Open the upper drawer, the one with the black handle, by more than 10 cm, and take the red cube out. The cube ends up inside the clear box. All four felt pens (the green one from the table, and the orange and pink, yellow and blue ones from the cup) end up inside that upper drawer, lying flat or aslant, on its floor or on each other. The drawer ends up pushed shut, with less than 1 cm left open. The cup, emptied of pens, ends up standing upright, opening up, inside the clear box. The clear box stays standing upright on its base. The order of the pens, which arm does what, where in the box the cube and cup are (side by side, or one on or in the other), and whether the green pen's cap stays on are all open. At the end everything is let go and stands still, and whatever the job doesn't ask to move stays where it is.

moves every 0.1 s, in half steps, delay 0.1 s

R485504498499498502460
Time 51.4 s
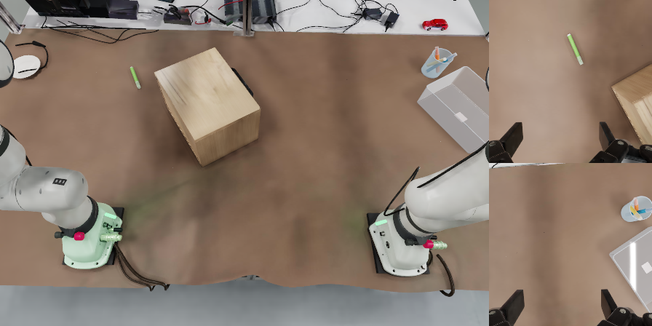C563 R644649468501600507600500494088e633596344 L363660464504600494600497503087e366597349

R471510498499496502460
R443518496496494503460
R420526496495490504460
R404528495497490505469
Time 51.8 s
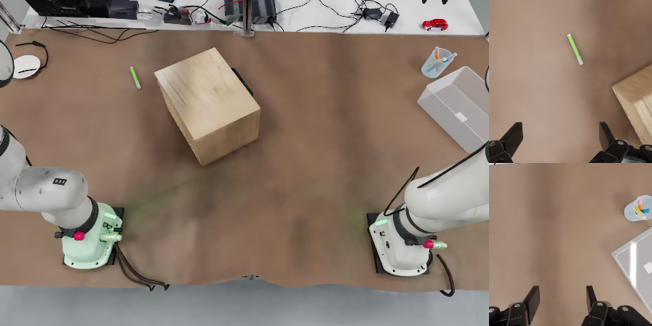C563 R641650467501600506600500496052e633596344 L363660464504600494600497503087e366597349

R399530496496490507479
R399530496498492508489
R401530497498492508500
R401530497498492508500
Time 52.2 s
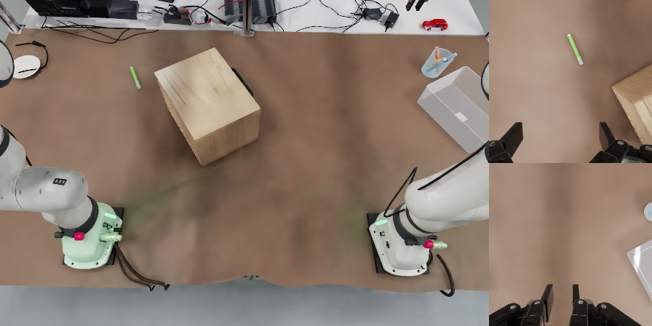C563 R627655466498600503600502503026e631596345 L363660464504600494600497503087e366597349

R401530497498492508500
R400530499498492508500
R400530499498494508500
R400532499498494508500
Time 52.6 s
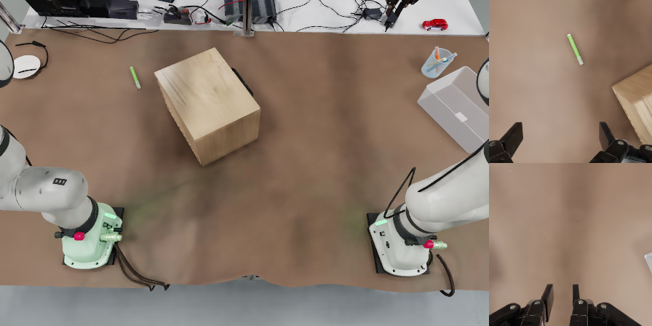C563 R613659465496600501599504509026e629597346 L363660464504600494600497503087e366597349

R400532499497494510500
R400530499497492510500
R400530499497492510500
R400530499498492508500
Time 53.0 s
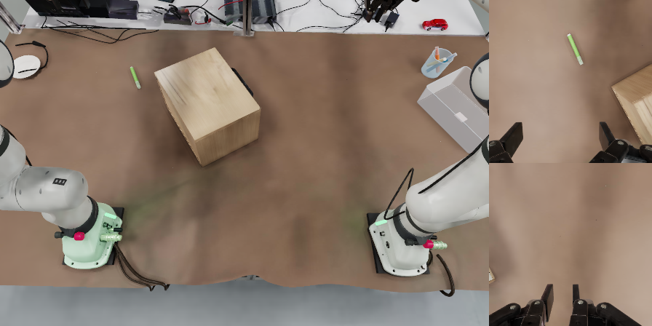C563 R599664464493600498599508515026e626598348 L363660464504600494600497503087e366597349

R399528501498494508500
R399528501500494509500
R399526501499494511500
R399526501497492510500
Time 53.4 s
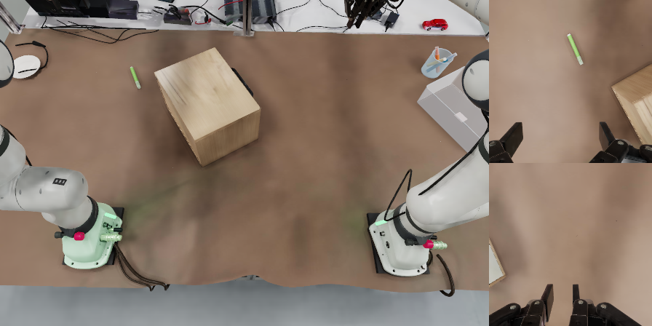C563 R585669463490599496597511521026e624599350 L363660464504600494600497503087e366597349

R399526501497492510500
R397524504497492510500
R395524508499494511500
R394522509499494511500
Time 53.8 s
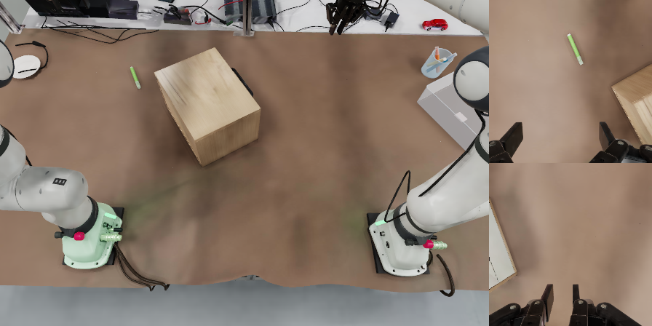C563 R571674461487599493595515526026e621601353 L363660464504600494600497503087e366597349

R394522509497494510500
R395522508497492510500
R392522509497492510500
R391522510499494511500
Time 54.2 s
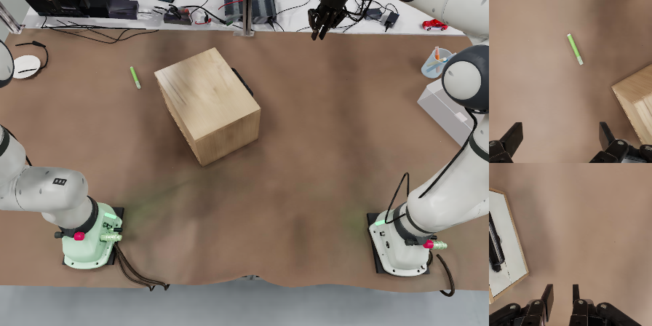C563 R557679460484598491593518532026e617603357 L363660464504600494600497503087e366597349

R391522510499494511500
R392522509497494510500
R392522509497492510500
R390522508497492510500
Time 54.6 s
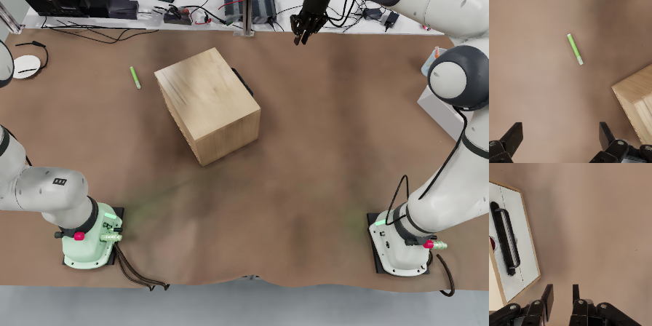C563 R543684459481598489591521537026e613607361 L363660464504600494600497503087e366597349

R389522509499494511500
R389522509498494512500
R389522509498494512500
R392526509498494512500
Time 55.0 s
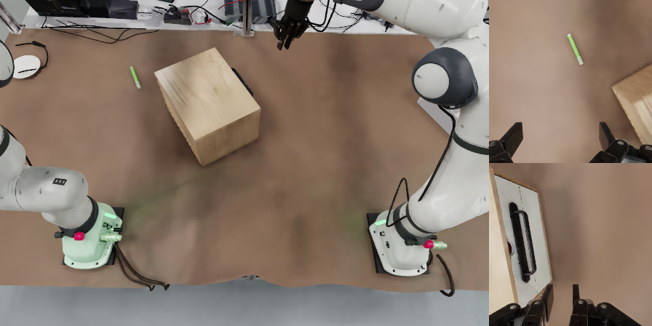C563 R529688459479597487587525542026e608613366 L363660464504600494600497503087e366597349

R393530507498492512500
R420520508497496510500
R430526507497496510500
R439526507499496511500
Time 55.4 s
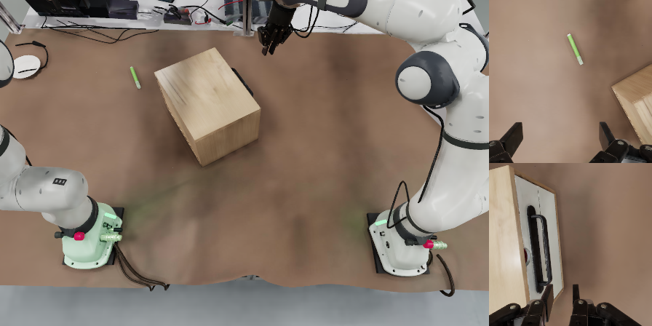C563 R517694458476596484584528546026e603619371 L363660464504600494600497503087e366597349

R442528505499496511500
R454518504500496509500
R462516502500496509500
R469514503501496507500
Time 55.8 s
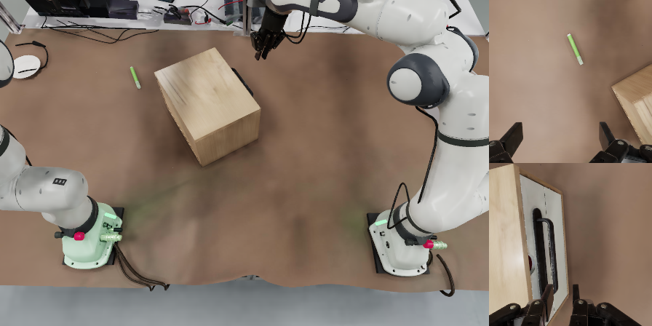C563 R511699457475595483583530546026e600622373 L363660464504600494600497503087e366597349

R471514502501496507500
R474514501501496507500
R474512501500496509500
R475512500500496509500
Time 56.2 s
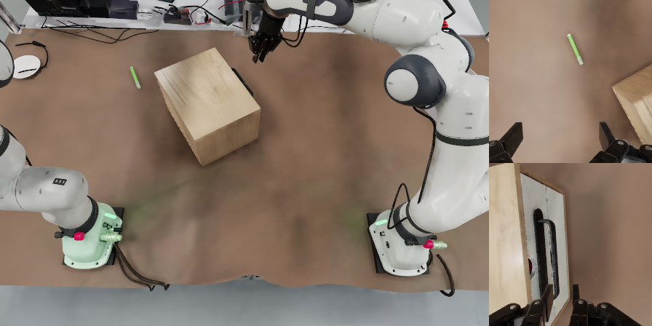C563 R509702457474595483582531547026e599624374 L363660464504600494600497503087e366597349

R477512501501496507500
R478512499501496507500
R480508498499496506500
R482502499499496506500
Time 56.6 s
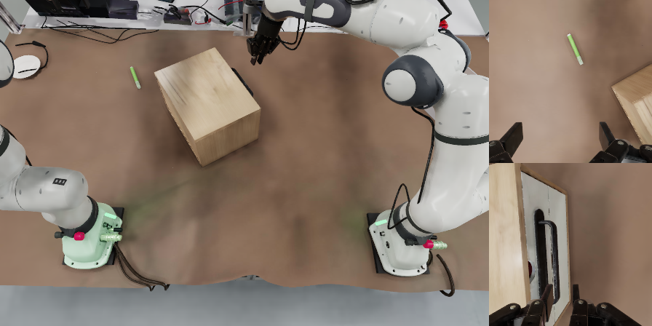C563 R508705457473595482581532548026e599625374 L363660464504600494600497503087e366597349

R484498500499498506500
R486494501502498505500
R486492501502498505500
R486492501
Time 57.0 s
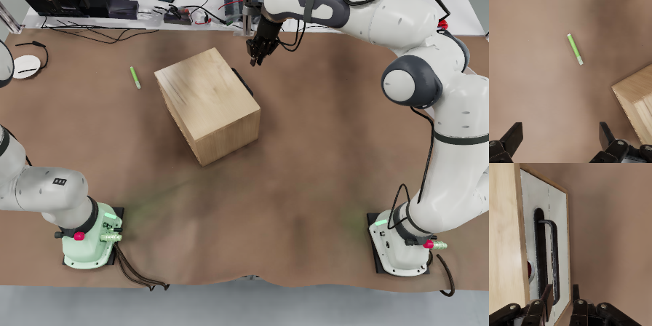C563 R508706457473595482581532549026e599625375 L363660464504600494600497503087e366597349

R488494500
R492496502
R495496502
R497498501
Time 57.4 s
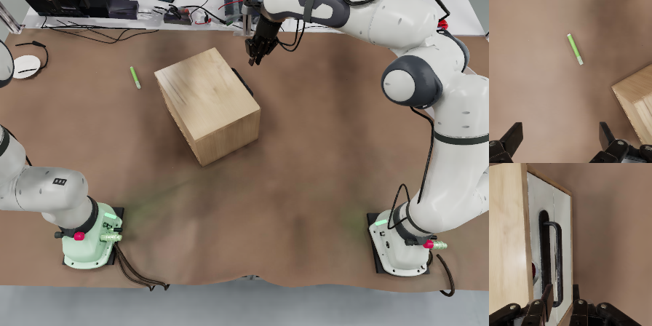C563 R506705457471594482580534550026e599625374 L363660464504600494600497503087e366597349

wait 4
R494512499
R487522495
R474548490
R462566486
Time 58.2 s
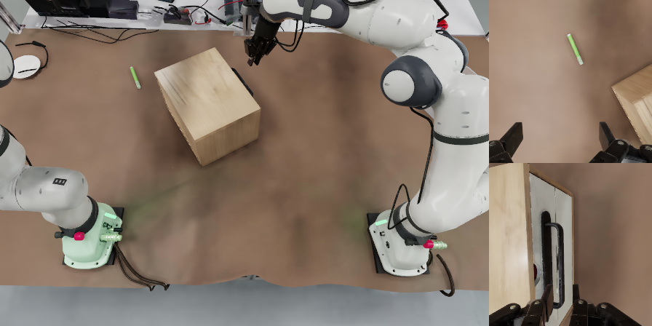C563 R505706457471594482580534550026e598626375 L363660464504600494600497503087e366597349

R468560487
R473560487
R481554489
R487546490
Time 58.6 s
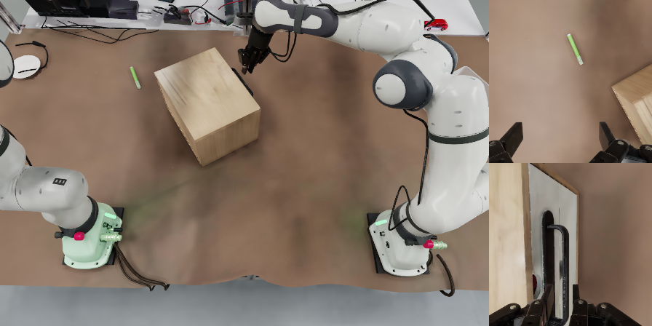C563 R499715454471594482579535551026e595629376 L363660464504600494600497503087e366597349

R490536492
R495532493
R498528492
R499526493
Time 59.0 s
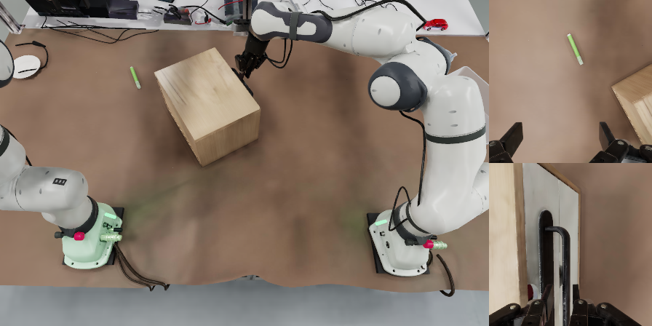C563 R497720454470594482579535551026e594632376 L363660464504600494600497503087e366597349

R499526493
R500526491
R500526491
R500524491
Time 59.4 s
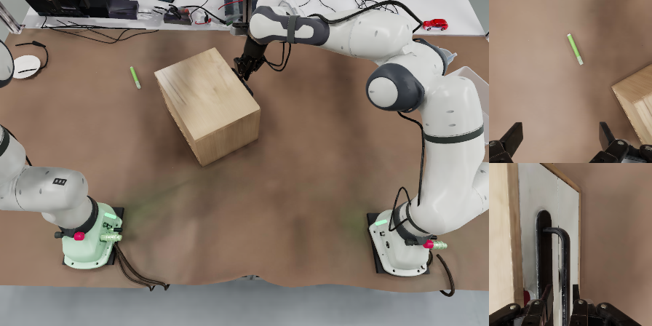C563 R496723453470594482579535551026e593633377 L363660464504600494600497503087e366597349

R504520493
R506514494
R507508495
R508506493
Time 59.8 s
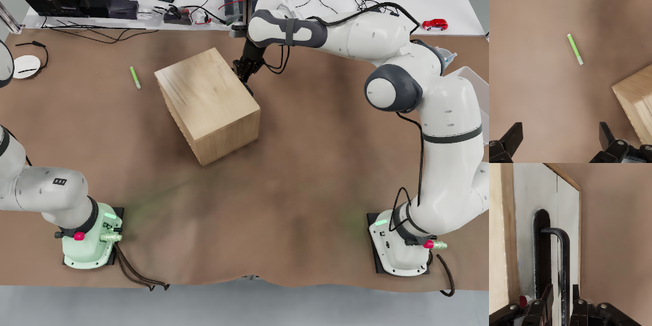C563 R495725453470594482579535551026e592634377 L363660464504600494600497503087e366597349

R508504493
R508504493
R507502495
R507498495
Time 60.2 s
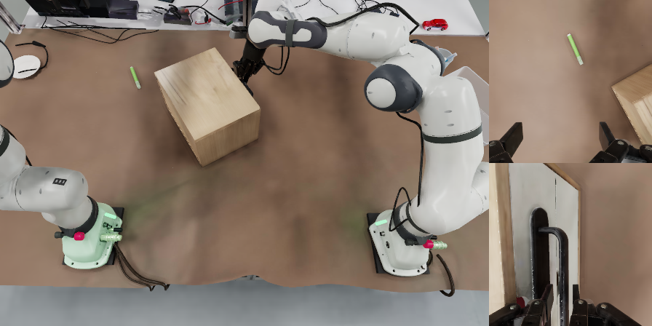C563 R495726453470594482579535550026e592634377 L363660464504600494600497503087e366597349

R506496497
R506494497
R505494498
R505494498
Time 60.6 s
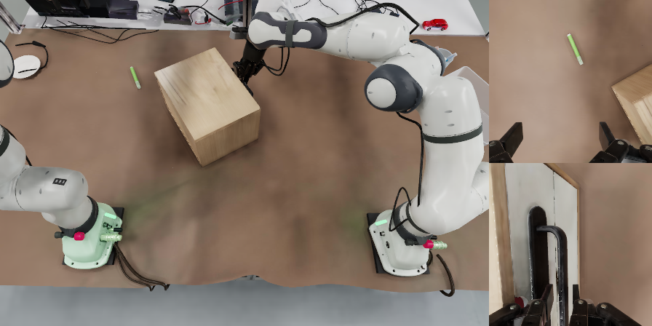C563 R495726452470594482580535549026e592634377 L363660464504600494600497503087e366597349

R504496500
R504500500
R503502502
hold
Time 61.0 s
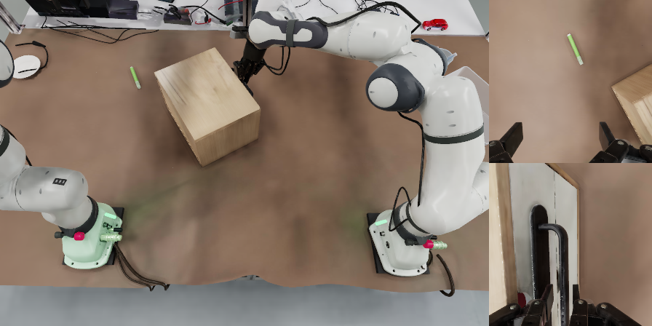C563 R496725452471594482580534550026e593633376 L363660464504600494600497503087e366597349

hold
hold
hold
R499500502499502502474
R501500503499502502474
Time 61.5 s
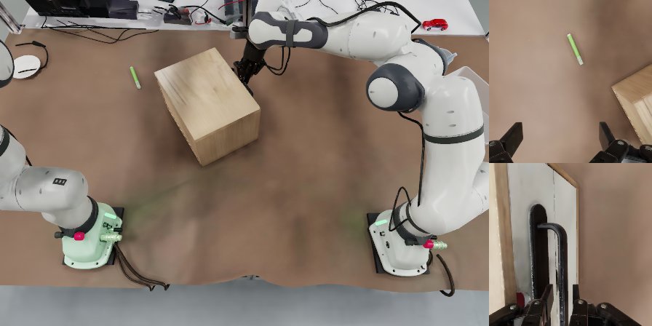C563 R496726452471594482580534550026e593633376 L363660464504600494600497503087e366597349

R501500503499502502474
R501500503499500502489
R503500504499500502490
R506502506499500502490
R532502520
R556502536
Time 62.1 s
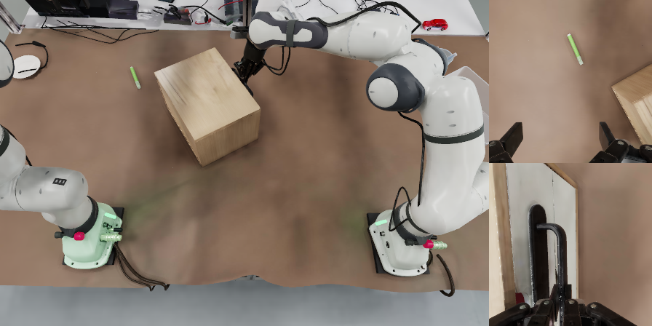C563 R497726452471594482580534549010e593633377 L363660464504600494600497503087e366597349

R577502547
R588502556
R590502557
R586502555
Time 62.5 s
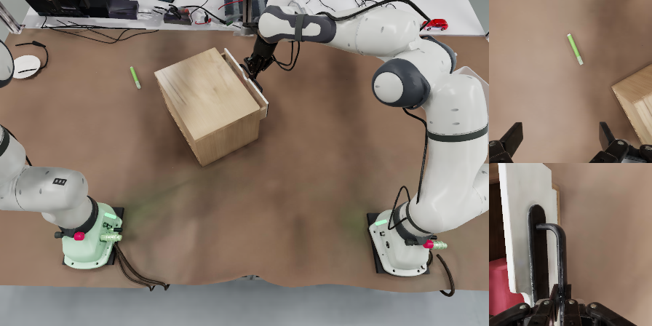C563 R507726459472594482581533549010e597632378 L363660464504600494600497503087e366597349

R581502552
R579502551
R551502535
R548502534
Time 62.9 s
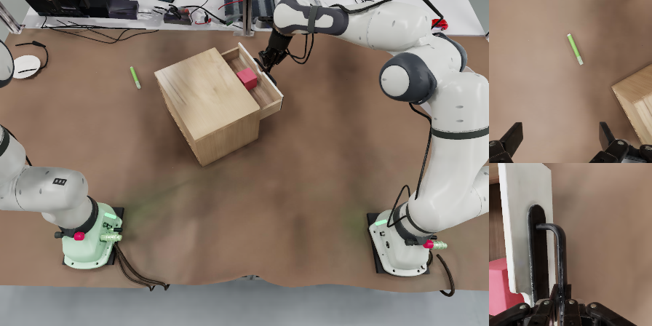C563 R520726467472594482581533549010e602631381 L363660464504600494600497503087e366597349

R541502530
R539502529
R529502521
R526502519
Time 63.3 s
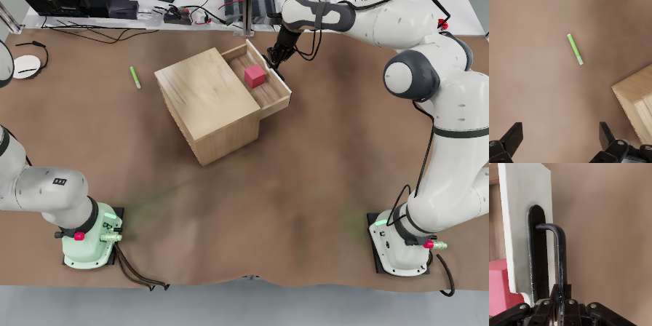C563 R528726471472594483581533548010e605631382 L363660464504600494600497503087e366597349

R521502516
R517504514
R516504513
R514504512
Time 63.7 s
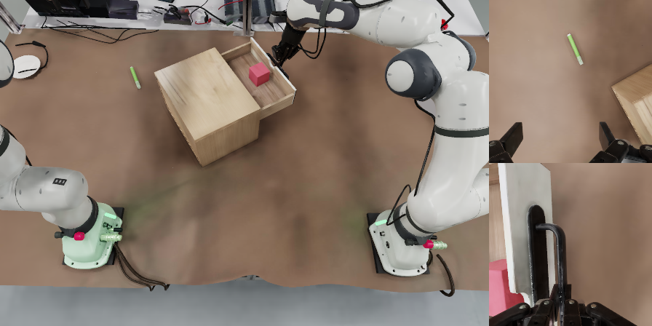C563 R532726474472595484581533548010e607631382 L363660464504600494600497503087e366597349

R514504512496496503490
R512504511496496503490
R512504511496496503490
R507504508495496504490
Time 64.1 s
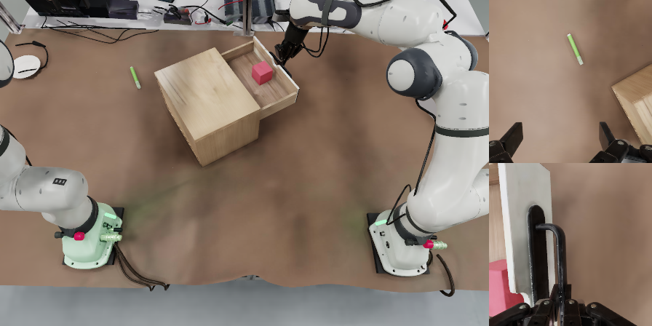C563 R534726475472595484582532548010e608631383 L363660464504600494600497503087e366597349

R502504505495496504490
R498504503495496504490
R495504502495496504490
R493504501495496504490
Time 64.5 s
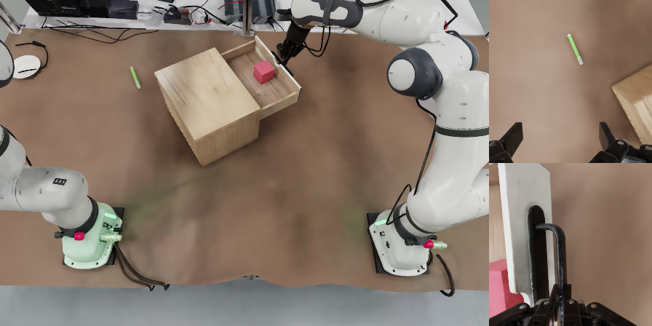C563 R536726476472595485582532548010e608631383 L363660464504600494600497503087e366597349

R493504501495496504490
R493504501495496504490
R493504501496496503490
R493504501
R493504501
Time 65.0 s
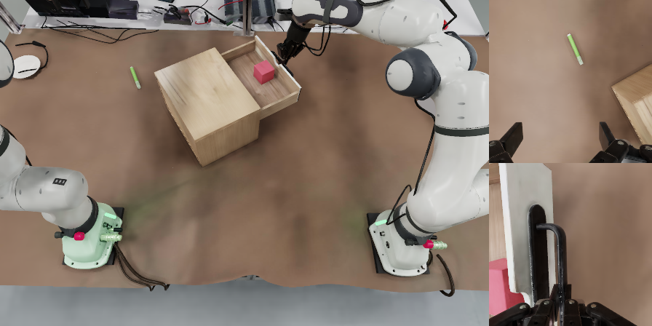C563 R536726476471594482580534549010e608632384 L363660464504600494600497503087e366597349

R493504501
R493504501
R493504501
R493504501
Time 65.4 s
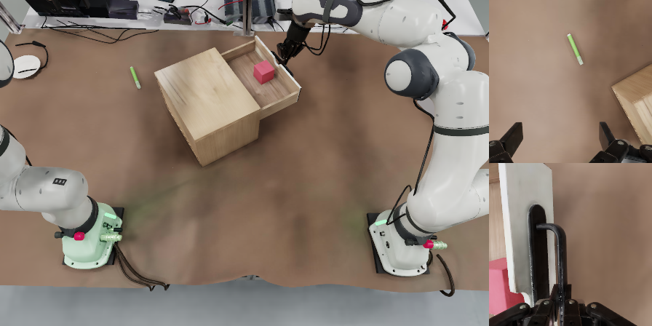C563 R536726476471594481580534549011e608633384 L363660464504600494600497503087e366597349

R495504502
R496504503
R498504503
R500504504
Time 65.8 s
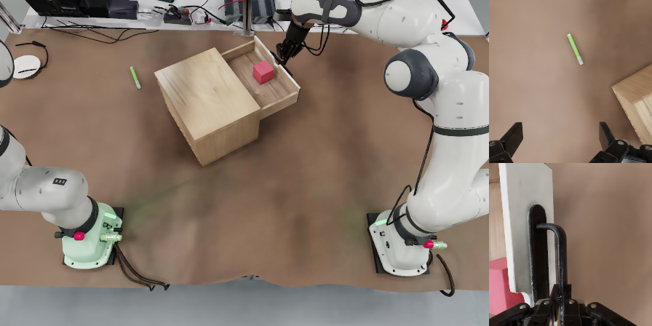C563 R535726476471594481580534549011e607633384 L363660464504600494600497503087e366597349

R500502504
R500502504
R500504504
R500502504
R500502504
R500502504
R500502504502500501514
R500502504502500501514
R500502504502500501514
R501498503500500500506
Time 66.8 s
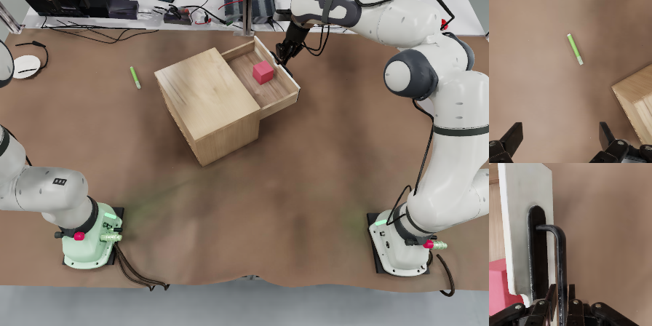C563 R535727476471594482580534549021e607633384 L363660464504600494600497503087e366597349

R511466504
R520436509
R519414506497510496500
R522402498493520492500
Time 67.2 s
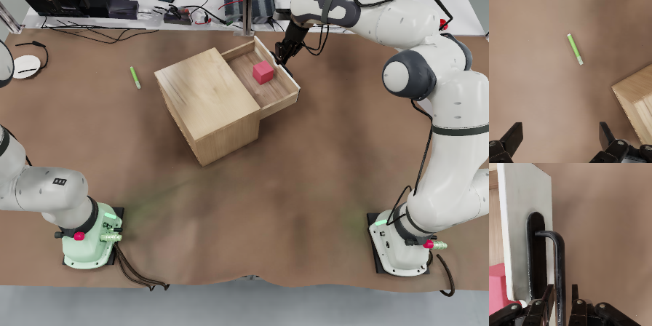C563 R534725478470594483580534549024e607634384 L363660464504600494600497503087e366597349

R511412485490536485500
R499426474488546480500
R488446468489552478500
R482460462489554475500
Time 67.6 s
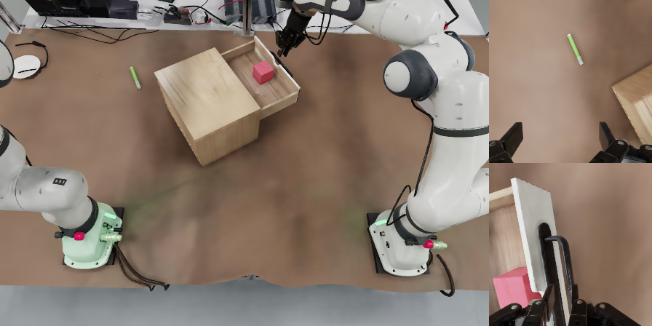C563 R534715479471595485588532535024e606632383 L363660464504600494600497503087e366597349

R485468462490554474500
R490470465491556475500
R495468468492556473500
R499466469494558474500
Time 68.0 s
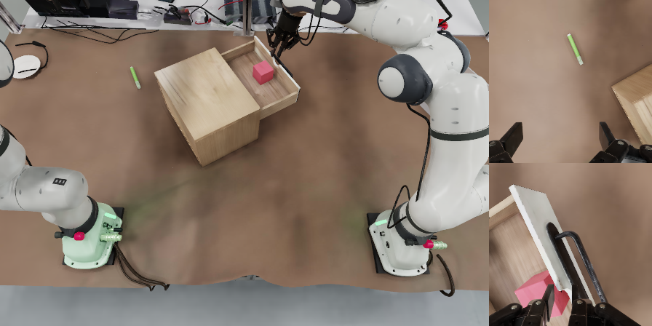C563 R527713475476596487596526509024e601631380 L363660464504600494600497503087e366597349

R500466470497558473500
R500466470497558473500
R502466471499558474500
R502466471499558474500
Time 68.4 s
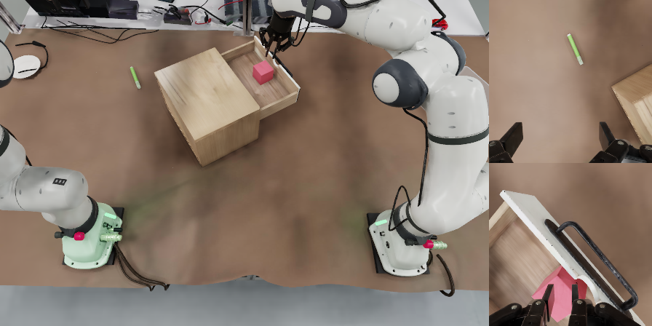C563 R521711472481598490597517481024e597629377 L363660464504600494600497503087e366597349

R501466473498558476500
R501466473499558477500
R502466476499558477500
R502468476502560476500
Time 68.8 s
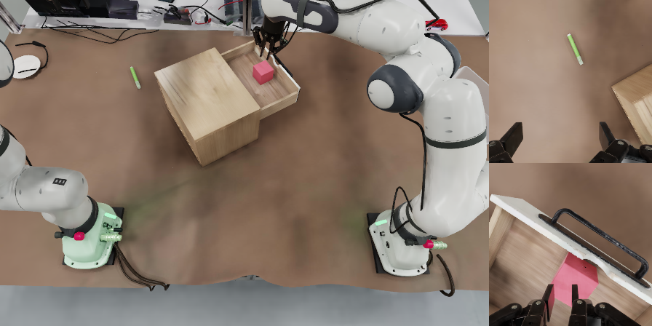C563 R516708469486599493589509455024e593629374 L363660464504600494600497503087e366597349

R512472482502544480500
R513474484504540481500
R516476488503538483500
R518476489503538483500
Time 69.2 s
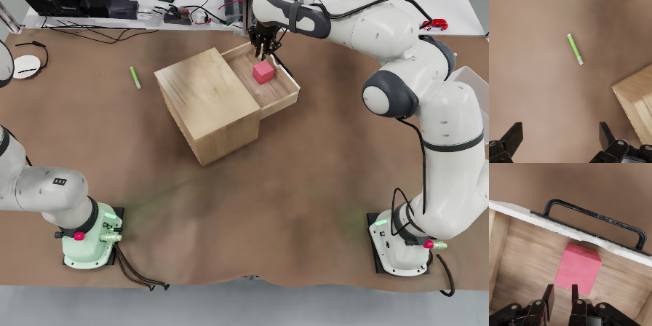C563 R513706466491599496577505437024e590629371 L363660464504600494600497503087e366597349

R521478491502530485500
R518478492502528485500
R518480492502528485500
R517480494504530484500
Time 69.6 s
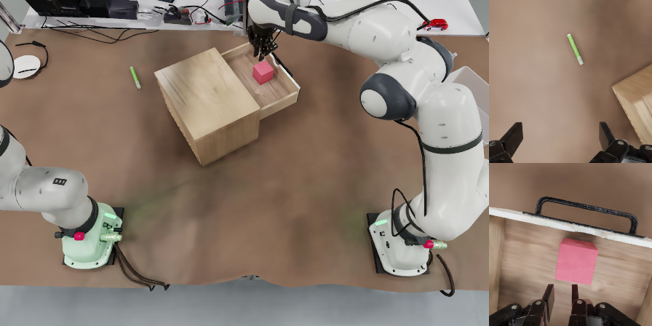C563 R511705464493600497568503427024e588629370 L363660464504600494600497503087e366597349

R515482494504532484500
R515486497503526486500
R521488500502518488500
R524492506501512489500
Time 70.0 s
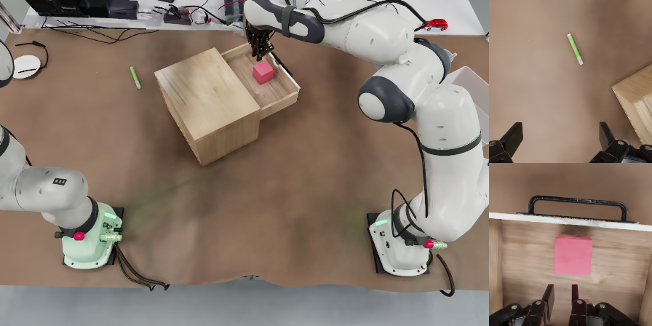C563 R509703462496600498560501420024e587629369 L363660464504600494600497503087e366597349

R527494508503510490500
R527494508503508490500
R527494508503508490500
R523492504502506492500
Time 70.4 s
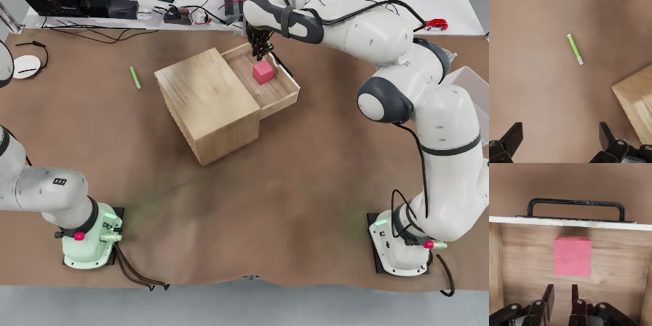C563 R510703463497600499558501418024e586629369 L363660464504600494600497503087e366597349

R515492502500504496500
R507494499
R504496497
hold
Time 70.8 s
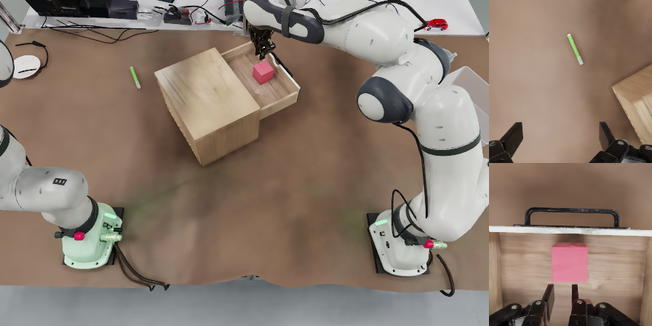C563 R512703463500600500556500417024e586629369 L363660464504600494600497503087e366597349

hold
hold
R509512500500502500540
R515524502500504500540
R523542504500506500540
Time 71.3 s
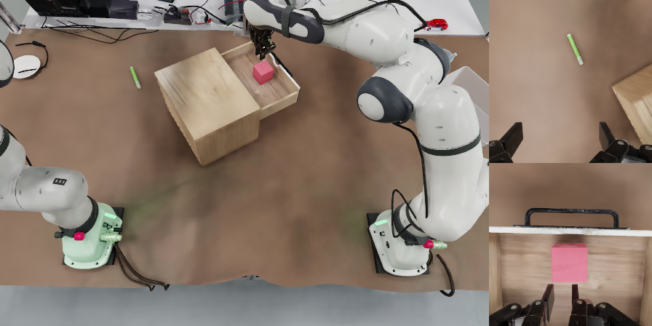C563 R512703463500600500555500417031e587629369 L363660464504600494600497503087e366597349

R528556507500506500540
R527566506501506503539
R521568503501504503527
R514560499501504503515
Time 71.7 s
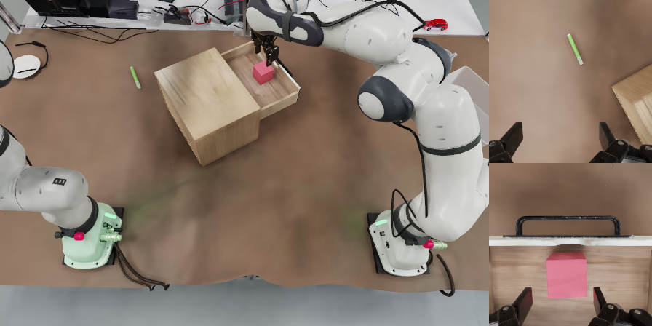C563 R516710465501600500553499415079e587629369 L363660464504600494600497503087e366597349

R509550496
R503542495
R499536497
R497532498
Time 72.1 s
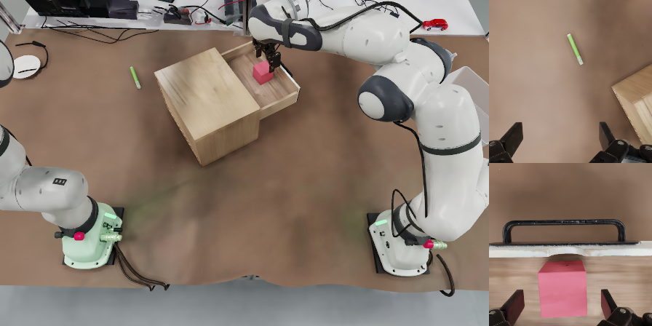C563 R518717465502600499552499415088e587629369 L363660464504600494600497503087e366597349

R497530498
R494530499
R494530499
R494532499
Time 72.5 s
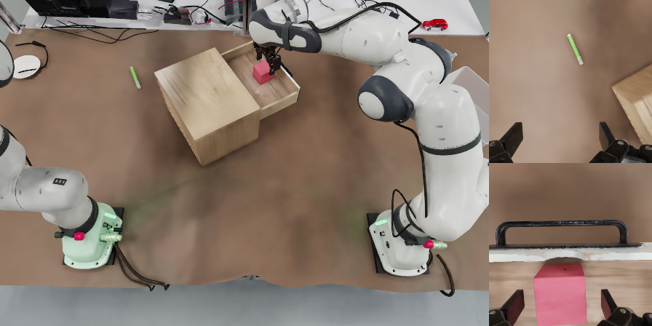C563 R518720465502600499552499415088e587629370 L363660464504600494600497503087e366597349

R491526500
R491520500
R491514500
R491512500
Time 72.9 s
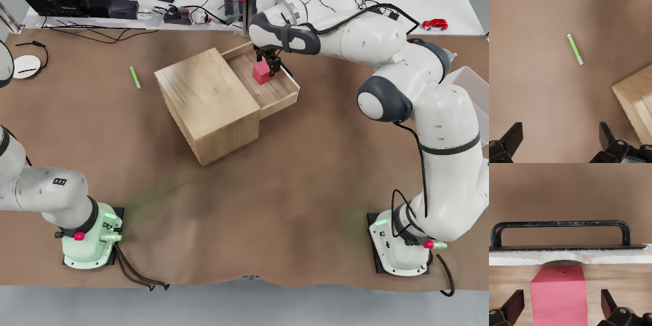C563 R519722465502600499552498415088e587630370 L363660464504600494600497503087e366597349

R491510500
R492510498
R493508496
R494504494
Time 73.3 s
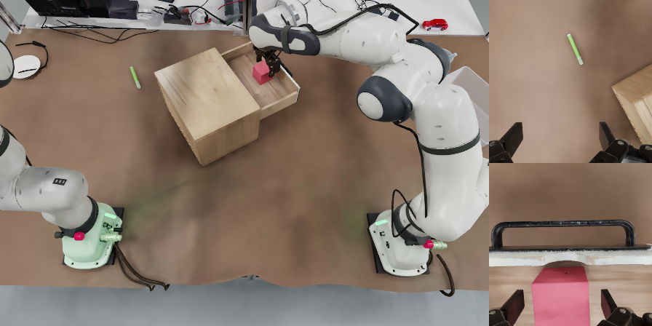C563 R518723465501600500552500415088e587630370 L363660464504600494600497503087e366597349

R496500495
R496498495
R497498496
hold
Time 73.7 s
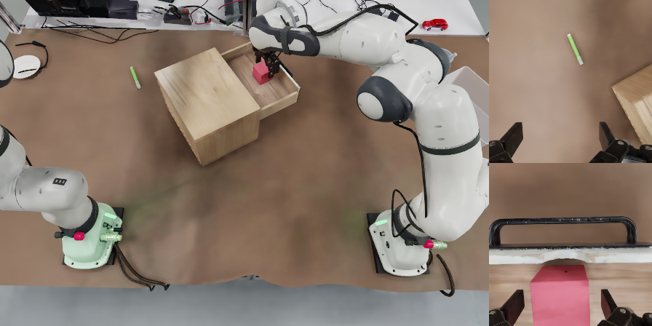C563 R517724465501600500552500415088e587630370 L363660464504600494600497503087e366597349

hold
hold
hold
R502498501500500500460
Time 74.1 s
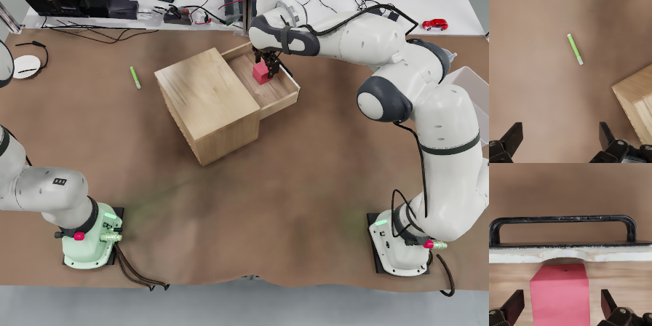C563 R517724465500600500552500414088e587630370 L363660464504600494600497503087e366597349

R502498501500500500460
R502498501500500500460
R502498501500500500460
R502498501500500500460
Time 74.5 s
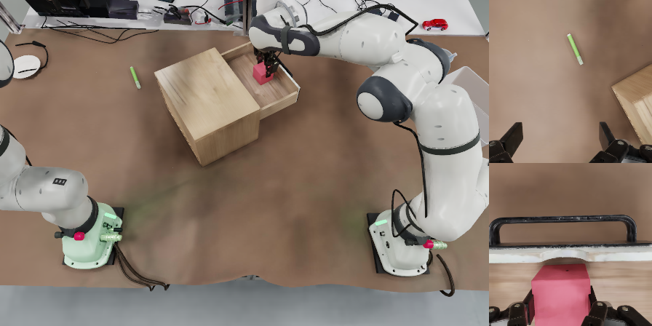C563 R517724465500600500552500414054e587630370 L363660464504600494600497503087e366597349

R503498499500500500460
R503498499500500500460
R503498499500500500460
hold
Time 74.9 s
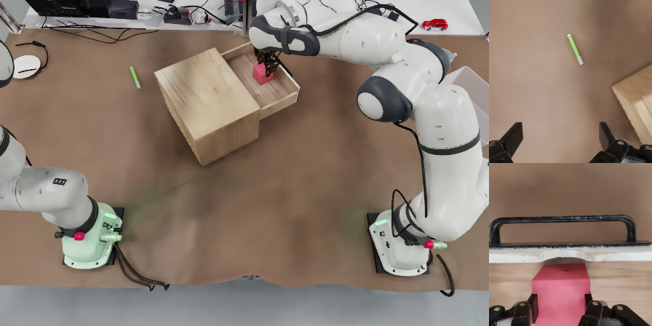C563 R517724465500600500552500414050e587629370 L363660464504600494600497503087e366597349

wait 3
R503462499
R503426499
R505382498
R508350498
R529362498
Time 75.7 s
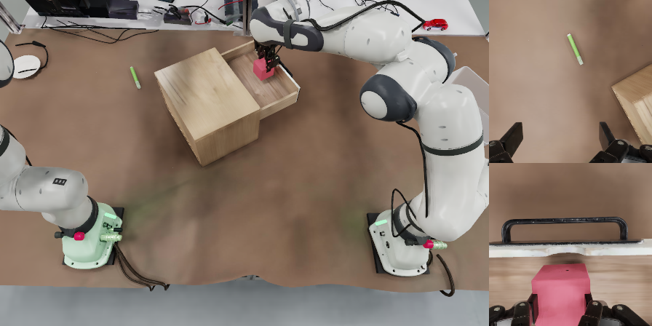C563 R517715465499600500552501414050e588627368 L363660464504600494600497503087e366597349

R548392500
R573442500
R592478499
R605500492497496496490
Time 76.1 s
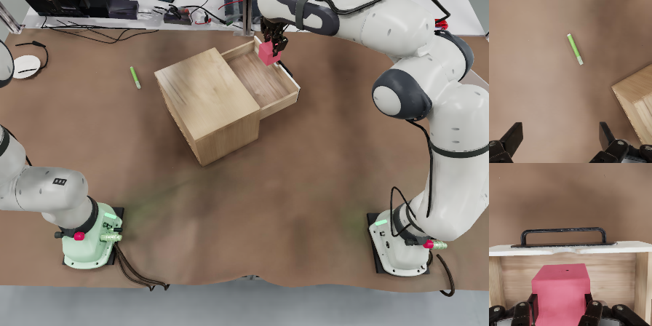C563 R523697465498600501550501414050e593620365 L363660464504600494600497503087e366597349

R585506490497496496490
R585504488
R586500486
R594500488501494498490
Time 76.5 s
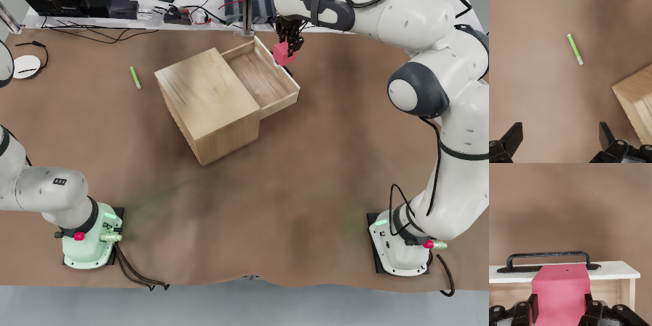C563 R536698465499600499550499413050e598614363 L363660464504600494600497503087e366597349

R581500490503494499490
R584498489503494499490
R588498490504494497490
R594498491502494497490
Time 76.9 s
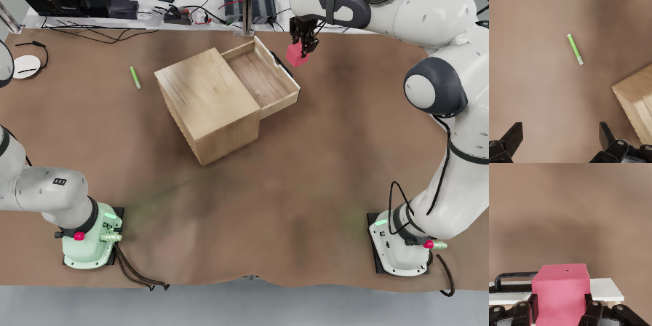C563 R549698464499600499550499414050e604609359 L363660464504600494600497503087e366597349

R580498492502496497490
R584496494502496497490
R585496495504494497490
R594498495504494497490
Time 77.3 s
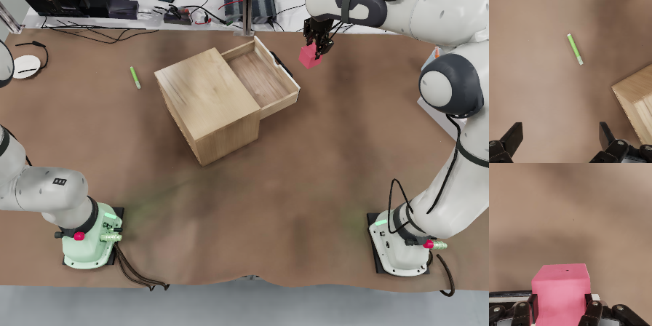C563 R561699463499600498550499413050e609605356 L363660464504600494600497503087e366597349

R580496496505494496490
R583496496505494496490
R586494498505494496490
R595494498505494496490
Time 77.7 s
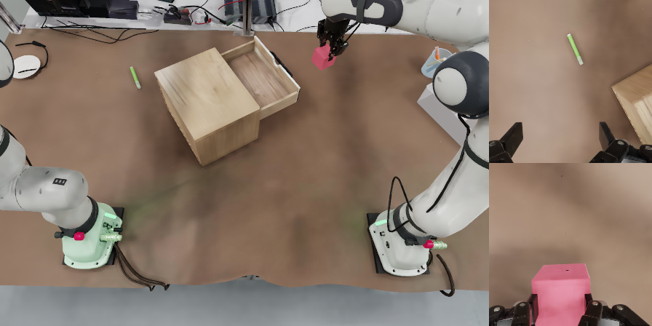C563 R573700462498600498550499413050e614602353 L363660464504600494600497503087e366597349

R582494500503494495490
R585494499503494495490
R588492499504492493490
R596494501506492494490
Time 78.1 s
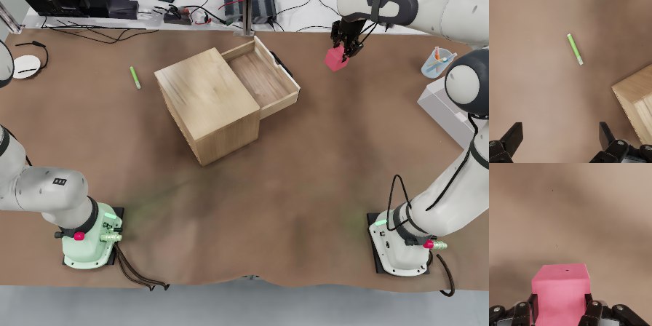C563 R585700461497600498549499413050e618600351 L363660464504600494600497503087e366597349

R582492500506492494490
R585492499504494493490
R588490499504494493490
R596492501504494493490
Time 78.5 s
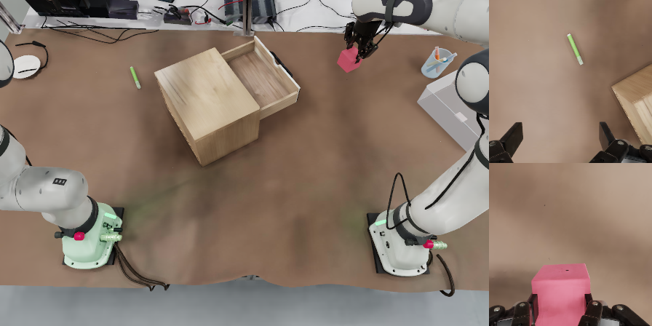C563 R597700460497600498550500413050e622599348 L363660464504600494600497503087e366597349

R581492502504494493490
R586490502504494493490
R589490501504492493490
R598490502504492493490
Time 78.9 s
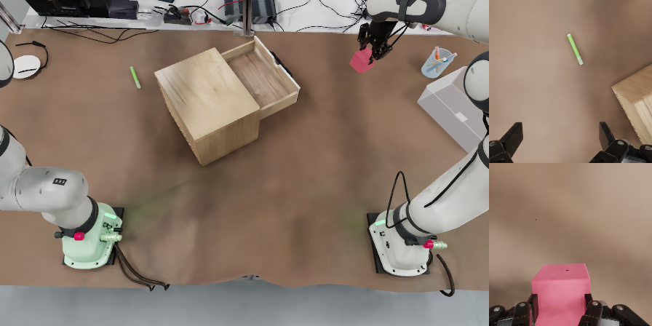C563 R609701460497600498549500413050e625598347 L363660464504600494600497503087e366597349

R583490503504492493490
R586490502504494493490
R588490503504494493490
R598490502504492493490
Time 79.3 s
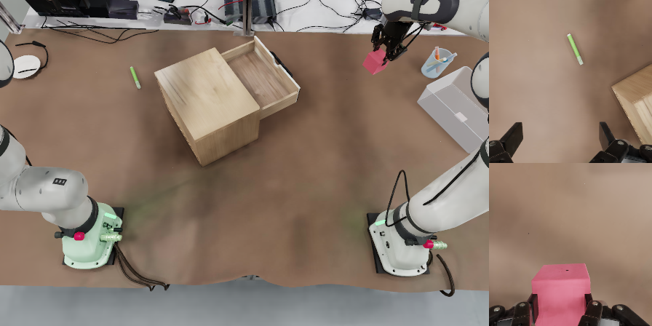C563 R621701459497600498549500413050e627597346 L363660464504600494600497503087e366597349

R585488504504492493490
R588488503504494493490
R590488502504494493490
R598488502504494493490
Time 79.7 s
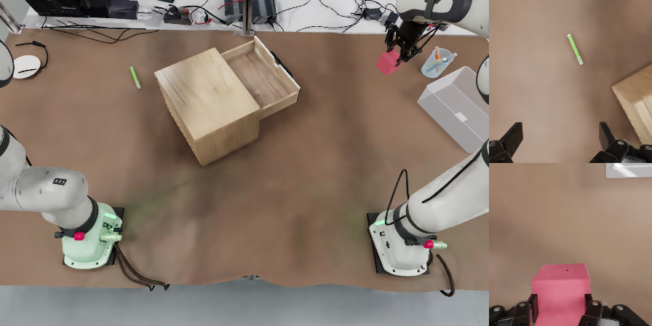C563 R633702459497600499550500413050e630597345 L363660464504600494600497503087e366597349

R583488503502492492490
R585488504502492492490
R588488503502492492490
R597490504502494492490
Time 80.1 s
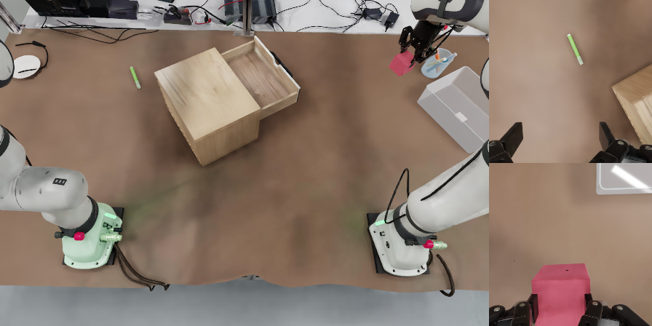C563 R645702458497600499550501413050e632597345 L363660464504600494600497503087e366597349

R584490506501494494490
R587492508501494494490
R589492509501494494490
R597494511501494494490
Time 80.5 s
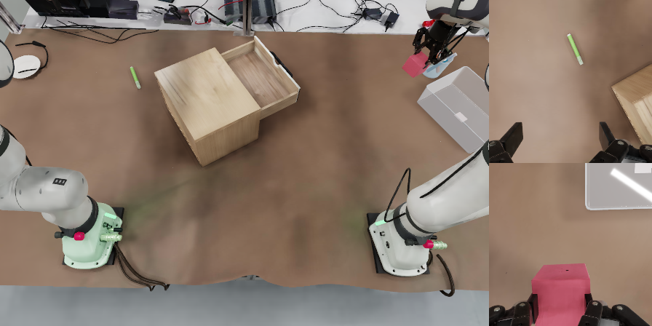C563 R658702456497600499550501413050e634596345 L363660464504600494600497503087e366597349

R583494516501494494490
R586496518501494494490
R589496525501494494490
R600498526498494495490
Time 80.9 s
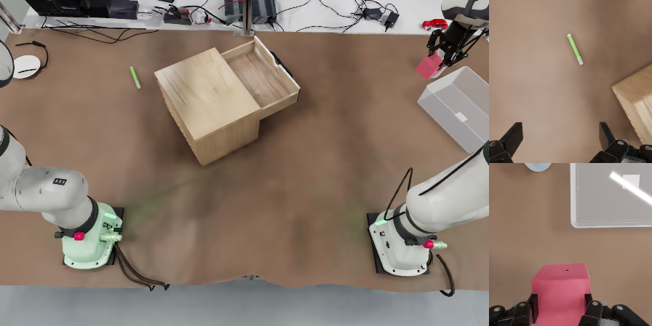C563 R669701454498600500550501414050e636597345 L363660464504600494600497503087e366597349

R586500530498496495490
R589502529498496495490
R591502530498496495490
R601500529497494496490
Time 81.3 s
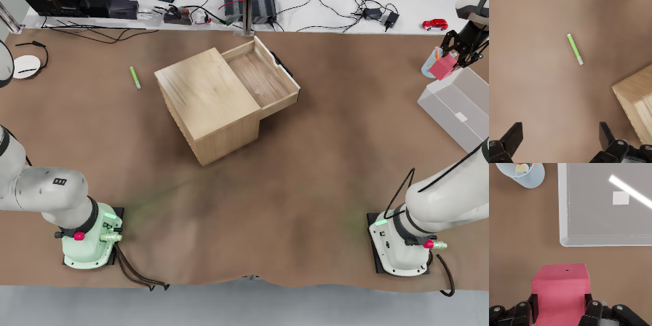C563 R682701453498600501550502414050e638597347 L363660464504600494600497503087e366597349

R587500528497494496490
R591500526496496495490
R592502524496496495490
R599500523496494495490
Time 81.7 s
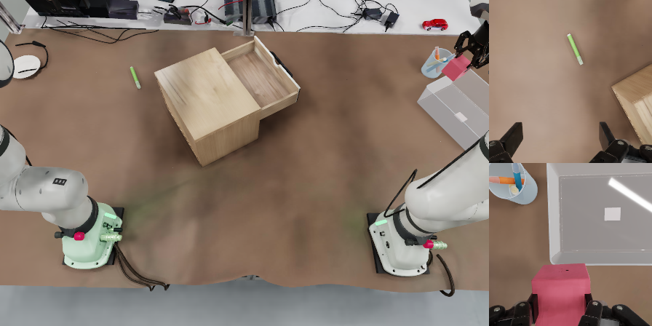C563 R694702453499600502550502414050e640599351 L363660464504600494600497503087e366597349

R585500524495494497490
R588510524495494497490
R589522525495494497490
R596532524495494497490
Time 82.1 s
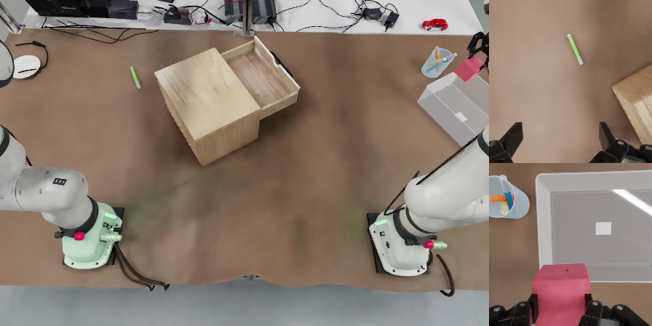C563 R705702453499600502550503414050e643602355 L363660464504600494600497503087e366597349

R581528523495494497490
R571546524495494497490
R559562526495494497490
R554578526496494495490
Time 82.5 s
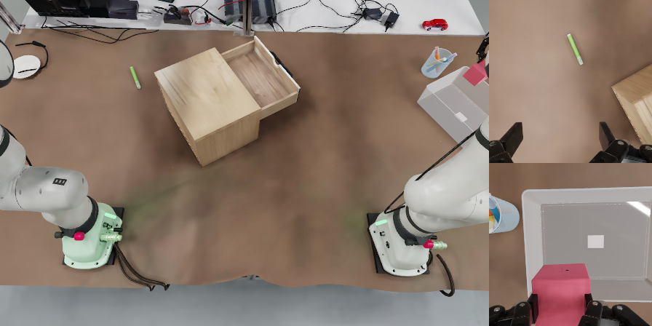C563 R716707452498600501550502413050e646605360 L363660464504600494600497503087e366597349

R546568528496494495490
R536576529497494496490
R525582532497494496490
R519592531499494497490
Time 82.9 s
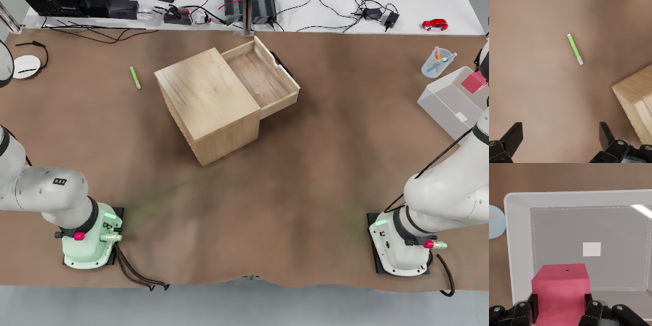C563 R720718452499600500550501413050e648609366 L363660464504600494600497503087e366597349

R516580529499494497490
R513586526499494497490
R511590522499494497490
R509596521499492497490
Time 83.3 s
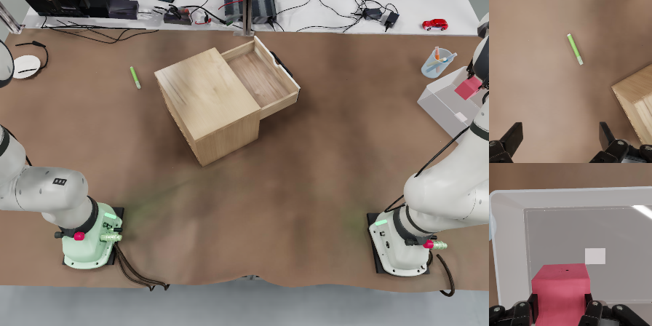C563 R722729453499600500549500413050e649614371 L363660464504600494600497503087e366597349

R508584518499492497490
R508578518501494498490
R508568518500494500490
R508560518500494500490
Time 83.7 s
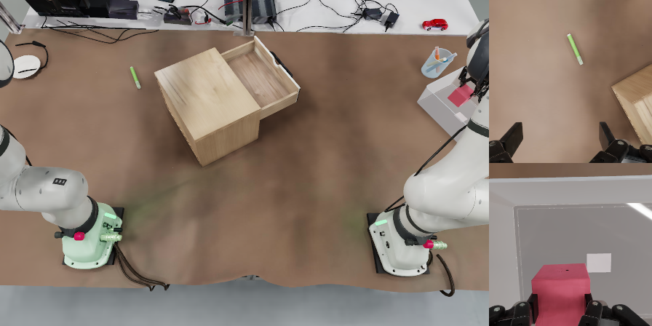C563 R722741453500600500550500413050e650618375 L363660464504600494600497503087e366597349

R505554519500492500490
R507546520501492498490
R506540522501492498490
R506536522501494498490
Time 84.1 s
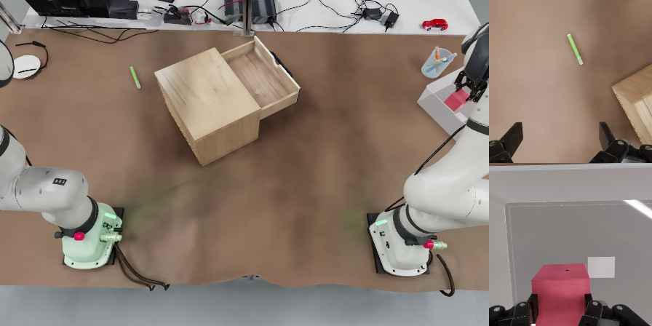C563 R722747453500600499550500413050e651621377 L363660464504600494600497503087e366597349

R504534521500494500490
R505534519500494500490
R505534519500494500490
R506530522500494500490
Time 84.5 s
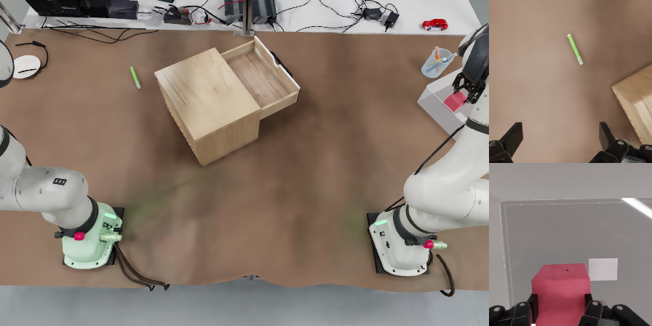C563 R722750453500600499550499413050e652622378 L363660464504600494600497503087e366597349

R506526522501492498490
R508520523501492498490
R507516524503492499490
R506516522502494501490
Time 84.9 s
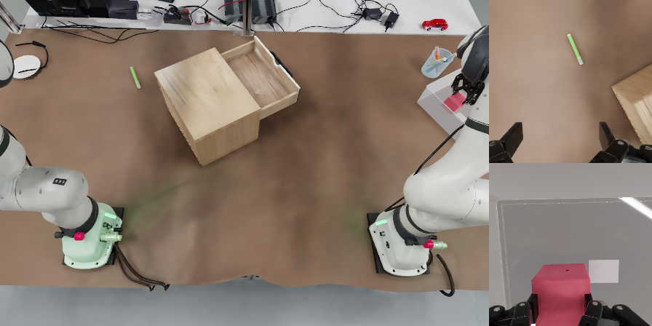C563 R722752453500600499550499413050e652623379 L363660464504600494600497503087e366597349

R504516521500494500490
R505514519
R506510517
R505506512
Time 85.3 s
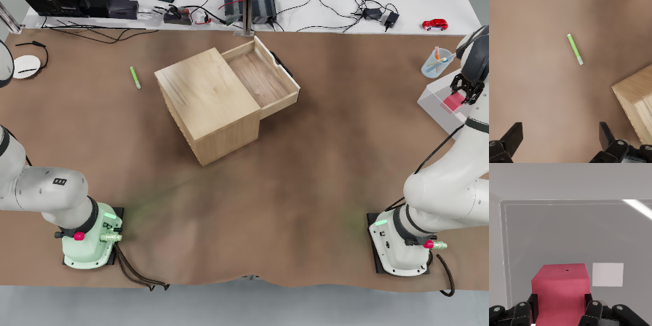C563 R722753454500600500551500414050e653624379 L363660464504600494600497503087e366597349

R504502505
hold
R497496496
R496494495
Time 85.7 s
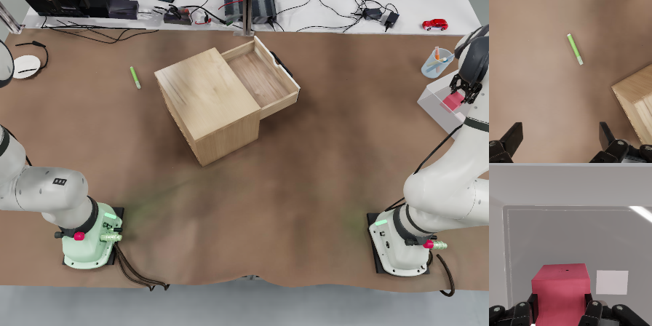C563 R723754456501600500552499415050e653626381 L363660464504600494600497503087e366597349

R496496495
R496496495
R496496495
R497496496
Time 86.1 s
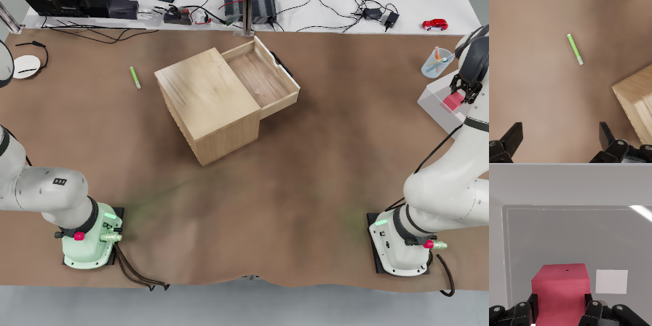C563 R723754456500600499552499415050e653626381 L363660464504600494600497503087e366597349

R497496496
R497494496
R497494496502500501523 L500500500500500500460
R497494496502500501523 L500498500500500500460
R497494496502500501523 L500498500500500500460
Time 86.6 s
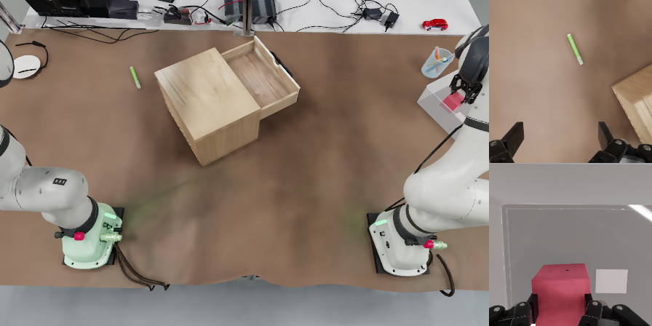C563 R723754456500600499552499415053e653626381 L363660464504600494600497503077e366597349

R497494498502500501518 L500498500500500500478
R497466498500500500506 L503516504500498500494
R495440497 L505536507500494500500
R496414495 L511564513502490501500
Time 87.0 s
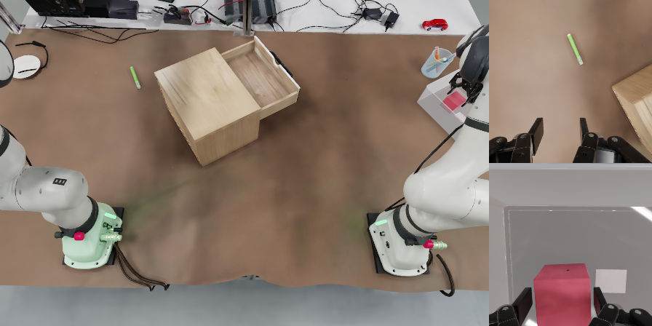C563 R723752456500600500552500415073e653625380 L363660464504600494600497503045e366597349

R499398493 L515588518502486501500
R498394495497494496500 L520602518501484503500
R497398501497488494500 L522606517501484503500
R492416518496474491500 L525604516501484503500
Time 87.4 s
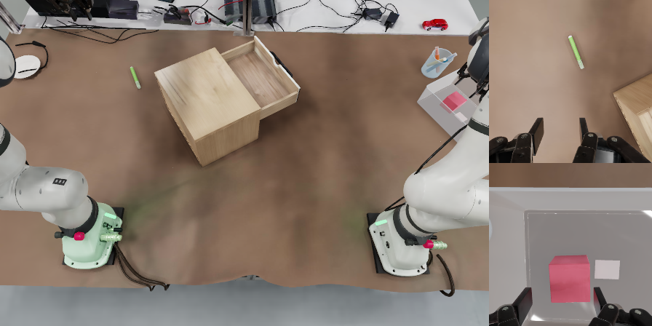C563 R722738457498600502553503415073e652619375 L364671467504600495600497508045e366597350

R488432534497460489500 L522600517503482504500
R489456549495450488500 L521598516503482504500
R490474559496446486500 L521598516503482504500
R490490563494444485500 L519598515503482504500
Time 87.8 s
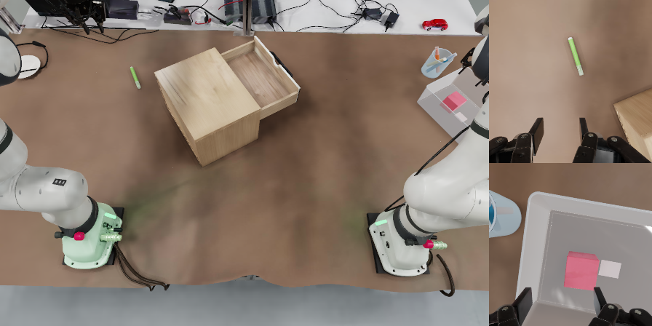C563 R719726462499600503568503427073e650615372 L367686469503600496599498515045e367599353

R493498565494444485500 L521600516503482504500
R497504567493444484500 L521600516503484504500
R501510572493444484500 L520600518503484504500
R505514574494444483500 L520598518503484504500
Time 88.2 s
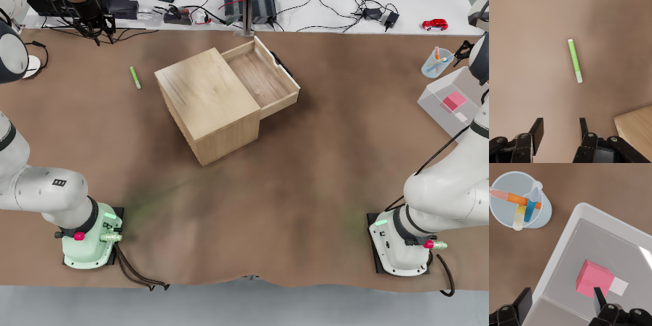C563 R715722470502600504586501449073e649616373 L370700472503600497597498522045e368601358

R505516576494444483500 L520598518503482504500
R505516576494444483500 L520598518503482504500
R505514576493444484500 L520598518503482504500
R505512576493444484500 L520600518503484504500
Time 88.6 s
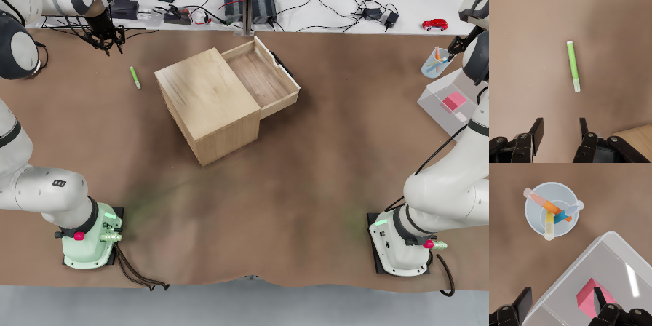C563 R712721479506600505597496475073e649620377 L372715474502600498595499530045e369604364

R507512577491444483500 L520600518503484504500
R507514573493446484500 L518594517503484504500
R508516568493452484500 L516582516503484504500
R510518560494460485500 L514568512503486504500
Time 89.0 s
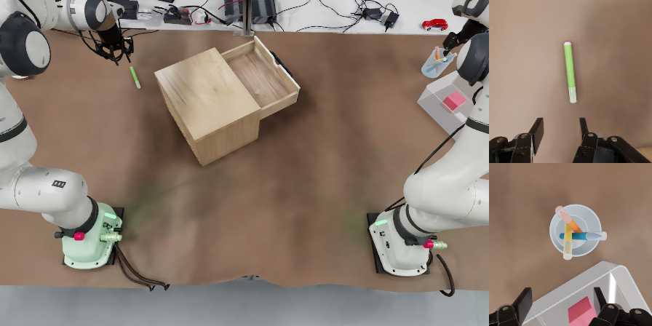C563 R709720488509599506600491504073e650624380 L375729477501600498593499536045e370609370

R514520545493474487500 L510544510501490503500
R515520534494482490500 L509534509501492503500
R517520528494488490500 L506528510501492503500
R516518525496490491500 L507526513503492502500
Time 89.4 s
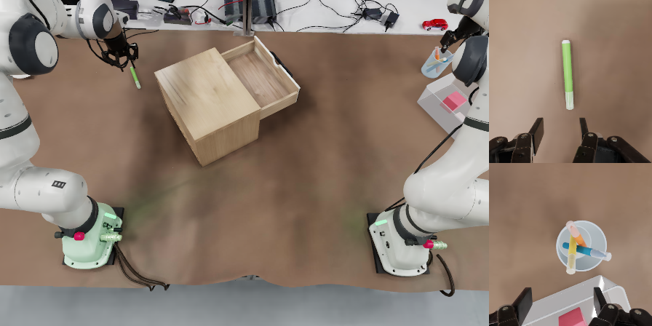C563 R709720493511599506598488518073e650628383 L376737477501600498592500540045e371612374

R515518522496492491500 L507526513503492502500
R513520521495492493500 L507526513503494504500
R513520518495492493500 L508526511501494503500
R514520519498492492500 L508524511501494503500
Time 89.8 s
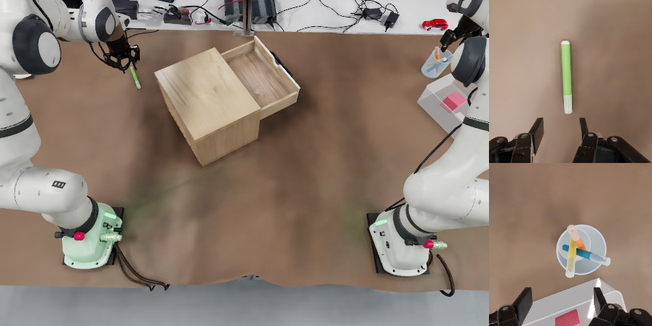C563 R709719494511599506597488521073e651629383 L377740478501600499591500541045e371613375

R514522519498494492500 L507524513501494503500
R514522517498496492500 L505518512503494502500
R515522518498496492500 L503514511503494502500
R515522518498498492500 L501508510
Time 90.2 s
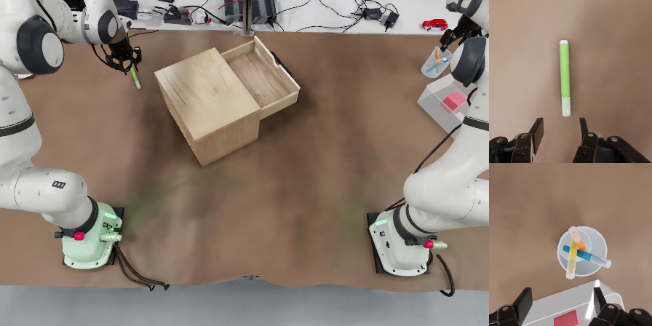C563 R708719495511599506596488524073e651630384 L377743479501600499591500542045e372615377

R515522518498498492500 L503504506
R516522516498498492500 L502504505
R513520514498500495500 L502504505
R509514512 L502504505
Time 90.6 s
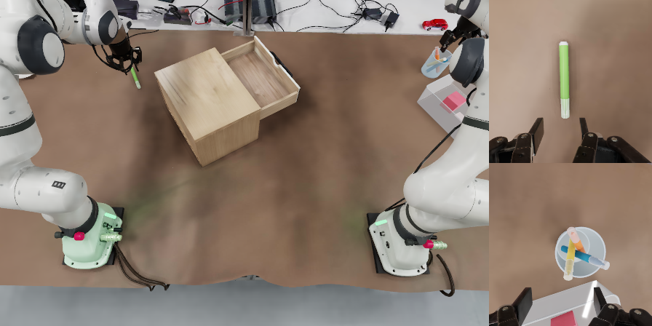C563 R709721496513599505596486525073e651631385 L377743479501600500590500543045e372615377

R506504510 L501504503
R502496505
R497492501
R496494495
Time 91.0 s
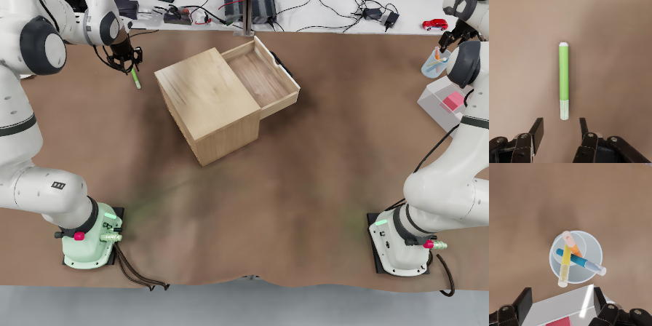C563 R711723498514599505596485525073e652634386 L378743479500600500590500544045e373615377

R495496493
R496498491
R495498493
R497498494
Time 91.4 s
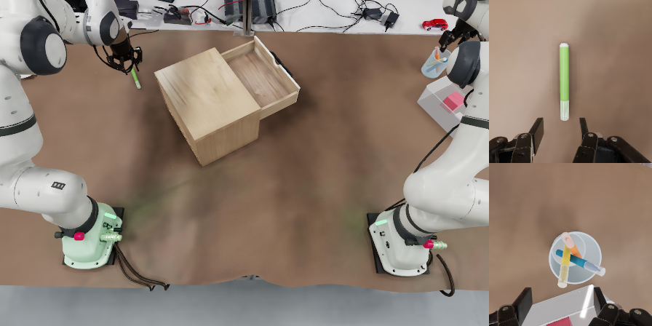C563 R711723498514599505596485524073e652634386 L377743480500600500590500544045e373615377

R497496494
R497496494
R497496494
R499514490499510497460 L497506510
R502534485499522497460 L492510518
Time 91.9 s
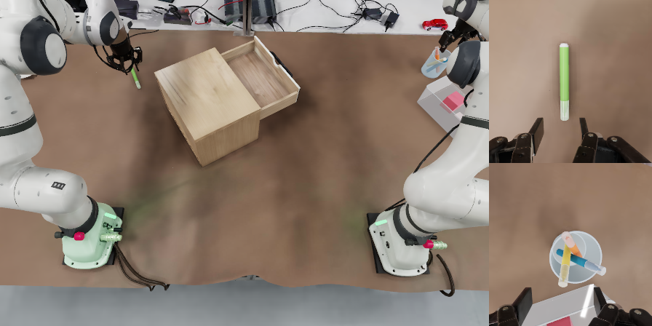C563 R711723497514599505596485524073e652634386 L377743480500600500590500544045e373616377

R503552486500524496460 L480524539
R506562490500520496473 L470538559498502499500
R513568498501512494488 L462548573
R516570504501506494500 L459552578497504498500
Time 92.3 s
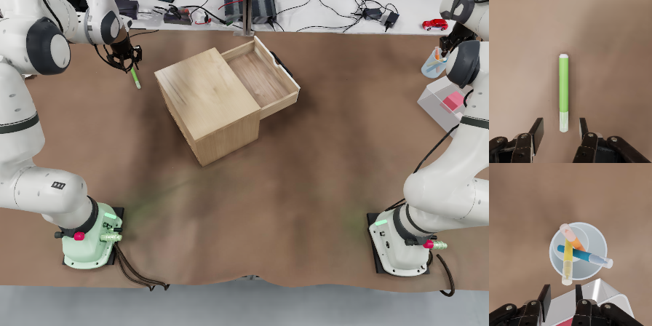C563 R710728495514599502598486514031e652634386 L375746485499600501589500545045e373619381

R517556510501502494500 L469542560497506498500
R516538511503500495500 L476542551495506497500
R516522513503500495500 L482538540496506495500
R516512513503500495500 L485534535496506495500
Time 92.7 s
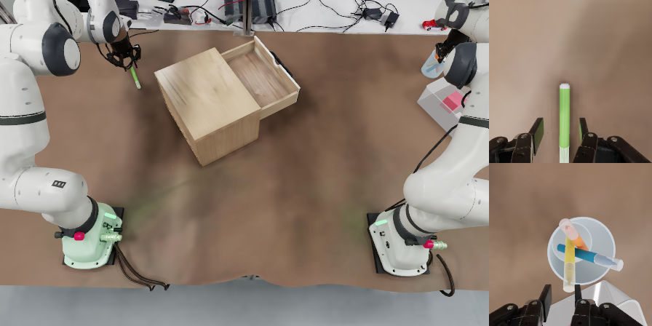C563 R710735494515599501598485512030e652636387 L370753494498600501589501546045e371629388

R516510513503500495500 L487526527497506496500
R516510513503500495500 L490526517497506496500
R512510511 L495524509497506496500
R508510511 L495522504497506496500
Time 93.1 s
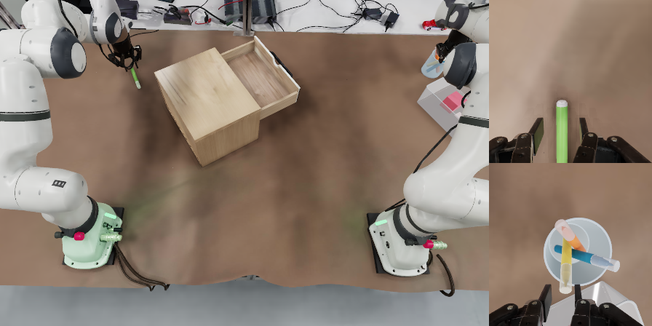C563 R712735494516599502598484512030e652637388 L369758498498600501589502545045e371635392

R501506510 L496520503497506496500
R500502509 L496518503498506495500
R499500506 L496516503498504495500
L495516504498504495500
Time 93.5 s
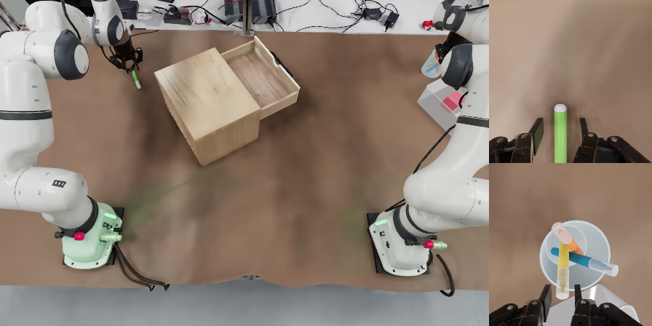C563 R712736495518598503598482512030e651638388 L369762498498600500589502545045e371637393

L495512504500504496500
L495508504500506496500
R497500498 L496504503500506496500
R497500498 L496500503500506496500
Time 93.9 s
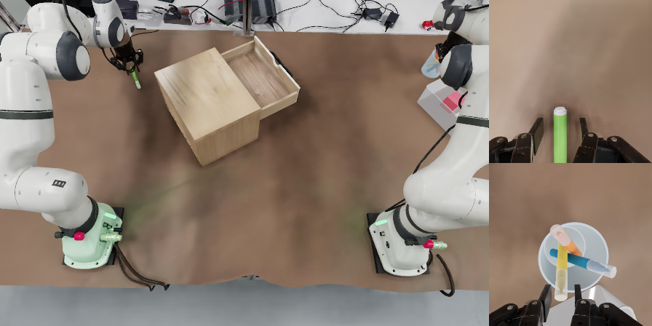C563 R713736496518598503598482512030e651639389 L369764498498600499589502545045e371639393

R497500498 L496500503500504496500
R497500496 L496500503500504496500
R497500496 L496500503
R499500497
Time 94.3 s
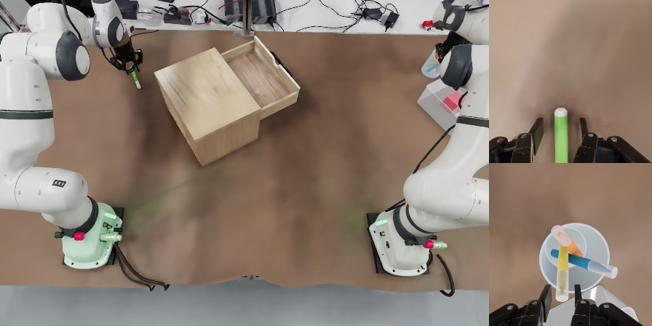C563 R712736496517598503598482512030e651639389 L368764498498600499590502544045e371639394

R500500496
R500500496 L504500500
L504500500
hold
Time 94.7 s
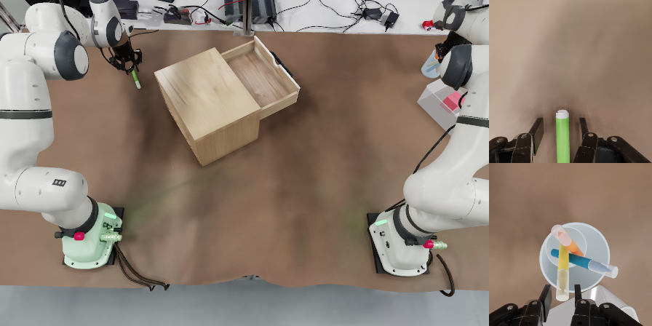C563 R712736496517598503598483512030e652639389 L368764498500600499590500543045e370639394

hold
hold
hold
R498498499500500500470 L500500500500500500460
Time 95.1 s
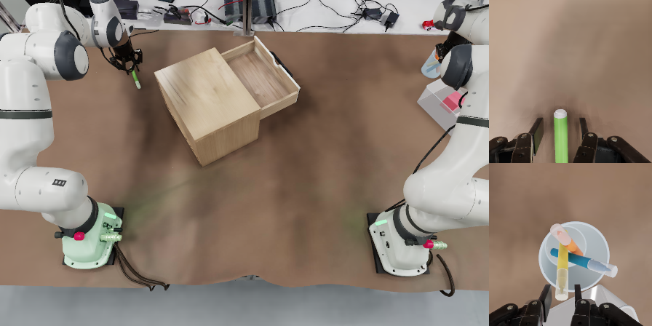C563 R712736496517598503598483512030e652639389 L368764498500600499590500543045e370639394

R498498499500500500470 L500498500500500500460
R498496499500500500470 L500498500500500500460
R498496499500500500485 L497500496499500502475
R495460476500500500486 L502462492499500502486
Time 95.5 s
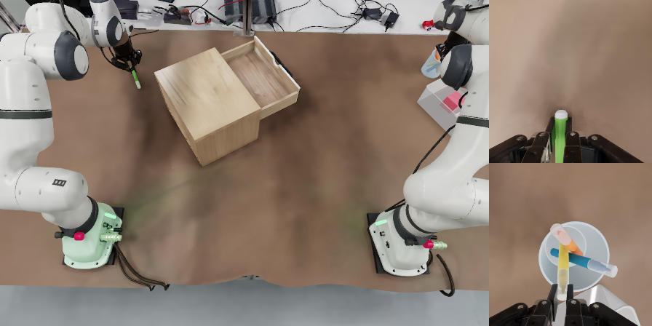C563 R712736496517598503598483512014e652638388 L369763499500600500590500543014e370639394

R491424454500500500486 L507422488499500502486
R487384429 L513384480500500500486
R479356406 L519354470
R477386414 L517382466
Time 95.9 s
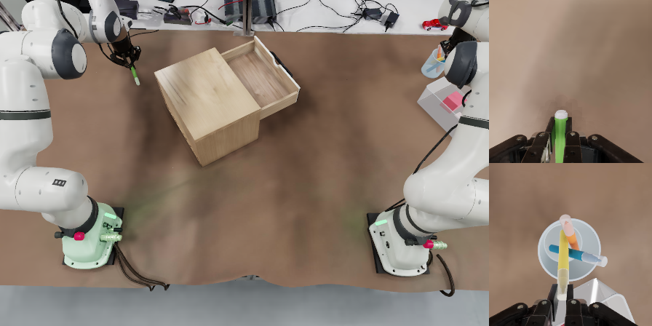C563 R713728493517598504598483510014e651633385 L369756500500600501590499543014e370636392

R448400413499494502490 L523388442498498499490
R422416415501492503490 L528396426501496498490
R402444429502490501490 L531410412502496497490
R394462443504488500490 L532418406503494495490
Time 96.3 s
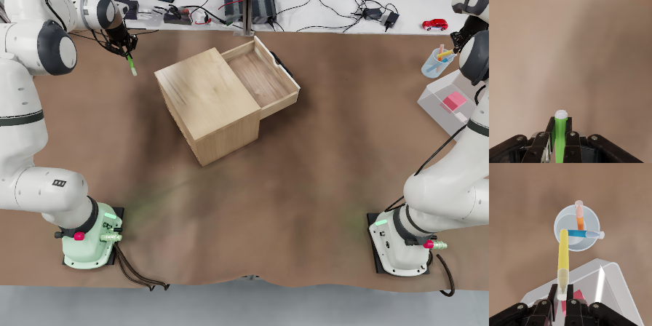C563 R707712484513599505599486510014e647618376 L372740497502600502590498543014e370625386

R392478456506488501490 L533426404504492493490
R418492466505492498490 L524446420505492496490
R420494471507492499490 L525454418505492496490
R418492475509494500490 L529460415507492495490
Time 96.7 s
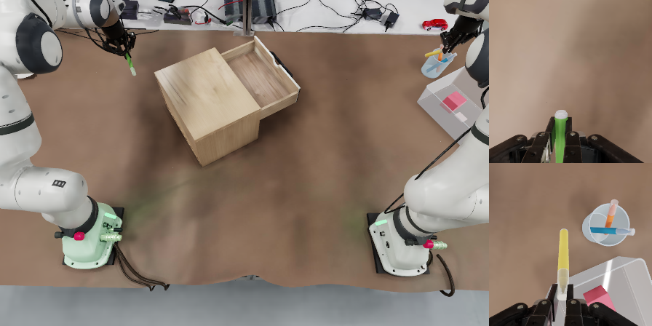C563 R692709480509599508598489515014e642610368 L375731488505600503590494543014e370615376

R406488475511494501490 L532460410508490493490
R419486477509496500490 L529466420507490495490
R415484476509496500490 L527462414507490495490
R411484475510494503490 L528460413507490495490
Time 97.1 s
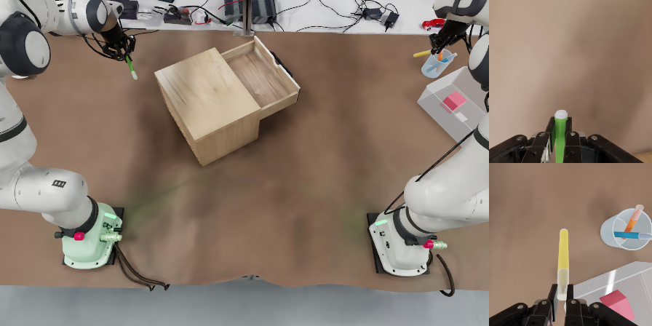C563 R681709479507599511598491518014e639606363 L379727479508599506589490544014e370608368

R404484476511494504490 L531458407508490493490
R418486479510496503490 L527464419507490495490
R413484479511496504490 L527462414508490493490
R409484479511496504490 L528462413508490493490
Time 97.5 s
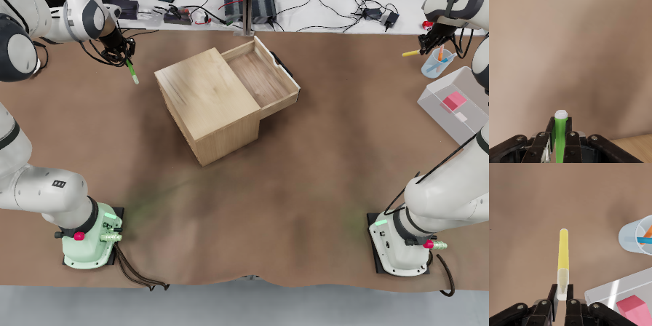C563 R669708477504599514598493521014e637603358 L383723471512599509588486545014e370602360

R400484478513496505490 L531460407508490493490
R413484479511496504490 L527466419507492495490
R411484478512496507490 L529464415508490493490
R409484479512496507490 L530462414508490493490
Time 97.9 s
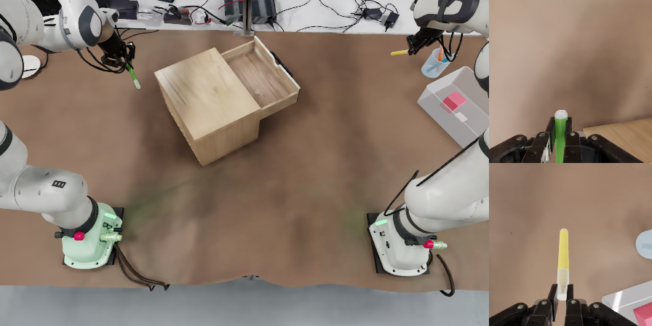C563 R657707476502598518597494523014e635600354 L386720462515598511586481547014e369597350

R400482478512496507490 L531460407509490491490
R415484480511496504490 L524464420508492493490
R410484480513496505490 L524464415508492493490
R409482479512496507490 L525462413508492493490
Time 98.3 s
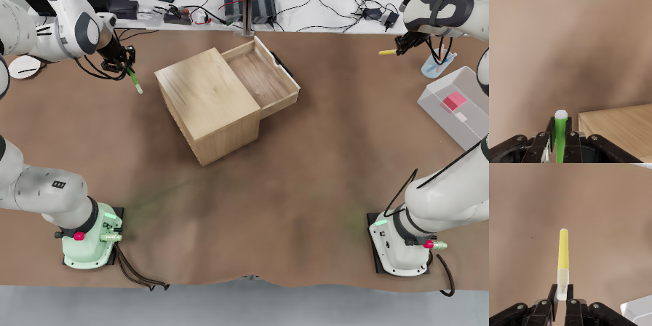C563 R645707475498598522596496526014e633599350 L390716453519597514584477548014e369594340

R400482478514496508490 L530462409509492491490
R416482478510496506490 L526466421508492493490
R413482479513496505490 L525464418510492494490
R411482478513496505490 L524464415510492494490
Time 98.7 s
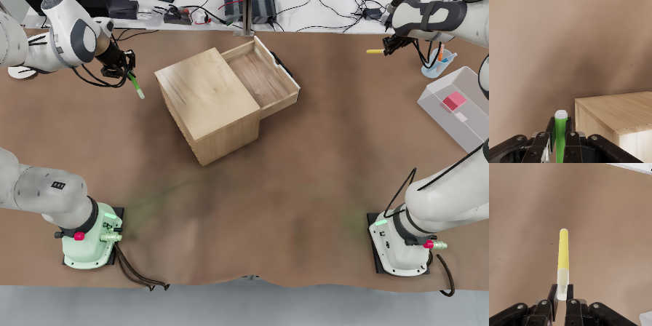C563 R632706474494597526596498529014e631597347 L394712444522596517583472549014e368592329

R402482479515496506490 L527462410509490491490
R416482478510498506490 L524468420508490493490
R414482477510498506490 L523466417509490491490
R411480478512496507490 L524464415509490491490
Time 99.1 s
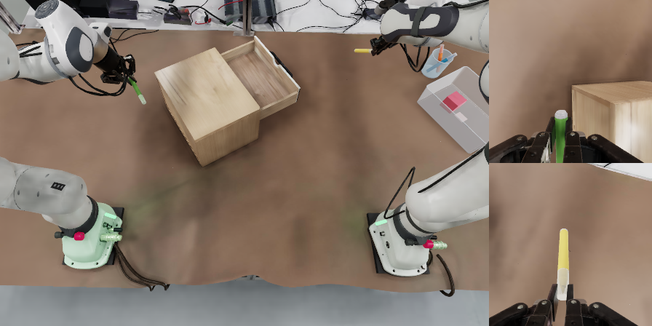C563 R620705473491595529595499531014e630596344 L398709435525595520581468549014e367592318

R404480479515496506490 L529462411510490490490
R418482479513496505490 L522468423509490491490
R416482478512496507490 L524466420509490491490
R414480477512496507490 L523466417509490491490
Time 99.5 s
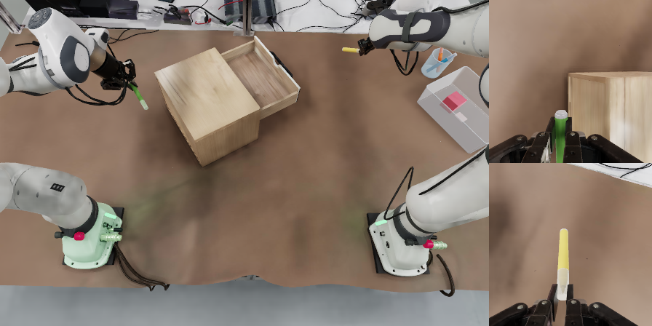C563 R607704472488594533594500534014e628596343 L401705427528593523579464550014e365593306

R405480477512496507490 L527466410510490490490
R419480477511498504490 L522470420508492490490
R416480478513496505490 L522468416508492490490
R414480477513496505490 L523468414508490490490
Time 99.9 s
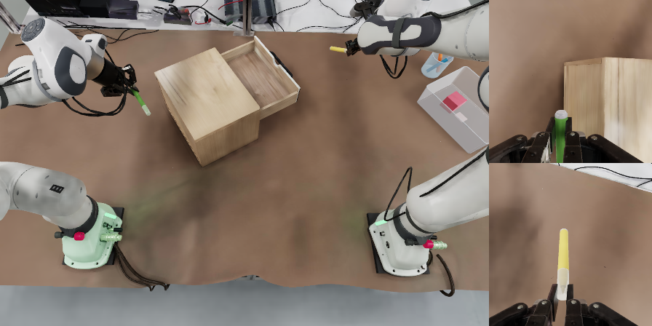C563 R595703470484592536593502536014e626596342 L405701418531591527577459550014e363596293

R407480478515496506490 L528466408509490489490
R423482478511496504490 L524472420508492490490
R419482477513496505490 L528470422509492489490
R418482479513496505490 L532468422508490486490e467588379
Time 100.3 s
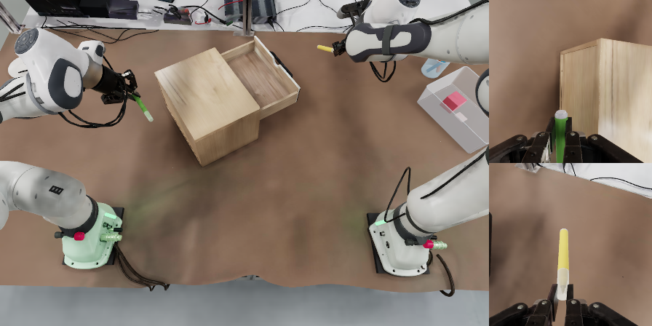C563 R583703469481590540592502539014e625595341 L409697409534589530574455550014e360602280

R408480481513496505490 L539466418509490484490e464600377
R421484481511496504490 L529474431507490488490
R420486483512494502490 L535472442510490487490
R416488485515494502490 L544472449511488485490e533598395
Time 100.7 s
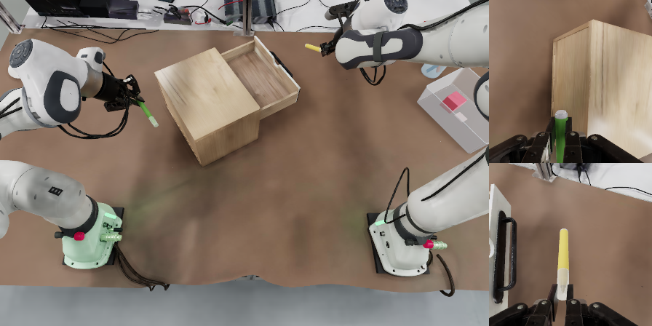C563 R571701467477587543591504541014e623596340 L416692401538586533570449550014e358611268

R407490487515494502490 L551472453511488484490e548602398
R419494489512496502490 L527478467512490491490
R414496491511494504490 L519480490513490493490e528560445
R411496496514494503490 L526478507512490491490e507524479
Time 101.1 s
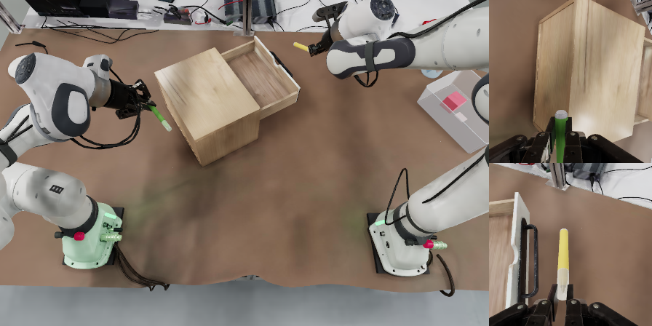C563 R559699465475585547590503543014e621596340 L427689395544582537564442551014e363619258

R399496496516494504490 L542480514511492485490
R411496499513494505490 L541484513510492487490
R408496501513494505490 L549488523507494488490
R406492505513494505490 L554492535506494490490
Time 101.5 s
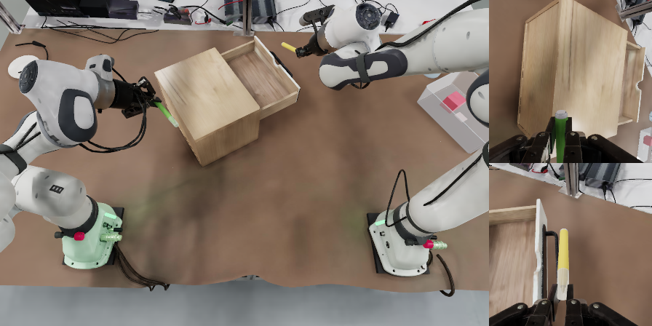C563 R548699462472582550589503545014e619596341 L432685397547577543559436549014e364620257

R396490506515494506490 L561494546504494489490e527424575
R408492506513494505490 L553500541502496492490e530432569
R404494504513492505490 L540504539501498494490
R401494504513492505490 L527502538
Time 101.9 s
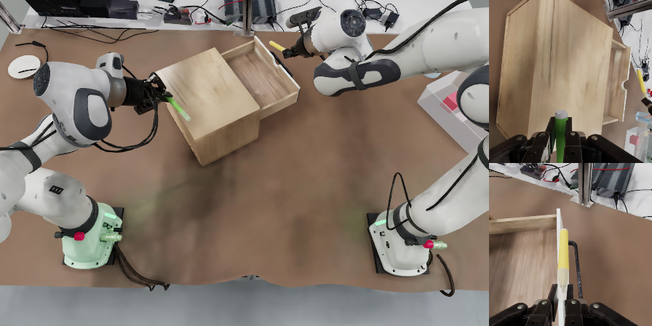C563 R536698461470579554588502547014e615598344 L441684400551573546554431548014e366614263

R391492503515492506490 L520498539502496497490
R406494505513494505490 L511498534
R402508503513494505490 L504498525
R401520502513492505490 L496500519
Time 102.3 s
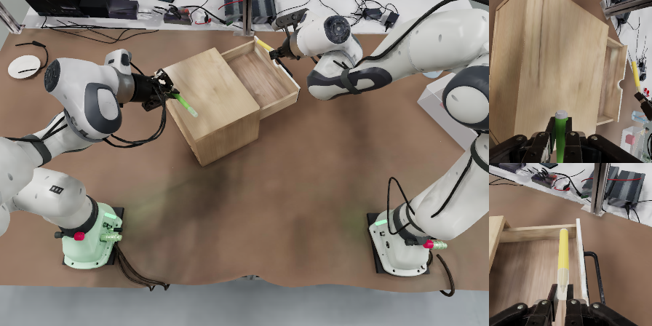C563 R524697460467576557587501549014e610600346 L445684404552572546553430548014e368608270

R394528501515492506490 L492498514
R410526500511492504490 L490498513
R426546502510492503490 L489498512
R438564504510492503490 L491498511e516506493
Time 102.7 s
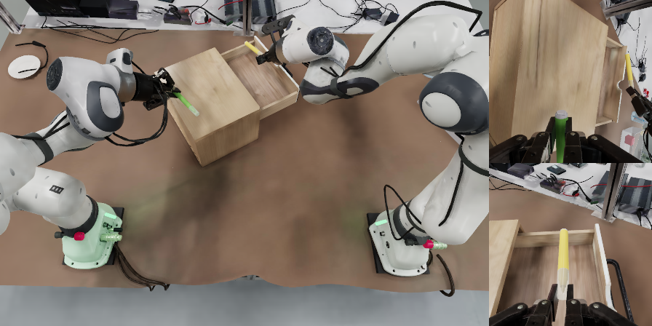C563 R513701460465573559587501550014e602604347 L445684405552572547553430549014e369607271

R448576503510494503490 L493500508e516506493
R455568502508494502490 L496500503
R461566501506494501490
R466556499505494503490 L502498497
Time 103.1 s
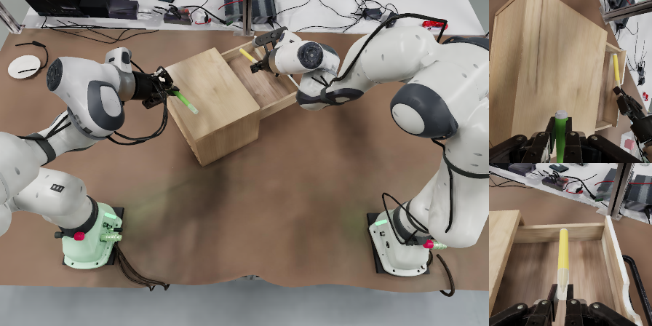C563 R509711460465571561586500550014e592609348 L444684406551571548552430549014e371607271

R474548501505494503490 L503498495
R479540500503494502490 L501498494
R480534498503496502490 L500498496
R479528497 L499498497
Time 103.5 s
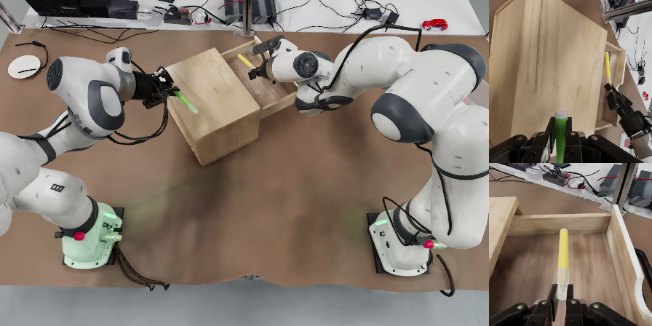C563 R508718460464571561586499551014e585614349 L445684406551571548552430549014e371607271

R480522495 L498496499
R478522495 L498496499
R480522495 L498496499e508510486
R480522495 L497496498e510512487
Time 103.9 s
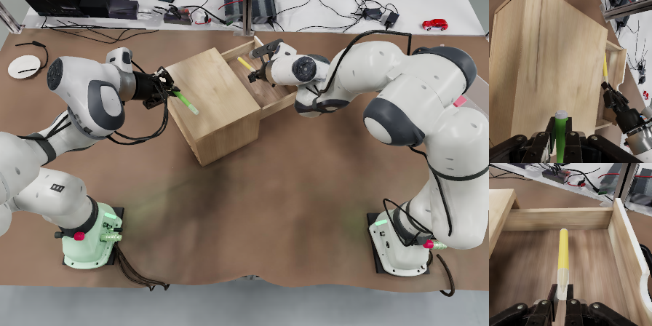C563 R508722460464571561586499551014e582616349 L445684406551572547552430549014e371607271

R481518496 L496496500
R481512496 L496498500
R480506495
R480502495
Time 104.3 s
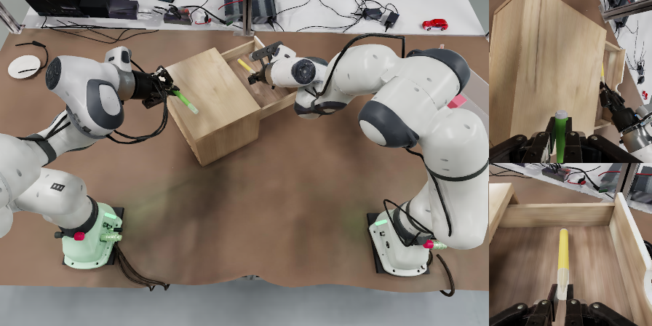C563 R508724461464571561586499551014e581618349 L445683406552571548552430548014e372608270

R481502494 L499504497
R484504496 L498504499
R490506497 L498504499
R496504500 L497504498
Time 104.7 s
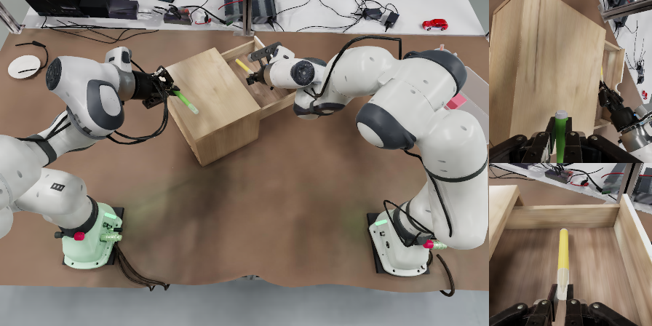C563 R506724460463570561585500552014e580619348 L445683406551571548552430548014e372609270

L498504499
hold
hold
hold
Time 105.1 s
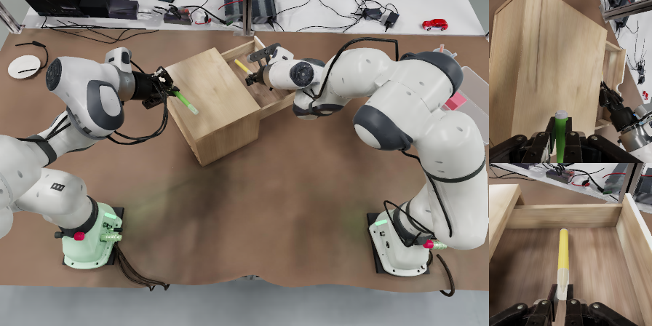C563 R505724460463569562585500552014e579620348 L444684406551571548552430548014e372609270

hold
hold
R501498498498500499520 L500498500
R502498497498500499520
R502498497498500499520
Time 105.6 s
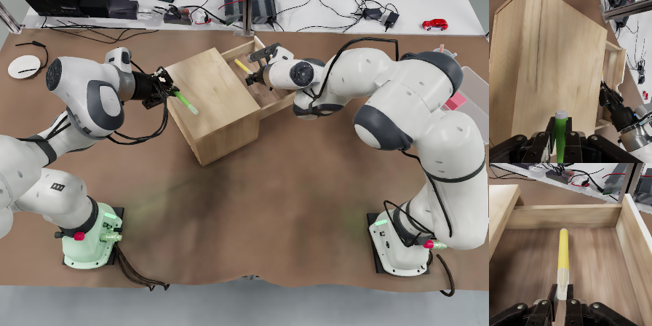C563 R505724460463569562585500552018e579620348 L444684406551571548552430548014e372609270

R502498497498500499512 L498498499
R502476497 L516498516
R501454498 L534500533
R503426499 L551500549
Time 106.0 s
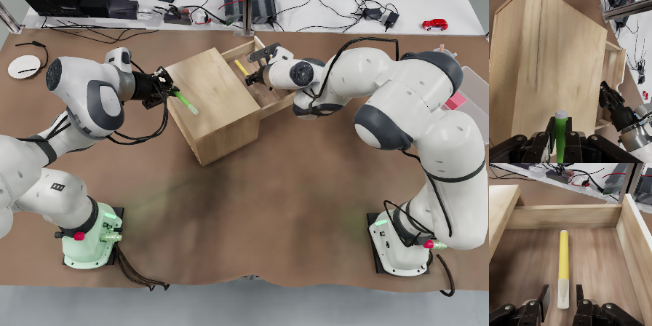C563 R505724460462569562585500552034e580619349 L445684406551571548552430548014e373608270

R506402497 L565502564
R507390488497494496500 L574508573
R506386481493492496500 L575512579
R504404472487488495500 L577512580
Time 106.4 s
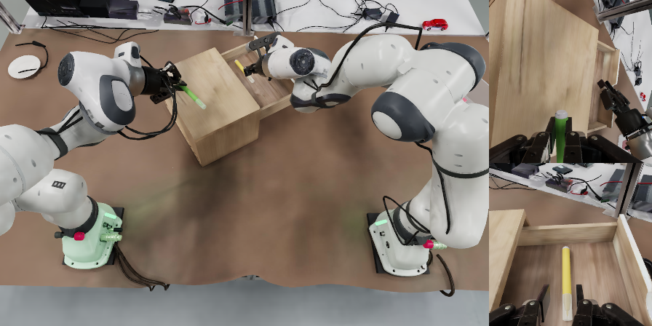C563 R503713461462570561586502551034e588613350 L451682411550571549553429547014e377605276

R503424470486488497500 L561512564
R500434463480486495500 L559510563
R500462463482488495500 L543510547
R489468450471482495500 L549508552
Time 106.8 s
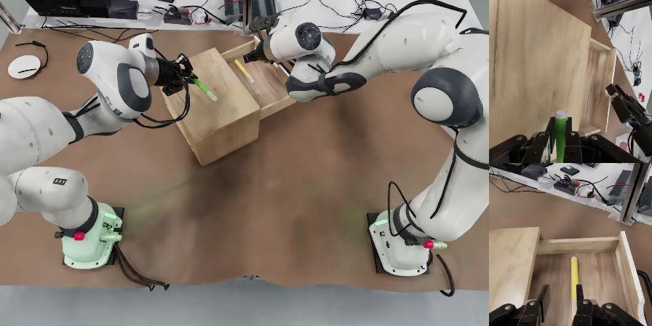C563 R502699459460574554584506554034e602606353 L459683418551571548552430548014e382599288

R482464442463480497500 L557508557
R472456436455476498500 L550508551
R467446436452474500500 L540508543
R463446438451474502500 L528508532
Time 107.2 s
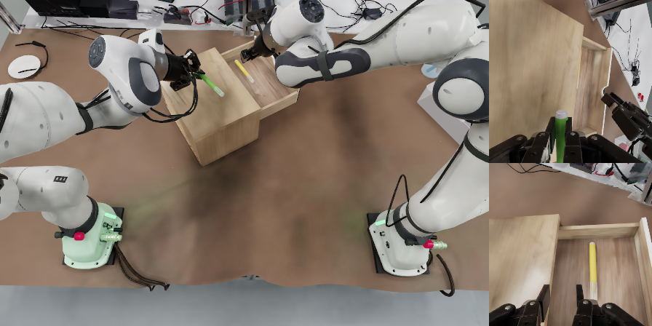C563 R499694452457583535580517558034e609604354 L464683423551571549553430547014e384597296

R461450439450472504500 L519506524
R456452443450472507500 L515506518
R450458447449472508500 L512504516
R443460450449472513500 L513506514
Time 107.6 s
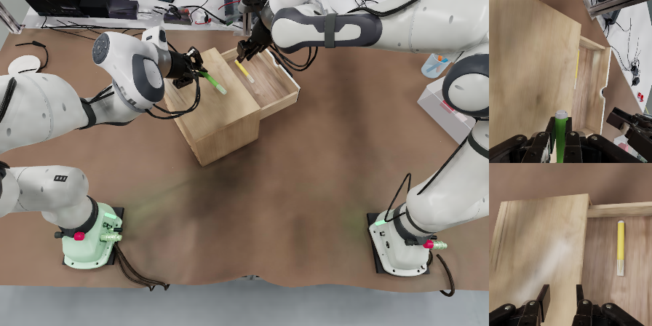C563 R496685441454589508573532560034e611604356 L465683425551571548553430547014e384596300

R439464452447472516500 L510508510
R439464454446474518500 L506506506
R439462454445474520500 L503504502
R433470449445474520500
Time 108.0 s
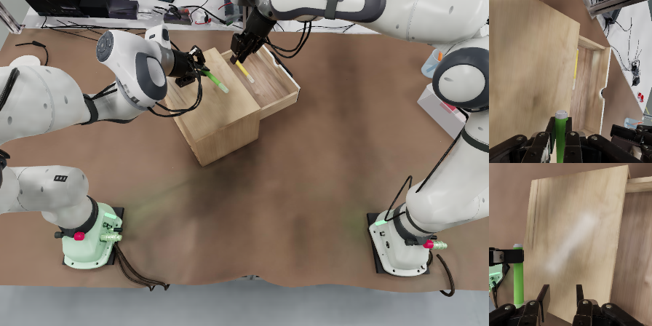C563 R490678432452585481565550557034e610609363 L467684426551571548553430548014e384595304

R426480443447476521500 L497498496
R424504448461480517500 L497496496
R427524455473486515500 L496498495
R436532459482492511500 L496498495
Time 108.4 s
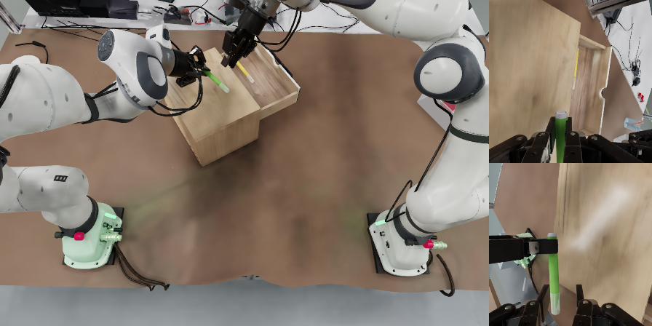C563 R483676424450575458556566550034e606618372 L467684426552571547552430549014e384594305

R453522469489494508500 L495498497
R463516477494498506500 L495496497
R468512484496500507500 L495498497
R468514487497500505500 L495498497
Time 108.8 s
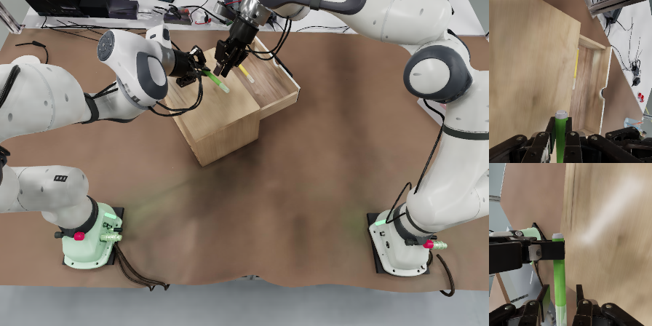C563 R478680420450573453554569549034e603622374 L467684426552571547552430549014e384594305

R471520486497500505500 L495498497
R472524484495500504500 L495498497
R474526485 L495498497
R476526486 L496500495
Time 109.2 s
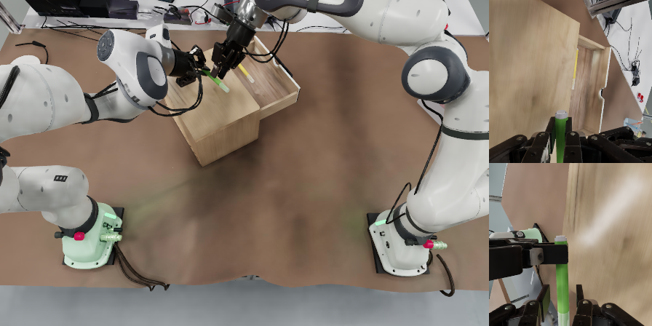C563 R475681418450572453553569549034e602623374 L467684427552571548552430548014e384595304

R477524485 L497502496
R480520487 L499502497
R484516489
R484512491
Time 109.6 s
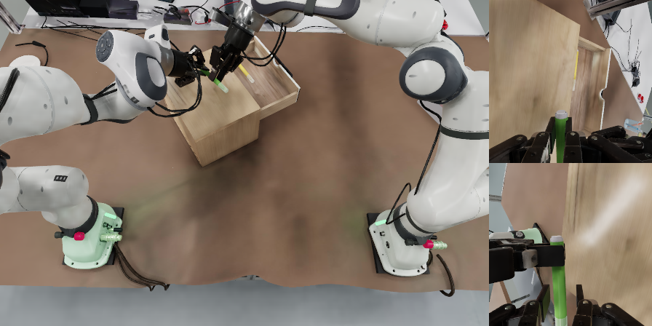C563 R474684417450572452553570548034e602624375 L466684426551571548553430548014e384595303

R486510492
R488508493
R491506495
R497502498
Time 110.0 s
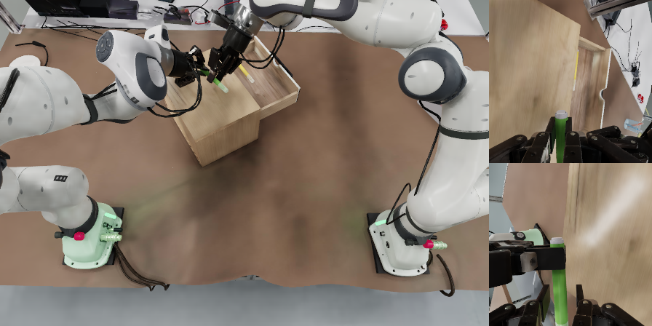C563 R472685416449571452553570547034e601624375 L466684426551571548552430548014e384595303

hold
hold
hold
hold
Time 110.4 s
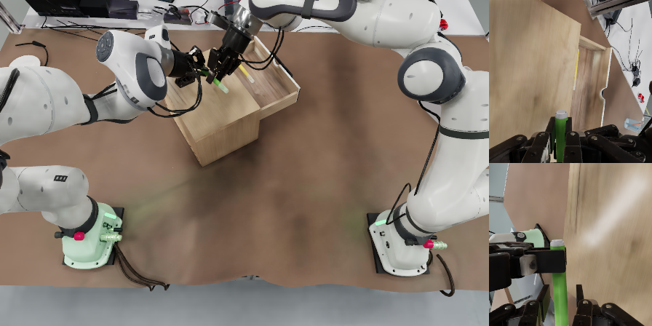C563 R472685416448571452553571547034e601624375 L466684426551571548552430548014e384595303

R500496500502500501466
R498494499502500501466
R498494499502500501467
R501496498500500500482
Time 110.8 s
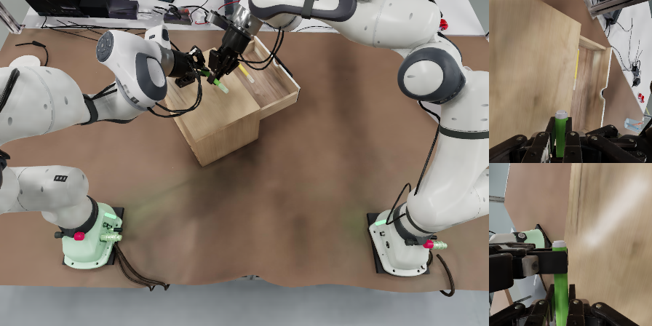C563 R471685416448570452552571548017e601624375 L466684426551571548552430548014e384595303

R503496499500500500485
R503496499500500500485
R503496499500500500485
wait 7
L500500500501500498532
L500500500501500498532
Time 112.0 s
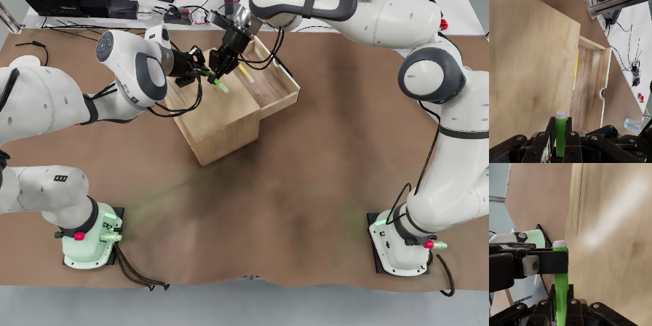C563 R472685416448570452552571548015e601624375 L466684426551571548552430548014e384595303

L501500498501500498532
L499500497500500500519
R523510515509502489490 L485480485500502500505
R543520529514504478490 L470460472
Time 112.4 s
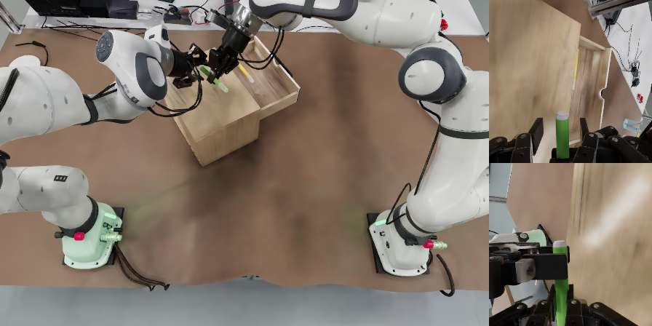C563 R471684416447570452551572547015e601624375 L466684426552571548552430549046e384595302

R566530546520506468490 L451442457
R582536555526508457490 L435434443
R587538558528510454490 L420442430501496507500
R587538558531512453490 L410456422499496511500
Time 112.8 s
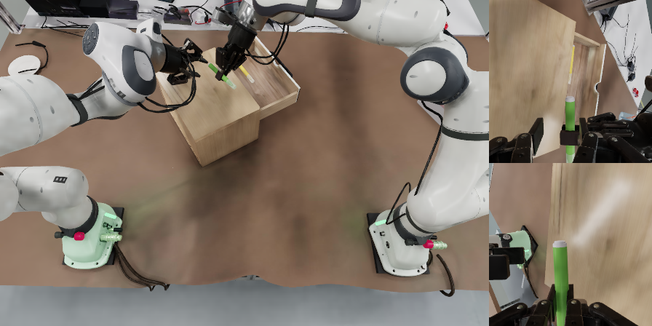C563 R479686422454578458559562551015e602622373 L464676422555570546551429548045e382598293

R586538559533512454490 L402474420497494514500
R588538560534514452490 L398488420494494515500
R589538559534514452490 L397498422493494517500
R589536559533514454490 L398504425493494517500
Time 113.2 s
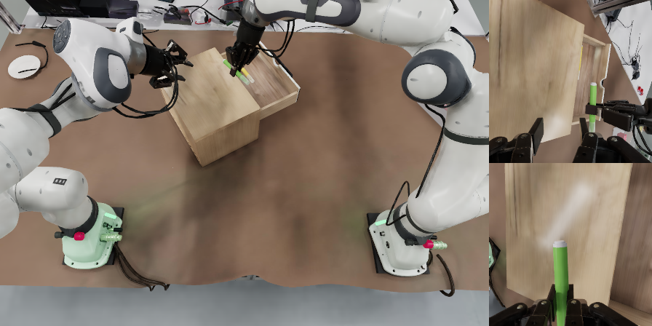C563 R491691431469591472572542556015e602619370 L454670412552573544554432550045e379606274

R587540558532514456490 L400504426493494517500
R587546558533514457490 L400506426491494516500
R579558551531514460490 L401506427491494516500
R570570546528514465490 L401504427491494516500
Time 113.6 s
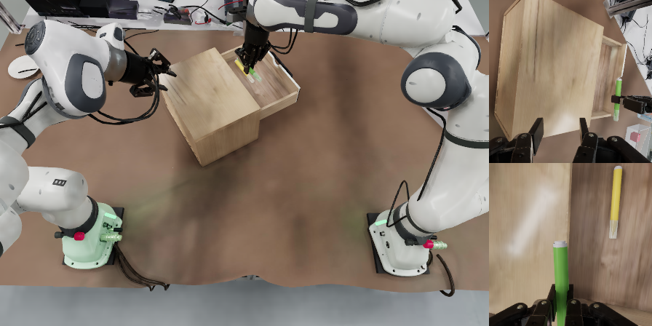C563 R502696439485598486580520556015e601617368 L442669401548578540558438553045e376617261

R552582538525512472490 L401504427494494515500
R540590531522508478490 L403504428494494515500
R525590521516506484490 L413506438495494513500
R515584515513504489490 L425508449496492511500
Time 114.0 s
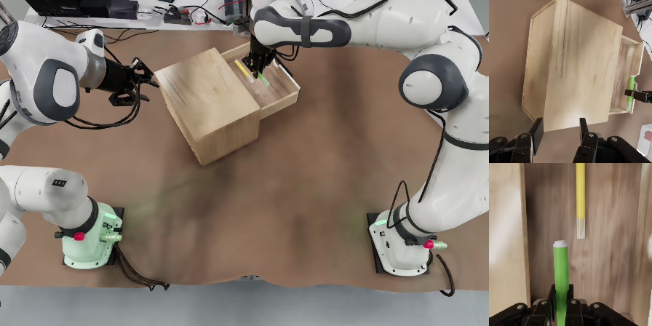C563 R510708443496600495584506554015e600617367 L431668391544583535562444555045e373628252

R505574512509504491490 L438510463497492510500e497564464
R499556513508502493490 L453510478500492509500e504546477
R496548516508502493490 L462512490500492509500
R493544517508502493490 L468510500501492507500
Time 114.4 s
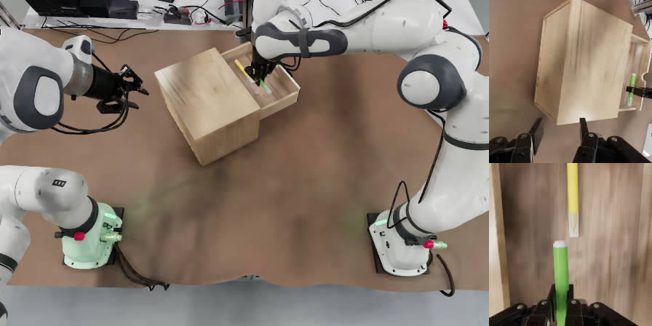C563 R512716443497600496584505553015e600617367 L426668385542584534563446556045e371635247

R493544517508502493490 L468510505501492507500
R493544517508502493490 L469510506499492506500
R490542517510502494490 L469510506499492506500
R490540517510502494490 L474508506500492504500e521514496
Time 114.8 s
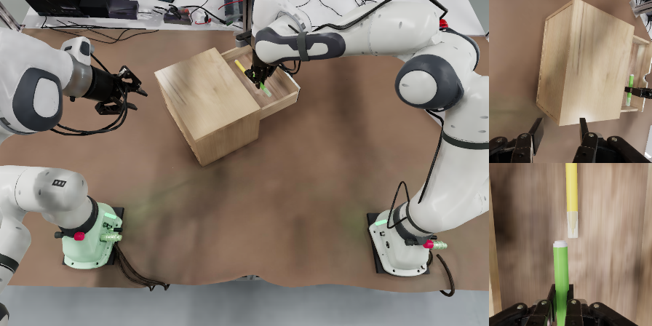C563 R512720443497600496584504553015e600618368 L425668384541585534563447556045e371637246

R491538516508502493490 L482504504501494503500e524514495
R494538515508502493490 L489502503
R493532517508502493490 L495500502
R493526517508502493490
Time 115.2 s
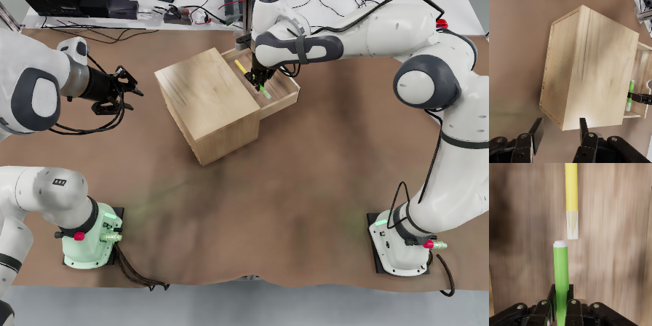C563 R512723443497600496584504554015e599619369 L422669385539585535562448559045e373638246

R491522516508502493490 L504502500
R491518516508502493490 L504502500
R491518516508502493490 L504502500
R491518516508504493490 L503500502
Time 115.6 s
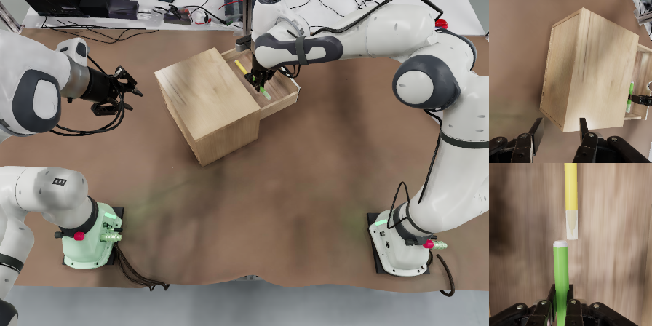C563 R512724443498600496584504553015e599619369 L422669385538585536562448558045e374639246

R489516515506502497490 L503500502
R489512512 L503500502
R493504512 L503500502
R497498510 L503500502
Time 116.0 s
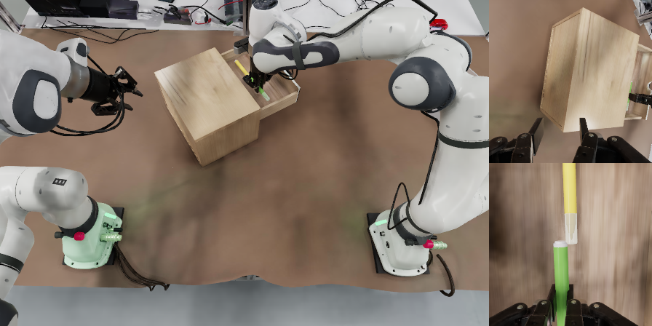C563 R512726444500600499585500553015e597620369 L422669385538585536562448558045e374639246

R499496506 L503500502
R502496501 L503500502
R502498497 L503500502
R503498495
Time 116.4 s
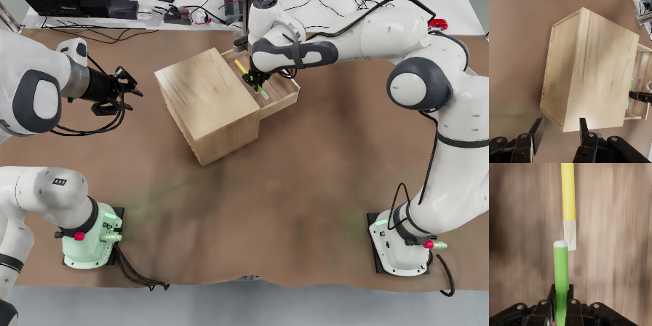C563 R511726446499600500585500553015e597621370 L422669385538585536562448559045e374639246

R503500495
R503500495
R503500495
R503500495
R502498497
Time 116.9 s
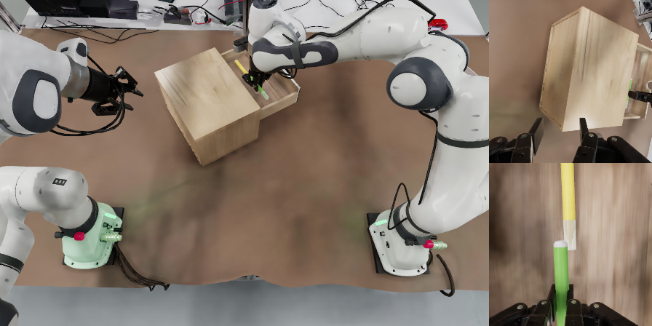C563 R511726446500600500585500553015e597621370 L422669385538585536562448558045e374639246

R502498497
hold
R501498498500500500516
R501498498500500500516
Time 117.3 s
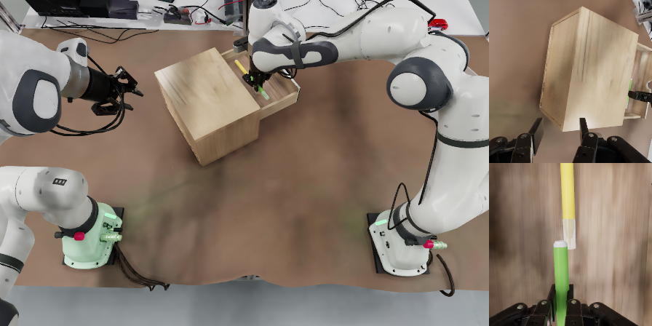C563 R511726445500600500585500553015e597621370 L422669385538585536562448558045e374639246

R501496498500500500516
R501496498500500500508
R501478498
R501460498
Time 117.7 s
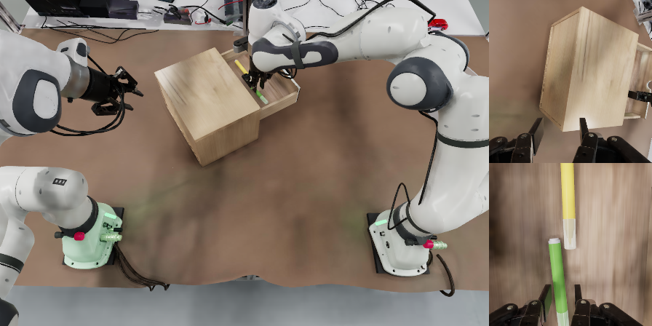C563 R511726445500600500585500553030e597621370 L422669385538585536562448558045e374639246

R501416498
R503378499
R516368500500498500500
R529376502500496500500
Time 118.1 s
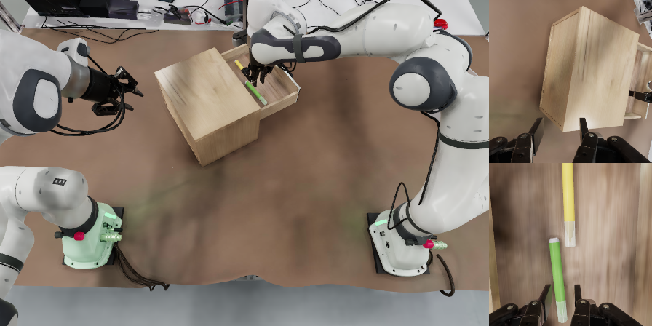C563 R511716446501600500585499552030e598619368 L422669385538585535562448558045e374638246

R553414507500490500500
R572448510499486497500
R588480515497484496500
R598500513497482496500
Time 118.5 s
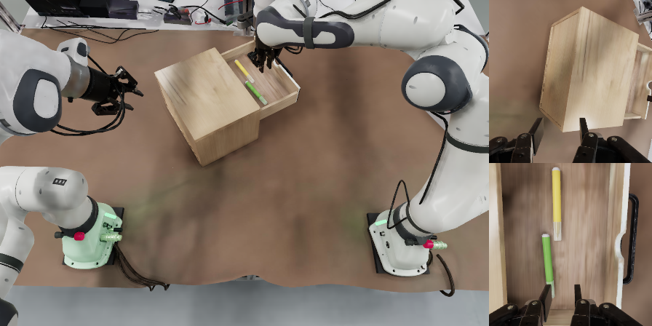C563 R518702449503600503583496555030e601614365 L422669385538585535562448558045e374638246

R603508512500482496500
R606510511501482494500
R605508513503480495500
R605506513506480494500
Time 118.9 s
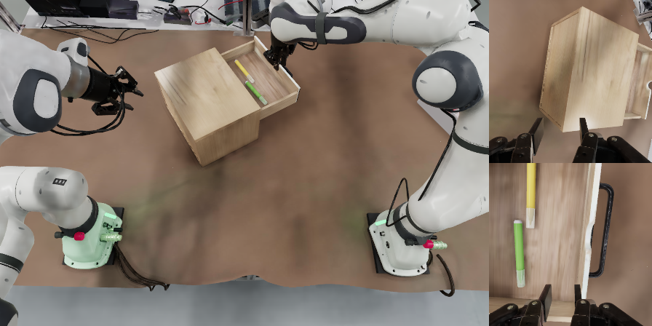C563 R532703452507600501578494562030e606611364 L422669385538585535562448558045e374638246

R606504516506480494500
R608504517507480492500
R609504518507480492500
R608504519507480492500
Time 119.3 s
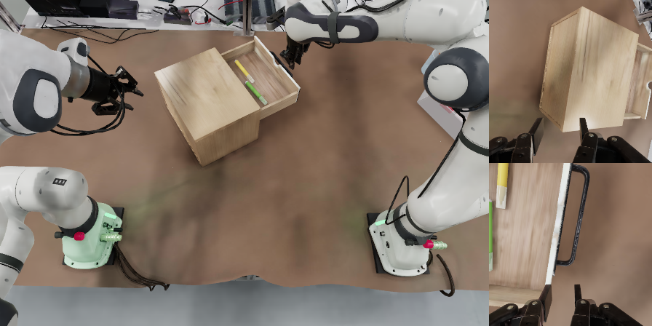C563 R546705456510599503573491568030e611608362 L422669385538585536562448558045e374638246

R608506519507480492500
R607506518507480492500
R607506518507480492500
R607504518507480492500
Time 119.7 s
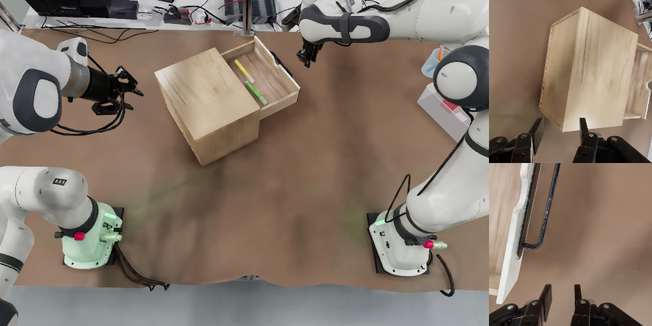C563 R560706460514599505566487574030e615606360 L422669385538585536562448558045e374638246

R605504517507480492500
R605502517505478491500
R605502517505478491500
R605502517505480491500
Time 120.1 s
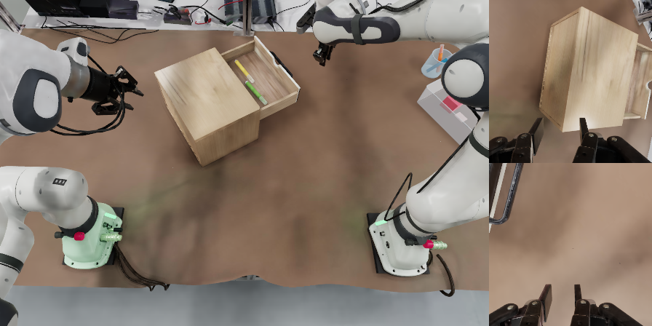C563 R575707463518598507559483579030e618604359 L422669385538585536562448558045e374638246

R604504519505480491500
R605504517505480491500
R602504518504480493500
R603504516504480493500
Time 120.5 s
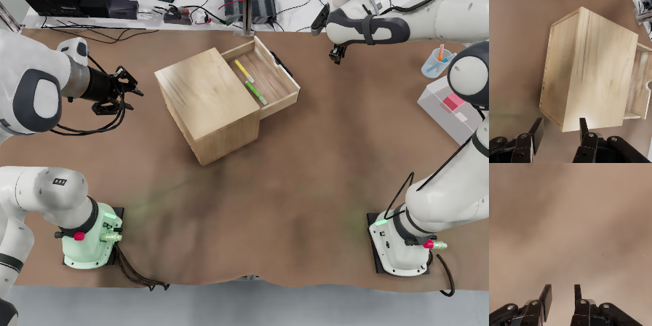C563 R590709467522597509551480583030e621603358 L422669385538585536562448558045e374638246

R603502516503480490500
R603502516503480490500
R600502517503478490500
R600502517502478492500
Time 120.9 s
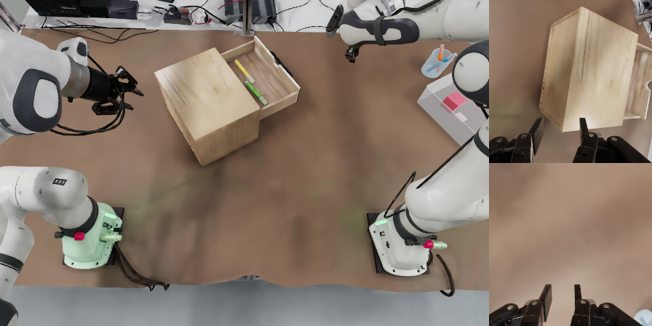C563 R604710471526596511543478587030e624603358 L422669385538585536562448558045e374638246

R600502517502480492500
R600502517503480490500
R600502517503480490500
R599504516503480490500
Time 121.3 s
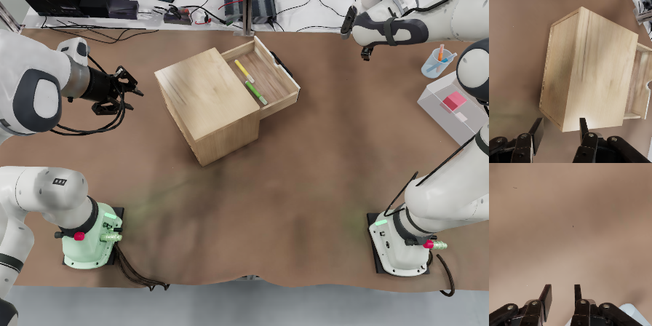C563 R619711475530595513535476591030e627603358 L422669385538585536562448558045e374638246

R598506518500480491500
R599506519500480491500
R598508521500480491500
R598512525500480491500
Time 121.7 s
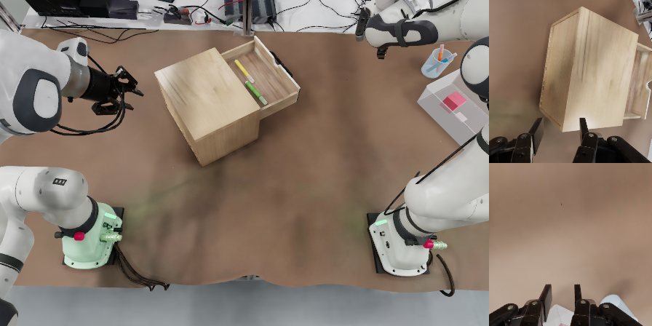C563 R633711478534593515526475593030e630603359 L422669385538585536562448558045e374638246

R597516527500480491500
R596518529500480491500
R595520530499480490500
R596520533499480490500
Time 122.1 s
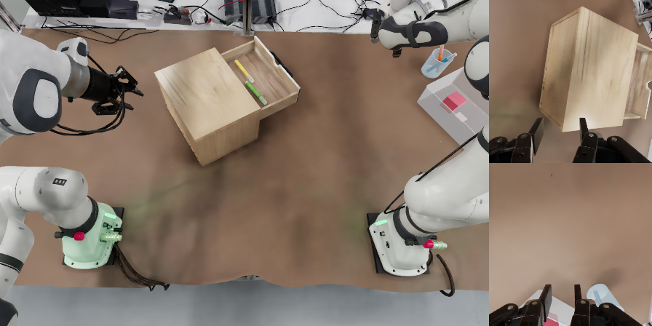C563 R648712481537591517518475595030e633603360 L422669385538585536562448558045e374638246

R595520535499480490500
R595518539499480490500
R597516543499480490500
R599516544500480488500
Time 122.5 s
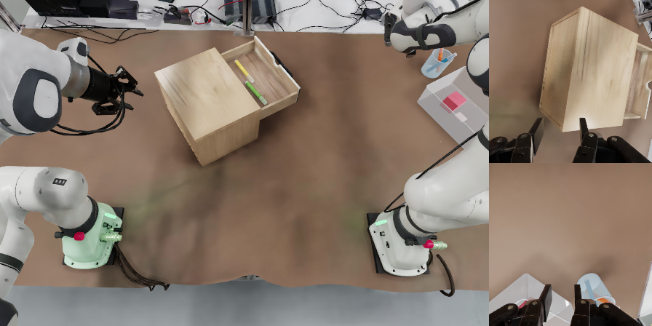C563 R662713483540590519509476597030e636605362 L422669385538585536562448558045e374638246

R601516545500480488500
R601516545500482488500
R598516546497482489500
R600516547498482487500
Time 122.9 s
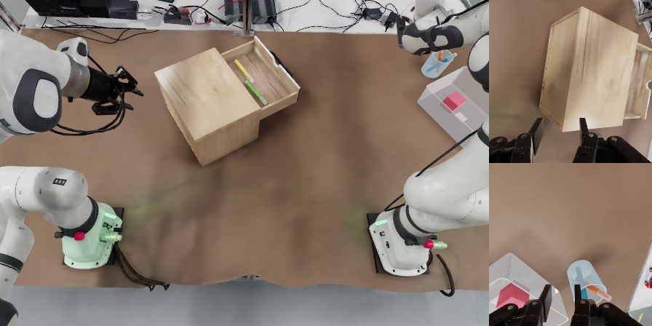C563 R676715487544587521500477597030e640607365 L422669385538585536562448558045e374638246

R600516547498480487500
R600516547498480487500
R601518545498480487500
R603516546498482487500
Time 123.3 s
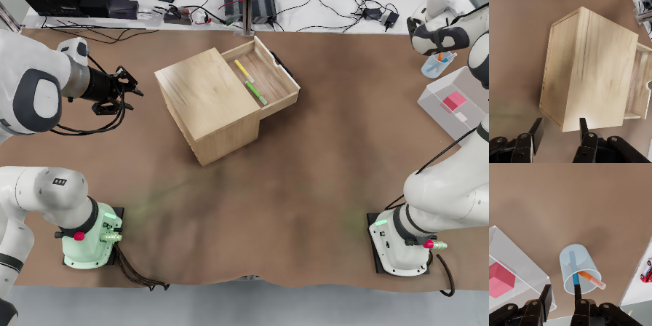C563 R690716491547585523491479597030e643611369 L422669385538585536562448558045e374638246

R596516545498482487500
R574512539499486490500
R565512536499486493500
R555510533499488493500
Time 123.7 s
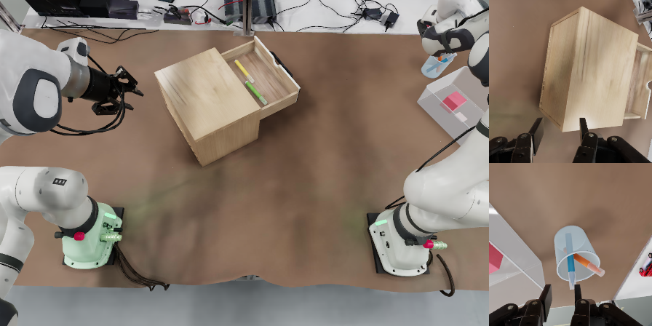C563 R703717494550583524485481597030e647615372 L422669385538585536562448558045e374638246

R551508531499488493500
R549508527499490493500
R543508526501490494500
R536508525501490494500
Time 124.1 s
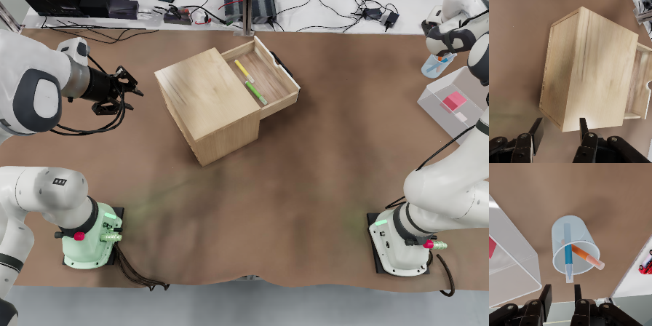C563 R709718496551583524481483597030e649617374 L422669385538585536562448558045e374638246

R533508523501490494500
R532506520500492496500
R532506520500492496500
R532506520500492496500
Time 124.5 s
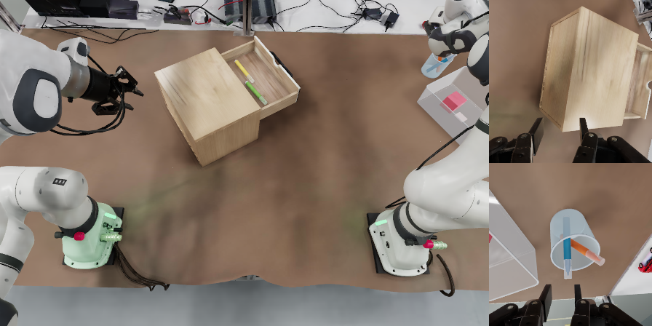C563 R712718497552582525479484596030e651619375 L422669385538585535562448558045e374638246

R526506519502492497500
R520506518502494497500
R515506515502494497500
R513506514502494497500
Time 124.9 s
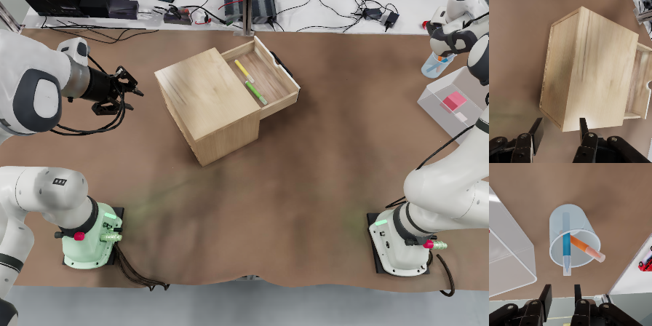C563 R714718498552582525478484596030e652620376 L422669385538585535562448558045e374638246

R513504514502494497500
R513504514
R512506511
R507504508
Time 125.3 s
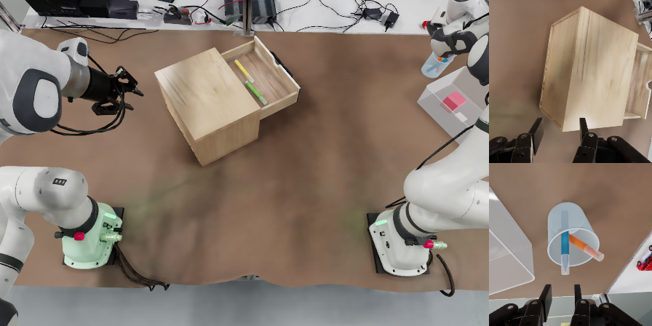C563 R715719499552581527476484596030e652620376 L422669385538585535562448558045e374638246

R503502506
hold
hold
R497498498
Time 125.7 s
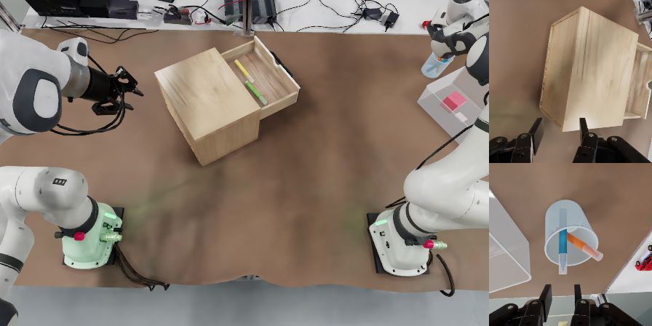C563 R716719500553580528475484595030e652621377 L422669385538585535562448558045e374638246

R497498498
R497500496
R497500496
R500500496
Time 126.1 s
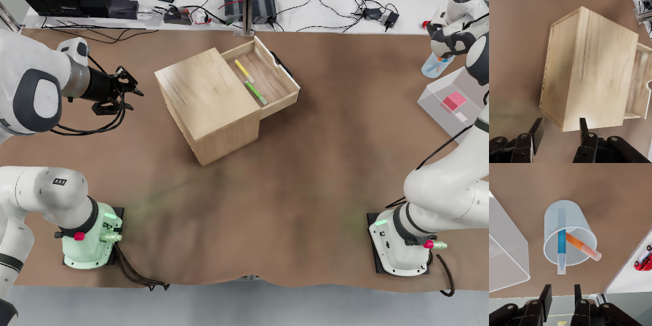C563 R716719500553580528475484595030e652622377 L422669385538585535562448558045e374638246

R500500496
R500500496
R498500495
R497500496
R497500496
R512522502495506502500
R527544506492510502500
R525542509492510502500
R530552519494508503500
R532552525496508503500
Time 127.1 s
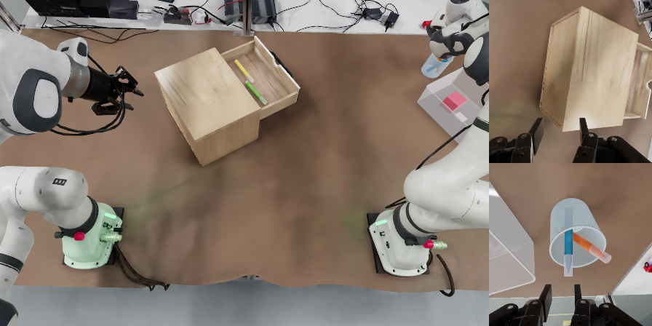C563 R718723499554581523477487597030e653624379 L422669385538585535562448558045e374638246

R533552523497508505500
R527542522497506505500
R523536520500506504500
R520530518500504504500
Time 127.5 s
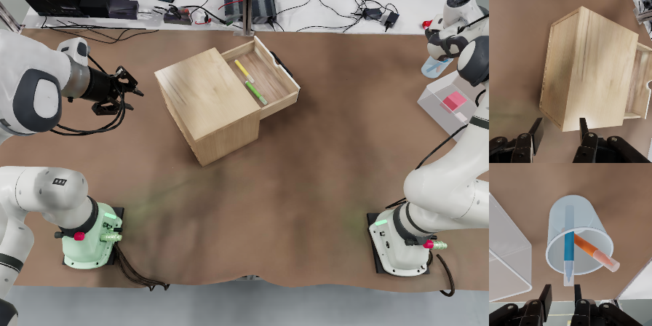C563 R722729501555581521479489597030e654630383 L422669385538585535562448558045e374638246

R517526514500504504500
R516524513501502507500
R516522511501502507500
R516522511501502507500
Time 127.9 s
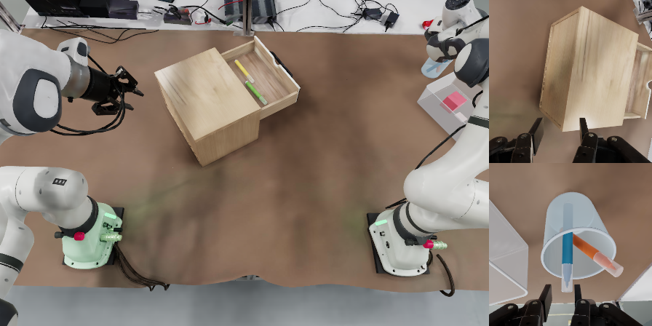C563 R724732502556581520480490597030e655633385 L422669385538585535562448558045e374638246

R516524513502502505500
R511520513502502505500
R507516513502500505500
R505512512502500505500
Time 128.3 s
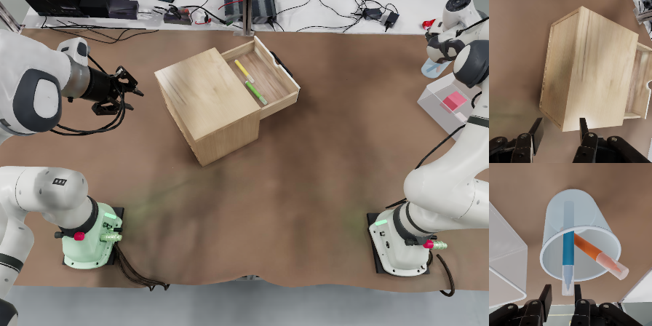C563 R725734502556581519481490598030e656635385 L422669385538585535562448558045e374638246

R503508511502500505500
R503508511502500505500
R504508509502500505500
R504508509
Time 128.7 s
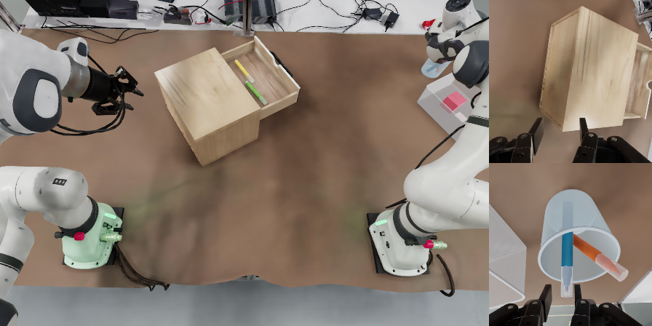C563 R726735502556581520481490598030e656635386 L422669385538585535562448558045e374638246

R503506506
R502504505
R498502503
R495500502
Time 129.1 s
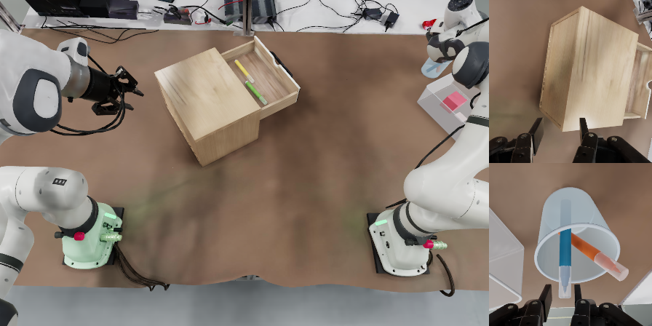C563 R727735503555581520481489598030e657637386 L422669385538585535562448558045e374638246

R495500502
R496498500
hold
hold
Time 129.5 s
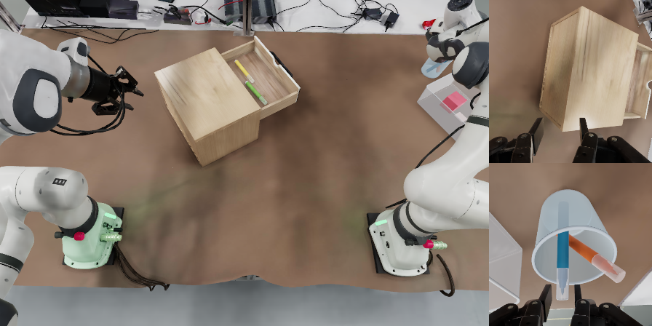C563 R726736504554582520481489597030e657637386 L422669385538585535562448558045e374638246

hold
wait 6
R499498497499500502470
R499498497499500502470
R499498497500502500471
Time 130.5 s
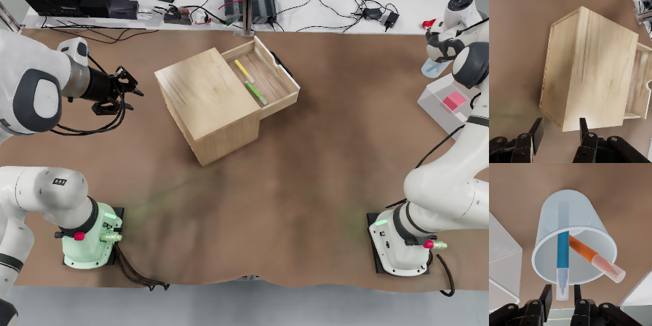C563 R726736504554582520481489597022e657637386 L422669385538585535562448558045e374638246

R499498497500502500486
R499498497500502500486
R499498497500502500486
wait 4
R523460497
R545422498
R567384499
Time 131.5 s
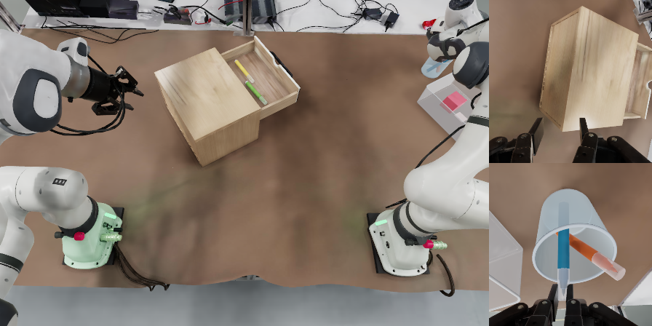C563 R727734504554582520482488598014e658636386 L422669385538585535562448558045e374638246

R581364499
R556376494501500503490
R525398491502500505490
R474440485502504508490
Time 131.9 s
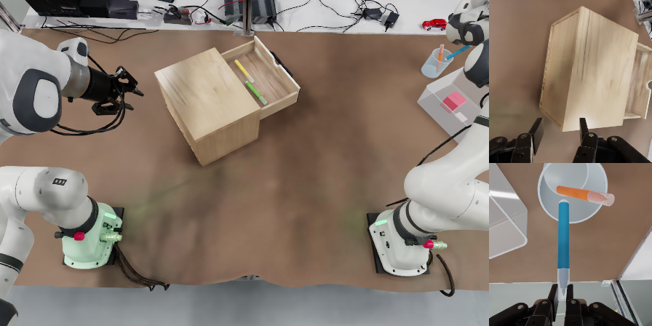C563 R738714503554582520483487598014e660632382 L422669385538585535562448558045e374638246

R434470479503506511490
R408492472505508512490
R397502463507510513490
R395502455507512513490
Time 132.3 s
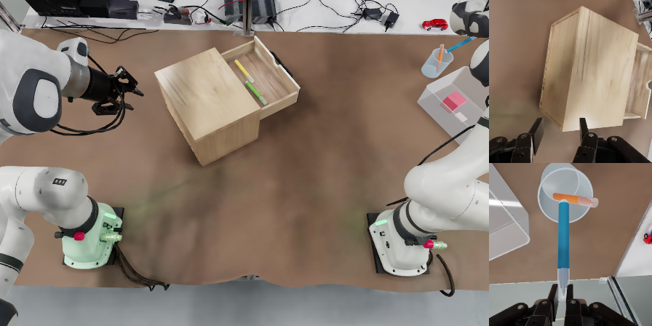C563 R731708502550584520487484598014e658626379 L422669385538585535562448558045e374638246

R417500460506510510490
R419498460506510510490
R417498460508510511490
R408500460509512512490
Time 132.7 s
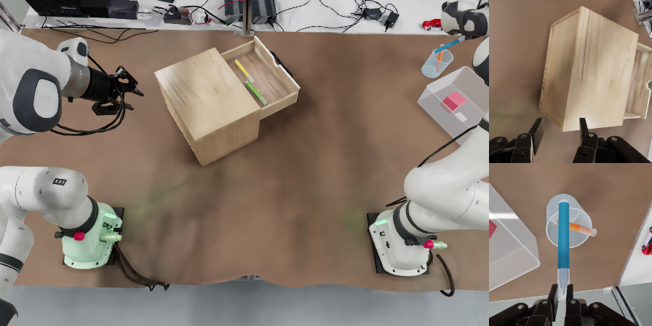C563 R717707498547586520493482598014e654619375 L422669385538585535562448558045e374638246

R423500466509510509490
R419498464509510509490
R418498463508510511490
R409498463509512512490
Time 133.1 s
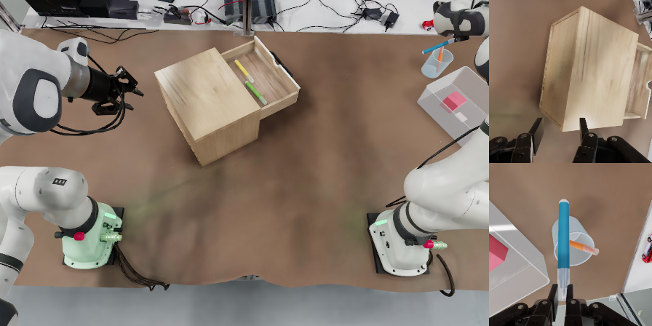C563 R706707494543588519499479598014e650614371 L422669385538585535562448558045e374638246

R426498468509510509490
R422496468509510509490
R420496467510512510490
R409496465509512512490
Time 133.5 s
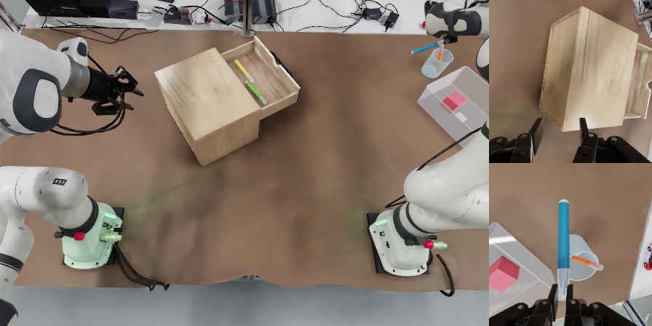C563 R694706491540590519505477597014e646610366 L422669385538585535562448558045e374638246

R425496470509510509490
R424494469509510509490
R422494468508512511490
R412494465509514512490
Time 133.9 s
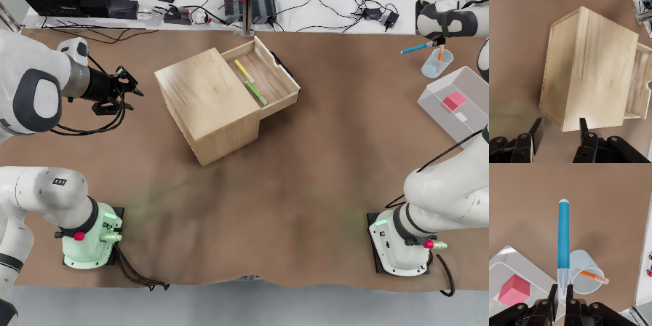C563 R682706487536591520511475596014e643606362 L422669385538585535562448558045e374638246

R427494471509512509490
R425494467509512509490
R423494466508512511490
R412494465507514513490
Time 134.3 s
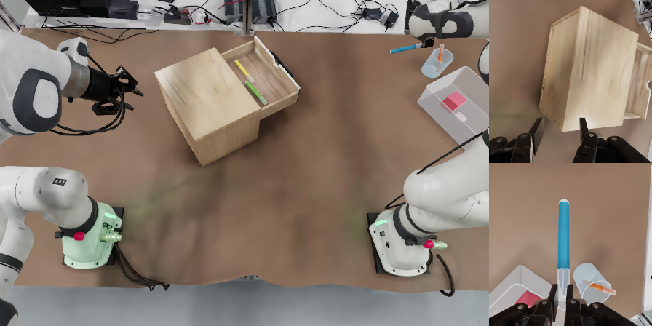C563 R670705484532592520518473595014e640603359 L422669385538585535562448558045e374638246

R429494472506512510490
R425492470507512508490
R425492467506512510490
R415492464508514511490
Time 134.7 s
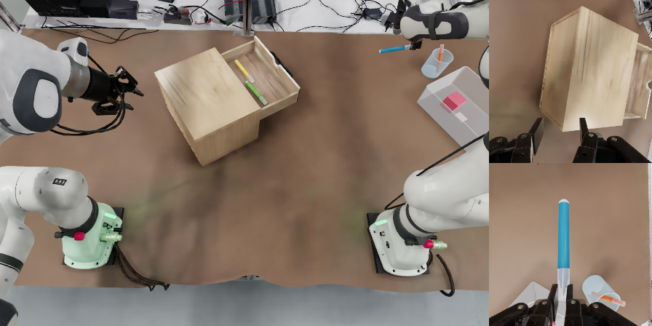C563 R658705481528594521525472593014e637601355 L422669385538585535562448558045e374638246

R431492468506512510490
R427492466506514510490
R425492465506514510490
R417492465506516510490
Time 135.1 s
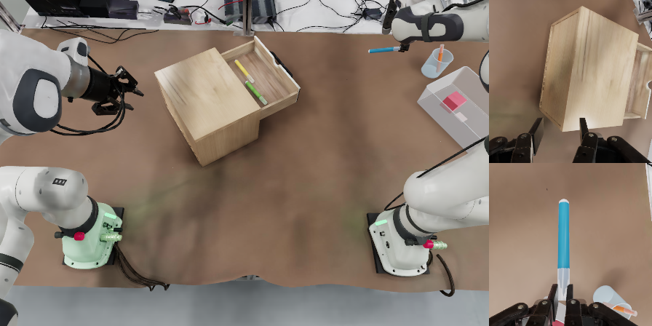C563 R646704477524595521531472591014e634599351 L422669385538585535562448558045e374638246

R430492470504512509490
R428490469506512510490
R426490468506514510490
R418490466505516512490
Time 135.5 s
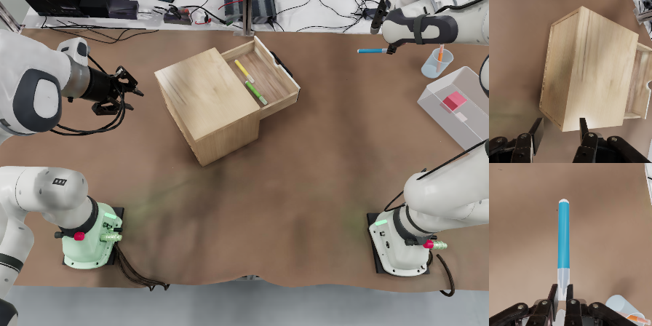C563 R634704474520596522537472588014e632598348 L422669385538585535562448558045e374638246

R431490471504514509490
R430490470504514509490
R428490469506514510490
R418490466505516512490
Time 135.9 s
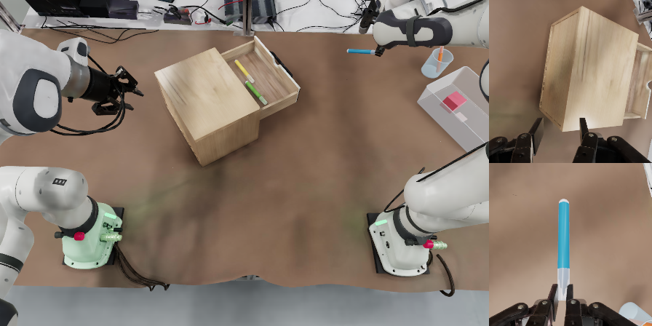C563 R622703470516596522544473586014e630597346 L422669385538585535562448558045e374638246

R431490471504512509490
R430490470504514509490
R427490471506514510490
R419490469505516512490
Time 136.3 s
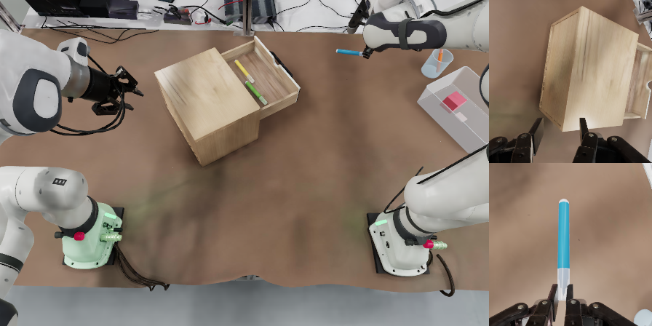C563 R610703466512597522550475583014e628596343 L422669385538585535562448558045e374638246

R433490472504514509490
R431488473504514509490
R428488473505514512490
R418488470505516512490
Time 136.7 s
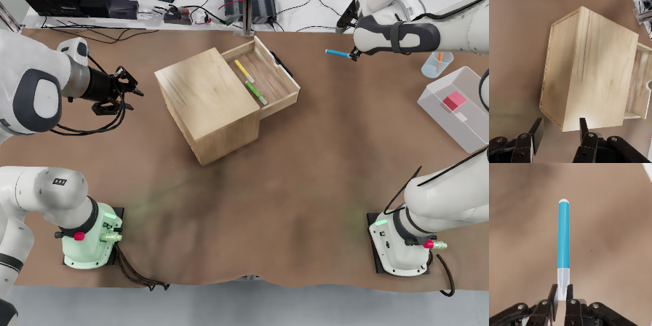C563 R599702463509597522556477579014e626595341 L422669385538585535562448558045e374638246

R434490475504514509490
R431490475504514509490
R428490473503514511490
R419488473504516514490
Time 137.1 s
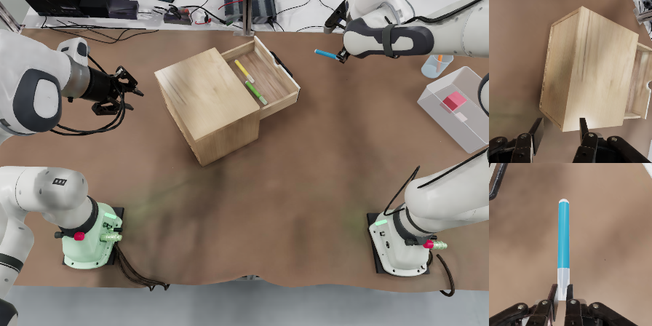C563 R587701459505597522562480576014e625595340 L422669385538585535562448558045e374638246

R435488477503514511490
R432488478505514512490
R427486480505516512490
R416486478504516514490
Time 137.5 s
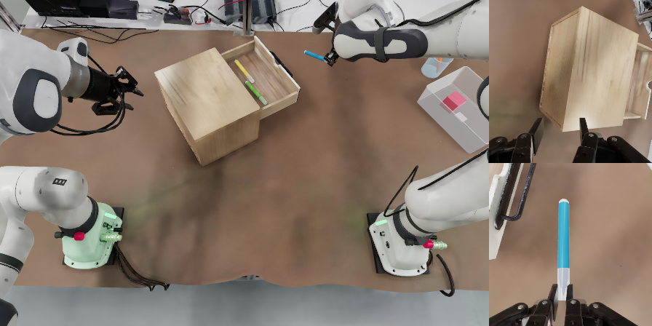C563 R576701455501598521567483572014e623595339 L422669385538585535562448558045e374638246

R429486483505514512490
R425486486505514512490
R422484488507514513490
R411484487506516515490
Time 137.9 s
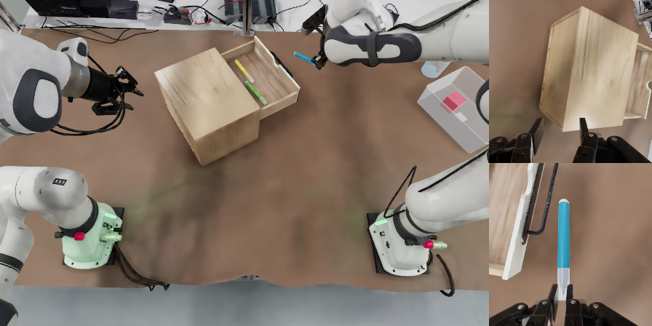C563 R564701450498598521572486568014e622595338 L422669385538585535562448558045e374638246

R424484492504514514490
R420486492504514514490
R416488494503514515490
R403490494503516515490
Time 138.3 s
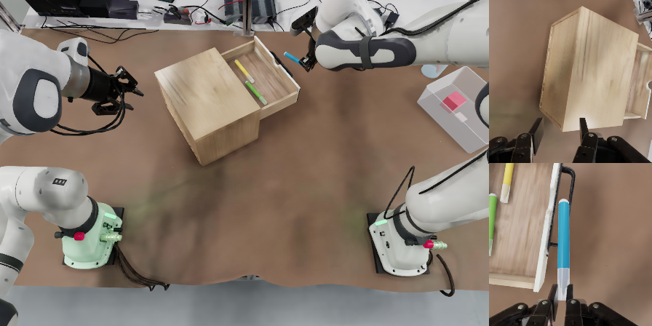C563 R554699446495597522576489564014e620595338 L422669385538585535562448558045e374638246

R416494499501514514490
R413508500501514514490
R411524503500514516490
R402538503500514516490
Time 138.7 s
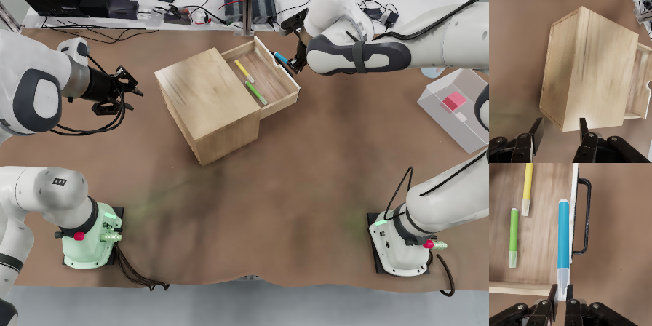C563 R543698442491597523581493559014e619595338 L422669385538585535562448558045e374638246

R415536508501510514490
R430554514501508510490
R448570519502508508490
R455584523503506506490
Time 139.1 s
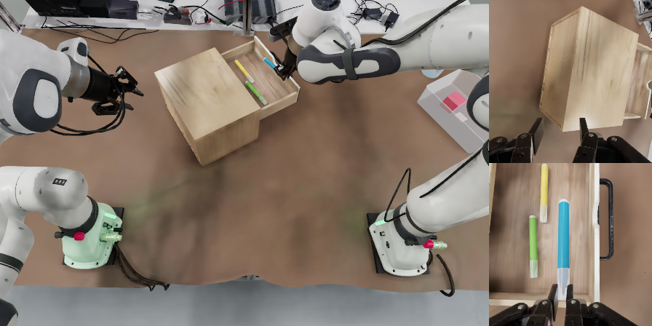C563 R533703439487597522584499555014e616597342 L422669385538585535562448558045e374638246

R462576522504506505490
R474574522504504505490
R483564522
R490556522506502501490
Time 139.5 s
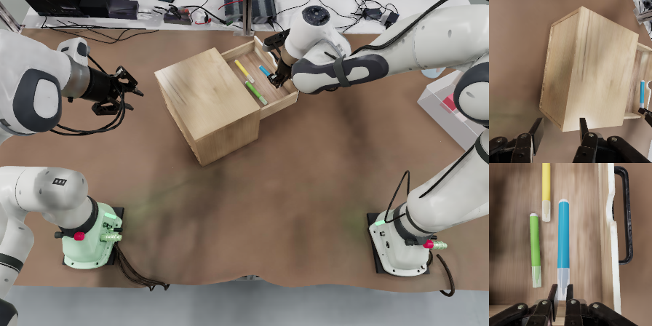C563 R529714439485597522585501553014e614600348 L422669385538585535562448558045e374638246

R493550521506502501490
R492544518
R493538517
R493532517
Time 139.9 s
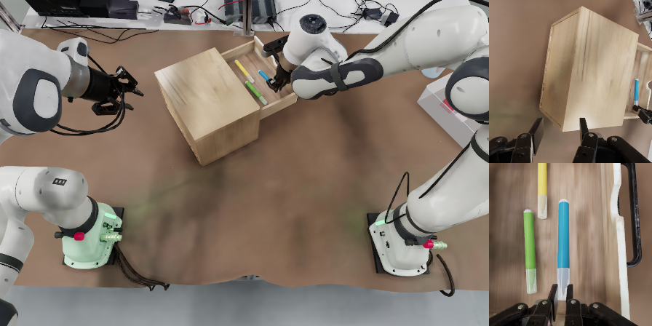C563 R528720439485597522585501553014e613602352 L422669385538585535562448558045e374638246

R493530517
R493530517
R493530517
R493528517
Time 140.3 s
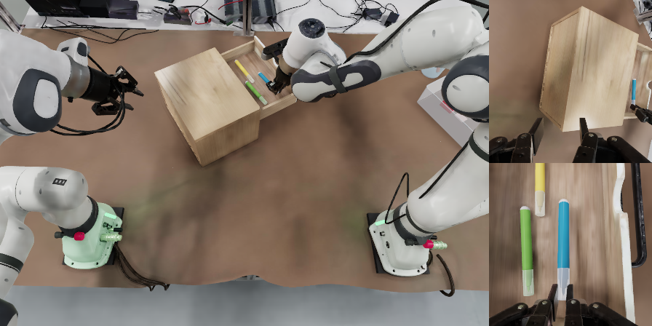C563 R529723439485596522585501553014e612603353 L422669385538585535562448558045e374638246

R491522516
R492516514
R492512514
R494510515506500501490
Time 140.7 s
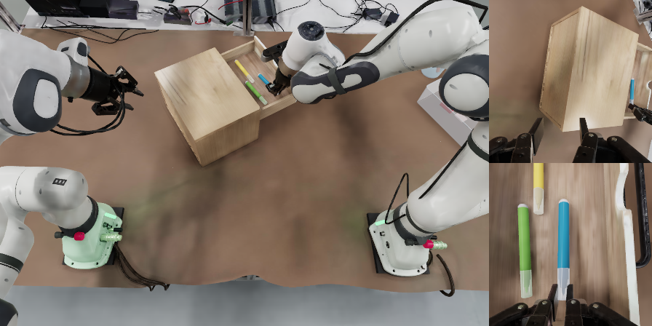C563 R528725439485597522585501553014e612603354 L422669385538585535562448558045e374638246

R494510515506500501490
R495510513
R495510509
R497506505
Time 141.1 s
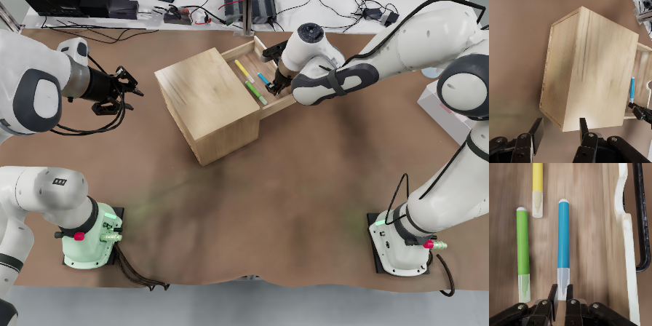C563 R528726441485596524585500553014e611604355 L422669385538585535562448558045e374638246

R498500503
R498496503
R498494503
R498494503
R499496502
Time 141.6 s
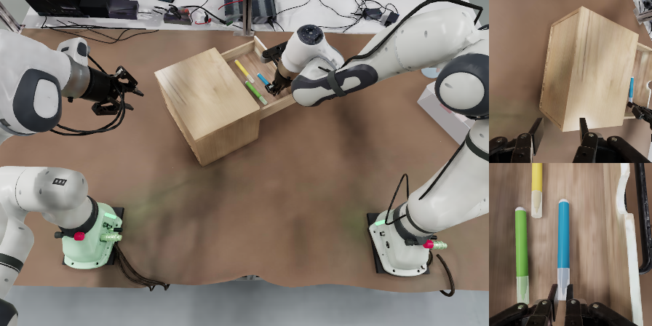C563 R528726441485596524585500553014e611604355 L422669385538585535562448558045e374638246

hold
hold
hold
R501498498498500499516
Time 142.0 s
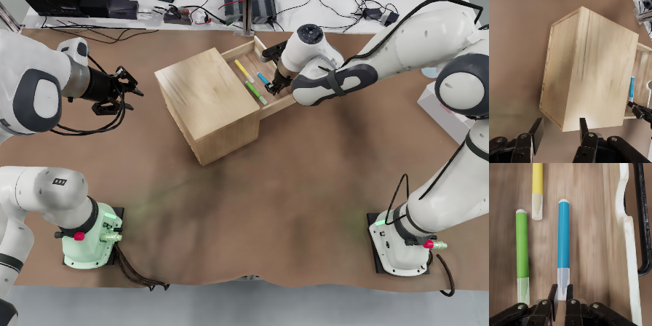C563 R527726441484596525585500553014e611604355 L422669385538585535562448558045e374638246

R501498498498500499516
R501498498498500499516
R501498498498500499509
R501478498
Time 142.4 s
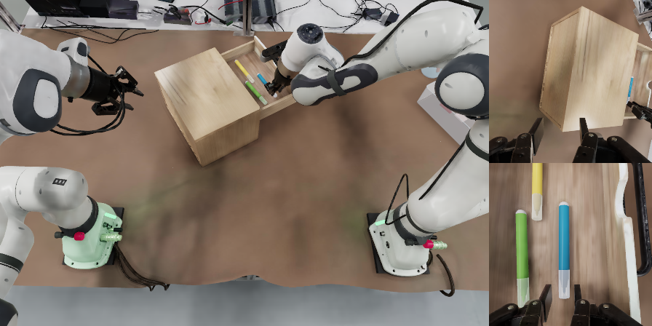C563 R528726442485596524585500552030e611604355 L422669385538585535562448558045e374638246

R499460497
R500416496
R504378493
R523368492502500501500
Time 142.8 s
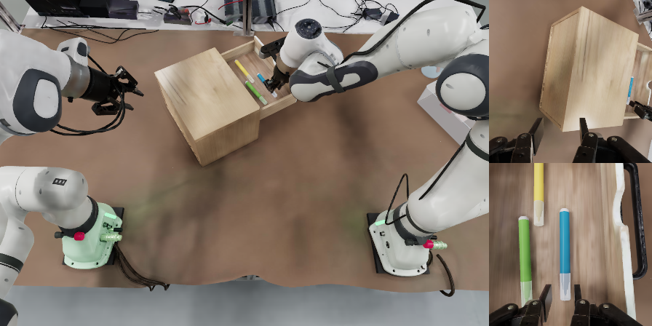C563 R526721443485596524586500552030e611603354 L422669385538585535562448558045e374638246

R541372493
R569410495503500502500
R591444498503500502500
R607480498503500502500
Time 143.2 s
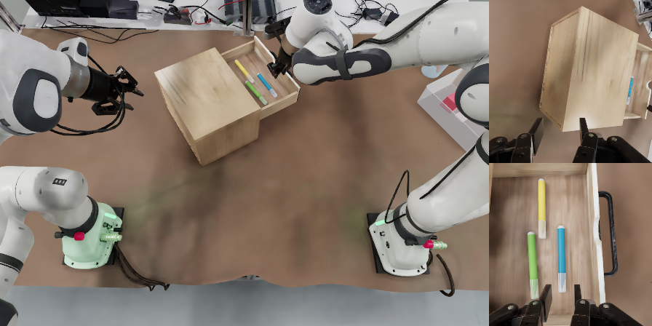C563 R530704445485595527586499551030e615599346 L422669385538585535562448558045e374638246

R614502497506502501500
R614508497508502502500
R613508499510502503500
R614506497509502505500
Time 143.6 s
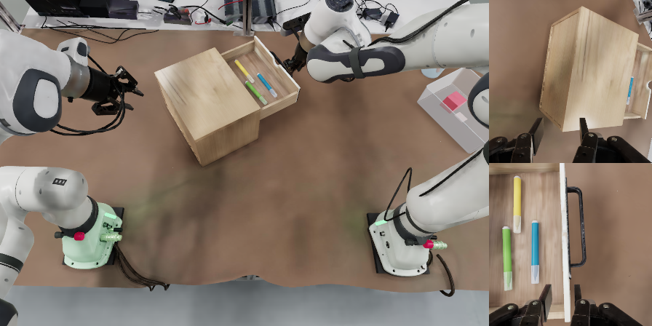C563 R544704447487595529587498549030e619596341 L422669385538585535562448558045e374638246

R614502497510502503500
R616500498511502504500
R613500499511502504500
R613500499511502504500
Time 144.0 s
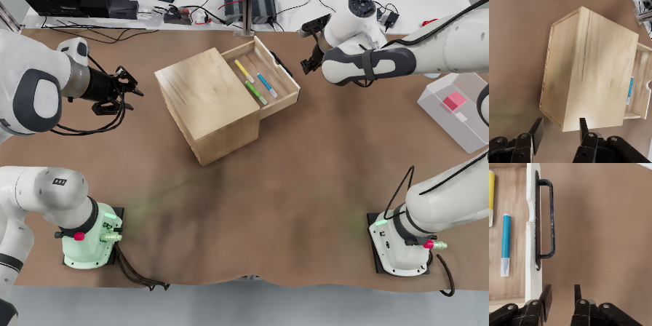C563 R559705450486594532588497547030e622595337 L422669385538585535562448558045e374638246

R613500499511504504500
R613500499511504504500
R611500498511504504500
R613500499512502502500
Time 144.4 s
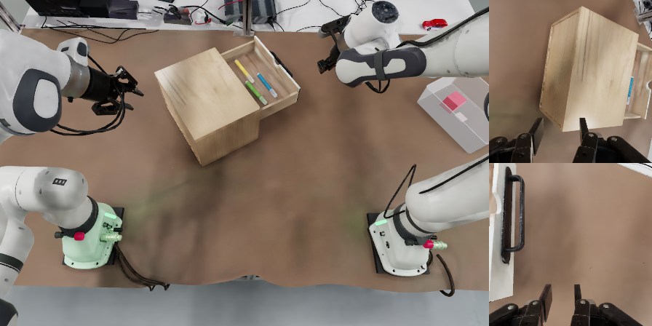C563 R573707453486592536589496545030e624594334 L422669385538585535562448558045e374638246

R613500499512502502500
R613500499512504502500
R611500498512504502500
R611500498511504501500
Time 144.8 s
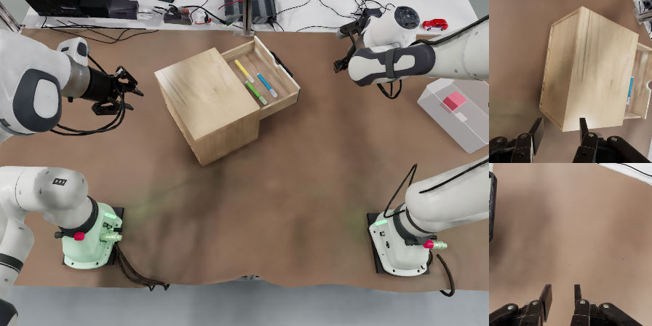C563 R588709456485590540590496543030e626593333 L422669385538585535562448558045e374638246

R611498498511504501500
R610498500512504502500
R610498500512504502500
R607500498512504502500
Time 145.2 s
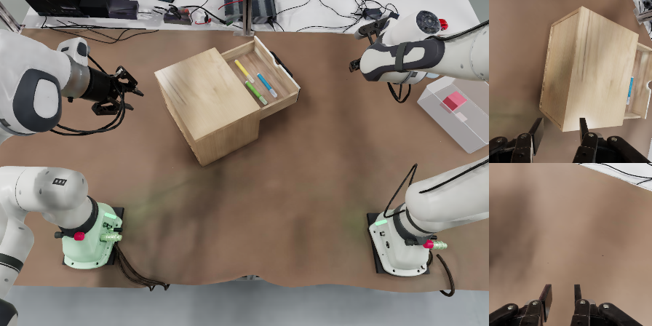C563 R603710458485589544591495541030e628593333 L422669385538585535562448558045e374638246

R604500498513504501500
R601502499513504501500
R600504501512504500500
R602508502512504500500
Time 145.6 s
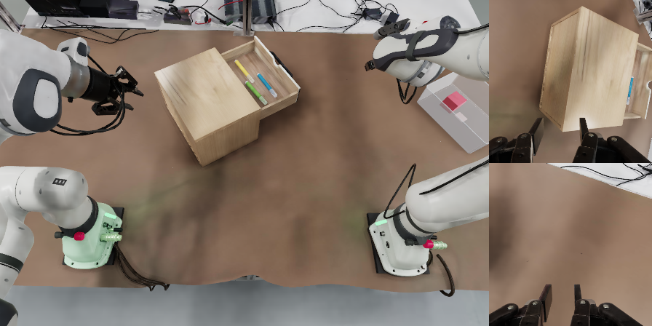C563 R618710460485586548592495539030e630593333 L422669385538585535562448558045e374638246

R604510506512504500500
R604512510512504500500
R605512517510504499500
R605516522510504499500
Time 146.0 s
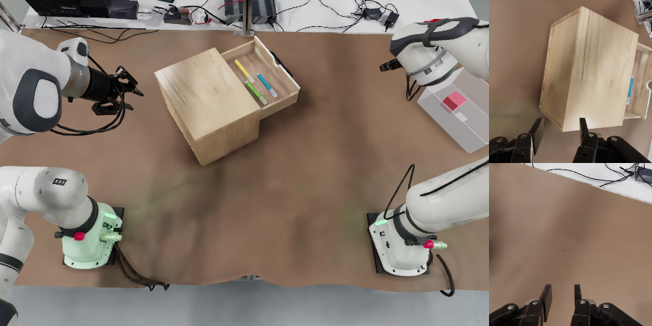C563 R632711461484584552593494537030e632593334 L422669385538585535562448558045e374638246

R604518524509504500500
R605520525507504499500
R610520525507506499500
R613520524506506501500
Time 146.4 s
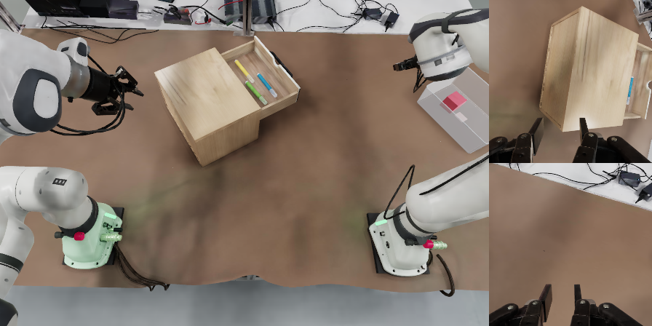C563 R646712463485581556593493536030e633594337 L422669385538585535562448558045e374638246

R612520521508506502500
R614520522509506500500
R612520521509506500500
R612522521509506500500
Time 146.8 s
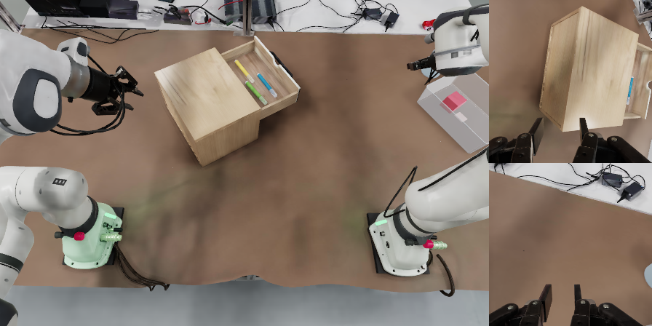C563 R661713466485579559594493533030e635596342 L422669385538585535562448558045e374638246

R612522521509506500500
R612522521509506500500
R614522522509506500500
R614522522509506500500
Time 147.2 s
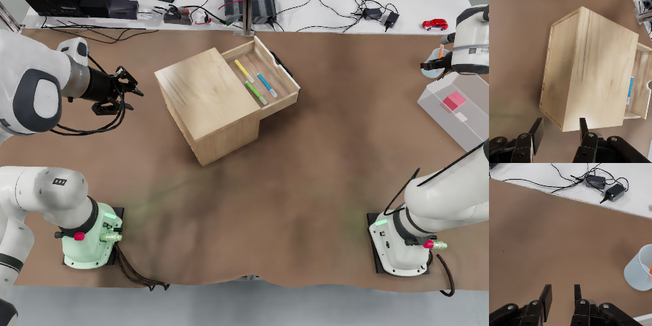C563 R675715469484576563595494531030e638598348 L422669385538585535562448558045e374638246

R614522522509506500500
R614522522509506500500
R615522520510506499500
R615522520510506499500
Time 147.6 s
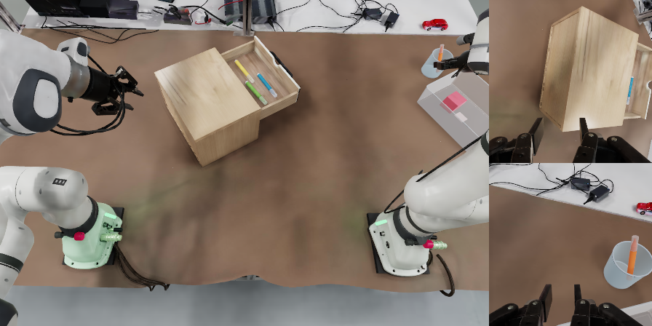C563 R689716472484574565595494529030e642601354 L422669385538585535562448558045e374638246

R616522521512506500500
R616522521511506501500
R612520521511506501500
R589518517507506499500
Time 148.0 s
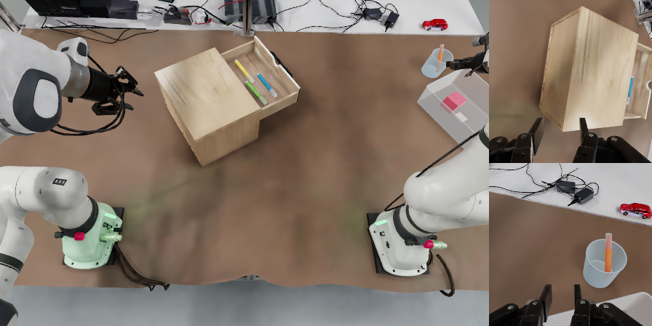C563 R703718474484571569596495528030e647605359 L422669385538585535562448558045e374638246

R576518515508504498500
R566516514508504498500
R560512511508504498500
R560512508507504499500
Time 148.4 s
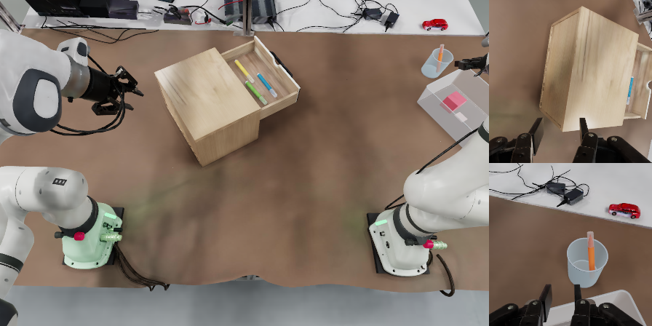C563 R712719476484570570596495527030e651609364 L422669385538585535562448558045e374638246

R554510505505504498500
R550510505505504498500
R544510504505504498500
R542510503505504498500
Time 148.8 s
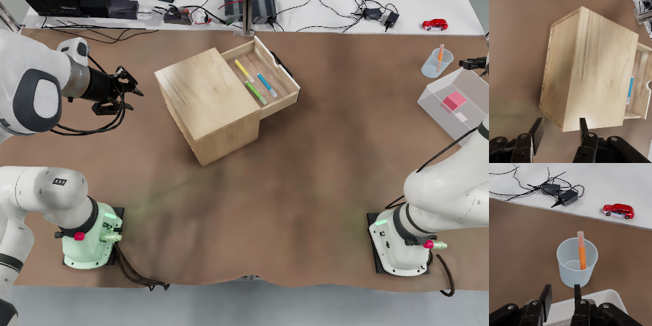C563 R717720478484569571596495526030e653611366 L422669385538585535562448558045e374638246

R542510503505506498500
R541510500505506498500
R537508500505504498500
R531508499505504498500
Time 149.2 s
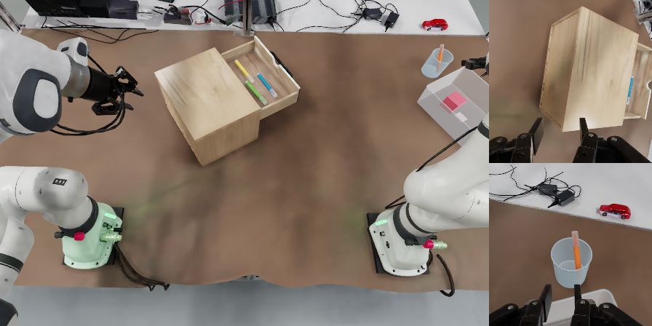C563 R720720478485568571596495526030e654612367 L422669385538585535562448558045e374638246

R526506499505504498500
R523506497505504498500
R523506497505504498500
R523506497505504498500
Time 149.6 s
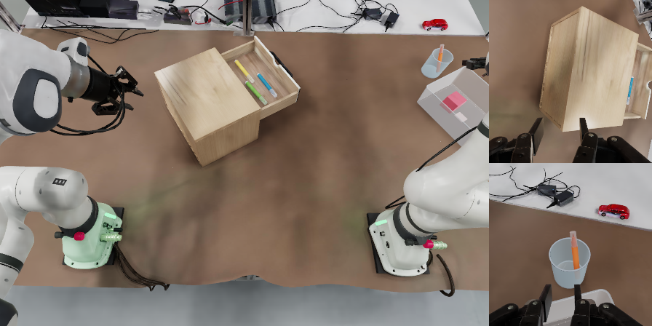C563 R721720479485568572597495525030e654613367 L422669385538585535562448558045e374638246

R519508495
R514506496
R507504499
hold
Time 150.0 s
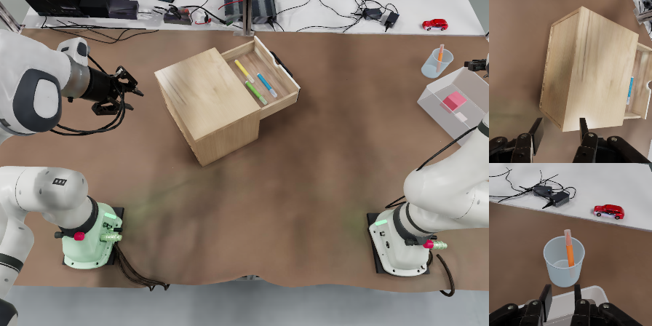C563 R723721478486567573597494524030e655613368 L422669385538585535562448558045e374638246

hold
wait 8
R495500504
R495500509
R491506536498494499500
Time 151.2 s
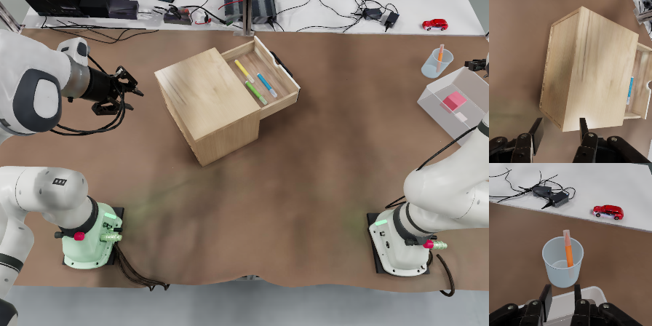C563 R724721478486566574597494524030e655614368 L422669385538585535562448558045e374638246

R487510564498490499500
R485516588498486499500
R486524600496486500500
R488530603495486502500
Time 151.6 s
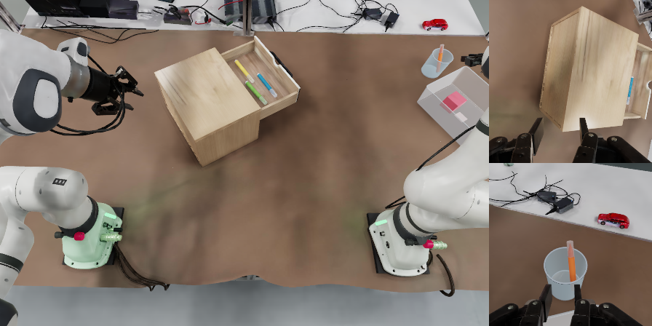C563 R721720486483565574595493529030e656617371 L422669385538585535562448558045e374638246

R491532603493486501500
R493532599493486501500
R494532593493488501500
R500526569493492501500
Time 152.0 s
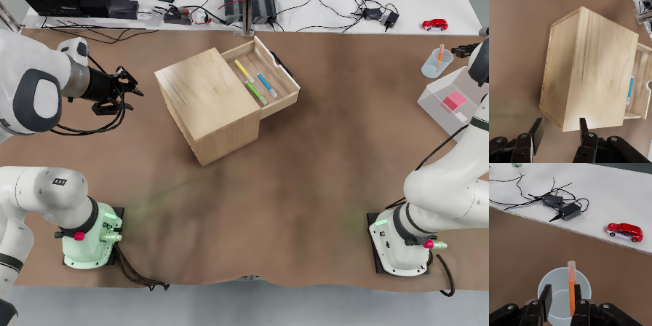C563 R717724501477565573593493536030e657626379 L422669385538585535562448558045e374638246

R501532556493496501500
R502532545
R500532537
R503524527
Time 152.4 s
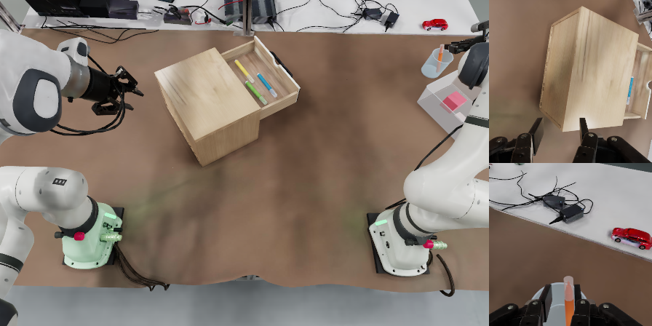C563 R715728510475565571592493539030e659634384 L422669385538585535562448558045e374638246

R505522524
R507518520
R506518517
R507518516
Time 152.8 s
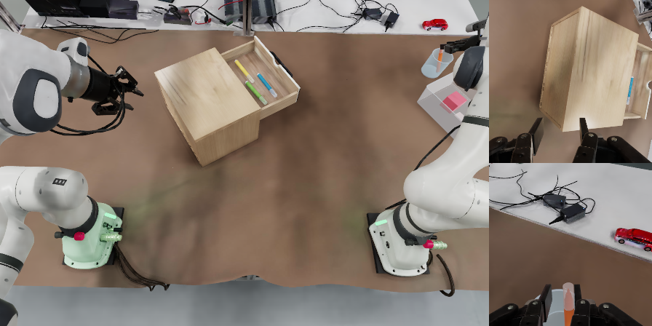C563 R714731513474565571592493540030e659639386 L422669385538585535562448558045e374638246

R508518514
R510516515
R510516515
R512512511497504498500
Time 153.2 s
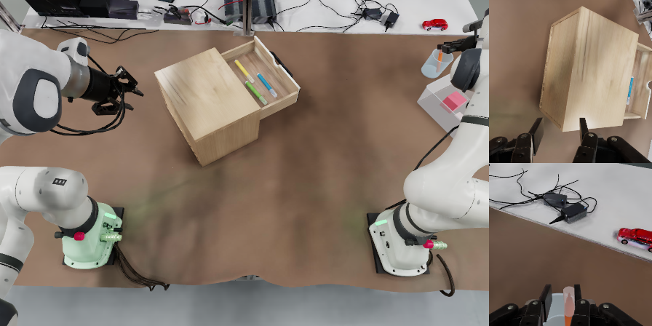C563 R713733515473565571591494540030e659641387 L422669385538585535562448558045e374638246

R514508508497504498500
R516506504497504498500
R517502503496504500500
R515500502496504500500
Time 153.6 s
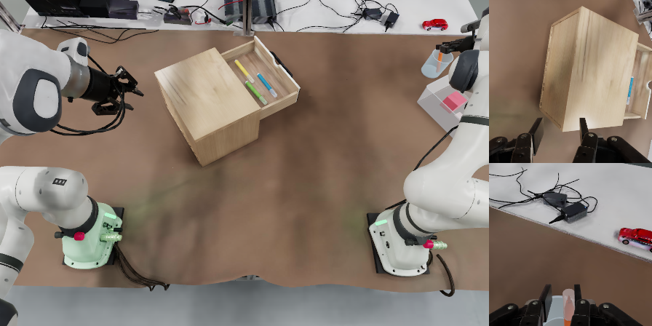C563 R713734516473565571591493541030e659643388 L422669385538585535562448558045e374638246

R515500502496504500500
R513502501
R509502500
R504504500
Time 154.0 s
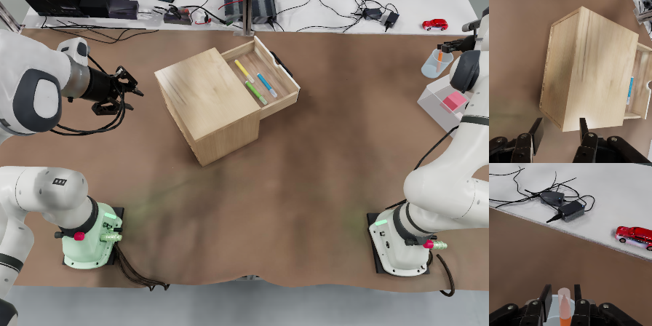C563 R714734516474566570592494539030e660643388 L422669385538585535562448558045e374638246

hold
hold
hold
hold
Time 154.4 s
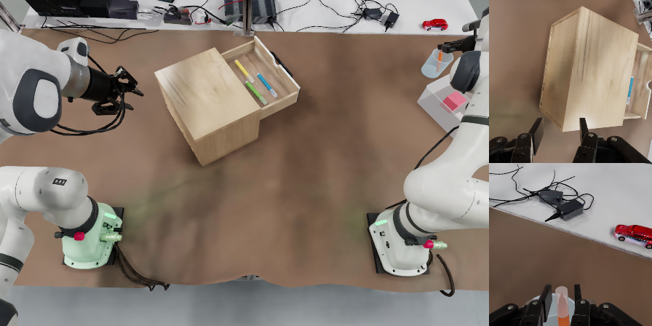C563 R715735517475567570592494539030e661644388 L422669385538585535562448558045e374638246

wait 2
R498498499500500500470
R499498497500500500470
R499498497500500500471
R499498497500500500486
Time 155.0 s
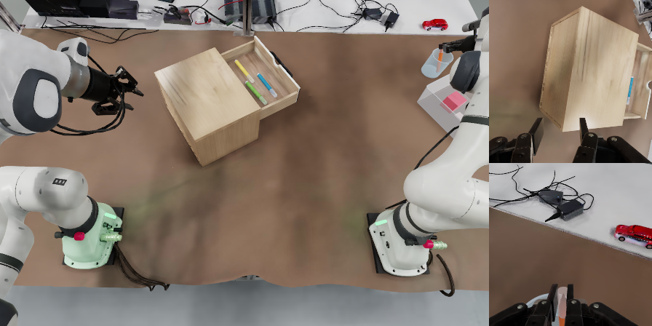C563 R715735517474567570592494539014e661644388 L422669385538585535562448558045e374638246

R495486504500500500486
R491474511500500500486
R480432532
R470394550
R455364560
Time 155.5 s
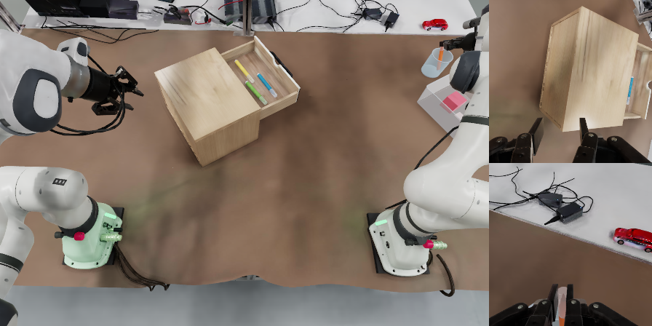C563 R714731519475567570592494539014e660643388 L422669385538585535562448558045e374638246

R448350560
R430380532497498498490
R417418504492498498490
R408450481489498496490
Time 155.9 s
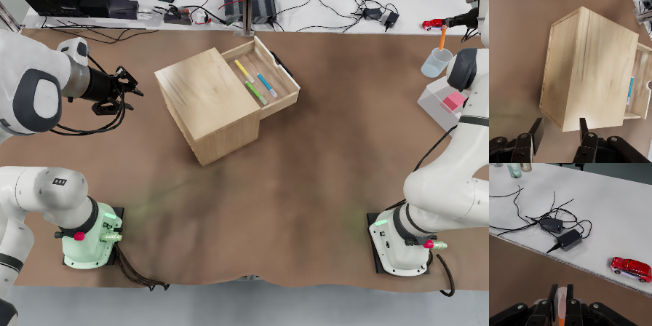C563 R707711529476567571592493538014e656640388 L422669385538585535562448558045e374638246

R428476469489498499490
R429488456489500499490
R426492445488500498490
R416492437486500497490
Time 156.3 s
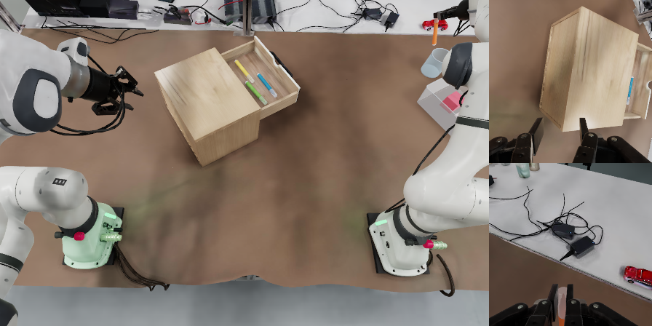C563 R695707530476570568591492540014e649634387 L422669385538585535562448558045e374638246

R425490442488500498490
R418488438489500499490
R417488435488500498490
R410490431488500498490
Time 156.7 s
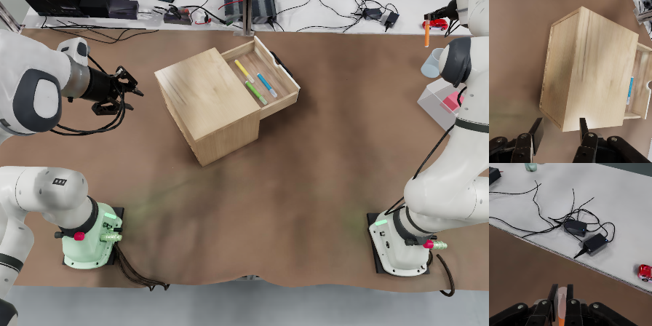C563 R684706526477573564591492541014e643628384 L422669385538585535562448558045e374638246

R425490437489500499490
R420490437489500499490
R420490435488500498490
R414490432488500498490
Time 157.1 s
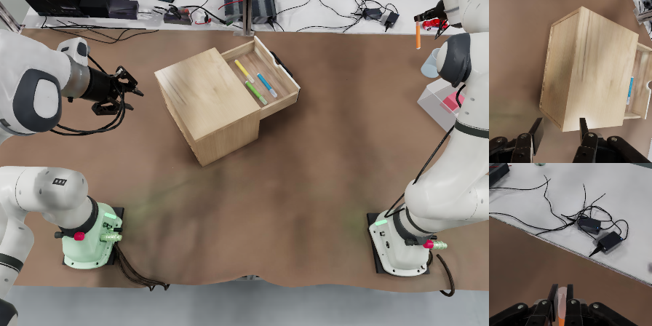C563 R672705522479576561591492542014e637622380 L422669385538585535562448558045e374638246

R427490438489500499490
R423490437489500499490
R422492434488500498490
R416492433488500498490
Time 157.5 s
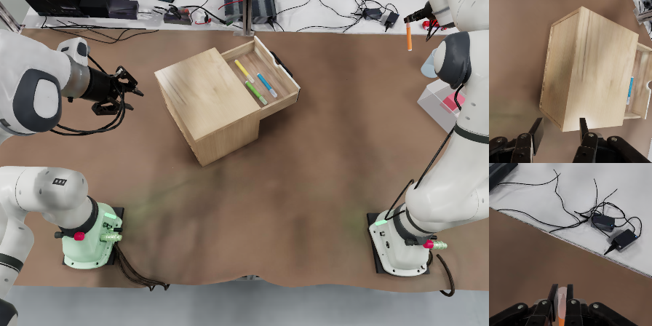C563 R660704518480579557590492542014e631617376 L422669385538585535562448558045e374638246

R428492439489500499490
R425490437489500499490
R424490435489500499490
R418490434488498498490
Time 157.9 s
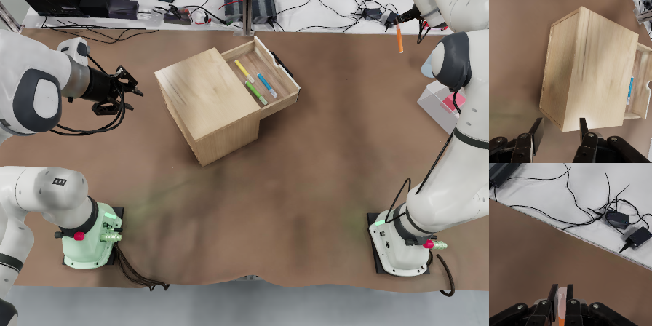C563 R649704514482582553590492543014e626613372 L422669385538585535562448558045e374638246

R431492439489498499490
R429492438489498499490
R428492437489500499490
R421492433488500498490
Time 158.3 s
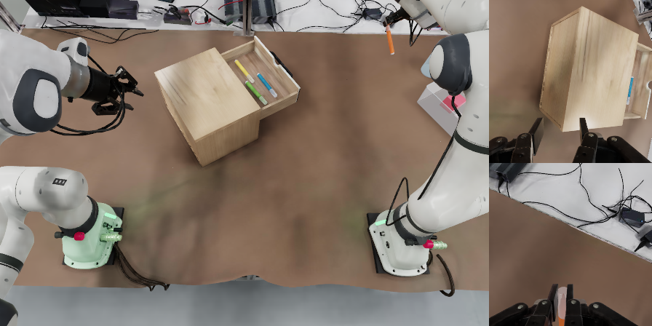C563 R637703510483585549589492544014e622610369 L422669385538585535562448558045e374638246

R433492440491500500490
R429492438491500500490
R429492438489500499490
R422492434488500498490
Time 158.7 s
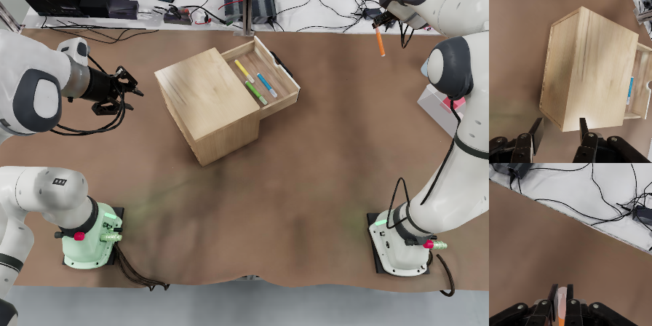C563 R625702506485587546589492545014e619608365 L422669385538585535562448558045e374638246

R435492441489498499490
R432494437488498500490
R431494434487498499490
R424494430484498500490
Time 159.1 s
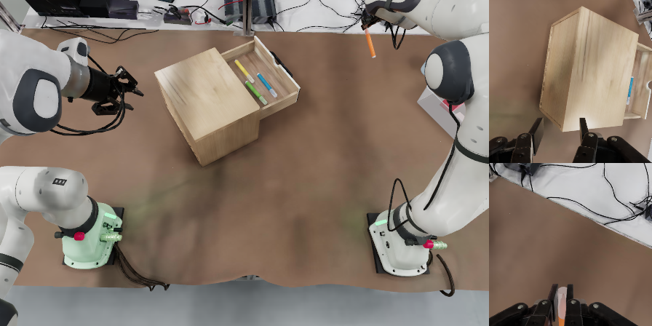C563 R614701502487589543589491545014e616607362 L422669385538585535562448558045e374638246

R437494437486498501490
R435494436486498501490
R433494435487498499490
R426494431485498498490
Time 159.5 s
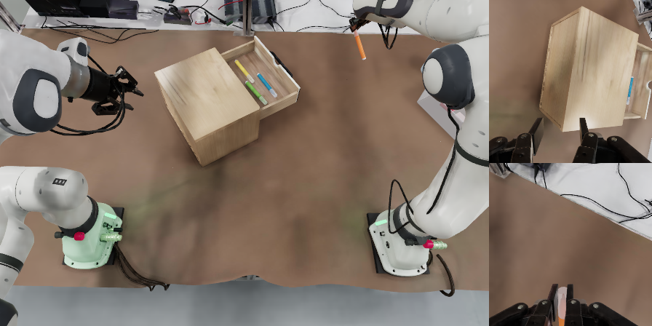C563 R602700498488591539588492546014e613606359 L422669385538585535562448558045e374638246

R438494438487498499490
R436492439487498499490
R436492439485498498490
R429490438485498498490
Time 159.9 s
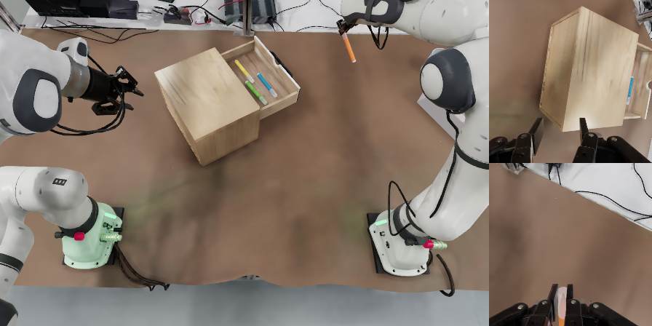C563 R590700493489593535588492547014e611605357 L422669385538585535562448558045e374638246

R441490446487498499490
R437488449487498499490
R434488450485498498490
R426488447483498497490
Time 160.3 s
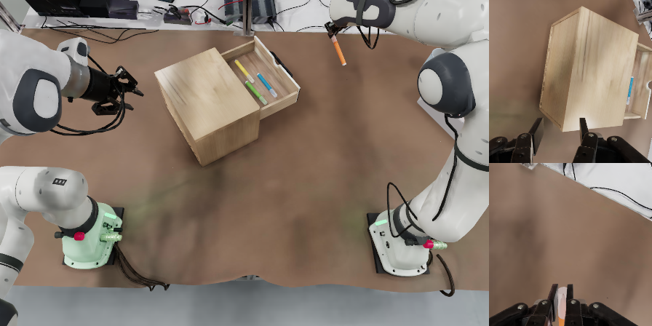C563 R579699488490595531588494548014e609605355 L422669385538585535562448558045e374638246

R439490454486498497490
R435492457486498497490
R432496458486500497490
R423498457485500494490
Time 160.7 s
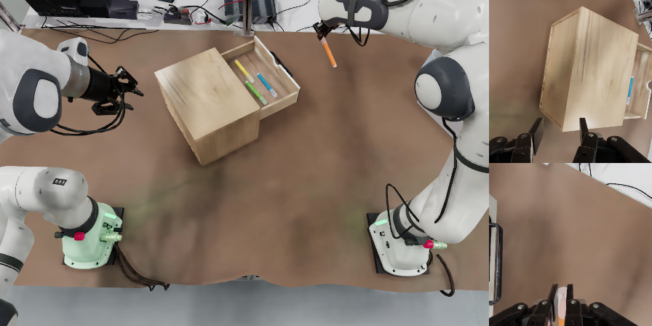C563 R568697483491596526587495549014e606605354 L422669385538585535562448558045e374638246

R436500467487500495490
R432502469488498493490
R430504470488498493490
R422504468486498492490
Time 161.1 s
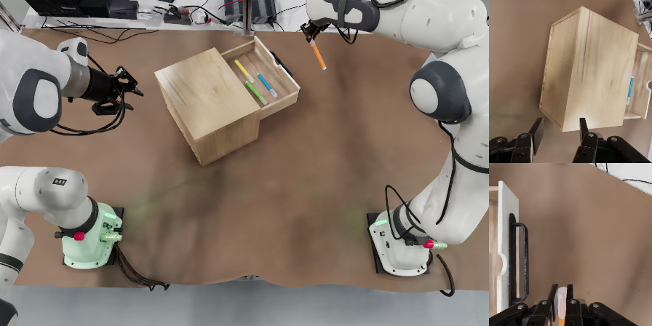C563 R557695478491597521587497549014e604606353 L422669385538585535562448558045e374638246

R435504473488498493490
R432504474488498493490
R429502472488498493490
R422502468486498492490
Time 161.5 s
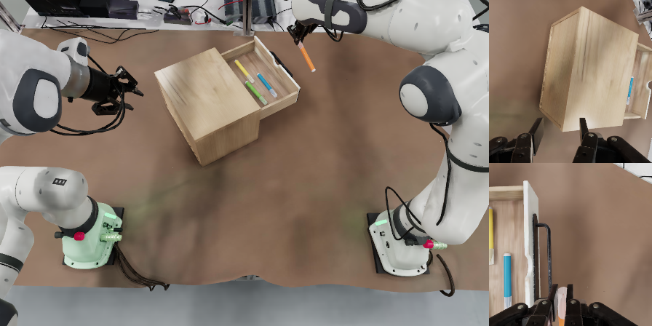C563 R545695474493598517586498550014e599608355 L422669385538585535562448558045e374638246

R433502472488498493490
R431502473488498493490
R428502473488498493490
R418502470486498492490
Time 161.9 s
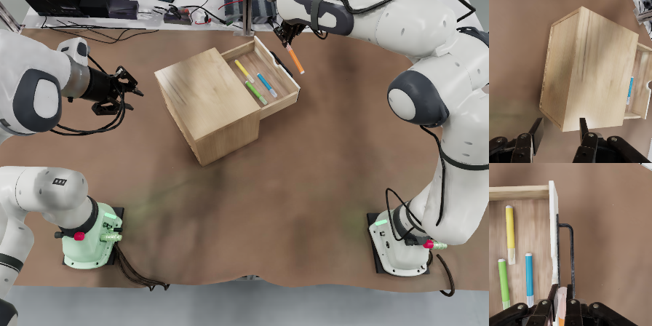C563 R534694469495599512586498551014e595612356 L422669385538585535562448558045e374638246

R430502474488498493490
R427514475490498494490
R425528474487498495490
R417536468487498495490
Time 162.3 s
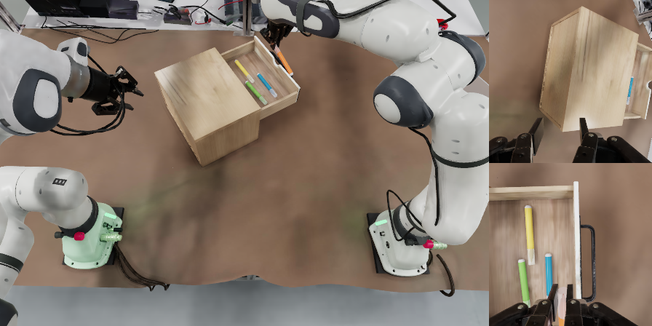C563 R523694466497600508586498551014e590617359 L422669385538585535562448558045e374638246

R432532474488498498490
R444552480489498499490
R459570484489498499490
R465582481488498500490
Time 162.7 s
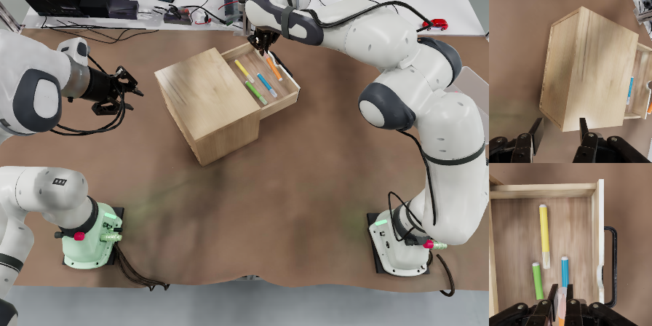C563 R515700463500600505586497552014e585624362 L422669385538585535562448558045e374638246

R470572481490498501490
R476566486493498505490
R481556489494498506490
R485550489494500506490
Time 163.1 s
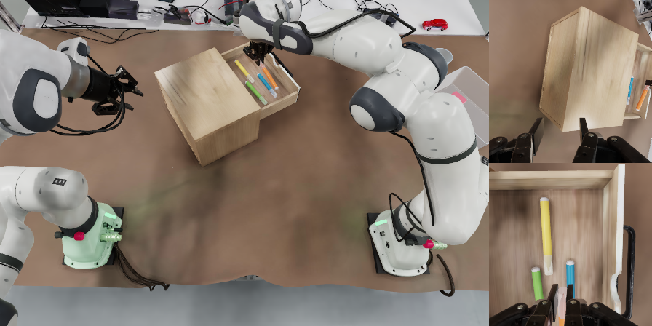C563 R512710462502600504585496552014e582629364 L422669385538585535562448558045e374638246

R490544485493500505490
R493540484492500507490
R494536483492500507490
R494532483492500507490
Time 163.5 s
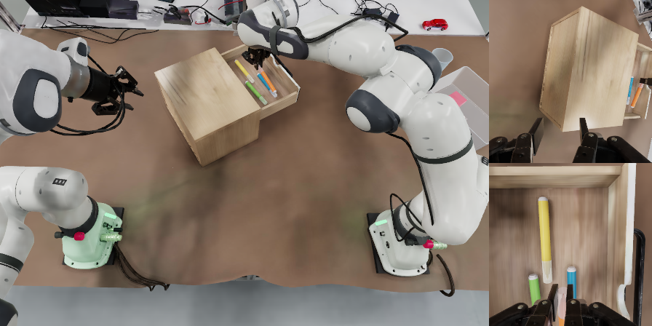C563 R511716463502600504585496552014e581631365 L422669385538585535562448558045e374638246

R495530481492500507490
R494528483492500507490
R495528484494500506490
R495524484494500506490
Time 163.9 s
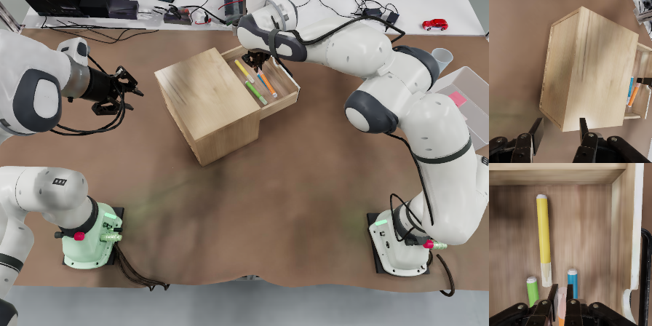C563 R511719463502600504585496552014e580632365 L422669385538585535562448558045e374638246

R495518484493500505490
R496514482493500505490
R496510482493500505490
R496508482493500505490
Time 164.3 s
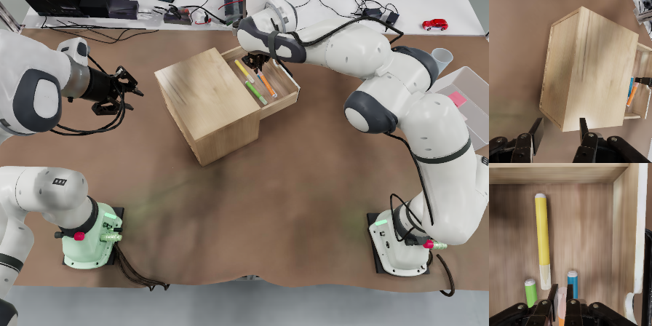C563 R511721463502600504585496552014e580632365 L422669385538585535562448558045e374638246

R496508482493500505490
R497508485493498505490
R500504488495498504490
R502502492
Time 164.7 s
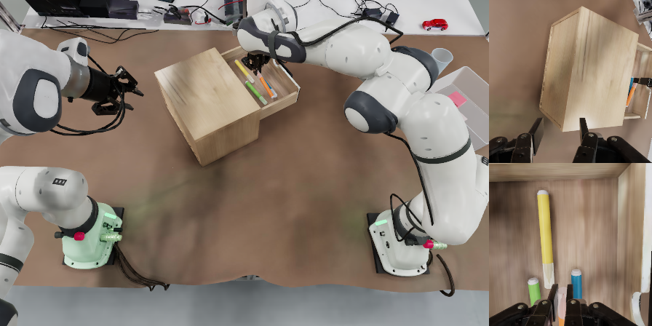C563 R510722461500600502586499551014e580632365 L422669385538585535562448558045e374638246

R502498497
R501496498
R501494498
R501492498
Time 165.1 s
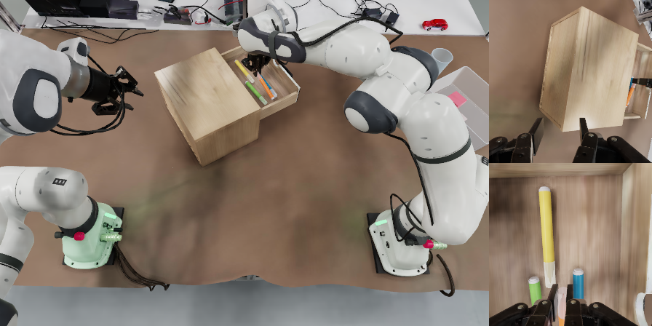C563 R510723461500600501585500552014e580632365 L422669385538585535562448558045e374638246

R501494498
R502494497
R502496497
hold
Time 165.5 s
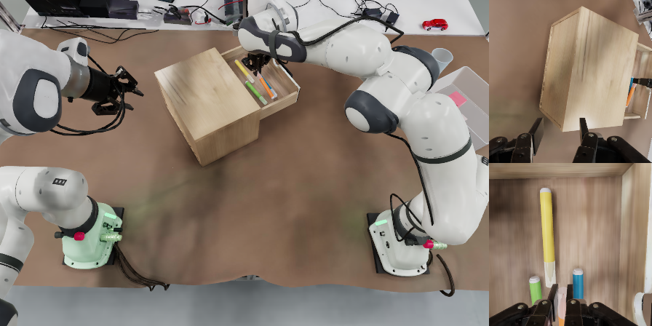C563 R510722461499600501585500552014e580632365 L422669385538585535562448558045e374638246

hold
hold
hold
hold
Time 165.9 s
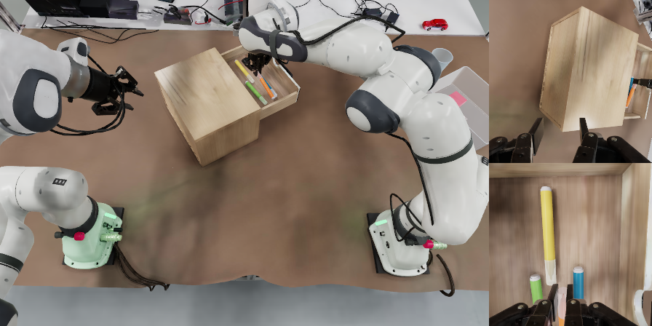C563 R510722460499600501585500552014e580631364 L422669385538585535562448558045e374638246

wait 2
R501500503501500498514
R501500503500500500512
R501498503500500500512
R501498503500500500506
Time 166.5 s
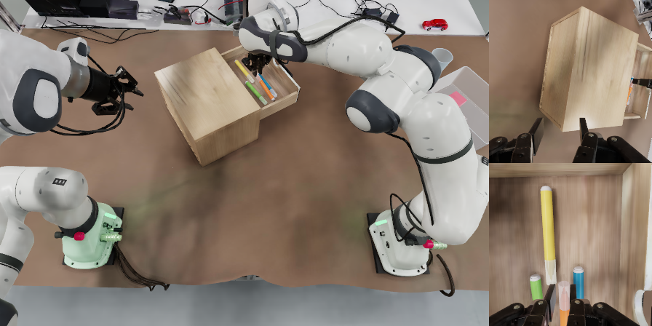C563 R510722460499600501585500552023e580631364 L422669385538585535562448558045e374638246

R501480503
R499462502
R506436506
R514416508
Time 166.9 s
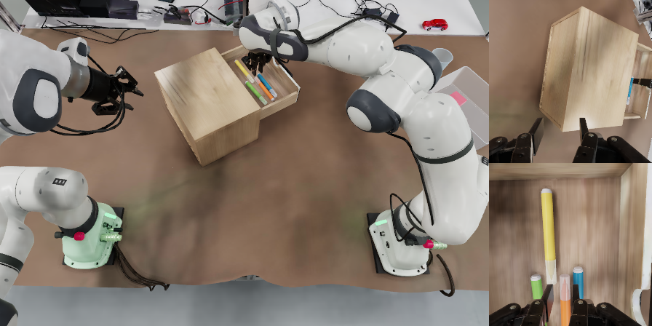C563 R510720461498600501585501552026e581630364 L422669385538585535562448558045e374638246

R538418521
R559430533
R578458546499500493500
R588482551499500493500
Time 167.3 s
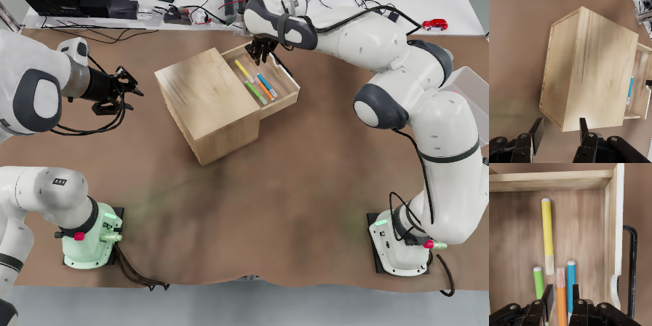C563 R514708463496600500585503552026e584627365 L422669385538585535562448558045e374638246

R591496555500498491500
R592502553500498491500
R593502552500498491500
R593502552499500493500
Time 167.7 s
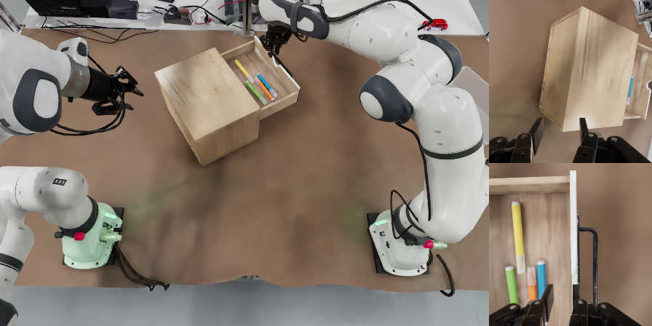C563 R526707472496600500585503552026e589626368 L422669385538585535562448558045e374638246

R594506550499500493500
R592508549499500493500
R580530542499498493500
R567554535499498493500
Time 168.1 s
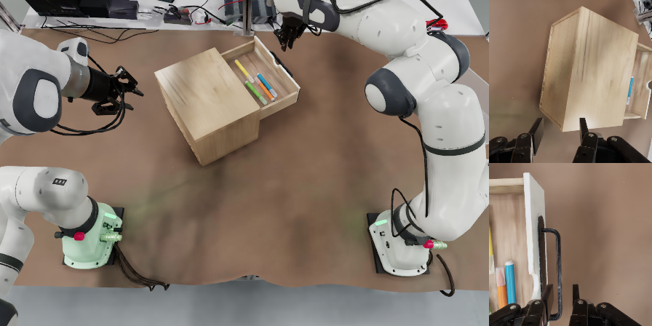C563 R539707479497600500585503552026e593626371 L422669385538585535562448558045e374638246

R541580521499498493500
R517600514501500494500
R488604500
R470600492499500497500
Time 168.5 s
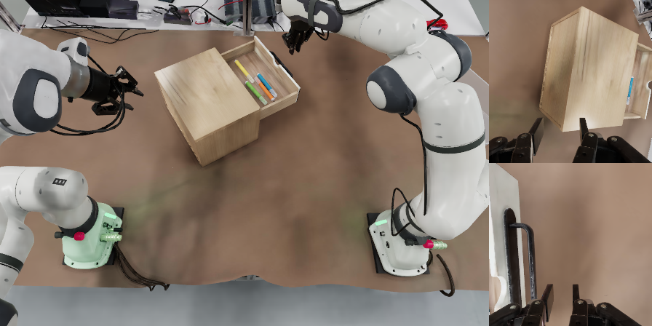C563 R546716482498600499585502552026e594627373 L422669385538585535562448558045e374638246

R446570477498500499500
R429540467498500503500
R415518459497502505500
R409508454497504505500
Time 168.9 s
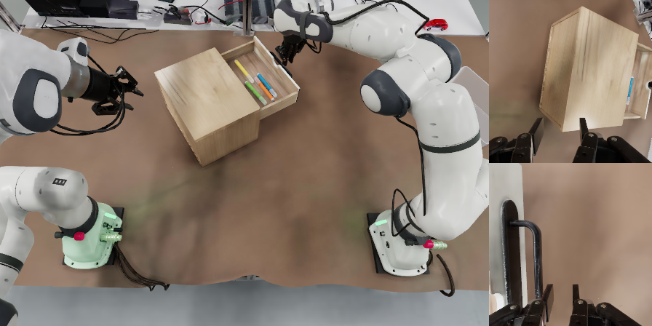C563 R540725478497600498584503554026e591630373 L422669385538585535562448558045e374638246

R405506449496506507500
R404504446496506507500
R406504447495506509500
R407502448495506509500
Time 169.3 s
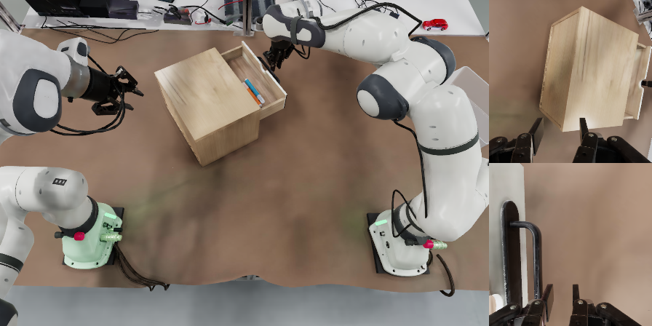C563 R527726471494600496583507555026e588630371 L422669385538585535562448558045e374638246

R407502448493506508500
R413502451493506508500
R431500464495506504500
R441502470496506503500
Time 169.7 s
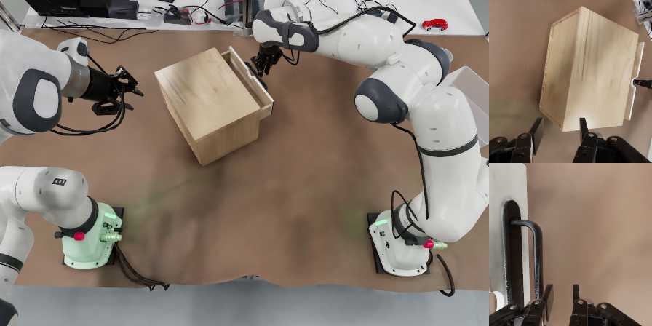C563 R515726463490599493583512555026e586630369 L422669385538585535562448558045e374638246

R449502476499506502500
R450504479499506502500
R456504485499506502500
R459504487499506502500
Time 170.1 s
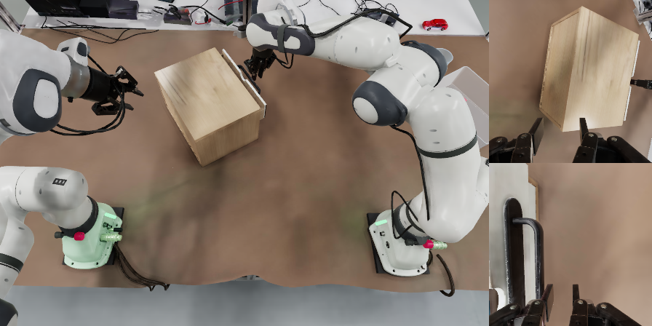C563 R509726459489599493583513555026e584630368 L422669385538585535562448558045e374638246

R464504491499506502500
R465504492500508500500
R467506493498508499500
R465506492500506500500
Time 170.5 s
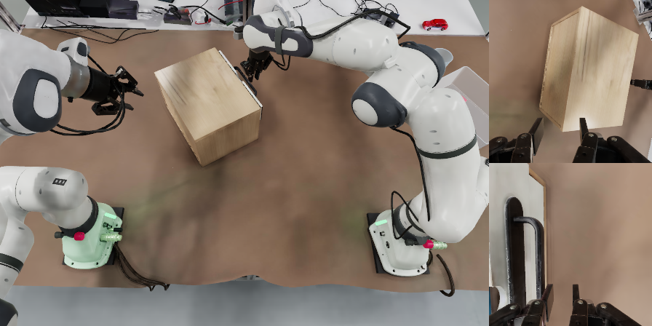C563 R506725456488599493583514554026e584630367 L422669385538585535562448558045e374638246

R464506494
R470508497
R475508500498506499500
R480510503498506499500
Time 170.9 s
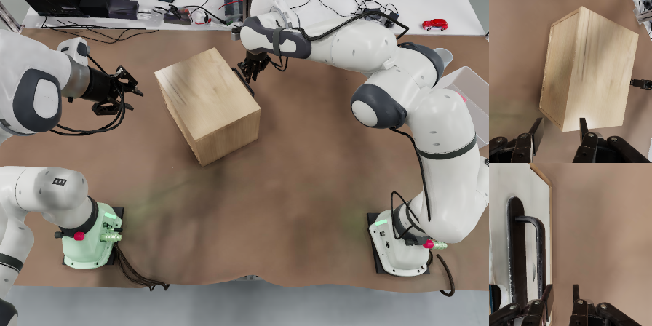C563 R504725455488599492583514554026e583630367 L422669385538585535562448558045e374638246

R481510505498506499500
R484510505498506499500
R484510505498506499500
R484510505
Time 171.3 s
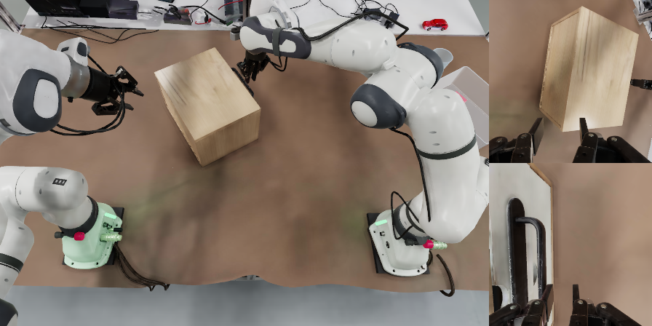C563 R503725455488599492583514553026e583631367 L422669385538585535562448558045e374638246

R488508505
R488506505
R490502501
R492500498
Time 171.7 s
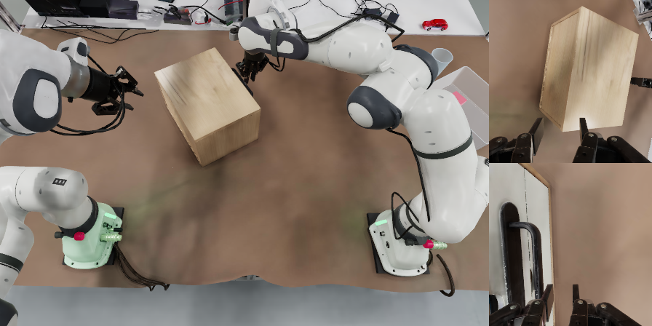C563 R503726456488599492584514552026e582633368 L422669385538585535562448558045e374638246

R493498496
R494498494
R494498494
R494498494
R494498494
R494498494
R494498494
R494498494
R510482503502500501510
R524468514502500501510
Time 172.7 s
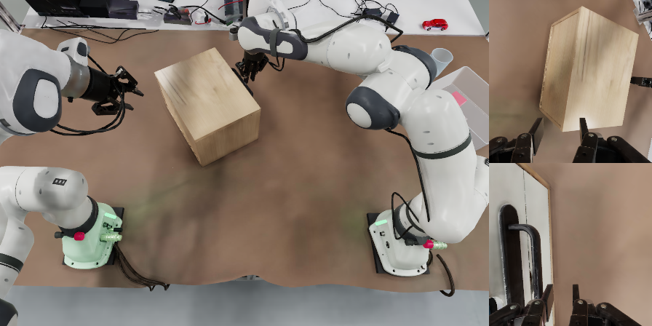C563 R502727456489599492584514552026e582634368 L422669385538585535562448558045e374638246

R549456523502498501510
R569446525
R598450525501494498500
R623458525501492498500
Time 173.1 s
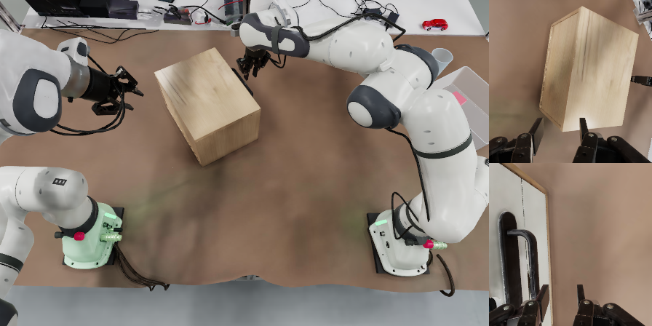C563 R504724459488599493585514551036e583633368 L422669385538585535562448558045e374638246

R639472518502490497500
R646482508500488496500
R645486503503488495500
R643488502505488496500
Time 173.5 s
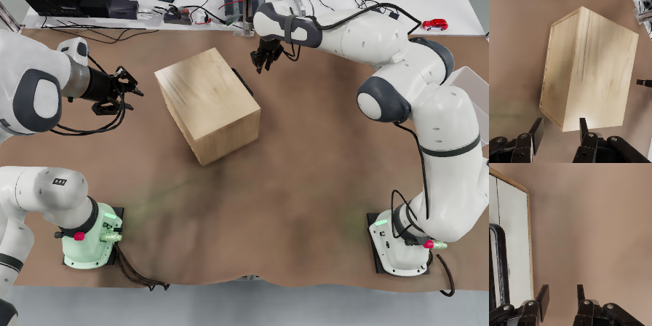C563 R517721464488599493584514553036e588628369 L422669385538585535562448558045e374638246

R643490502505488496500
R644490500506488494500
R645490499506486494500
R645490499506486494500
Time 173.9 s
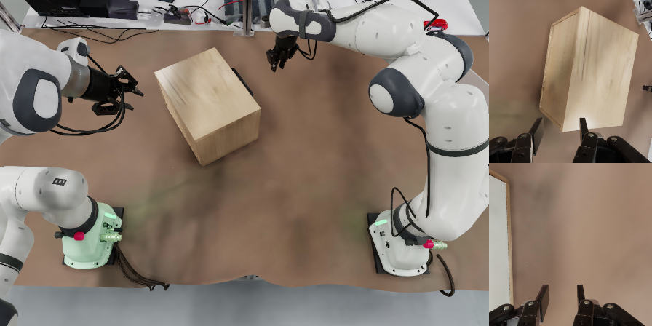C563 R532721467488599493582513556036e593623368 L422669385538585535562448558045e374638246

R643490498506486494500
R646490497506486494500
R644490496507486492500
R643488495507486492500
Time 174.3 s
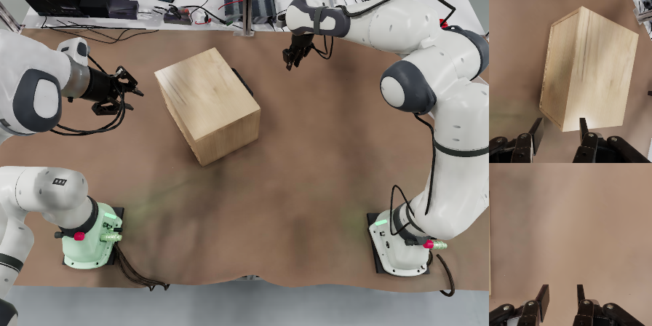C563 R547722470489599494580512559036e598619368 L422669385538585535562448558045e374638246

R641488494506486494500
R641488494506486494500
R642490492506486494500
R642490492506486494500
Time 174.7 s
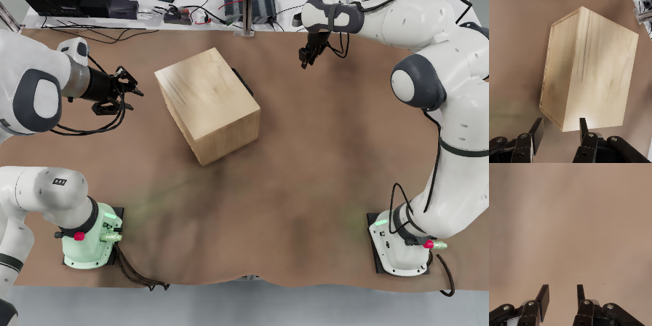C563 R562722473491599495578510562036e603616367 L422669385538585535562448558045e374638246

R638490490506486494500
R637490489506484494500
R637490489506484494500
R637490489506484494500
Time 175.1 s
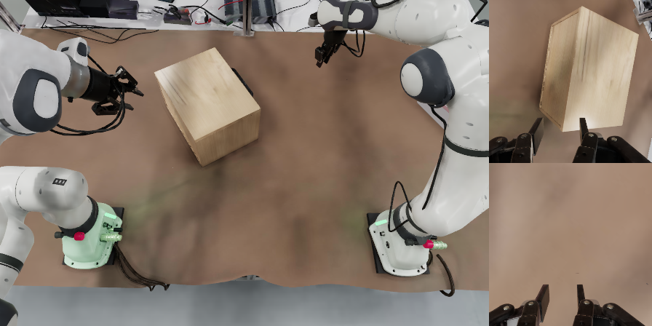C563 R577723475491600497576509564036e608614368 L422669385538585535562448558045e374638246

R636490486504486493500
R634490486504486493500
R634490486504486493500
R631490486505484491500
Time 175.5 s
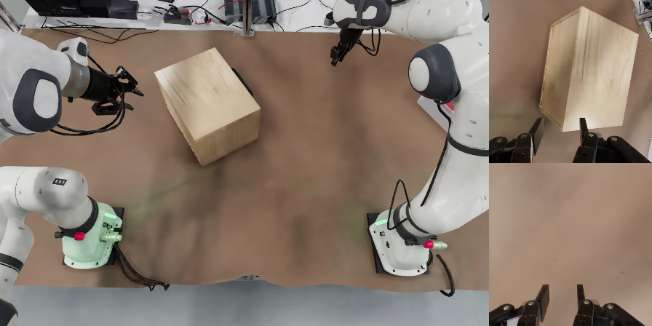C563 R592723478493600498574507567036e612613368 L422669385538585535562448558045e374638246

R631490486505484491500
R631490486504484493500
R631490484506486494500
R631492484504486493500
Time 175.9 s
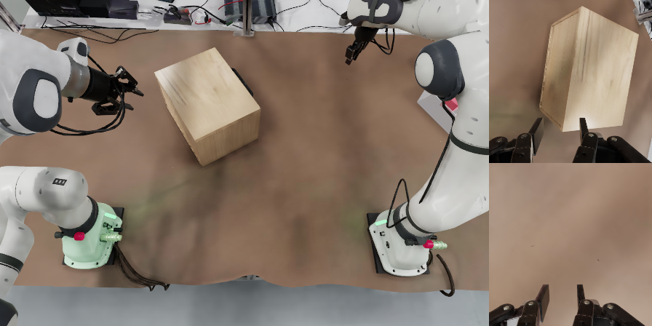C563 R607723481494600499571505570036e616613370 L422669385538585535562448558045e374638246

R631492484504486493500
R627492482504484493500
R628492484504484493500
R627494486504484493500
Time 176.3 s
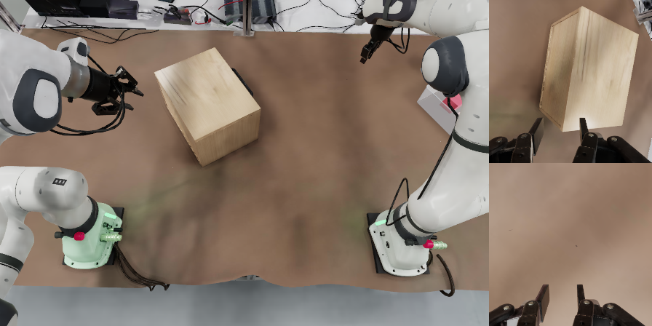C563 R622723483495600501569503573036e620612371 L422669385538585535562448558045e374638246

R627496486502486492500
R628498489502486492500
R627500493502486492500
R628500496502484492500
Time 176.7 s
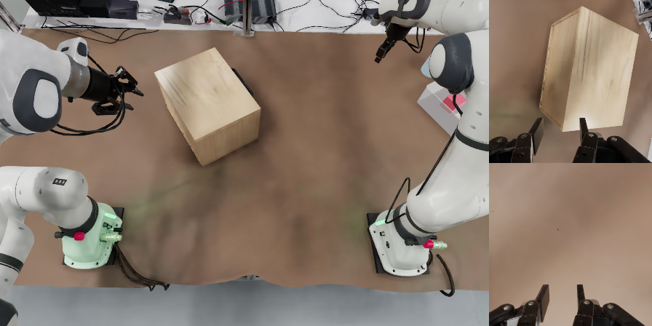C563 R637723484495600502566502575036e625613371 L422669385538585535562448558045e374638246

R628502500503484490500
R628504505501486489500
R627506507501486489500
R629506508500486491500
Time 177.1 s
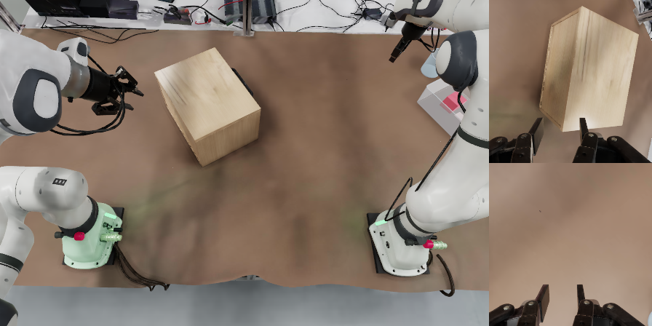C563 R651723485496600504563499578036e629614373 L422669385538585535562448558045e374638246

R629506508500486491500
R628504505500486491500
R626504504499486493500
R624504503499486493500
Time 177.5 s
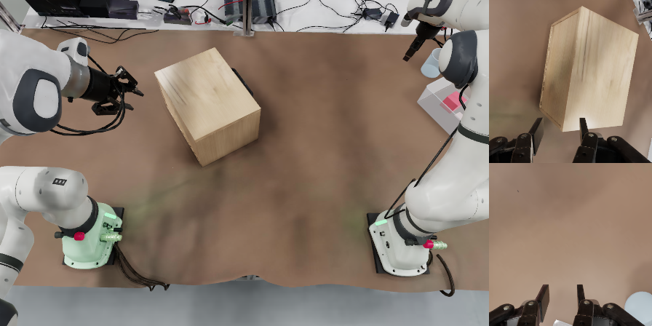C563 R667724488499600505560496580036e634617376 L422669385538585535562448558045e374638246

R623502502498486495500
R621502501498486495500
R620502503498486495500
R617502504498486495500
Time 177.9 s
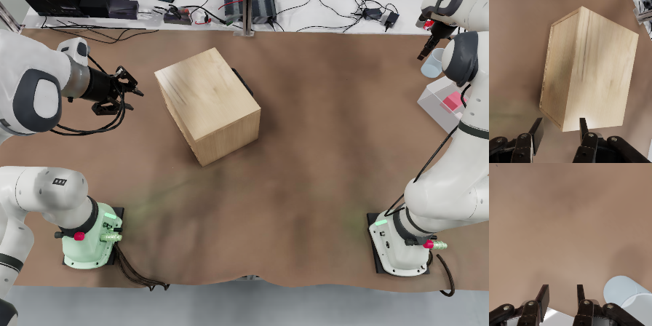C563 R682724490501600506557494582036e639621380 L422669385538585535562448558045e374638246

R616504505497486496500
R616504505499488497500
R612504505499488497500
R589502501498490499500
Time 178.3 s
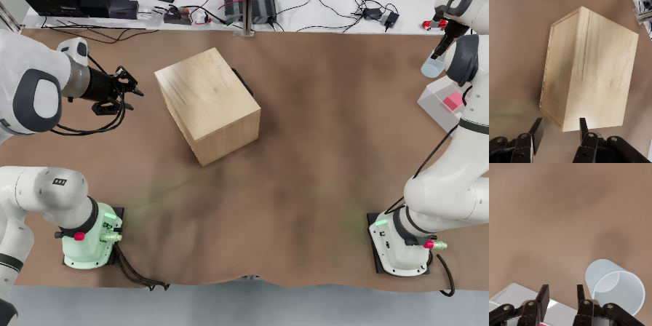C563 R697725492503600507553493584036e645626383 L422669385538585535562448558045e374638246

R576500499498490499500
R567498499500490500500
R561498497500490500500
R558496494500492500500
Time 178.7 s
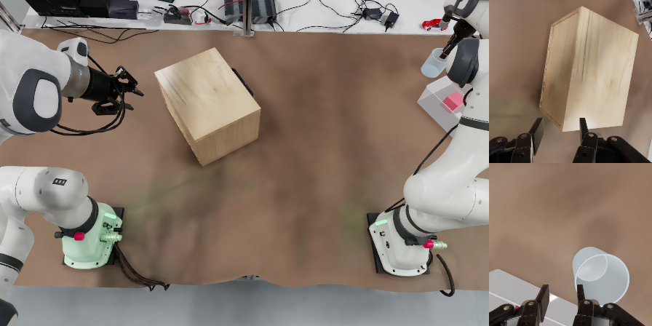C563 R706726494504600507551492586036e650631385 L422669385538585535562448558045e374638246

R555496492500492500500
R549496491500494500500
R544496490499494502500
R543496489497494501500
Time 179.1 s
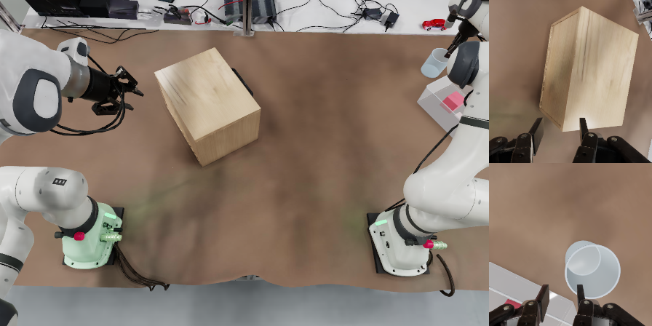C563 R711726495504600508550491586036e652634386 L422669385538585535562448558045e374638246

R543496489497492501500
R543496489500492500500
R537498486500494500500
R531496485
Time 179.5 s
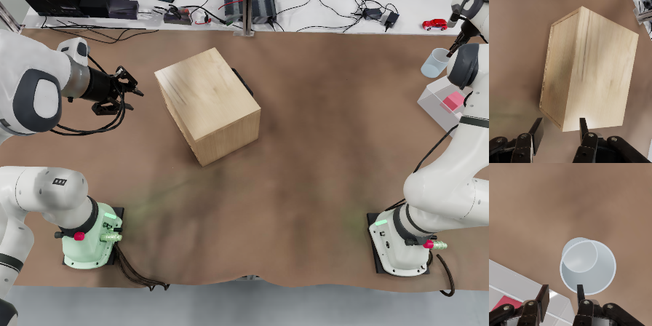C563 R713726496504600508549491587036e654636387 L422669385538585535562448558045e374638246

R527496485
R525494484
R525494484
R525494484
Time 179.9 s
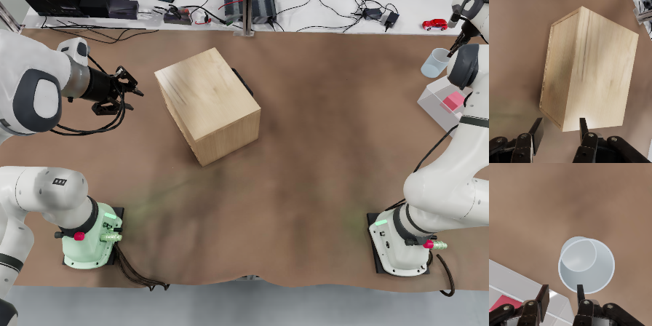C563 R714726496504600508549491587036e655637387 L422669385538585535562448558045e374638246

R522494485
R514496487
R504496493
R496496495
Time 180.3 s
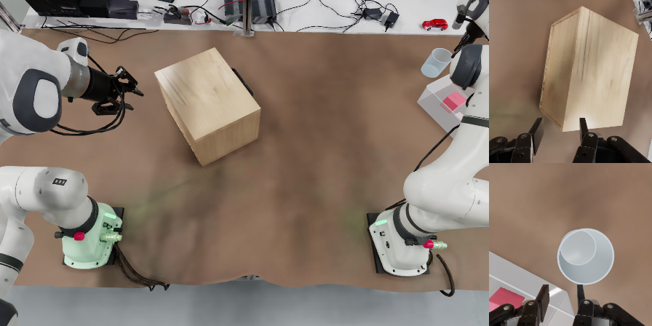C563 R717726494504600508548491587036e656637386 L422669385538585535562448558045e374638246

R492496498
R494496499
R497496496
R500496496
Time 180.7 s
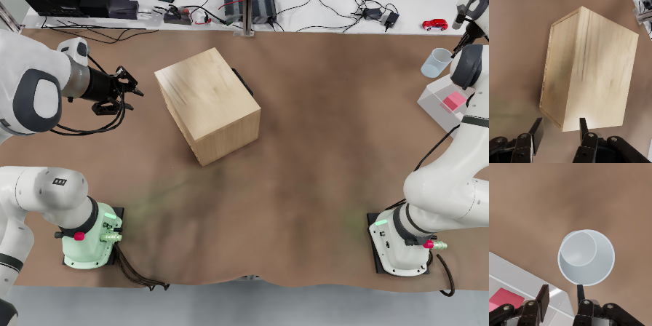C563 R717726495504600508547491588036e656637386 L422669385538585535562448558045e374638246

R500496496
R500496496
R500496496
R500498496
R500500496
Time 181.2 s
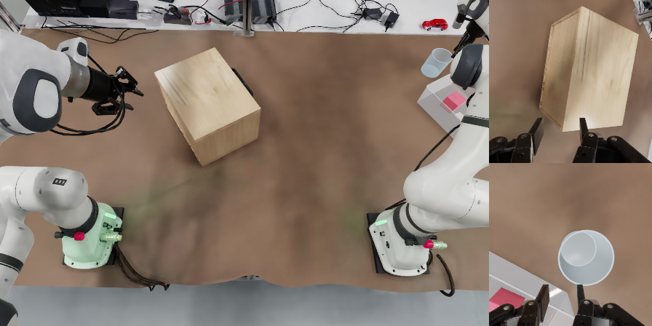C563 R717726495504600508547491588036e656637386 L422669385538585535562448558045e374638246

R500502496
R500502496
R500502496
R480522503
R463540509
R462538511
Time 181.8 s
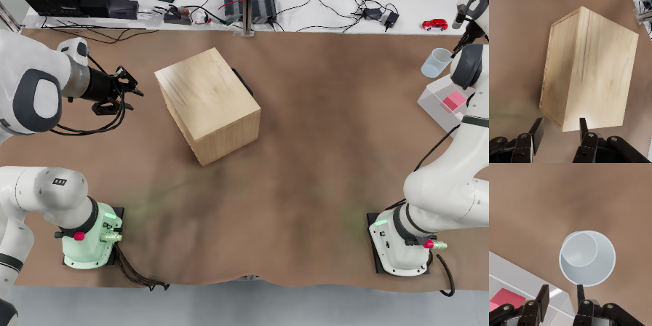C563 R716727494503600507547492588036e656636386 L422669385538585535562448558045e374638246

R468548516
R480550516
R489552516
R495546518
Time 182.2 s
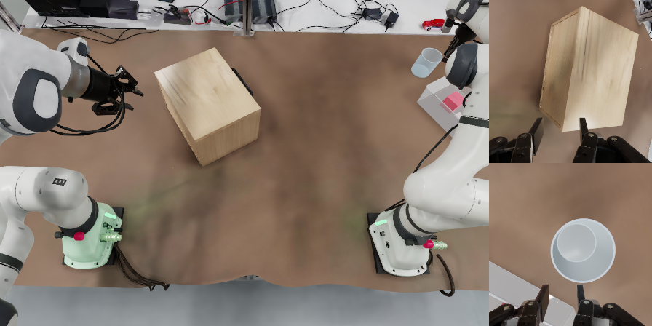C563 R710732495503600506546493589036e653637387 L422669385538585535562448558045e374638246

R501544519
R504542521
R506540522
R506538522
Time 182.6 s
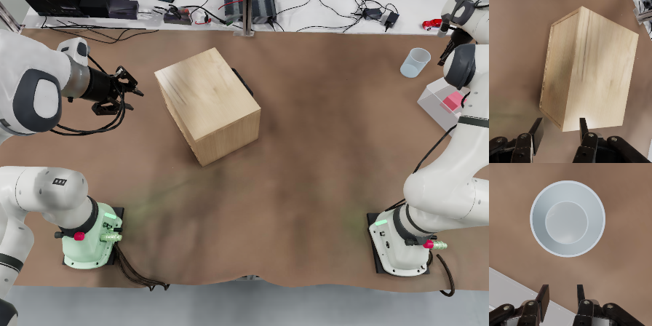C563 R709736494503600506546494589036e653638388 L422669385538585535562448558045e374638246

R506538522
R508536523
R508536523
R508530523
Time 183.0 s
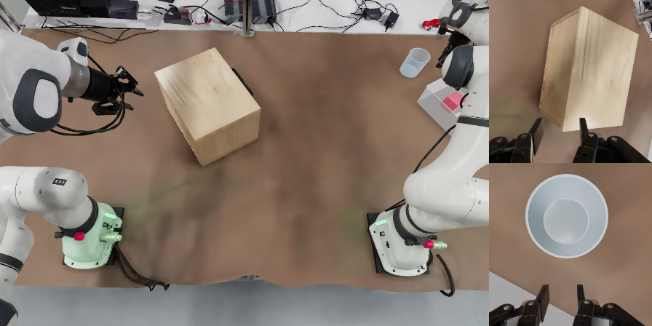C563 R709740494503600505546494589036e653639388 L422669385538585535562448558045e374638246

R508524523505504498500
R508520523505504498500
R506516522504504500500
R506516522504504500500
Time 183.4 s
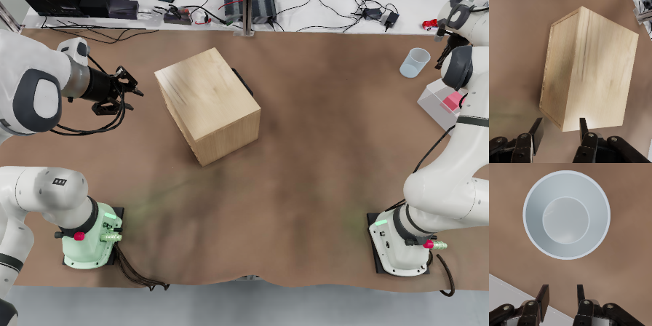C563 R709741494504600505546494589036e653640389 L422669385538585535562448558045e374638246

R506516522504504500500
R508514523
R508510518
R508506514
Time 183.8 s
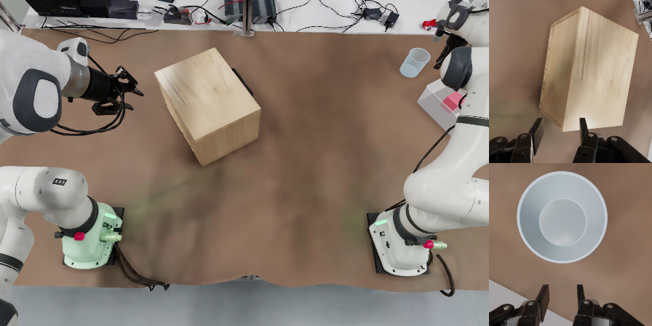C563 R709743496504600506547493588036e653641389 L422669385538585535562448558045e374638246

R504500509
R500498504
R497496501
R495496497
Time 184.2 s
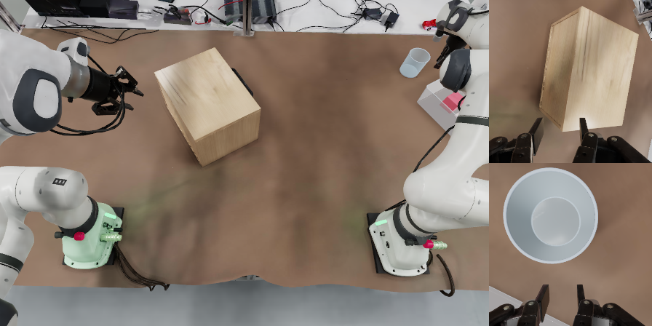C563 R710744498504600508547491588036e654643390 L422669385538585535562448558045e374638246

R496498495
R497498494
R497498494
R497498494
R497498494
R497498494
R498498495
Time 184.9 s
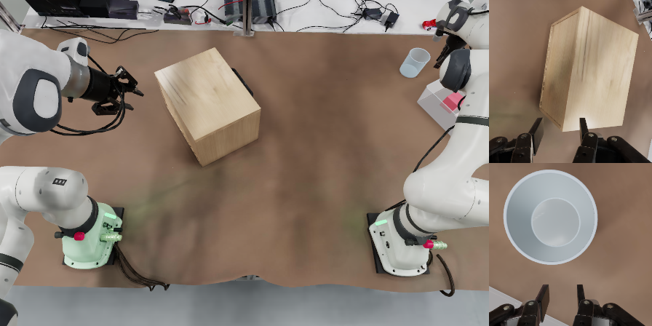C563 R710743498504600508547492588036e654643390 L422669385538585535562448558045e374638246

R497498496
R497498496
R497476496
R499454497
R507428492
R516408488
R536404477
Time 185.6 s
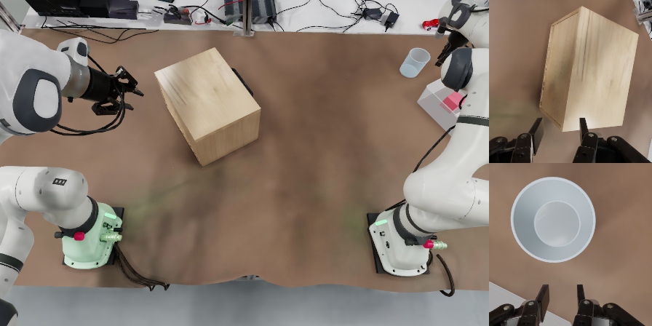C563 R709739498503600507547492588036e654641389 L422669385538585535562448558045e374638246

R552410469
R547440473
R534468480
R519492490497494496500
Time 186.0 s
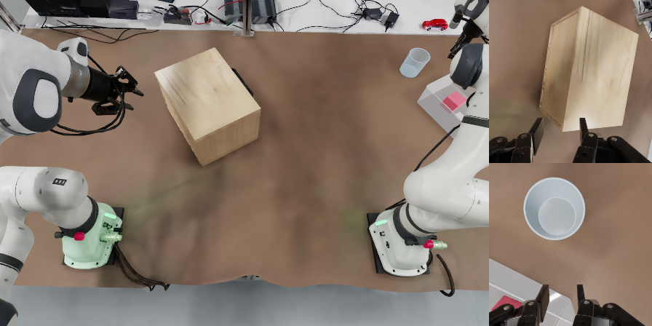C563 R715726495502600508550492586036e656636386 L422669385538585535562448558045e374638246

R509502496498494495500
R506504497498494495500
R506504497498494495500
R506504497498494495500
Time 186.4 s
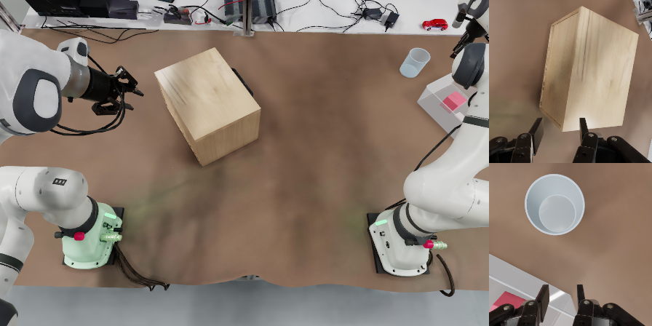C563 R715725494502600508549492587036e656635386 L422669385538585535562448558045e374638246

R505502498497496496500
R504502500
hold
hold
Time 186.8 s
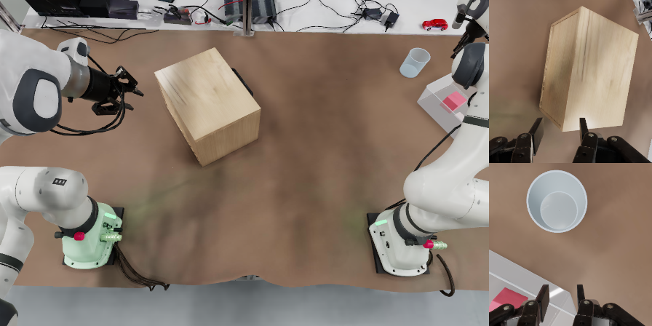C563 R716725494503600507547492588036e656635386 L422669385538585535562448558045e374638246

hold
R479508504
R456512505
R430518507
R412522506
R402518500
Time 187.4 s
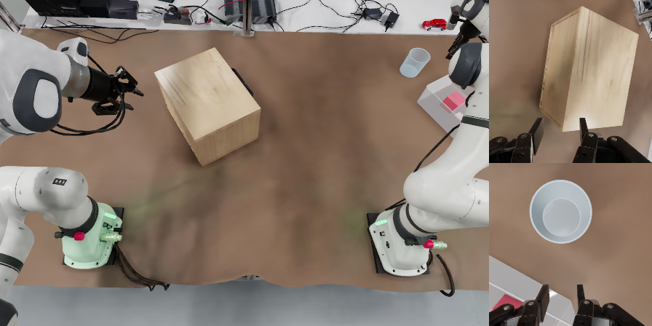C563 R710728495504600507545492589036e654635386 L422669385538585535562448558045e374638246

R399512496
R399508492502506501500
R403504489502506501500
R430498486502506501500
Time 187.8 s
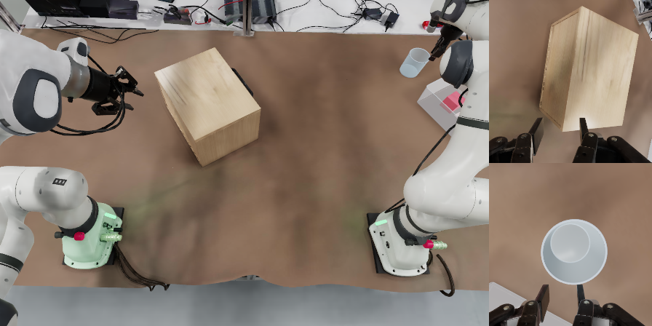C563 R696733498505600507544492589036e647633387 L422669385538585535562448558045e374638246

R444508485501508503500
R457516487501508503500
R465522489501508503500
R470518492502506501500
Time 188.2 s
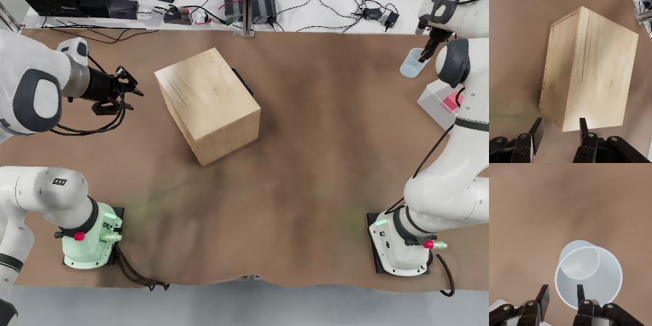C563 R688736497505600507545492589036e643631386 L422669385538585535562448558045e374638246

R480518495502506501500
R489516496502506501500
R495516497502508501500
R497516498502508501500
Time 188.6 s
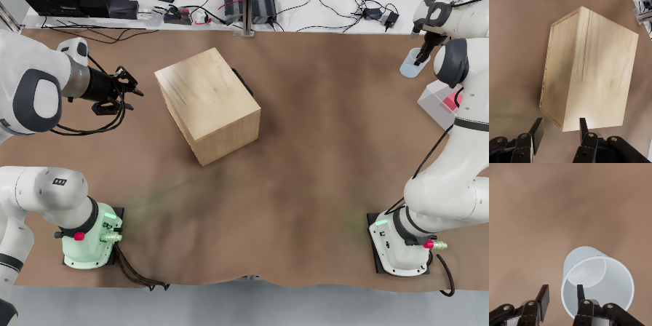C563 R685739497504600506544492589036e642631387 L422669385538585535562448558045e374638246

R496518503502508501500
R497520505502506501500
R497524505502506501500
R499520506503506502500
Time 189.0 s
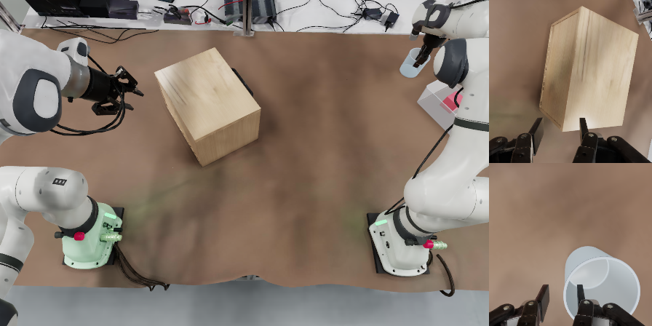C563 R685741496504600506545492589036e642632387 L422669385538585535562448558045e374638246

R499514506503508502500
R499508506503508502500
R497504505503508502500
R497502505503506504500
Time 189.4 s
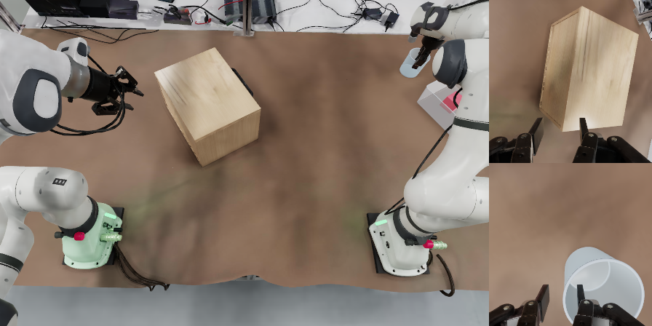C563 R685743496505600506544492589036e643632387 L422669385538585535562448558045e374638246

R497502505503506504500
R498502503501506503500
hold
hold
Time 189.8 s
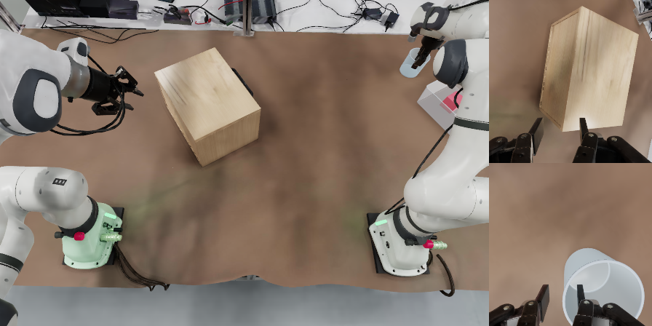C563 R685743496504600507547492588036e643633387 L422669385538585535562448558045e374638246

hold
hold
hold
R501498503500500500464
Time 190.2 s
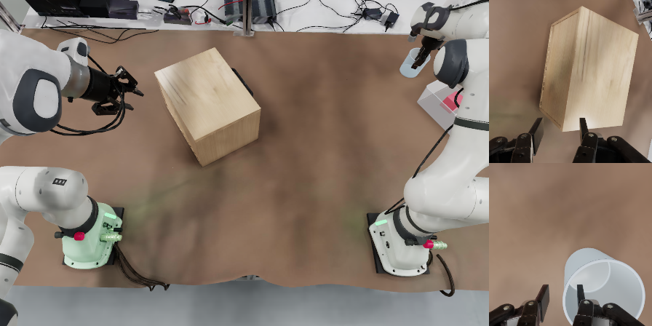C563 R685743496504600507547492588036e643633387 L422669385538585535562448558045e374638246

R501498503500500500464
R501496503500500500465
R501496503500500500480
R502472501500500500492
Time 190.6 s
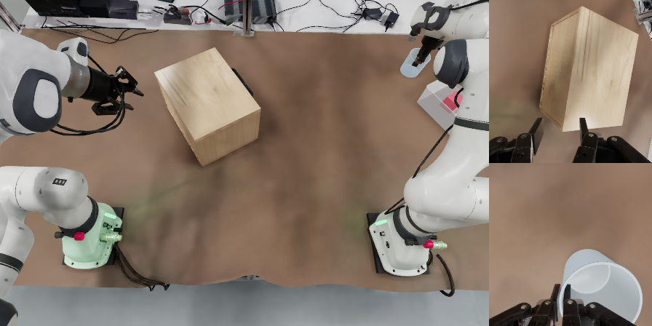C563 R685743497504600507547492588008e643633387 L422669385538585535562448558045e374638246

R500448500500500500492
R501420498500500500492
R499398490
R502386480
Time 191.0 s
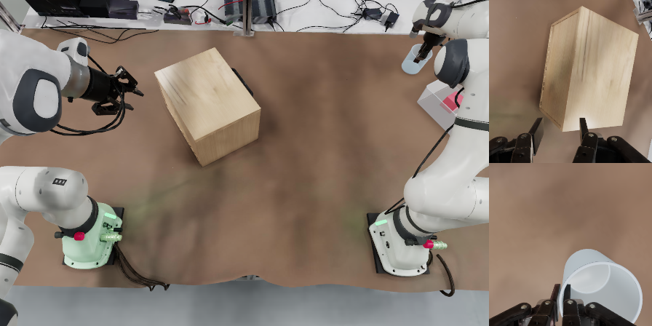C563 R685738499504600509547490588008e643632387 L422669385538585535562448558045e374638246

R504382472
R512388458
R518396448
R526410432
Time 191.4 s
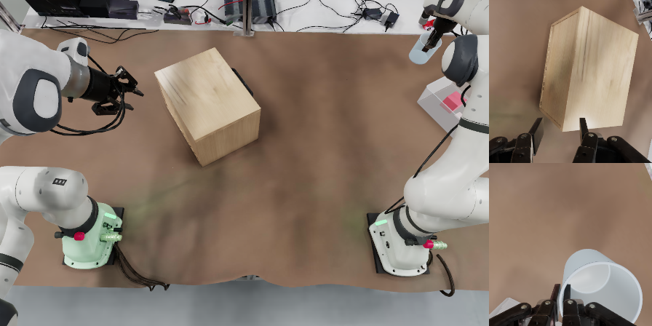C563 R686722498504599509548490587008e644626383 L422669385538585535562448558045e374638246

R530422418
R534440402
R535452391495496502492
R538466384495494502492
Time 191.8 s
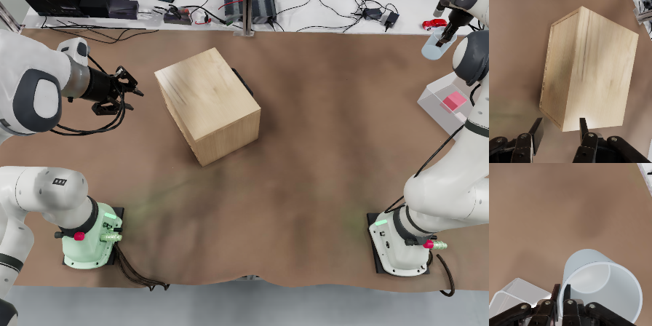C563 R693712492505599509550490586008e645619377 L422669385538585535562448558045e374638246

R537476381496494503492
R537482381499494502492
R536486383499494502492
R536488383499494502492
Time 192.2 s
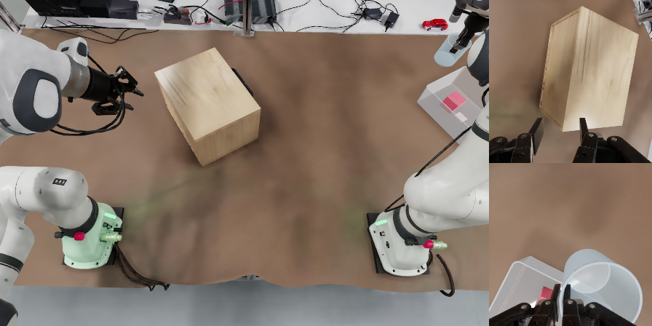C563 R701709479505600507550491586008e646612370 L422669385538585535562448558045e374638246

R535488384499492502492
R536488387502492501492
R535486389502492501492
R535486389502494501492
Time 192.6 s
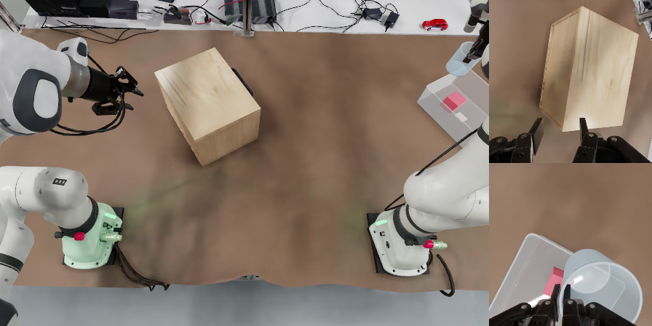C563 R709708466505600506550492587008e647607362 L422669385538585535562448558045e374638246

R533486388502494501492
R532486390503494502492
R532488390503494502492
R531488391503494502492
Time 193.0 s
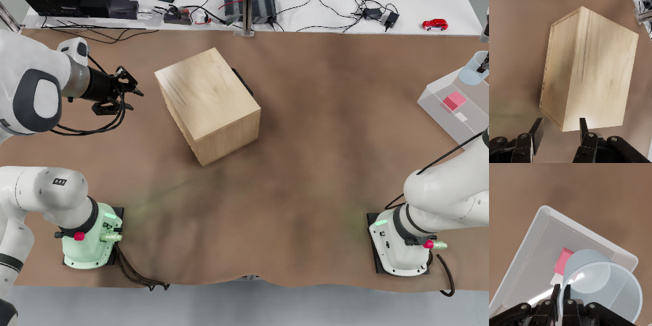C563 R717707453505600506550492586008e648603355 L422669385538585535562448558045e374638246

R533488392502494501492
R532488394502494501492
R531488396502492501492
R530494397503492502492
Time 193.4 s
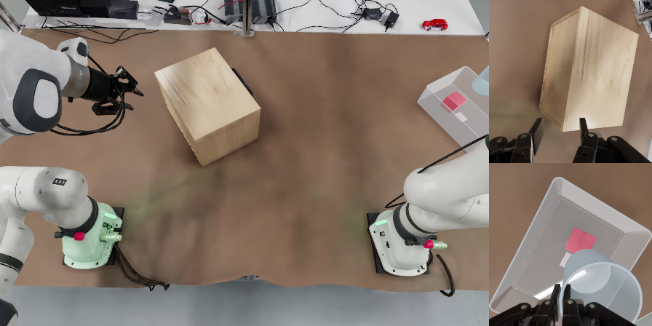C563 R725706440505600506550493586008e649600349 L422669385538585535562448558045e374638246

R528500397503492502492
R521526409503494502492
R512548422503494502492
R498572446503494502492
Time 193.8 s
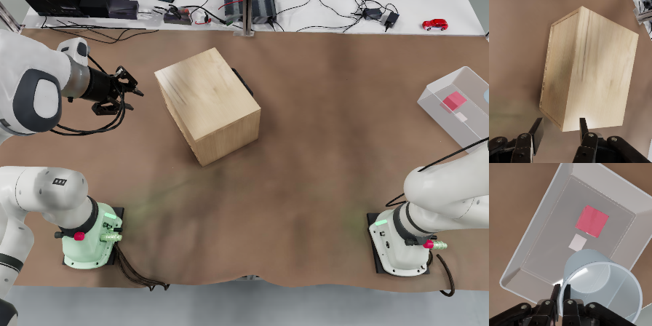C563 R733707428505600506550493587008e650598345 L422669385538585535562448558045e374638246

R486588467503494502492
R482598483503494502492
R485606494505496503492
R488604498504496505492
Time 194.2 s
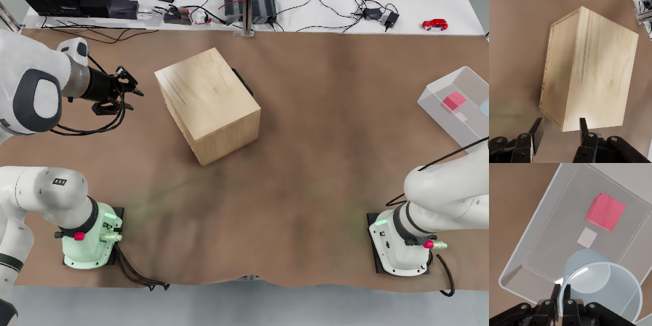C563 R733718422506600506549492587008e651599346 L422669385538585535562448558045e374638246

R489594499503496504492
R493578496
R495550497
R493540496505498503492
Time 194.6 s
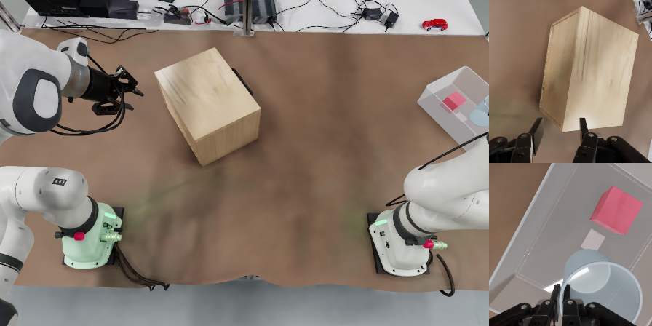C563 R733732422505600505548493587008e654603352 L422669385538585535562448558045e374638246

R492532498505498503492
R490530497505498503492
R491530495505498503492
R490528494505498503492
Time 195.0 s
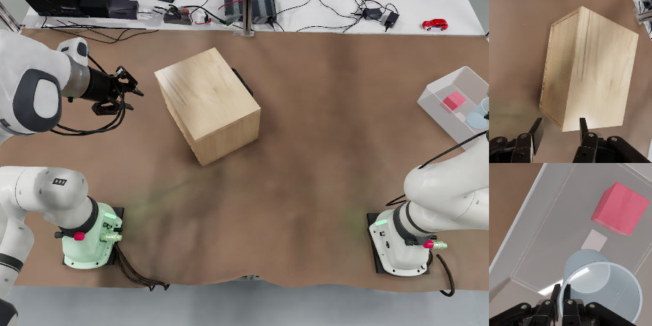C563 R733736423505600505548493587008e655604355 L422669385538585535562448558045e374638246

R490528492505498503492
R490526492505498503492
R490526492505496503492
R490522492
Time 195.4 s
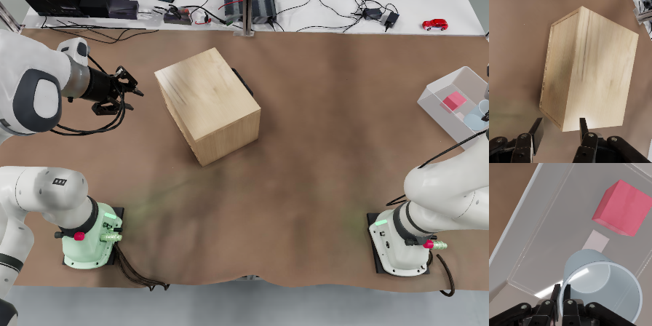C563 R733739423505600506548493587008e656605356 L422669385538585535562448558045e374638246

R492516493
R492510493
R492506493
R492504493
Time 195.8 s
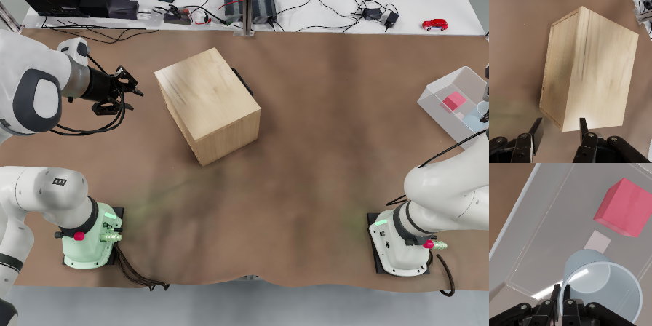C563 R733741423505600506548493588008e656606357 L422669385538585535562448558045e374638246

R492504493
R492504493
R492502493
R494500494
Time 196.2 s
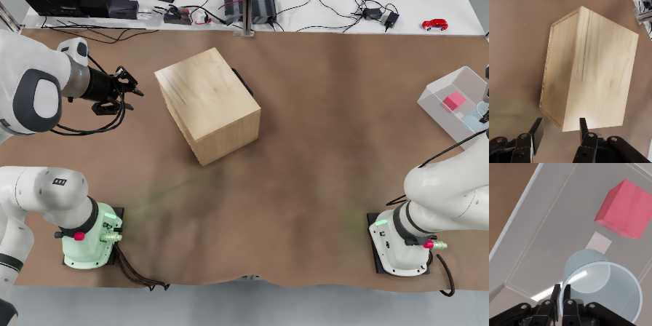C563 R732742422504600507547492588008e656606357 L422669385538585535562448558045e374638246

R495498497
R497496498
R497494501
R497494501
R497494501
R496494500
R496494500
R496494500
R497496498
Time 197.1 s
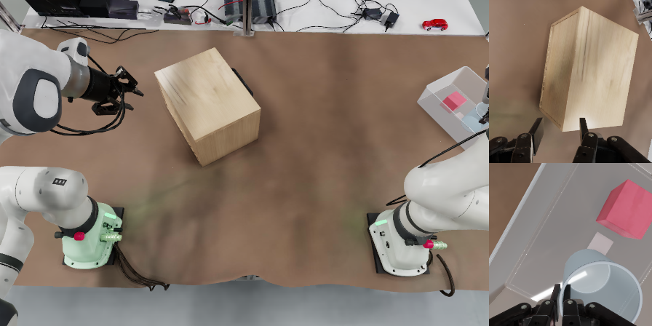C563 R732742422504600508547491588008e656606357 L422669385538585535562448558045e374638246

R497498498
hold
hold
hold
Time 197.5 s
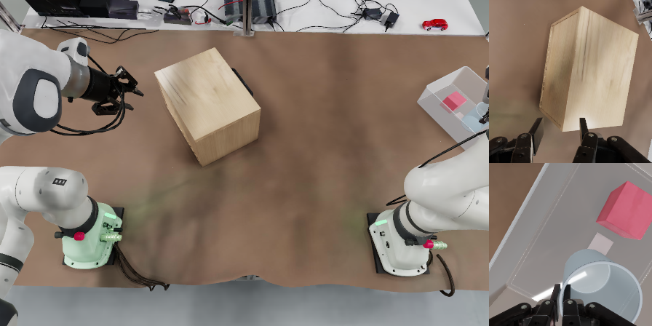C563 R732741422504600508547491588008e656605356 L422669385538585535562448558045e374638246

hold
hold
R501500503498500499540
R502500501498500499540
R502498501498500499540
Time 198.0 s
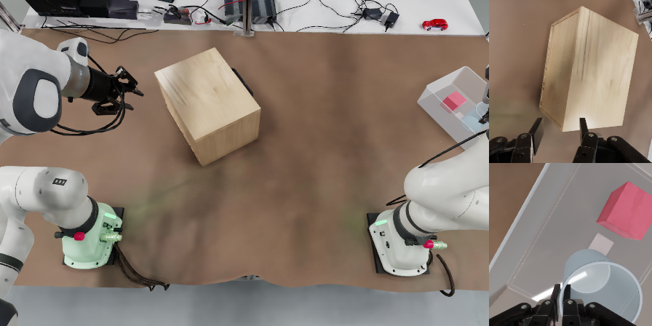C563 R731741422504600508547491588014e656605356 L422669385538585535562448558045e374638246

R503498499498502499540
R502474497498502499540
R501450494498502499540
R500422491497502501532
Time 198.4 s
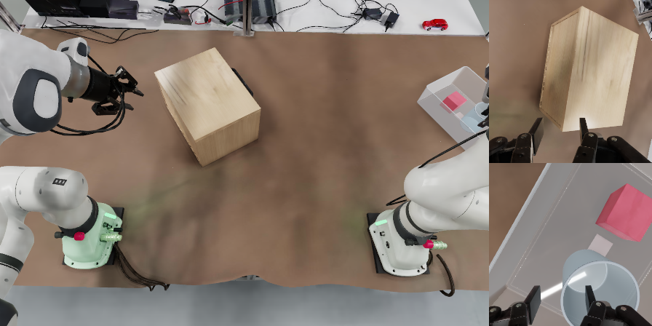C563 R731741422504600508547491588061e655605355 L422669385538585535562448558045e374638246

R498402487497502501520
R497392485497502501509
R497392485
R497394485
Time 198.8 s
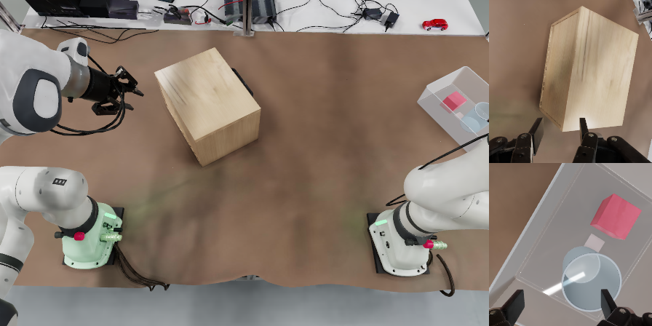C563 R731728422504600509546490588087e652601348 L422669385538585535562448558045e374638246

R497398485
R500430488494504499500
R505460491495504497500
R508486493495504497500
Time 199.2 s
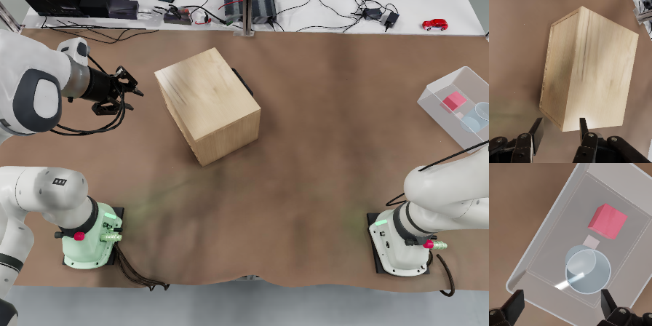C563 R729714421503599510546490588087e649597340 L422669385538585535562448558045e374638246

R510500494493502496500
R510504494492502498500
R510504494492502498500
R509504496494504499500
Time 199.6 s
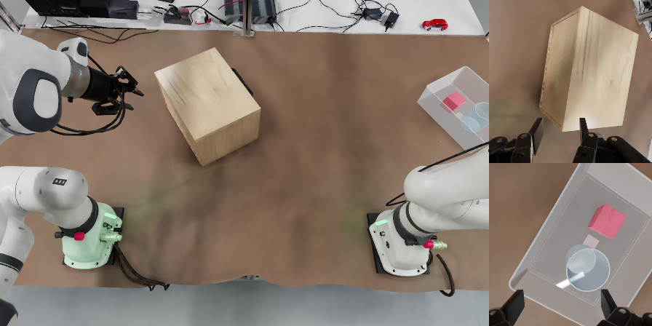C563 R729712420503600509546490588087e649596339 L422669385538585535562448558045e374638246

R511502501
R510502503
R509502505
R507504504
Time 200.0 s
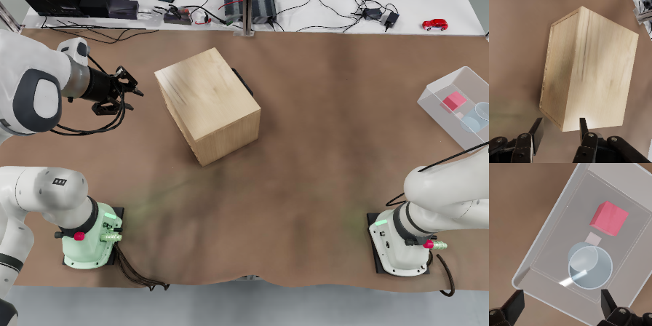C563 R730712419504600508548492588087e649596339 L422669385538585535562448558045e374638246

R505506503
R503506502
hold
hold
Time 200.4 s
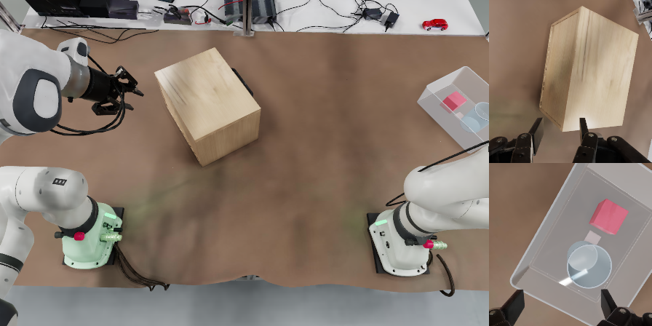C563 R731713420504600507548492588087e649597340 L422669385538585535562448558045e374638246

hold
hold
hold
hold
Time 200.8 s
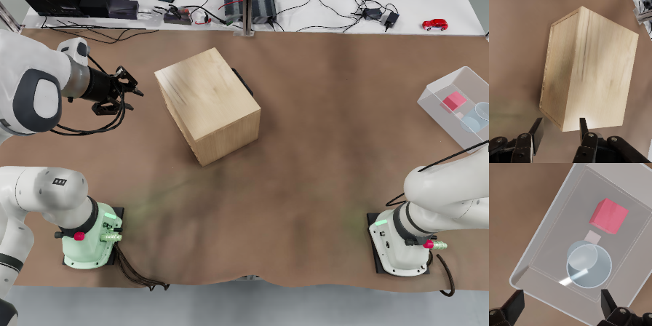C563 R731713420504600506548492588087e649597340 L422669385538585535562448558045e374638246

hold
hold
hold
hold
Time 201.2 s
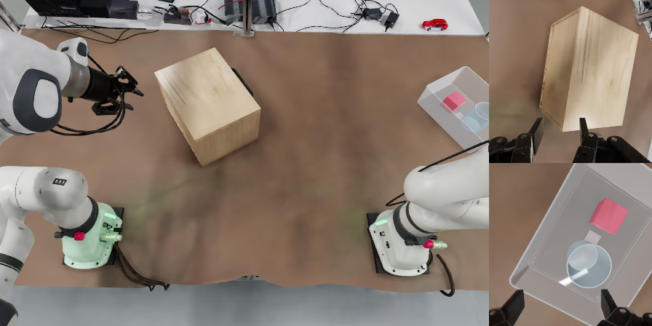C563 R731713420504600506548492588087e649597340 L422669385538585535562448558045e374638246

hold
hold
hold
hold
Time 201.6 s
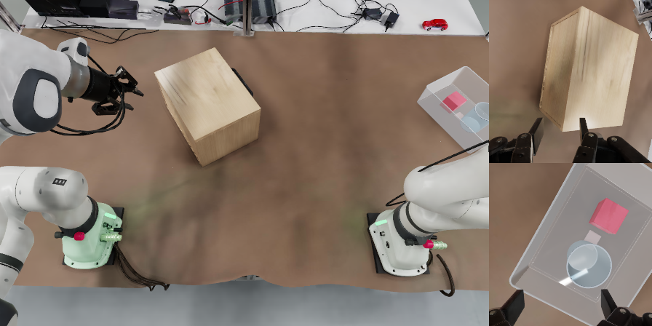C563 R731713420504600506548492588087e649597340 L422669385538585535562448558045e374638246

done
